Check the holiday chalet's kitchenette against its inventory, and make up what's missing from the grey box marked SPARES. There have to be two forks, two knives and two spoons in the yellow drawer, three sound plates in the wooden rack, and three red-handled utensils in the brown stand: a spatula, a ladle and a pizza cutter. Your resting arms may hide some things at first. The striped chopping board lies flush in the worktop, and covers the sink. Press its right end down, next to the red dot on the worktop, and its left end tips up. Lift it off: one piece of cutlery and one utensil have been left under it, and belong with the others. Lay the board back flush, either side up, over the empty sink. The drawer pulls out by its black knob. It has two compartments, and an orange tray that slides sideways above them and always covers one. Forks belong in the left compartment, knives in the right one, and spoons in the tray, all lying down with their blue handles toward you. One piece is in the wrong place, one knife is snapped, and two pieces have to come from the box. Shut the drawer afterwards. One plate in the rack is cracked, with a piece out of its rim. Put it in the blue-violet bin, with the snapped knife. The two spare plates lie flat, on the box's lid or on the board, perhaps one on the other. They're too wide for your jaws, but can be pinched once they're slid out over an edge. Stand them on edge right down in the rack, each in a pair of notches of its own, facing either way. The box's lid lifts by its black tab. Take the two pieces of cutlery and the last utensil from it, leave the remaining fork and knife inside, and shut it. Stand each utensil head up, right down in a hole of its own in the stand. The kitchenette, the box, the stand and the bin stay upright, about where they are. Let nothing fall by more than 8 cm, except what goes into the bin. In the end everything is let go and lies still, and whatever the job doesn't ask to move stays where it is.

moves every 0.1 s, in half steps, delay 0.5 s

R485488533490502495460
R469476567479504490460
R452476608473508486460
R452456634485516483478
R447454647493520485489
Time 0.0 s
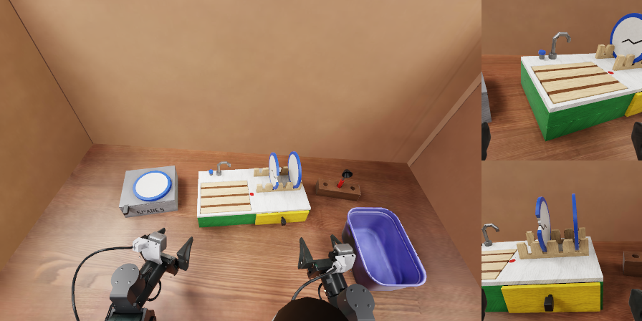C547 R558659326485498599598510515095 L457665330537510592592486465095

R448458651497520486500
R457462642503518488500
R465460637509516491500
R479470616510510495500
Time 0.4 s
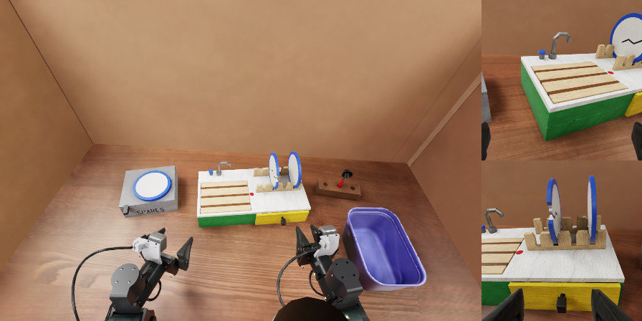C547 R550659337481513597598508519040 L457665330537510592592486465095

R488480601508504497500
R497478562508502499500
R501472536508500499500
R501472514508500499500
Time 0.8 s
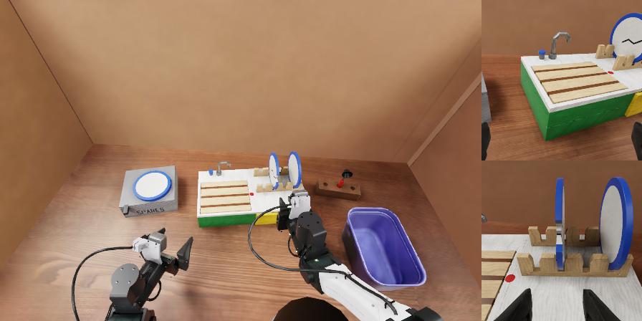C547 R540659362487522597599502513035 L457665330537510592592486465095

R501476508506502502500
R501476508506502502500
R501476508506500502500
R501476508506500502500
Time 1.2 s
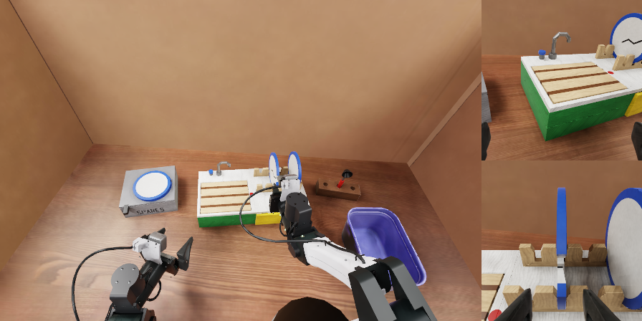C547 R537660374491522597600500510035 L457665330537510592592486465095

R499476508506500502500
R499476508506500502500
R499476508506500502500
R499476508506500502500
R499476508506500502500
R499476508506500502500
R499476508506500502500
R498478506
R500484504
R500490502
R500490502
R500490502
R500490502
R500490502
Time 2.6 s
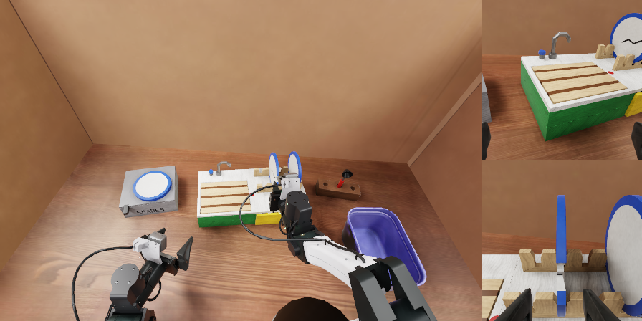C547 R537659375491521597600500510035 L457665330537510592592486465095

R500490502
R500492502
R502494502
R502496500
hold
R502496500
R502496500
R502496500
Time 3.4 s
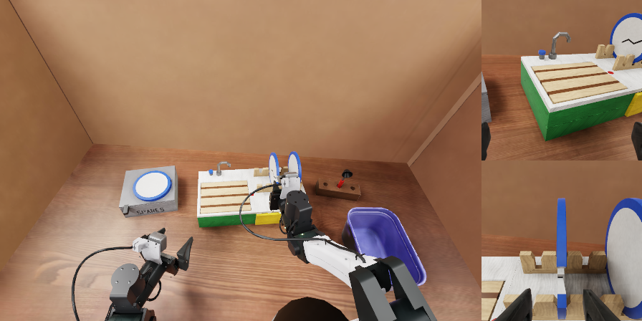C547 R537658375491520597600500510035 L457665330537510592592486465095

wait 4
R499500516
R497502532
R496510546
R494532551
R492542551492498497500
R490538551494496496500
R488536551496496498500
R490538551494496498500
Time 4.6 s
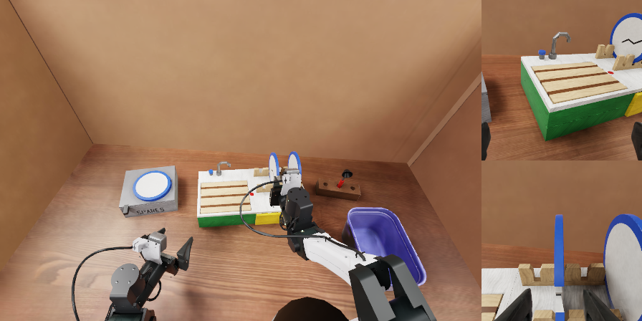C547 R537655377491517598600501509035 L457665330537510592592486465095

R491536533492496499500
R493534517492496497500
R494530502492498499500
R496532496492500499500
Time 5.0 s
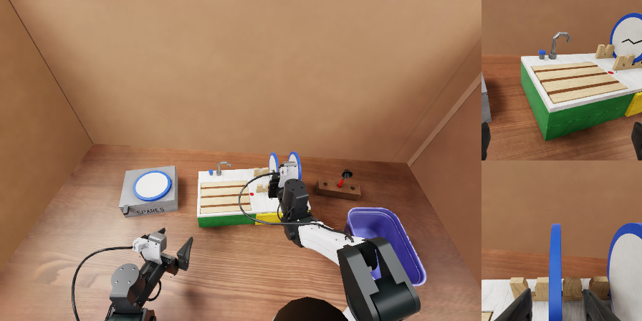C547 R537656386492517598600500508035 L457665330537510592592486465095

R496532496492500499500
R496534496492500499500
R494532496492498499500
R494534496490498499500
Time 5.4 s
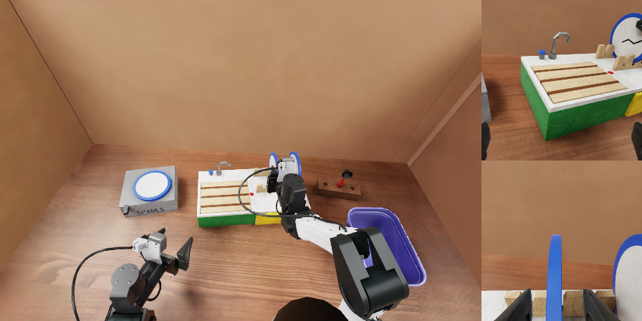C547 R536656392491516598600500509035 L457665330537510592592486465095

R494534496492498499500
R496532496492500499500
R496532496492500499500
R496532496492500499500
R494532496492498499500
R494532496492498499500
R494532496492498499500
R496532496492500499500
R496530496492500499500
R496530496492500499500
R496530496492500499500
R494544494488498499500
R492558495486498497500
R492556495486498499500
R494554494486498499500
R498534496492500499500
R500518496496500500500
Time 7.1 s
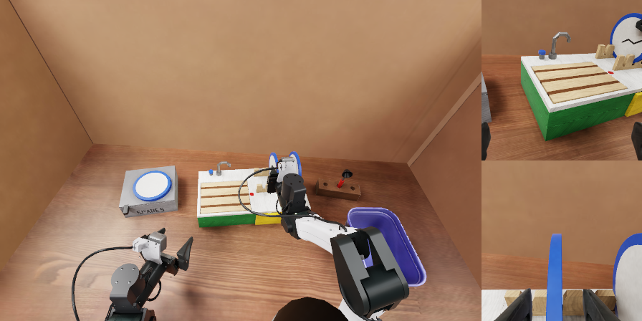C547 R536657392491516598600500509035 L457665330537510592592486465095

R500518496
R498520496
R496520496
R496520496
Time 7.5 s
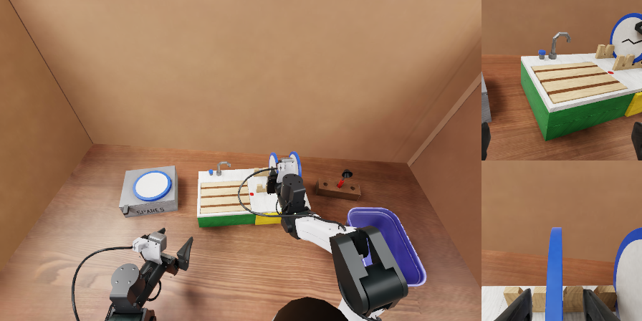C547 R536658392491517598600500509035 L457665330537510592592486465095

R496520496
R496520496
R496520496
R498520496
R498520496
R500520496
R500520496
R500520496
R500520496
R500520496496500498465
R500518498496500498465
R500516498496500498488
R502514498496502498493
R502514500496502498493
R500514500496502498493
R502514500
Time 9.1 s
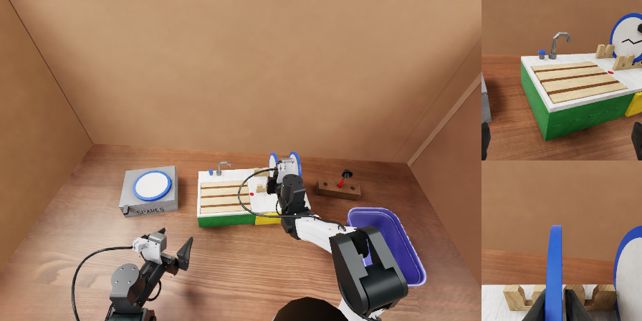C547 R536659392491518598600500509010 L457665330537510592592486465095

R502514500
R502494496
R502476494494502498493
R501450492494502498493
R503428488
R503412490
R503396492510502501493
R502402498514502503493
R502406502518502503493
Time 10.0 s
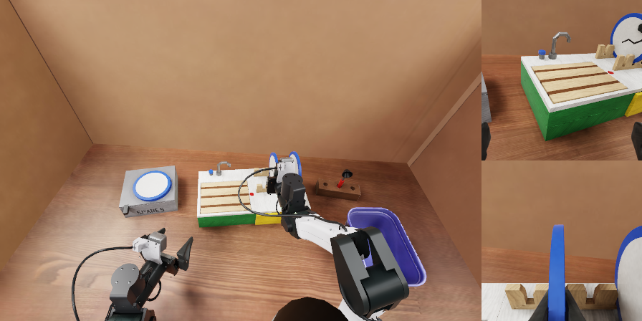C547 R536658391491521597600500510007 L457665330537510592592486465095

R502416504518502503493
R502424502518502503493
R502426502516502503493
R502426502516502503493
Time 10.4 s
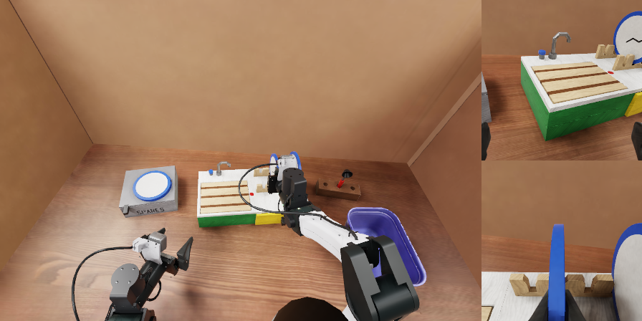C547 R536656389490528595599499510007 L457665330537510592592486465095

R502426502516502503493
R502426502516502503493
R502426502516502503493
R502426502516502503493
R502426502516502503493
R502436502516502503493
R502460500510502501493
R502490500
hold
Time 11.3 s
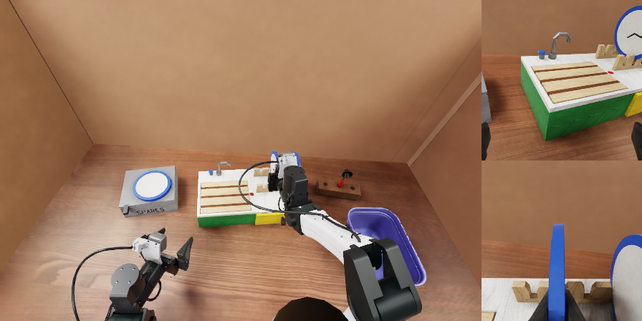C547 R536653389490527596599500510007 L457665330537510592592486465095

hold
R503490466
R508478429502500500493
R513480383
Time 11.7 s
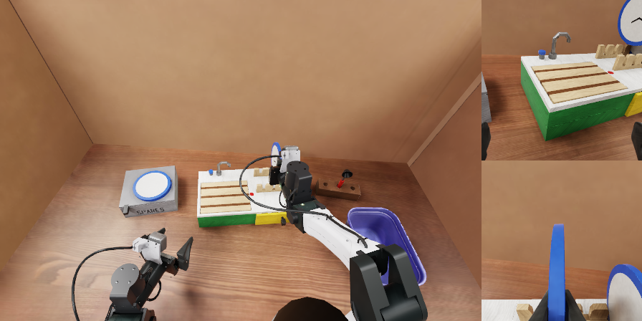C547 R536644390490519598600501510007 L457665330537510592592486465095

R515498356
R535514359486500497493
R556516369478500498493
R591480405476502498493
R615452435476502496493
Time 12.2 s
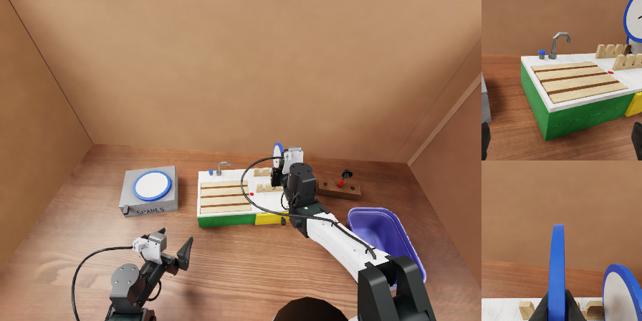C547 R537639383490517598600501509007 L457665330537510592592486465095

R623462462468498497493
R616472471464492499493
R610490469460486499493
R606498470460484501493
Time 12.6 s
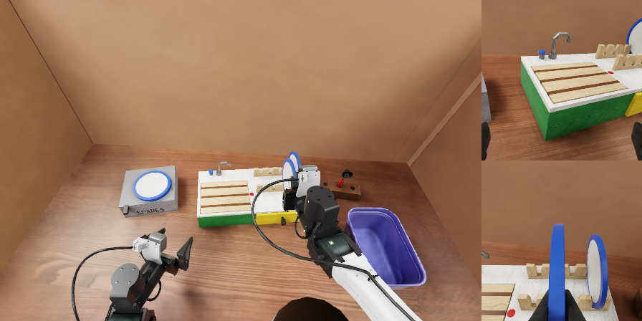C547 R545635359491523597600499509007 L457665330537510592592486465095

R608498471462482501493
R612494471464482501493
R618492475466482499493
R624494476466482499493
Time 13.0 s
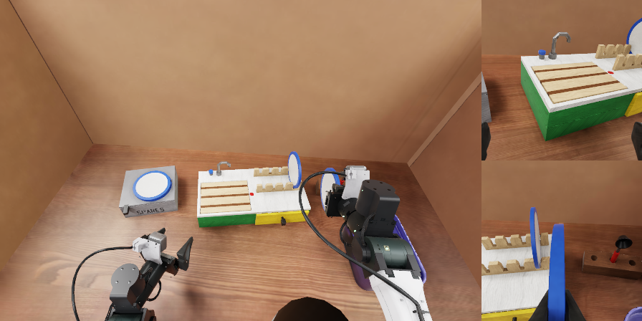C547 R572629348503544590600499498007 L457665330537510592592486465095

R617526481469484494493
R611560483471488492493
R563600487480488498493
R527622492488490501493
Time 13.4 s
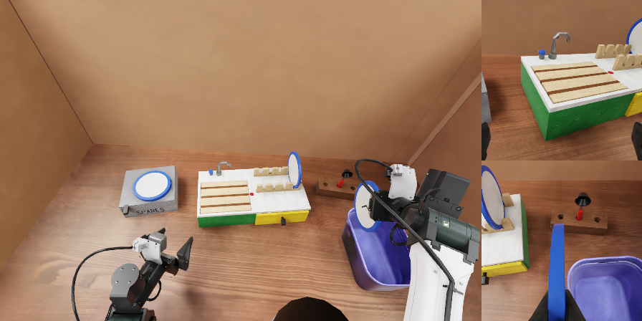C547 R592627340505565576600500494007 L457665330537510592592486465095

R502640496491492507493
R491642491491494511493
R493634493493496509493
R491636493493498511493
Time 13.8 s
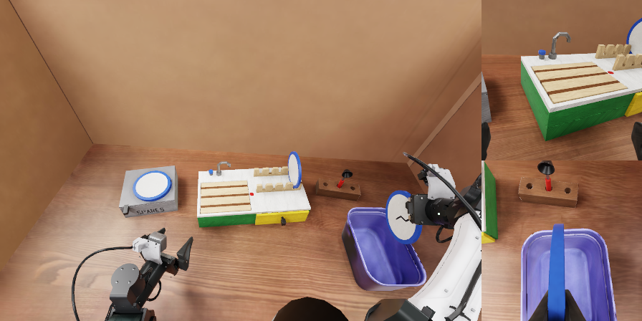C547 R612628334506578562600497495007 L457665330537510592592486465095

R491634491491498515493
R489634489489500517493
R489598489491500515493
R487570489491500517493
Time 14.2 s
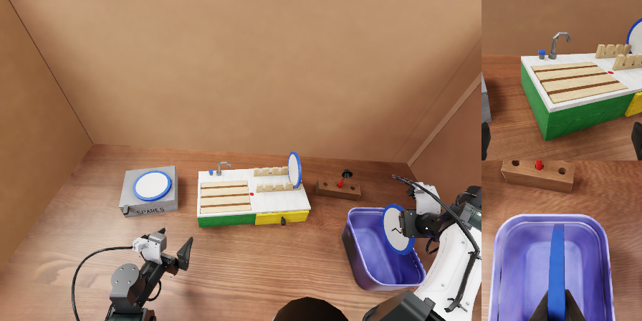C547 R617647334507579560600492499007 L457665330537510592592486465095

R483550493491500517493
R482544499493500517493
R482544499493500517493
R484544497493500517493
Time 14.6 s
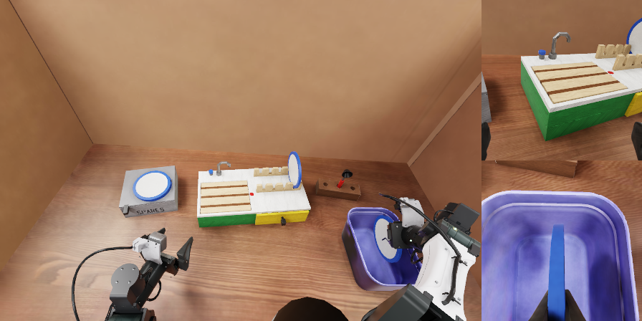C547 R618663334507580560600492499007 L457665330537510592592486465095

R484544497493500517493
R484544495493500517493
R484544497493500517493
R484544497493500517493
R484544497493500517493
R484544497493500517493
R484544497493500517493
R484538497493500515493
R488522499497498510493
R490506501
R492504501
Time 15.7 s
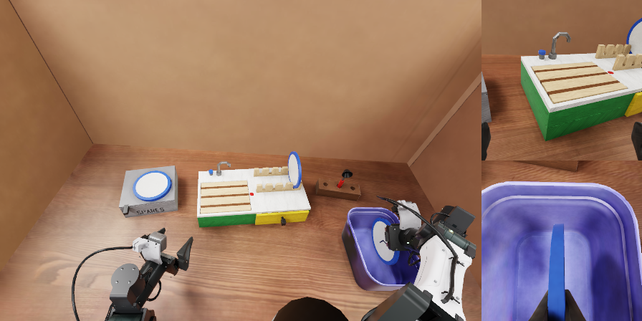C547 R618665334506580559600493499007 L457665330537510592592486465095

R492504501
R492504501
R492504501
R492504501
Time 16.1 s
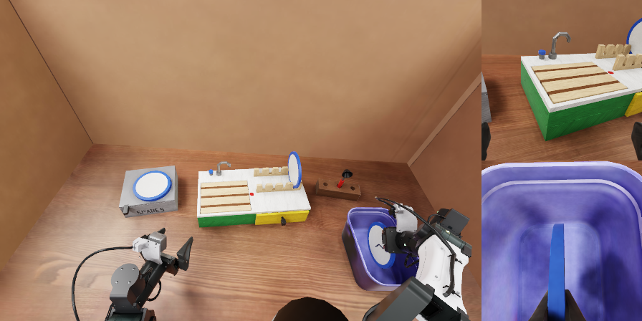C547 R617670333503583556600498498007 L457665330537510592592486465095

R492504501
R494504500
R496502500
R496502498
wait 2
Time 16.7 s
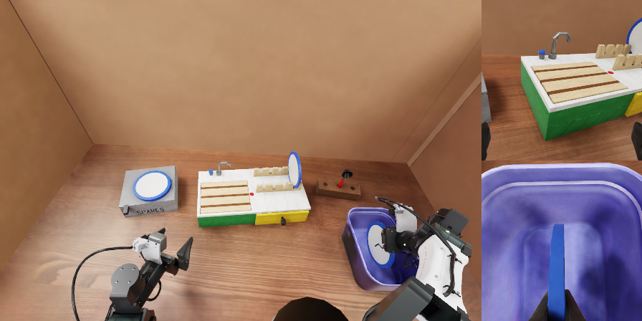C547 R616670334502582557600499499007 L457665330537510592592486465095

hold
R498500500500500500527 L482492531494494502500
R498500500500500500527 L465482561487490507500
R502460502502500498519 L436492599471478510500
R504418504506500494500 L417480623469472516500
R497366508513500487500 L410476636469470518500
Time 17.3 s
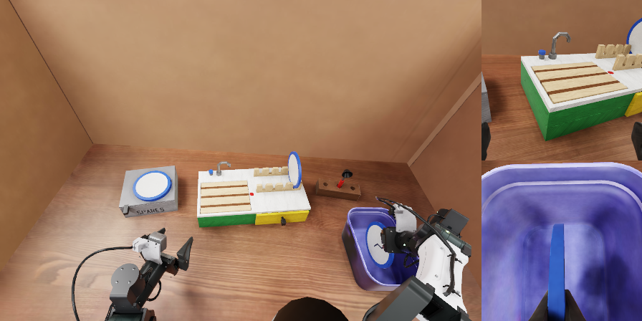C547 R616671334501582557600500499007 L457665330537510592592486465095

R487336509519502482500 L403478638468468521500
R438372501523504488500 L399474638470468520500
R402416500525506492500 L397474639470466522500
R379448494524508500500 L395468641472466522500
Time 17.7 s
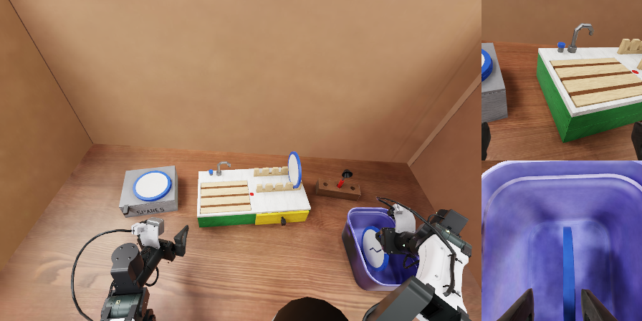C547 R614670332498584555600503499033 L450666342529524593595483474095

R379466488520512504500 L393468641472466524500
R413472489514516505500 L393476637472464522500
R439478489510520503500 L394480635474464520500
R479490494506520502500 L415502619485472515500
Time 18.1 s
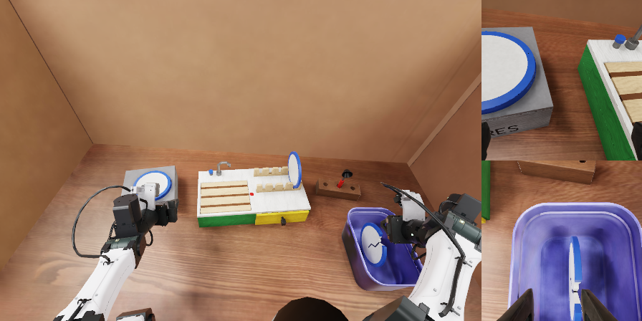C547 R611653333501580559600499500033 L439668361516547587598484490095

R504500494502518500500 L432520606499480512500
R518508497496516498500 L452540578500486506500
R518514503494512498500 L461542567502490504500
R516512503494510498500 L471520542504492504500
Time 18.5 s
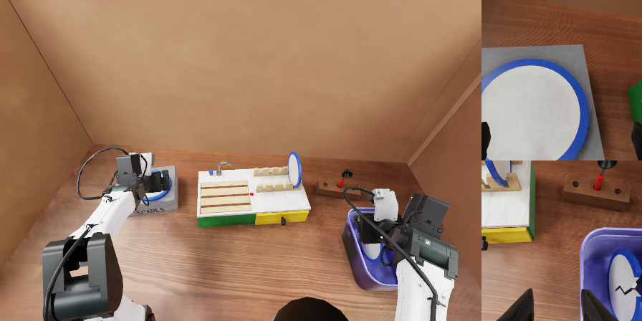C547 R586644333498570571600499504033 L424667387497568574599493509095

R514508501496508496500 L476498526506492504500
R512502499498506496500 L487486511504496502500
R512500499500506494500 L496488506504500500500
R512500499500506494500 L496488506
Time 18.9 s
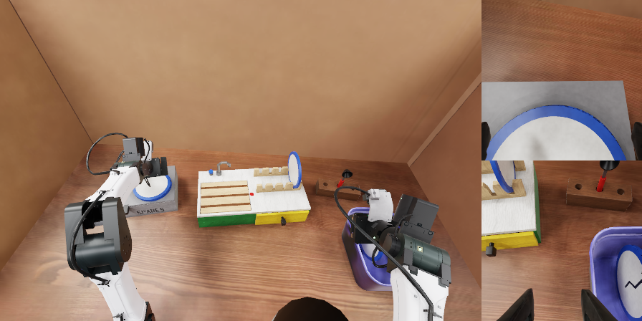C547 R583644333500570572600501499033 L417673403489571569599499517095

R512502499498506494500 L496488506
R512502499498506494500 L494488506
R512500499500506494500 L494488504
R512500497500506496500 L494488504
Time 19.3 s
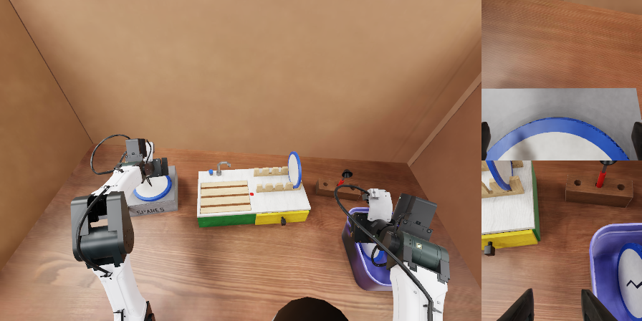C547 R584645333500571571600502498033 L416677405488572569598500517095

R512500497500506496500 L494488504
R512500497500506496500 L494488504
R512500497500506496500 L494488504
R512500497500506496500 L494488504
R512500499500506496500 L494488504
R508500499500504496500 L496488504
R506500500 L498490504
R504500500 L500490506
R504498500 L500490504
R504498500 L500490504
R504498500 L500492504
R504498500 L500492504
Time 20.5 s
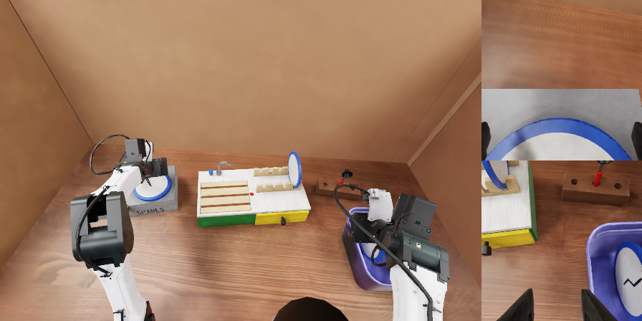C547 R585645333502571570600501497033 L415677405488572569598500518095

R504498500 L500492504
R504498500 L500492504
L500492504
L500494504
L500496502
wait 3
L500520500
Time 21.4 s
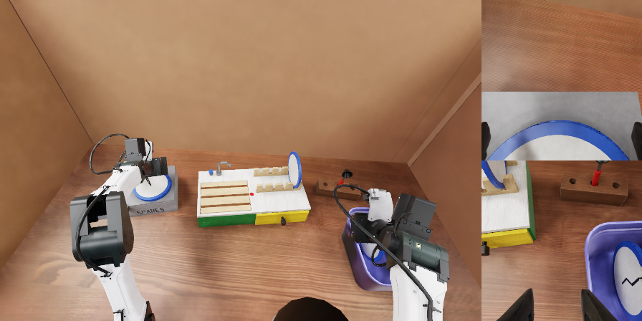C547 R585645333502571570600500496033 L415676406487571569598500518095

L498540502
L498562494
L501590484488500499500
L504584474486500499500
L505564467488500499500
L509548457490500499500
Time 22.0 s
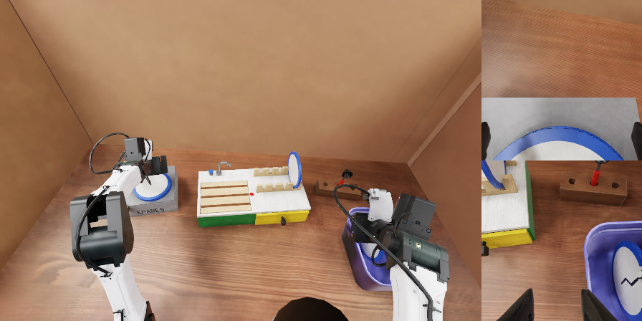C547 R585645333503571570600500496033 L415675407487569571598500518095

L510538451492500499500
L511524441494500500500
L511510437
L511506435
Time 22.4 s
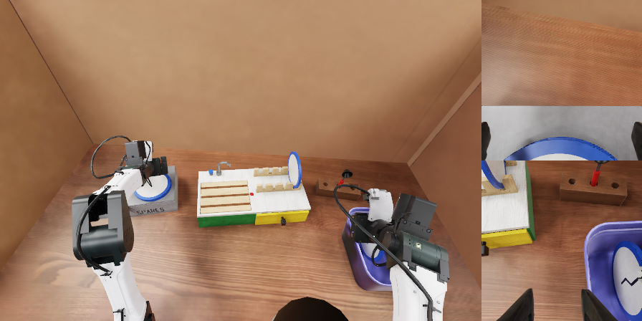C547 R585645333503571570600500496033 L414678408487566574598500518095

L511512435
L508516451494500500500
L505518467494500500500
L502532478490500499500
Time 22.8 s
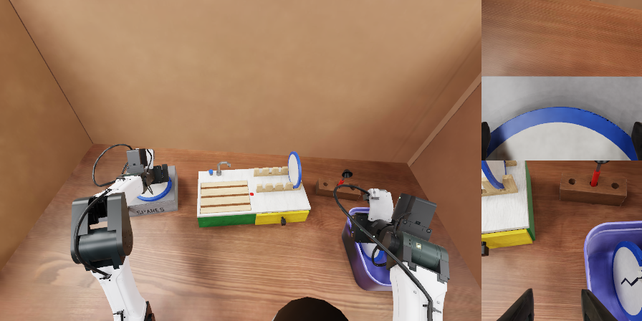C547 R585645333503571570600500496033 L415682403487568573598500518095

L502546478488500499500
L499486492494500500500
L498428506500500500500
L495398514
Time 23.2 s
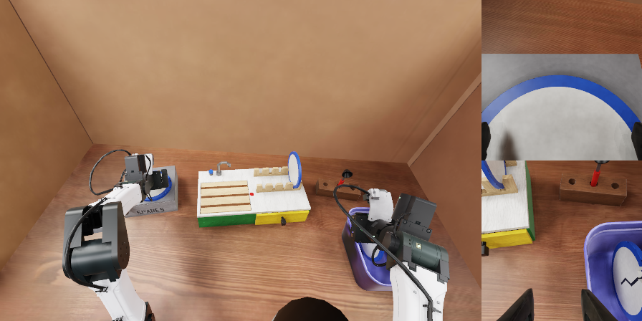C547 R585645333503571570600500496033 L417681396487567573598500518095

L494380523510500503500
L497422510506500502500
L500468500
L503528488492500499500
L504562480484500497500
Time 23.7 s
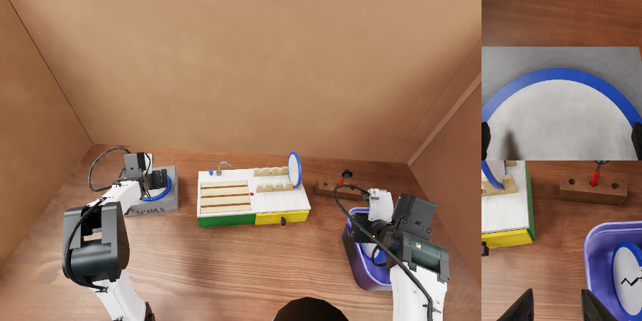C547 R585645333503571570600500496033 L417678396487570570598500518095

L504560480486500497500
L504560480486500497500
L503554484486500499500
L503548486488500499500
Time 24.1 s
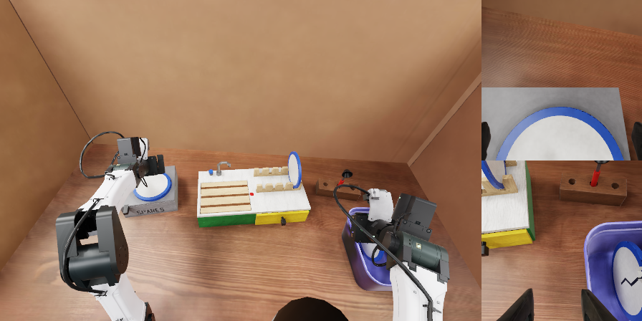C547 R585645333503571570600500496033 L416665399487566574598500518095

L503546486488500499500
L503548486488500499500
L503548486488500499500
L503548486488500499500
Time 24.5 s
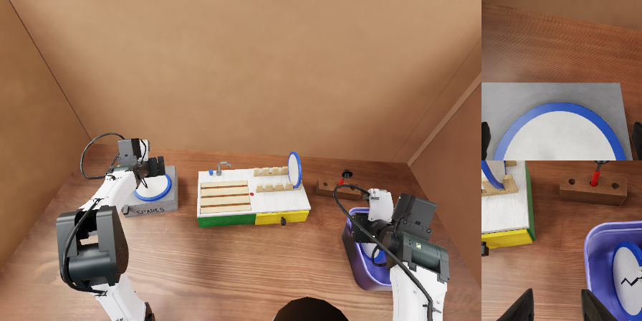C547 R585645333503571570600500496033 L416666398487567573598500518095

L503548486488500499500
L503548486488500499500
L503542488490500499500
L501528492492500499500
L500512496
L500504498
L500504498
L500504498
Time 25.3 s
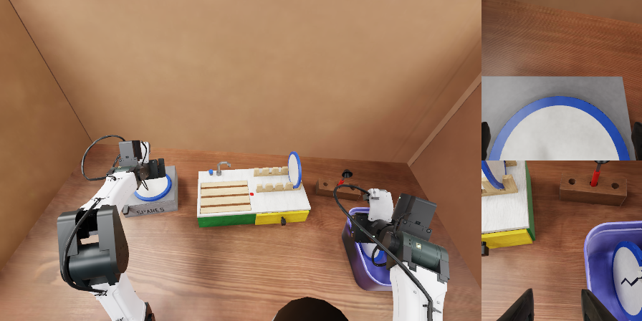C547 R585645333503571570600500496033 L416670397487569571598500518095

hold
L500504498
hold
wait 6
L500444500506500502500
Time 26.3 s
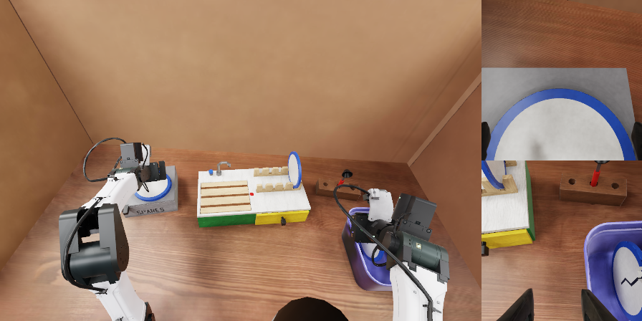C547 R585645333503571570600500496033 L416672397488570570598500518095

L500390500512500503500
L493414541516500505500
L484450579522500504500
L484500579514500503500
L489546567
L493526541
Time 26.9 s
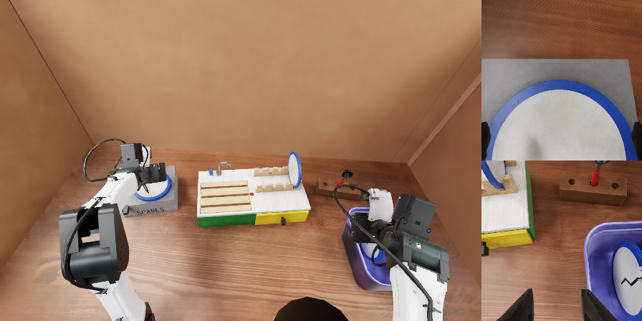C547 R585645333503571570600500496033 L417673395488573568598500518095

L496484530510500503500
L499472516510500503500
L500488504506500502500
L502490502
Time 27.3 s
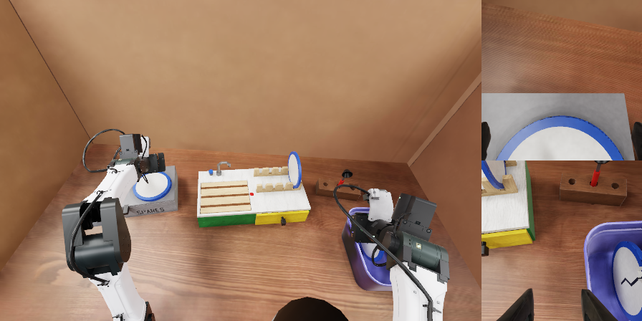C547 R585645333503571570600500496033 L415670404487570570598500518095

L502490502
L502490502
L500488502
L502488502
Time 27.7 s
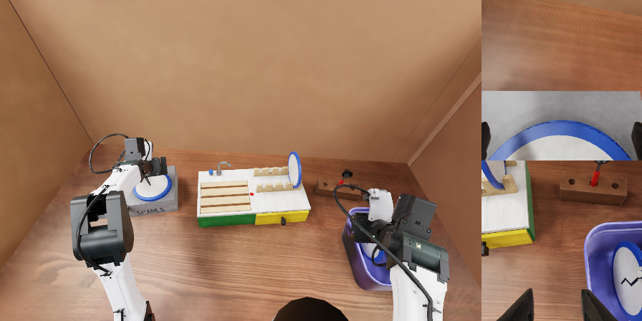C547 R585645333503571570600500496033 L415677406488572568598500518095

L502490500
L502490500
L502488502
L502488502
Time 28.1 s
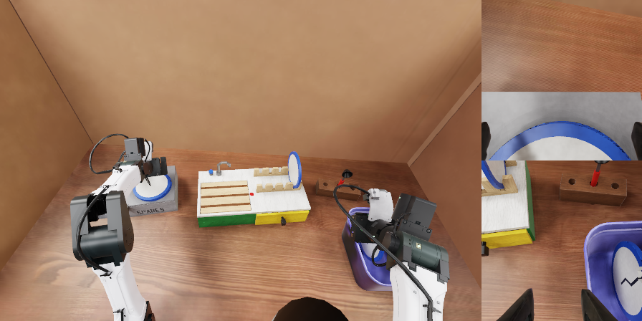C547 R585645333503571570600500496033 L415677406488571569598500518095

L502486502
L502486502
L502486502
L502486502
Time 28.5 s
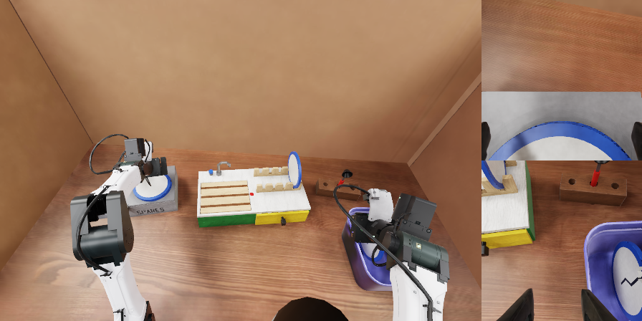C547 R585645333503571570600500496033 L415677406488571569598500518095

L502508502
L500530502
L502548498
L502556496
L501540492498500500500
L503524486500500500500
L504514476
L507502467
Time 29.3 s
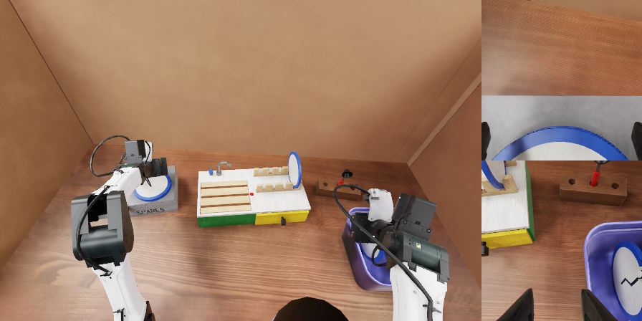C547 R585645333503571570600500496033 L414677407487569571598500518095

L508498453
L510500447
L510502445
L510502447
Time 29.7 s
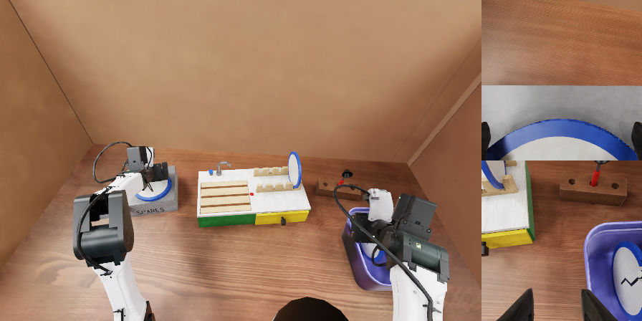C547 R585645333503571570600500496033 L415683406487568572598500518095

L505502463
L502502480
L501514490496498498500
L499526492492498499500
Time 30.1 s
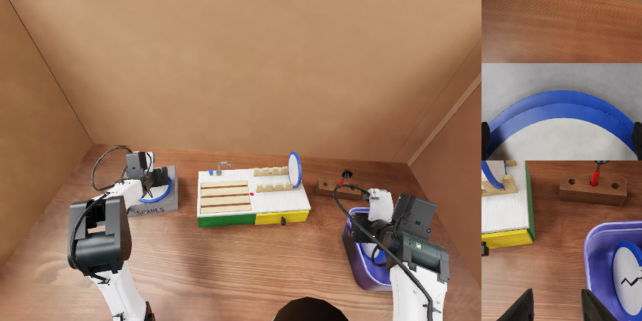C547 R585645333503571570600500496033 L416683400487568572598500518095

L498468506498498498500
L496410520504498500500
L494384527508500499500
L493364537516498503500
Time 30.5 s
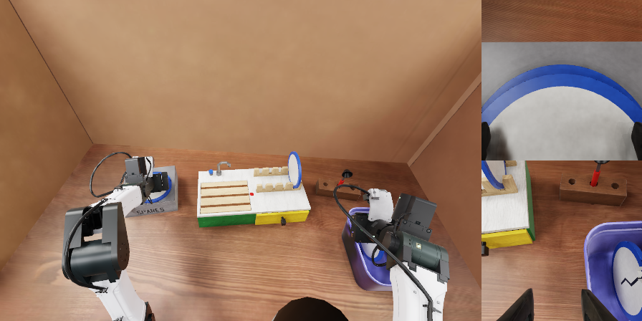C547 R585645333503571570600500496033 L417683394487568572598500518095

L494392527516498503500
L495428518512498501500
L500486504502500500500
L502524496494500498500
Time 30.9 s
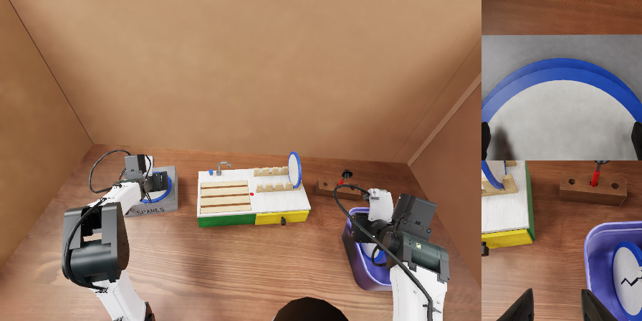C547 R585645333503571570600500496033 L417681394488572568598500517095

L502522496
L502522496
L502518498
L502518498
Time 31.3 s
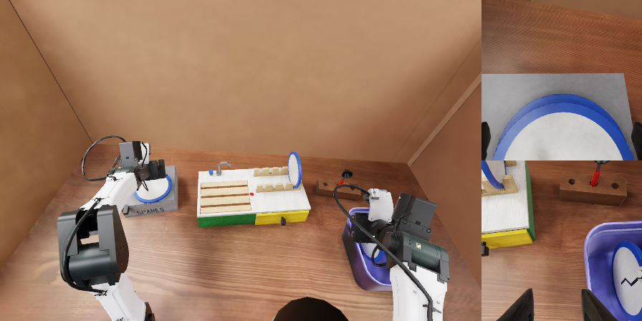C547 R585645333503571570600500496033 L416670397487569571598500518095

L500516498
L502516498
L502516500
L500516500
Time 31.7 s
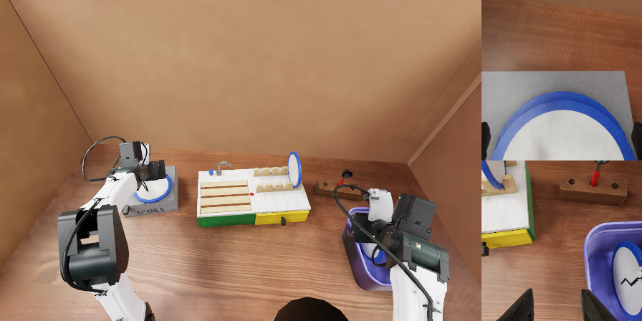C547 R585645333503571570600500496033 L416670397487570571598500517095

L500516500
L500516500
L502516500
L500516500
L500514500
L502512500
L502512500
L500512500
L500512500
L502512500
L500512498
L500512500
L502512500
L500512498
L500512498
L507458491504500500500
L513404483510500501500
L509434517510500501500
L503464564516498503500
L498508578512498501500
L499552568
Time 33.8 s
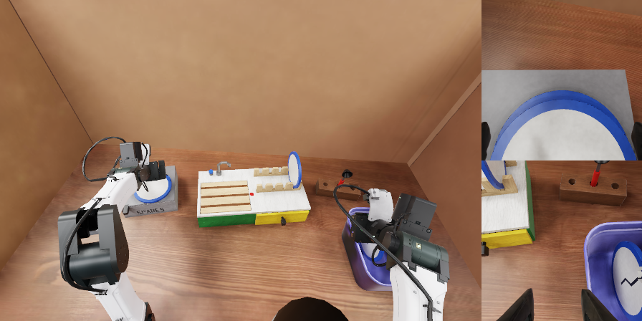C547 R585645333503571570600500496033 L416671397487570570598500517095

L501536542
L502496528
L501484512504498500500
L496498502502498500500
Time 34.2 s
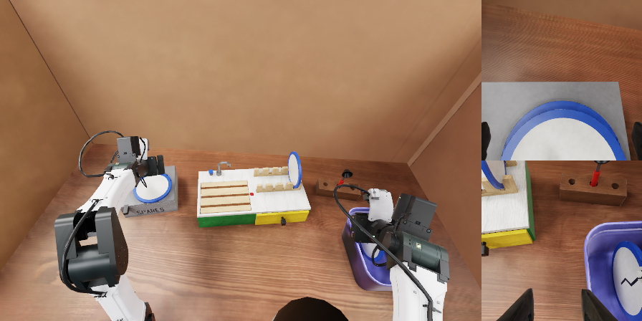C547 R585645333503571570600500496033 L416664398487568572598500518095

hold
hold
hold
hold
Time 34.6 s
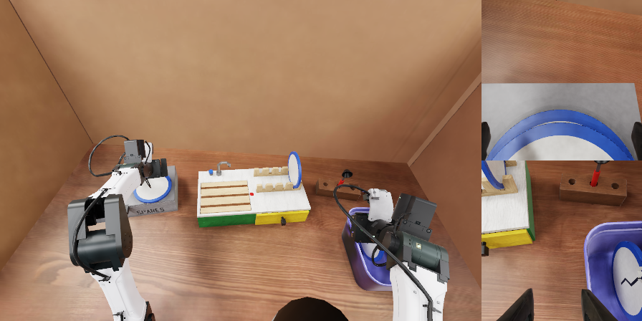C547 R585645333503571570600500496033 L416675403488571569598500517095

hold
hold
L500526500
L500548500
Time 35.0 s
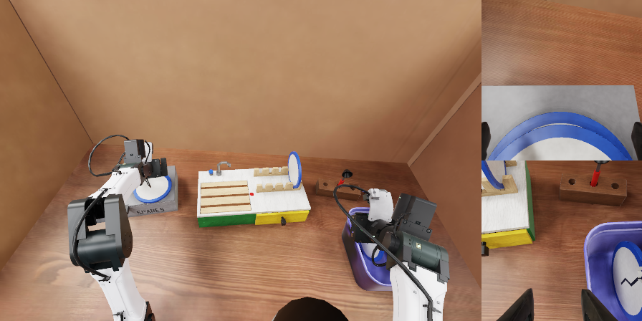C547 R585645333503571570600500496033 L416675404487570570598500517095

L500562496
L500570494494498498500
L501538488496498498500
L503508484502498500500
L506494471
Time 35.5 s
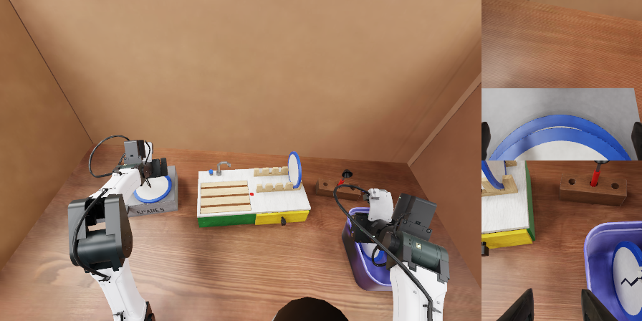C547 R585645333503571570600500496033 L415676404487569571598500518095

L508494455
L510496445
L510498443
L509500459
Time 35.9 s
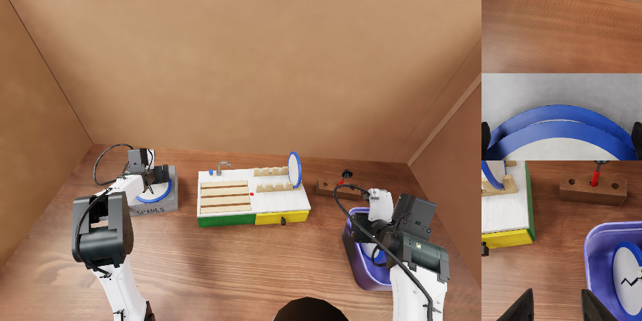C547 R585645333503571570600500496033 L416684404487570571598500518095

L506500475
L503514488494500498500
L501528488490500497500
L498468502496500498500
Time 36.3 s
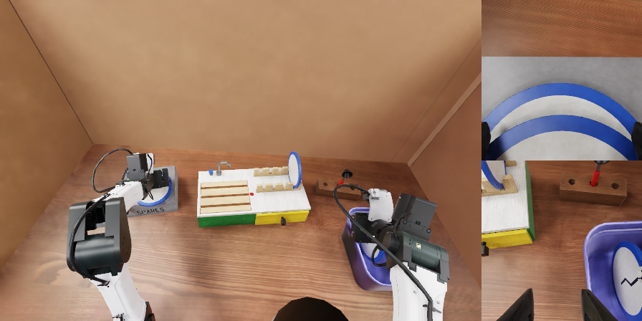C547 R585645333503571570600500496033 L417683398486568572598500518095

L497410518502500500500
L498384526506502500500
L495362537516500503500
L496388528518500503500
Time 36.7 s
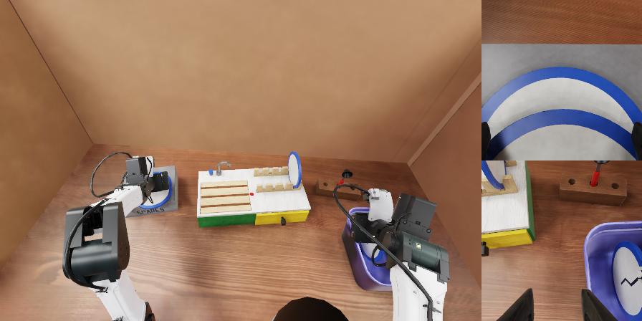C547 R585645333503571570600500496033 L417683395486568572598500519095

L499420516514500501500
L500476502504500500500
L502510496498500498500
L502510498
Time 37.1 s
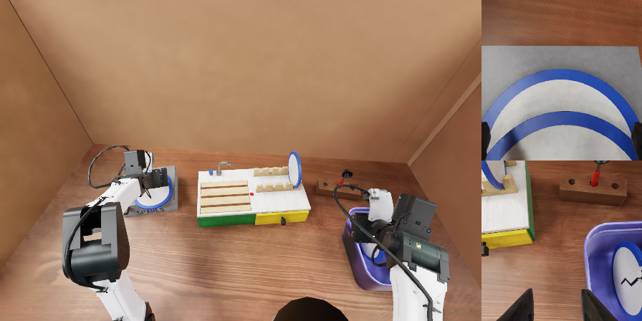C547 R585645333503571570600500496033 L417678395487572568598500518095

L502508498
hold
hold
hold
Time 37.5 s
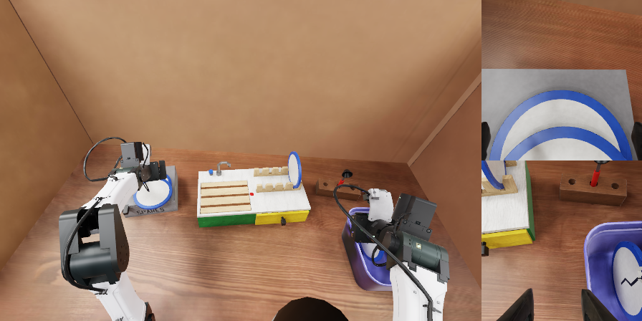C547 R585645333503571570600500496033 L417671397487570570598500519095

L510472475505508518500
L516442449509516537500
L519438408514534571500
L521430392524550596500
L520460370517558615465
L517488364508558626465
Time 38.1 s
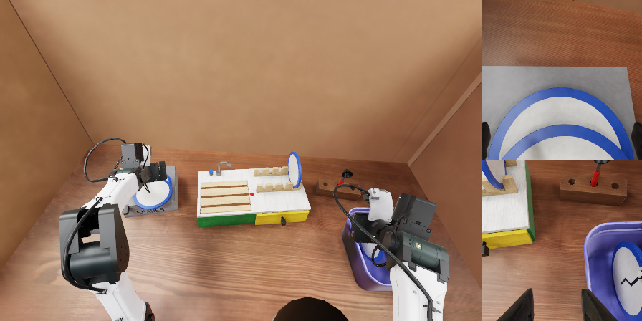C547 R585645333503571570600500496033 L417673396487570570598500519095

L518506372506560630483
L521514384506562632500
L518566420501556632500
L516614455497550633500
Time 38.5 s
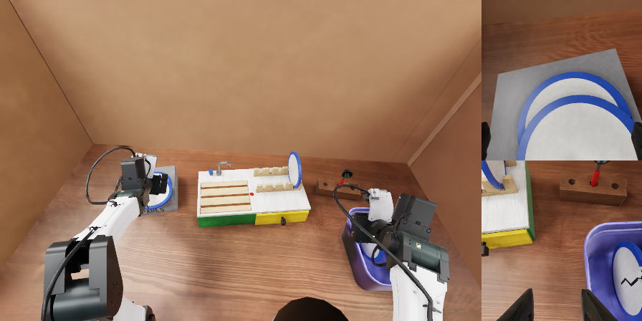C547 R585645333503571570600500496033 L420665382479555581596529505086

L506618504490532605500
L499616536480520578500
L497552536492512549500
L498514526496508528500
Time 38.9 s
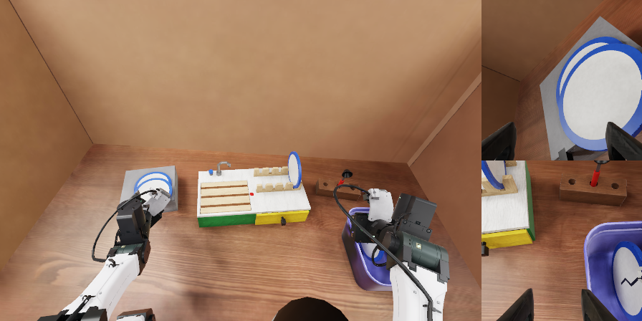C547 R585645333503571570600500496033 L424665361477528593559580490060

L500502506497506514500
L502506494497504508500
L502506494496504504500
L502506496
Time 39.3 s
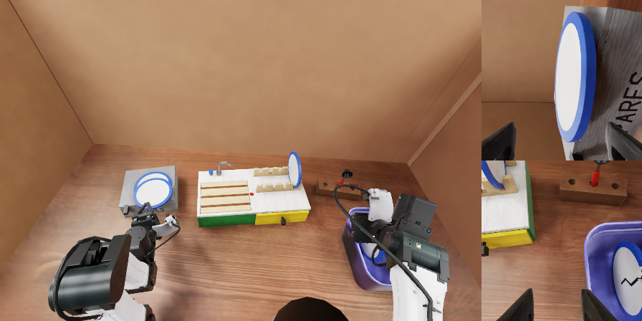C547 R585645333503571570600500496033 L424680360480516597515598486060

L500502500
hold
L493494535500502504512
L486488571504502504512
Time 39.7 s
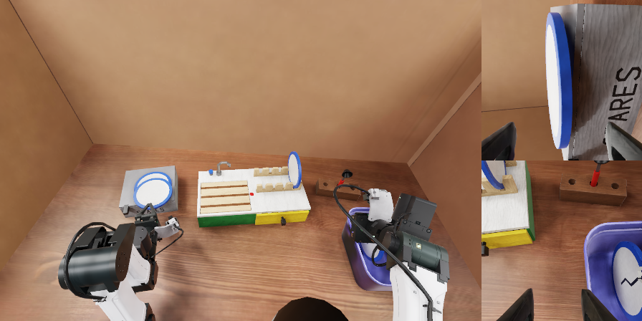C547 R585645333503571570600500496033 L424684361481518597505598483060

L482480582506502504486
L485480569506502504480
L491488539502502504490
L494492525
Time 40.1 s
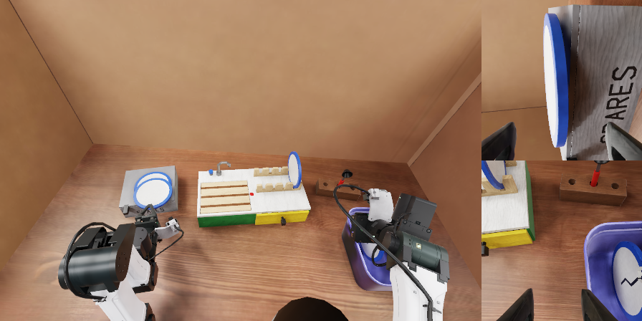C547 R585645333503571570600500496033 L425685361482519596505598482063

L498502504498502502500
L499510492496502500500
L499510492496502500460
L500510494496502500460
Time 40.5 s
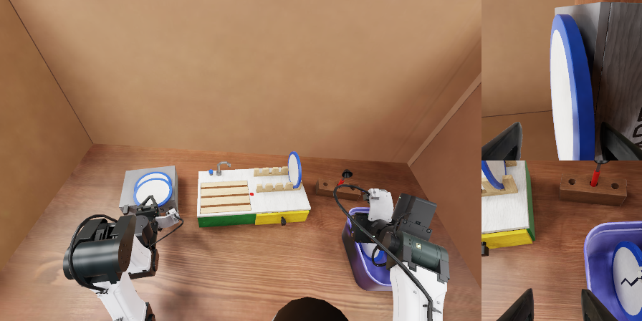C547 R585645333503571570600500496033 L423684371481517597504599484052

L498502500498502502469
L498502500498502502487
L498502500498502502492
L498502500498502502492
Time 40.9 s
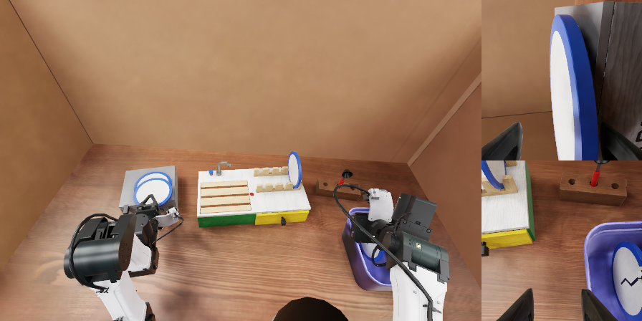C547 R585645333503571570600500496033 L423684371481518597504598483042

L498502500498502502492
hold
hold
L500474496500502502492
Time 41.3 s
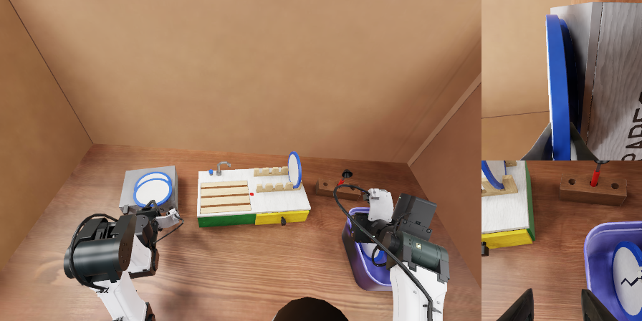C547 R585645333503571570600500496033 L423685371482518597504598482008

L501446490
L503430486
L503420488510500501493
L502442494512500501493
L500460500512500501493
L500484502506500500493
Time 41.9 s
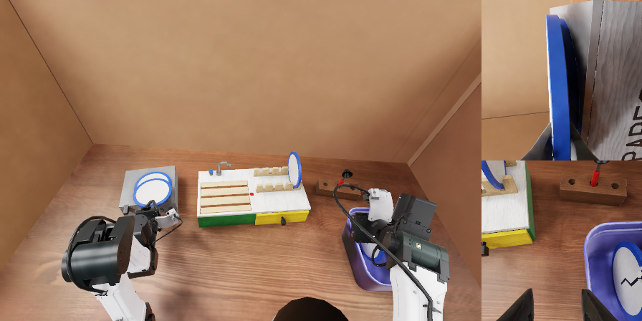C547 R585645333503571570600500496033 L423684371482519596504598481008

L500494502
L498494502
L498494502
L500490502
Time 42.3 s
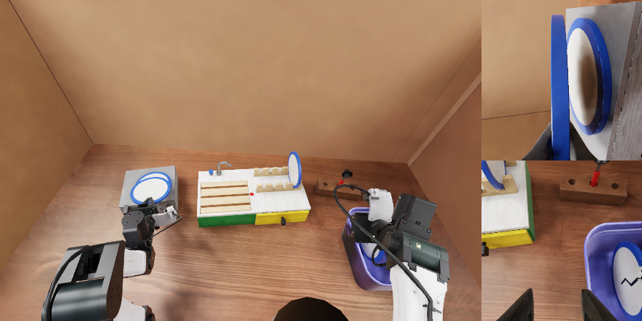C547 R585645333503571570600500496033 L423676368482521596503598480007

L500486504
L500486504
L500486504
L500486504
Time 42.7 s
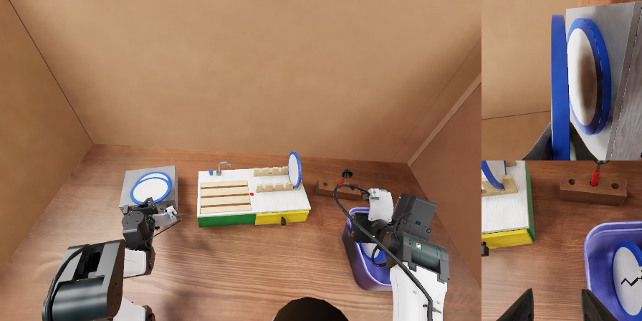C547 R585645333503571570600500496033 L423677368483520596503598480007

L500486504
L500490504
L500492502
L500496502
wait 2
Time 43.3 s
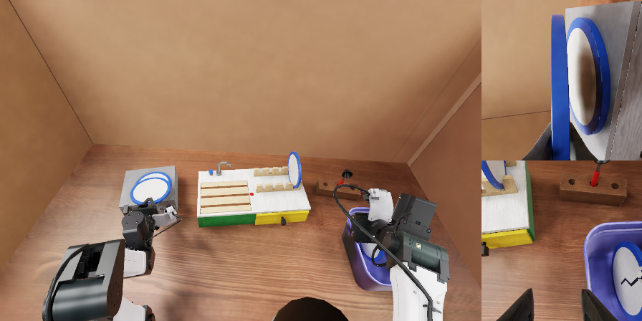C547 R585645333503571570600500496033 L423677368482520596503598480007

hold
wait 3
L529462508507496487493
L557428513514492475493
L597400510519488458493
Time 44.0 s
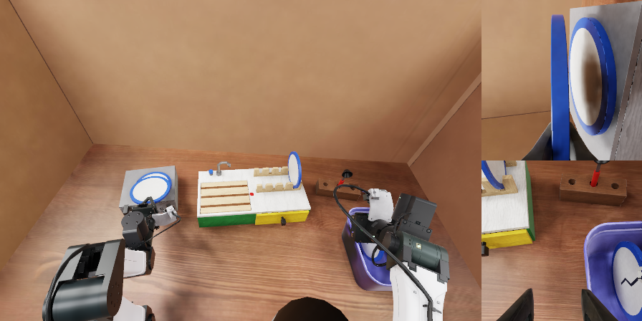C547 R585645333503571570600500496033 L423676368482519597503598481007

L613380509524482448493
L616388499521478438493
L612398493519472434493
L610412493517470432493
L612422495515468433493
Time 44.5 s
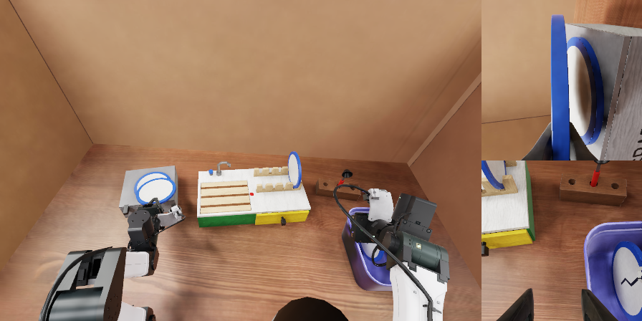C547 R585645333503571570600500496033 L431675368486523596509597478007

L614426495515468431493
L618432493513470431493
L620434490514470429493
L624434492518470428493
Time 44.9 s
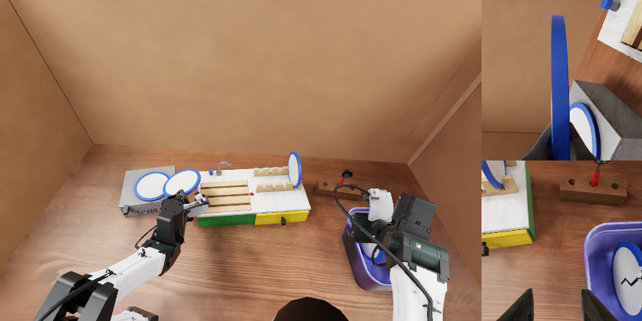C547 R585645333503571570600500496033 L456663368491524597534592481007

L626442492518472428493
L628450490516474428493
L629456488517474430493
L632458490518476428493
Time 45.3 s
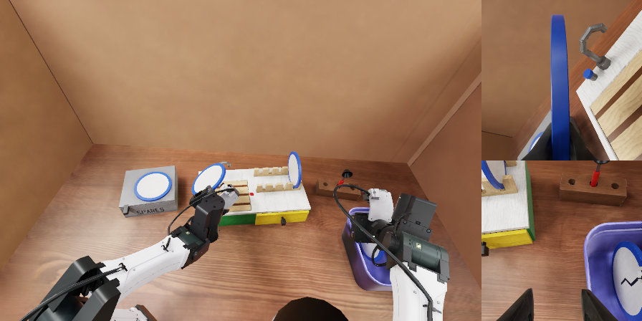C547 R585645333503571570600500496033 L477656367492526596557580483007

L633466487521476430493
L631472488519476432493
L631478488517478434493
L631478488519480434493
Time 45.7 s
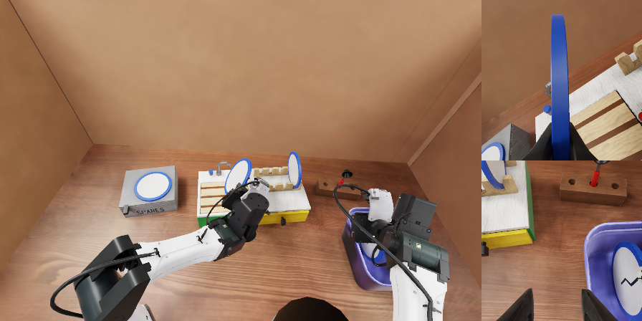C547 R585645333503571570600500496033 L505650366494524597583555492007

L595482529516482447493
L560492569511486461493
L516498597508490477493
L491502613505492488493
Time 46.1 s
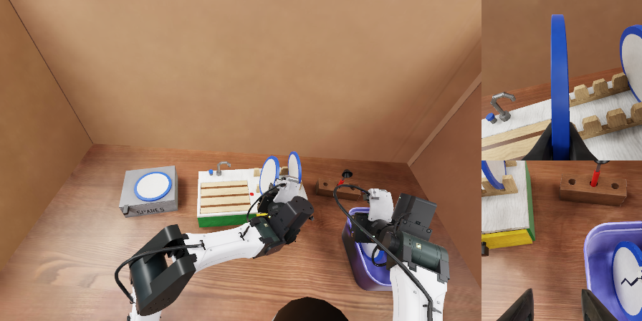C547 R585645333503571570600500496033 L531648365495520598597526499007

L482502602504494498493
L491500585
L502496548
L508492519500504506493
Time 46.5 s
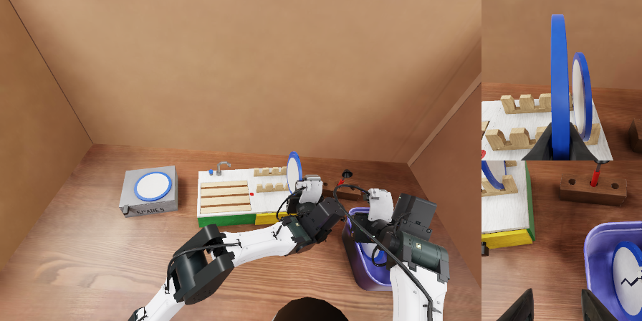C547 R585645333503571570600500496033 L549649367496516599600502503007

L506502504499502508493
L500514498497500510493
L498512498497500508493
L498512498497500508493
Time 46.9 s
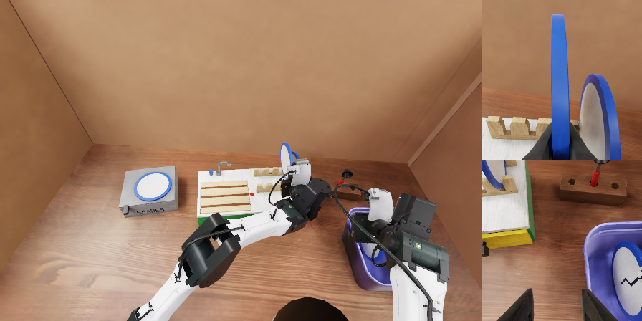C547 R585645333503571570600500496033 L546652386492514599599494509007

L498512498497500508493
L498512498499498510493
L496512498499498510493
L496512498499498508493
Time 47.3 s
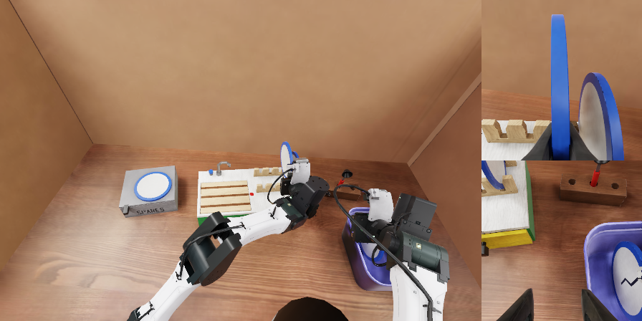C547 R585645333503571570600500496033 L547653387494515599600495507007

L496512498499498508493
L496510498498498506493
L496510498498498506493
L496510498498498506493
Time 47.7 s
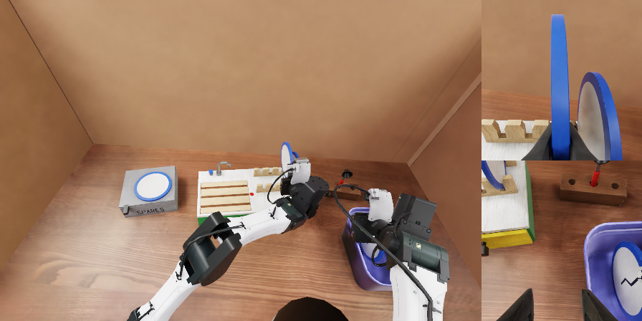C547 R585645333503571570600500496033 L547653387494515599600496506007

L496510498498498506493
L496510498498498506493
L496508498498498506493
L498506498
L498506498
L498506498
L498506498
L498506498
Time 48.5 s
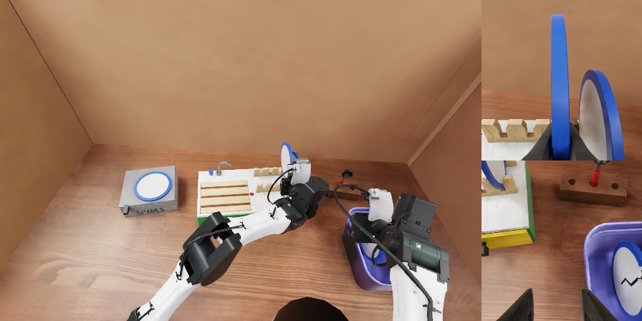C547 R585645333503571570600500496033 L547653387494515599600497506007

L498504498
L498504498
hold
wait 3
L500514500
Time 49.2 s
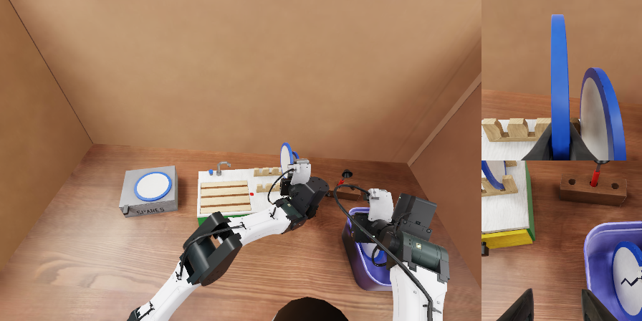C547 R585645333503571570600500496033 L547654387494516599600499506007

L500528500
L500536500
L502538500
L502532500
L500526500
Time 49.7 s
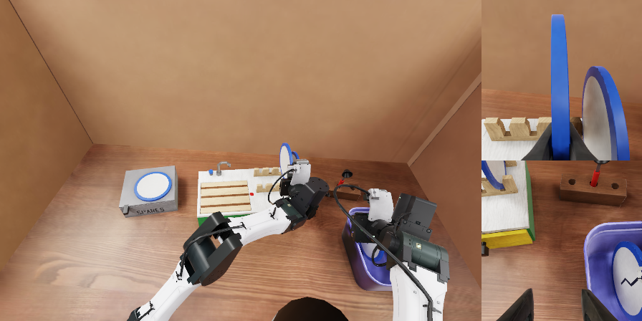C547 R585645333503571570600500496033 L546654387493516598600499507007

L500532500500504498493
L500542500
L500534500
L500522500
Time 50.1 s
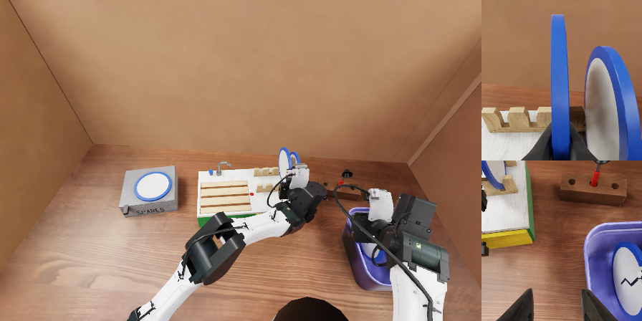C547 R585645333503571570600500496033 L546660387493516598600500507007

L500508502
hold
hold
hold
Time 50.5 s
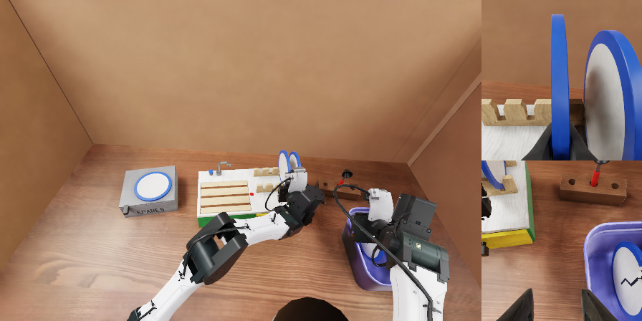C547 R585645333503571570600500496033 L546664387494516599600499507007

L500502502502502500516
L500502502500502500516
L500502502500502500512
L500504502
L500504502
hold
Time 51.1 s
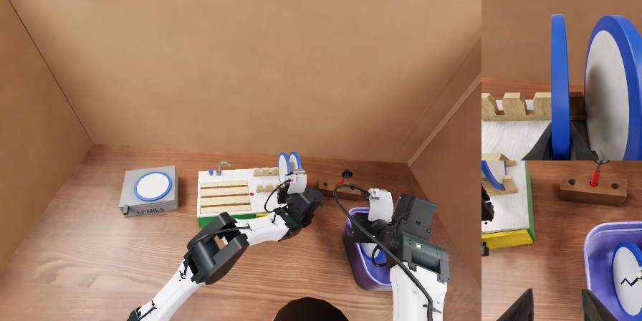C547 R585645333503571570600500496033 L546666387494516599600499506007

L501482466502500496500
L503460432503498492500
L479448411501496492500
L466422396501498486500
L416422432494496480500
L374440474488496479500
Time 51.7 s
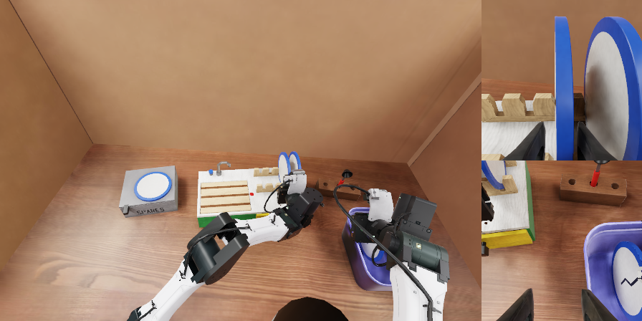C547 R585645333503571570600500496033 L546666387494515599600499506022

L352460500484494477540
L347474514480494479540
L355478516478498480540
L365478513478500478533
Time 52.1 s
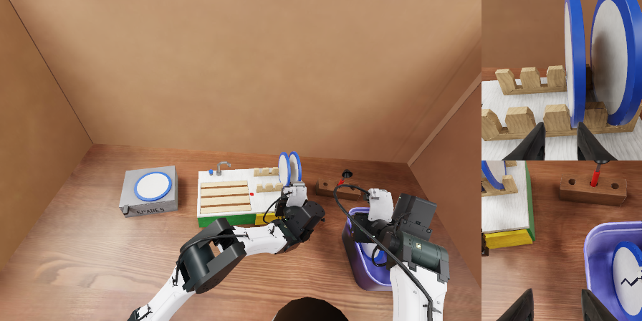C547 R585645333503571570600500496033 L542667374494520598600505505022

L369478516478504482522
L371480522477504484506
L374486526475506488500
L376488528475508488500
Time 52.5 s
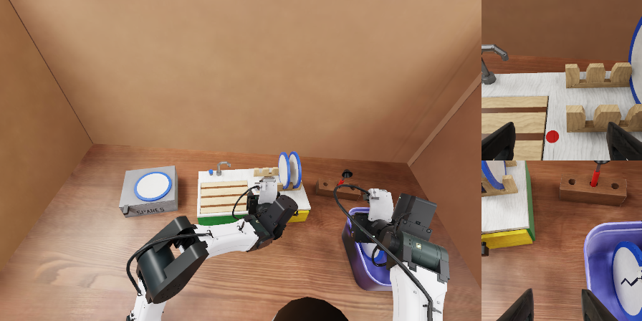C547 R585645333503571570600500496033 L516665373489530595599504510067

L381470538479510488500
L385452545483510485500
L390462551481510487500
L392466557481510487500
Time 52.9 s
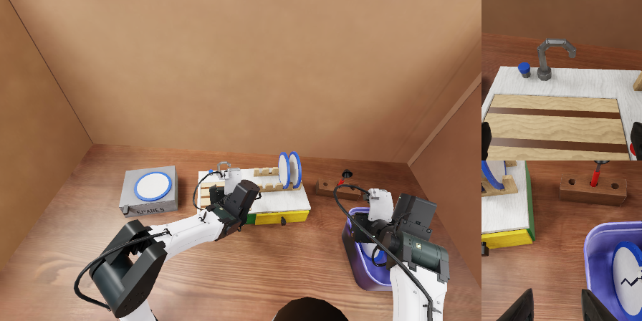C547 R585645333503571570600500496033 L494664376486542590599501514094

L390474555479512490500
L386484553477512492500
L384482553477512492500
L384474555481512491500
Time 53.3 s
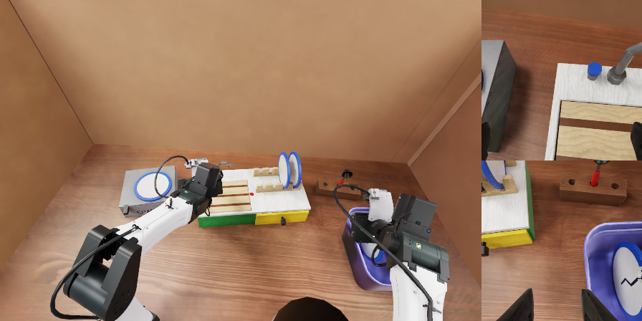C547 R585645333503571570600500496033 L467666382484558580598502519094

L386474559485510491500
L390482559485510493500
L425502570494510494500
L458518582504512496500
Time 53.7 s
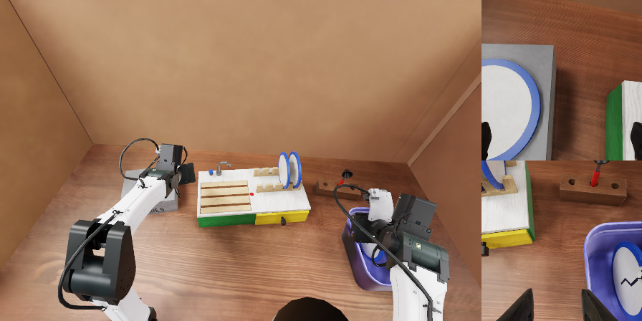C547 R585645333503571570600500496033 L440666390484572567598502522094

L490530575506510496500
L499528568508508495500
L502504546508506497500
L502480530510504497500
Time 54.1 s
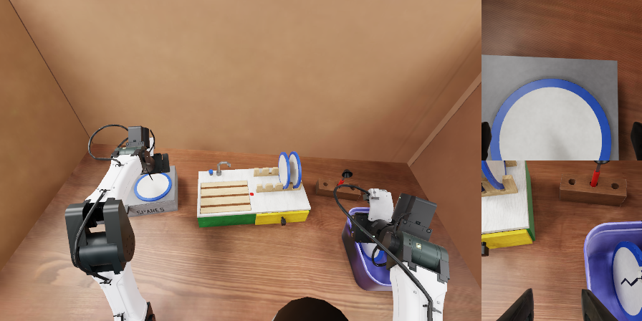C547 R585645333503571570600500496033 L418667398485581556597502523094

L505482512506504498500
L506494504502502496500
L506496502
L506494502
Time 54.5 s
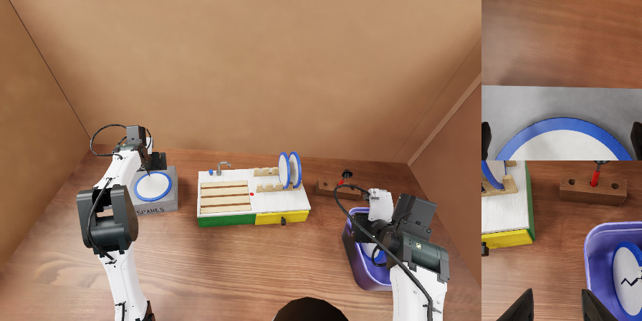C547 R585645333503571570600500496033 L414677408487583554598502520094

L506494502
L506494502
L506494502
L506494502
L504494502
L502494502
L502494502
L500494502
L500494502
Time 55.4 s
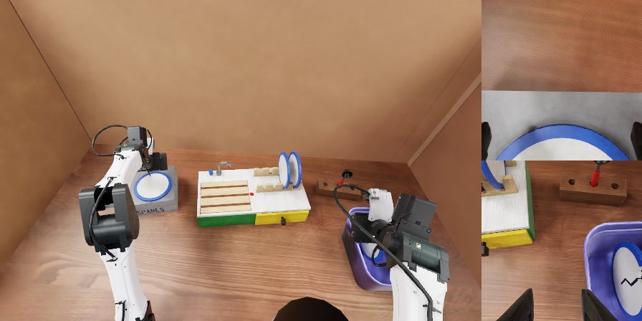C547 R585645333503571570600500496033 L414678408488583554598502519094

L500494502
L500494502
L498494502
L498494502
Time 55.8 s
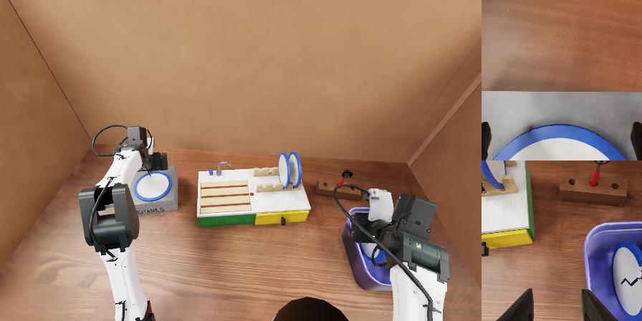C547 R585645333503571570600500496033 L415678409490583554598500518094

L498494502
L498494502
L498516506
L497540510504500500500
L497556508
L500576494
L501552486496500500500
L501520482502500502500
L504502470
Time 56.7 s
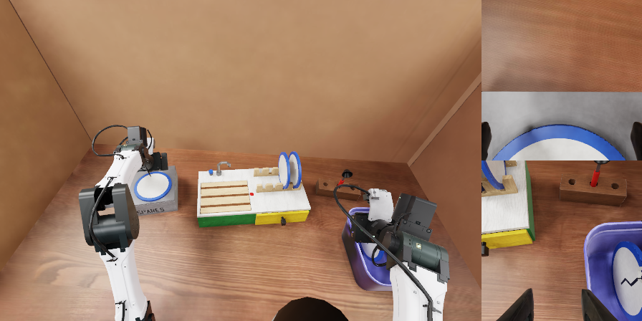C547 R585645333503571570600500496033 L415678410490582556598500518094

L505490457
L507490441
L509492437
L509494435
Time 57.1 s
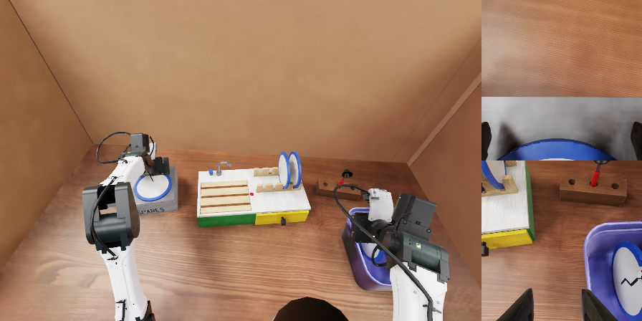C547 R585645333503571570600500496033 L415685410490582557598500518094

L509496435
L504498454
L502498472
L499514482494498498500
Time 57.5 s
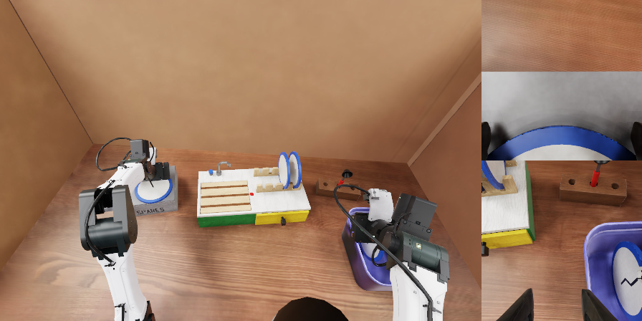C547 R585645333503571570600500496033 L416687405490581558598500518094

L498528480490498499500
L496474496496498498500
L493420513502498500500
L492400523504498502500
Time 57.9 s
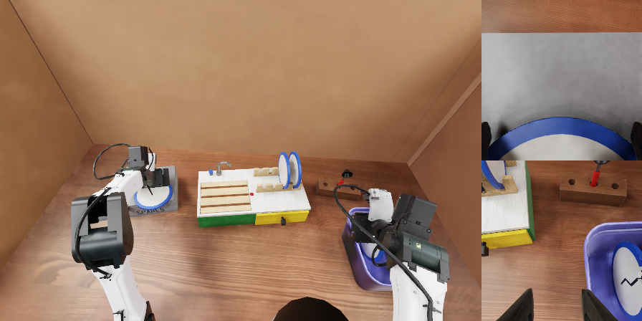C547 R585645333503571570600500496033 L417686397490580559598500517094

L489394535510498501500
L492430525508498501500
L493466515506498502500
L496506498498498500500
L499524490494498498500
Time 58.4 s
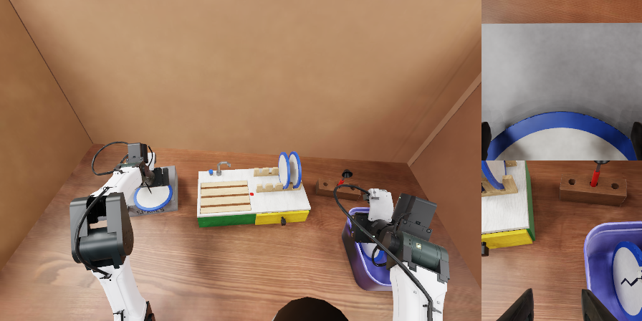C547 R585645333503571570600500496033 L418684395491584554598500517094

L499524490494498498500
L499524490494498498500
L499522490494498498500
L499520490
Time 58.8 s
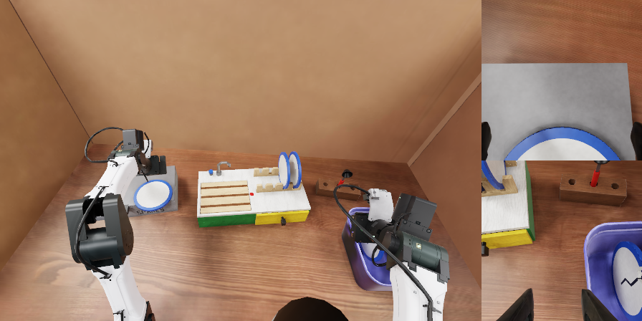C547 R585645333503571570600500496033 L417672399490581557598500517094

L497516492
L498512494
L498512494
L498512494
L498510494
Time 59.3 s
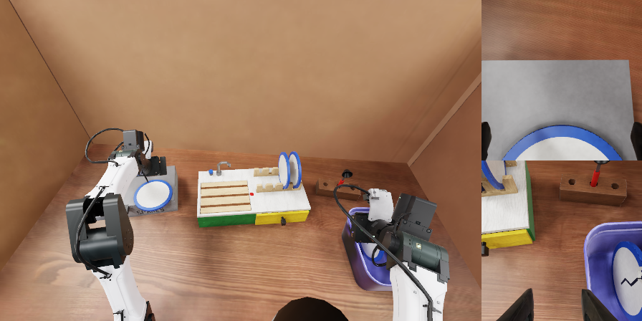C547 R585645333503571570600500496033 L417673399490582557598500517094

L498510494
L498510494
L498508494
L498508496
L498508496
L498506496
L498506496
L498506496
L498506496
L498506496
L498506496
L498506496
L498504498
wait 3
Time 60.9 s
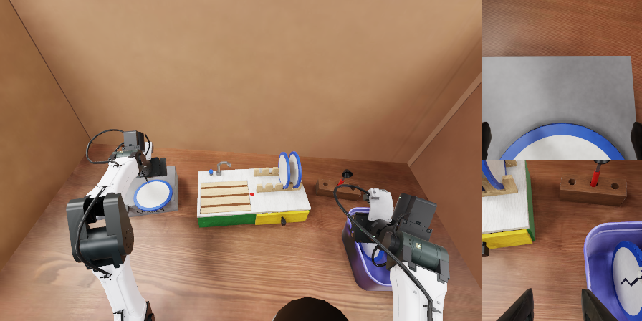C547 R585645333503571570600500496033 L417674398490583555598500517094

L498468480507504511500
L499436458512510523500
L514422423522534546500
L522400404536556569500
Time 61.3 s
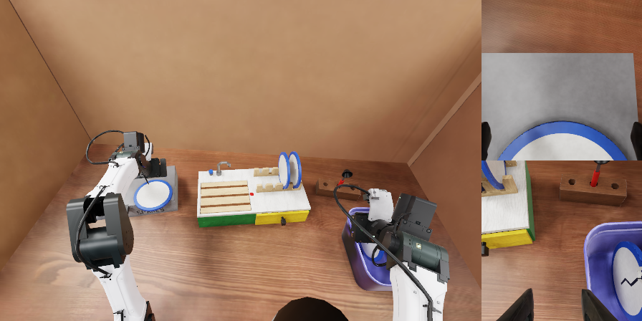C547 R585645333503571570600500496033 L417675398490583555598500518094

L529418383535568586465
L533446379528574594465
L527484391520572601484
L523506406519568607500
L520532426517562611500
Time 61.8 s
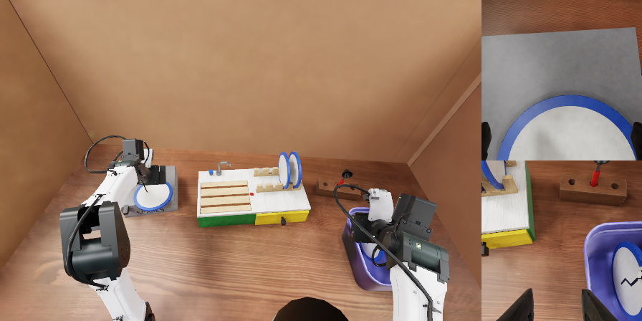C547 R585645333503571570600500496033 L417673389486579559599509511094

L521552438513556615500
L520580452509552614500
L519600458505548610500
L512580497499536590500
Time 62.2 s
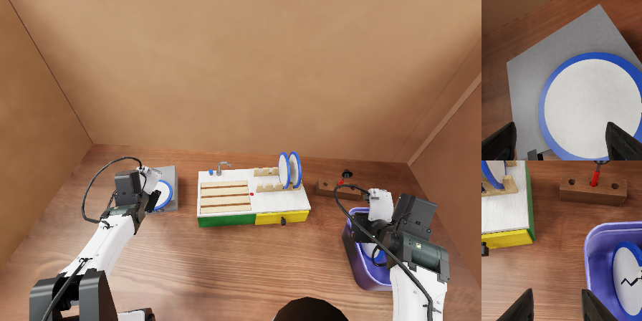C547 R585645333503571570600500496033 L421667369480558579586550486060

L507556534496528571500
L501510540501520544500
L502488530504514526500
L507480509505510516500
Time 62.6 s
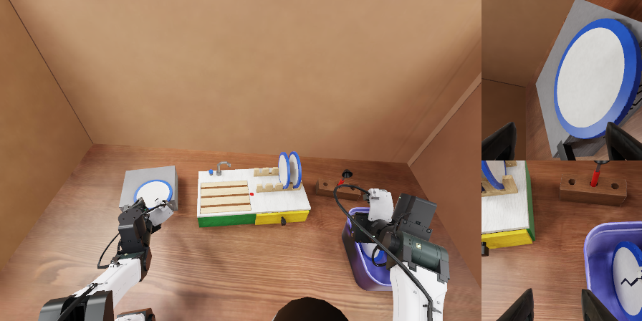C547 R585645333503571570600500496033 L423674361478534591549585481060

L508490499503506508500
L508492497502504506500
L506492500504504504500
L506486504504504506500
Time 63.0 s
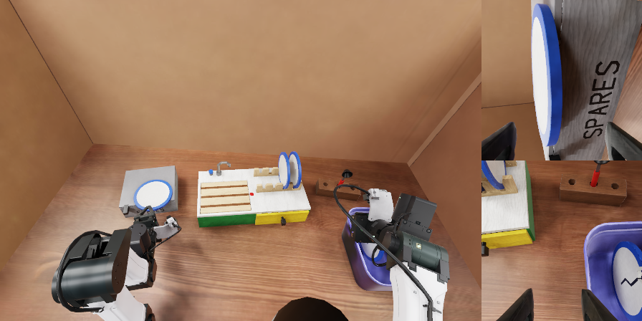C547 R585645333503571570600500496033 L423688361480528594510596474060

L506486504504504504500
L506486504504504504500
L506486504504504504500
L506486504504504504500
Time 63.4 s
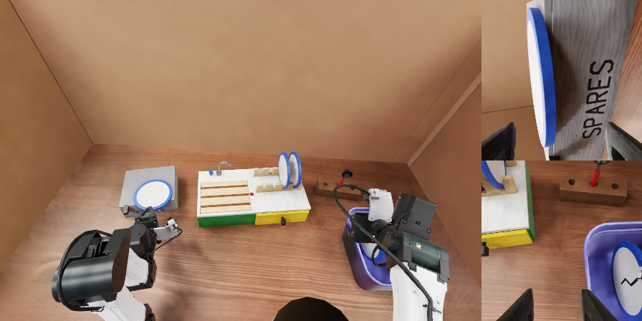C547 R585645333503571570600500496033 L424689360481528594507596473060

L506486504504504504500
L506486504504504504500
L506486504504504504500
L506486504504504504500
L504486504504504502500
L504488504
L502490504
L502492502
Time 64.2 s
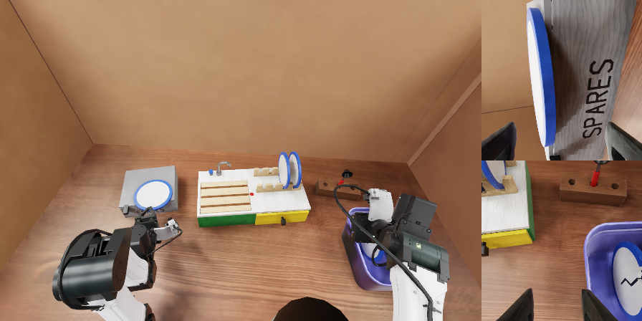C547 R585645333503571570600500496033 L424689360481528594506596473060

L500492502
L500492502
L500492502
L500492502
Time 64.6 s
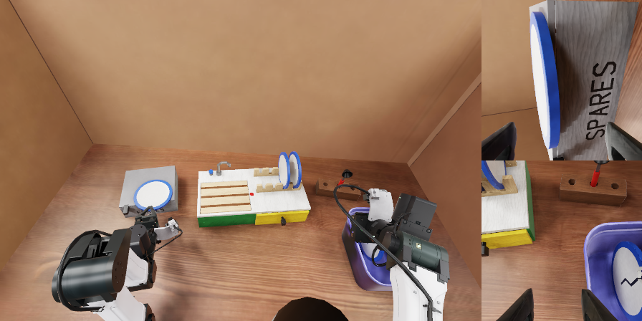C547 R585645333503571570600500496033 L424688361482527595505596473060

L500492502
L500494502
L500496502
hold
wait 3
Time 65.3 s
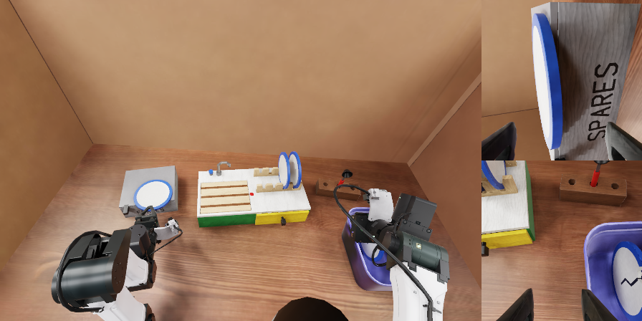C547 R585645333503571570600500496033 L424687361483527595505596474060

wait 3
L493490537504500502512
L488482573506500502512
L484484581506500502485
L487492565502500500480
L493506535498500500490
L495508518
L500518500494500498500
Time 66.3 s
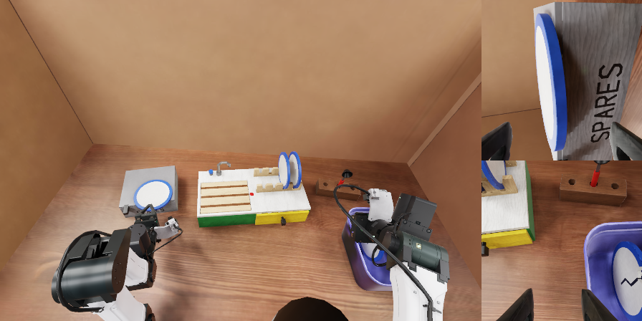C547 R585645333503571570600500496033 L424686363483525595505597475068

L501524488492498499500
L501524488492498499460
L501522488494498498460
L500516494496498498469
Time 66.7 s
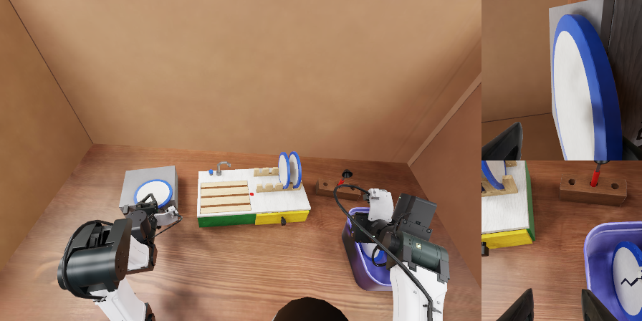C547 R585645333503571570600500496033 L422684372483522596504598478052

L500516496496498498487
L500516496496498498492
L500516496494498498493
L500518494494498498493
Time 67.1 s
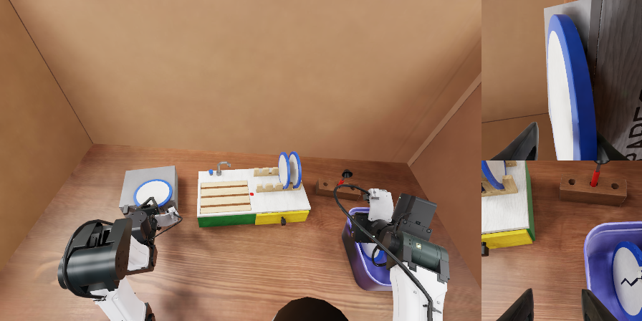C547 R585645333503571570600500496033 L422685372483524596504597477022

L500518496
L500518496
L501490490496498500493
L503462484
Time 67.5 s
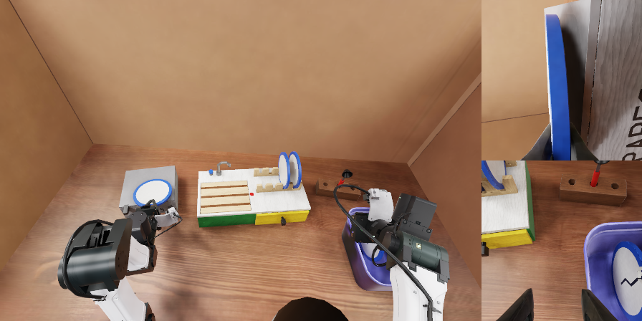C547 R585645333503571570600500496033 L422685371483523596504597477008

L501434488502498500493
L498414498510498501493
L496436506512498501493
L495452512512498501493
L497488508504498500493
L498512500498498500493
L498512500
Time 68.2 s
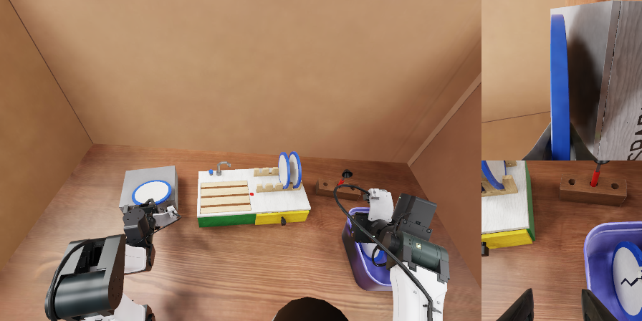C547 R585645333503571570600500496033 L423681369483526595505596474007

L498512500
L498508498
L498508498
L498506498
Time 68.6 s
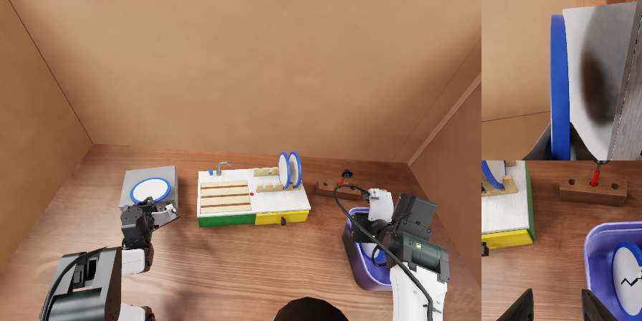C547 R585645333503571570600500496033 L423676369483525595504597476007

L498506498
L498506500
L498506500
L498506500
L498506500
L498506500
L498506498
L498504498
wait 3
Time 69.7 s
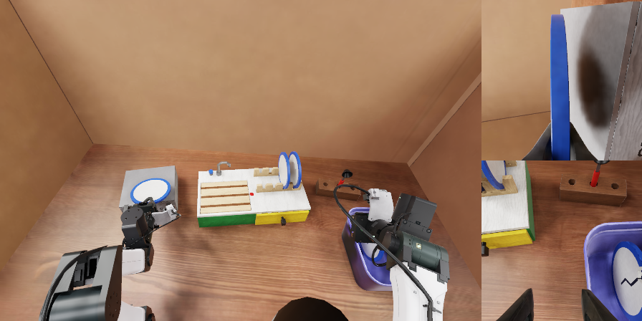C547 R585645333503571570600500496033 L423677369483525595504597475007

L529464506507494487493
L557428512516490475493
L597398508521486456493
L613376507528482444493
L616374501527476434493
L614380497524470428493
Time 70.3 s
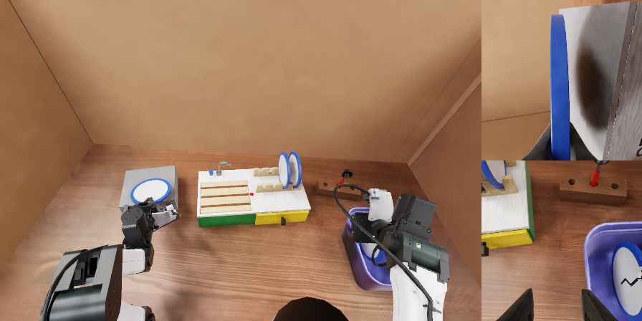C547 R585645333503571570600500496033 L423677368483526595505597474007

L614398497520468426493
L616410499518466426493
L618418499518466424493
L622424498518466422493
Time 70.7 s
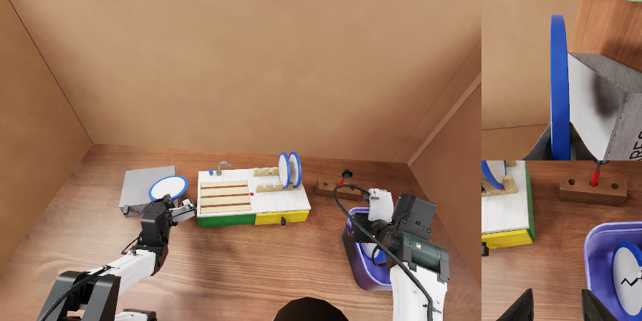C547 R585645333503571570600500496033 L443669368489528595520595475007

L626428496522468420493
L628430494524468418493
L630442494522470418493
L632450494522472418493
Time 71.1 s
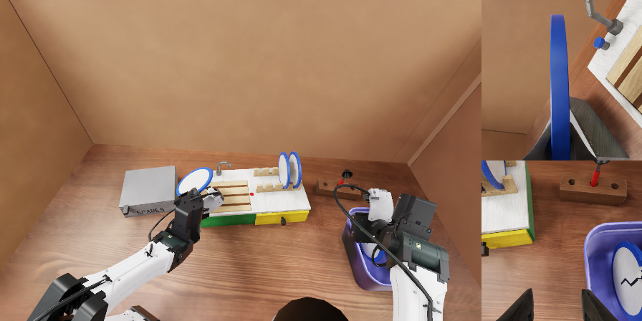C547 R585645333503571570600500496033 L465659367491528596546586479007

L636458493522474418493
L636466491522474420493
L638472491520476420493
L636476491520476420493
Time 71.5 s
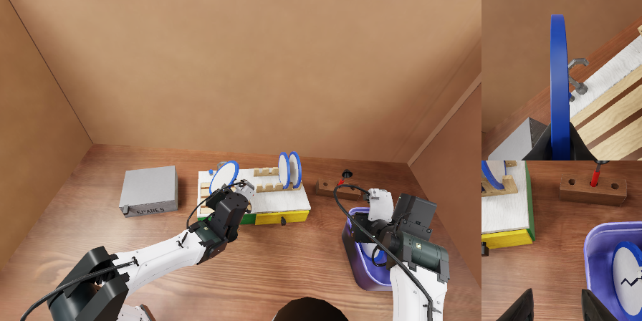C547 R585645333503571570600500496033 L493651365493526596576564488007

L603480530517482430493
L572488571515486441493
L526494600511488465493
L497500617505492486493
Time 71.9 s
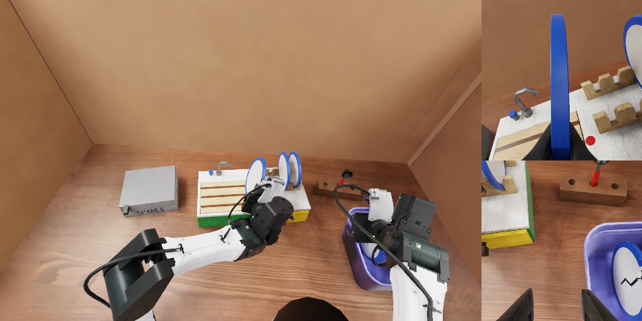C547 R585645333503571570600500496033 L520649364495521598594533498007

L485500610502496496493
L492494595
L505488558
L510486529
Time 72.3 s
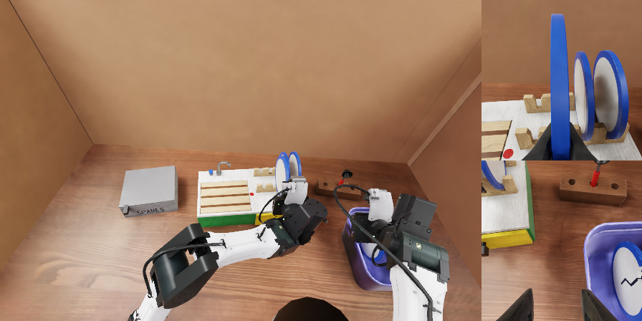C547 R585645333503571570600500496033 L539649368496515599600501504007

L509498509500504502493
L502512504498502504493
L500512504
L500512504
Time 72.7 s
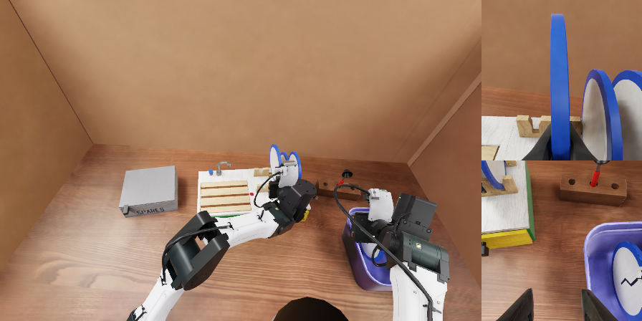C547 R585645333503571570600500496033 L536652385491515599600497509007

L500514504
L500512504
L500512504
L498512504
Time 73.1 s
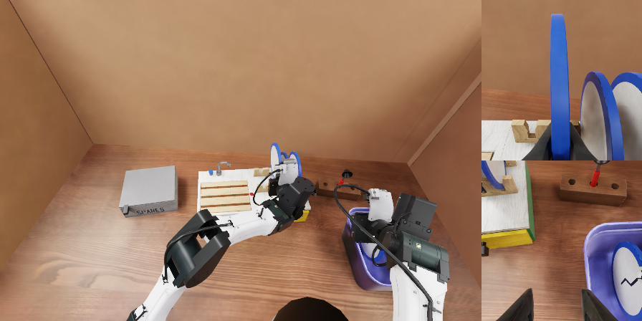C547 R585645333503571570600500496033 L537653386493515599600497508007

L498512504
L500512504
L498512504
L498512504
L498512504
L498512504
L498512504
L498512502
L498510502
L498506502
L498520504
L498538504
L498546502
L498544502496500504493
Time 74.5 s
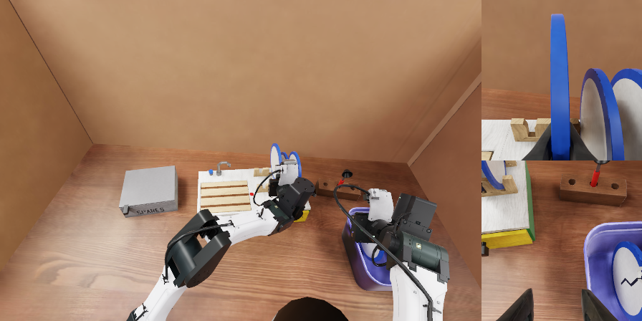C547 R585645333503571570600500496033 L537654386493515599600499507007

L496534502
L496524502
L496530502500504502493
L496540502500506504493
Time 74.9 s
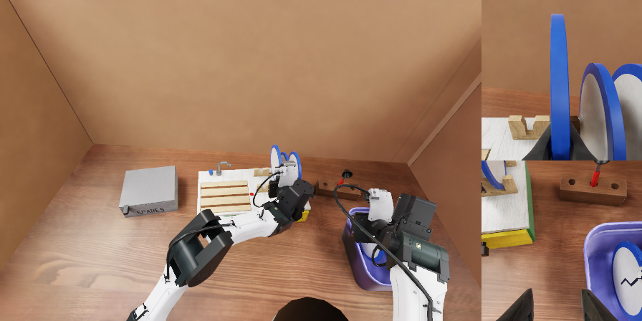C547 R585645333503571570600500496033 L537657387493515599600498507007

L496534502498504504493
L498522502496502506493
L498504502498500502493
L496500502498500500493
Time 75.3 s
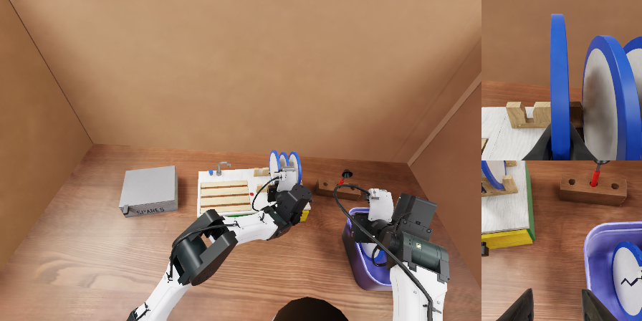C547 R585645333503571570600500496033 L537662386493516599600499507007

hold
hold
hold
hold
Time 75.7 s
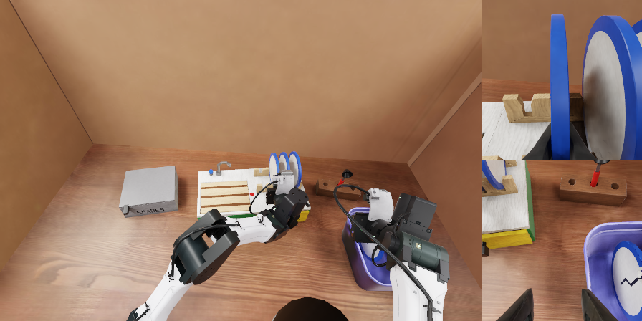C547 R585645333503571570600500496033 L537666386495515599600499505007

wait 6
L500498500502500500516
L500498500502500500516
L500500500500500500512
hold
L502496500
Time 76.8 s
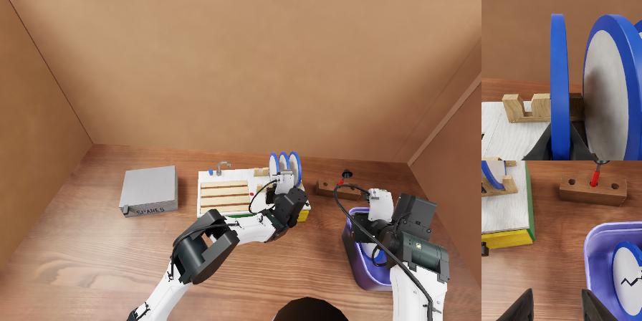C547 R585645333503571570600500496033 L536666387496516599600499505007

L502494500
L503474464504498494500
L504454427507496489500
L482446403507496509500
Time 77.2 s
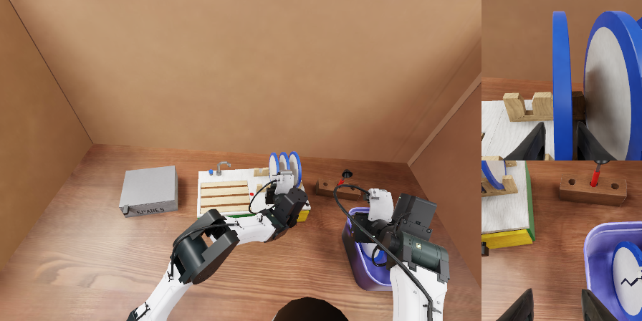C547 R585645333503571570600500496033 L536667387495516599600500505022

L469436388508500527500
R475512514496494498467 L425452412503506566500
R450524530492486497467 L389474443500508600500
R418528551490474495488 L372490454496510625518
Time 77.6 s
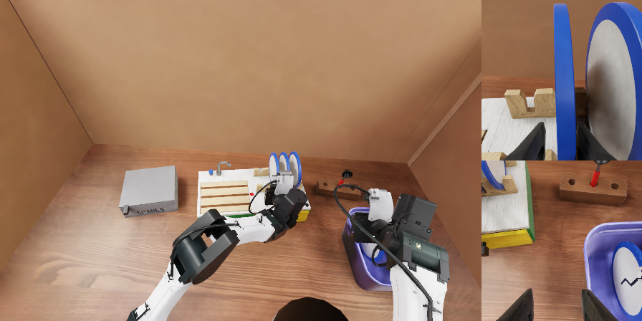C547 R585645333503571570600500496033 L535668385495518598600502505022

R403528562490470495500 L364498459495512639518
R391532567487468493500 L366496454493512643508
R387530569489466491500 L370496454492514647500
R385526571491464489500 L374496454490514647500
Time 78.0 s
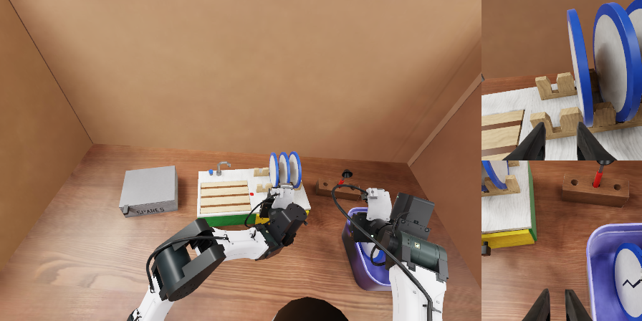C547 R582645334501571570600499499006 L528664370496517598598521501022

R385526571491462487500 L374498454488514649500
R377526570491458491500 L389524465487516639500
R371526570492456495500 L404546474484516632500
R369528567492454495500 L445568494486514595500
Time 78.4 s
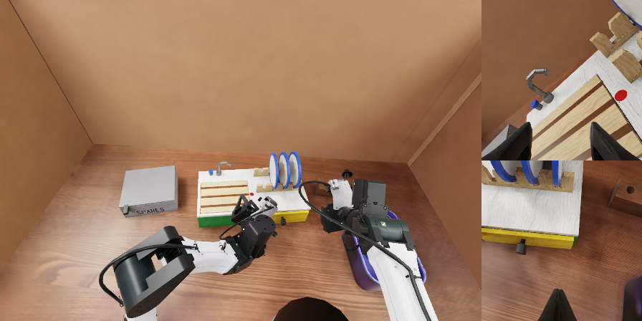C547 R566651343488576564598499519000 L508666363491516598571570495039

R369530565489452493500 L481572508491512559500
R369530563490450495500 L505552512494510531500
R367532563490450495500 L506530504493508519500
R386546555494456496500 L506504500499504508500
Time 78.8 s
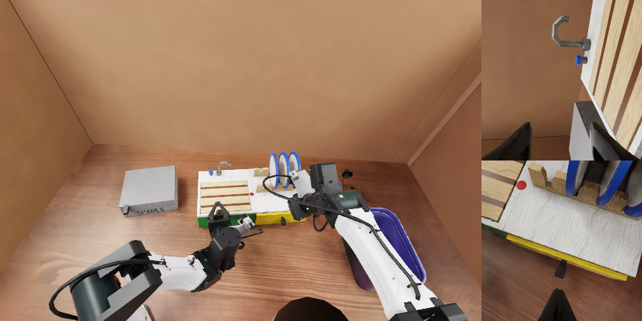C547 R542658355476582552589498545000 L483668355485513598501599487039

R403560546498464500500 L504496500
R447580516496476498500 L504496500
R476590498494484498500 L504496500
R491566487494490498500 L504496500
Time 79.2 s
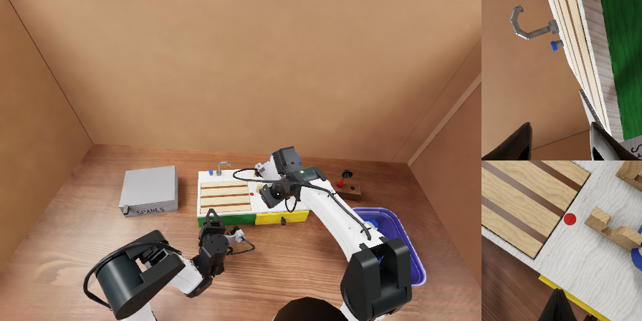C547 R522665366469587538576499565000 L477678356485514598470594482039

R494552480492492497500 L504496500
R497522492496498498500 L504496500
R502504502500500498500 L504496500
R502504502 L504496500
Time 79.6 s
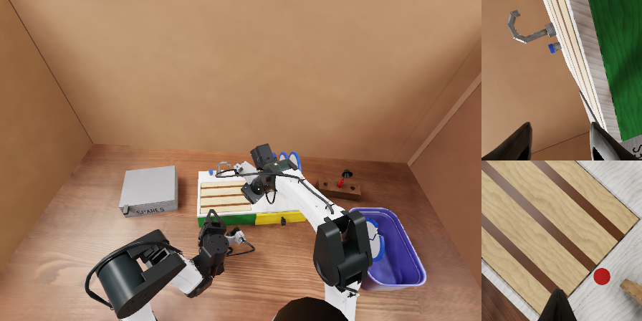C547 R509675373464588531565500576000 L477679356485514598467593482039

hold
hold
R500504502
hold
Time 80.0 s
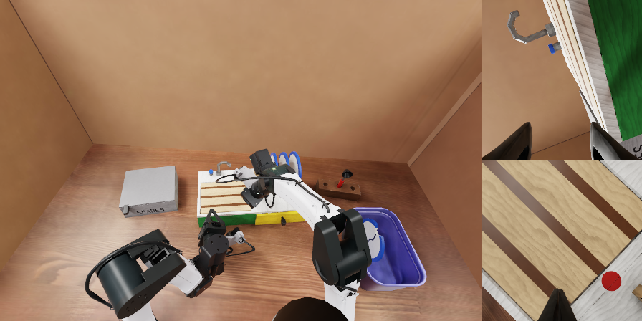C547 R509679373464588530564500577000 L477679356485514598467593482039

hold
hold
hold
hold
hold
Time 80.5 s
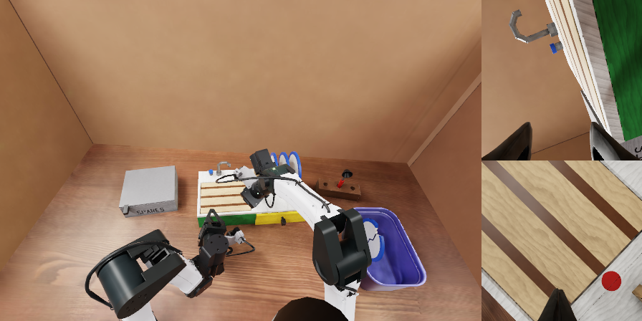C547 R509679373464588530564500577000 L477678356485513598467593482039

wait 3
R500514500
R500532498
R500542496
R505556486494500498500
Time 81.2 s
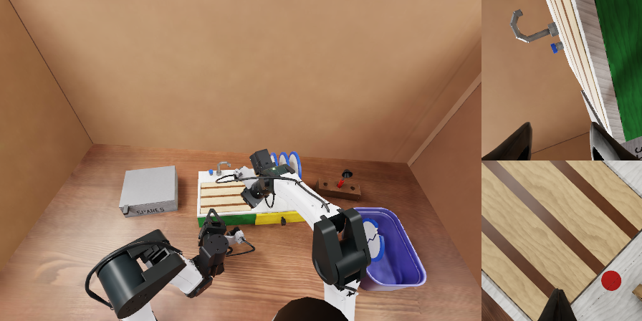C547 R509680373465589530564500577000 L478678356485513598467593483039

R505556484492500499500
R505552486494500498500
R505540486494500498500
R505532486494500498500
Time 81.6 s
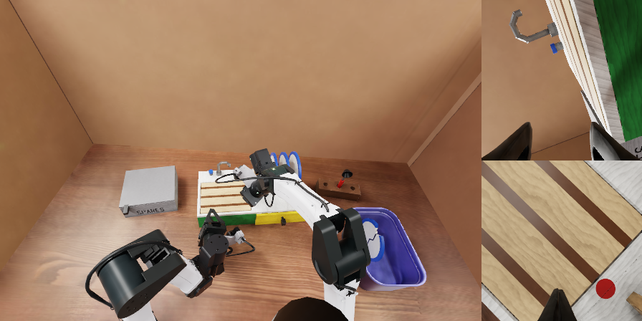C547 R508680374464587532564498577000 L478678356485513598467593482039

R505528484494500498500
R505528484494500498500
R505528484494500498500
R505528484492500499500
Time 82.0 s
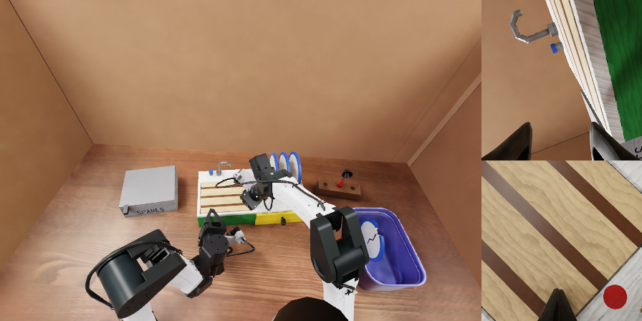C547 R508685374464587532564498577000 L478678356485513598467593482039

R505528484492500499500
R505528484492500499500
R505528484492500499500
R505528484492500499500
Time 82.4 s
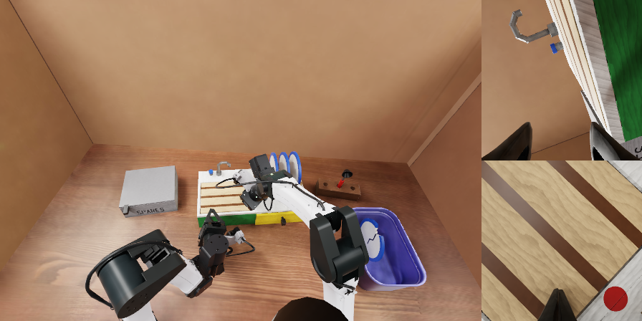C547 R508685375464587533564498577000 L478678356485513598467593482039

R507528483492500499500
R505528484492500499500
R505524484492498499500
R505522484492498499500
R505522484492498499500
R505522484492498499500
R505522484492498499500
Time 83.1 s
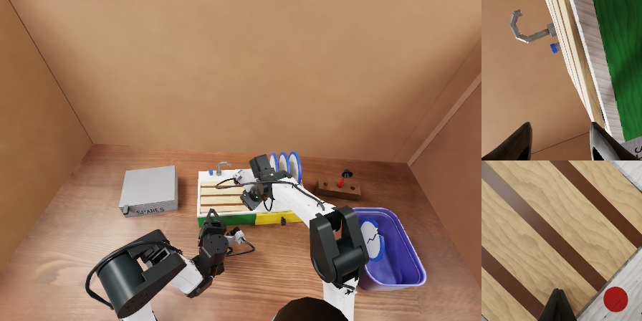C547 R508685375464587533564498576000 L478678356485513598467593482039

R503522486494500498500
R501516488
R500508494
R499508492
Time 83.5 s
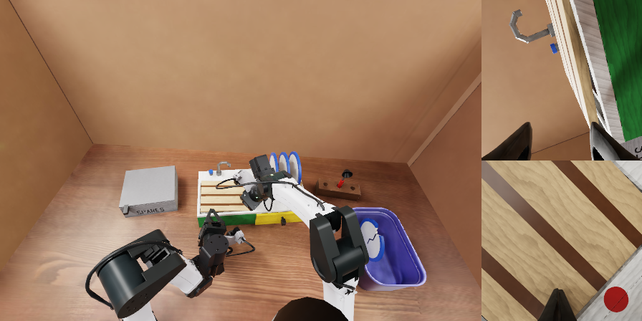C547 R508686375464587533564498576000 L478678356485513598467593482039

R500510494
R500510494
R499510492
R500510494
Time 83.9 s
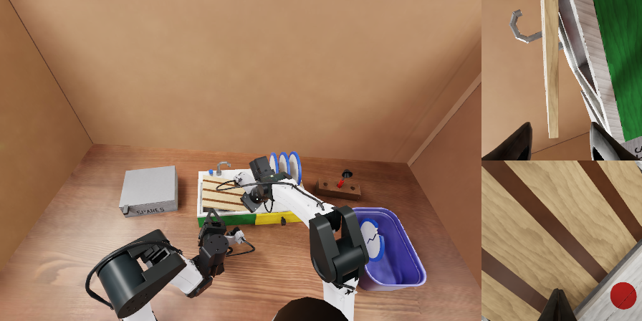C547 R509687374464588531564498577000 L478678356485513598467593482039

R500510494
R499510492
R500508494
R500510494
R500510494 L504494520504500498500
R500510494 L509486541506502496500
R500510494 L508486552
R499510492 L506482554
R500508494 L504486548
R499510492 L504488546500502502500
R500510494 L502482546
R499510492 L501480544
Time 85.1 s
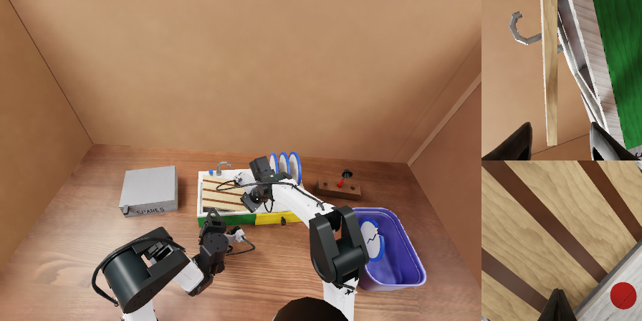C547 R509687374464588531564498577000 L478679358486513598468593483039

R499508492 L503484532
R499510492 L504488522
R500510494 L499498508
R499510492 L492504499498500504500
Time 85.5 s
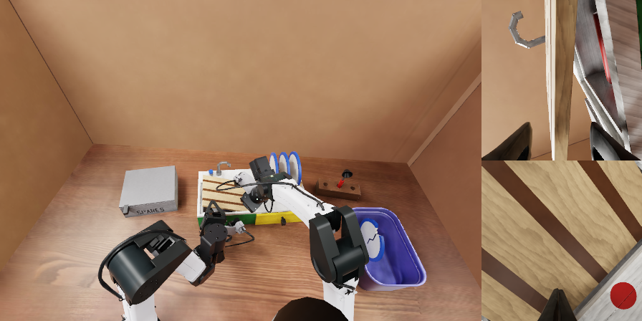C547 R509687374464588531564498577000 L478678365486513598469594483039

R499508492 L492504499498498504460
R500510494 L490504499498498504460
R500510494 L492500501500498502485
R497516492 L494498500500498500490
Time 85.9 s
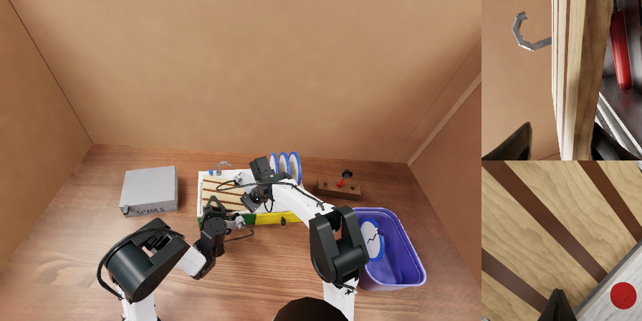C547 R509687374464588532564498577000 L478677368487513598469594484039

R497516492 L494500500500498498490
R497516492 L494500500500498498490
R497516492 L494500500
R497516492 L494500500
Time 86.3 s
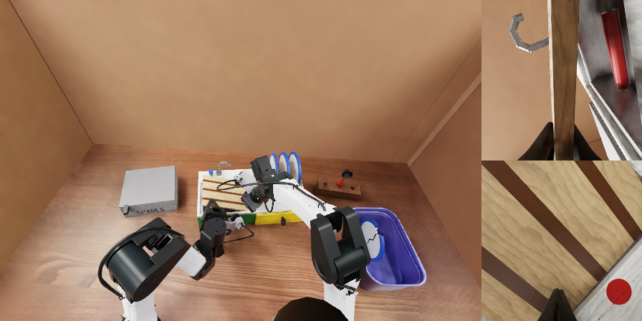C547 R509686374464588532564498576000 L478677368487513598467593483010

R497516492 L494500500
R497516492 L494500500
R497516492 L494500500
R497516492 L494500500
R497516492 L494500500
R497516492 L494500500
R497516492 L494500500
R497516492 L496500500
R497518492 L496500500
R497518492 L496498500
R497518492
R497518492
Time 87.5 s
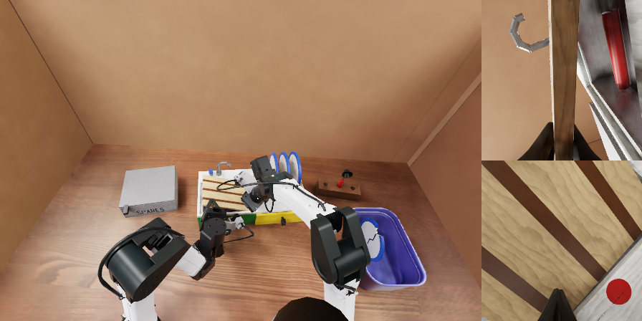C547 R509686374464588532564498576000 L478677368487513598467593484010

R497518492
R497518492
R496466496500500500500
R496416500504500502500
R525408464502498504500
R553408436507496507500
R576396416513498511500 L502466504504498500492
R592388416519504511500 L507426507508496497492
R606388441529526510500 L508404495510496495492
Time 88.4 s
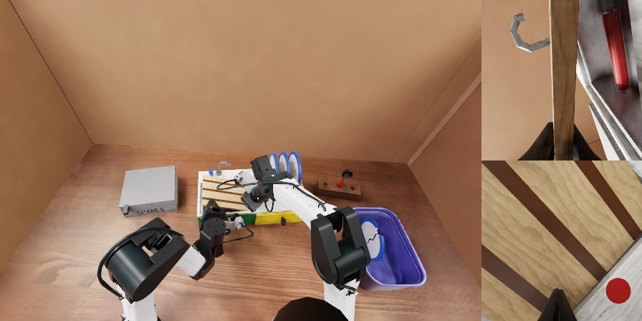C547 R510686372465589530564499577000 L477677368488513598468593484010

R619394458533544507500 L509394485511494493492
R630402466533556509500 L524386476521496464492
R634406465531564508500 L544380470531500433492
R635408461529566508500 L560400475537502409492
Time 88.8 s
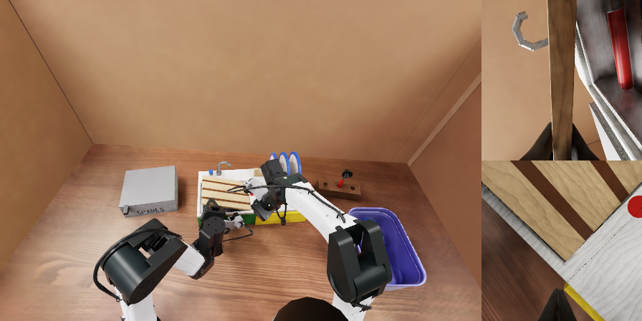C547 R520680358466591523564504577000 L477675368488514598469594483008

R635410459529566508500 L563424483536502395492
R629412458529562510500 L565438487535500389492
R621412456529558512500 L567442487535500385492
R619398458533556511500 L581448490533502379492
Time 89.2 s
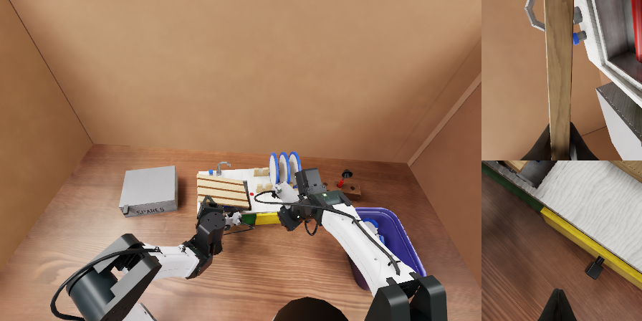C547 R539669348470587539578499562000 L475666365483515598472594481008

R617384463537554509500 L594456491530502375492
R594394470535544507500 L622468500528502371492
R572400478532534503500 L645480509524502368492
R537418489526520500500 L657492512520502370492
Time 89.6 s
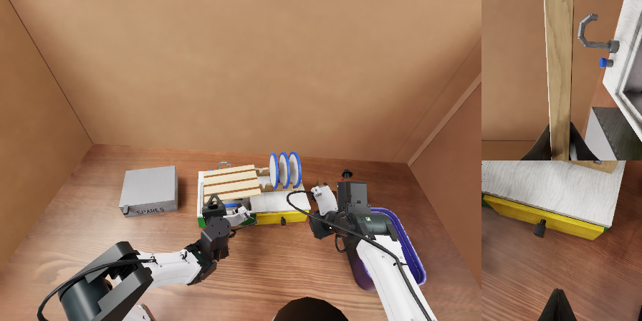C547 R562658340483581556595497532000 L483658361487506599517598496008

R514430497522510498500 L657494512518502370492
R504456504514504497500 L641498531517504380492
R506474506510504495500 L625500552517506388492
R506474506510504495500 L578502570514506421492
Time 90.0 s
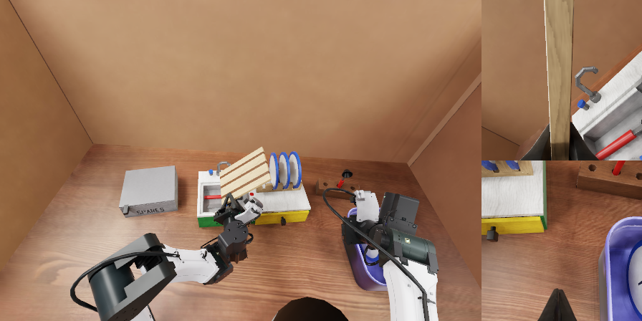C547 R581650333498575566600500503000 L498656360488501599567574507008

R506474506510504495500 L543504581510506449492
R508472503510504495500 L517500585508506471492
R508470503510504495500 L514498581507508483492
R506470504512504495500 L526494548507512491492
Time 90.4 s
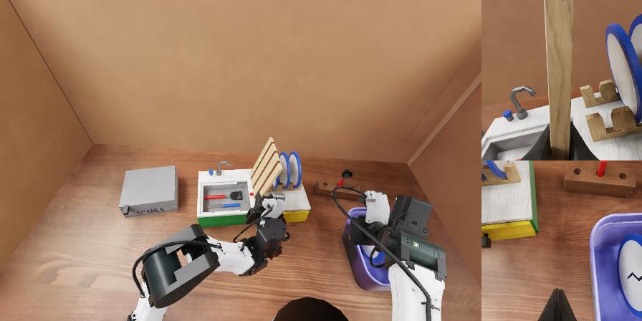C547 R584648332501574567600501498000 L519658364488501599595531511008

R506468504512504495500 L536488521506514494492
R506468502512504495500 L534494503504514500492
R506468502512504495500 L528500496502514504492
R506468504512504495500 L526500496502512504492
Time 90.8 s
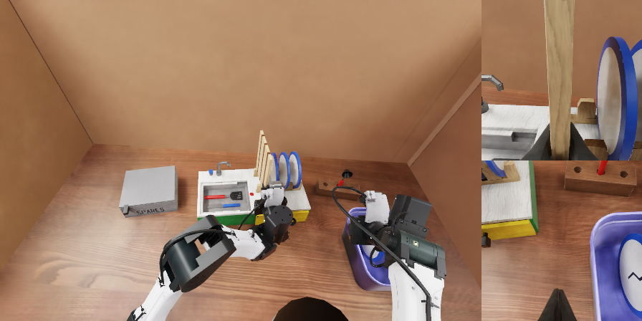C547 R584649332500574567600502498000 L523662378485501599599499515008

R506468502512504495500 L524500496502512504492
R506468502512504495500 L524500496502510504492
R506468502512504495500 L524500496502510504492
R506468502512504495500 L524498496502510504492
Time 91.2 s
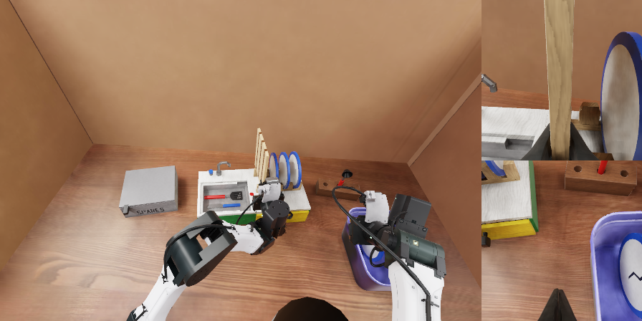C547 R584649332500575567600502498000 L523664381485501599599499515008

R506466502512504495500 L524498496502510504492
R506468502512504495500 L524498496502510504492
R504472502510504495500 L524498496502510504492
R504474502508504497500 L524498496502510504492
R504476502508504497500 L522500496502510504492
R506476502508504497500 L516502499500506502492
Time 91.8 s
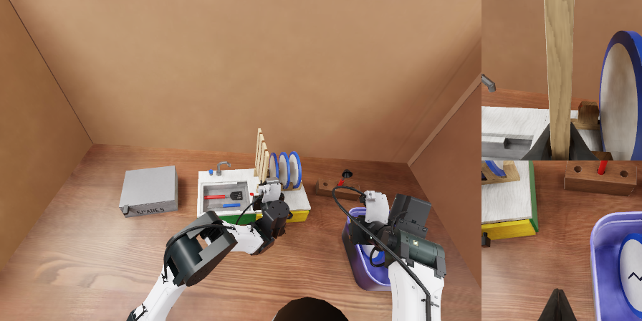C547 R584649333500574567600502498000 L523664381486501599599499514008

R506476502508504495500 L510502499
R504476502508504495500 L508500499
R504476502508504495500 L508500499
R506476502508504497500 L508500499
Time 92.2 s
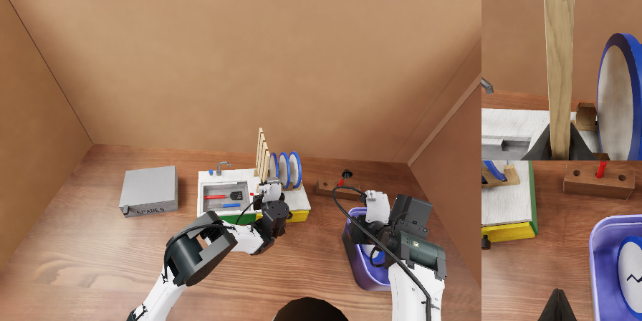C547 R584648333501573568600501498000 L524664382488500599599499512008

R506476500508504495500 L508500499
R504476502508502495500 L508500499
R504476502508502497500 L508498499
R504476502508502495500 L508496499
R504478502508502495500 L506494500
R504476502508502495500 L506494500
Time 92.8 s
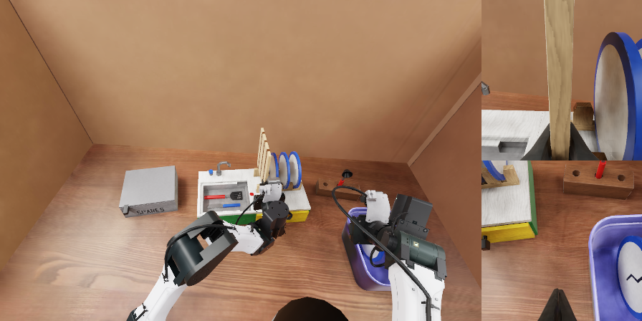C547 R584648333501573568600501497000 L524664382489500599599499511008

R504478502506502498500 L506494500
R504478500506502498500 L504492500
R504478502506502498500 L504492500
R504478502508502497500 L504492500
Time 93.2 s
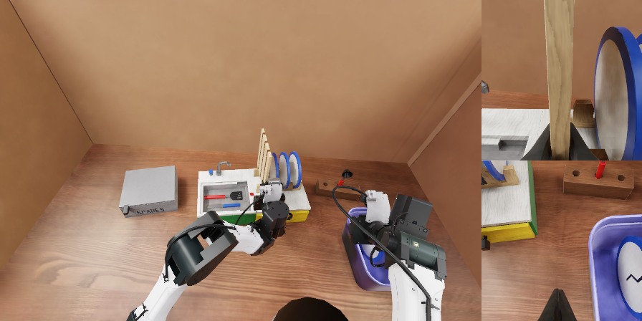C547 R584648333501573568600501497000 L525665382489501599599501511008

R504478500506502498500 L512480503506502496492
R504478500506502498500 L521470508507502491492
R504478502506502498500 L522474504507500491492
R502476502508502497500 L520484496506498494492
R502478502506502498500 L509494493
R502478500506502498500 L502496496
R504478502506502498500 L490506501500496502492
R502478502506502498500 L482518501496498504492
R502478502506502498500 L482518501
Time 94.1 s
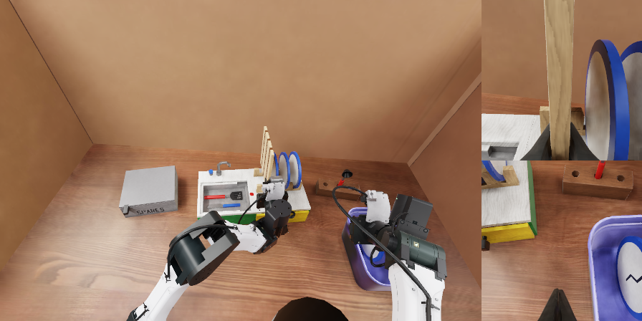C547 R584648333501573568600501497000 L528663382490499600599497510008

R502478502506502498500 L482516499
R502478502506502498500 L484514499
R504478502506502496500 L486512499
R502478502506502498500 L486512499
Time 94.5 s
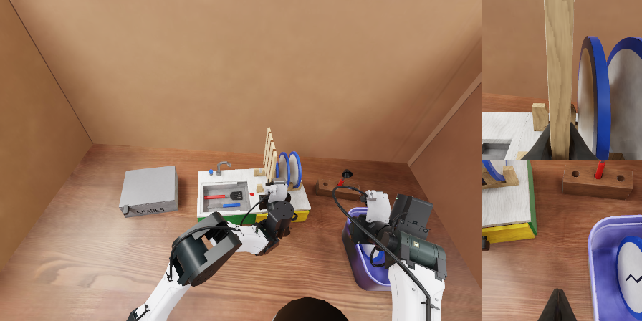C547 R584648333501573568600501497000 L530663381491499600600498509008

R502480500506502498500 L486512499
R502480500506502498500 L486512499
R502480500506502498500 L486512499
R502480502506502498500 L486512499
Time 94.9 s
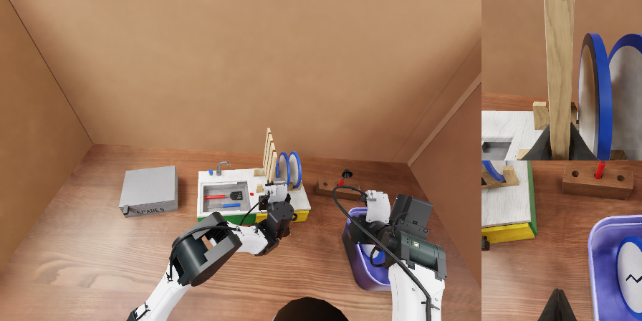C547 R584648333501573568600501497000 L529664381491499600600498509008

R502482502506502498500 L488508501
R502484502 L490500501
R502486502 L492496503
R502488502 L492496503
R504488502 L492496503
R502488502 L492496503
R502486502 L492496503
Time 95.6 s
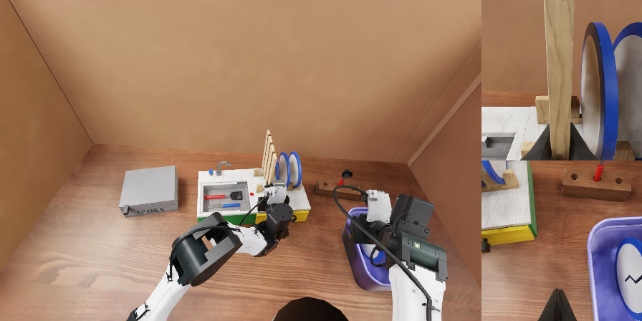C547 R584647333502572569600501496000 L529666381491500600600500509008

R502488502 L492496503
R502488502 L492494503
R502488502 L494494502
R502488502 L494494502
R502488502 L494492502
R504488502 L494492502
R502490502 L494492502
R502494500 L490476503504498496492
L484462501507498491492
L486462501507498491492
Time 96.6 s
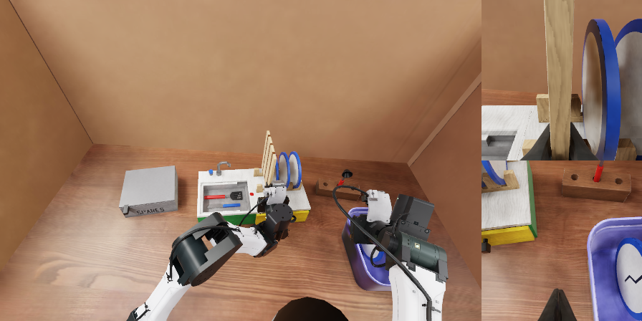C547 R584646333502572569600501496000 L528666381491501600600501509008

L490460499505498492492
L494476500504500496492
L496492500500500500492
L498494500
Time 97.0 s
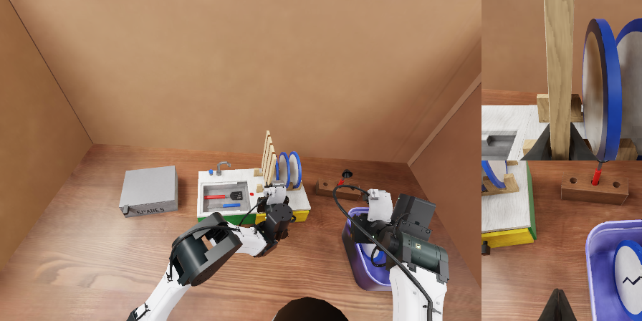C547 R585645333502571570600500496000 L528667381491501600600501509008

L498490500
L498488500
L498488500
L498488500
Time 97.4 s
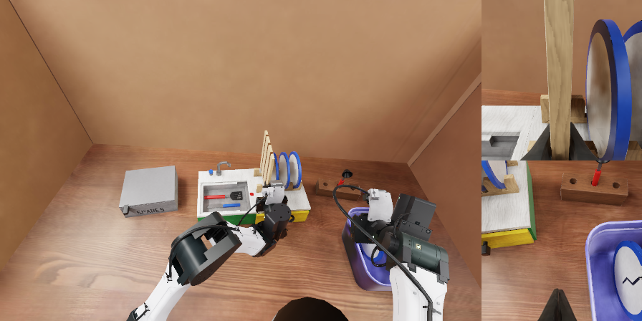C547 R585645333503571570600500496000 L527667381491500600600500509008

L498488500
L498488500
L498488500
L498488500
L498486500
L500488500
L500492500
L502496500
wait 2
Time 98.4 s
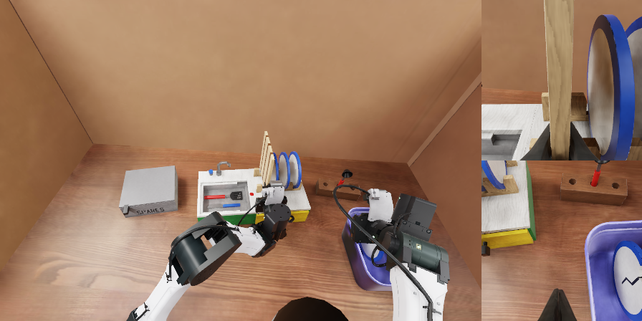C547 R585645333503571570600500496000 L527667381491501600600501509008

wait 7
L502510500
L502524500
L502532502
L502544502
L502558502
L502570502496500506492
L502582502495500508492
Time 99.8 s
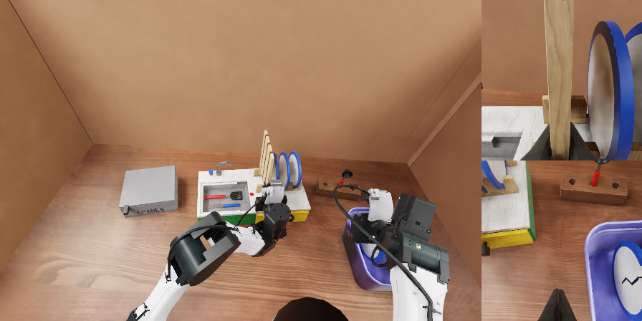C547 R585645333503571570600500496000 L527666381491500600600500509008

L502588500495500508492
L500574500495500508492
L500562500493500509492
L500552498495500508492
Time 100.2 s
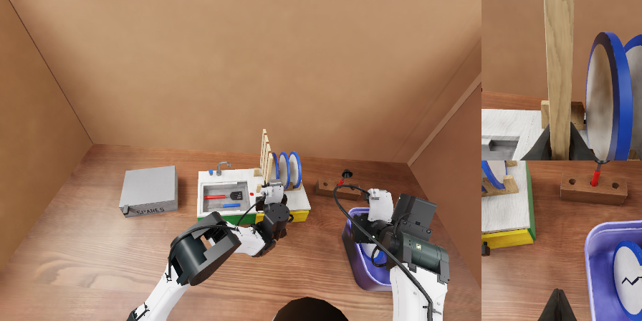C547 R585645333503571570600500496000 L527665381490498600599496509008

L500550498495500508492
L500550498495500508492
L500550498495500508492
L500550498495500508492
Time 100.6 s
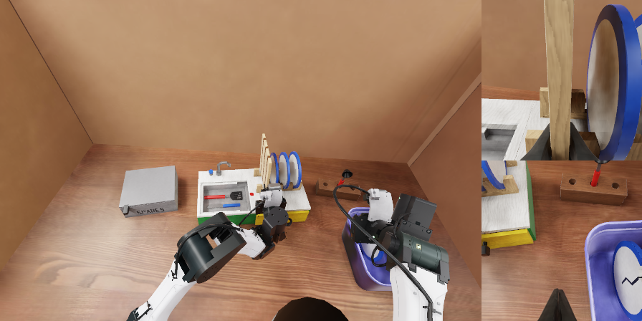C547 R585645333503571570600500496000 L527670381490498599599496510008

L500552498495500508492
L500550498495500508492
L500546498493500511492
L500534498494500506492
L500530498496500506492
L500530498496500506492
L500530498496500506492
L500530498494500506492
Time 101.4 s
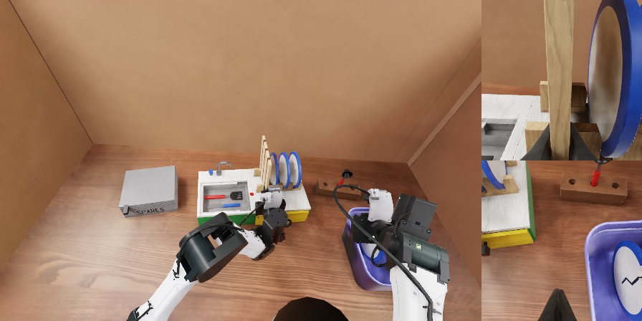C547 R585645333503571570600500496000 L527673381490498599599497510008

L500530498494500506492
L500530498496500506492
L500528498496500506492
L500528498496500506492
L500528498496500506492
L500528498496500506492
L500532498496500506492
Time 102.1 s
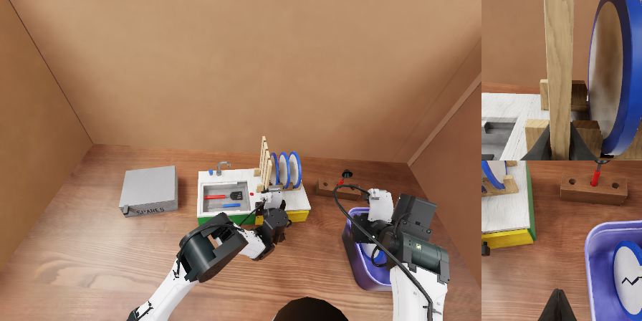C547 R585645333503571570600500496000 L527673381490499600599497510008

L500534498496500506492
L500532498496500504492
L500526498
L500522498
L500520498
L500522498
L500518498
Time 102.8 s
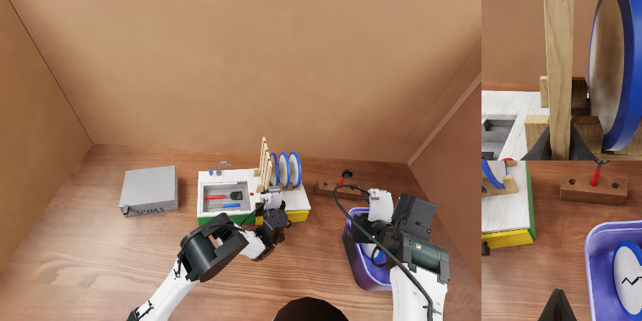C547 R585645333503571570600500496000 L527674381490499600600498510008

L500516498
L500514498
L500514498
L500516498
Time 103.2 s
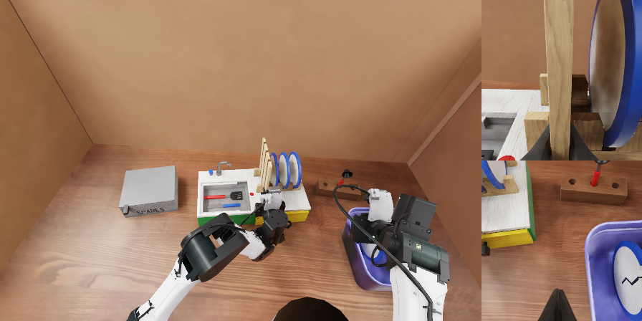C547 R585645333503571570600500496000 L527675381490499600600499510008

L500514498
L500516498
L500514498
L500516498
L500514498
L500516498
L500514498498500502515
L500514498498500502515
L500516498498500502512
L500516498
L500516498
L500516498
L503500464500498500500
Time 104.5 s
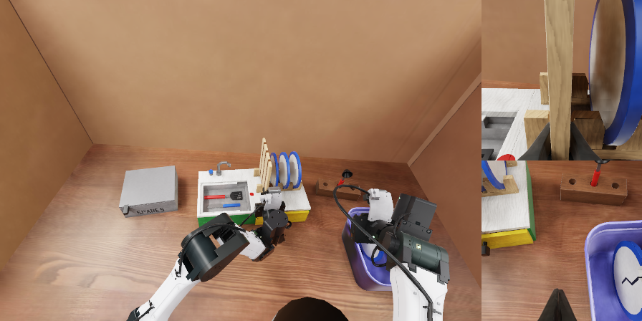C547 R585645333503571570600500496000 L527675381490499600600499510016

L507484431500496498500
L499482418491504519500
L495464418487514535500
L459450467476522552500
L437450511467530565500
L427452536461542561506
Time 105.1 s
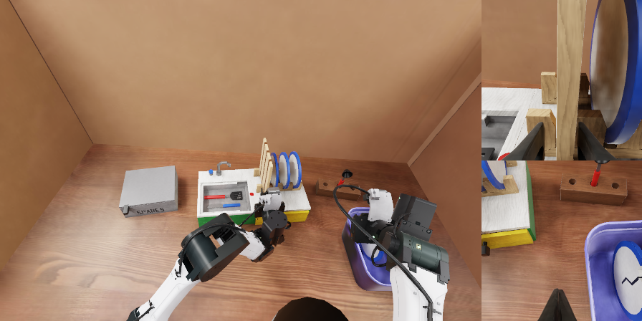C547 R585645333503571570600500496000 L526677380490500600600499510022

L431456542456552554506
L453446538453562542500
L471434538455570534500
L481440542452572528500
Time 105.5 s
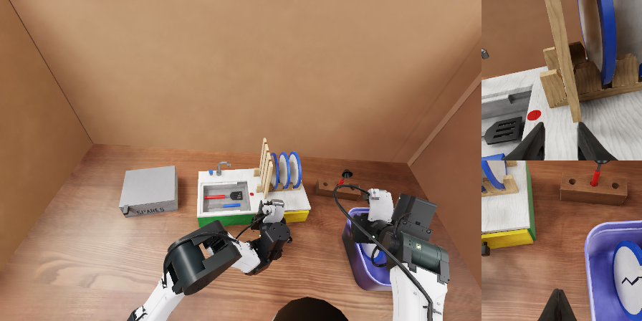C547 R585645333503571570600500496000 L523678369497513599597526500022

L481450540448574526500
L476458532446576526500
L472462532448576526500
L470474532448576526500
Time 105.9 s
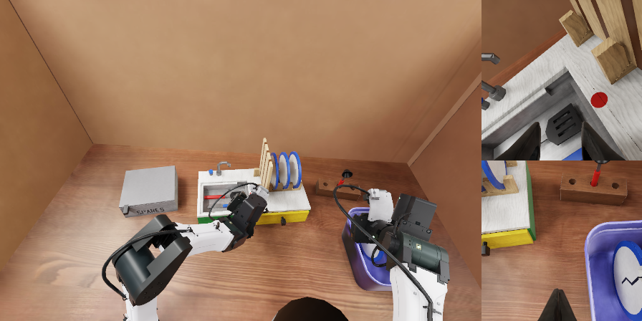C547 R585645333503571570600500496000 L506676375506545589579552468028

L466482531448574526500
L474504530452566522500
L480526532455558518500
L494550523465540513500
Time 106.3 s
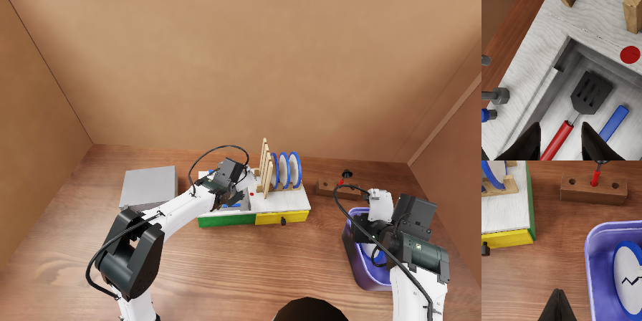C547 R585645333503571570600500496000 L495672380517578561555544429028

L503562518474526506500
L507534509488514501500
L507506507498508498500
L504496504500506498500
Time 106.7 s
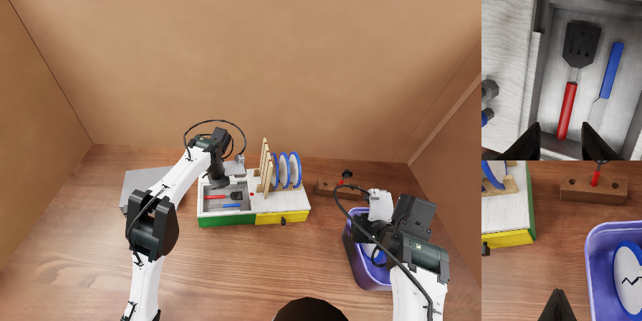C547 R585645333503571570600500496000 L486673383514597521524517404028

L502504498498504498500
L502512496
L499514492494502498500
L500508496
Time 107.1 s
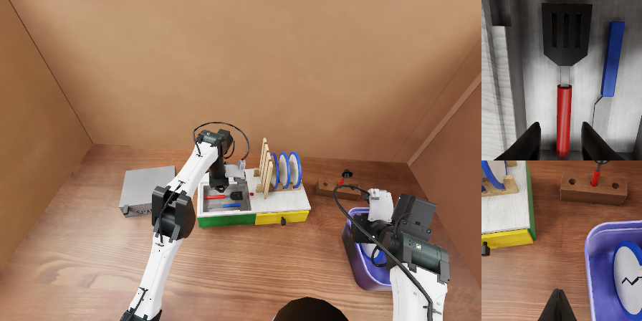C547 R585645333503571570600500496000 L486683385510599503511502401028

L502504498
L500504498
L500504498
L500504498
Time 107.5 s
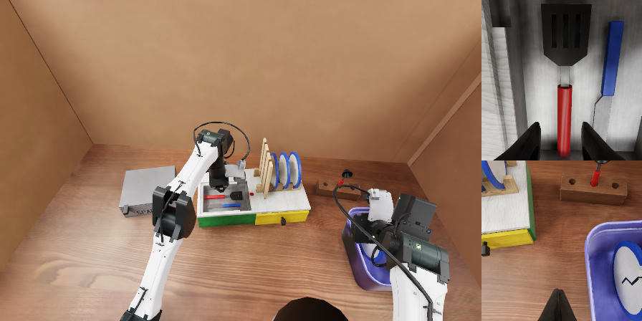C547 R585645333503571570600500496000 L486683385510599503510502401028

L500504498
L500504498
L500504498
L500504498
L500504498
L500504498
L500514498500504498500
L498522500504502498500
L496528496
L496508496506502498500
L496492502510502495500
L498490504510500495500
L498480502508500497500
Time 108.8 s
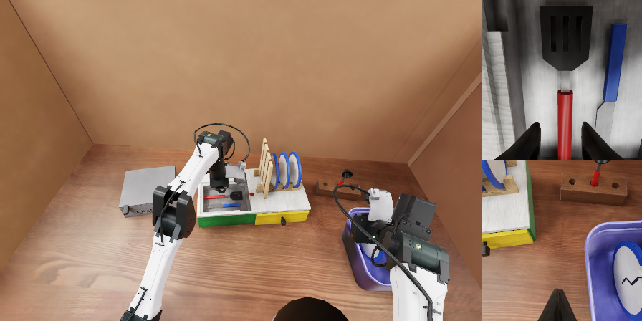C547 R585645333503571570600500496000 L486685385511599502510501400028

L498478500
L496490498502500500500
L496504496498500500500
L496504496
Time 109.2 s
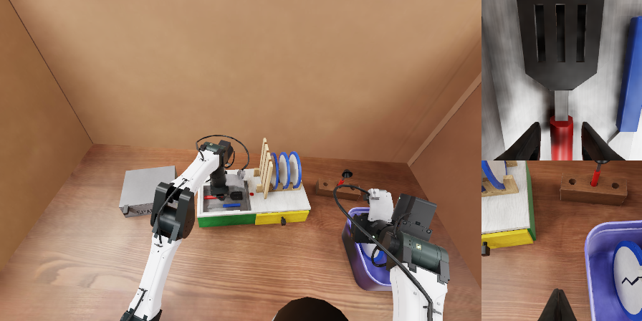C547 R585645333503571570600500496000 L486696385510599501509500400028

L496502496
L496504496
L496502496
L496502496
L496502496
L496502496
L496502496
L496502496
L496502496
L496502496
L496502496
L496504496
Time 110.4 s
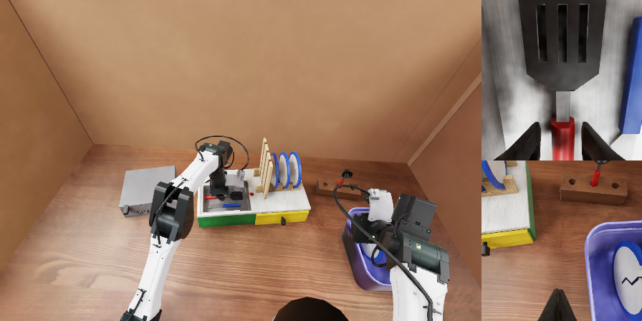C547 R585645333503571570600500496000 L486696385511599502509501400028

L496502496498500502472
L496502496498500502472
L496502496498500502487
L498502496498500502487
L496502496498500502487
L496502496
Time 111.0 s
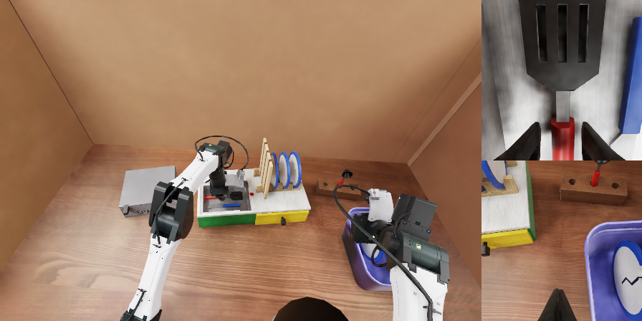C547 R585645333503571570600500496000 L486696385511599501509500400021

L498502496
L498472500502500502490
L498442502506500500490
L500404506514500497490
L503368518527500492490
L503364518529500492490
L503364516531500491490
L503394516525500492490
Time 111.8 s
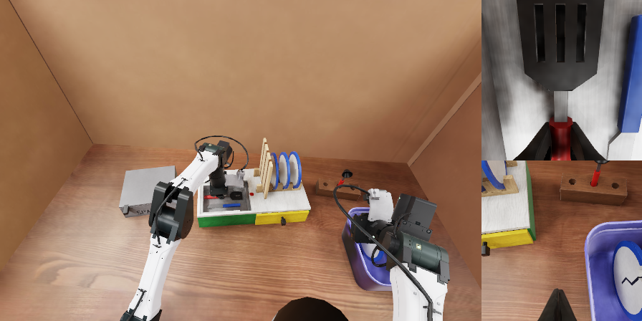C547 R585645333503571570600500496000 L485696384511599500509499400013

L501426510518500495490
L499466508510500499490
L498490504504500500490
L498490502
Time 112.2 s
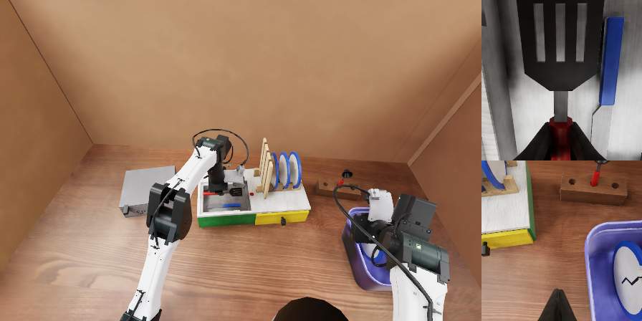C547 R585645333503571570600500496000 L485686384512599504508503400013

L498490502
L500486504
L500486504
L500486504
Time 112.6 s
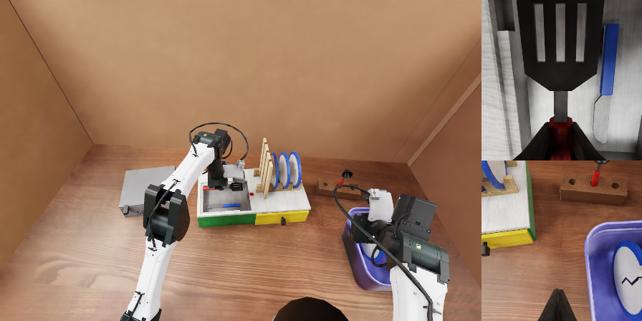C547 R585645333503571570600500496000 L486681385514599508508507401014

L500486504
L500486504
L500486504
L500486504
L500486504
L500486504
L500486504
L500486504
L512468473506496500490
L526448444508494499490
L541446404506492504490
L561452385506490504490
L582484375500488504490
L589510381496486502490
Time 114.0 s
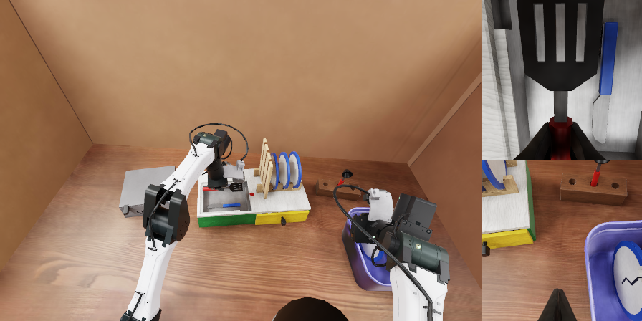C547 R585645333503571570600500496000 L485681384514599507508506401014

L598546394492482505490
L603568404489480507490
L612564415490478505490
L618558422494478502490
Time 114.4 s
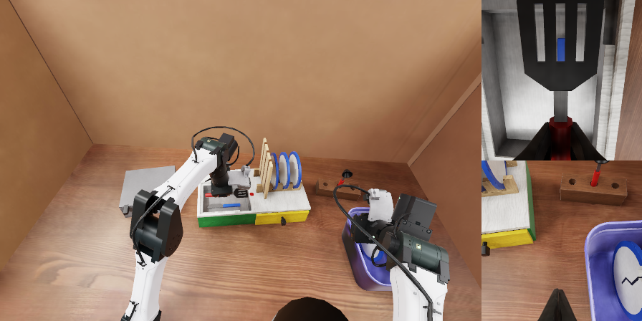C547 R585645333503571570600500496000 L492674370513598511509510401014

L621564426494478502490
L623562428494478502490
L590580441494478506490
L556598453495480508490
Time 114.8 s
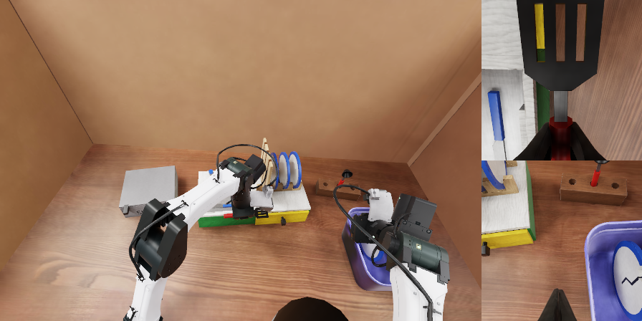C547 R585645333503571570600500496000 L510679353513599509511507401013

L520602472495484510490
L495604482495488512490
L487592489495492512490
L487578489497494510490
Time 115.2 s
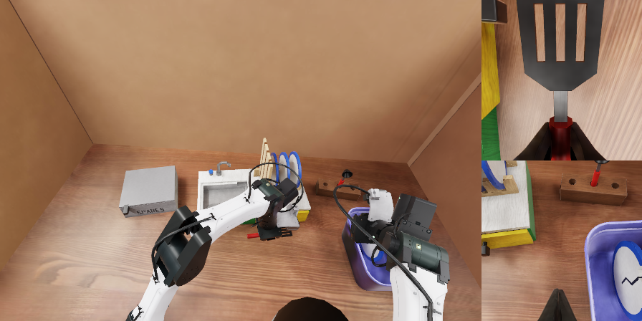C547 R585645333503571570600500496000 L527686341513599506515504401013

L489556489497496510490
L487542489497496510490
L489532491494498506490
L489530493492500505490
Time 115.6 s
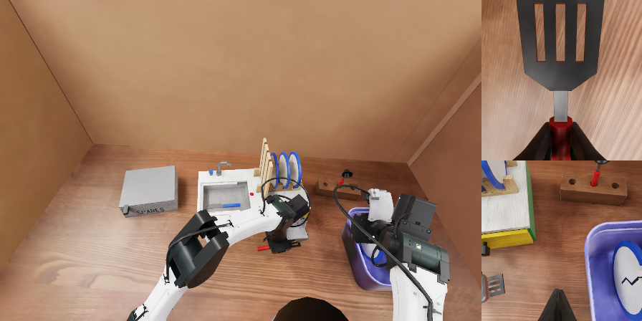C547 R585645333503571570600500496000 L536699336513599505521503402014

L489530493492500505490
L489530493494500504490
L491530493494500506490
L491530491494500506490
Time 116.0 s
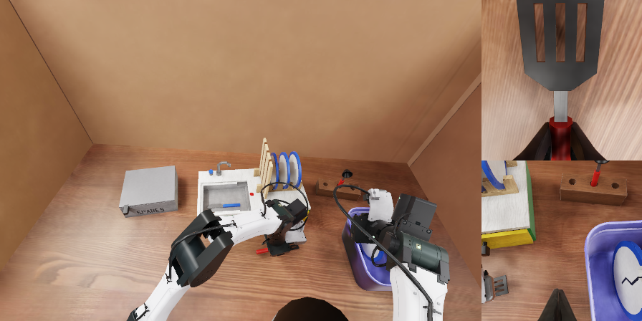C547 R585645333503571570600500496000 L536703336513599505522502402014

L491530491494500506490
L491530491494500506490
L491530491494500506490
L491530491494500506490
L491526491494500504490
L493518493
L498508496
hold
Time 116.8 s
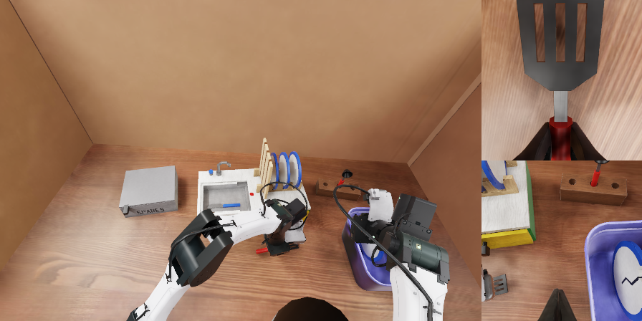C547 R585645333503571570600500496000 L535704336513599505522502402014

hold
hold
hold
hold
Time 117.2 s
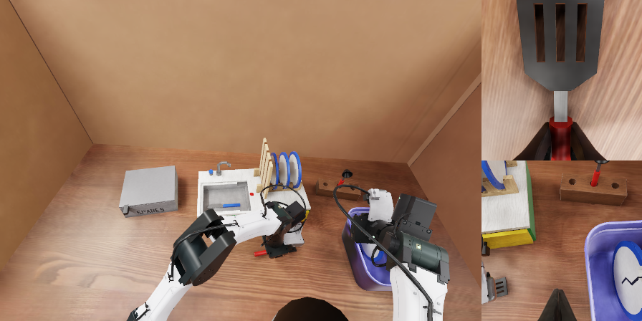C547 R585645333503571570600500496000 L534707335510599503522500402014

L500500500500500500514
L500500502500500500513
L500500500500500500510
hold
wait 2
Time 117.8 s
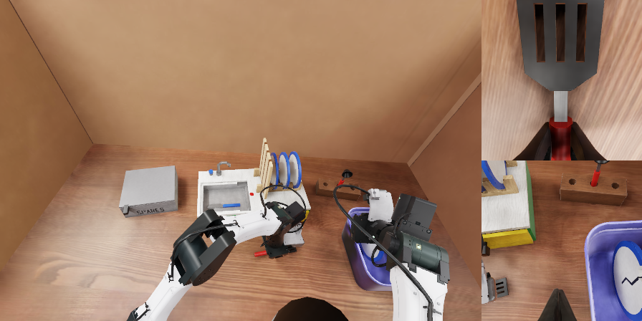C547 R585645333503571570600500496000 L534707335511599502522500402014

L506458506507500491500
L515416511513500483500
R482514503487512511529 L479386514516484475500
R464526507476524524529 L447362518520470468500
R439546511459540543518 L397368522522454470500
R429558512450556554500 L372388524522446476500
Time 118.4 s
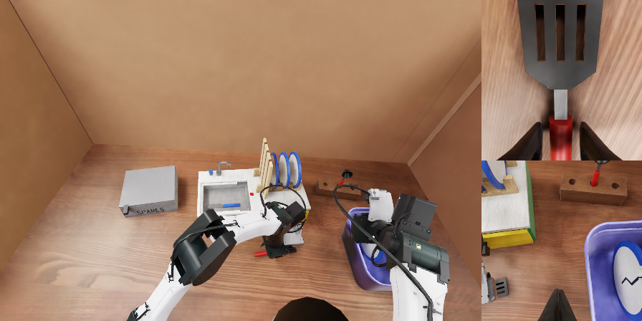C547 R585645333503571570600500496000 L534707335511599502522500402025

R415566511445564563500 L357410517521442482500
R405566512441570569500 L357418515521442482500
R400566510439572569500 L357418513521444482500
R394566510437574571500 L354418512521444484500
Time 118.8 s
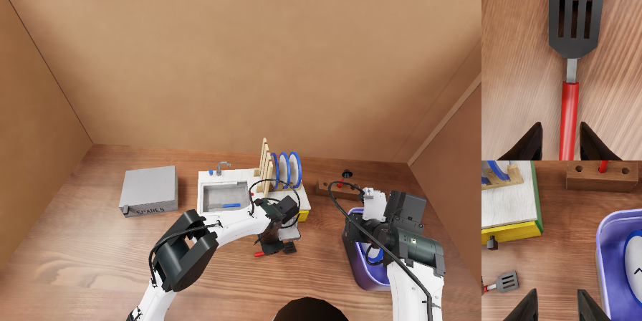C547 R580648333500577563599507492028 L529695336520597510529504404025

R388570507433574570500 L354418510523444486500
R382574503429574568500 L352424504521446488500
R378568506425574560500 L356428499519450486500
R374562510420574553500 L363428497519456484500
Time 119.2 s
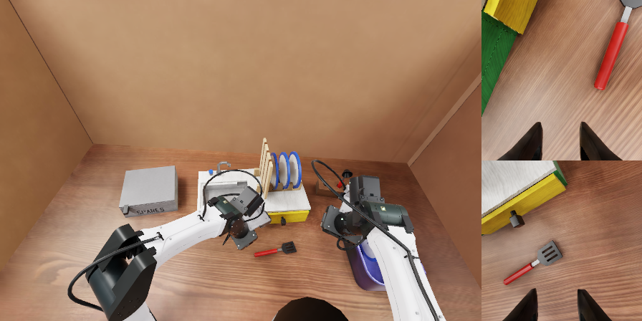C547 R566660333487592536588527461028 L506682338526593524555506417025

R396580498425564536500 L367426499521456484500
R419596488432552523500 L369424498521458486500
R452594480453534514500 L370414500525460486500
R472592470467520509500 L372402504529462488500
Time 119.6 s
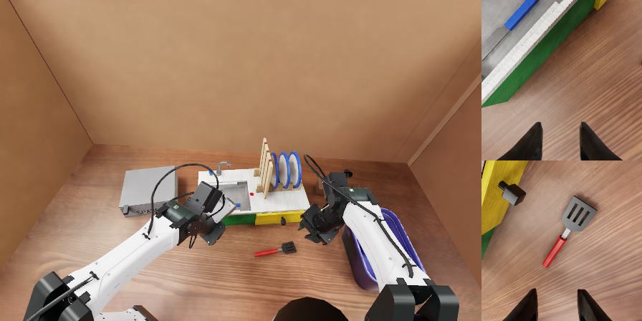C547 R552671334469594514562531428028 L485671339525589539574508434025

R484558473478510506500 L378396504529464490500
R486532475484504503500 L384394503529466490500
R491514485490500501500 L406420503521474490500
R495506492496498500500 L428440506515482491500
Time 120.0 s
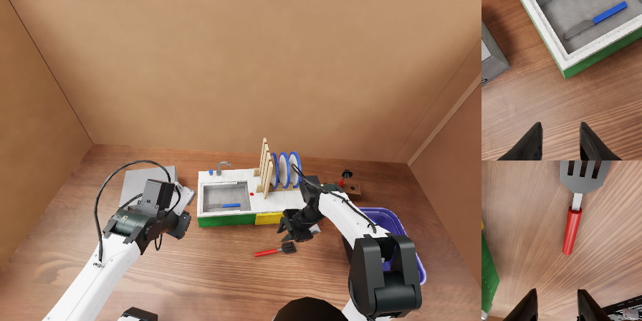C547 R536686336452587493528508404028 L456659341516581557593507463025

R495506492 L466460507510494495500
R495506492 L492468503508502497500
R495506492 L506484500506504500500
R495506492 L506494498504502500500
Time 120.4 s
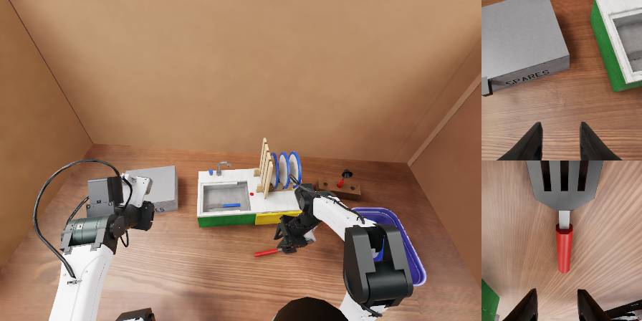C547 R535693335450586490521501402028 L433648342504573568599504491025

R495506492 L504494496
R495506492 L504494496
R496506494 L504492496
R496506494 L504492496
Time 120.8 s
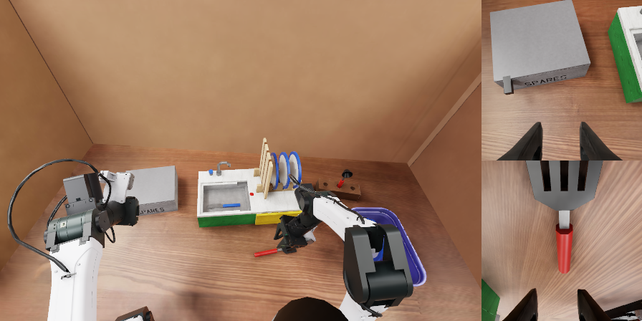C547 R535693335450586490521501402028 L426645343502572570600500497025

R496506494 L504490496
R496506494 L504490498
R496506494 L504490498
R496506494 L504490498
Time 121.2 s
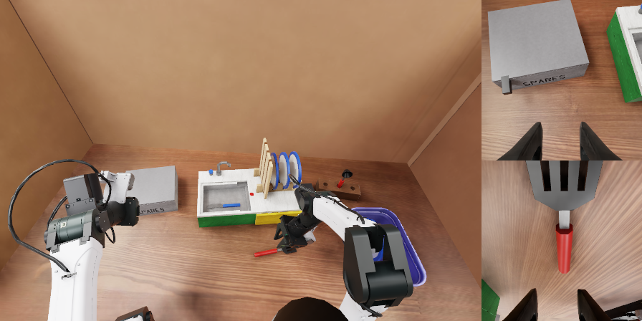C547 R535693335450586490521501402028 L426646343503572570600499497025

R496506494 L504490496
R498506494 L504490496
R498506496 L504490496
R500504496 L504490496
R500504496 L504490496
R500504496 L504490498
R500504496 L502494498
R500504496
R500504496
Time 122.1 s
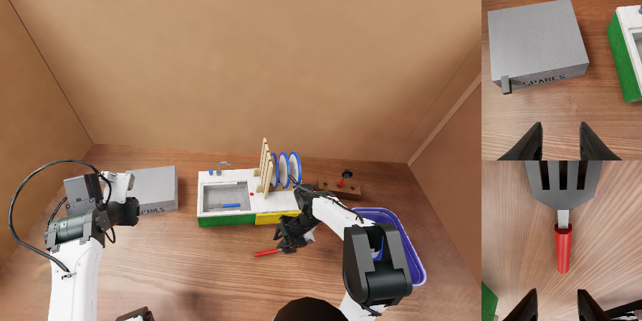C547 R534693335450586489522500402028 L426646343503572570600499497025

R500504496
R500502496
hold
hold
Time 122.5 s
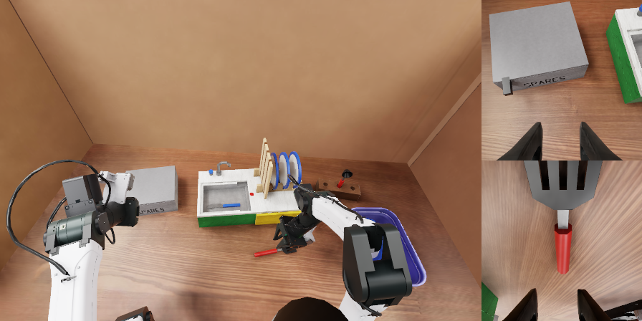C547 R534694335450586489522500402028 L426645343502571571600500497025

R498524498
R498546496
R497556492
R499552490
R500544496
R500540496
R500526496
R500512496
hold
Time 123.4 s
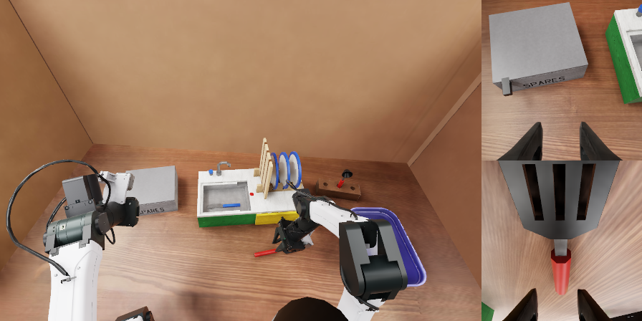C547 R534701334450586489522500402028 L426645342503571571600500497025

hold
R498500500502500500472
R500500498500500500472
R500500498500500500488
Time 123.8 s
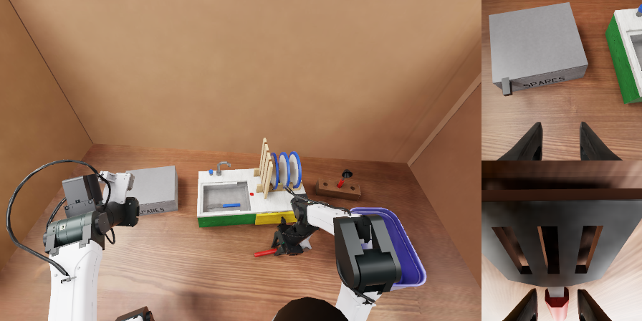C547 R534707334450586488522499402028 L426645342503571571600500497025

R500500498500500500488
R500500498500500500488
hold
hold
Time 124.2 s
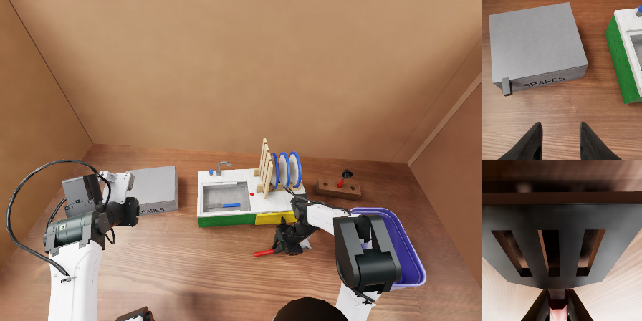C547 R534707334450586488522500402013 L426645342503571571600500497025

R499466510506500500490
R498432524512500501490
R498416526514500501490
R497406538520500500490
R499428532518500501490
R498452526514500501490
R501484510506500500490
R502502498500500500490
hold
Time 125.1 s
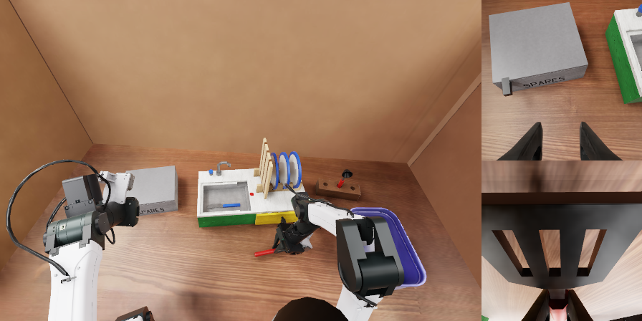C547 R534702333450586487522498403013 L426645342503571571600500497025

hold
hold
R500496502
R500496502
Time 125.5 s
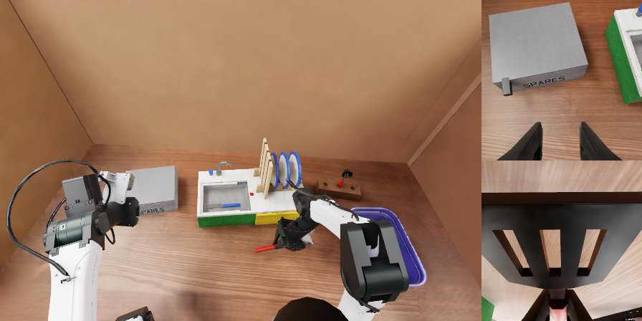C547 R534698334450586489522500403013 L426645342503571571600500497025

R500496502
R500496502
R500496502
R500496504
R500496504
R500496504
R500496504
R500496504
R529466532518494497490
R555434558535486491490
R587412581551476484490
R610402592560468477490
R621414587560462473490
R627428580556458469490
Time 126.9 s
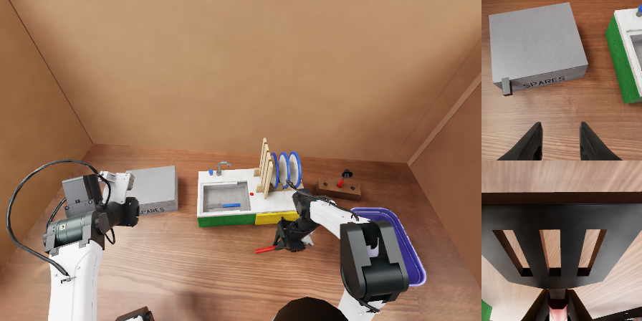C547 R534698333450586488523499403013 L426645342503571571600500497025

R629428578556456467490
R629424578556454467490
R623422579556454469490
R616424577554454474490
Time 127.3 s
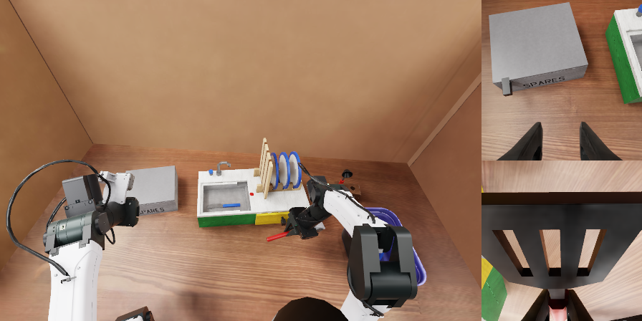C547 R543689342453588498530514406013 L426645342503571571600500497025

R614426575552454472490
R616426575552452472490
R614428575552452470490
R616432577552452468490
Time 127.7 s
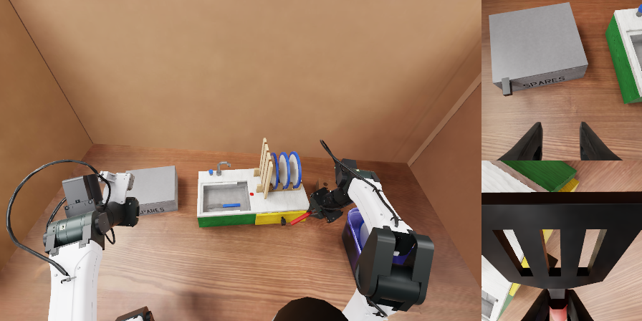C547 R565675356464591519551537422013 L426645342503571571600500497025

R616440577551452462490
R619446579551454458490
R623468581544458450490
R629484582542464443490
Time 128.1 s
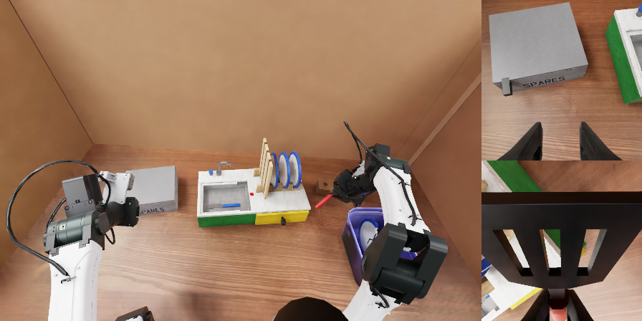C547 R584663368470588537570546446013 L426645342503571571600500497025

R602520570527474456490
R574548552514484473490
R551560540505492486490
R543558535503496492490
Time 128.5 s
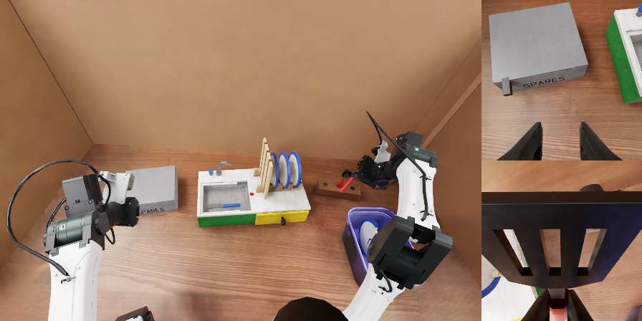C547 R604654381477581554587542474013 L426645342503571571600500497025

R534532521504500494490
R527508512504502494490
R508506505500502500490
R496518502496502502490
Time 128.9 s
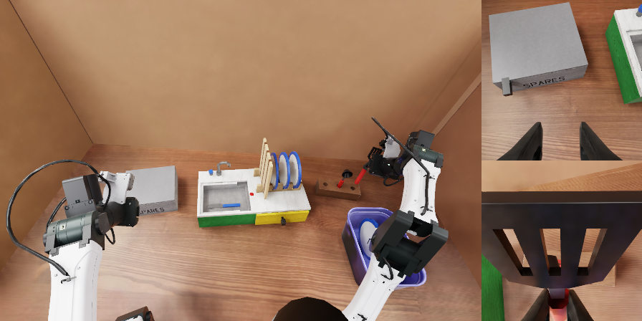C547 R618658393484576563596527492013 L426645342503571571600500497025

R498516504
R502518502496504502490
R502516502
R502516502
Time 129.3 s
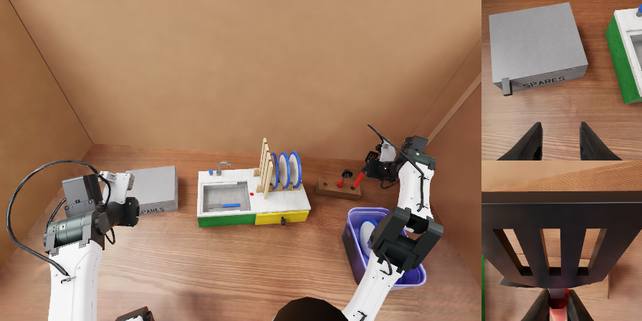C547 R621665395484577562596525493013 L426645342503571571600500497025

R502516502
R502516502
R502516502
R502516502
R502514502
R502514502
R500512500
R500510500
R500508500
R500504502
R500504502
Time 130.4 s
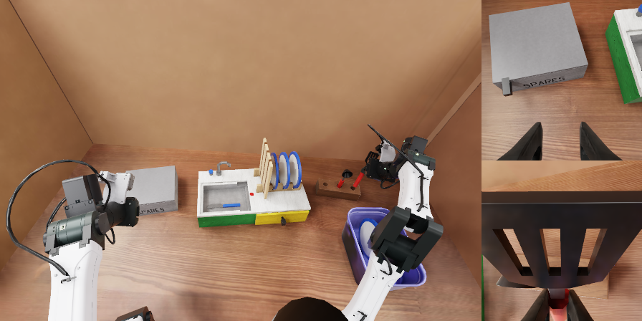C547 R621665395484577562596526492013 L426645342503571571600500497025

R500504502
R500504502
R500504502
R500504502
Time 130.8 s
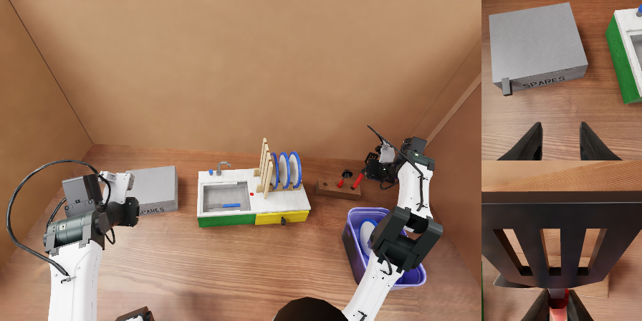C547 R621666395484577561596526492013 L426645342503571571600500497025

hold
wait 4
R509514511
R516530521504500498490
R520542526506498496490
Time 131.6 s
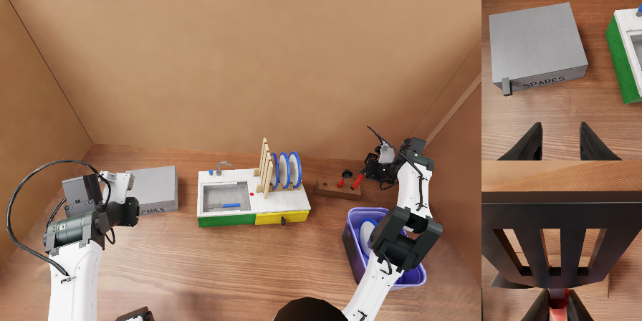C547 R621667395484578561596526491013 L426645342503571571600500497025

R520544522504498496490
R517544511
R517546507500498498490
R514530501
R508516495
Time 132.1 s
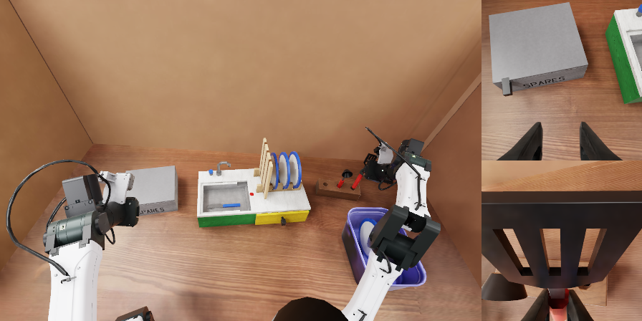C547 R622669397485577562596526492013 L426645342503571571600500497025

R504508494
R504506494498500500490
R504506494
R504504494
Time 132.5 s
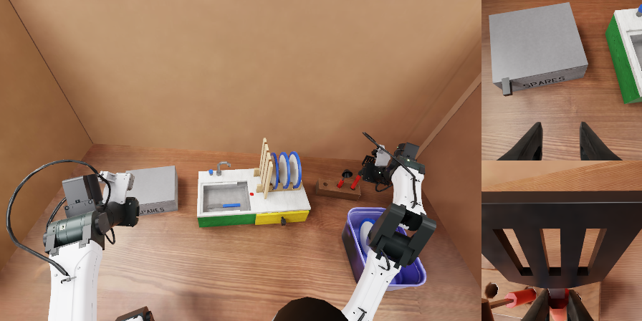C547 R624676401486576564597524492013 L426645342503571571600500497025

R504504494
R504504494
R504504494
R504504494
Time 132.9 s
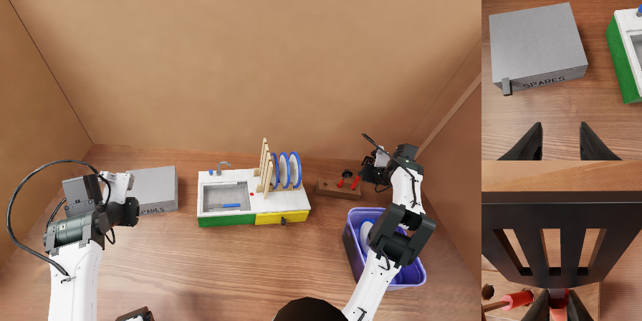C547 R625677401486576564597524492013 L426645342503571571600500497025

R504504494
R504504494
R504504494
R502504496
R502504496
R502504496
R502504496
R502504496
R502504496
R502504496
R502504496
R502502498
R500502498
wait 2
R504510498
R504520500
R506524506
R511520511
R515520517
R520522522
R515520515
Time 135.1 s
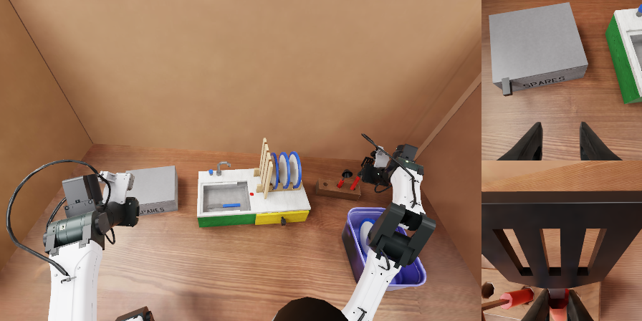C547 R624678401486576563597525492013 L426645342503571571600500497025

R511518507
R500512498508498495490
R494496494517498489490
R487500483521498484490
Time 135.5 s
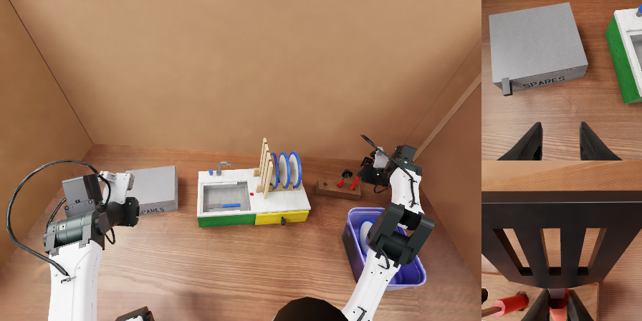C547 R625680403486576564597524492013 L426645342503571571600500497025

R486502475519500482490
R486506473519500482490
R486508473517500483490
R484514475517500483490
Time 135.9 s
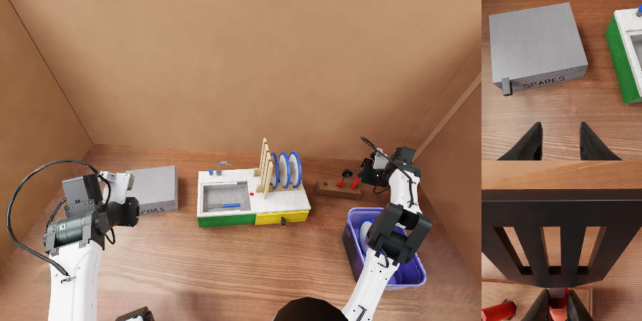C547 R627683404486575564597524492013 L426645342503571571600500497025

R484518475515500483490
R486512481507502487490
R489502485500502494490
R493494489
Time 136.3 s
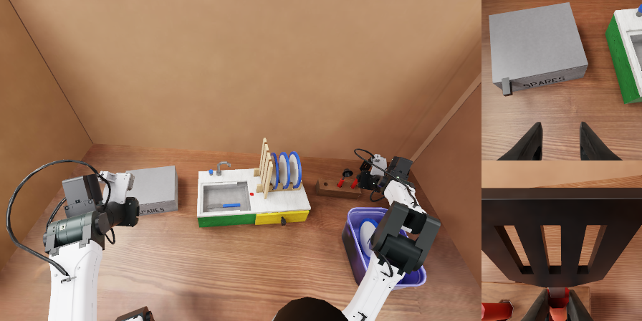C547 R626683403493565575599516496013 L426645342503571571600500497025

R493490491
R493490491
R493490491
R493490491
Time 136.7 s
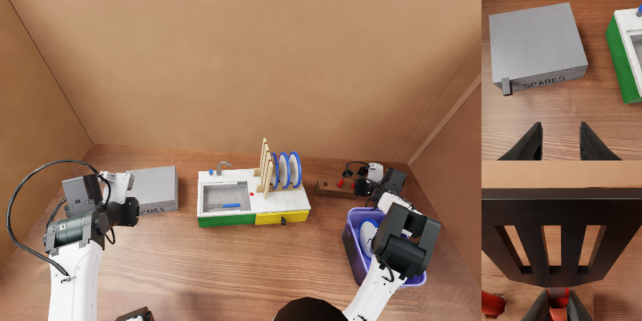C547 R625687401498557582600507497013 L426645342503571571600500497025

R493490491
R495490492
R498490494
R498492498
R498492498
R500492498
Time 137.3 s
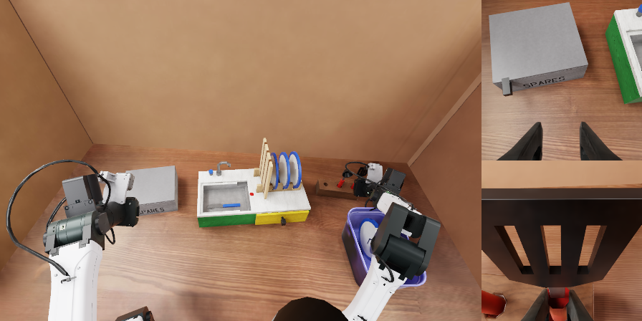C547 R624687400499557582600506497013 L426645342503571571600500497025

R500492498
R500492500
R500492500
R500492500
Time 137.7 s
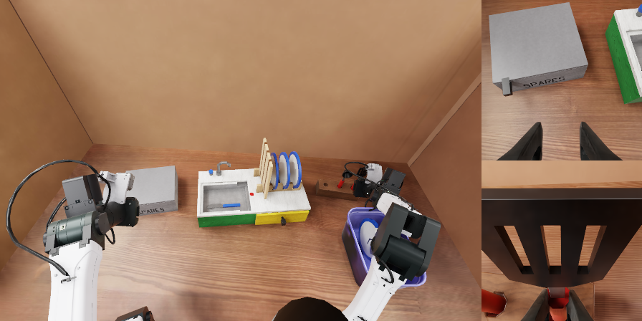C547 R624687399500558581600506496013 L426645342503571571600500497025

R500492500
R500490500
R500492500
R500492500502500500517 L484526503508496501508
R500492500502500500517 L469552509518492501508
R502458476506496500514 L447592510524484498500
R509416457510494495500 L435616513528480496500
R501390440513494493500 L431638514525480492500
R505376435517494491500 L433652511523480488500
R472394420509496491500 L449646520515482487500
R443414410501496490500 L466640523505486486500
R426422402497496490500 L484612529499492486500
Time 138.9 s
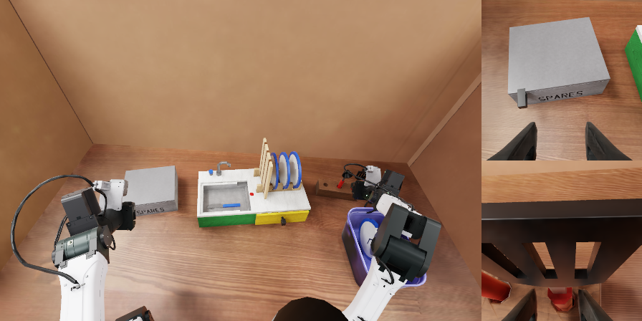C547 R622689396498562579600508496029 L418653346494558581600504505033

R428416401499498488500 L495590533495494488500
R424416402499498488500 L502556520493496491500
R426420402499498490500 L505534508493496493500
R428424401499500492500 L500504506500498496500
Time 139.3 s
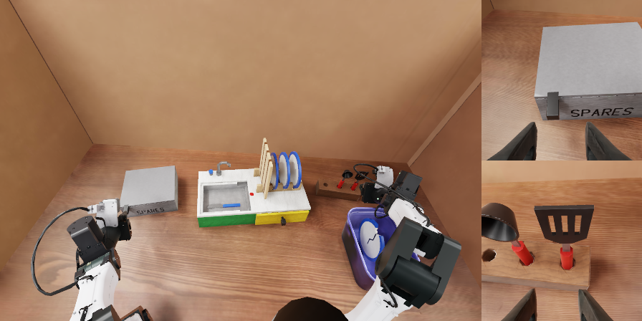C547 R620674381499561579600506496029 L405674351483542589598505517033

R428426401500502494500 L499492508502500500500
R430412407503502492500 L501494508
R435396415507502489500 L499494508
R450410432507502491500 L499494508
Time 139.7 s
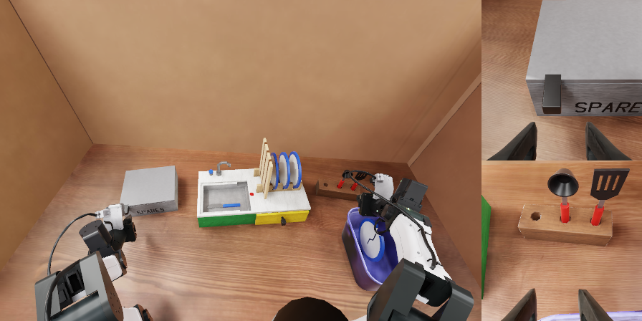C547 R607664364500565576600504497029 L403686355483543589598501518033

R464418451507504491500 L499494508
R486438481509504493500 L499494508
R500454504510504495500 L499494508
R509486517504504500500 L499494508
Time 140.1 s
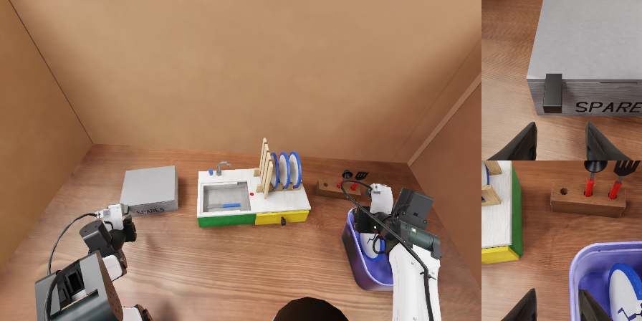C547 R591651341501570572600502497029 L403686355483543589598501519033

R510510521498502502500 L499494508
R508510521 L498494506
R506506520 L498498504
R505498516
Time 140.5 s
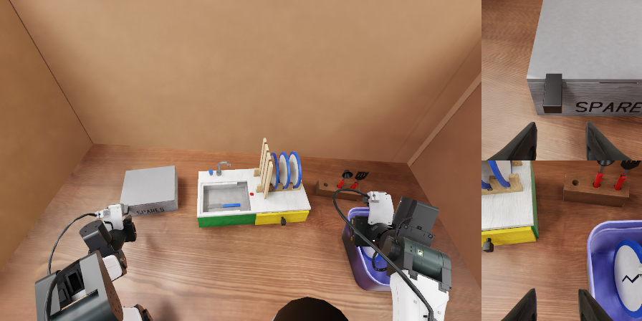C547 R583644330502570571600499498029 L403686355483543589598501519033

R505494516
R505494516
R505494516
R505494516
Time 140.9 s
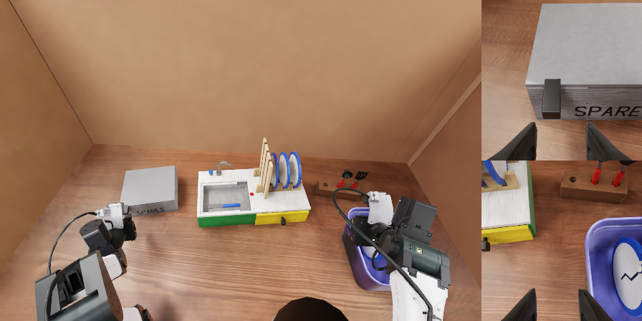C547 R584645331503571570600499496029 L403685356483542589598501518033

R503496512
R501494508
R500492506
R500492506
R500492506
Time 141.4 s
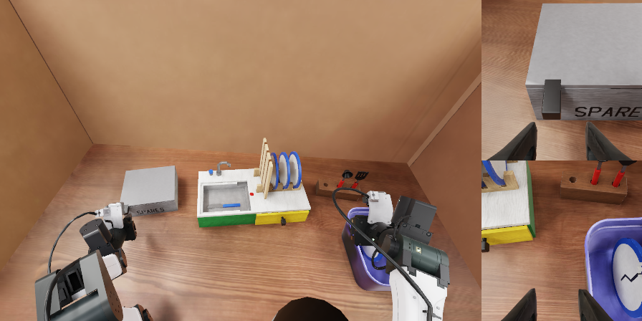C547 R585645332503571570600499496029 L403685356483542589598500518033

R500492506
R500492504
R498492504
R498492504
R498492504
R500492504
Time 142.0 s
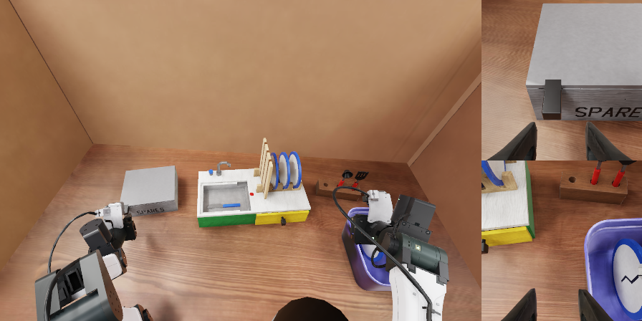C547 R585646332503572570600500496029 L403685356483542589598500518033

R500492504 L489504513502500500500
R500492502 L476506528504500502500
R500492502 L475514536
R500492502 L479522536500498502500
R500492502 L487524533
R500492502 L491520537500496498500
R500492502 L492510525
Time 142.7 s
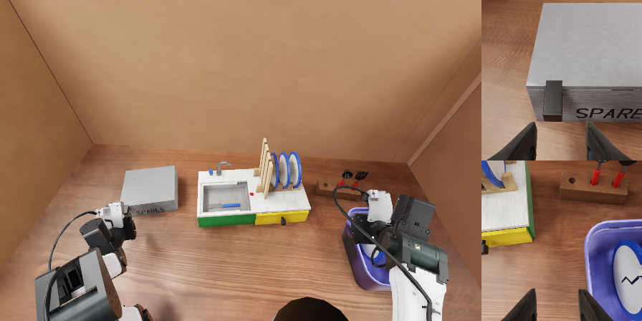C547 R585646333503571570600500496029 L402686358483542589598500518033

R500492502 L495504510
R500492502 L499506492500498500500
R500492502 L505510486498502500500
R500492502 L507510485498502500495
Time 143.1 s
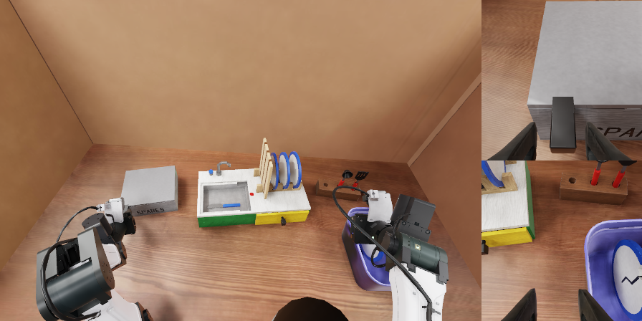C547 R585646333503571570600500496029 L399690364483542589598501518033

R500494502 L507510485498502500495
L505510486498502500494
L505510484498502500494
L507510485498502500494
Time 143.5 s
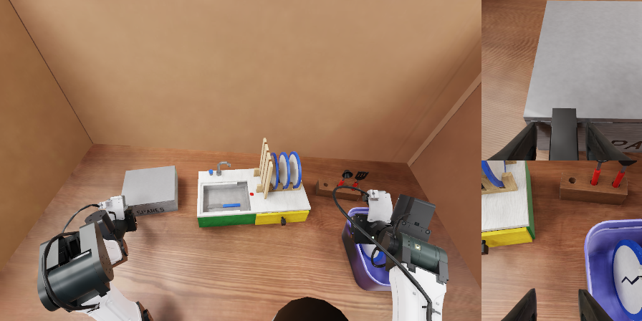C547 R585646333503571570600500496029 L398691366482542589598500520033

L509510485498502500494
L507510485498502500494
L507510485498502500494
L505510486498502500494
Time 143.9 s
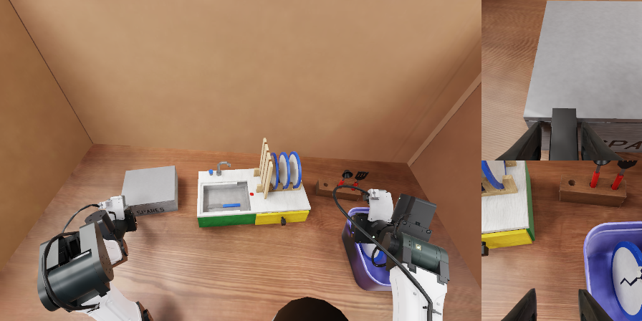C547 R585645333503571570600499496029 L398691366482542589598500520025

L505510486498500500494
L505510486498500500495
L503512484498500500495
L503510484498500500507
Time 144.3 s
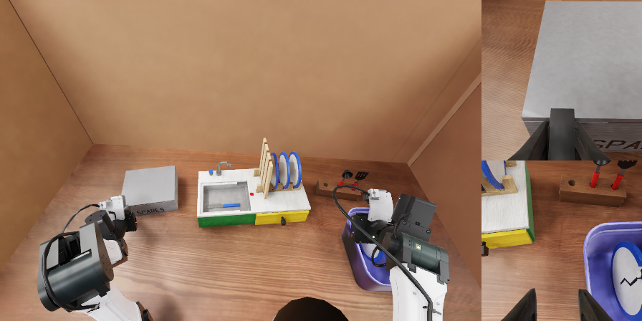C547 R585645333503571570600499496029 L399691366483542589598500519017

L505512484
L505512486
L505512486
L505512486
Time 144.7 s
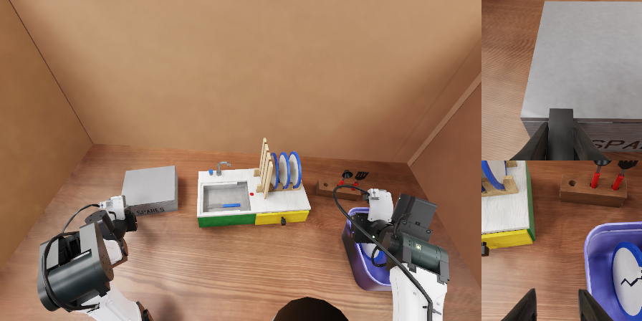C547 R585645333503571571600500496029 L399691366483542589598500519016

L505512486
L505512486
L505510486
L505512486
L505510488
L505510488
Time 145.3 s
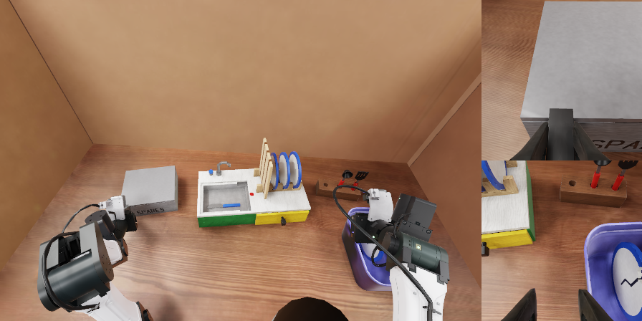C547 R585645333503571571600500496029 L399691366483542589598500519016

L503510488
L505510488
L505510488
L503510488
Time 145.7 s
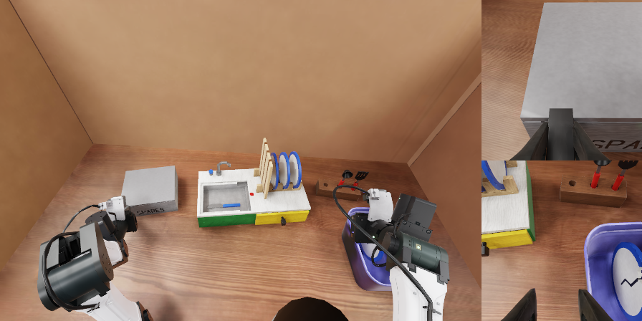C547 R585645333503571571600500496029 L399691366483541590598500519016

L503510488
L503510488
L503510488
L503510488
L500454498500500502500
L493400507506500506500
L491358517509498507500
L490336531515496507500
L488320549519498509500
L485310559521498508500
L480318580521498508500
L478320598523498508500
L477330610523498508500
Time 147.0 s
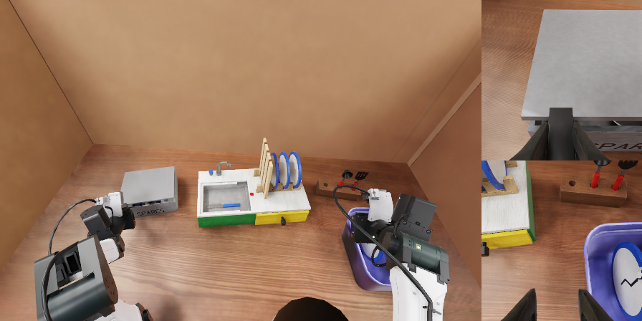C547 R585645333503571571600500496029 L399683365483547587598499520016

L479360610516496503500
L479380614514496503500
L479394618512496503500
L480408622510498501500
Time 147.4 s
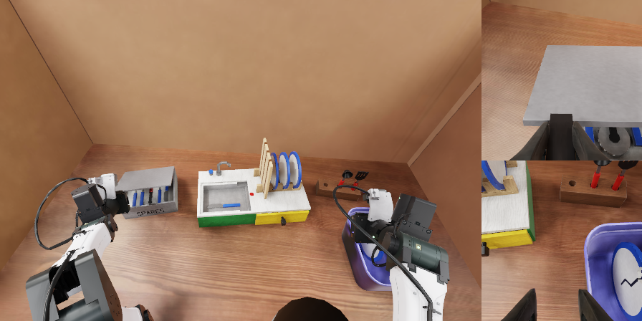C547 R585645333503571571600500496029 L398666371483549586598500520016

L482420624510498501500
L484436622510498501500
L485448616510496501500
L488458601510498501500
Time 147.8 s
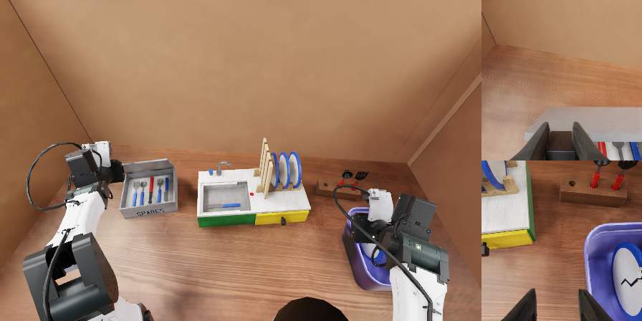C547 R585645333503571571600500496029 L394648388482544588598500520016

L491466589510498501500
L494470577510498501500
L496474573508498501500
L500472550508498501500
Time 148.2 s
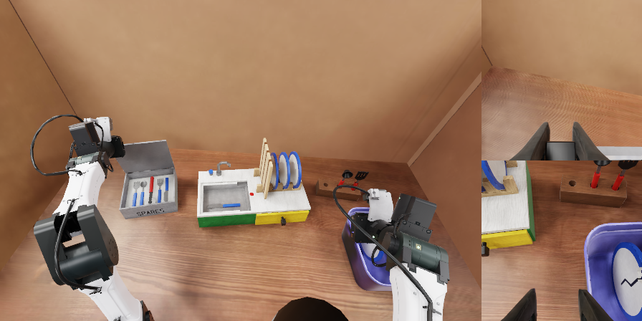C547 R585645333503571571600500496029 L391641407482544588598500520016

L505468532510498501500
L503482514506500500500
L501496510504504500500
L501494510504504500514
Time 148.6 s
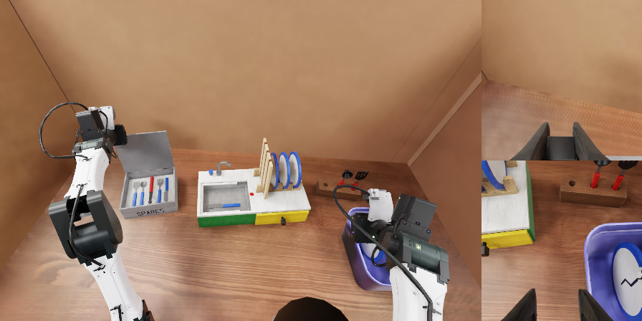C547 R585645333503571571600500496029 L388641421482544588598500520016

L501496510504504500514
L505496510502504500508
L505498510
L505498510
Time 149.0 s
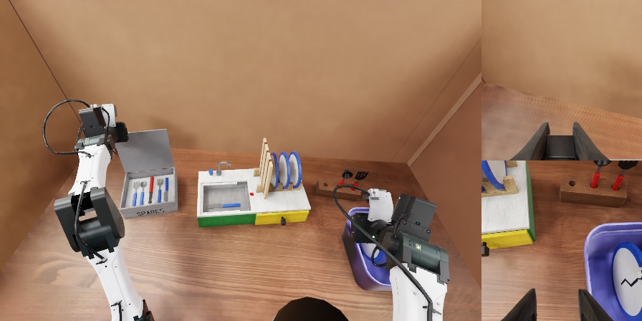C547 R585645333503571571600500496029 L387642424482544588598501520016

L505498510
L505452512504502502500
L505406514508502501500
L513378465508502503500
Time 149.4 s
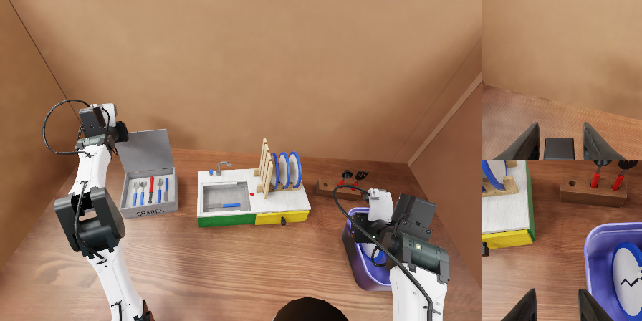C547 R585645333503571571600500496029 L387642424482543588598500520029

L523370414508502503500
L551440388488502501500
L567484384476500502500
L568542394466498501500
L567586406458498499500
L567606410454498496495
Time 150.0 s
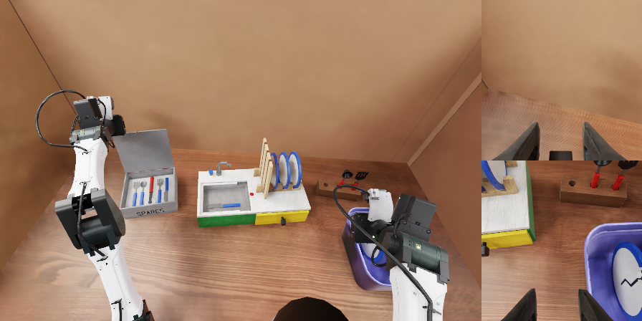C547 R585645333503571571600500496029 L387635425482544588598500520029

L561598409456494496495
L559582411460494497500
L557574413464494497500
L546556426470494498500
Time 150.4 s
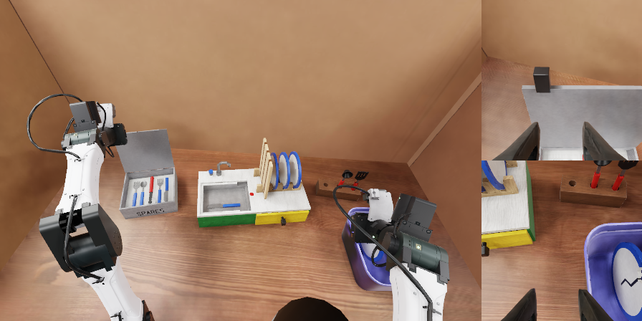C547 R585645333503571571600500496029 L396633407484555582598499519029

L535544439476494500500
L519514464488494503500
L508492479498494504500
L499488492502498502500
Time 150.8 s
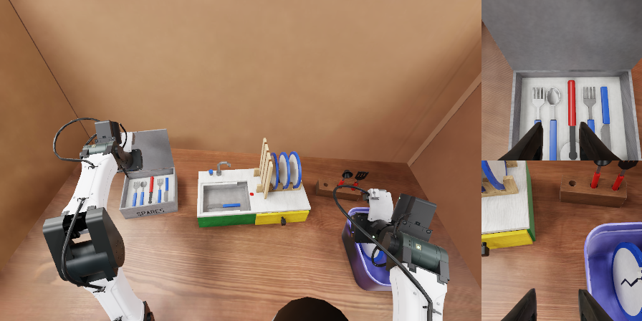C547 R585645333503571571600500496029 L409658390489581558598500518025

L496498498502500498500
L496496498
hold
hold
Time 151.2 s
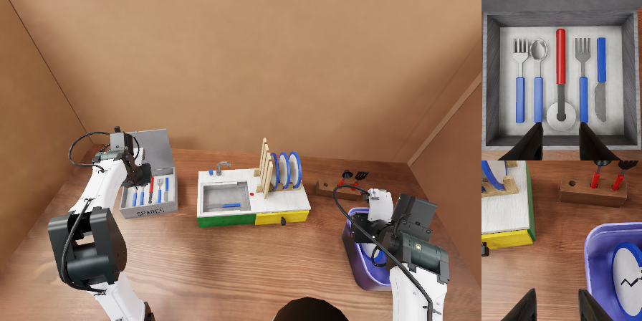C547 R585645333503571571600500496029 L415668382491589545598501518025

hold
L498496500
L498496500
L498496498
L498496498
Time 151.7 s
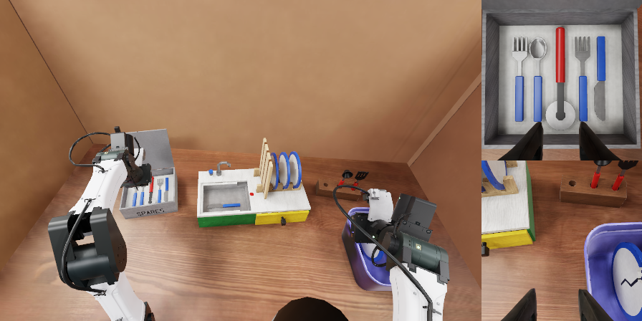C547 R585645333503571571600500496029 L415668382491589545598500519025

L498496498
L498496498
L498496498
L498496498
L498496498
L498496498
L498494500
L498494500
L486498529488496501500
L477500560476494502500
L474534582472494502500
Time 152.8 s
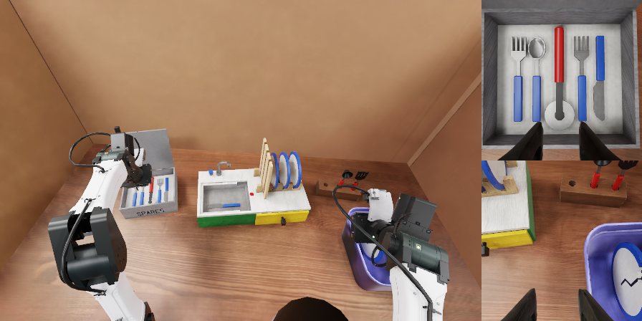C547 R585645333503571571600500496029 L415669382492589545598500518025

L480570582474494502500
L492594545478494502500
L495598518486494501500
L500558504494496502500
L502532496494496502500
L502518498496498500500
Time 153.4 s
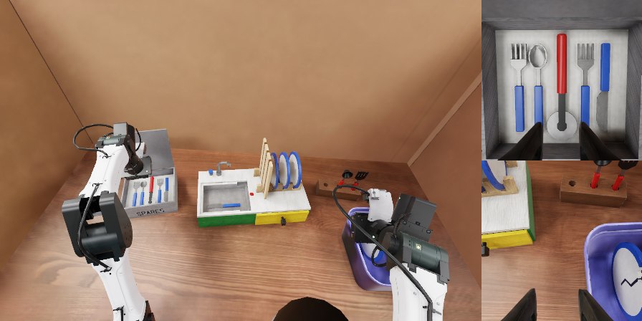C547 R585645333503571571600500496029 L413670388493593535598500519025

L502514500498502498500
L506514500
L506514500
L506512500
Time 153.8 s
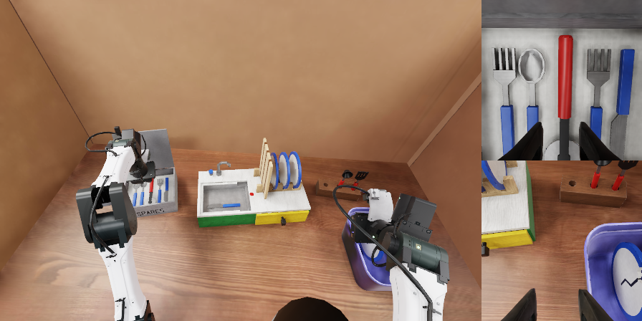C547 R585645333503571571600500496029 L411684393494596527598501520025

L506512500
L506512500
L506512500
L506512500
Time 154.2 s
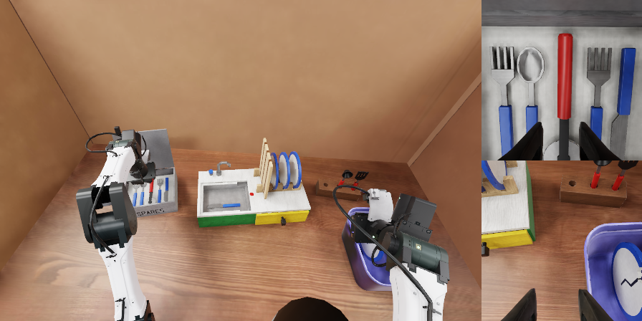C547 R585645333503571571600500496029 L412685393494596526598500520025

L506512500
L504510500
L502510500
L502508500
L504508500
L504508502
L504508502
L502508500
L502506500
L502506500
L504506502
L502506502
L502506502
L502506500
L502506502
L502506502
L504504502
L504506502
L502528502
L502550502
L504562498
L506562496
L504554496
L504548498
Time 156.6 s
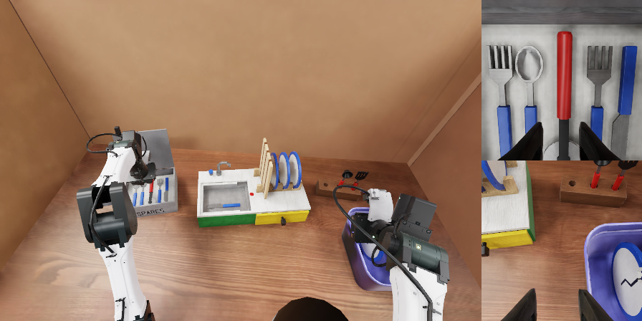C547 R585645333503571571600500496029 L412686393494596526598500520025

L504532498
L504518498
L502510498
L502506500
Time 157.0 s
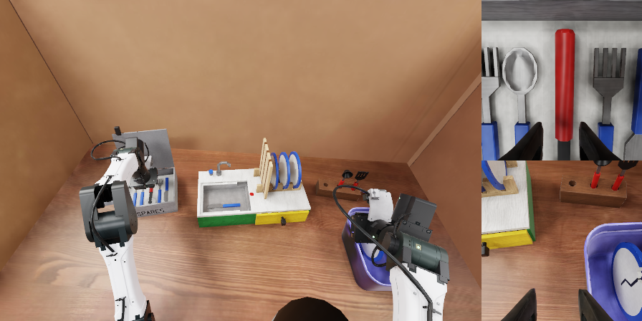C547 R585645333503571571600500496029 L412694394494596526598500520025

L502506500
L504506500
L504506500
L504506500
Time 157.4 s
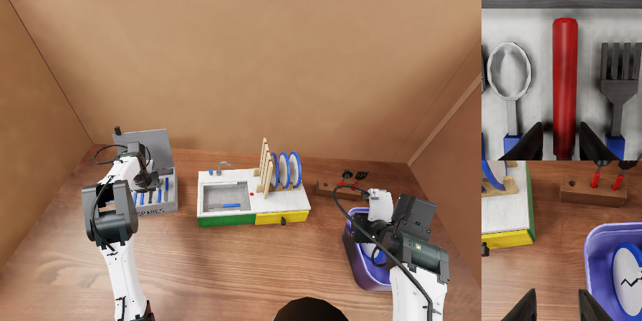C547 R585645333503571571600500496029 L412699393495597526598500520025

L502506500
L502506500
L502506500
L502506500
L502506500
L502504500
L500502500500500500475
L500502500500500500475
L500502500500500500487
L500502500500500500487
L500502498500500500487
hold
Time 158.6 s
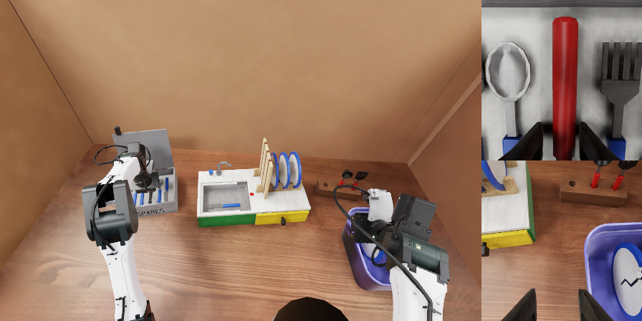C547 R585645333503571571600500496029 L412699393495597525598500520019

hold
L499458508504500502490
L497414514510500503490
L495382514512500503490
L496358520516500503490
L496360520516500505490
L495370518518500505490
L495400516516500505490
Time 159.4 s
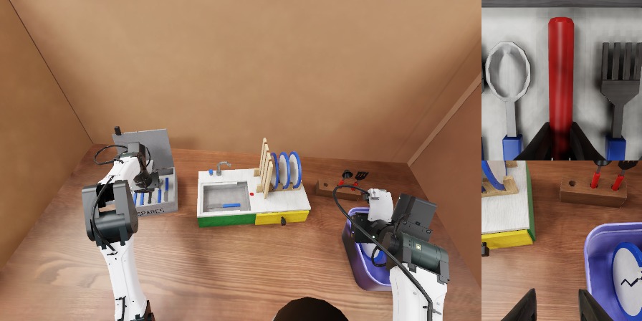C547 R585645333503571571600500496029 L412699393495597524598500520013

L497422512514500503490
L498456506510500501490
L500484500504500502490
L502486498
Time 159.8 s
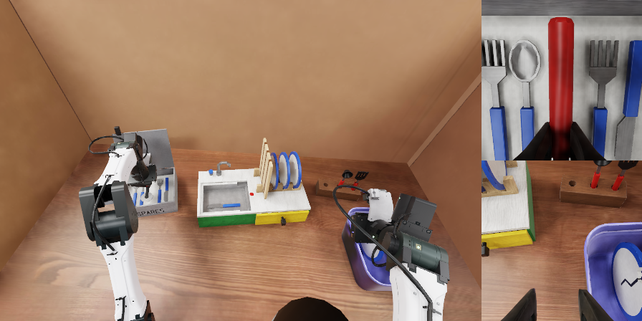C547 R585645333503571571600500496029 L412688393495597523598500519013

L500484498
L500476500
L498472502
L498472502
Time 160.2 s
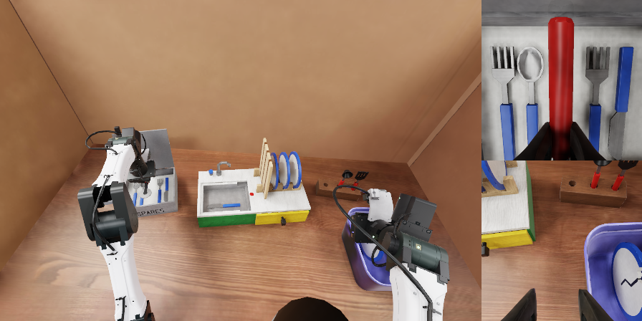C547 R585645333503571571600500496029 L412684394495597524598500519013

L498472502
L498470502
L498470502
L498470502
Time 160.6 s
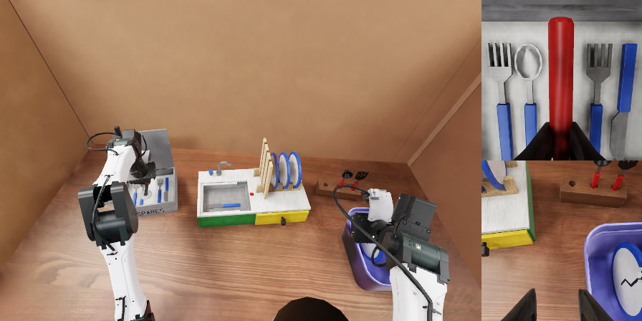C547 R585645333503571571600500496029 L412686393495597523598500519013

L498472502
L498470502
L498472502
L498472502
L533456485508514501490
L570442466512526503490
L608436439512544503490
L631428427514554501490
L636438415512560501490
L633454411510560501490
L633464407508562499490
L633464407506562500490
L633464409508560499490
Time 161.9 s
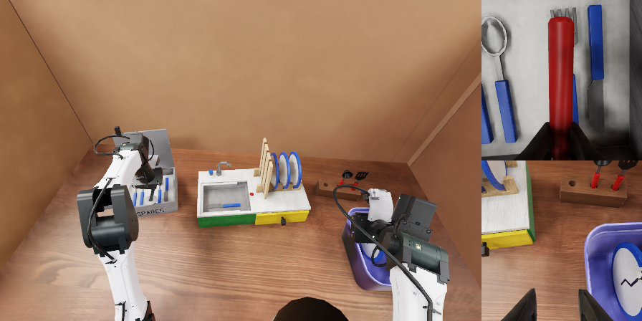C547 R585645333503571571600500496029 L423684385498597523600501506014

L635466411508560497490
L638476413506560498490
L638486417506558498490
L640512425502556498490
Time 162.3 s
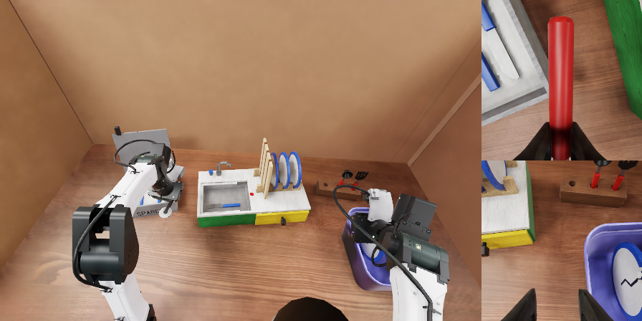C547 R585645333503571571600500496029 L442680371505597524597501478014

L641530433500554498490
L649534458502552496490
L655538478504548496490
L619568483500538498490
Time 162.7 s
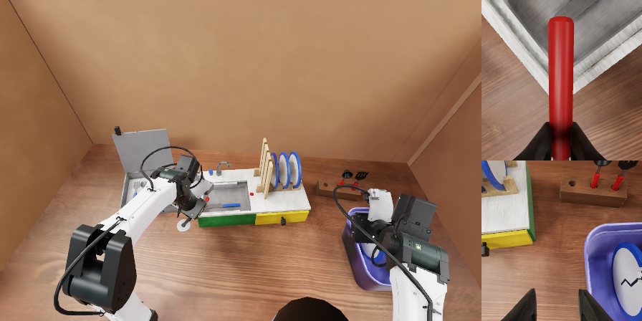C547 R585645333503571571600500496029 L468678354514597521582501442014

L587582485500528500490
L545580490498516500490
L515584487496508502490
L501566490
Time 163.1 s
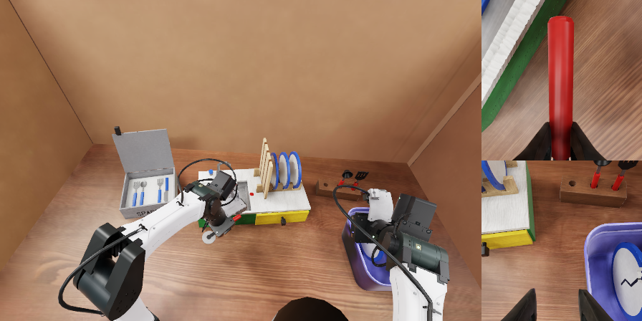C547 R585645333503571571600500496029 L493684344520597516559501420014

L501548492
L504524494
L504510496
L500502500498500500490
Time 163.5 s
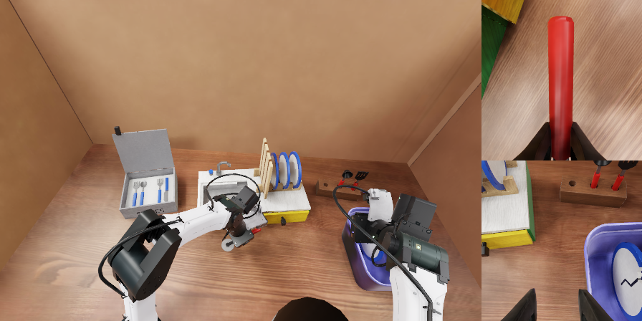C547 R585645333503571571600500496029 L507696342523596514547501412014

L496500506
L496500506
hold
L500496504
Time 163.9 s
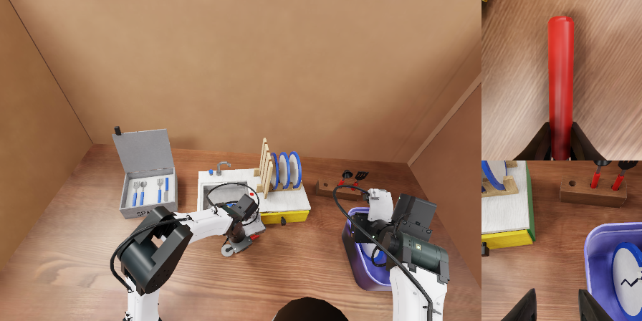C547 R585645333503571571600500496029 L506706342523597513547501412014

L500496504
L500496504
L500496504
L500496504
L500496504
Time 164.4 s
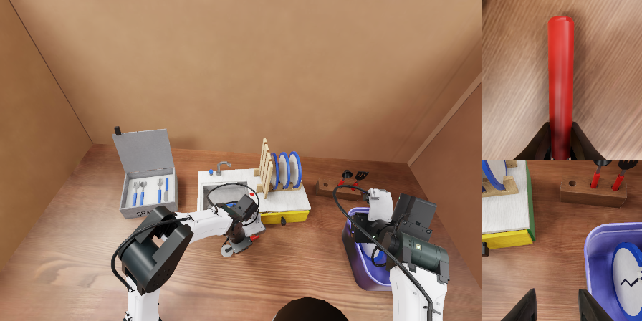C547 R585645333503571571600500496029 L506707341522597512546501411014

L500496504
L500496506
L502496506
L504494506
L504494506
L504494506
L504494506502498498514
L504494506502498498513
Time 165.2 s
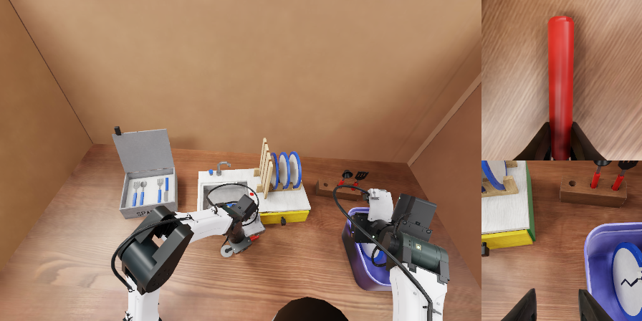C547 R585645333503571571600500496029 L506707341522597511546500411014

L504494506502498498510
L504494506
L504494506
L504494506
L509454513511498491500
L516412521521498482500
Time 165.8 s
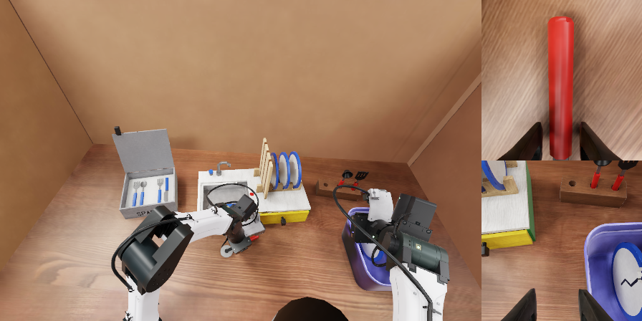C547 R585645333503571571600500496029 L506707341522597511546500411025

R472518502489484489500 L484382521526484476500
R444536504478466476500 L447366516526468474500
R410548509469442458500 L392390503521454482500
R397548514465428443500 L357420489513446491500
R389550515465420435500 L344438482510444495500
R391548517466416430500 L348438486511444493500
R393554517466416428500 L360434483513448489500
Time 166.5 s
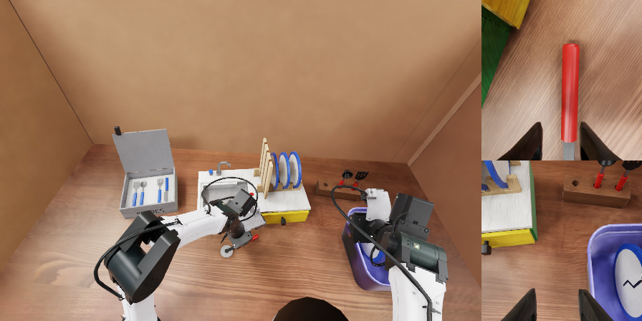C547 R582646333500572569600498501029 L506695344530593521549504413025

R391554519468414428500 L368434480513452487500
R389554521470412430500 L372420484517454489500
R389552521471412432500 L375408492523458490500
R387552523473408432500 L375406492523458490500
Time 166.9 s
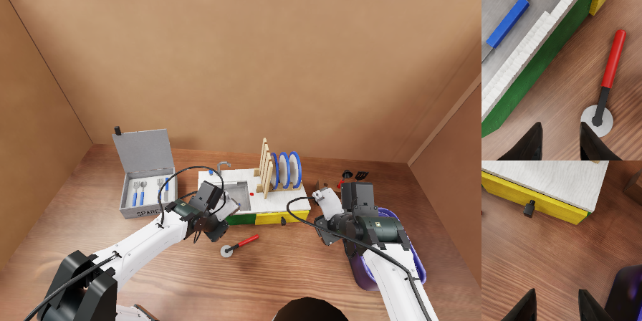C547 R560656335492586550587482546029 L485678345531587538571506430025

R385552523475406432500 L375402494523458490500
R386552525477402434500 L381408489521460490500
R388550525479400433500 L385414489519464492500
R410564527486414447500 L407436493513472493500
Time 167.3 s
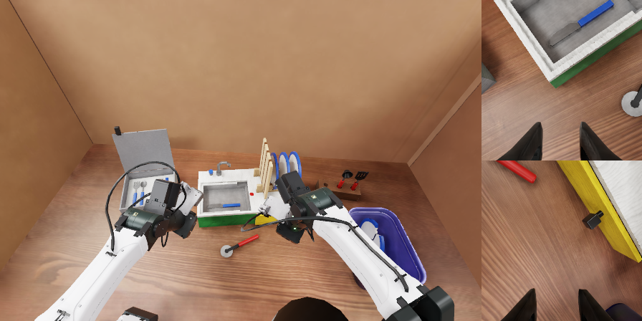C547 R537666336503596527544475586029 L461664344522581555589506455025

R430578528493428458500 L430454500509480493500
R477584514496454470500 L466480501504492496500
R504584504496474476500 L490492501
R522556494494486480500 L504512498498504498500
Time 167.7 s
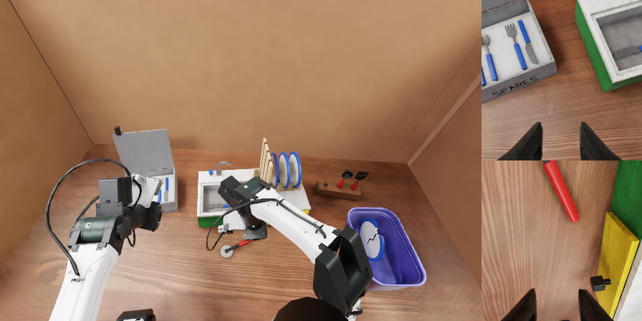C547 R515677339525596516489487599029 L438649343508573568599504484025

R523536490495490482500 L506522496496504498500
R514514497497496490500 L504522496
R508500501500498496500 L504522496
R508500501 L504522496
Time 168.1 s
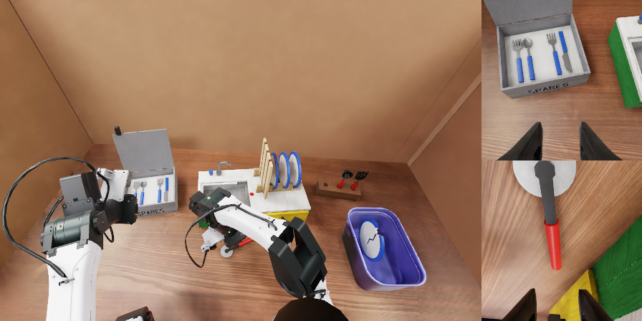C547 R503690341535591520456497590029 L426642343501569572600501498025

R506500502 L504522494
R506500500 L504522494
R506500500 L502520496
R506500500 L502520496
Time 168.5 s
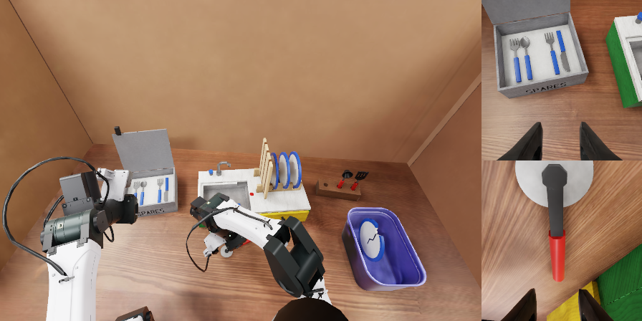C547 R505694341538590520454499589029 L426642343502569572600500498025

R506500500 L502520496
R506500500 L504520494
R506500500 L504520494
R506500502 L504520494
R506500502 L504520494
R504500500 L504520496
R504500500 L502512496
R504500502 L502504498
R506500502
R504500502
R504500500
R504500500
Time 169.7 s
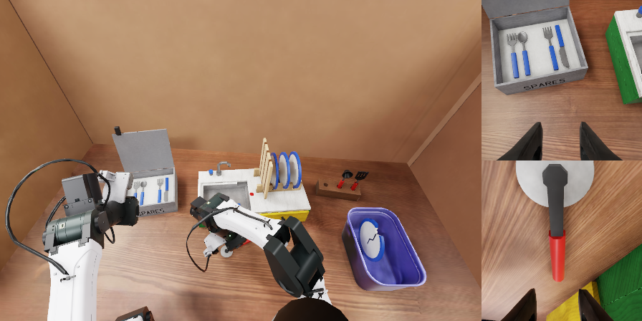C547 R505694341538590520454500589029 L426644343503571570600499497025

R504500502
R506500502
R504500502
R504522500
R506546502
R510558497
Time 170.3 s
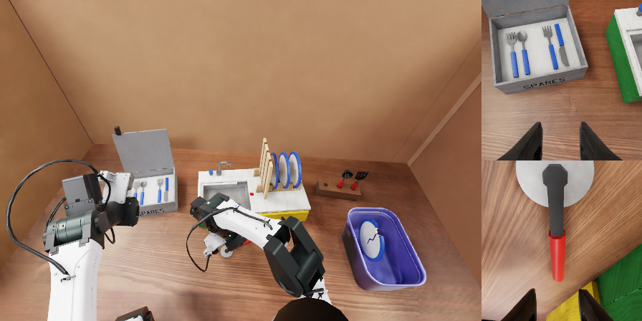C547 R505694341538590520454500589029 L426645342503571570600499497025

R513560493497500492500
R513560493495500490500
R513558493495500490500
R513544493495500492500
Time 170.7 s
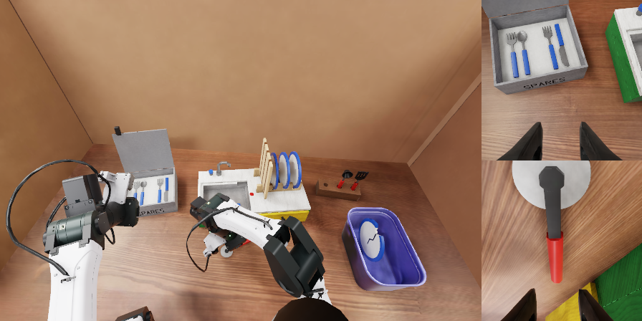C547 R504694341537591521454499589029 L426645342503571570600500497025

R513528493497500492500
R512518495498500494500
R510516495498500494500
R510516495498500494500
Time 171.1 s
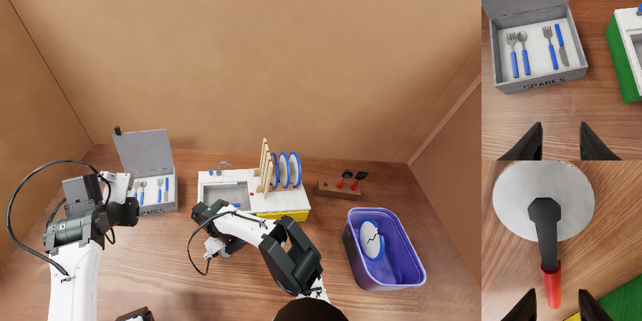C547 R504701341536591522454497588029 L426645342503571570600500497025

R510516495498500494500
R510516495498500494500
R510516495498500494500
R512516495498500494500
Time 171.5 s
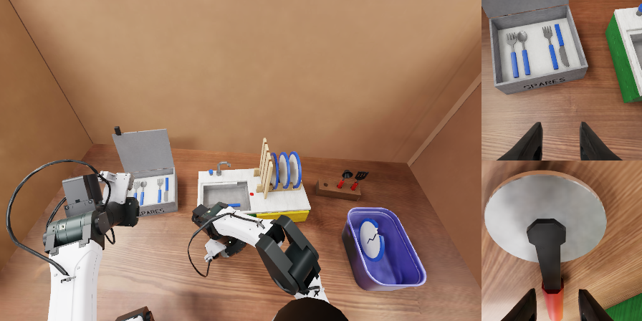C547 R504705341537591521453498589029 L426645342503571570600500497025

R510516495498500494500
R508510497
R504506498
R504504498
R504504498
R504506500
R504504500
R504504500
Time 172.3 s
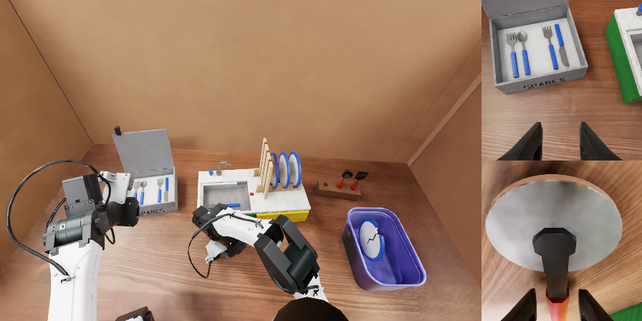C547 R505706341538590520453500588029 L426645342503571570600500497025

R504504500
R502506500
R502504498
R502504498
hold
R502504500
R504504500500502498470
R504504500500502498470
R502502500500502500488
R500502500500500500488
R500502500500500500488
hold
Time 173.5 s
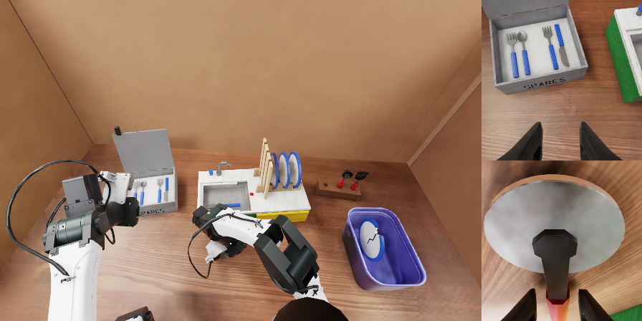C547 R505706341538590520453500588021 L426645342503571570600500497025

hold
R494466506504500504490
R485428513507500507490
R483414515509500509490
R478404520513500513490
R483422515511502513490
R483436515511502513490
R491468509507502507490
R500490498502500502490
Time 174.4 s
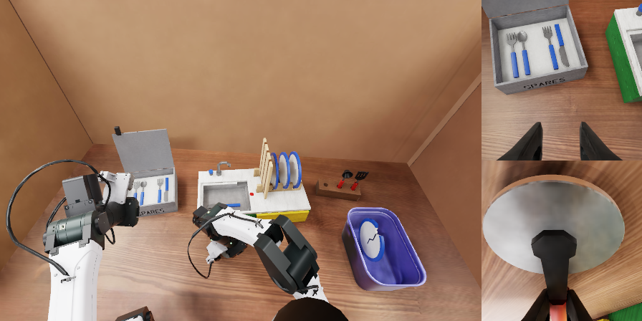C547 R506704340540590519453502588013 L426645342503571570600500497025

R502490498
R502490500
R500486502
R498484502
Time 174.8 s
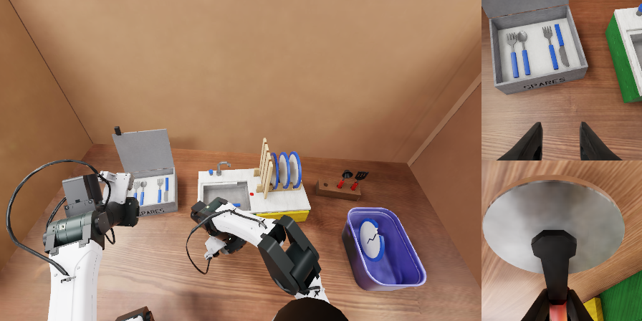C547 R505699341539590520453501588013 L426645342503571570600500497025

R496484502
R496484502
R496486502
R498486504
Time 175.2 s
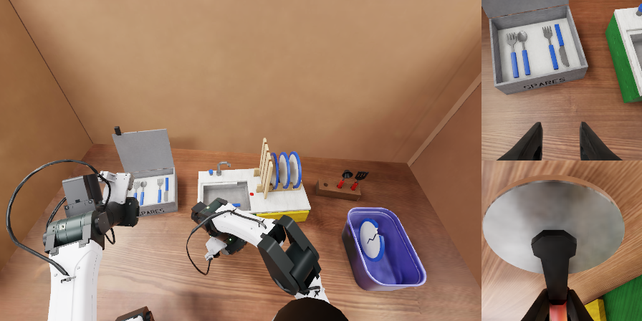C547 R506700340540590519453502588013 L426645342503571570600500497025

R498484504
R498484502
R496484502
R496484502
R498486502
R525458508511518515490
R553430514518534525490
R588398519529556536490
R604378526538570545490
R616382527542578547490
R621396529542580547490
R623410536544584547490
R624418542546586549490
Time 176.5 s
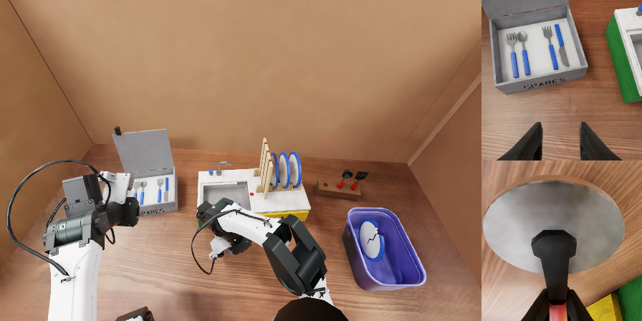C547 R512698340539590518461499592013 L426645342503571570600500497025

R625424552550588548490
R623430556550590550490
R618430575552588550490
R615428589554586550490
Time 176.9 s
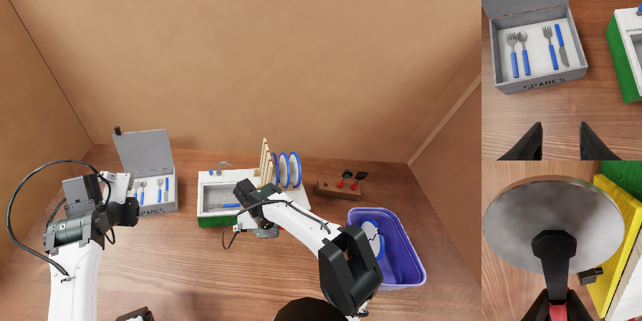C547 R533681346529592525503473596013 L426645342503571570600500497025

R610424594554580548490
R608416602556576546490
R607422604554572544490
R607426604553570542490
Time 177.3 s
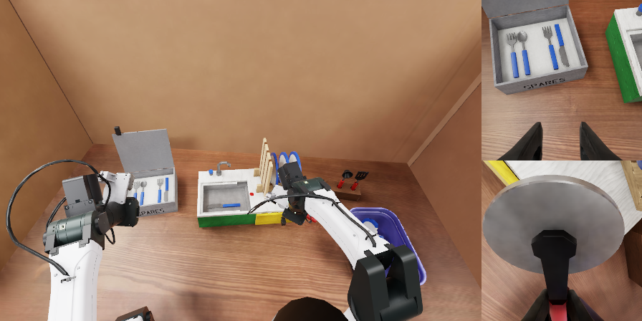C547 R556672357524590538553455572013 L426645342503571570600500497025

R607424604553568536490
R611420604553566532490
R566456597542548525490
R525492588533530517490
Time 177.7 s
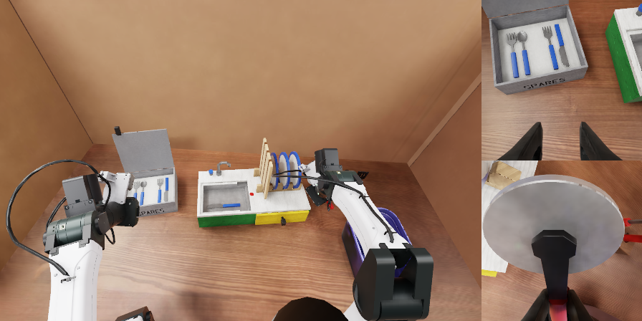C547 R578664372527582550584455529013 L426645342503571570600500497025

R495538561515516511490
R483562541505508508490
R484534525504504504490
R489508511504504504490
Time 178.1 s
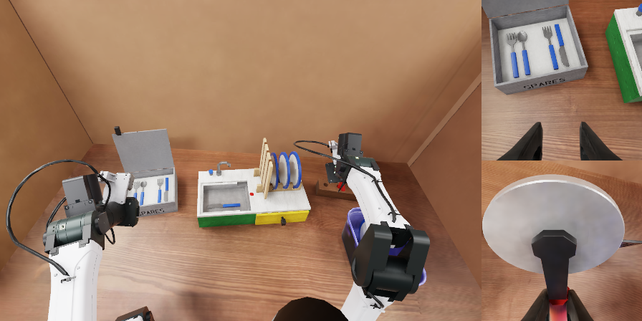C547 R596657389535574557593466488013 L426645342503571570600500497025

R494490504504504502490
R494484504506504502490
R494484504
R494484504
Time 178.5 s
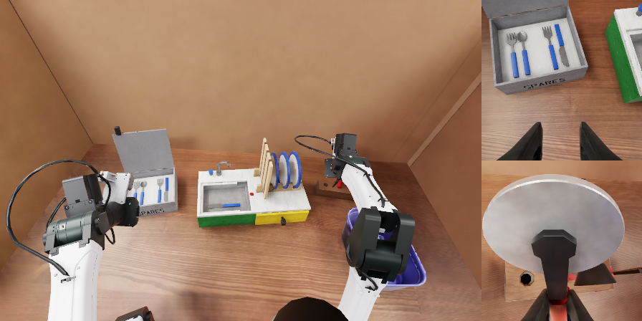C547 R598666398536573558593472478013 L426645342503571570600500497025

R494486504
R494486504
R494486504
R494486504
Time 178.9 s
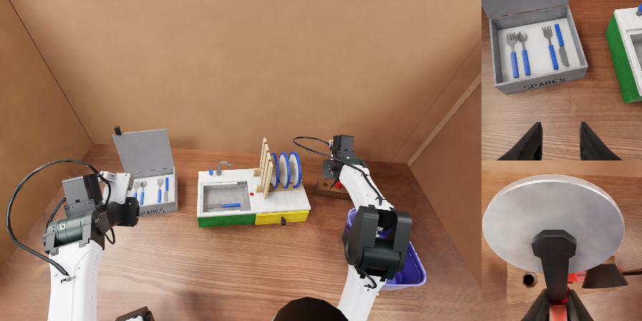C547 R597668398536573558593472477013 L426645342503571570600500497025

R494486504
R494486504
R494486504
R496486504
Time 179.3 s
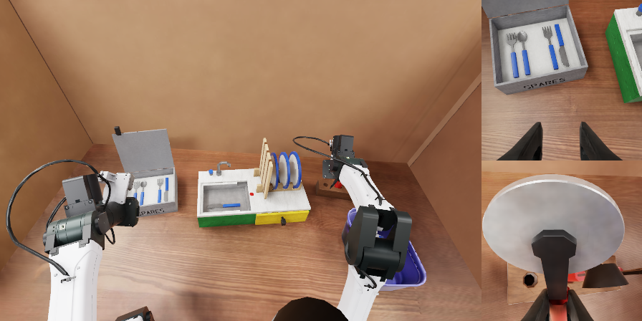C547 R597668398536573558593473476013 L426645342503571570600500497025

R498486502
R500488502
R500488502
R500488502
R500488502
R500488502
R500488502
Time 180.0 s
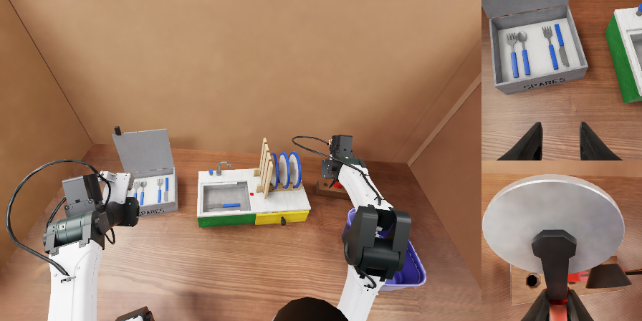C547 R596668399536573558593473476013 L426645342503571570600500497025

R500488502
R500488502
R500488502
R497506512
R494524525506498500490
R490542531
R490568525498500502490
R491578515494500504490
R493574511494500504490
R496554502492500503490
R496540498492500503490
R496530496494500502490
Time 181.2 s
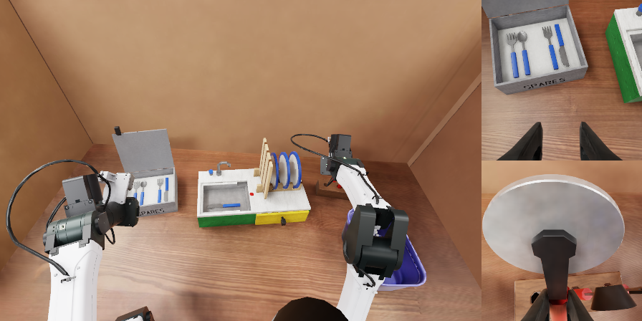C547 R596667403536568563593474474013 L426645342503571570600500497025

R498526494
R498526494494500500490
R498526494494500500490
R498526494494500500490
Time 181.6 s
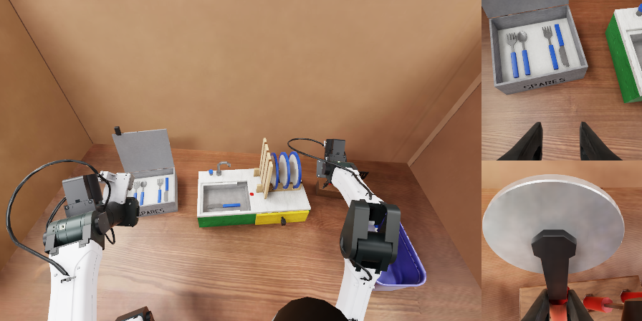C547 R595674406536569563593475474013 L426645342503571570600500497025

R500526494494500500490
R500526494494500500490
R500526494494500500490
R500526494494500500490
R500526494494500500490
R500522496
R500518498
R500510498
R500506498
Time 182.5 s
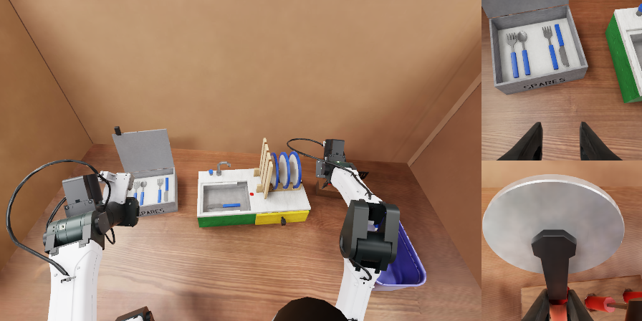C547 R595675406536569563593475474013 L426645342503571570600500497025

R500504498
R500504498
hold
hold
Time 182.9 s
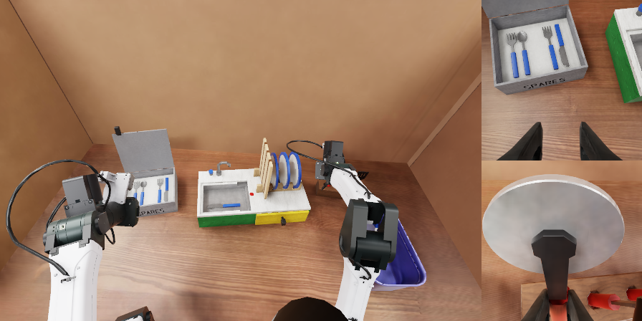C547 R595677405536570562593475474013 L426645342503571570600500497025

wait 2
R498510502
R498520502
R497526508
R493530513
R491524519
R492524523
R493520519
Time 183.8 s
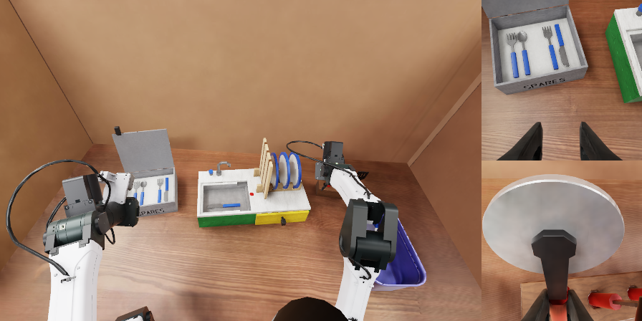C547 R594678405536570562593475474013 L426645342503571570600500497025

R497514510
R502500500511498507490
R503502492521498510490
R504506480527498514490
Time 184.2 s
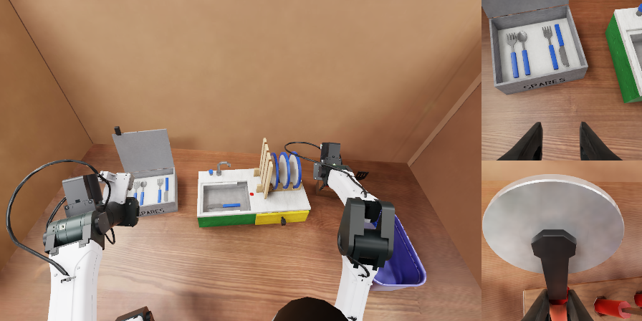C547 R594680407537569562593474474013 L426645342503571570600500497025

R502508470528496518490
R504516470526494520490
R504522470526494520490
R504530470524492520490
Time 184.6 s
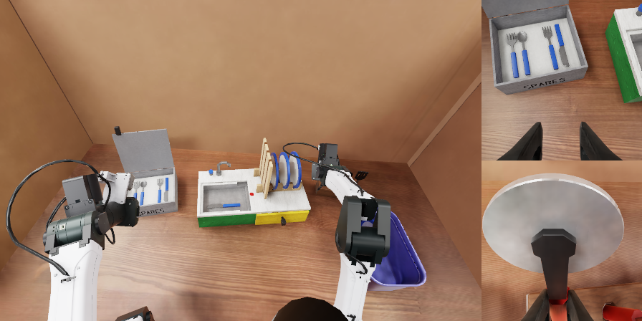C547 R593682409537567564593475473013 L426645342503571570600500497025

R504534470522492518490
R502524478511494515490
R501512484501494510490
R501500492498496506490
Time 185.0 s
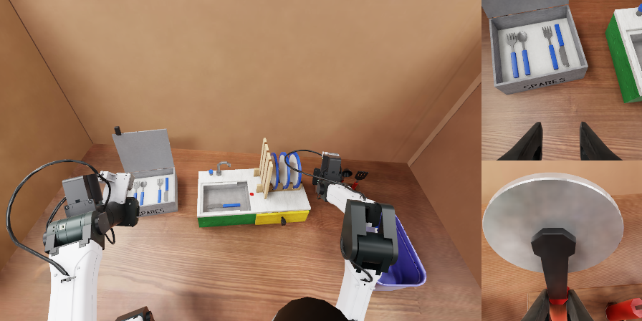C547 R594682407536556575593483468013 L426645342503571570600500497025

R500496494500496504490
R500496494
R500498494
R502496494
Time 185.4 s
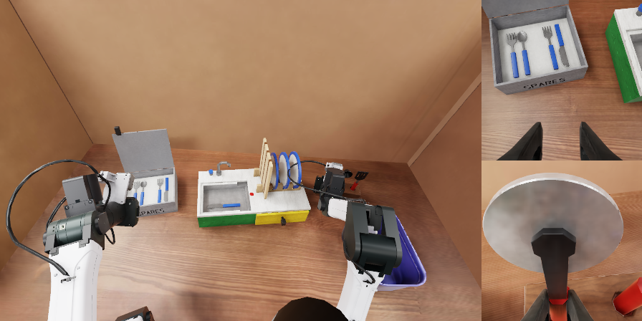C547 R595687403531547583595494468013 L426645342503571570600500497025

R500498494
R500496496
R502496494
R500496496
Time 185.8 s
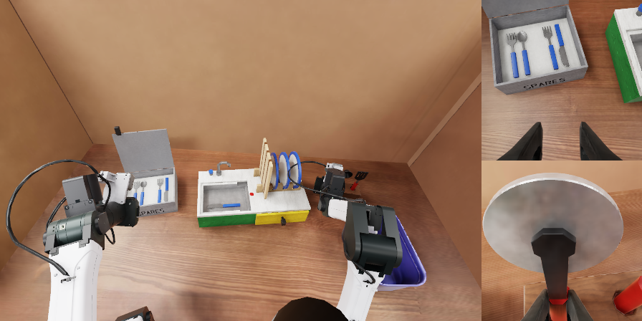C547 R595688403531547583595495468013 L426645342503571570600500497025

R500496496
R500496496
R502496496498496504517
R502496496498496504517
R500494496500496504514
R502488498
R504488500
R506484502
R498456478506500500500
R491428457510500499500
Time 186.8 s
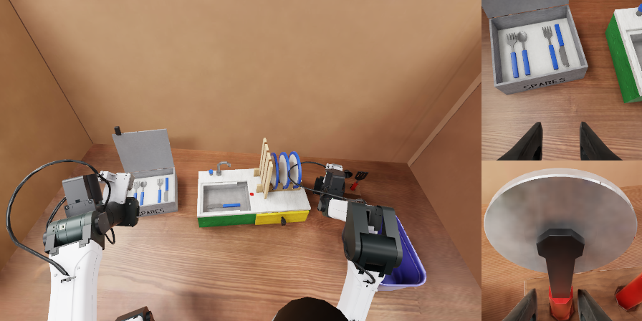C547 R594689403530548582595495469028 L426645342503571570600500497025

R471406442504496500500
R457390441500492502500
R418384448492478505500
R382386453487466509500
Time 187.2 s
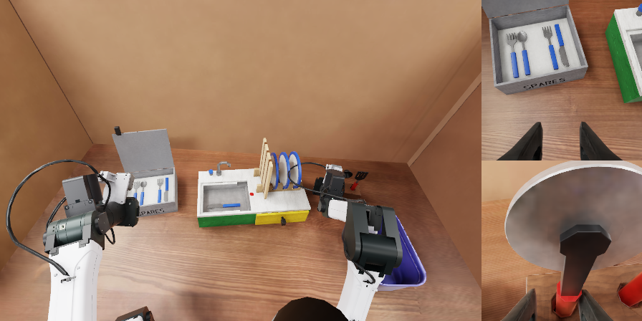C547 R594690402529549582595496469029 L426645342503571570600500497025

R370428428479464510507
R374458408479466510507
R385472395479470510500
R392488384475472510500
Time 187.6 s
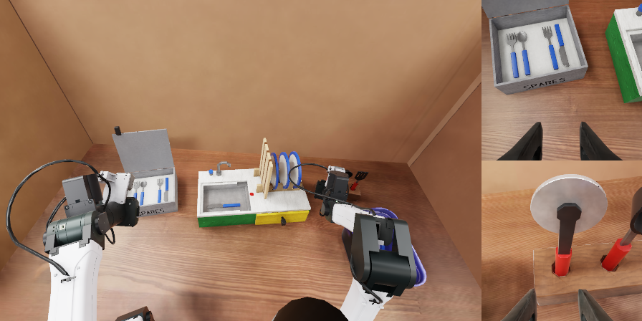C547 R591683393528553580595495470029 L426645342503571570600500497025

R393490386475474510500
R393486388477474512500
R403512409477478512500
R412538431475482510500
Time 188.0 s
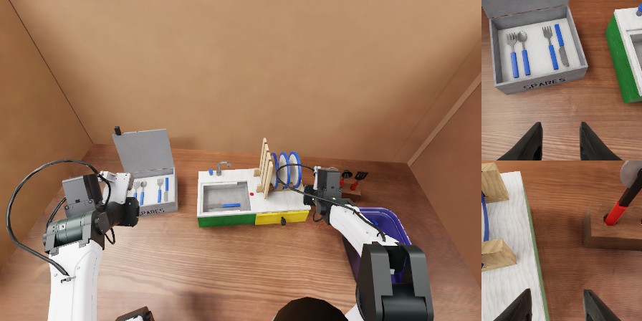C547 R570676376511570570599495489035 L426645342503571570600500497025

R446556476483490507500
R473562512493496507500
R491544519
R496522504
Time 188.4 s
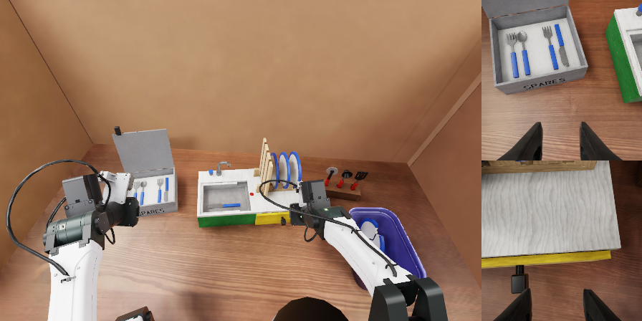C547 R553677355499583556600497505035 L426645342503571570600500497025

R500502502500500500500
R502498504502502498500
R502498504
R502498504
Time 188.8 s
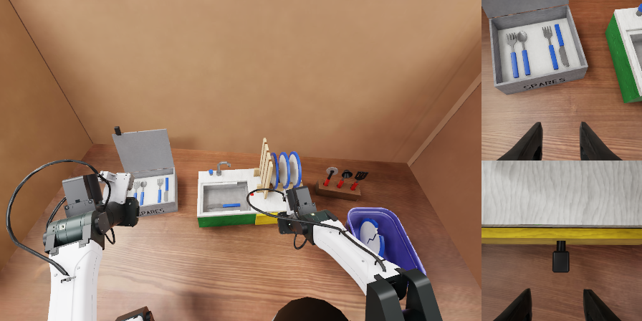C547 R544685352494587550599501511035 L426645342503571570600500497025

R502498504
R502498504
R502498504
R502498504
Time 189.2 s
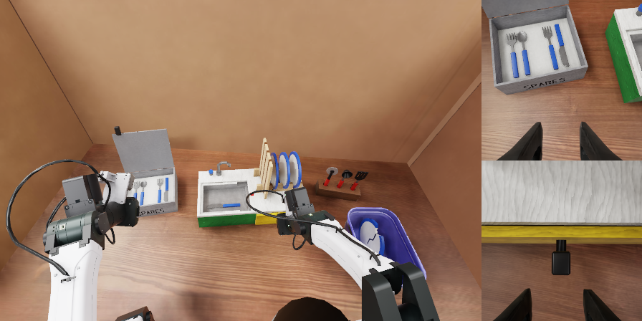C547 R544687352494587549599501510035 L426645342503571570600500497025

R502498504
hold
hold
hold
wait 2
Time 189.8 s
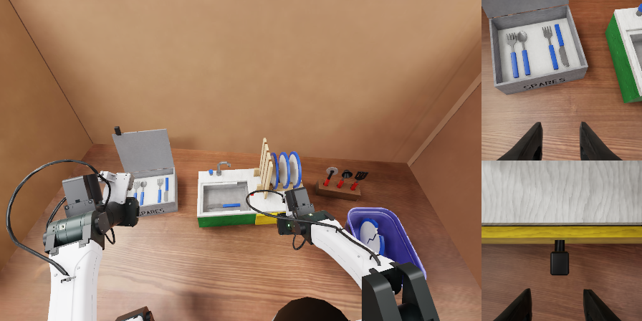C547 R545687352495587549600500510035 L426645342503571570600500497025

hold
R499512508
R499530514
R503544514496500498500
R507552509494500496500
R507552507494498496500
R509550509494498498500
R508536501494498498500
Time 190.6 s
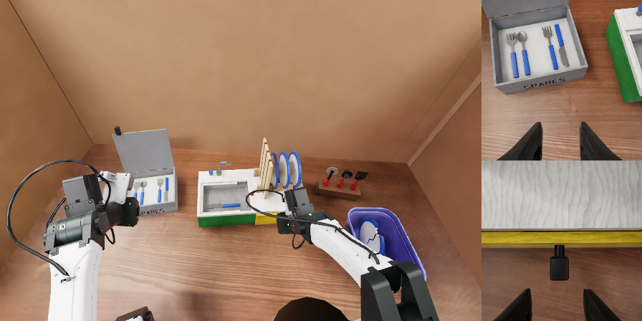C547 R544687354495586551600500509035 L426645342503571570600500497025

R507524493494498498500
R500506494498498500500
R496498496
R496500496500498500464
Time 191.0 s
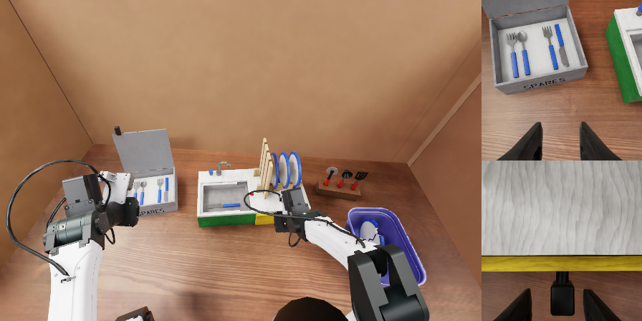C547 R544694358495586551600500509035 L426645342503571570600500497025

R498500496500498502464
R500500496500500500485
R500500496500500500485
R500500496500500500485
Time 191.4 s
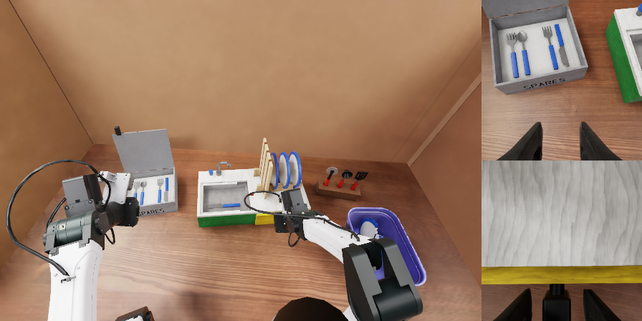C547 R544696358496587549600500509035 L426645342503571570600500497025

R500500496
R500500496
hold
hold
R500500496
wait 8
R502490474502500502490
R504482450506500502490
R508486421504500502490
R509488413502500500490
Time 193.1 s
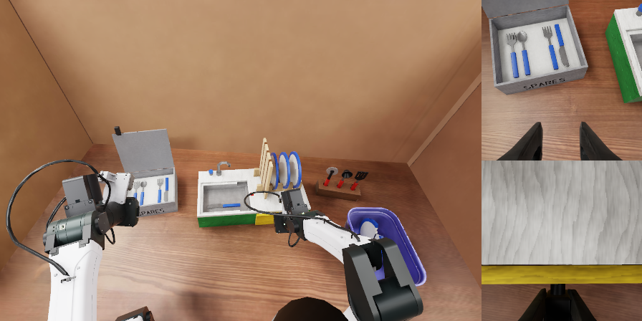C547 R544696358495587549600500509016 L426645342503571570600500497025

R509490415
R507490417
R508490419
R508490421
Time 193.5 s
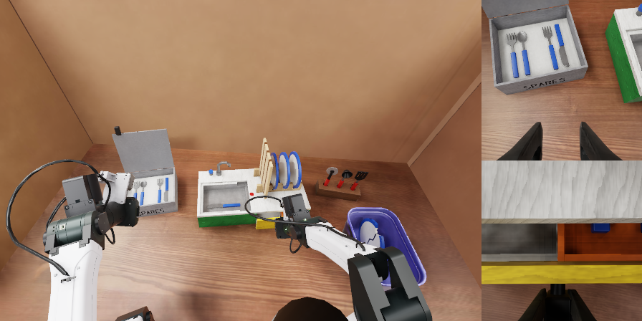C547 R545696352495587550600500509016 L426645342503571570600500497025

R507490437
R504490452
R503490462
R503490464
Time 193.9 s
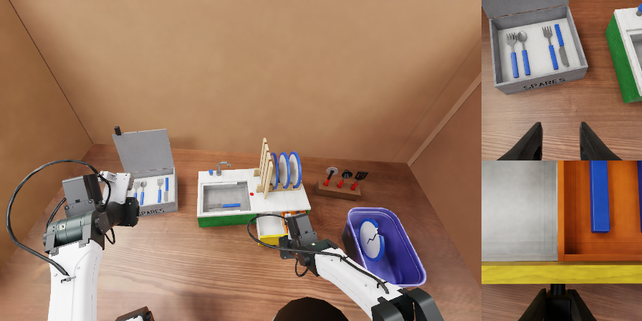C547 R546696335495587550600500509016 L426645342503571570600500497025

R502490480
R502490494
R502494496500500500490
R502498498
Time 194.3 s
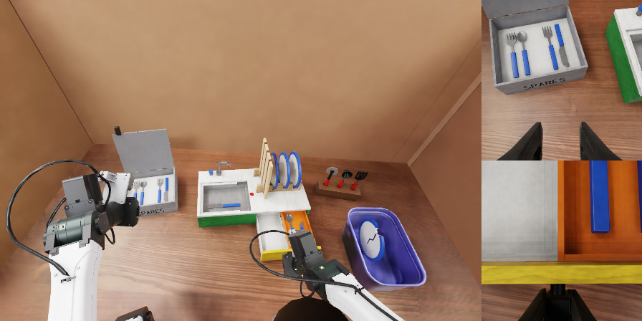C547 R548696323495587550600500509016 L426645342503571570600500497025

R502498498498500500517
R502500496496500498517
R502498496496500500514
hold
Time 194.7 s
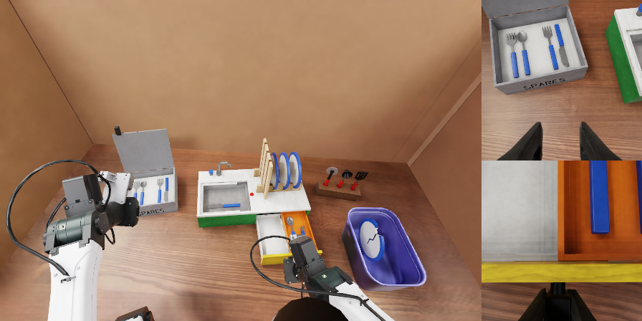C547 R548696321495586551600500509016 L426645342503571570600500497025

hold
R498496502
R496442500504500504493
R494388500510500505493
R481360564505496508495
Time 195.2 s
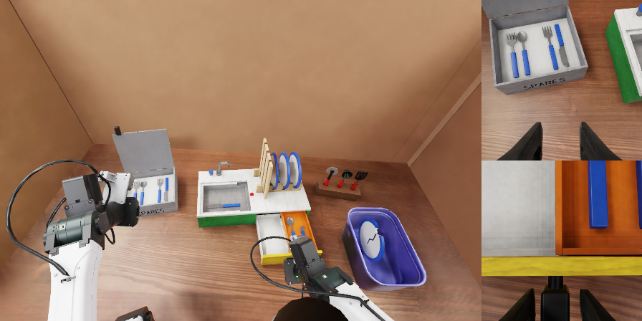C547 R548697320496587550600500509031 L426645342503571570600500497025

R475364620493496509500
R480406622480494506500
R480436600480492504500
R481452560493490507500
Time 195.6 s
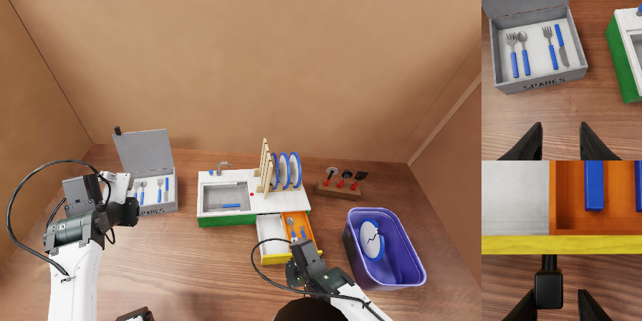C547 R549697317497589546600498509029 L426645342503571570600500497025

R485464539501492508500
R493494511498496504500
R498510504498500500500
R498510504
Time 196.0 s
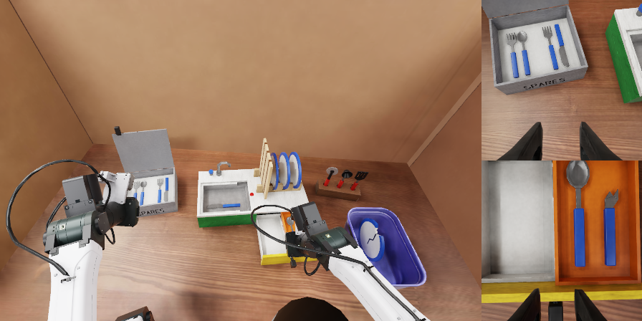C547 R548677331498592540600499508024 L426645342503571570600500497025

R498510502
R498506504
R498506504
R498504506
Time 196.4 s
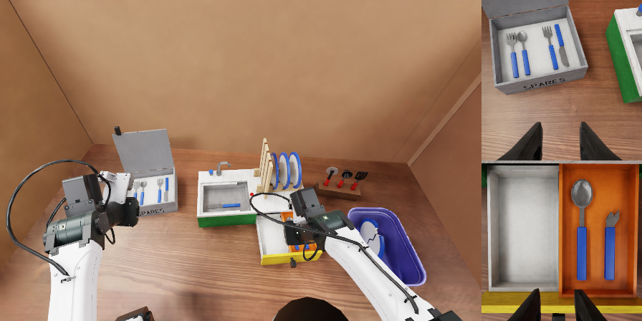C547 R546674335496592538600500510024 L426645342503571570600500497025

R498504506
R498504504
R498504504
R498504506
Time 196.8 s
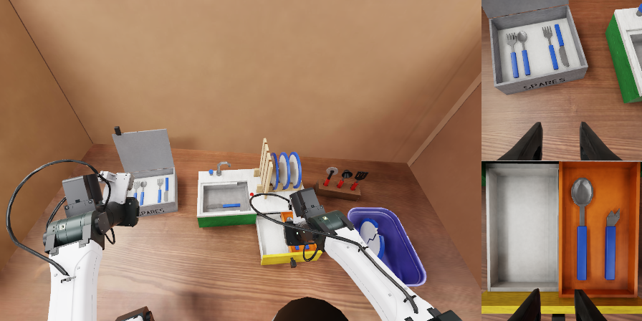C547 R547675335497592538600500510024 L426645342503571570600500497025

R498504504
R498504504
R498504506
R498504506
R526492524492498503500
R554480544486496503500
R577492560482496503500
R580504568486490505500
R547548538489488507500
R515578515491486507500
R494560500494488506500
R491540491491490507500
R494510500498496504500
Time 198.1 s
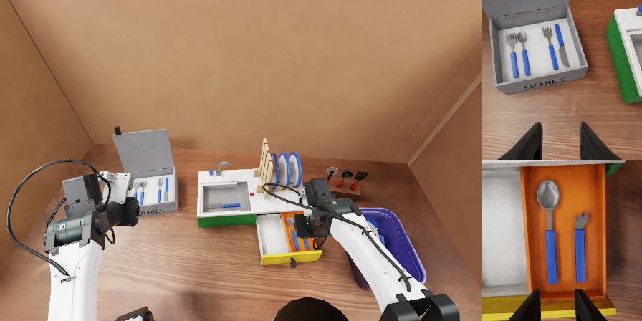C547 R557675340500596529600499505024 L426645342503571570600500497025

R496498506502498500500
R496498506
R498498504
R496498504
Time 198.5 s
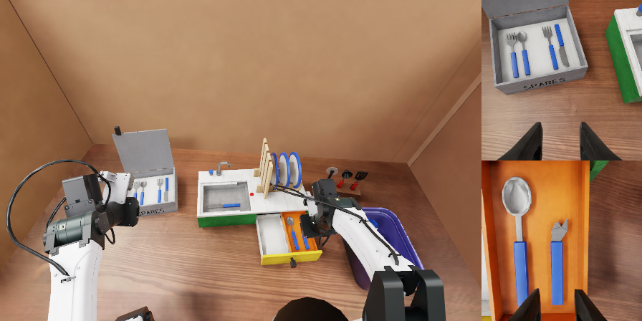C547 R562684342498597525600499509024 L426645342503571570600500496025

R496498504
R496498504
R496498504
R496498506
R498498504
R498498504
R498498504
R498498504
R498498504
R498498504
R498520504
R498544504
R498560496
R499570484490500501500
R499562486492500503500
R499556488494500502500
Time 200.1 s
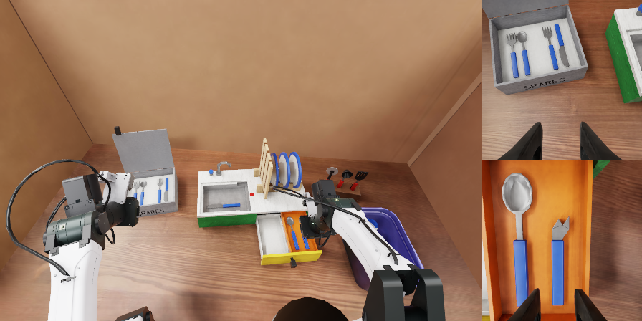C547 R562684343498597526600499509024 L426645342503571570600500496025

R499540488494500500500
R499526488492500501500
R499516490
R499514492
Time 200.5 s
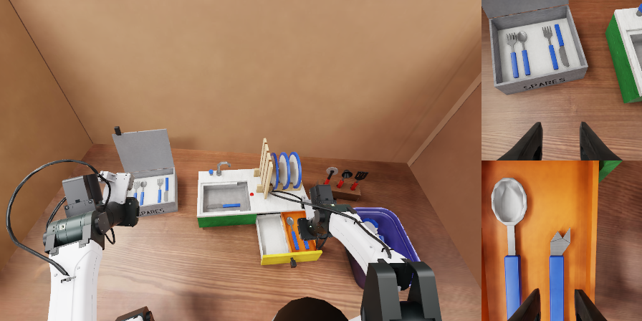C547 R562691344498596528600499509024 L426645342503571570600500496025

R499512492
R499512492
R499512492
R499512492
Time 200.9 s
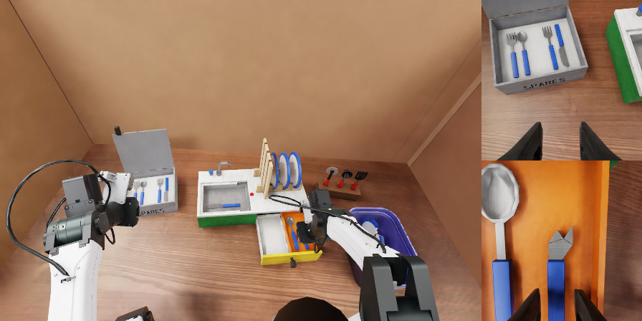C547 R562696344498596527600499509024 L426645342503571570600500496025

R499512492
R500512494
R500508494
R500506496
R500504496
R500504496
R500504496
R500504496
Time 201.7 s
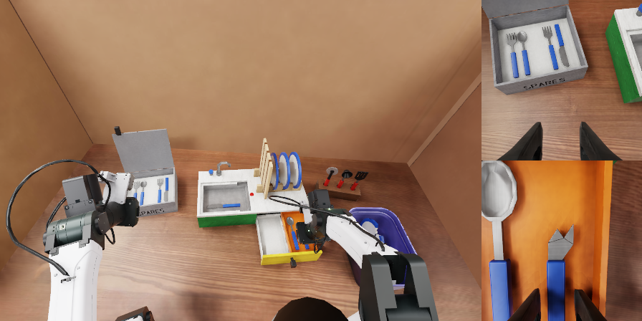C547 R562697343498596526600499509024 L426645342503571570600500496025

R500504496
R500502496
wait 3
R500500498500500500476
R500500498500500500476
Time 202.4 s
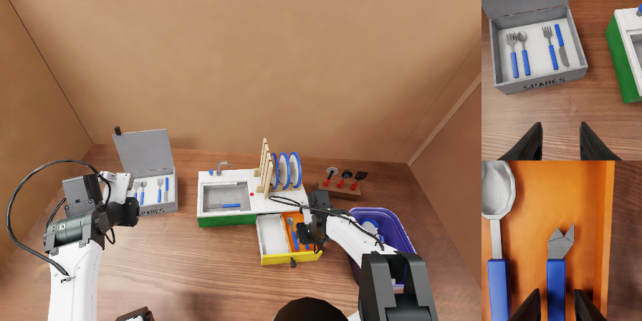C547 R562697343498597526600499509024 L426645342503571570600500496025

R500500500500500500490
R502500500500500500490
R502500500500500500490
hold
hold
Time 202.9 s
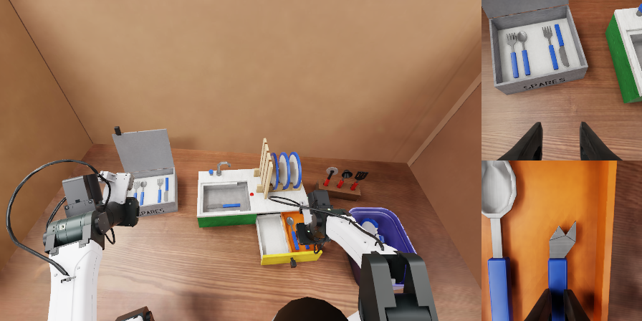C547 R562697343498597525600500509011 L426645342503571570600500496025

R500456502506500500490
R500412506512500501490
R501388510516500501490
R500374526524500500490
R500406526520500500490
R500440526516500501490
R499480514508500499490
R500504502500500500490
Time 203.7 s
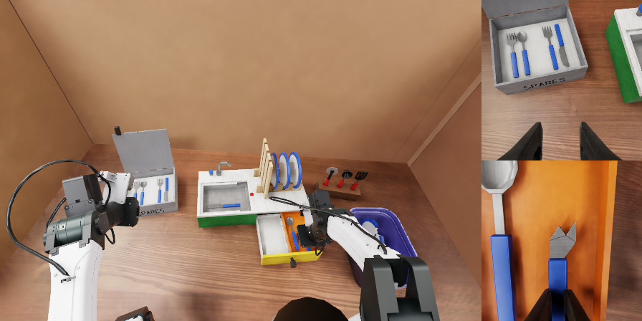C547 R562696339498598521600500509011 L426645342503571570600500496025

R500504502
R500502504
R500500504
R500498506
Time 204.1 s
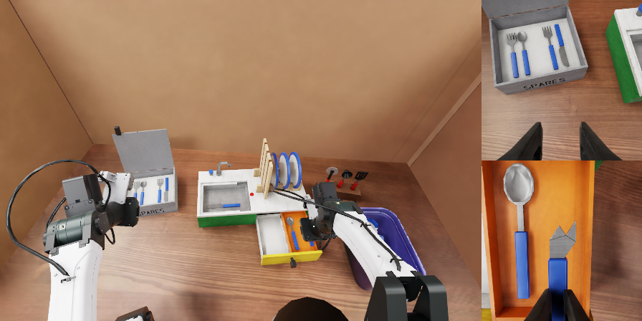C547 R562684340498597525600500509011 L426645342503571570600500496025

R500496506
R500498506
R500498506
R500496506
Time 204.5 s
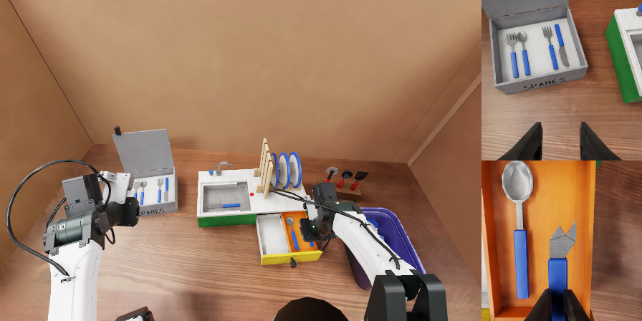C547 R562685340498597524600500509011 L426645342503571570600500496025

R500496506
R500496506
R500496506
R498496506
R498496506
R523462506510500503490
R549428510516500505490
R584402499520500502490
R602382502526498500490
R614390495522496496490
R618406493516494497490
R617408489514494495490
R620406490516492495490
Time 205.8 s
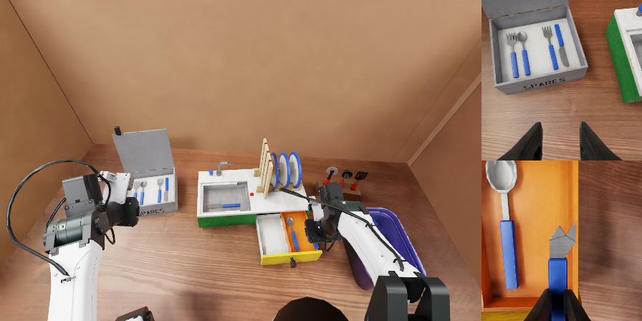C547 R567683338497597522600502506011 L426645342503571570600500496025

R614430491516492495490
R610454493513490493490
R566508495508488497490
R528548500506488500490
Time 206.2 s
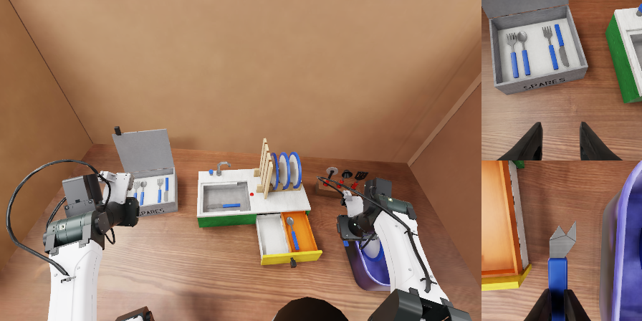C547 R587669334498596527600502500011 L426645342503571570600500496025

R502542502504490502490
R492524495500492504490
R498500500502498498490
R502500500500500496490
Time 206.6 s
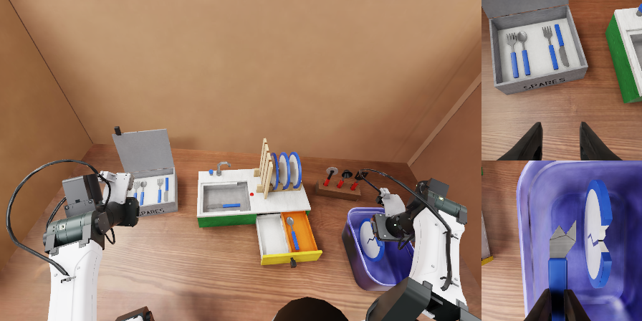C547 R607661331500595531600501497011 L426645342503571570600500496025

hold
hold
R504498500
R504498500
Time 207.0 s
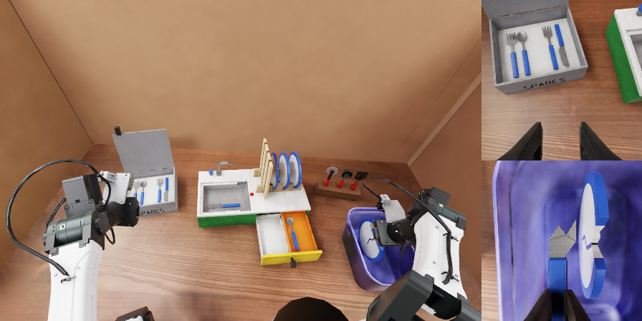C547 R608668330498595531600502501011 L426645342503571570600500496025

hold
hold
hold
hold
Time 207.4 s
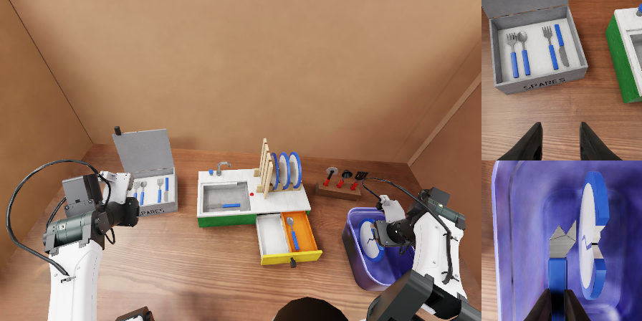C547 R608668330498595531600501501011 L426645342503571570600500496025

hold
hold
hold
R498496500500500500520 L480510526494494500500
R498496500500500500520 L462520549488490501500
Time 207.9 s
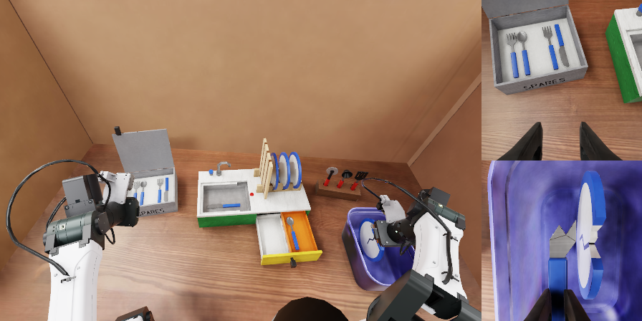C547 R609668330499595531600500501011 L426645342503571570600500496025

R496456504504500498515 L442536579478484502500
R495418508510500497500 L429550594472480502500
R457392515534500497500 L424562598466478501500
R419386518556500498500 L422558599466476501500
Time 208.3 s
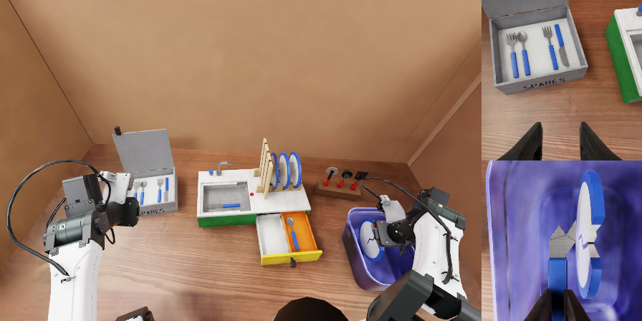C547 R609668330500595530600500501011 L426645342503571570600500496025

R381394514568500503500 L422558599466476501500
R366412507569502511500 L422562599466476501500
R392442505553504514500 L422562599466476503500
R422464500537508515500 L422564599466476503500
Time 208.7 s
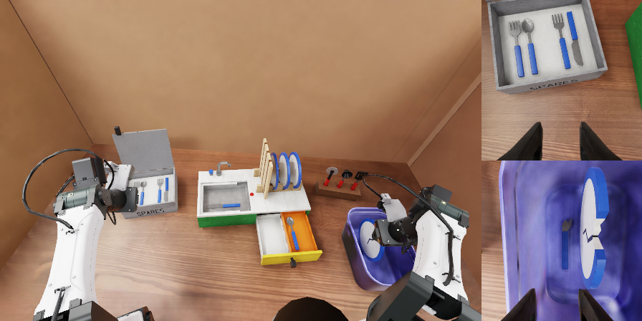C547 R608663330499595530600501501029 L418654355501581559600498501025

R460486501517510515500 L434574579476480506500
R482500499505508512500 L447582564487482507500
R498512504497506508500 L470588522488488505500
R502518506493504507500 L484588501490490503500
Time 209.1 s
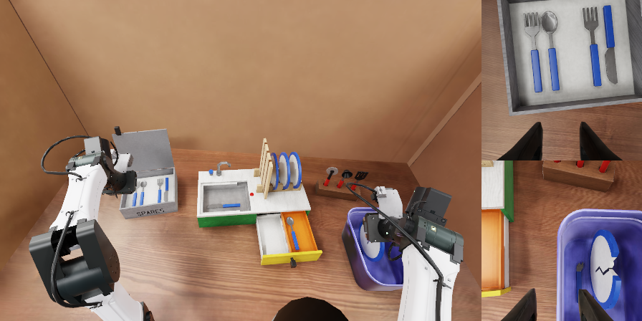C547 R592646332505577564600493501029 L408666372499592540599497510025

R502516506494502504500 L493564487492492501500
R502512506 L497546482490494499500
R502506502 L496516494496496500500
R502504502 L496500500500498500500
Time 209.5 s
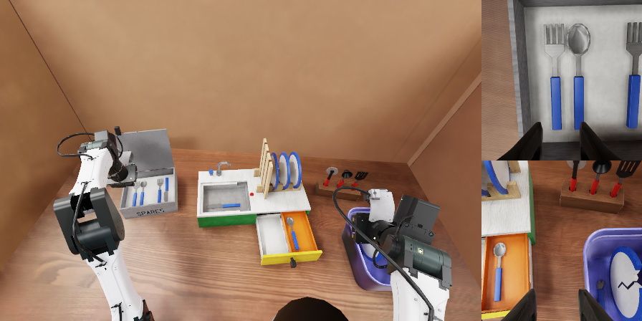C547 R584643332503569573600498497029 L399679385496596527599499517025

R500504504 L496500500
R500504504 L496500500
R502504502 L494500500
R502504502 L494500500
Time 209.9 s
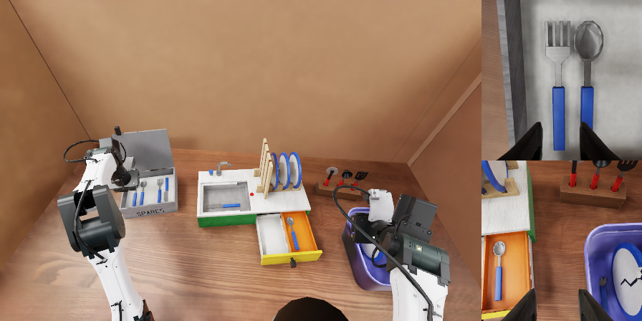C547 R585644333503570571600499496029 L399686385496597525598500518025

R502504504 L494500500
R502504504 L494500500
R502504502 L494500500
R502504502 L494500500
R502504502 L494500500
R502504502 L496500500
R502504502 L496500500
R502504502 L496500500
R502504502 L496500500
L496500500
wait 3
L496522500
L496546500
L500562498
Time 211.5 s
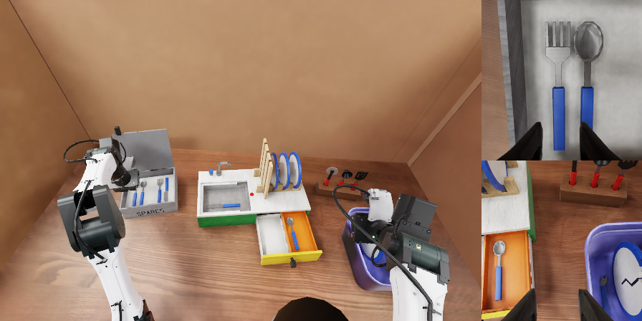C547 R585645333503571571600500496029 L399686385496597525598500518025

L507578483492500497500
L507576481490500497500
L507570481492500497500
L507552483492500497500
L507538481492500497500
L507526483494500498500
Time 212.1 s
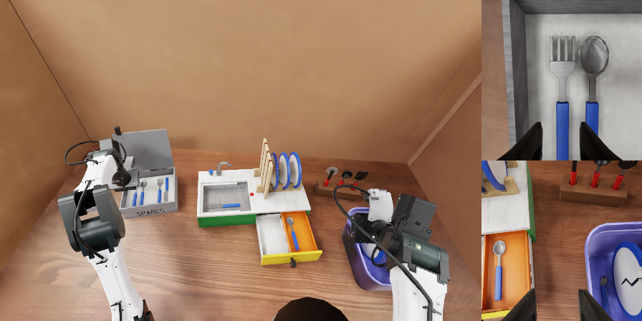C547 R585645333503571571600500496029 L397689388494595529598500519025

L507524483494500498500
L507522483494500498500
L505520486
L505520486
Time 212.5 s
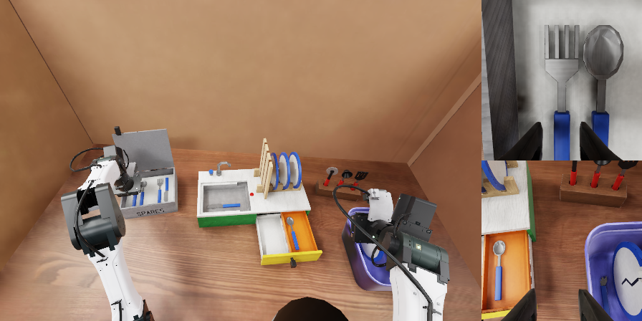C547 R585645333503571571600500496029 L398696387494596528598500519025

L505520486
L505520486
L505520486
L505520486
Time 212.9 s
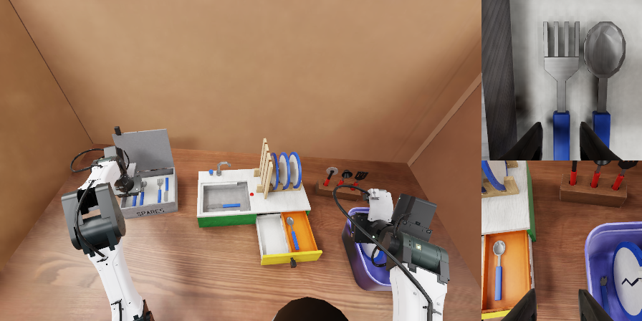C547 R585645333503571571600500496029 L398697387495596528598500519025

L505520486
L505516488
L502510494
L500504498
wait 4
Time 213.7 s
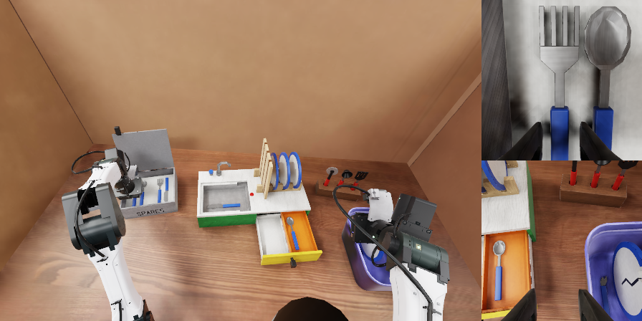C547 R585645333503571571600500496029 L398699386495596526598500519025

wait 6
L502502500500500500474
L502502500500500500474
L504502500500500498489
L502502498500500498489
L502502498500500498489
L504502498
L504502498
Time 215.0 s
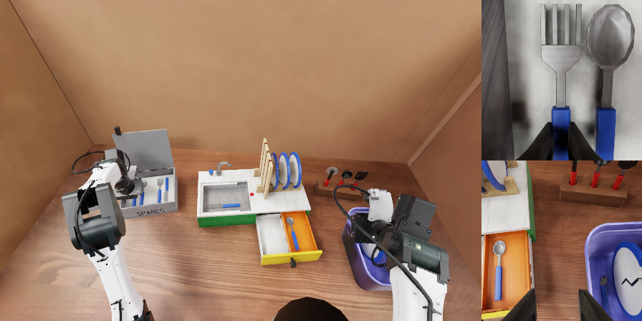C547 R585645333503571571600500496029 L398699385495597525598500519011

L500458506504500502490
L497414514510500503490
L495382516512500503490
L494358523516500505490
L495362518518500505490
L497372516519500507490
L497398512516500505490
L499420512516500505490
L502460504508500501490
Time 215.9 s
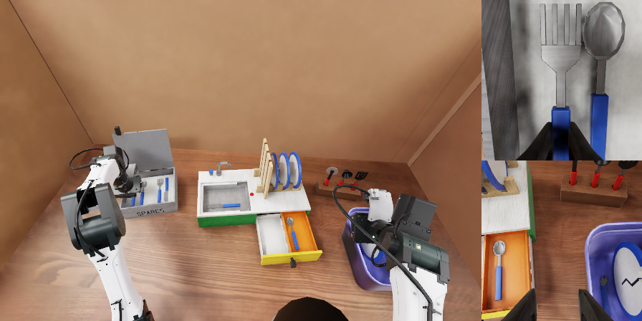C547 R585645333503571571600500496029 L398694385496597522598500519011

L504488498502500500490
L504486498
L504486498
L504486498
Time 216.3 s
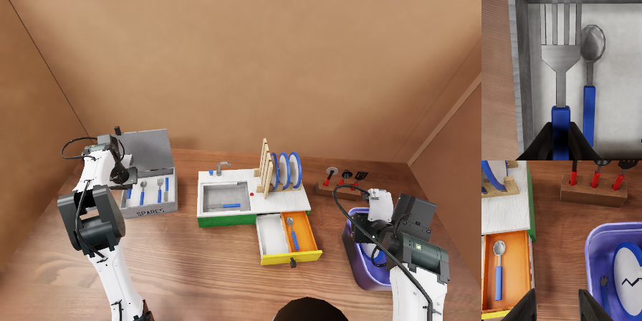C547 R585645333503571571600500496029 L398684386495597524598500519011

L504486498
L504486498
L506486498
L504486498
L504486498
L504484498
L504484500
L504482500
L504482500
L504482500
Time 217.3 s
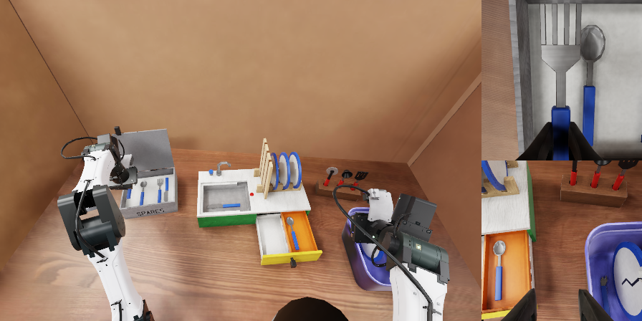C547 R585645333503571571600500496029 L398684386495597524598500519011

L539470489506500504490
L572456478506498506490
L612448465508500505490
L638436469514502505490
L647442462514502503490
L647456456510498501490
L647464452508498501490
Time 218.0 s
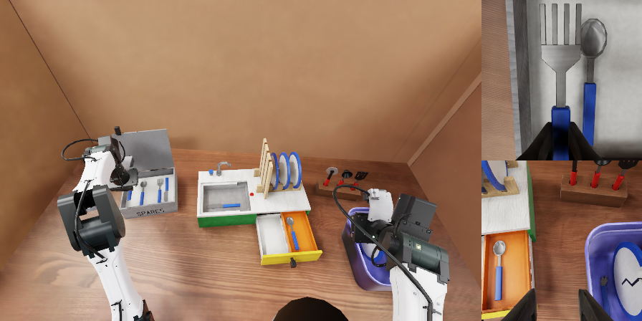C547 R585645333503571571600500496029 L399686383495597522598500520011

L647466452508496501490
L643464451508496499490
L640464447508494499490
L640462449510494497490
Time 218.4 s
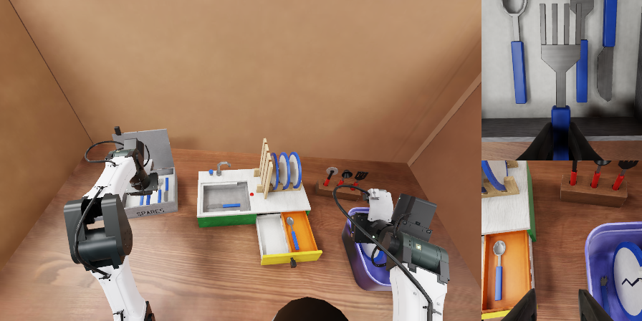C547 R585645333503571571600500496029 L422681377494597524599502516011

L643458451510492497490
L645462456508492497490
L647466460508492497490
L650462468512492497490
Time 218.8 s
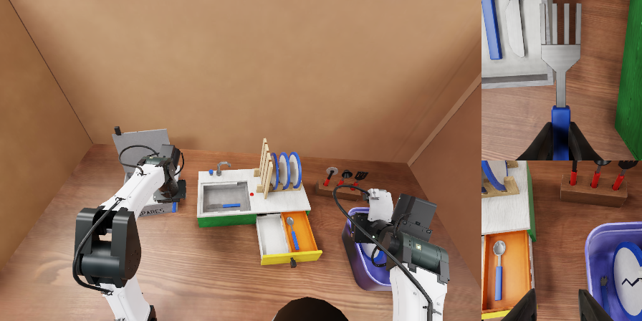C547 R585645333503571571600500496029 L447679369495597524599502513011

L650468466510492497490
L647474460508492497490
L647472460508492495490
L647470458508492495490
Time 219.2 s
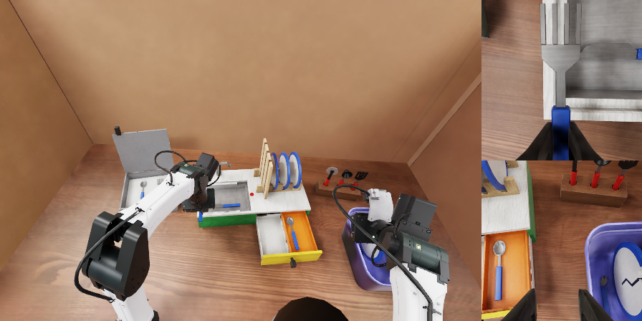C547 R585645333503571571600500496029 L472677359496597524599502510011

L647470458507492493490
L641482459509492493490
L631494461507492493490
L580530474506494500490
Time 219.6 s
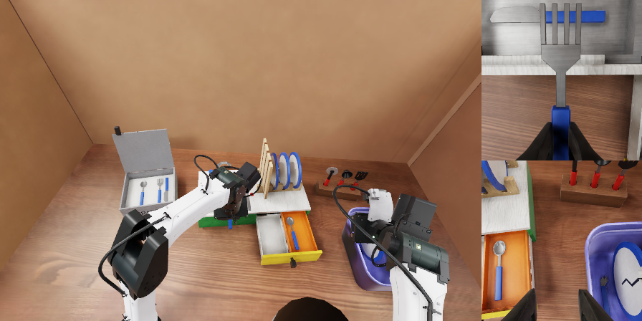C547 R585645333503571571600500496029 L495675352496597525600502508011

L537560487504494502490
L508544495504494502490
L492526497500496506490
L496504500500500502490
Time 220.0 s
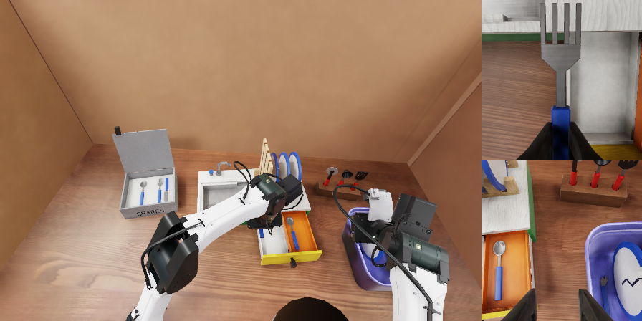C547 R585645333503571571600500496029 L522674343498596526600500508011

L498498504498502498490
L498498504
hold
hold
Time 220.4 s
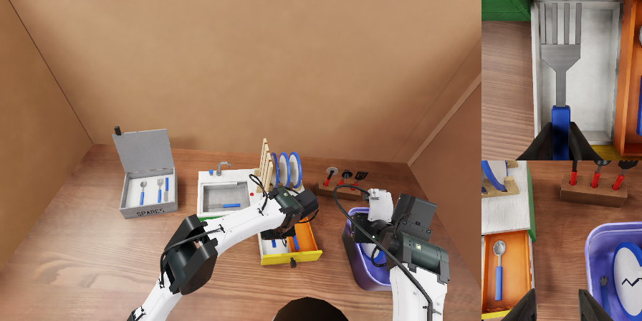C547 R585645333503571571600500496029 L530681340497596526600500510011

hold
hold
hold
hold
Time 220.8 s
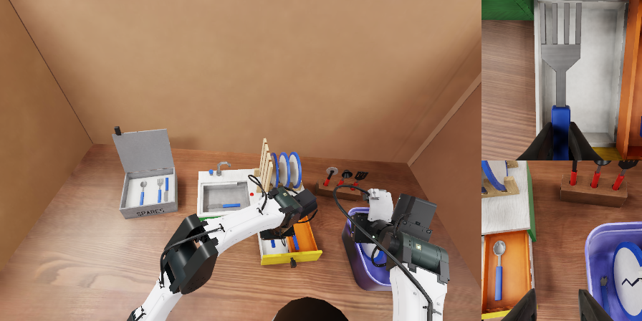C547 R585645333503571571600500496029 L529682340497597526599500511011

hold
L502518500
L502536500
L496554496
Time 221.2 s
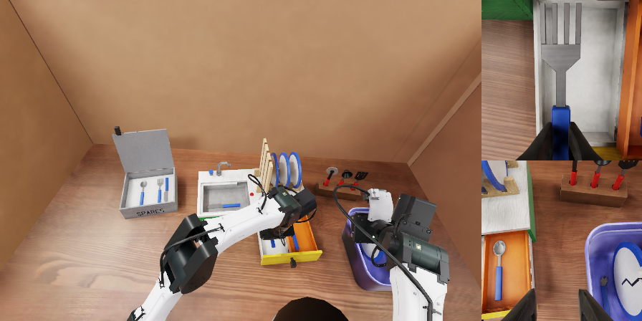C547 R585645333503571571600500496029 L529682340497597525600500510011

L492558497
L492560499
L492562501
L490564503496500506490
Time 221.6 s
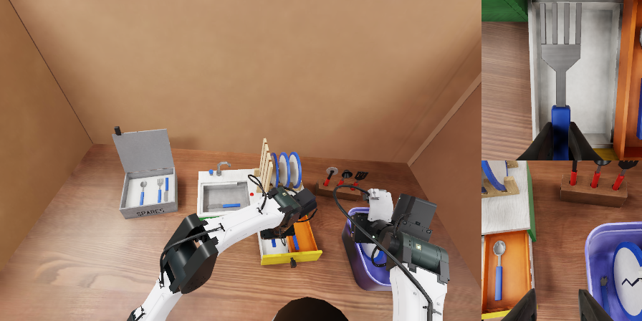C547 R585645333503571571600500496029 L530683341499597526600499509011

L490566503496500506490
L492558499496500506490
L492550497496500506490
L494534494
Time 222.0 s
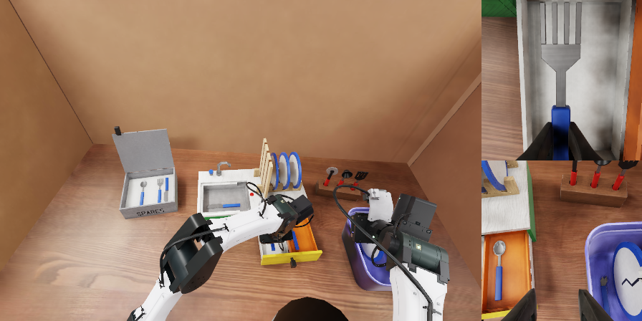C547 R585645333503571571600500496029 L530691341500596527600497509011

L494522494
L494514494
L496512496
L496510496
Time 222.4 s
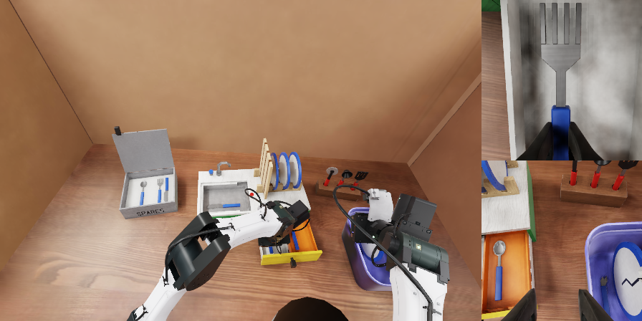C547 R585645333503571571600500496029 L530700342499597526600498509011

L496510496
L496510496
L496510496
L496510496
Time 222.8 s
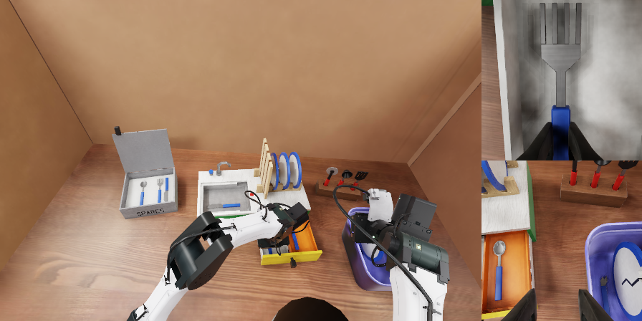C547 R585645333503571571600500496029 L530702342498597526600499509011

L496510496
L496508496
L498504498
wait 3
L500500500502500500514
L500500500502500500510
L500500500502500500507
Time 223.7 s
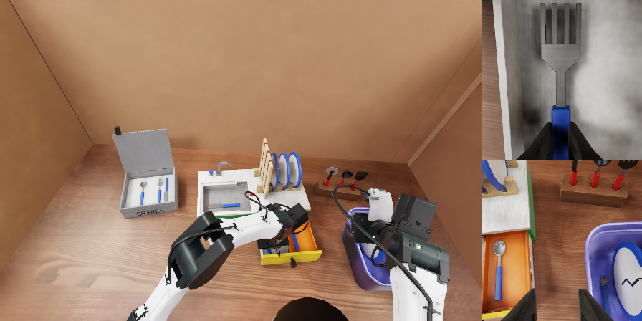C547 R585645333503571571600500496029 L529703342497597525600500509011

hold
hold
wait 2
L506456504507500491500
L513414509513500483500
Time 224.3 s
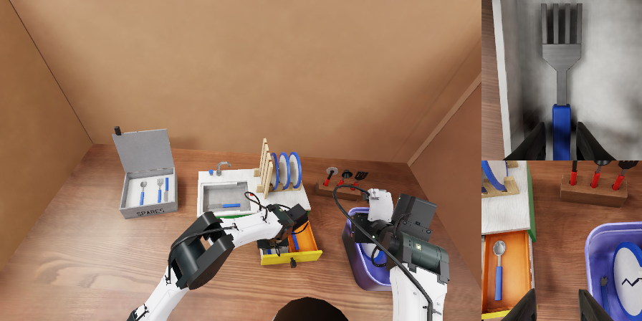C547 R585645333503571571600500496029 L529704342497597525600500509021

R493522515486498499470 L479384514523500482500
R486546529474496498470 L443360519531500484500
R477580544456494496490 L399372518531502491500
R478608552443494492500 L373394518530502498500
R478620554437494491500 L360416511526502504500
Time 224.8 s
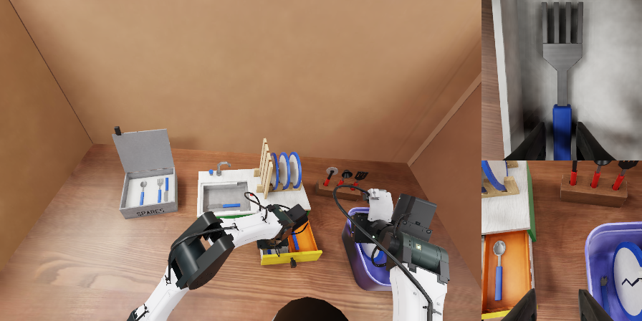C547 R585645333503571571600500496029 L529704342498597525600500509021

R478620556437494489500 L360422507525504506500
R485622537449496488500 L362420505525506508500
R490624521461498489500 L362418505525508508500
R500602504479500490500 L365422499523510506500
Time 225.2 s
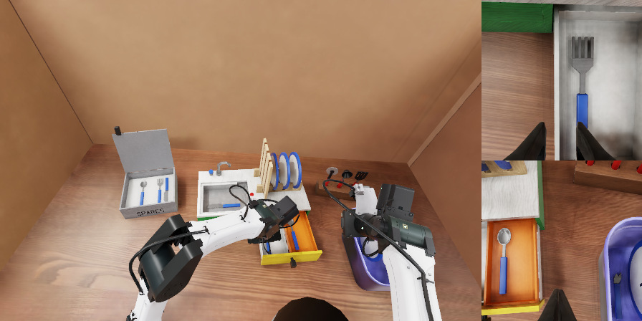C547 R580655338496582557600502503000 L519687343505593536599491509021

R501590492487502491500 L369430490518512505500
R503560482489502493500 L369432488517514507500
R503536482490502495500 L370436486517516507500
R503512490496502496500 L375436488517518509500
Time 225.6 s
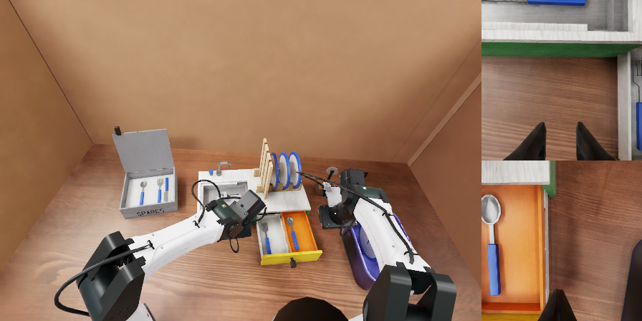C547 R574677347495597526599503510000 L496677343503589546599493508021

R504502496498500498500 L378438486517520509500
R504502496 L385424489519520509500
R504504496 L389410493523522508500
R504504496 L401410494523526510500
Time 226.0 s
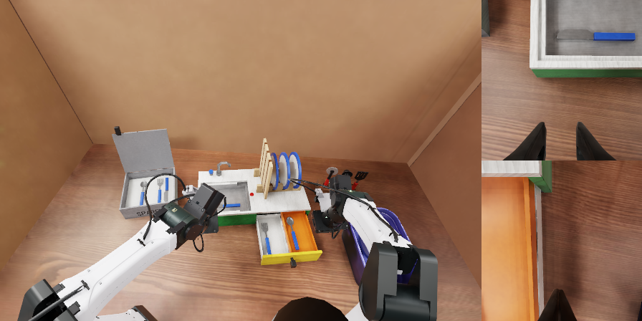C547 R574688348497598521600501510000 L472665343501583556599494508021

R504504496 L411406497525528510500
R504504494 L434426499519530507500
R504504494 L448442506514530505500
R504504496 L483458509512528501500
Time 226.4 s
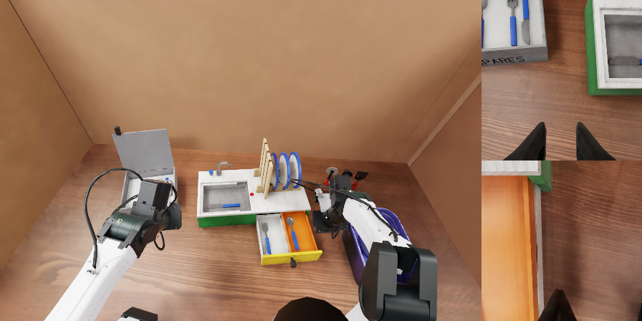C547 R574688348497598521600501510000 L447655342497577563600497509021

R504504496 L507464507512524501500
R504504496 L520484504506518498500
R504504496 L516492499506512498500
R504504496 L512494499504508498500
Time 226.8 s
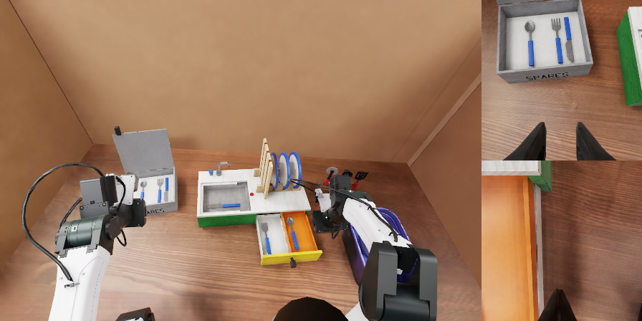C547 R574688348497598521600501510000 L427646341494572569600501507021

R504504496 L512494499504506496500
R504504496 L510490499504506496500
R502504496 L510490499504506496500
R502502496 L510490499504506496500
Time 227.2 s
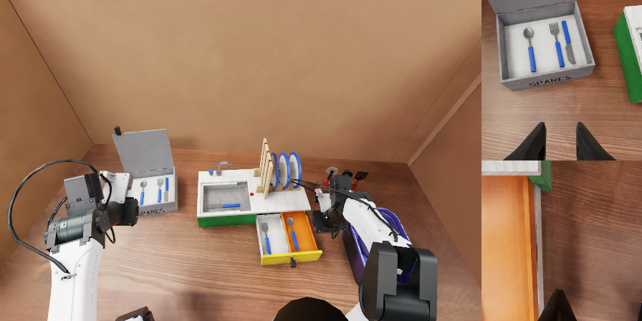C547 R574688348497598521600501510000 L425646343499572569600502500021

R502502496 L510490499504504498500
R500502496 L510490497504504498500
R500502496 L510490497504504498500
R500502496 L510490497504504498500
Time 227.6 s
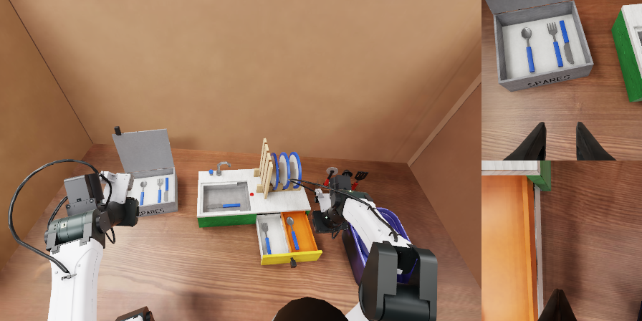C547 R574688348497598521600501510000 L425646343500572569600501498021

R500502496 L510490497504504498500
R500502496 L510490497504504498500
R500502496 L510490497504504498500
R500502496 L508492497
L506494500
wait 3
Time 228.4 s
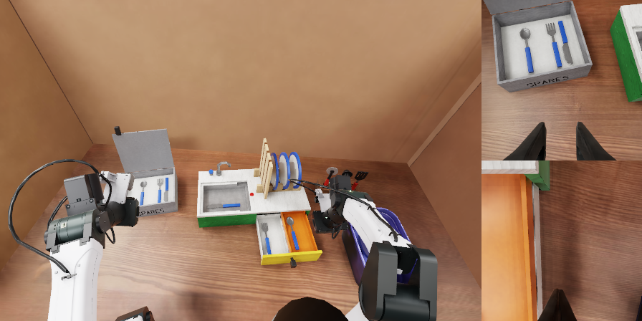C547 R574688348498598521600501509000 L425646343501572569600501498021

R500526498
R498548500
R490552501
R484544497
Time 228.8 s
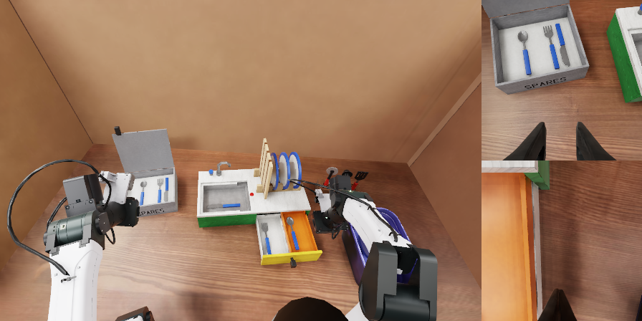C547 R574688348498598520600500509000 L426645342502571570600501497021

R474520500500500500500
R470504502504500500500
R462492505506502500500
R454484506508502501500
R444482506508504501500
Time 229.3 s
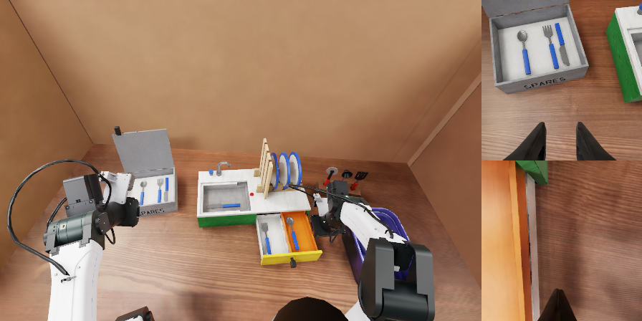C547 R574695347498598520600500510000 L426645342502571570600500496021

R436482505510504503500
R434482503508504503500
R434482503508506503500
R438492501504506504500
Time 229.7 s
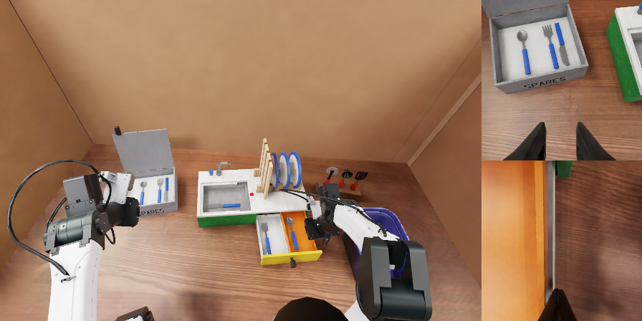C547 R569697346498598519599499511000 L426645342502571570600500496021

R442502497500506504500
R450492508504506504500
R457484519508506503500
R462482525508506503500
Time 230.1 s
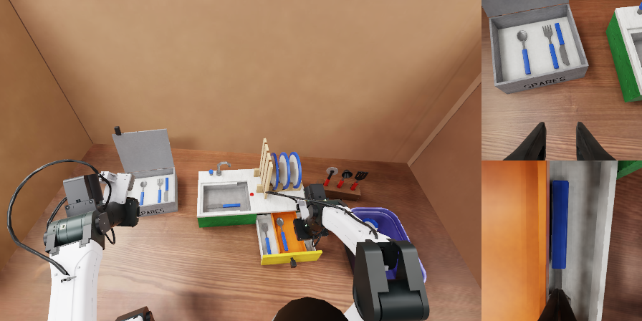C547 R559697345498598520599499512000 L426645342502571570600500496021

R464478527510504505500
R472478528508504505500
R480480526508502503500
R487492513504502502500
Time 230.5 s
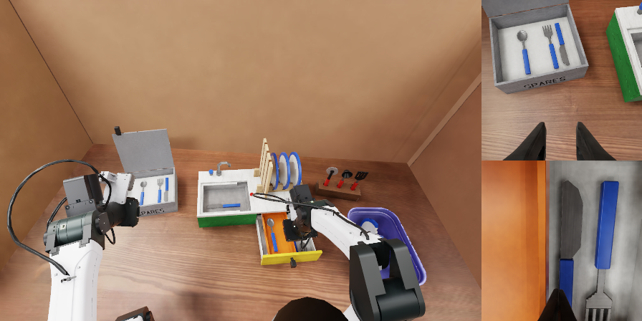C547 R551697344498598520599499512000 L426645342502571570600500496021

R492508497498500500500
R503460508504500504500
R514414519510498505500
R504384494523500506524
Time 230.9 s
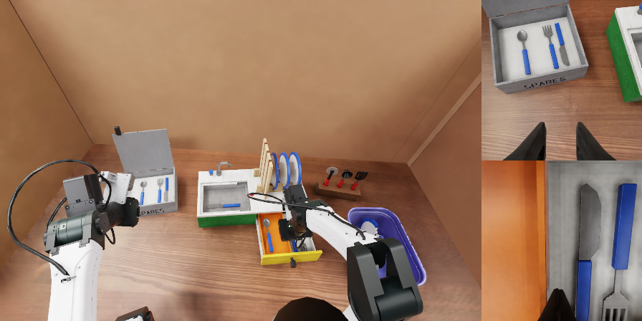C547 R548696345498598521599500510000 L426645342502571570600500496021

R488366475539500507524
R479382458539500507516
R478416450533500505500
R490460471518502503500
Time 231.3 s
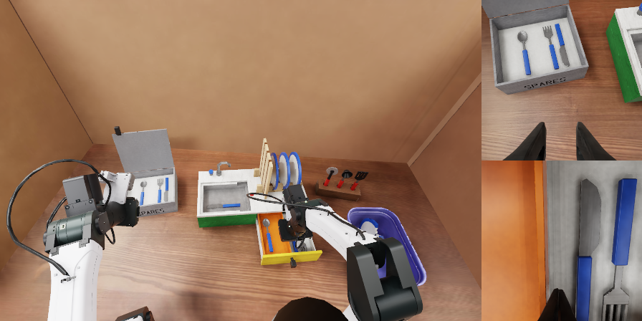C547 R548696343500599517600499510000 L426645342502571570600500496021

R499482486508504501500
R500500502
R498508506500502500500
R496506506
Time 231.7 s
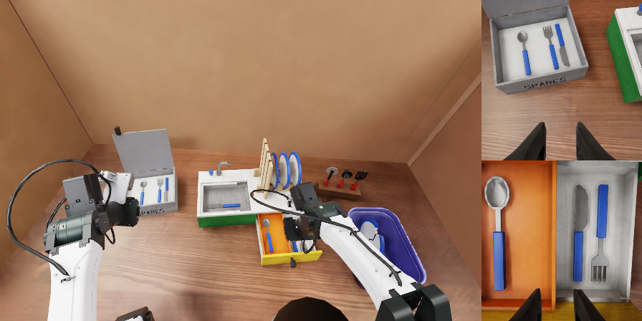C547 R547677338496594533599500511023 L426645342502571570600500496021

R497504508
R496500506
R496500506
R496500506
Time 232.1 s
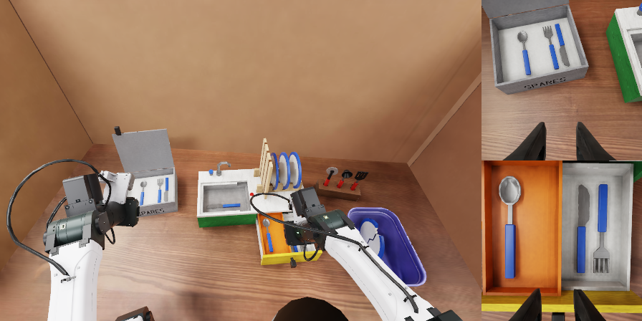C547 R547675335496593537599500511023 L426645342502571570600500496021

R496500506
R498500506
R496500506
hold
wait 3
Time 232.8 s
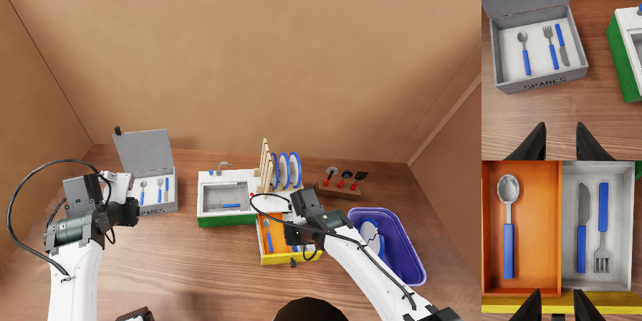C547 R547675335496593536599500510023 L426645342502571570600500496021

hold
hold
hold
hold
R514492527498498502500
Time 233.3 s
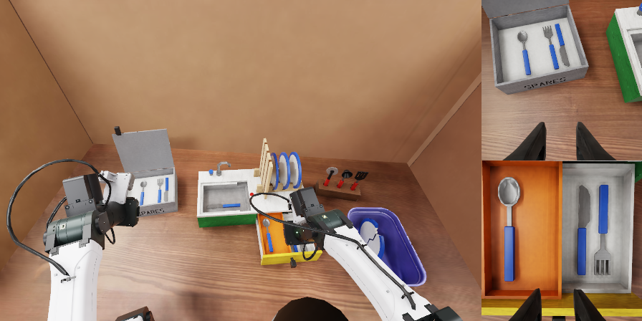C547 R546675336496593537599500510023 L426645342502571570600500496021

R529484556498496504500
R553488586492496505500
R568490601490494505500
R556532578488490503500
R538566551488488503500
R514570525492486505500
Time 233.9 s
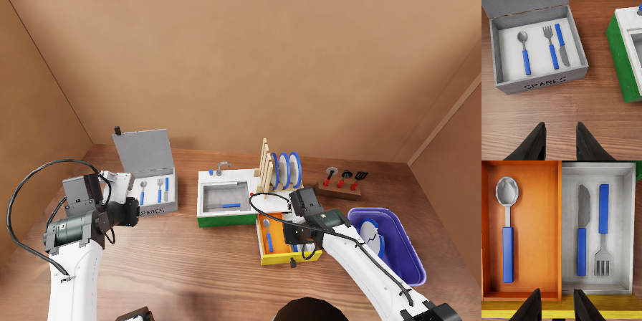C547 R548676337497593535600500509023 L426645342502571570600500496021

R505562512496490506500
R500538498498492506500
R500518496498494506500
R500504498498498502500
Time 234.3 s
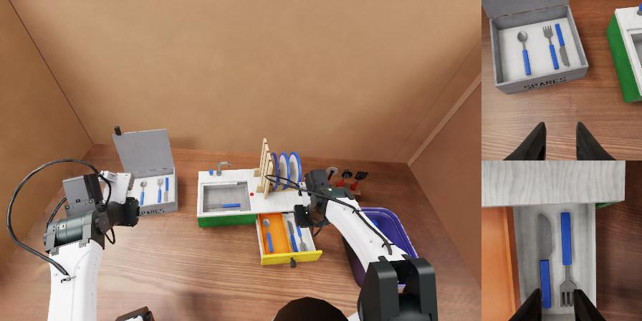C547 R559681350499596528600500506023 L426645342502571570600500496021

R502500500500500500500
hold
hold
hold
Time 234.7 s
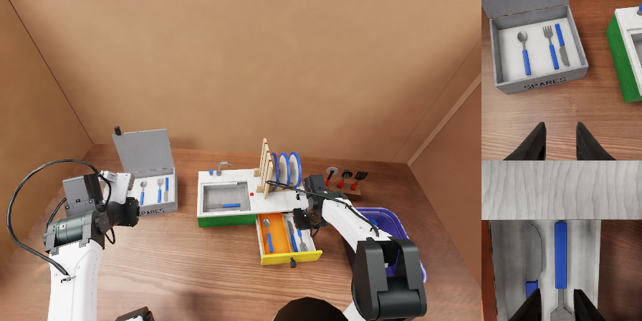C547 R560691353498597526600500510023 L426645342502571570600500496021

hold
R502522500
R500544500
R502556496
R501558492
R502548494
R502542496
R502526498
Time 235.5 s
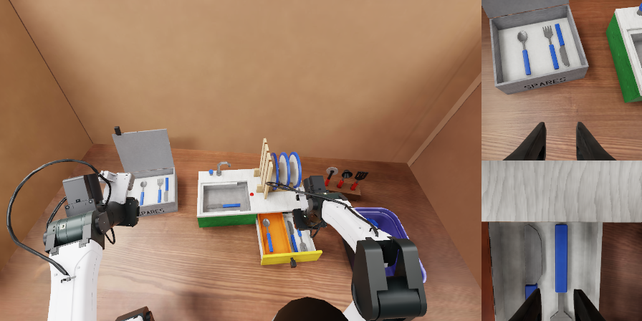C547 R560693353497596527600500510023 L426645342502571570600500496021

R502514498
hold
hold
R500502500498500500476
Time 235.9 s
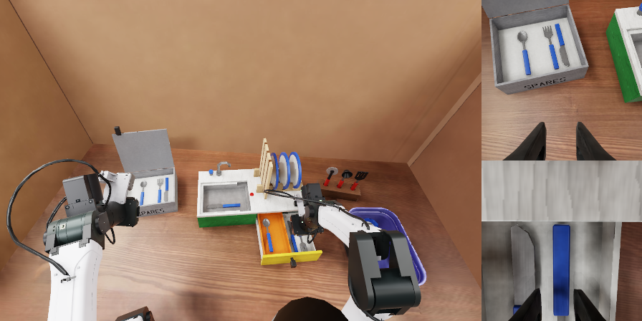C547 R560701353497596527600500510023 L426645342502571570600500496021

R502502500498500500476
R502502500500500500490
R500502500500500500490
R500502500500500500490
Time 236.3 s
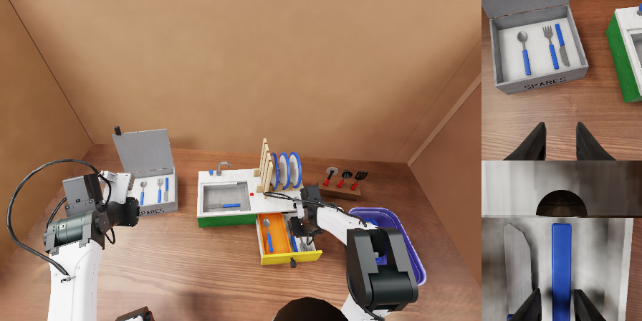C547 R560704352497597526600500510023 L426645342502571570600500496021

hold
hold
R500462506504500500490
R501424512510500501490
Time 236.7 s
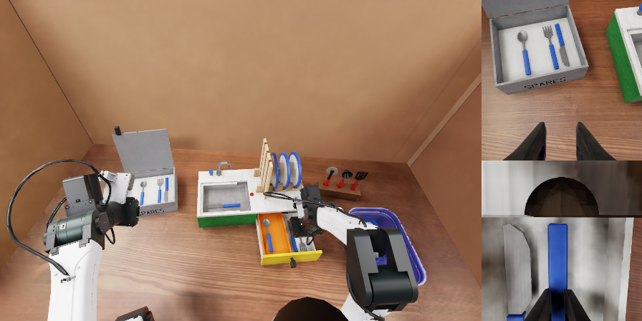C547 R560704352497597526600500510011 L426645342502571570600500496021

R501388512512500501490
R500358520518500501490
R500362526522500500490
R500380524520500500490
R499420518514500501490
R499444518514500501490
R501476508506500502490
R502498498500500500490
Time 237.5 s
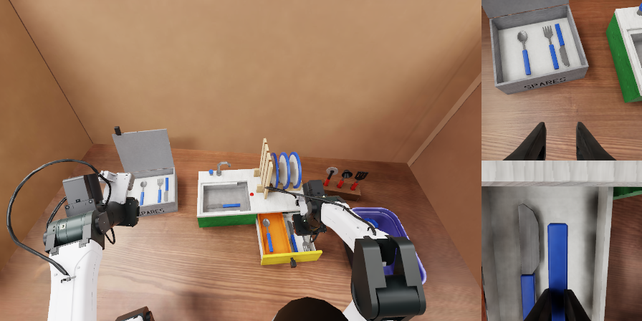C547 R560693350498597523600500510011 L426645342502571570600500496021

hold
hold
hold
R500496500
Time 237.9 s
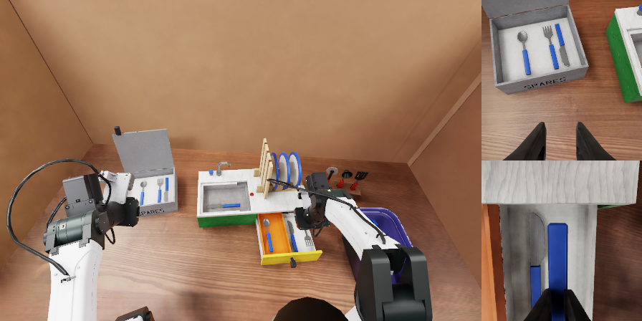C547 R560686350497597525600500510011 L426645342502571570600500496021

R500496500
R502496500
R500496500
hold
R502496500
R502496500
R500496500
R500496500
R500496500
R474460500506474502490
R446424498510448503490
R415428493508412501490
R385434495510386501490
R372456482508370499490
R372470476506364500490
R374480476506360502490
R374490474504360504490
R371496470504358506490
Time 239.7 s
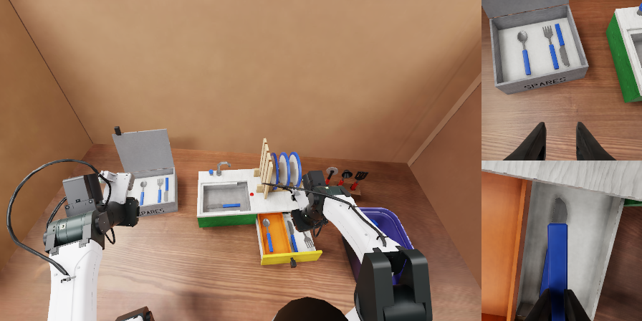C547 R554682347493598520594500534011 L426645342502571570600500496021

R371500468505358508490
R371506468505358512490
R371512466505358516490
R371520464503358518490
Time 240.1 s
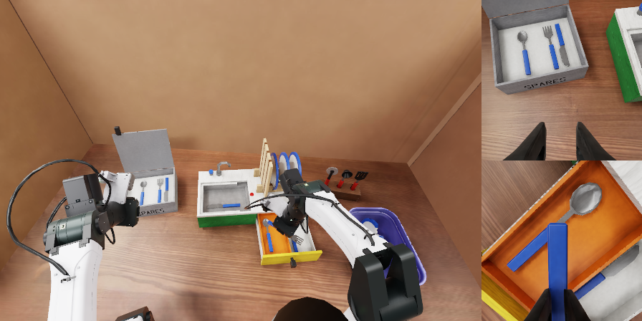C547 R535680342484598510553500585011 L426645342502571570600500496021

R373526462504358520490
R387542471504380522490
R406556481504402522490
R446570482499438516490
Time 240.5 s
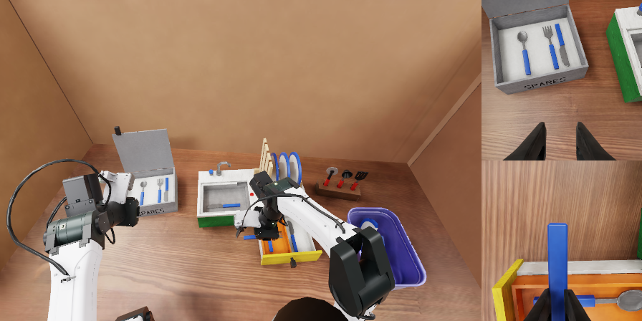C547 R516683336482598495485502599011 L426645342502571570600500496021

R476578480495464508490
R492564477492480505490
R496556476490488503490
R493532483492492505490
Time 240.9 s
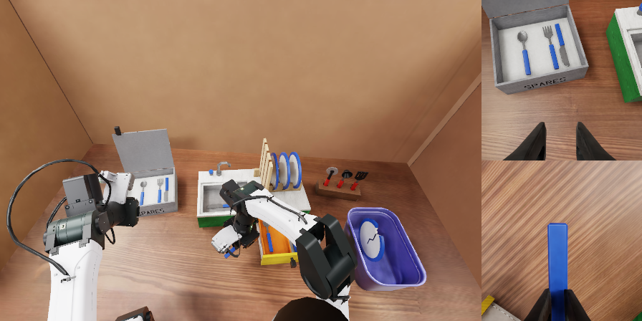C547 R499691330485597482428501569011 L426645342502571570600500496021

R491514483494494504490
R495506488496498500490
R498506494498500496490
R498506494
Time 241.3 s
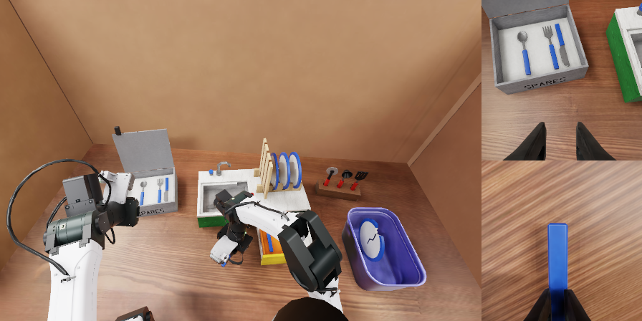C547 R496703329485597479416499554011 L426645342502571570600500496021

R496506496
R494504496
R494504494
R494504494
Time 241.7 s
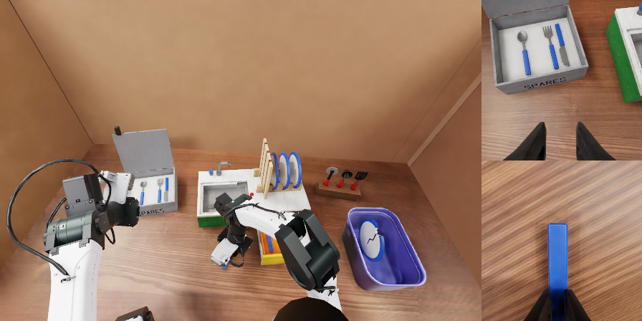C547 R496706329485597479415499553011 L426645342502571570600500496021

R494504494
R494504494
R494504494
R494502494
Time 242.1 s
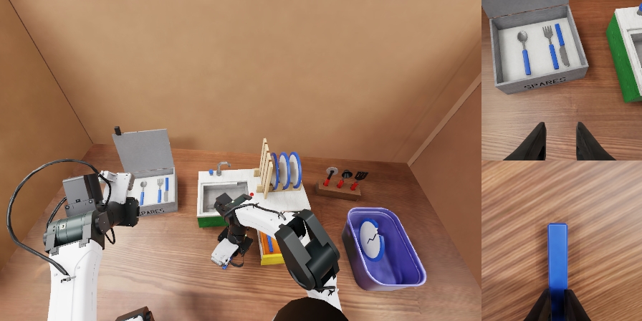C547 R496706329486597479415499553011 L426645342502571570600500496021

R494500496
R494498500
R496498500
R496498500
R496496502
R496496502
R496496500
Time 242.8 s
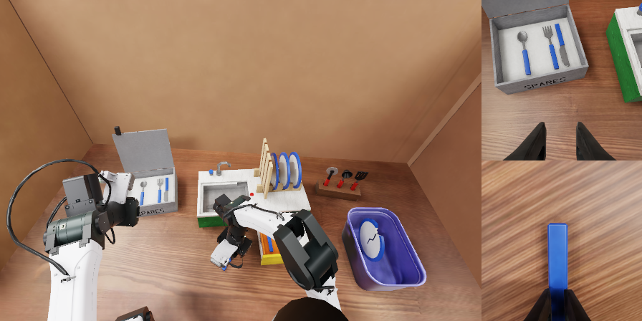C547 R496707328487597478415500553011 L426645342502571570600500496021

R496496502
R496496502
R496496502
R496496502500500502514
R496496502500500502510
R496496502500500502507
R496496502
R496496502
R496496502
R489460509511500509500
R483424517519500517500
R478378548524514526500
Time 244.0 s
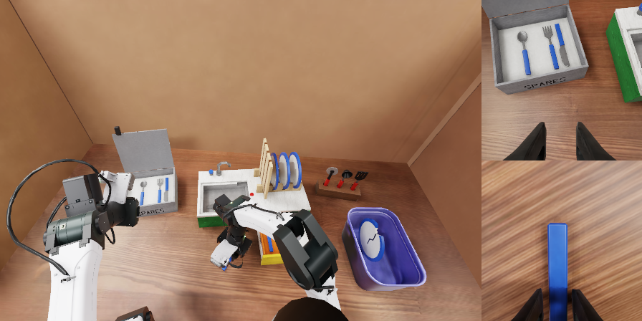C547 R496707328487597478415501553021 L426645342502571570600500496021

R474340576527528532500
R476356602518550531500
R489388617506566526500
R504414622501578518500
R508432630499584514500
R508444628497586514500
R508442630497588516500
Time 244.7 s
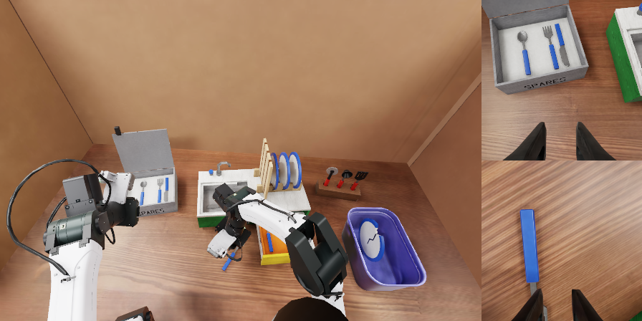C547 R493695333479597487417490556021 L426645342502571570600500496021

R511474613493580511500
R512506597490570505500
R515558557484548495500
R518588525479530490500
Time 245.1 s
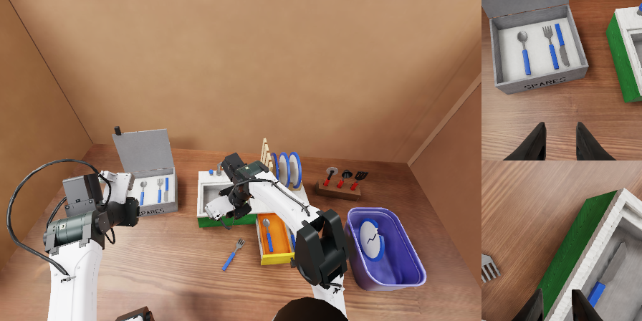C547 R491677356465593505448476582021 L426645342502571570600500496021

R517564509485518491500
R517530507494510494500
R508506503500506498500
R500502498500502498500
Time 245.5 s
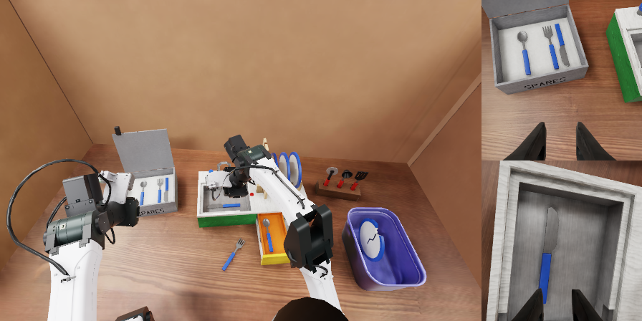C547 R490671372463591516479475595021 L426645342502571570600500496021

hold
R504502500
R504502502
R504502502
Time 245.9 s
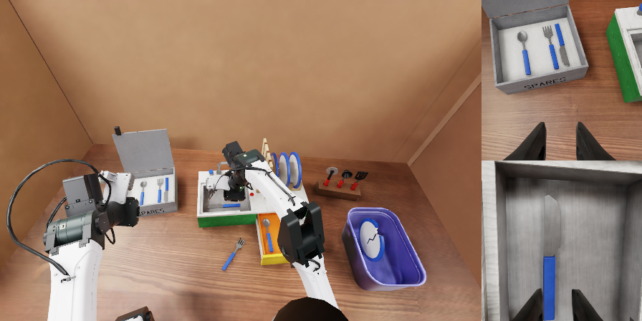C547 R491682375468594512489484598021 L426645342502571570600500496021

R504502502
R504502502
R504502502
R504502502
R504502500
R504502500
R504502500
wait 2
R504514504498502496500
R504526506494504494500
R506552504489504491500
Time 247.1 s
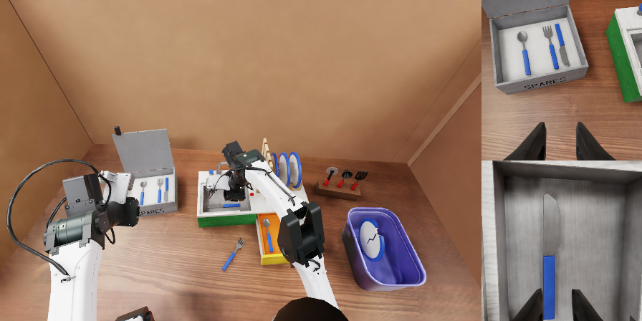C547 R491682375469594512490484598021 L426645342502571570600500496021

R506570500487502491500
R506564500492502495500
R504552500
R506534498
R507520493
R506506498
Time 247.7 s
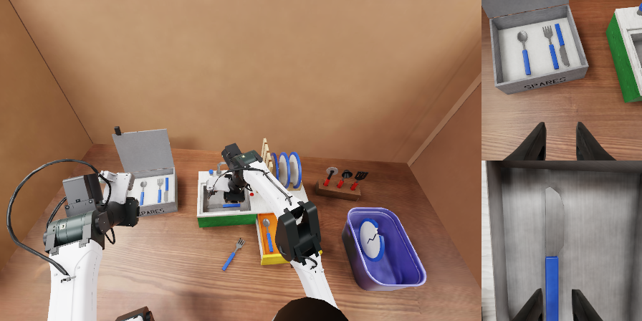C547 R492687375472596508490488599021 L426645342502571570600500496021

R504502500
R504502500
R506500500
R506500500
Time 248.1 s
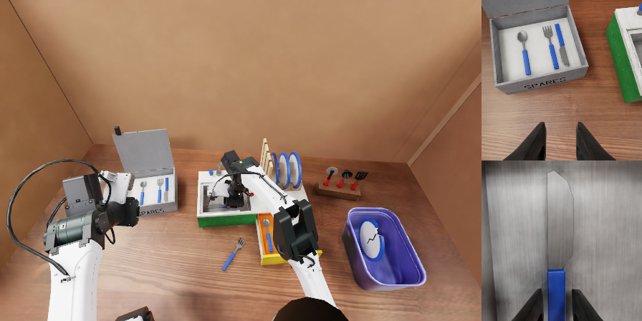C547 R492695374473596506491491599021 L426645342502571570600500496021

R504500500
R504500500
R504500500
R504500500
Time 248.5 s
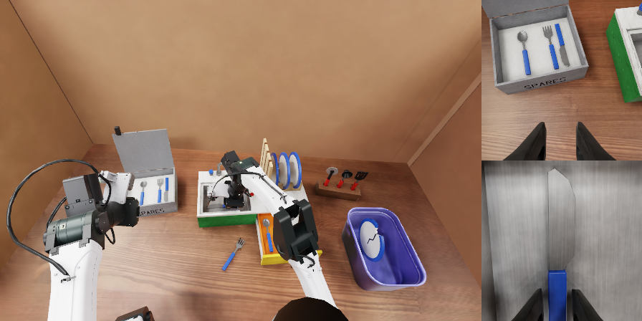C547 R492696374473596506491491599021 L426645342502571570600500496021

R504500500
hold
R502500498500500498479
R502500498500500498479
R504500500500500500489
R504500500500500500489
R504500498500500500489
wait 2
R500470502502500502490
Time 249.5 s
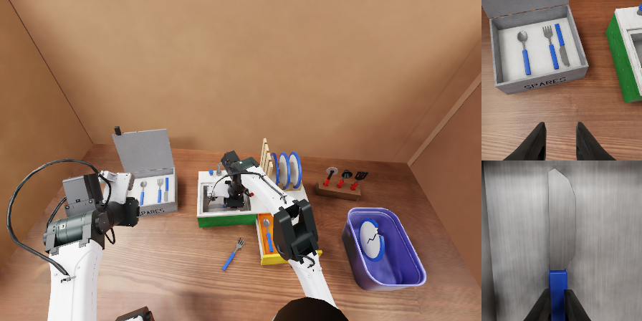C547 R492696374473596506491491599011 L426645342502571570600500496021

R498440506506500504490
R495394508515500509490
R491356517527500516490
R491356513525500516490
R493356507526500518490
R491390509521500514490
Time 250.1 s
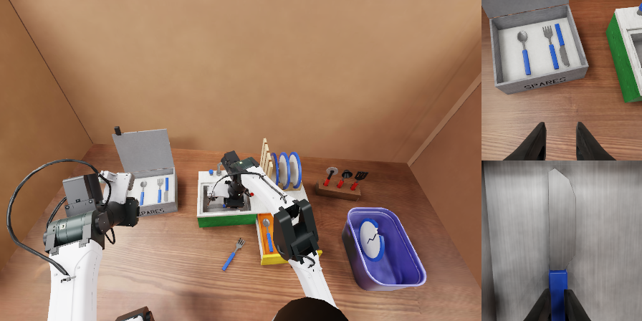C547 R492695374474596505491492599011 L426645342502571570600500496021

R493424507515498511490
R496474504504500506490
R500506500500500500490
R500506500
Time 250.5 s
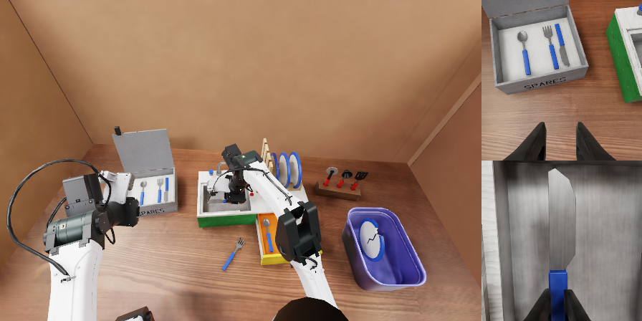C547 R492686374472596508491489599011 L426645342502571570600500496021

hold
R500494502
R500492502
R498492502
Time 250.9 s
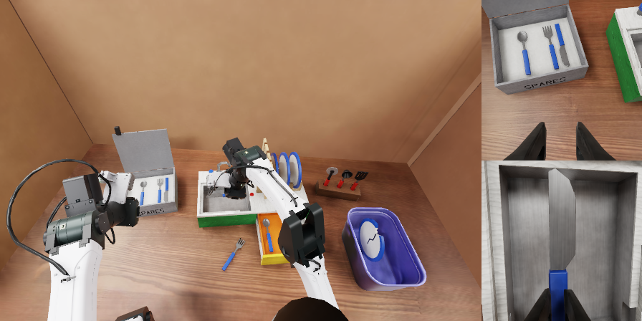C547 R492678374469594513491483598011 L426645342502571570600500496021

R498492502
R500490502
R500490502
R498492502
R498492502
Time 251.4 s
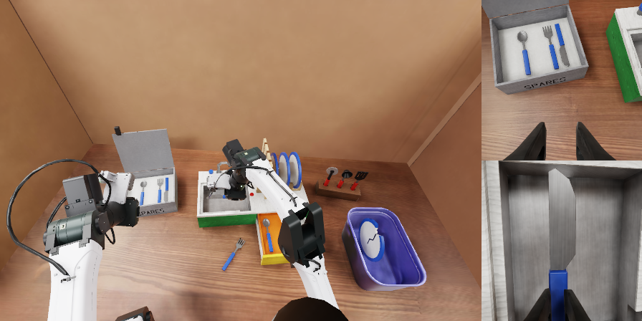C547 R492680374470595512491484598011 L426645342502571570600500496021

R500490502
R500492502
R498492502
R525476486502506504490
R552460470504514506490
R584450441502532506490
R603432432505548508490
R617438427501566508490
R623456428497578508490
R631472435493592507490
R636478441491600507490
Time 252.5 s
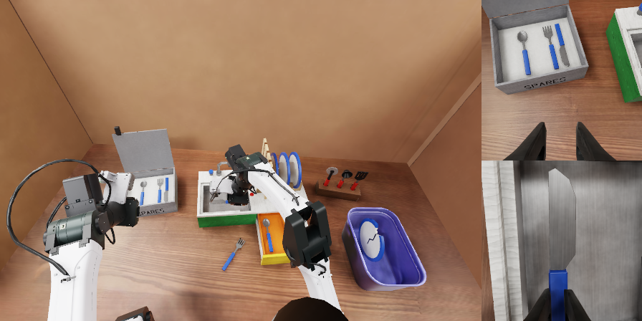C547 R497683370471595511494487599011 L426645342502571570600500496021

R638476449491606507490
R643474453491610507490
R645474460491614509490
R646476466493618509490
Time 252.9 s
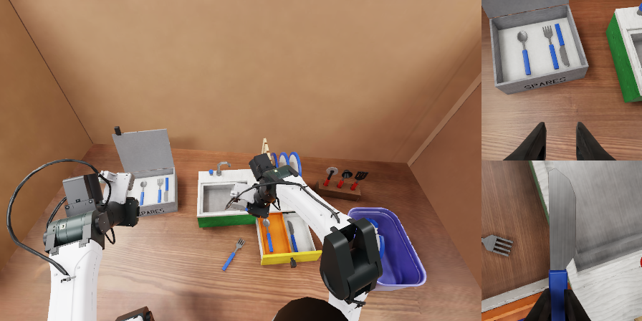C547 R515676356474595519526488596011 L426645342502571570600500496021

R635490483499610508490
R622502492501602508490
R580534498498570504490
R540558501496540502490
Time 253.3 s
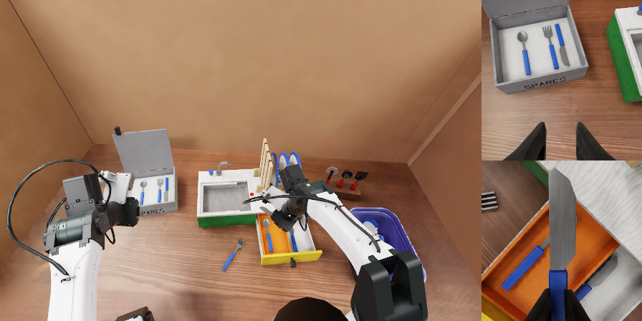C547 R538675346484596523572495570011 L426645342502571570600500496021

R514542497496518500490
R508524497496510500490
R504506502500504498490
R498500504
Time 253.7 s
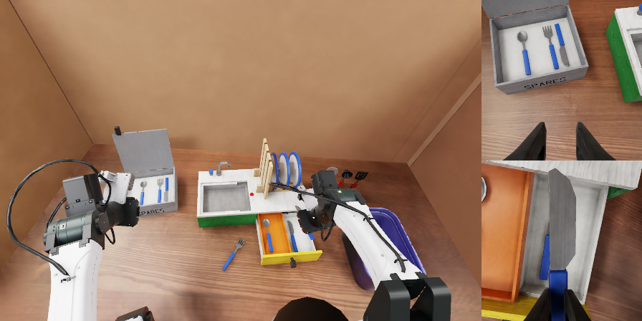C547 R560675343495596526598500521011 L426645342502571570600500496021

hold
hold
hold
hold
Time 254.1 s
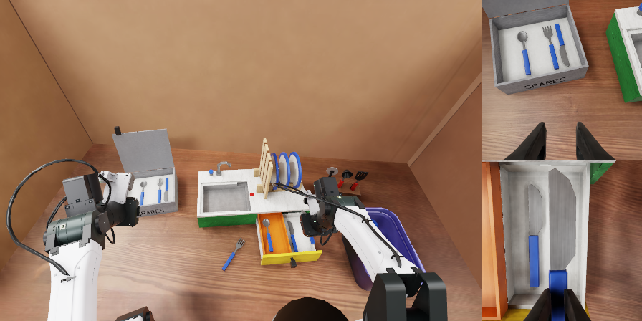C547 R562681343496597525599501510011 L426645342502571570600500496021

hold
hold
hold
hold
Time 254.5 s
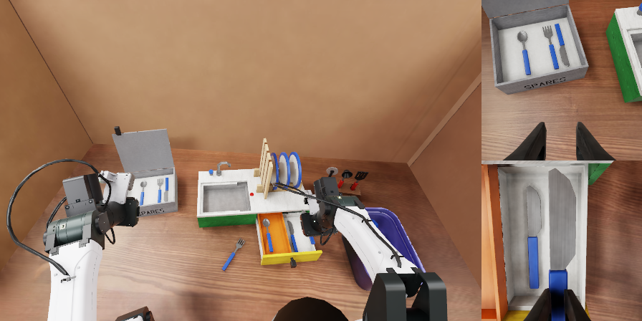C547 R562681343497597526600501509011 L426645342502571570600500496021

R500520502
R500538502
R500558496
R499566490494498500490
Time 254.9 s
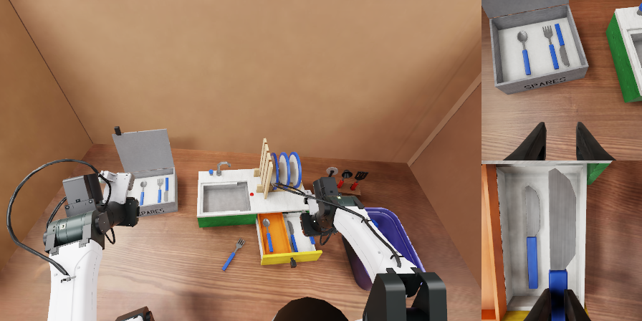C547 R562681343498597526600500509011 L426645342502571570600500496021

R500562494
R500558496
R500556498
R500558498
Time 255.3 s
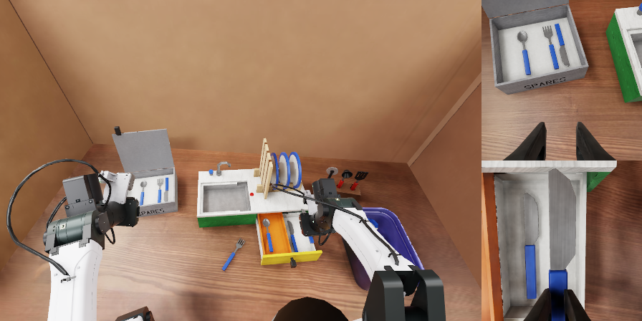C547 R562685344498596528600500509011 L426645342502571570600500496021

R500552494
R499544492
R499528492
R499514492
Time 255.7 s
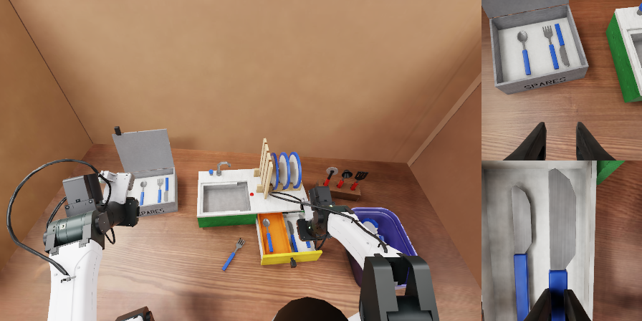C547 R562694345498596528600500509011 L426645342502571570600500496021

R500506494
R500504494
R500504494
R500504494
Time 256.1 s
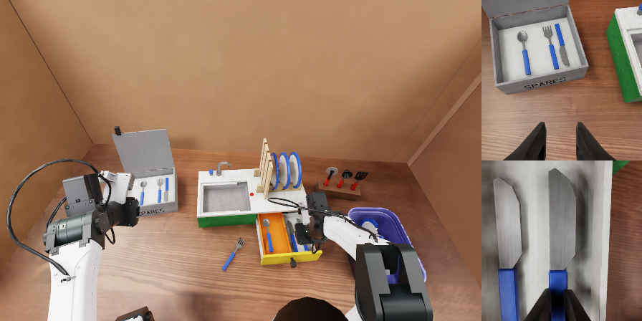C547 R562702345498596527600500509011 L426645342502571570600500496021

R500504494
R500504494
R500504496
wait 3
R500500500500500500514 L484512531492494499500
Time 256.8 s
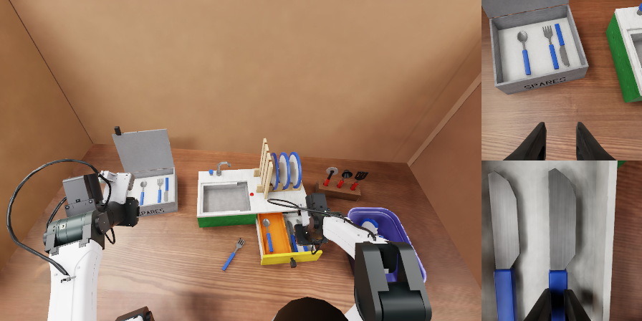C547 R562703345498597526600500509011 L426645342502571570600500496021

R500500500500498500510 L469526563486490499500
R501460510514500501507 L450546598474482500500
R500422520528500502500 L441566615466478501500
R515380509538500503500 L435574620460476501500
R528356494541500507500 L431572618460474501500
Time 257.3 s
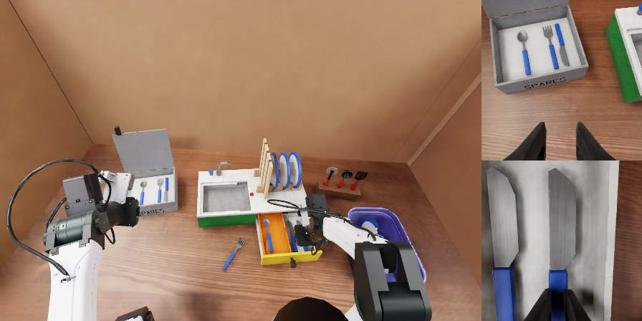C547 R562704345498597526600500509012 L426645343502571570600500496021

R548340478541502505500 L433572618460474501500
R558330477542504503500 L433574620460474503500
R558328473544504500500 L444580603470476504500
R558324473546504500500 L453588584476480506500
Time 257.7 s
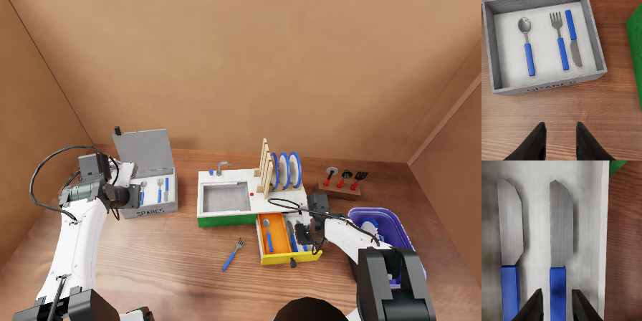C547 R562698346498595532600499509021 L419656358501583556600497501021

R553330466544502499500 L475596536482486503500
R551336462542500499500 L489598511488490503500
R538360469536498497500 L498566496494492502500
R524380476532496497500 L501544488492494503500
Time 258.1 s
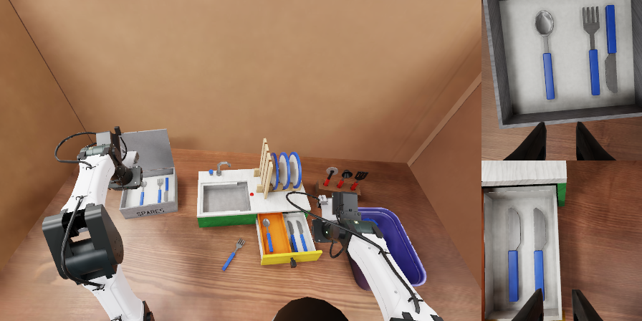C547 R569678342498588548600499505021 L410668376499594535599497511021

R505420488522492498500 L500516494496496502500
R498448494514492499500 L498500500500498500500
R494488500504496502500
R500512504496500504500
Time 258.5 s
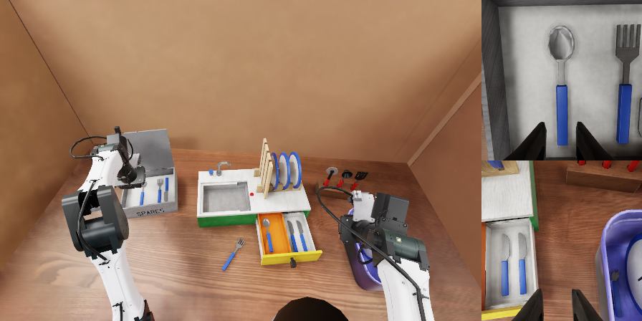C547 R581654335503577564600499497021 L405683387496596526598499517021

R500512504
R500510502
hold
hold
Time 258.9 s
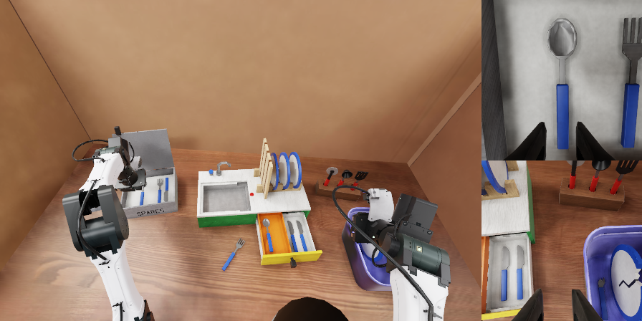C547 R584643333504570572600498497021 L405686386496597525598500518021

hold
L500532498498498500500
L502564498496498498500
L504580494494498498500
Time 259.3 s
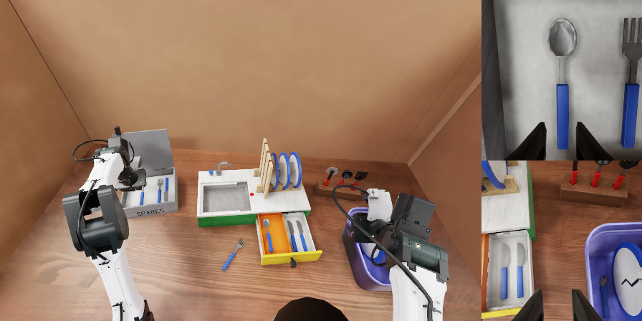C547 R585645333503571570600499497021 L405686386496597525598500518021

L507586485490498497500
L507576485490500499500
L505564488492500499500
L505546488494500498500
L505534488494500498500
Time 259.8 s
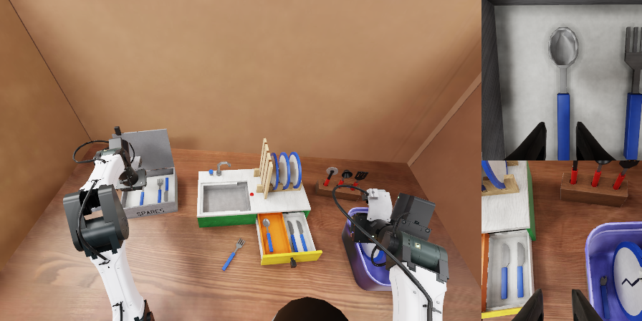C547 R585645333503571570600500497021 L404689387495596528598500519021

L503516492496500500500
L502504500500500502500
L500502500
L502504498
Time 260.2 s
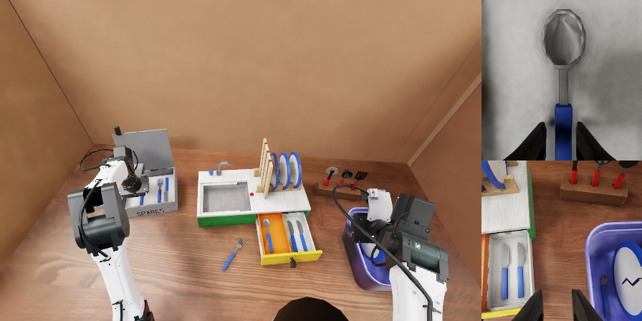C547 R585645333503571570600500496021 L404698387496597526598499519021

hold
L502504498
L502504498
L502504498
L502504498
L502504498
L502504498
L502504496
L504504496
L504502496
L502504496
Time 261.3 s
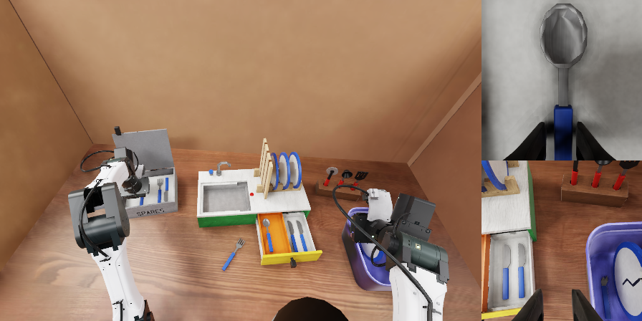C547 R584645333502571570600500497021 L405699387496597525598499519021

L502502496498500498479
L504502496498500498479
L504502498500500498489
L504502498500500498489
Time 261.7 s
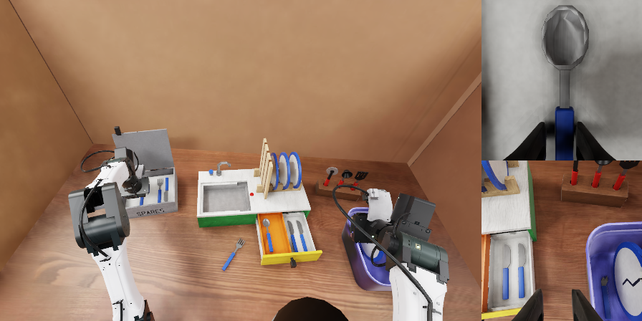C547 R584645333502571570600500497021 L404699387495597526598500519021

L504502498500502498489
L504502498
L504504496
L502460506504502500490
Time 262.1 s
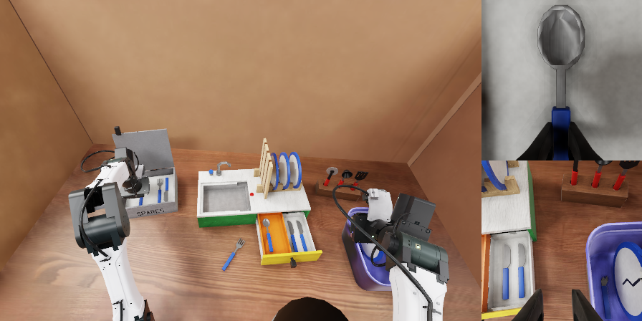C547 R584645333502571570600500497021 L404699387494597526598501520011

L499416514510502501490
L499384514512502501490
L498360520516502503490
L498362520518502505490
L498376520518500505490
L499414514514502503490
L501442512510502501490
L502482504504502500490
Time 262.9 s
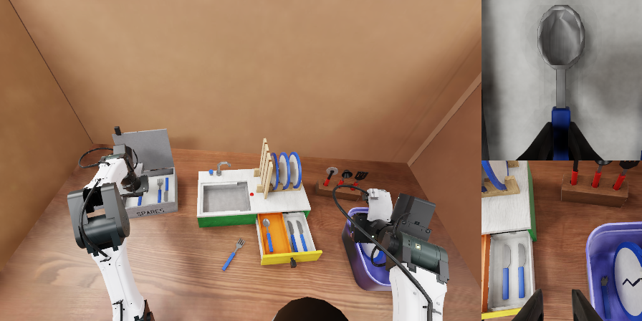C547 R584645333502571570600500497021 L405694385495597522598500520011

L504508500498502498490
L504510500
L504508500
L504508500
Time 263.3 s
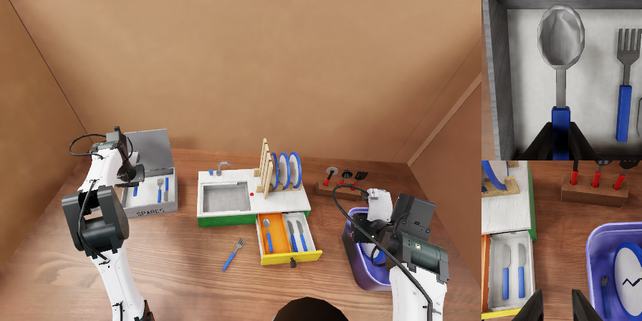C547 R584645333502571570600500497021 L404681387494596526598501520011

L504508500
L504508500
L504508500
L504508500
L504508500
L502506500
L502506500
L500504502
L500504502
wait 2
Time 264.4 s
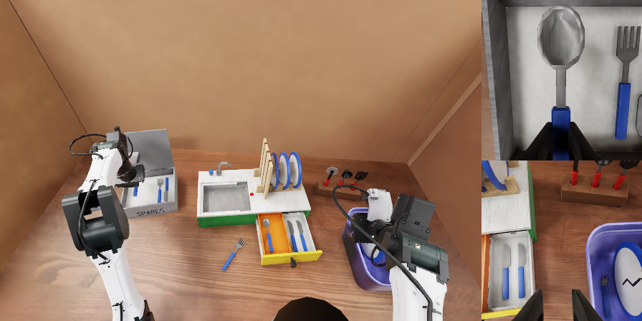C547 R584645333502571570600500497021 L404681386494597525598501519012

hold
hold
hold
hold
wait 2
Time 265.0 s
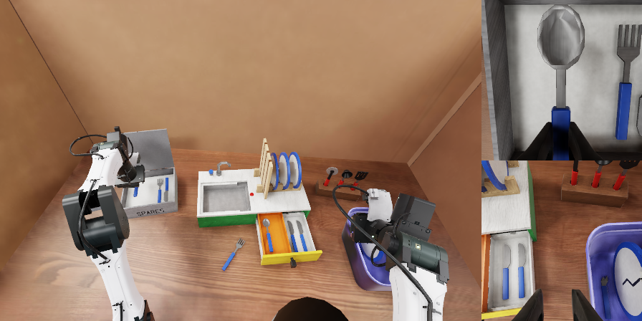C547 R584645333502571570600500497021 L404682386495597524598501519012

L533482491504498504490
L569468480507498507490
L611464463506498506490
L627446458510496505490
L631446451512492503490
L630456448510490501490
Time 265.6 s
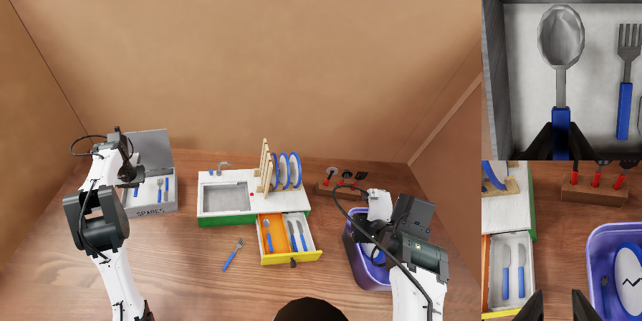C547 R584645333502571570600500497021 L405683386495597524598501519012

L632466443508488501490
L632470443506486502490
L630468442506486502490
L626468440506486500490
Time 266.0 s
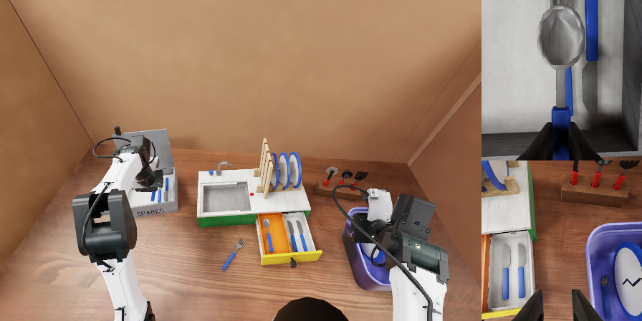C547 R584645333502571570600500497021 L425682381495597524599502513012

L628468448508484499490
L631466459510484499490
L633466459510484499490
L634462465512484497490
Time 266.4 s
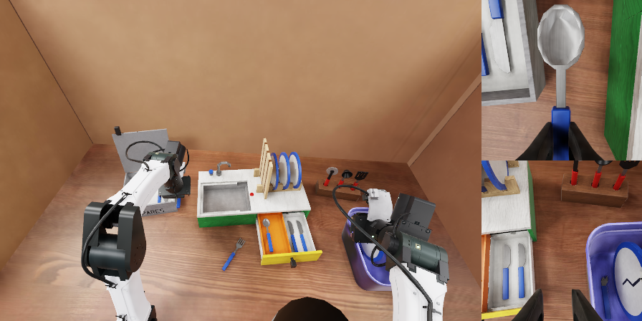C547 R584645333502571570600500497021 L448679374496597525600502510012

L634470465510482497490
L633476461506482500490
L633478461508484497490
L636476463510484497490
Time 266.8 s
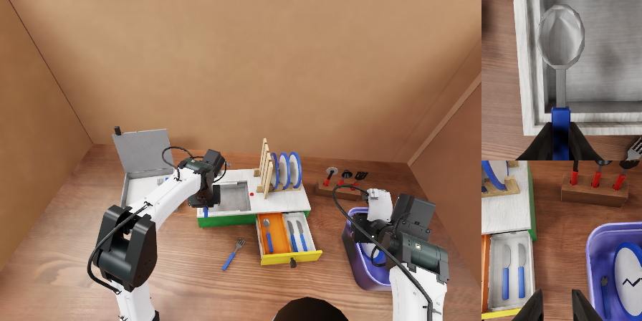C547 R584645333502571570600500497021 L477677363497597525600501507012

L634474463510484497490
L636474463510486497490
L628486468510486495490
L620498470510486495490
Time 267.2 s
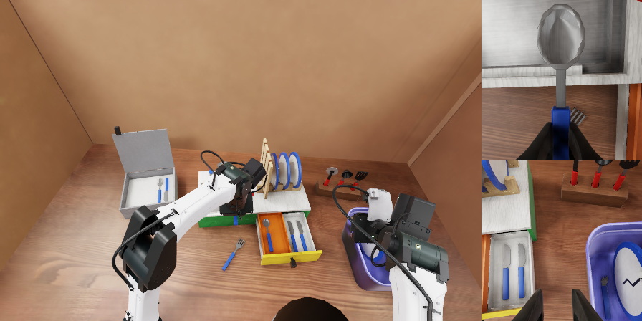C547 R584645333502571570600500497021 L502674354498597525600501505012

L569522486508486495490
L528540500508486495490
L495524508508486499490
L477504510506488504490
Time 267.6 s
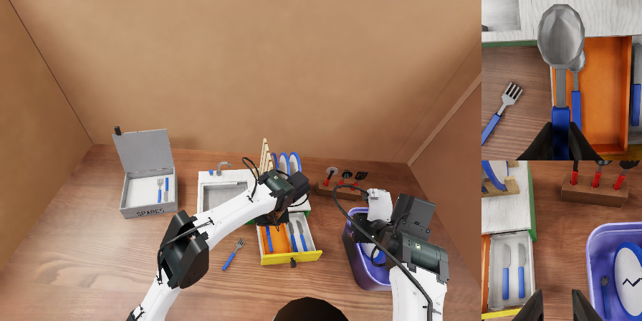C547 R584645333502571570600500497021 L528673345499597526600500504012

L481494514504492500490
L481506516498494502490
L481500514498494502490
L483496515
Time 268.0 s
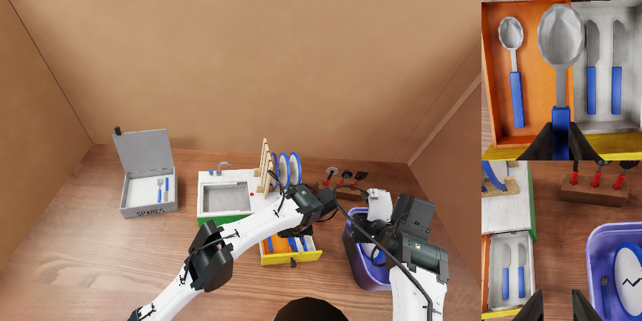C547 R584645333502571570600500497021 L542679340500596527600498505012

L485494513
L487494513
L487494513
L489494513
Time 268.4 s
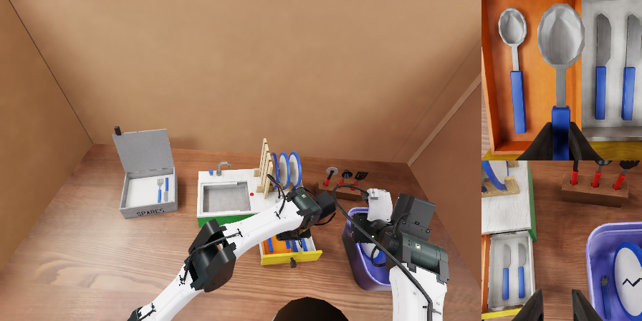C547 R584645333502571570600500497021 L541682340498597526600500507012

L489494513
L487494513
L487494513
L487494513
L487494513
L487494513
L487494513
L489494513
L487494513
L487496513
L487496513
L485494513
L485496513
L485496513
L485496513
L485496513
L485496513
L485496513
L485496513
L485496513
L489496511
L493496507
L498496502
L498496500
L498494500
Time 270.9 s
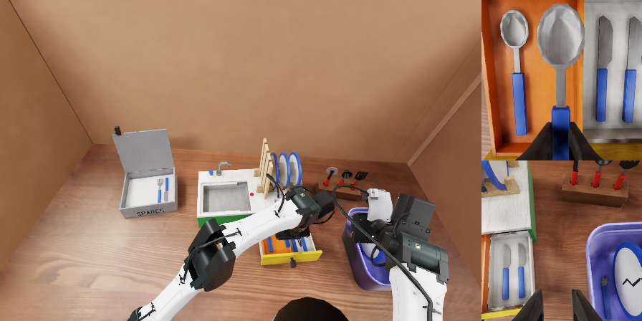C547 R584645333502571570600500497021 L541682340498597525600500507012

L498496500
L498496500
L500496500
L498496500
L500494500
L500494500
L500494502
L500494502
L502494502
L502506504504500496490
L502516504506498494490
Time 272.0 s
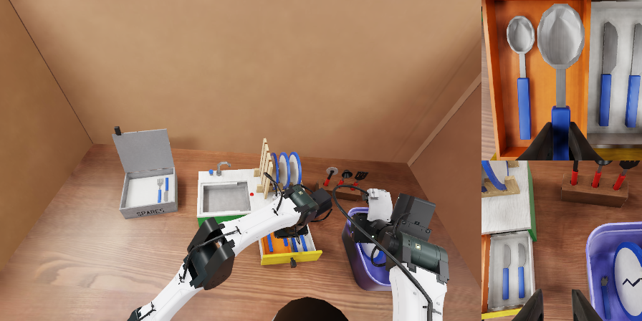C547 R584645333502571570600500497021 L540682342498597525600500509012

L494548506502498498490
L489560511500498502490
L491548513
L493542509
L492530503
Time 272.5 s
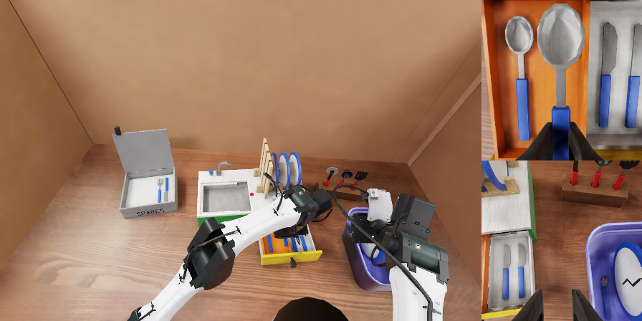C547 R584645333502571570600500497021 L540684342498597525600500509012

L494520498
L494512498
L496510498
L496510498
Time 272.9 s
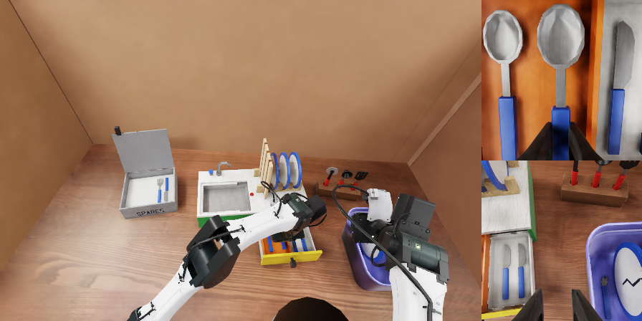C547 R584645333502571570600500497021 L540694344498597526599499510012

L496510498
L496510498
L496510498
L496508498
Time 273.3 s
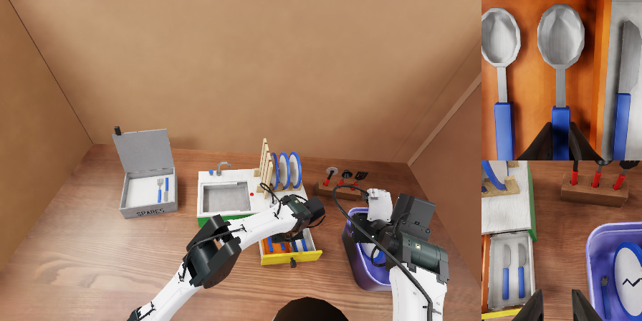C547 R584645333502571570600500497021 L540695344498597526599499510012

L498504500
hold
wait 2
L500500502500502500514
L500500502500500500510
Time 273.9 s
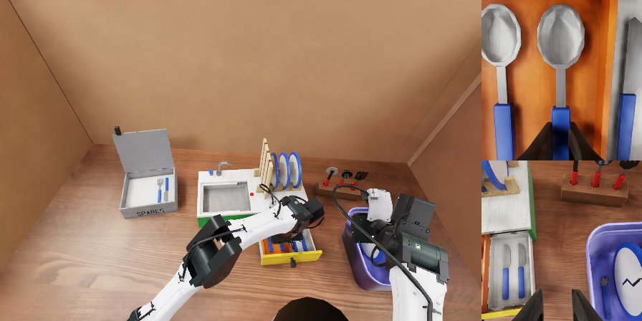C547 R584645333502571570600500497021 L539697344497597525600500510011

L500500502500500500507
hold
hold
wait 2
L504462504505500492500
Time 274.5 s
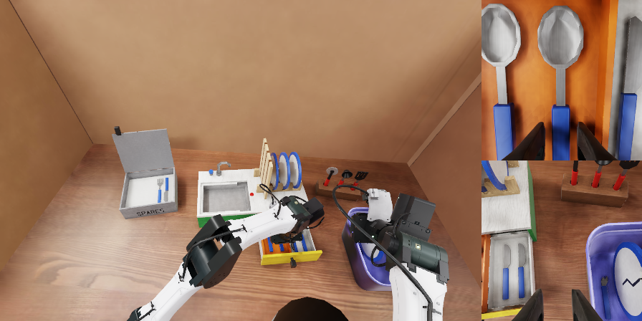C547 R584645333502571570600500497021 L539697344497597525600500509021

L508422505511500485500
L478398502509500485500
L448376496505500486500
L407382491499500492479
L385406487492502499479
L399460486490504503495
L423500488490504501500
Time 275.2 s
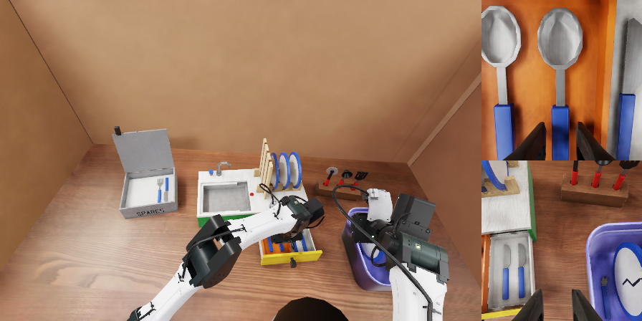C547 R584645333502571570600500497021 L539696344498597525600500510021

L461542487490506503500
L487562487492506503500
L501538488496504498500
L501520488
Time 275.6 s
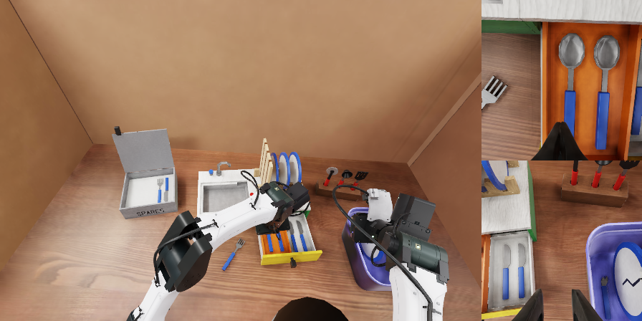C547 R584645333502571570600500497021 L524680344500597525599497512000

L501508490
L503504492
L503504492
L503502492
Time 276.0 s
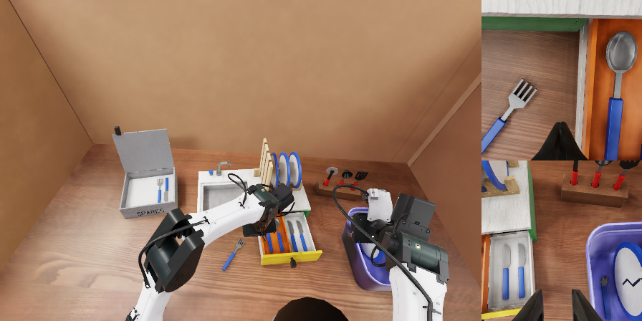C547 R584645333502571570600500497021 L517687344497598522599500511000

L503502492
L503502492
L503502492
L503502492
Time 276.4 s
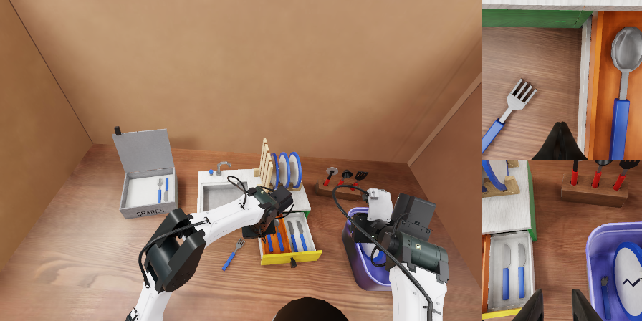C547 R584645333502571570600500497021 L516689343497598521599500510000

L503502492
L502500494
L502498496
L502496498
L504496498
L504496500
L502496500
L502496500
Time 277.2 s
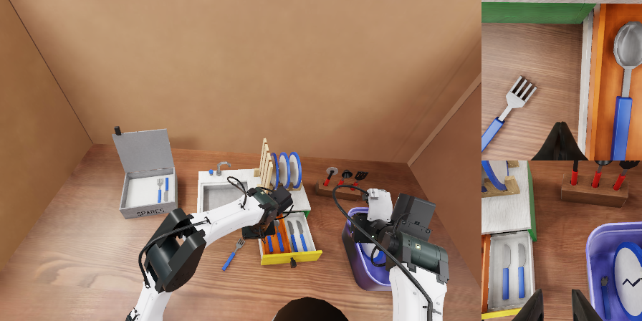C547 R584645333502571570600500497021 L516689343497598520599500510000

L504496500
L502496498
L502496500
L504518500
L506542500
L522536498502502498500
L540524499502500496500
L540508499
L542496497502500498500
L550486504
L557484508
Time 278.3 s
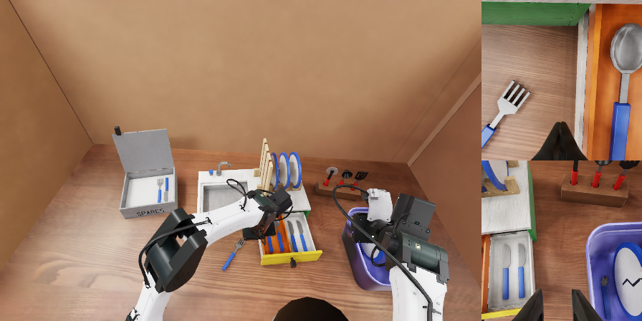C547 R584645333502571570600500497021 L517692343499598521599498510000

L565486509504496498500
L569486511506496498500
L571486512508494497500
L567484513510494499500
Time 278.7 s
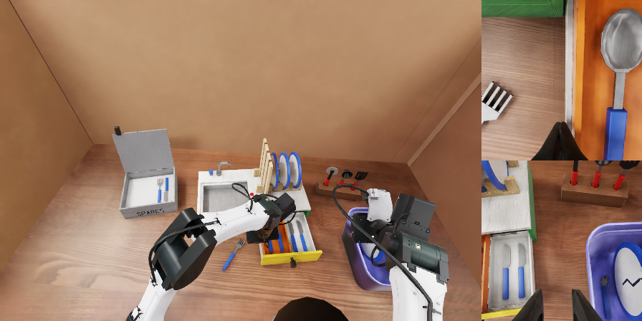C547 R584645333502571570600500497021 L521696343499598520600499509000

L563484513510494499500
L561484513510494499500
L551486512510494497500
L543488511508496497500
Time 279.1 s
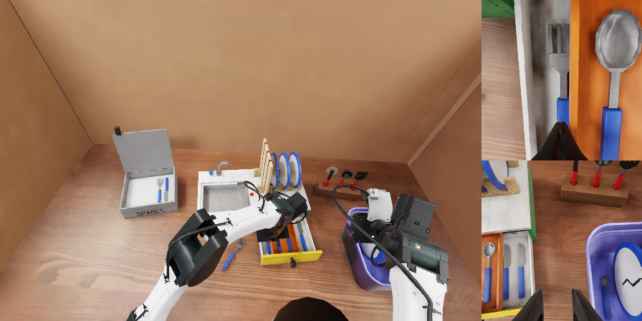C547 R584645333502571570600500497021 L530696344499598520600500508000

L535488507508496499500
L533488507508496499500
L524490504506496498500
L518490503506496498500
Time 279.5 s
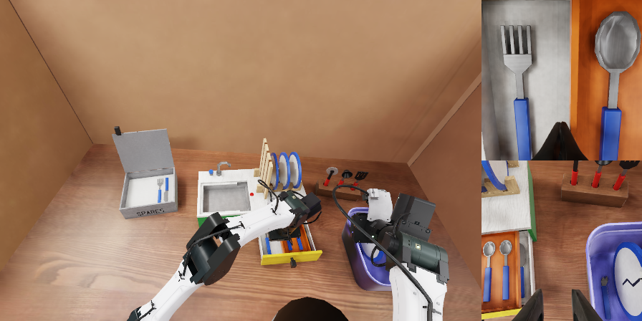C547 R584645333502571570600500497021 L539696345498598521600500509000

L506500502502498500500
L500512500496498500500
L494462502500498496500
L490412503503500490500
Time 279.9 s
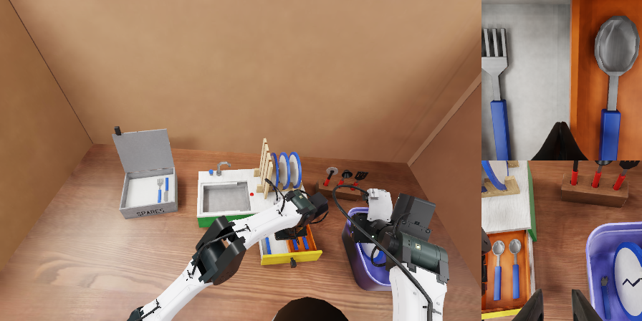C547 R584645333502571570600500497021 L543695346498598521600500509000

L506370479519498490524
L525330464537496489524
L535328461547496486515
L539352455547496486500
L516400479533492491500
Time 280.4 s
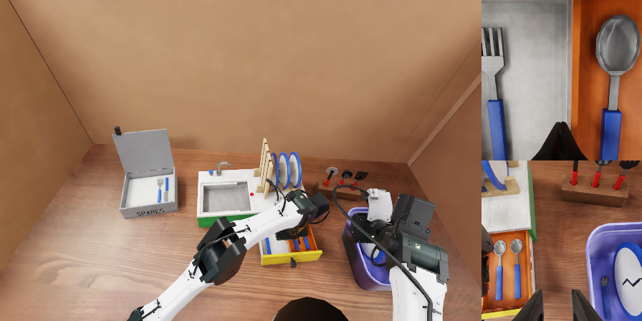C547 R584645333502571570600500497021 L543695345497598520600501509000

L500434502524490494500
R502502502 L497474512512492497500
R502504504 L497504508502496500500
R502504504 L498504506
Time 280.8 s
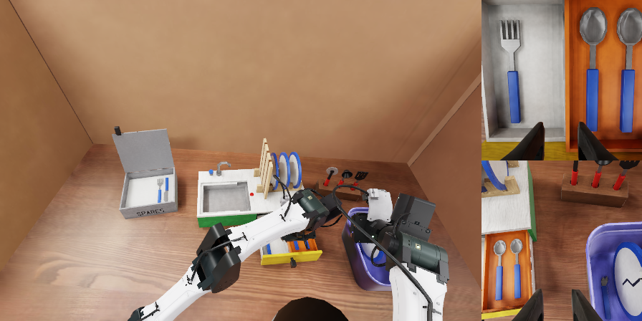C547 R584645333502571570600500497021 L546679338498595530600500507023

R502504504 L498504502
R502502502
hold
L500494500
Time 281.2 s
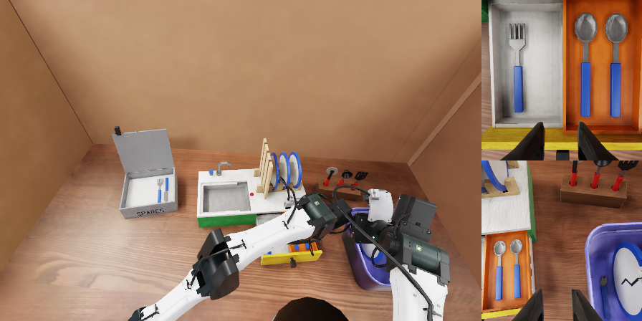C547 R584644333503570571600500496021 L546675336496593536600501509023

L500494500
L500494500
L500494500
L500494500
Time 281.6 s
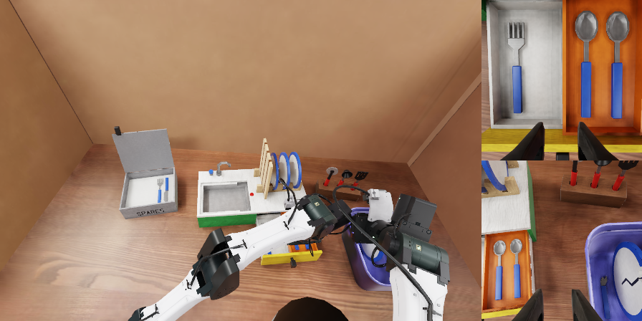C547 R584645333503571571600500496021 L546676336496593536600501509023

L500494500
L500494500
L500494500
L500494502
L472486496502510498500
L443478492502520494500
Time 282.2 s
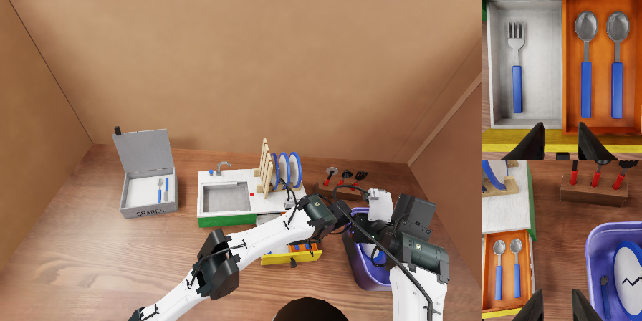C547 R585645333503571570600500496021 L546676336496593536600501509023

L396474482498538498500
L370464484498550496500
L354476484496558500500
L354494478492566505500
L357508473491570507500
L363512473491572507500
L394530476494564502500
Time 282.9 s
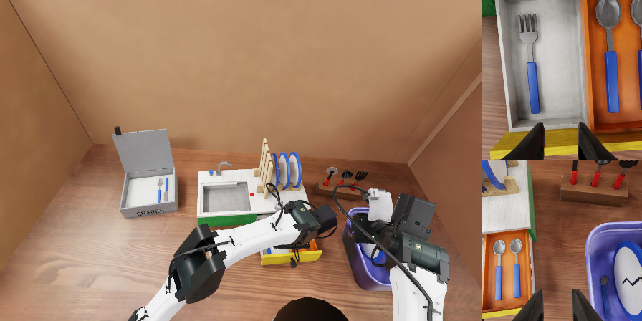C547 R585645333502571570600500496021 L536679334501594535600500499023

L422550482496556500500
L461572483494540504500
L481582485491526507500
L497550492494516502500
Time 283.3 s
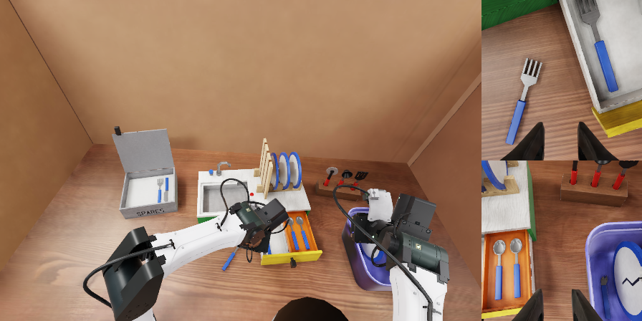C547 R585645333502571570600500496021 L510680331508595529596500472023

L496528494494508502500
L498506500
hold
hold
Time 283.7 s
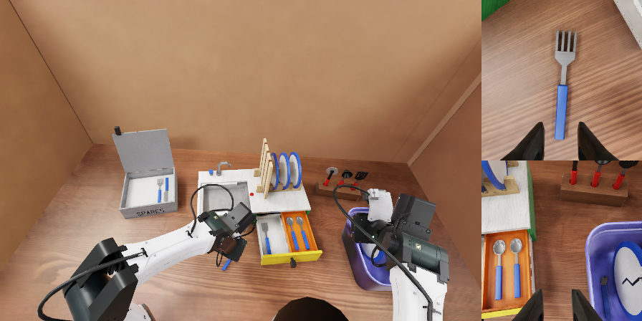C547 R585645333502571570600500496021 L497689329513596525587501451023

hold
L502522506
L503544508
L498558500
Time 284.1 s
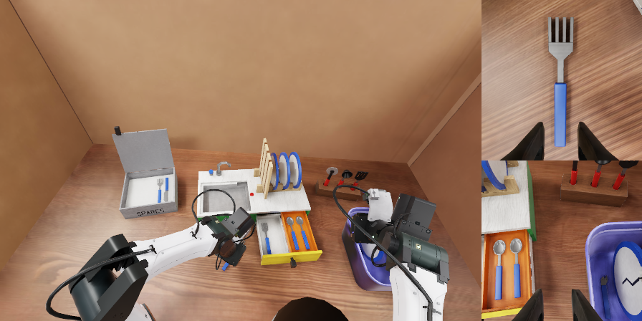C547 R585645333502571570600500496021 L496694328513597522585501447023

L494558496496500504500
L496548498
L496544498
L494528496
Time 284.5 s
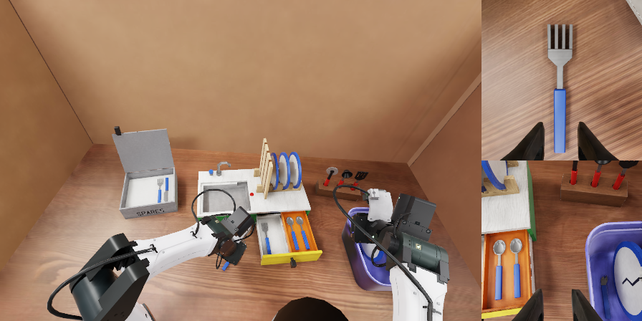C547 R585645333502571570600500496021 L497696329514596523585500447023

L494514496
hold
hold
hold
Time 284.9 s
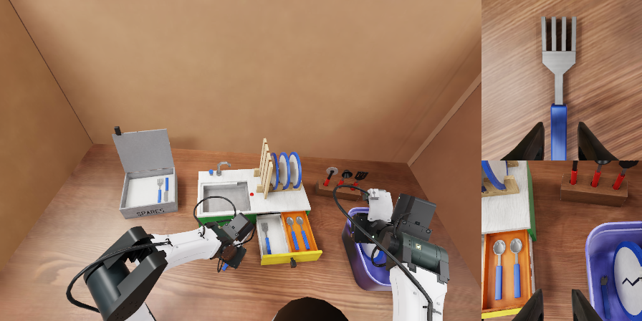C547 R585645333502571570600500496021 L497704330514596523585500447023

L500502500500498500476
L500502500498500500476
L500502500498500500489
L500502500498500500489
L498502500500498500489
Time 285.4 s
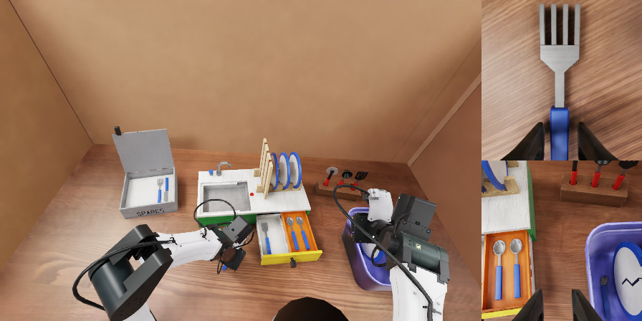C547 R585645333503571570600500496021 L497707329513597522585501447023

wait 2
L509464507504500496490
L517428517507500491490
L520410519507500491490
L526398526513500487490
L524422522511500487490
L517450515509500491490
L504486504502500498490
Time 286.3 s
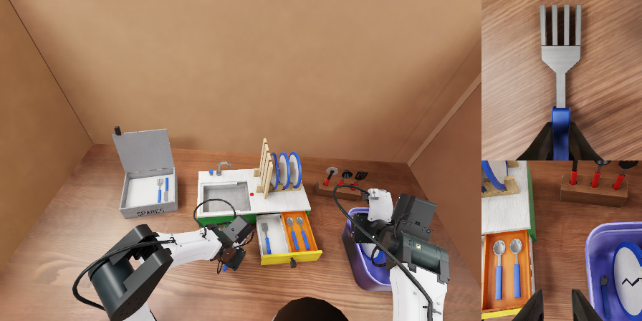C547 R585645333503571570600500496021 L496707329512597521585501447011

L496508494498500502490
L496506494
L496506494
hold
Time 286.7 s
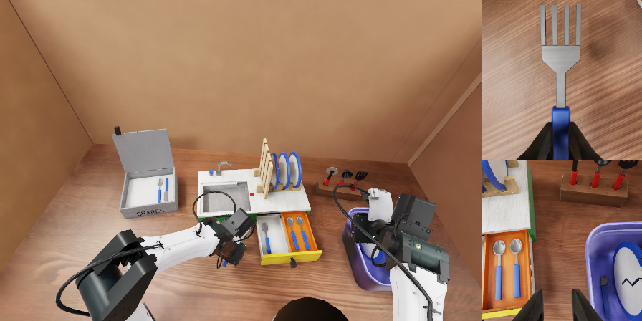C547 R585645333503571570600500496021 L497698330514596523585500447011

hold
hold
L535470513504486500490
L570442528508472499490
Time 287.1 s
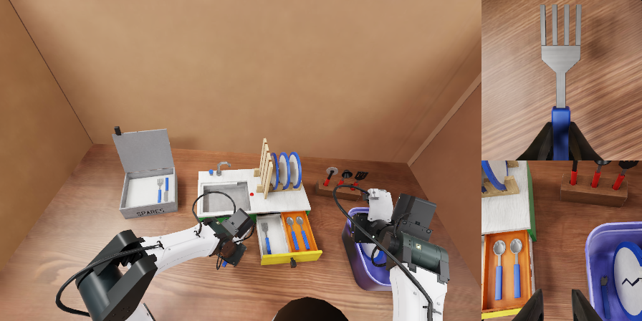C547 R585645333502571570600500496021 L497699329514597522585500447011

L614410543510452495490
L638392551513438491490
L642394551513428489490
L638398549513422489490
L634410546513422491490
L632418546513422489490
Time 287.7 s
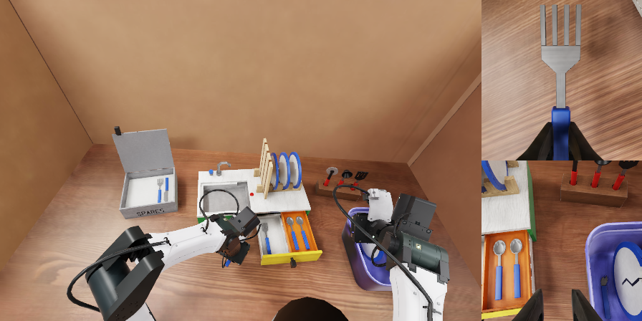C547 R585645333502571570600500496021 L502696330509597521588502452011

L591482533513442491490
L550542520513460493490
L510544505508476499490
L498524498504486504490
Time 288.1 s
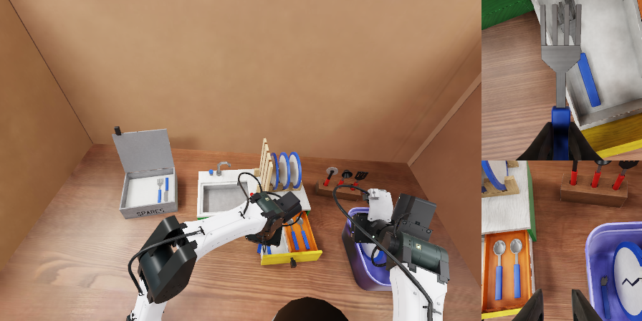C547 R585645333502571570600500496021 L524681337502597523598503480011

L498506498502494502490
L500502502500498500490
hold
hold
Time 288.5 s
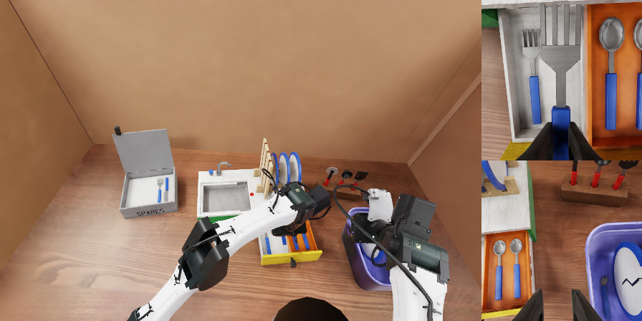C547 R585645333502571570600500496021 L538680342499597526600500506011

hold
hold
L502508498502500498490
L504514500504500496490
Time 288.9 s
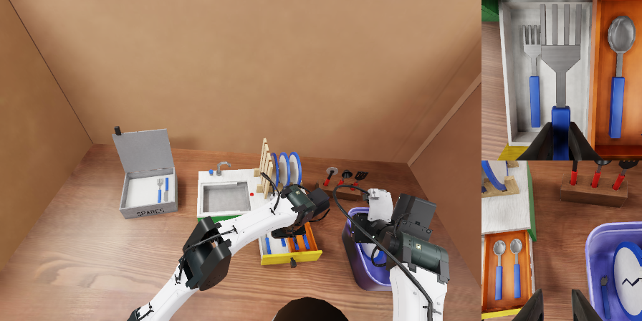C547 R585645333502571570600500496021 L538682341498597525600500509011

L500534498
L498538498
L496546498500500502490
L494550500
L496550504
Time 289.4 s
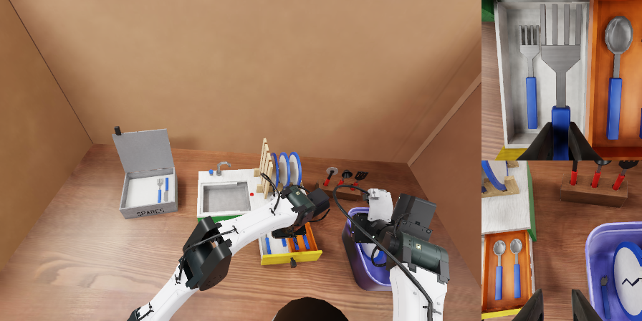C547 R585645333502571570600500496021 L538683342499597526600499509011

L492558505
L490552503
L490546503
L490526503
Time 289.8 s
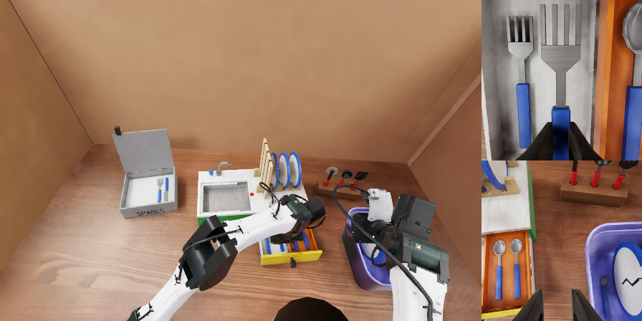C547 R585645333502571570600500496021 L539693342499597526600499509011

L492512505
L492504505
L494504504
L494504504
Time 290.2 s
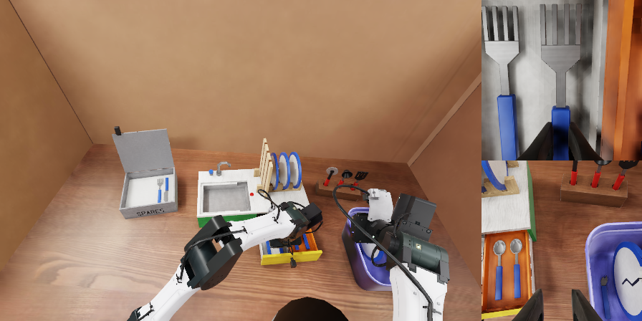C547 R585645333502571570600500496021 L539701342499597526600498509011

L494504504
L494504504
L494504504
L492504505
L494502504
L496500502
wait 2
L498500500500500502514
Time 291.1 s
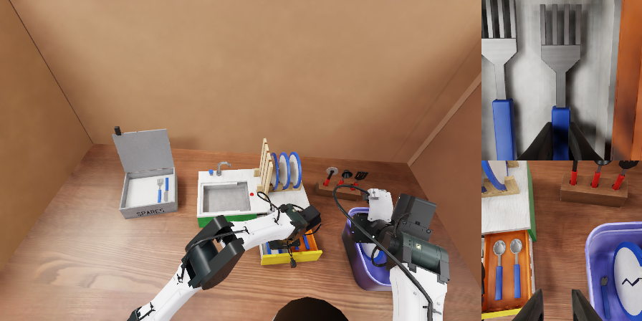C547 R585645333502571570600500496021 L539703342499597526600499509011

L498500500500500502510
L498500502500500502507
hold
hold
hold
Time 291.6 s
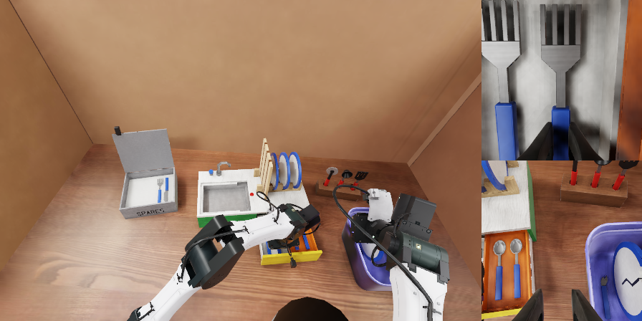C547 R585645333502571570600500496021 L538704342498597525600499509012

L500496502
L506456506505500492500
L515414511511500483500
L513378485525498486500
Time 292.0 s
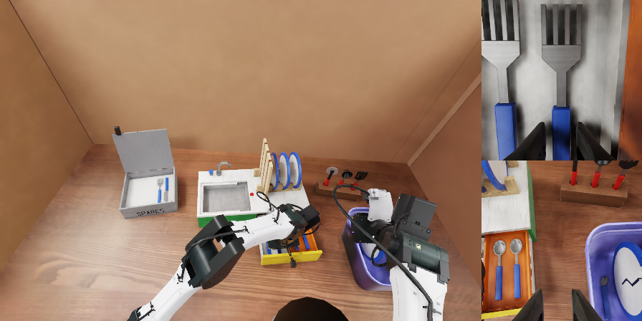C547 R585645333502571570600500496021 L538704342498597525600500509021

L511344463537498487500
L506342425550496492500
L503366391556496500500
L494420378559492507479
L489460385563488507479
L487516437550486504495
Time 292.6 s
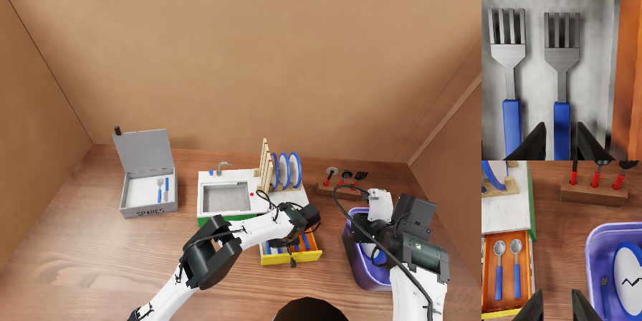C547 R585645333502571570600500496021 L538701343499596527600499509021

L491552483536486497500
L490560523524486496500
L481564536514490503500
L482538528508492505500
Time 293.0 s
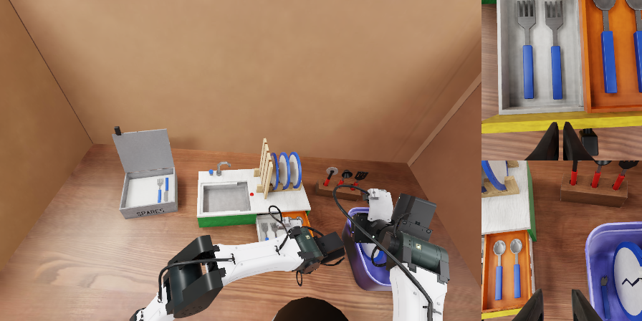C547 R585645333502571570600500496021 L540683323498586551600499504002

L487512517506496504500
L496500504502498500500
L500500496498500498500
L500500496
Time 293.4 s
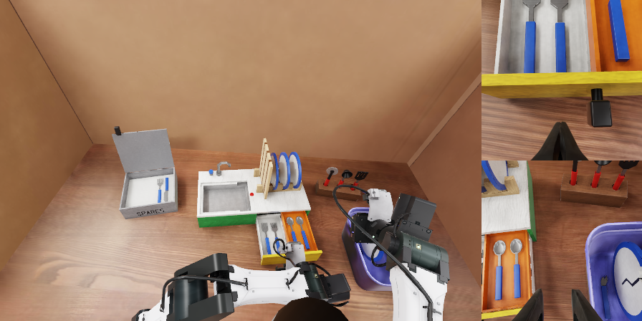C547 R585645333502571570600500496021 L540692317496577564600500507000

L500500496
hold
hold
hold
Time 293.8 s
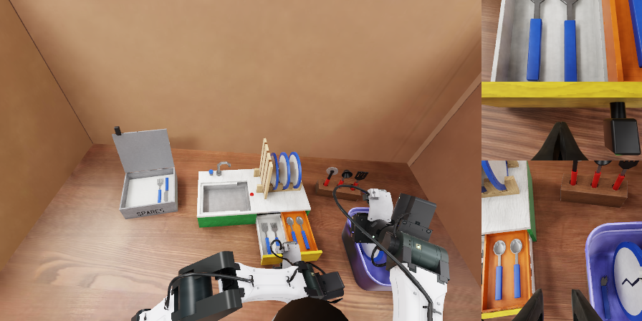C547 R585645333502571570600500496021 L538696319493576564600501509000

hold
hold
L502496498
L502496500
L502496500
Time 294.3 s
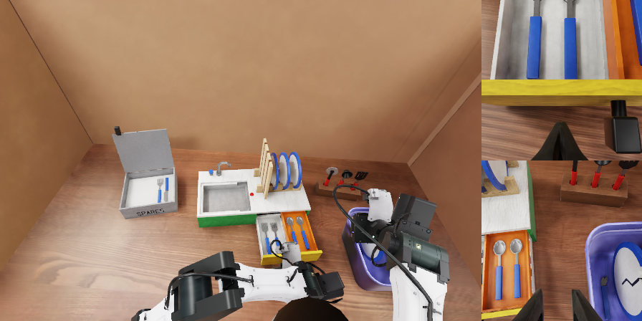C547 R585645333502571570600500496021 L538696319493577564600502509000

L499498512
L498502526
L495504541
L492504547
L501492564502502500500
L509478586506502496500
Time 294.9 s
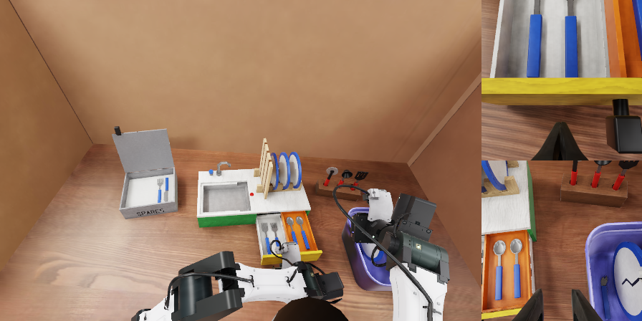C547 R585645333502571570600500496021 L538697319493577563600501509000

L504476604506502498500
L501476612506502500500
L501478612506502502500
L499482612508502503500
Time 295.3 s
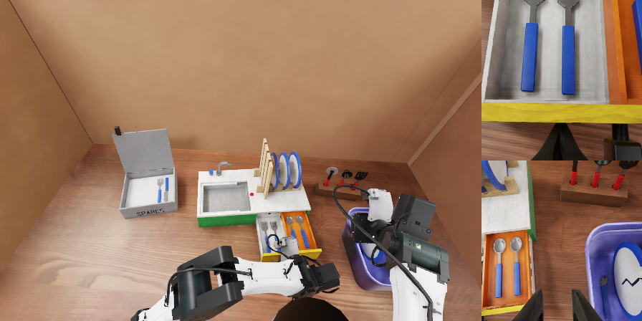C547 R585645333502571570600500496021 L538698324495577563599499510000

L500484604508504503500
L500484596506504504500
L502484578506504504500
L503484564506502502500
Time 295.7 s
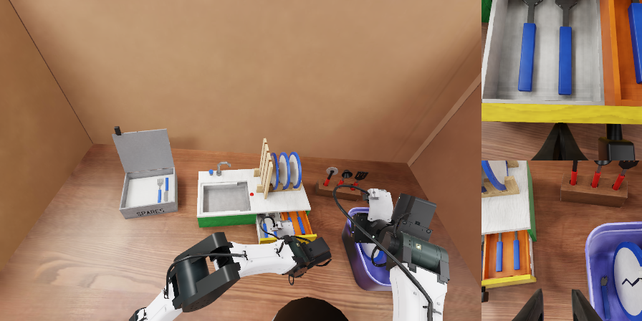C547 R585645333502571570600500496021 L538697339496578563599496511000

L504484556506502502500
L504484554506502500500
L505484544506500500500
L507484532506500500500
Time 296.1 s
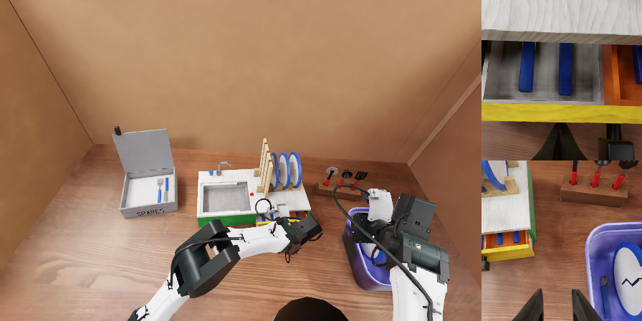C547 R585645333502571570600500496021 L536697353496577563599497511000

L499496518504500502500
L489510513502498506500
L491482491506496504500
L495454468510494503500
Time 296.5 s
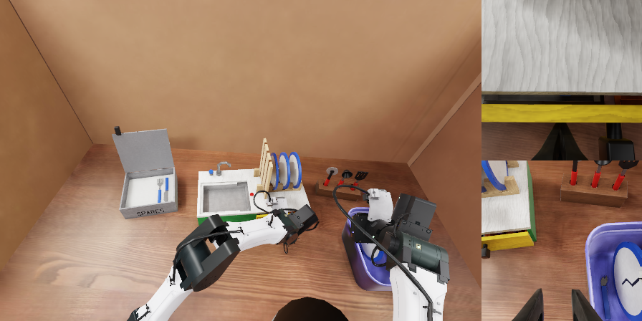C547 R585645333502571570600500496021 L536696359496577563600498509000

L496444454510496501500
L506430449512496495500
L511436465511498493500
L507452483509496493500
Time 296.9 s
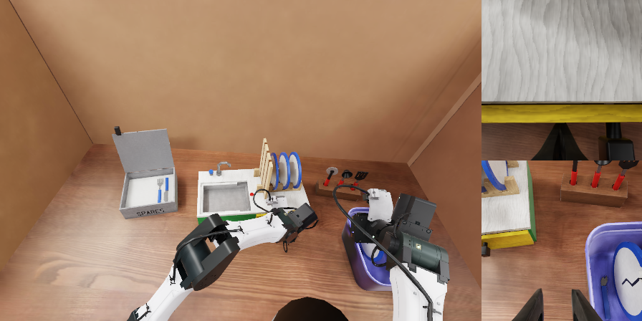C547 R585645333502571570600500496021 L535696360496578563600498508000

L500484498504496498500
L496504504498498500500
L498504502
hold
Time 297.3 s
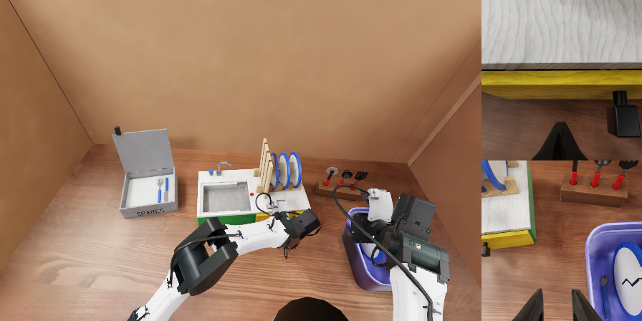C547 R585645333502571570600500496021 L534694355493577563600502509000

hold
hold
L500454494514500501500
L501406486530500502500
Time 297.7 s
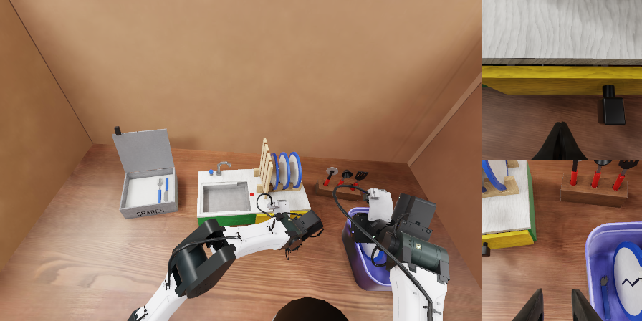C547 R585645333502571570600500496021 L535692353494576564600500509000

L490380497560498503500
L483364507585498503500
L467380519597494510536
L446406522596486522536
L431452536587482537521
L421490546574478552500
L444524557539482565500
L470558575512488569500
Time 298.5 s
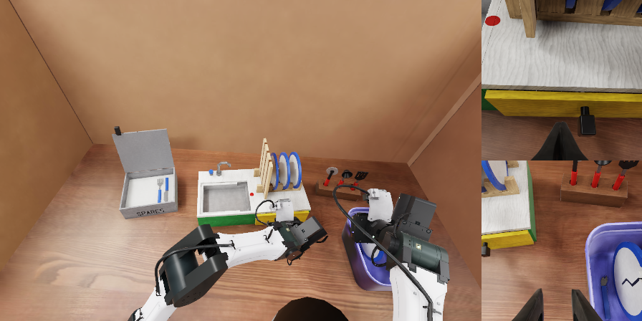C547 R585645333502571570600500496021 L537679354499555584599489508007

L492534553500496550500
L512498527500502524500
L516490505501506512500
L510504497499506510500
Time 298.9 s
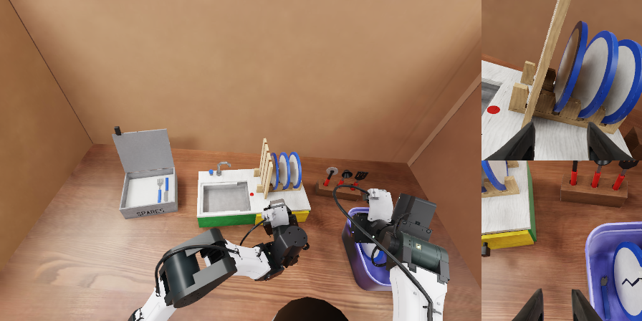C547 R585645333502571570600500496021 L532666362495503600595471506035

L508508495499506508500
L508506495498506506500
L508506497500506504500
L508504497500506504500
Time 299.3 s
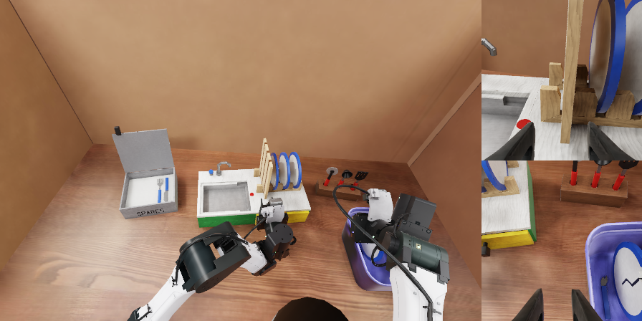C547 R585645333502571570600500496021 L527674369487500599599495513035

L508504497500506504500
L508506497498506504500
L508506497498506504500
L508504497
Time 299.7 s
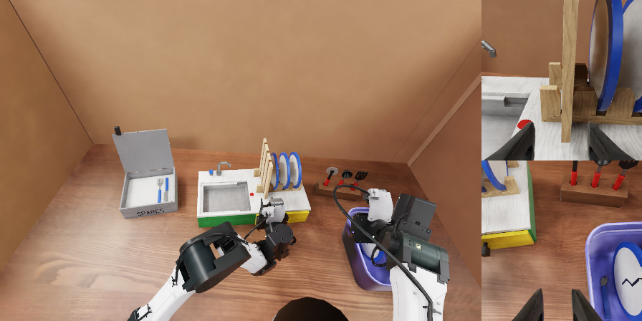C547 R585645333502571570600500496021 L527675369488500599599498512035

L508504497
L508504497
L508504497
L508502497
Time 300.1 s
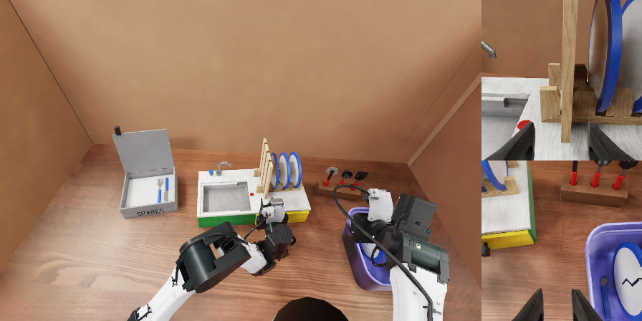C547 R585645333502571570600500496021 L527675369488500599599499512035

L508502499
L508502499
L508500497
L513492517502504498500
L519484535504504496500
L516486553504504496500
L511490563
L507496562
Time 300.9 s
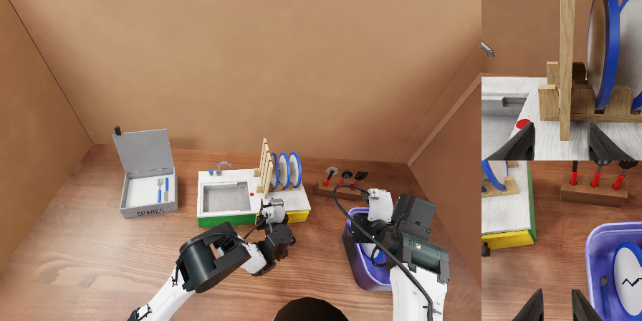C547 R585645333502571570600500496021 L527675369489500599599499511035

L507496560
L511494539
L514492523502506498500
L508504505500504502500
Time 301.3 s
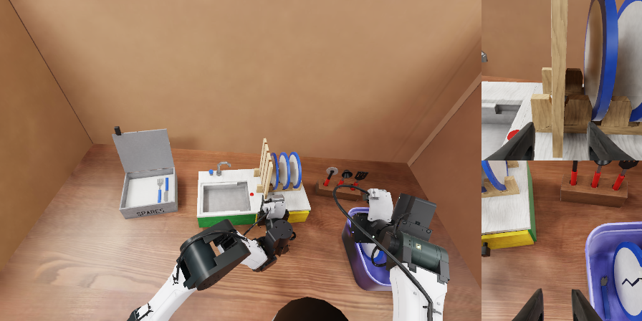C547 R585645333502571570600500496021 L528674372490499599599498510035

L500514500498502502500
L498514500498500502464
L498514500498502502464
L500512500500502502488
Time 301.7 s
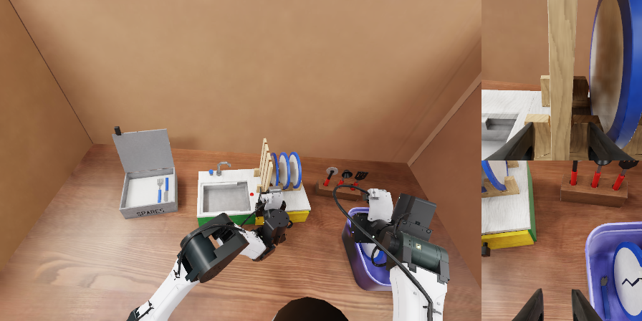C547 R585645333502571570600500496021 L527674381489500599599499511035

L500512500500502502492
L500512500498500502492
L500512500498500502492
L500512500
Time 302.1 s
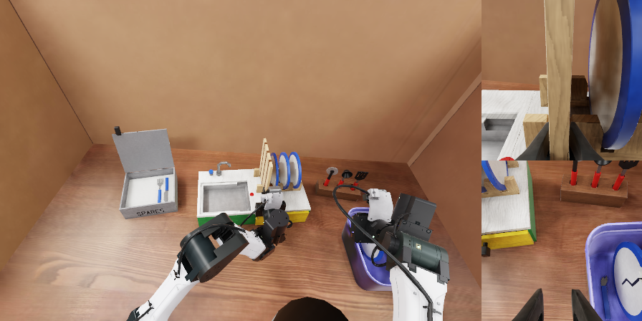C547 R585645333502571570600500496021 L527674381490500600599499510010

L500512502
L500512502
L500512502
L500512500
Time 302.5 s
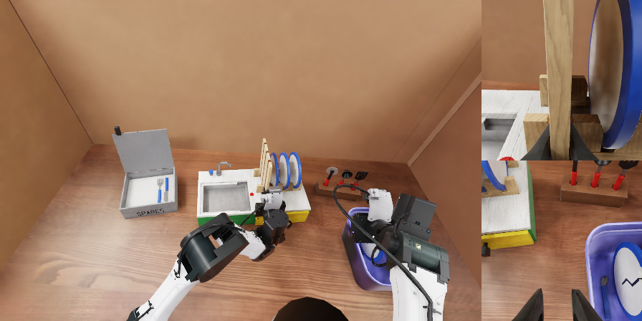C547 R585645333502571570600500496021 L527675381490500600600499510008

L500512500
L500512502
L500512502
L500510500
L500512500
L500512500
L500512502
L500512502
L500476500
L498442500500500500492
L500420470
L503406440504496494492
L481388409503496514492
L457372389503494534492
L414370425498494572492
L379376469494494603492
L363398497492496621492
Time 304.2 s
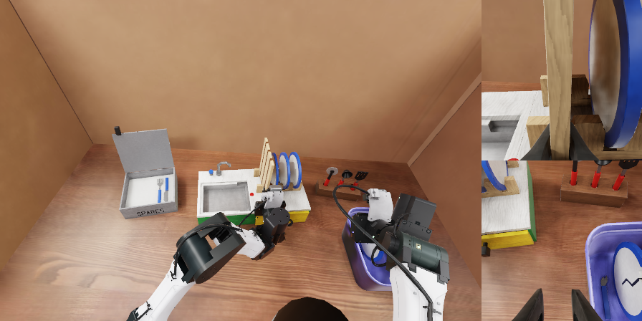C547 R585645333502571570600500496021 L527673380491503600600504509008

L364414501488500629492
L377440496485506636492
L387458493483512638492
L389478495483514638492
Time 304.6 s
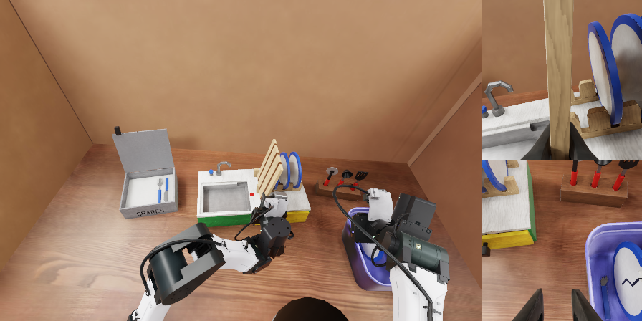C547 R585645333502571570600500496021 L521660365493504600595529505008

L389492495481514640492
L422520502482514624492
L454542508484514608492
L491550509490510579492
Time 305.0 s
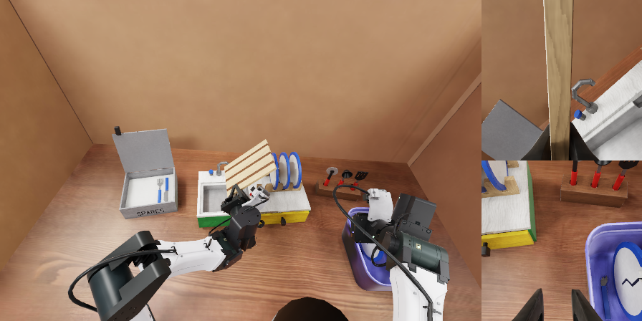C547 R585645333502571570600500496021 L499651365487507599563578503008

L505556510493504559492
L506532506497502536492
L504504502499500518492
L506482502504504504492
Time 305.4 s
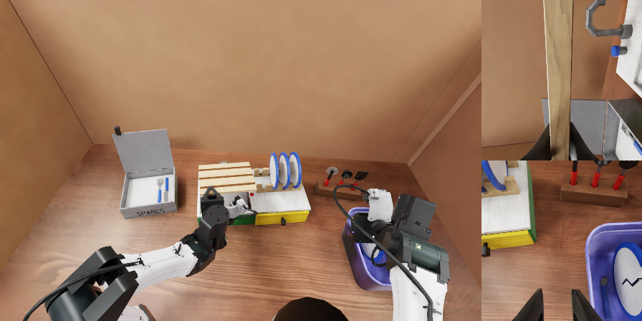C547 R585645333502571570600500496021 L478655365484511598491599488008

L508478503506506496492
L508478503507506493492
L506478504507504493492
L504478504507502493492
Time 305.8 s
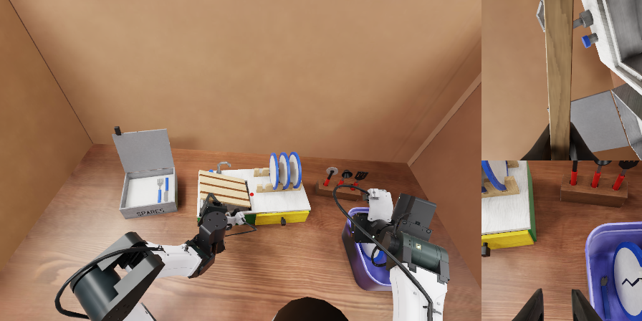C547 R585645333502571570600500496021 L477666366484512598461590483008

L502480502506500494492
L502480502507500493492
L502478504507500493492
L502480504506500494492
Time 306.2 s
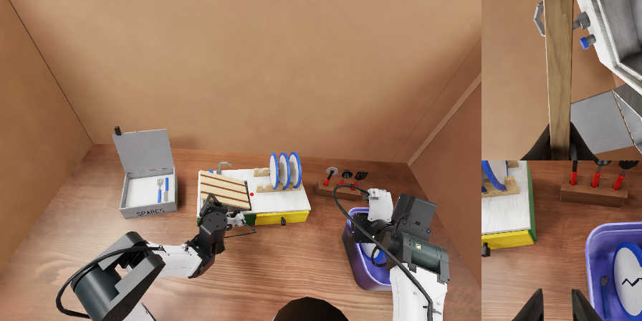C547 R585645333502571570600500496021 L478666366486512598458589483008

L502482502506500494492
L502480502506500494492
L502480504506500494492
L504480504506502494492
L504480504506502494492
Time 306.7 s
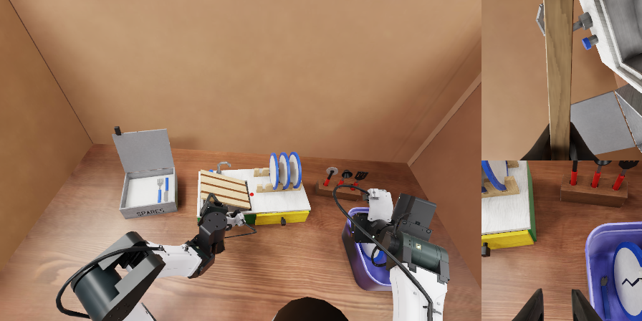C547 R585645333502571570600500496021 L478666366486512598458589483008

L502480502506500494492
L502490504507500491492
L502500504509500491492
L502514504507500491492
L500526504504500496492
L500524504
L500522504504500494492
L500510504504500496492
L498506502
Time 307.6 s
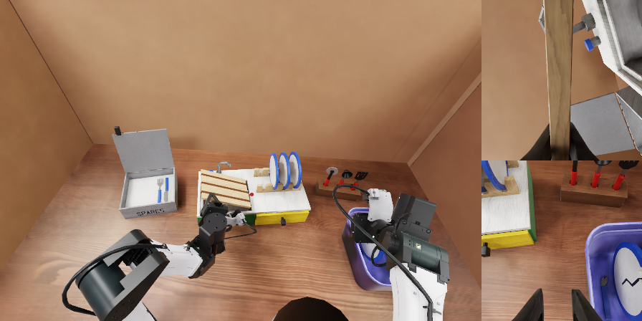C547 R585645333502571570600500496021 L478667367486510599459590485008

L500502500
L500500500500502498492
hold
hold
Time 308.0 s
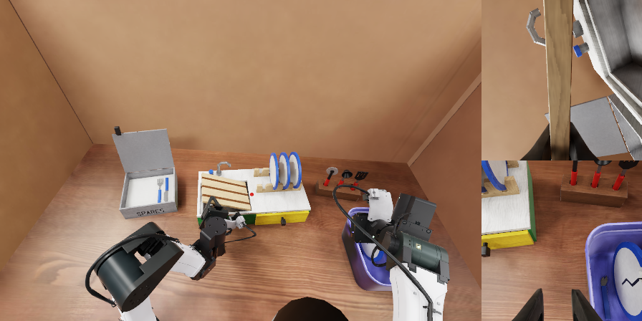C547 R585645333502571570600500496021 L478671367486509599460591486008

hold
hold
R471514518496492498479 L500500502504502496492
R443528535492482497479 L500502506507502493492
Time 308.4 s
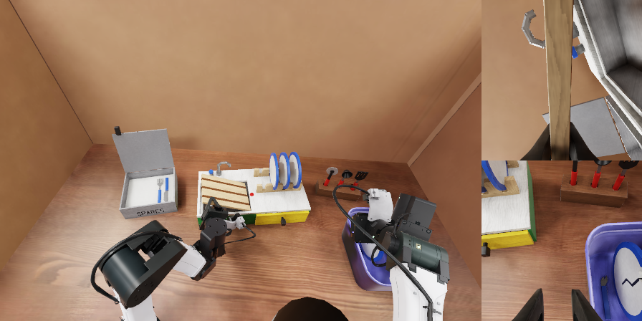C547 R585645333502571570600500496021 L478673367486510599460591486008

R406532556488470495495 L501508508507502493492
R391534565487466493500 L503510510507502493492
R379536572487464491500 L505508508507502491492
R375530574489464489500 L508510505507502487492
R373530574489460487500 L523500508511504485492
R373534574489458487500 L535492513513504481492
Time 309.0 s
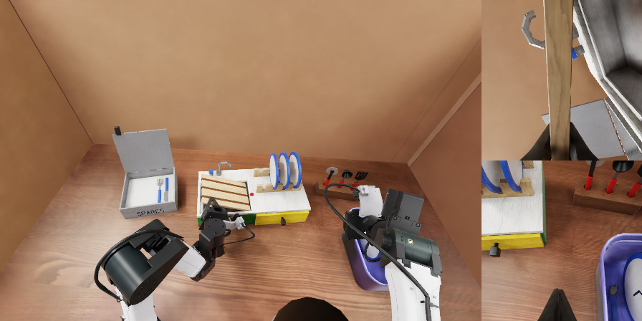C547 R577646337496572570600499506000 L478674368487508599461591487008

R367534571489454489500 L535488513511504485492
R359536565487450491500 L531484516509504487492
R357536566489448493500 L521494510504504494492
R359536565489448493500 L509506507498502500492
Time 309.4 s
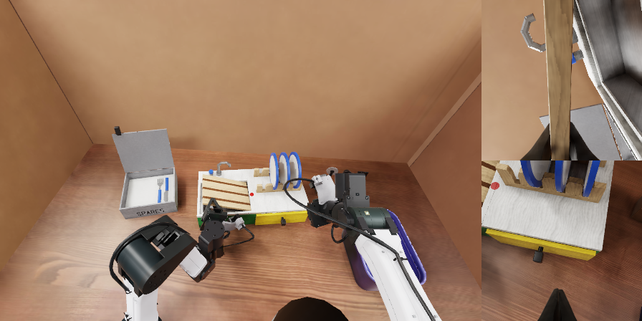C547 R554654349481578560594498533000 L478676368488506599464593490008

R370546558489450493500 L506494506502502498492
R380556554492454495500 L506480502504504496492
R424578526494468496500 L508480501504504496492
R462596503494480496500 L508482501504504496492
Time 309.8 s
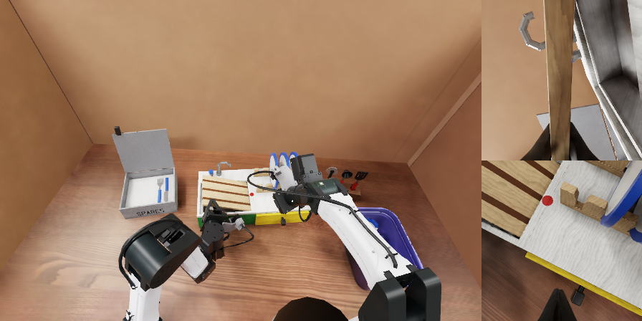C547 R531661361471584546583498556000 L478677368487504599467594492008

R487570491494488498500 L508494501502502498492
R497552482492492497500 L508504501500502500492
R501524492496496496500 L508504501
R506504500500500498500 L508504501
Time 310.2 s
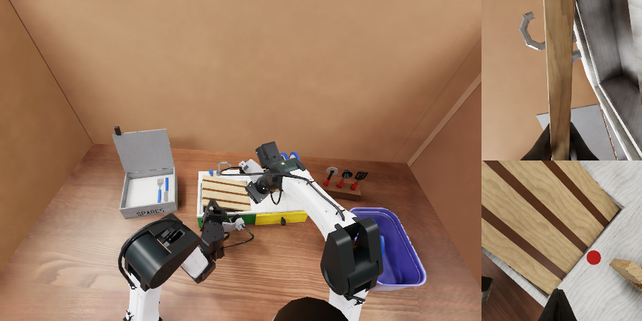C547 R511670371465588532568500574000 L478677368488505599466594491008

R506504500 L508504501
R504504498 L508504501
R502504498 L508504501
R502504498 L508504501
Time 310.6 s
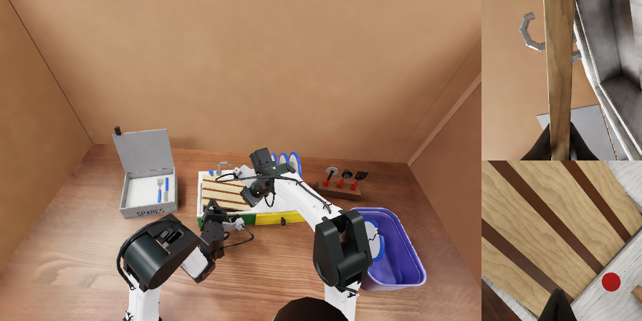C547 R508678372463588530564500577000 L478677368488505599466594491008

R504504498 L508502501
R504504498 L508502501
R504504498 L508502501
R504504498 L508502501
R504504498 L508502501
R502504498 L506502502
R504504498 L504502502
R504504498 L504502502
R502504498 L504502502
R502504498 L504502502
R502504498 L504502502
R504504498 L502502502
R504504498 L504502502
R502504498 L504502502
R502504498 L504502502
R502504498 L502502502
R504522498 L502502502
R504538498 L504502502
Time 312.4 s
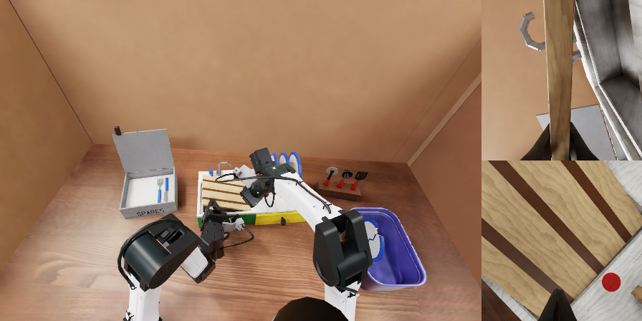C547 R508678372463588530564500577000 L478677368488505599467594491008

R504546496 L504502502
R504542496 L504502502
R504540498 L502498502500500496492
R504542498 L498494500498500494492
R504536496496500496500 L498494500498500494492
R504530496494500496500 L500492500499500492492
R504526496496500496500 L502500498500500498492
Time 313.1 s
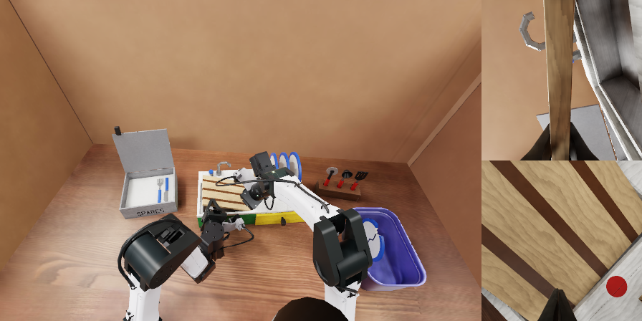C547 R508681372463587531564500577000 L478677368488505599467594491008

R504524498 L502508498498500502492
R502522496 L500508500
R504522498 L500508500
R504522498 L500508500
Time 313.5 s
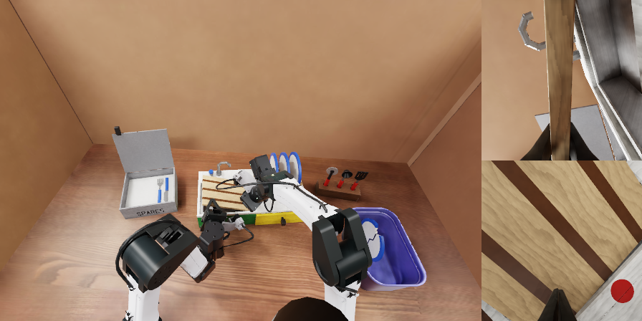C547 R508684372463587532564499577000 L478677368488506599468594491008

R504522498 L500508500
R504522498 L500508500
R504522498 L500508500
R504520498 L500508500
R502516498 L500508500
R502516496 L500508500
R502516496 L500506500
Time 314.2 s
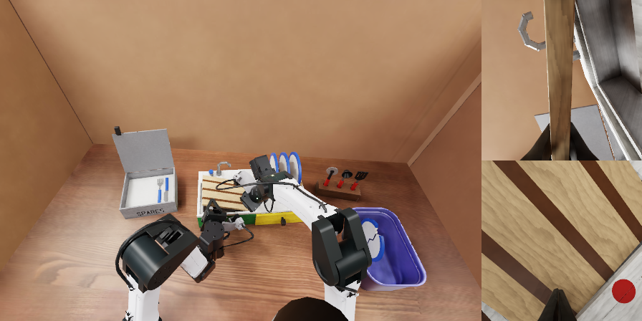C547 R508684372463587531564499577000 L478677368488506599468594491008

R502516498 L500506500
R502516496 L500506500
R502516496 L500506500
R502516498 L500506500
R502516496 L500506500
R502516496 L500506500
R502516496 L500506500
R502516496 L500506500
R502520496 L498502498498500500530
R502524498 L496500498498500496530
R502516498 L496490498502500494520
R500500500 L500500500500500500500
L500500500
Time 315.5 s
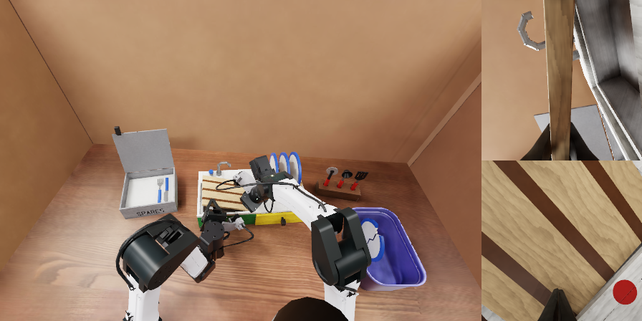C547 R508685372463587531564499577000 L478677368487506599468594490008

hold
hold
R500502500 L499500482
R502504500 L495500462498498500500
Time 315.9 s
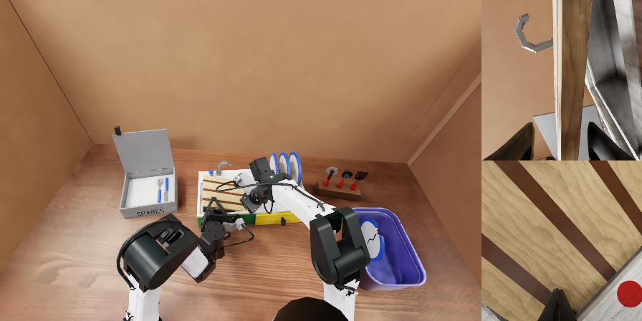C547 R508687372464588531564500577000 L478678368487507599467594489036

R502504500 L493500440
R502504498 L494498424500496498500
R500504498 L490490427504494496500
R500504498 L486480431506492494500
R502504498 L482476453507490491500
R502504498 L482464477511490487500
R500494502 L484466495509490487500
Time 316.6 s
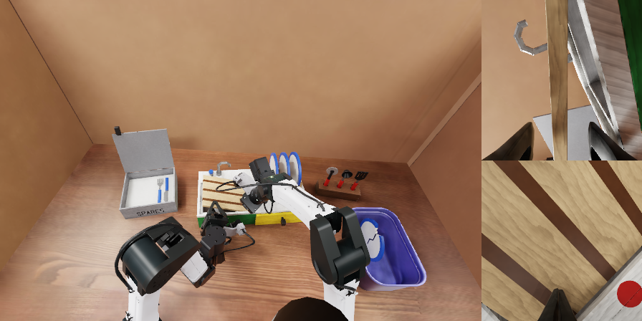C547 R508687372464588531564500577000 L480680363489509599465593488037

R498484504500500500500 L492468501509494487500
R498476504 L492466501509494487500
R498466504502500502500 L492466501511494487500
R496462506 L494466500511494487500
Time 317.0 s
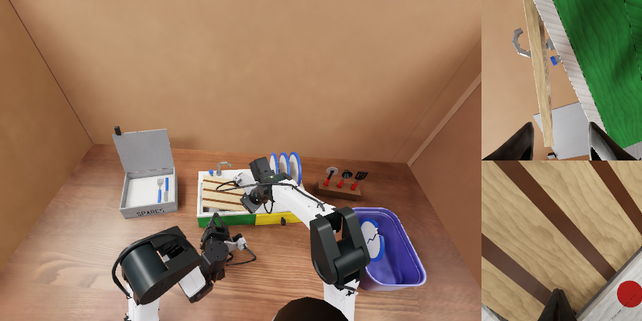C547 R508687372464588531564500577000 L481682354491511599461591486037

R496460506 L494466500511494487500
R496456504 L492466501509494487500
R498454504506500502500 L492466501509494487500
R497434488 L492466501509494487500
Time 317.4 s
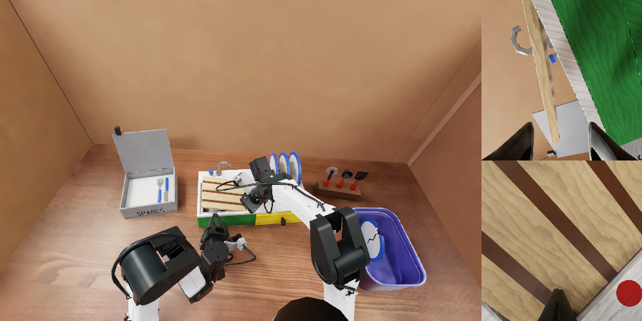C547 R508687372464588530564500577000 L480682354489511599461591485037

R494412474506500504500 L494464500511494485500
R496392470508502503500 L494462500511494485500
R494378474514502505500 L494462502511494485500
R491384493519502509500 L494462502511494485500
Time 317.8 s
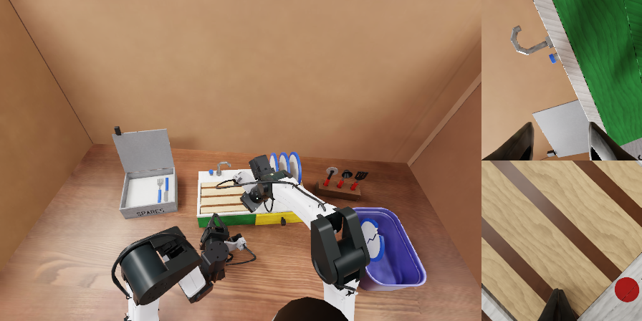C547 R508685372464589529564501577000 L480682354489511599460591485037

R489398507521502510500 L494462502511494485500
R491424511515502509500 L494462500511494485500
R494444506511502509500 L494462502511494485500
R493444507511502509500 L494468500509494487500
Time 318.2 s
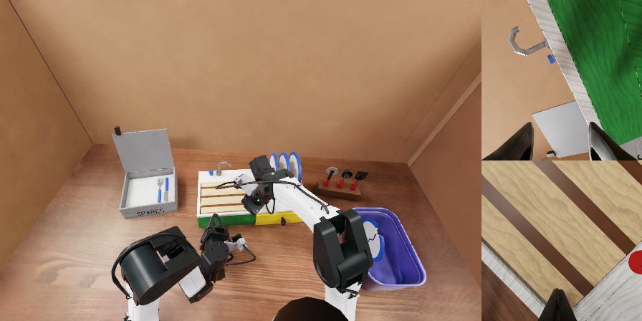C547 R510683366467592524564502577000 L480682354489512599460590485037

R493444509511502509500 L494474500509494489500
R493444509511502509500 L494474500509494489500
R493444509513502509500 L494474500507496489500
R491444507513500509500 L494476500507496491500
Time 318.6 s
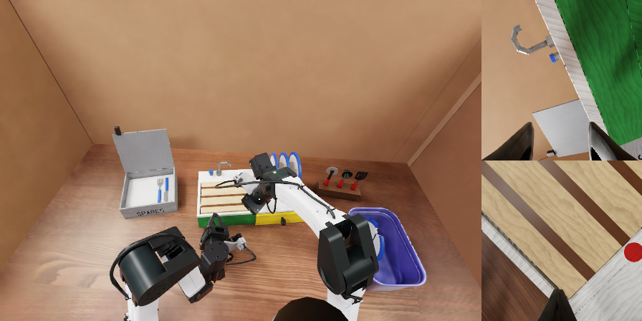C547 R510679365467591525563501577000 L480682354489511599461591486037

R493444507511500509500 L496476500507496491500
R494444506511502507500 L496476500507496491500
R493444507511502509500 L496476500507496491500
R493444507511502509500 L496476500507496491500
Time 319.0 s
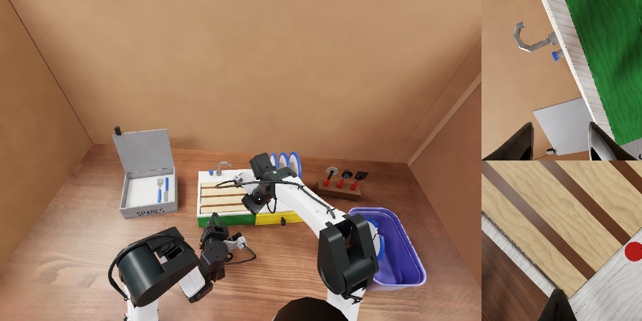C547 R510679365467591525563501577000 L480681354489510599463592486037

R493444507511502509500 L496476500507496491500
R492444505511502509500 L496476500507496491500
R493444507511502507500 L496476502507496491500
R494444506511502507500 L496478502507496491500
R493444507511502509500 L496484500506496494500
R493444507511502509500 L498488500504498496500
R493444507511502509500 L498488500504498496500
R493444507511502507500 L498488502504498496500
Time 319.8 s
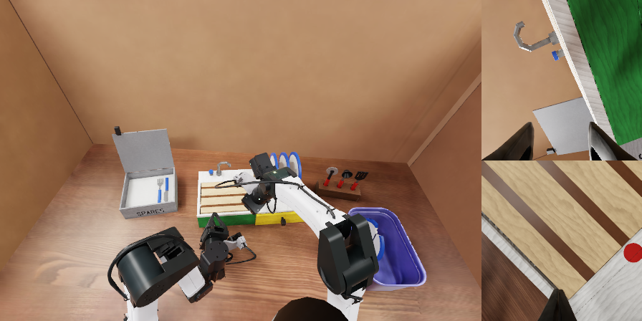C547 R510679365467591526563501577000 L480680354489510599463592487037

R493444507511502509500 L498488502504498496500
R493446507511500507500 L498488502504498496500
R493446507511500507500 L500488500504498496500
R493446507511500507500 L500488500504498496500
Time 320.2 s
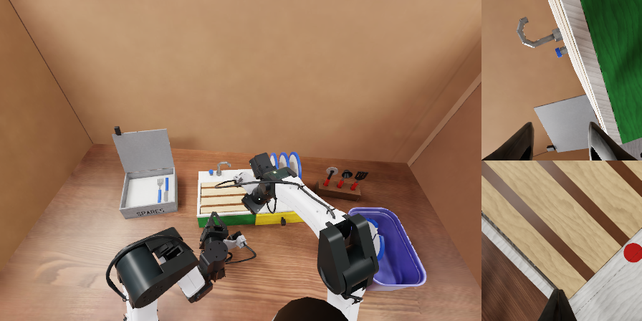C547 R510679365467591526563501577000 L479679354488509599464593487037

R493444507511500509500 L498490502
R493446507511502509500 L500490502
R493450507511500507500 L500492502
R494458504509500507500 L500492502
R494462504506500506500 L500492502
R494464504506500506500 L500492500
R494462504507500507500 L500492500
R494464504507500507500 L500492502
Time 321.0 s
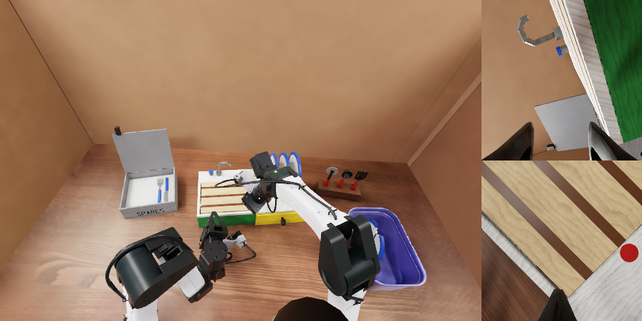C547 R510677365467590527564500577000 L479679354487508599465593488037

R492464505506500506500 L500494502
R492464505506500506500 L500494502
R494464504507500507500 L500494500
R494466504506500506500 L500494500
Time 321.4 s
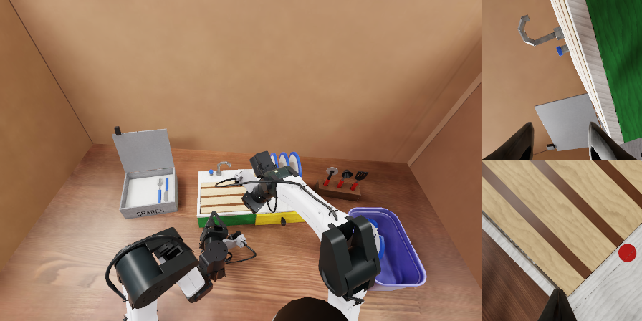C547 R510676365467590527564500577000 L479679354487508599465593488037

R494468504506500506500 L500494500
R494468504506500506500 L500494500
R494468504506500506500 L500494500
R494468504506500506500 L500496500
R494468504506500506500
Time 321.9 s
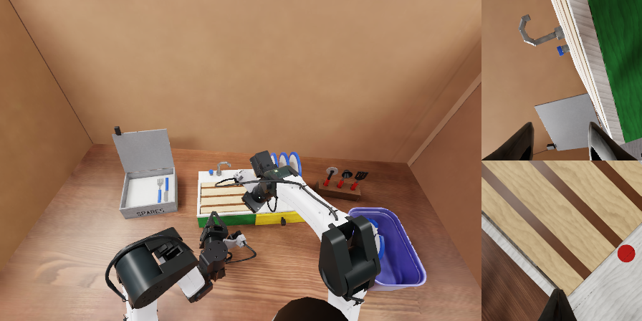C547 R510676365467590527564500577000 L479678354487508599465593488037

R494470504506500506500
R494474502504500506500
R496486500
R498496498
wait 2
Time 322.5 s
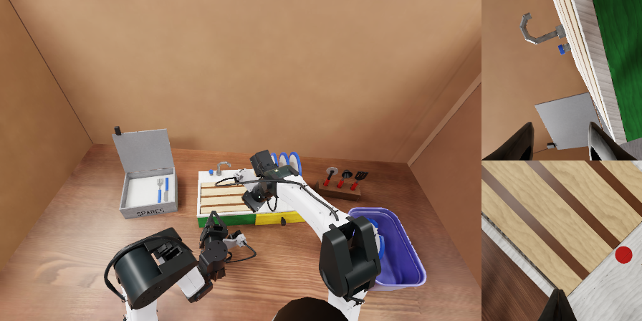C547 R510674366466590528564500577000 L479678354487508599466593488037

R514480475500506502500
R530460451500512502500
R575454438506528506500
R610462443510540505500
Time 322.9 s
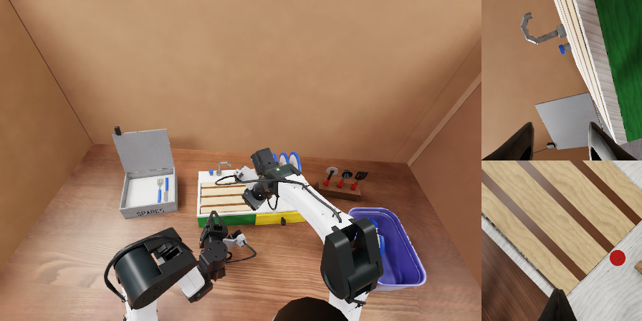C547 R509672366465589530563499577000 L479678354487507599466593488037

R636480449508550503500 L488468497501500488500
R645490452506554504500 L473434494502498478500
R644498446504554502500 L436402527506494451500
R644500442502554502500 L404400560511490431500
R636496443502552506500 L384414579509490417500
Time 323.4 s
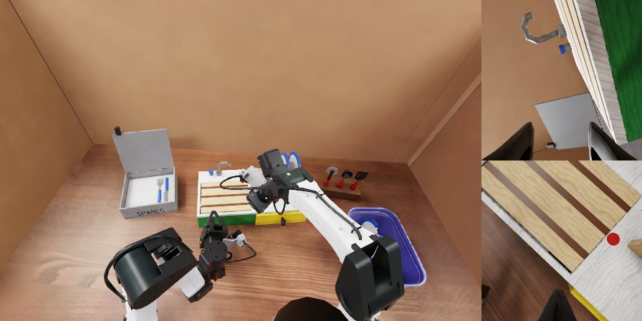C547 R512664360463586534566499575000 L479678354487507599466593489037

R628498442503548508500 L392424579509496413500
R626498444503546508500 L396432577511498409500
R626498446502544506500 L400432576513498407500
R622496450502542506500 L400446580508498405500
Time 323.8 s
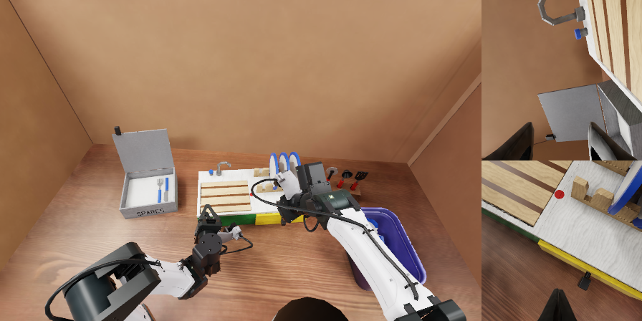C547 R537655350471580553585497552000 L472666356483508598478597488037

R617496453505538508500 L400458582506496403500
R593492464504530506500 L400456584508494401500
R570488474504520504500 L400460584506494401500
R535498489500506502500 L396456582508492399500
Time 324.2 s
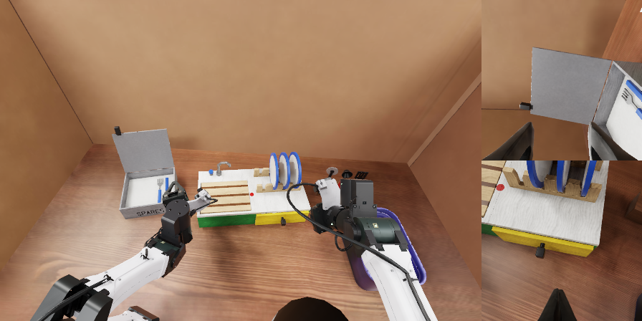C547 R561648341485574566597497525000 L448653368472513595520598492037

R516502499 L396450582510490399500
R506514506494498500500 L394452581510488399500
R509530507490500501500 L394454581510488399500
R509528507490500501500 L405470586509490409500
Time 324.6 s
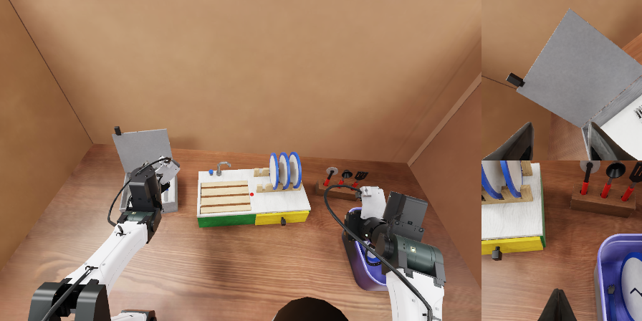C547 R580642333501568573600499499000 L426643381469523592562578501037

R509528507490500501500 L415486591510492419500
R509526507490500501500 L453518590506498445500
R508526505492500501500 L481542586503502468500
R508524505492500499500 L500548556499504482500
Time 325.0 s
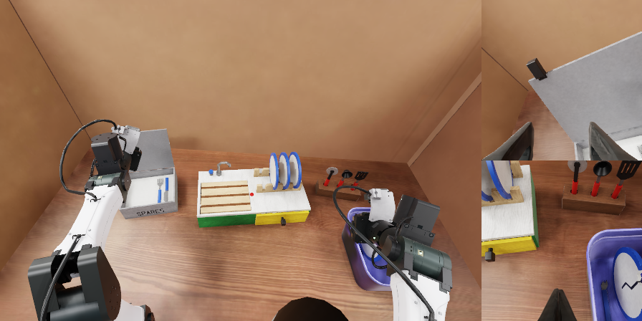C547 R583641332503568574600500496000 L405632393472534590591540513037

R508524505492500499500 L502536530497504490500
R508522505492500499500 L503538510494506494500
R508524505492500499500 L500548502490508497500
R508524505492500499500 L500548504490510497500
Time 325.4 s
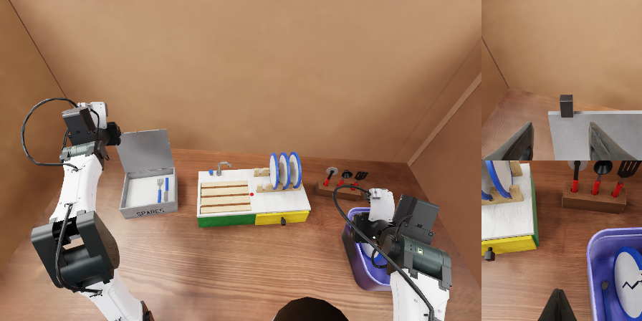C547 R584642332502568573600500496000 L391627407477537590597506523037

R508524505492500499500 L500548504490508497500
R508524505492500499500 L502548504490508497500
R508524505492500499500 L500548504490508499500
R506520504492500499500 L500548504490506499500
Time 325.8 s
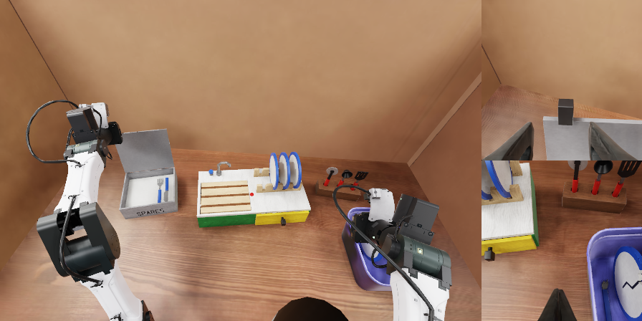C547 R584642332502568573600500496000 L389631410478538590597501524037

R506516502 L500548504490506499500
R504512500 L500548504490506499500
R502510498 L500548504490506499500
R502508498 L500548504490506499500
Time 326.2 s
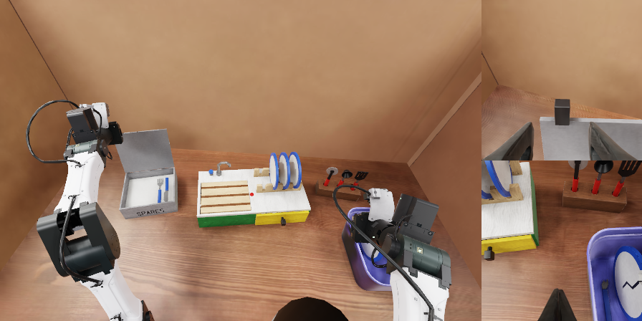C547 R584643333502569572600500497000 L390631411479538590597500522037

R502508498 L500548504490506499500
R502508500 L498546504490506499500
R502508498 L498538502492504499500
R502508498 L496520498
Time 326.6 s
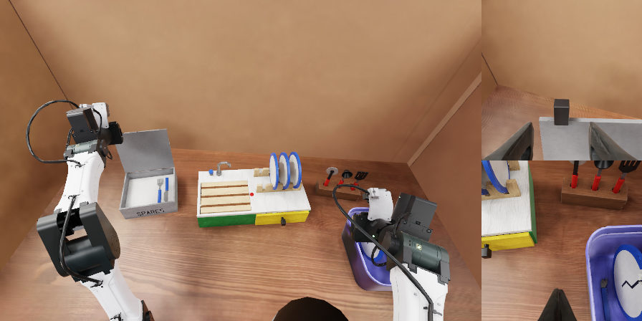C547 R584644333502570571600500497000 L390631411480538590598500522037

R502508500 L496508496
R502508500 L494506496
R502508498 L494506496
R502508498 L494506496
R502508498 L494506496
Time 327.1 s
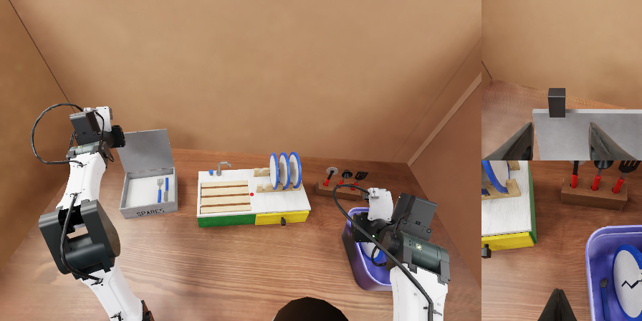C547 R584644333502570571600500497000 L391636411482542589598500520037

R502508498 L494506496
R502508498 L494506496
R502508500 L496504498
R502508500 L498504498
R500508498
R500506498
R500506498
R500506498
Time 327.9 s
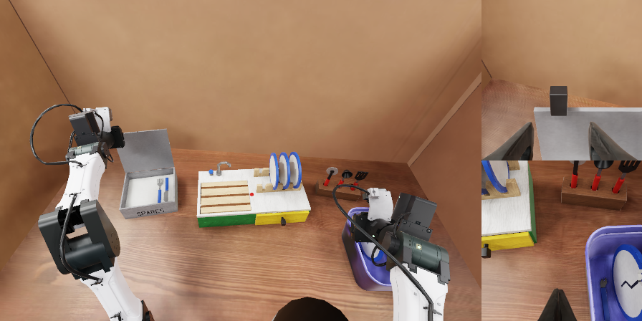C547 R584644333503570571600499497000 L390636411482542589598500520037

R500506498
R500506498
R500506498
R500506498
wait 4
L497500518
L495498537504500502500
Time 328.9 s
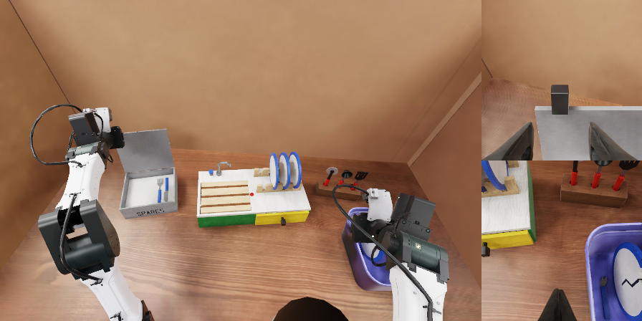C547 R584645333503571570600500497000 L390636411482542589598500519037

L492498551504498504500
L494488555506498506500
L496478552510496505500
L498478550510496503500
L503476538508498503500
L508470525508498503500
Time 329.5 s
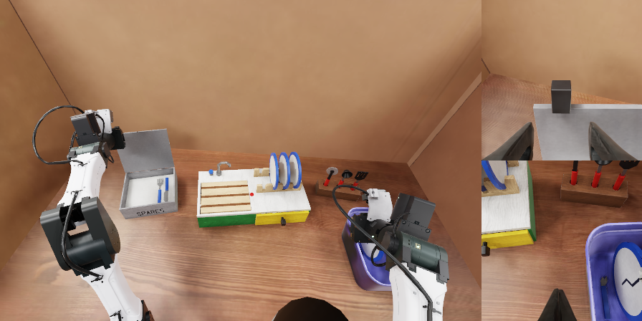C547 R584645333503571570600500497000 L389641413483545588598500520037

L509470511506500502500
L508474505506500502500
L508472505506500502495
L506472506506500502495
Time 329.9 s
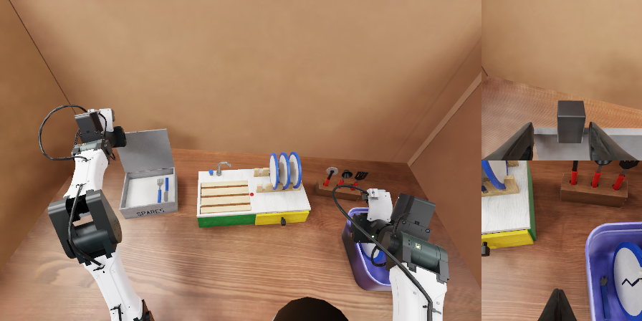C547 R584645333503571570600500497000 L387644419482545588598500520037

L507472507506500502494
L509472507506500502494
L509472507506500502494
L509472507506500502494
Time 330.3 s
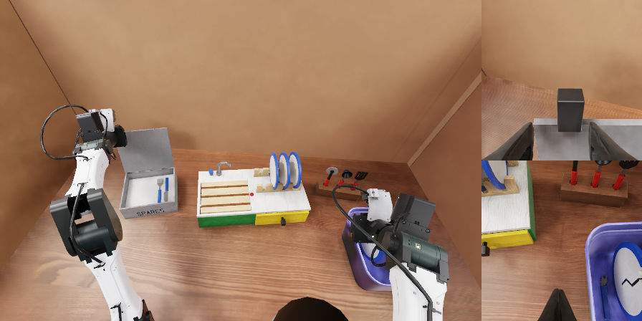C547 R585645333503571570600500497000 L386645421482545587598500520036

L509472507506500504494
L507470507506498504494
L502470506506498504494
L500472504506498504494
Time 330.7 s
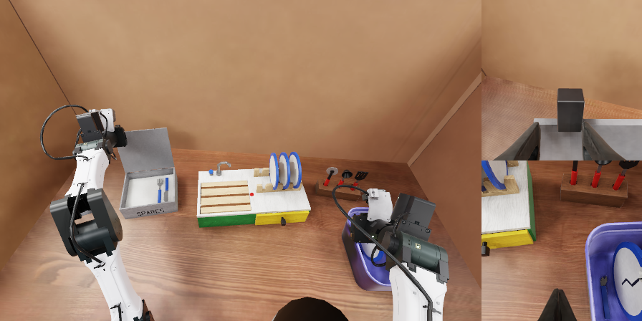C547 R585645333503571570600500497000 L387645421482545587598500520027

L500472504506498504494
L500472504506498504494
L500472504506498504495
L500472506506498504495
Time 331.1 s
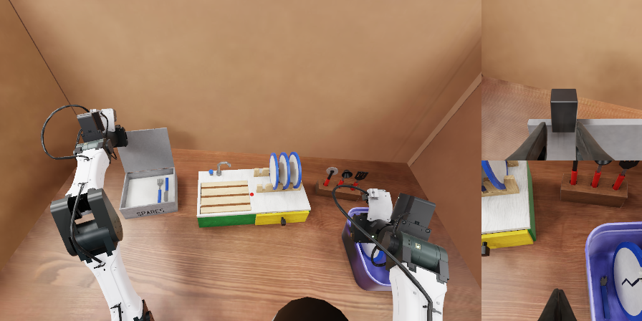C547 R585645333503571570600500497000 L388645421484545588598500518018

L500472504506498504507
L498472504506498504500
L496472504506498504500
L496472504506498504500
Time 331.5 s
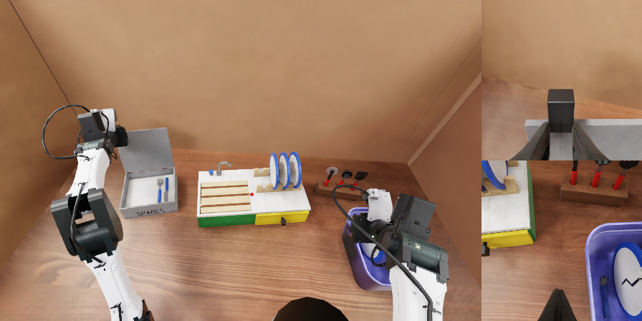C547 R585645333503571570600500497000 L388645421484545588598499518016

L498472504506498504500
L498472504506498504500
L496472504506498504500
L496472504506496504500
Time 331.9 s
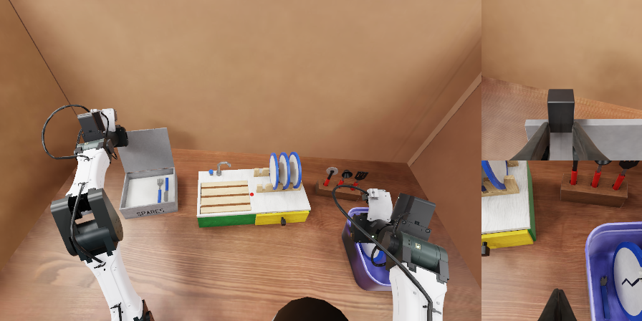C547 R585645333503571570600500497000 L388645421484545588598500518016

L496472504506498504500
L496472504506498504500
L496472504506498504500
L498472504506498504500
L498472504506498504500
L504450470510498503500
L511428437512498505500
L522434400510498505500
L530440377510498503500
L530458373510500503500
L530474375510502503500
L529492379510504503500
L529506381510504503500
L527522387508506503500
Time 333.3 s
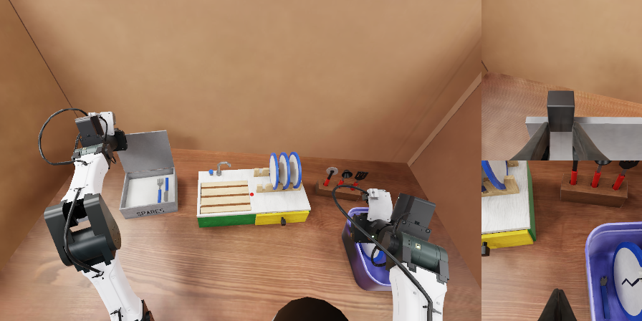C547 R585645333503571570600500497000 L390643412482545587598500520016

L526536394508506505500
L522550404506506506500
L521564410504506504500
L520578420504504504500
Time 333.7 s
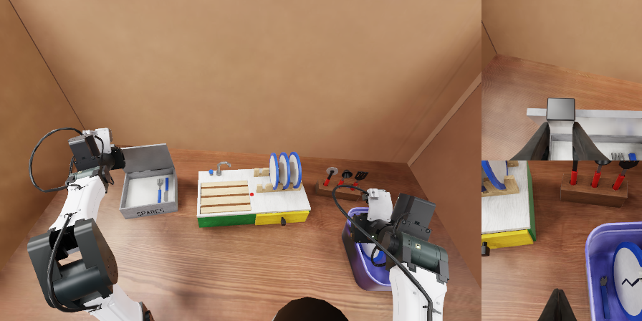C547 R585645333503571570600500497000 L393646393480544588598500522016

L518592426
L515610437494504500500
L512626449490504497507
L509606463492504497500
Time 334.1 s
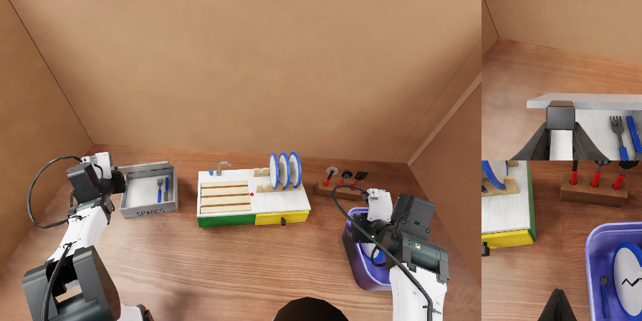C547 R585645333503571570600500497000 L396653379481542589598500521016

L510594469490502495507
L512570477494504494500
L511556483498504496507
L511558483496504496500
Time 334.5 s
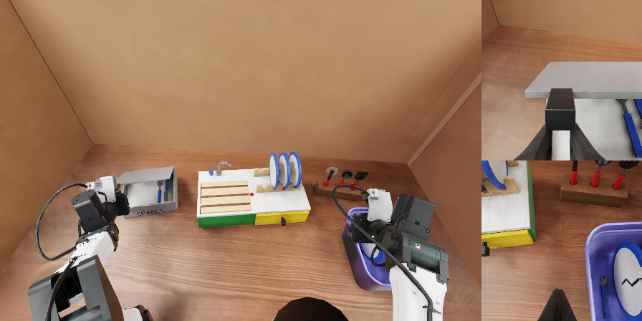C547 R585645333503571570600500497000 L398668368480539590598501521013

L513562481494504496507
L513560481496504496500
L511558483496504496507
L511544483496504496500
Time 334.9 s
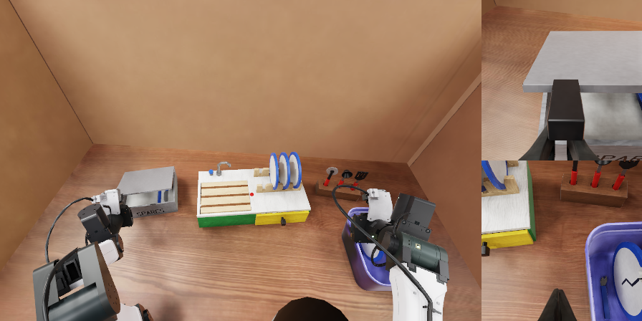C547 R585645333503571570600500497000 L398680365480541589598502521009

L511528485496504496507
L511514485498504496525
L509512487500504498526
L511512487500504498513
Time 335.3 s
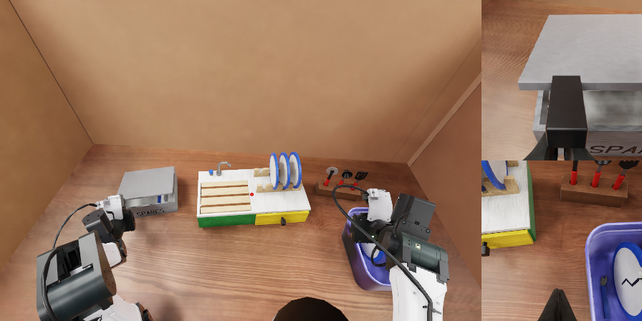C547 R585645333503571570600500497000 L398687364480541589598502521005

L513514487
L513520485496504494500
L513520485496502494500
L517504465496502496500
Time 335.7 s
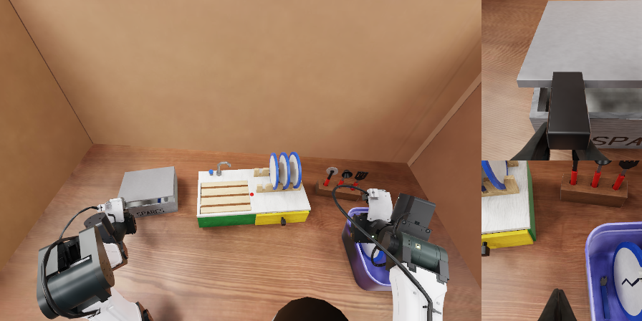C547 R585645333503571570600500497000 L398690364480542589598501521022

L522488444498504498500
L521476432
L521472438
L521490458
L520506474498506498500
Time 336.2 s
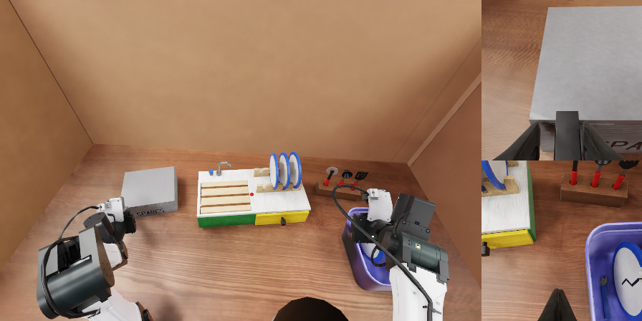C547 R585645333503571570600500497000 L398690364480541589598502521028

L517520483496506494500
L517530483494504494500
L515528485494504494500
L515528485494504494500
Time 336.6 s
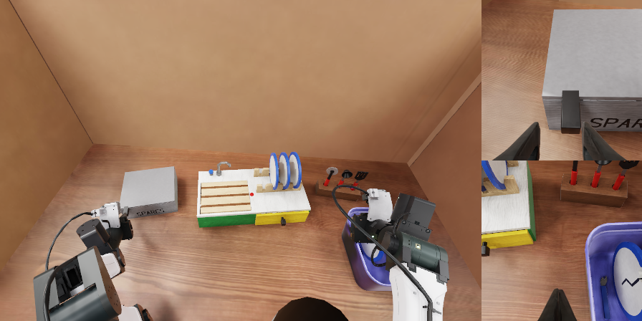C547 R585645333503571570600500497000 L399684356479540589598502522028

L515524485496504494500
L515524485496504494500
L515524485496504494500
L515522485496504494500
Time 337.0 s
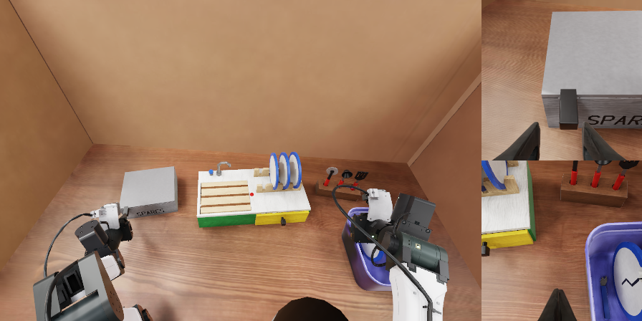C547 R585645333503571570600500497000 L400684355480540589598502521029

L515522485496502496500
L515522485496502496500
L515522485496502496500
L513520485496502496500
L513520485496502496500
L511516489
L509512491
L509512491
L509512491
L509512491
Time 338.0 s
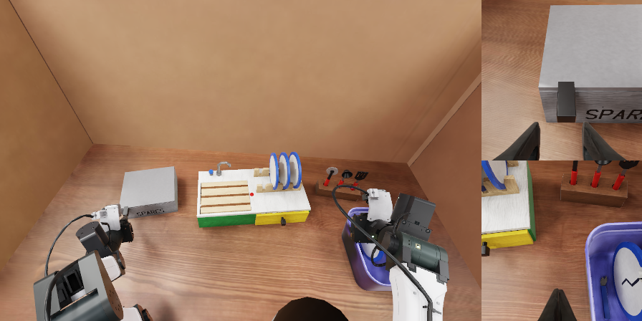C547 R585645333503571570600500497000 L400686354481541589598501521029

L509512491
L509512491
L509512491
L507508493
L504504496
L504500500
hold
R500498500500500500540 L506452496502504502516
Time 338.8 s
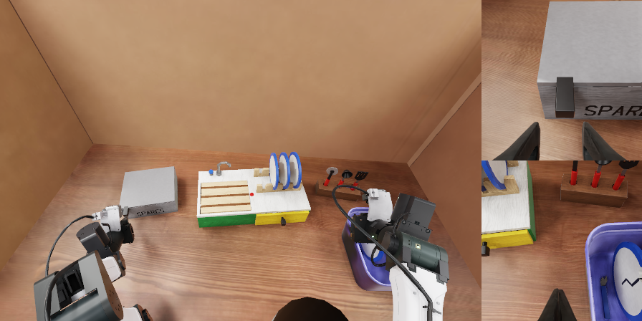C547 R585645333503571570600500497000 L401687354481542589598501521029

R500498500500500500540 L511404491504506506516
R500498500502500500529 L531354489501512512508
R500498500500500500506 L544324495495516516500
R500500500 L561326487489520515500
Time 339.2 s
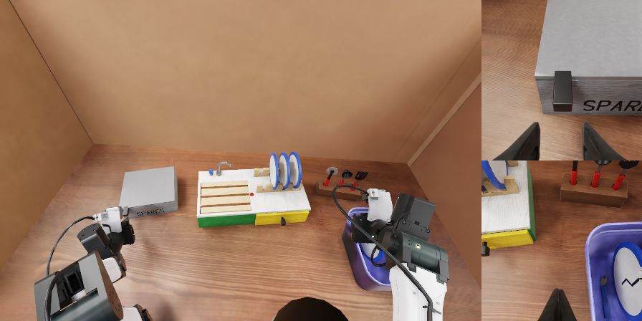C547 R585645333503571570600500497000 L401687353481543588598501521029

L565330487487520515500
L561350487481518512500
L557364487479518508500
L544386493483514507500
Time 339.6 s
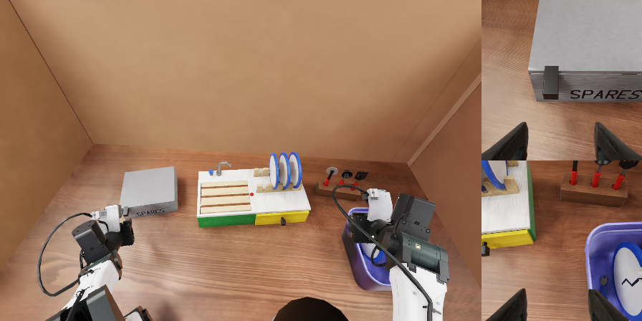C547 R585645333503571570600500497043 L406679348486552584598498517044

L534404495489510509500
L516438499497504508500
L502462502503500508500
L498492500500500502500
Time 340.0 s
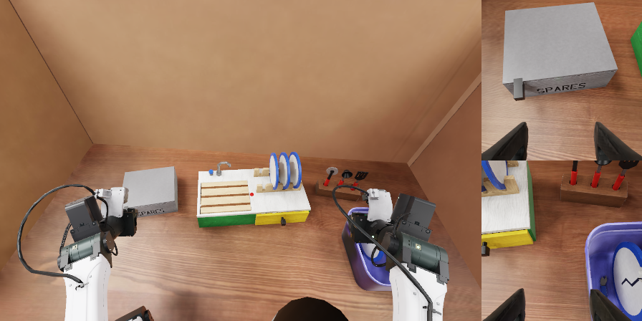C547 R585645333503571570600499497044 L420656343497565576600500504044

L500506500498500498500
L502506500
L504504500
L504504500
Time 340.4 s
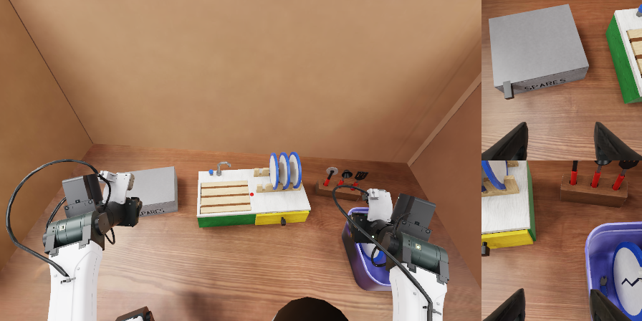C547 R585645333503571570600499497044 L426644342502571571600501496044

L504504500
L504504500
L504504500
L502504498
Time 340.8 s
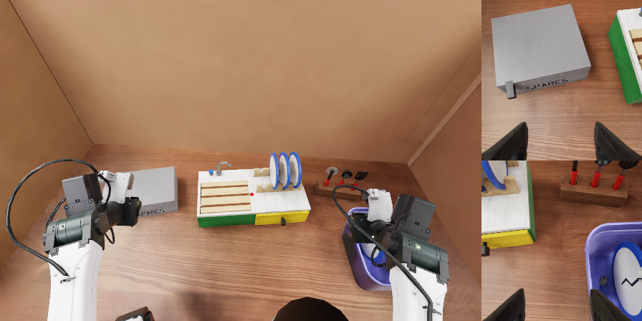C547 R585645333503571570600499497044 L426644342501571571600501497044

L502504498
L502504500
L504504500
L504504500
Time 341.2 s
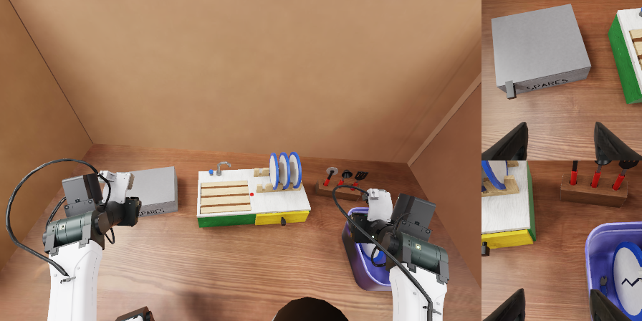C547 R585645333503571570600499497044 L426644342501571571600501497044

L502502500
hold
hold
L504502500
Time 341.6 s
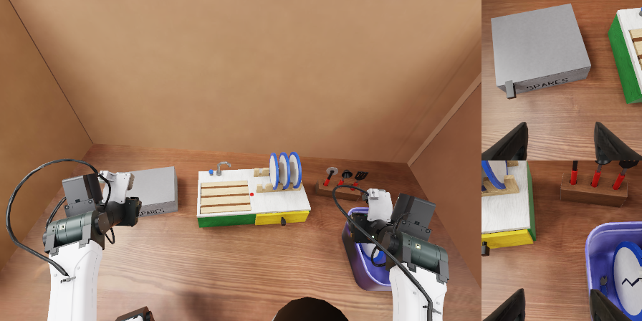C547 R585645333503571570600500497044 L426644342501571571600501497044

L504502500
hold
hold
hold
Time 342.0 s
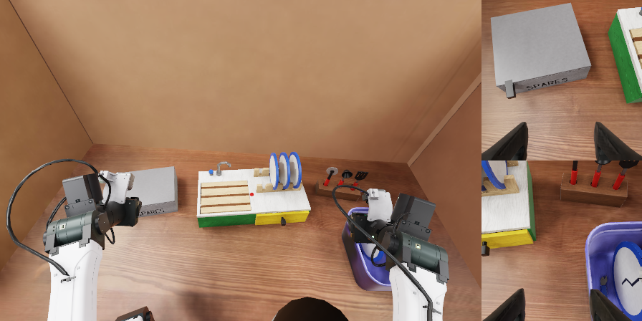C547 R585645333503571570600500497044 L426645342501571570600501497044

done
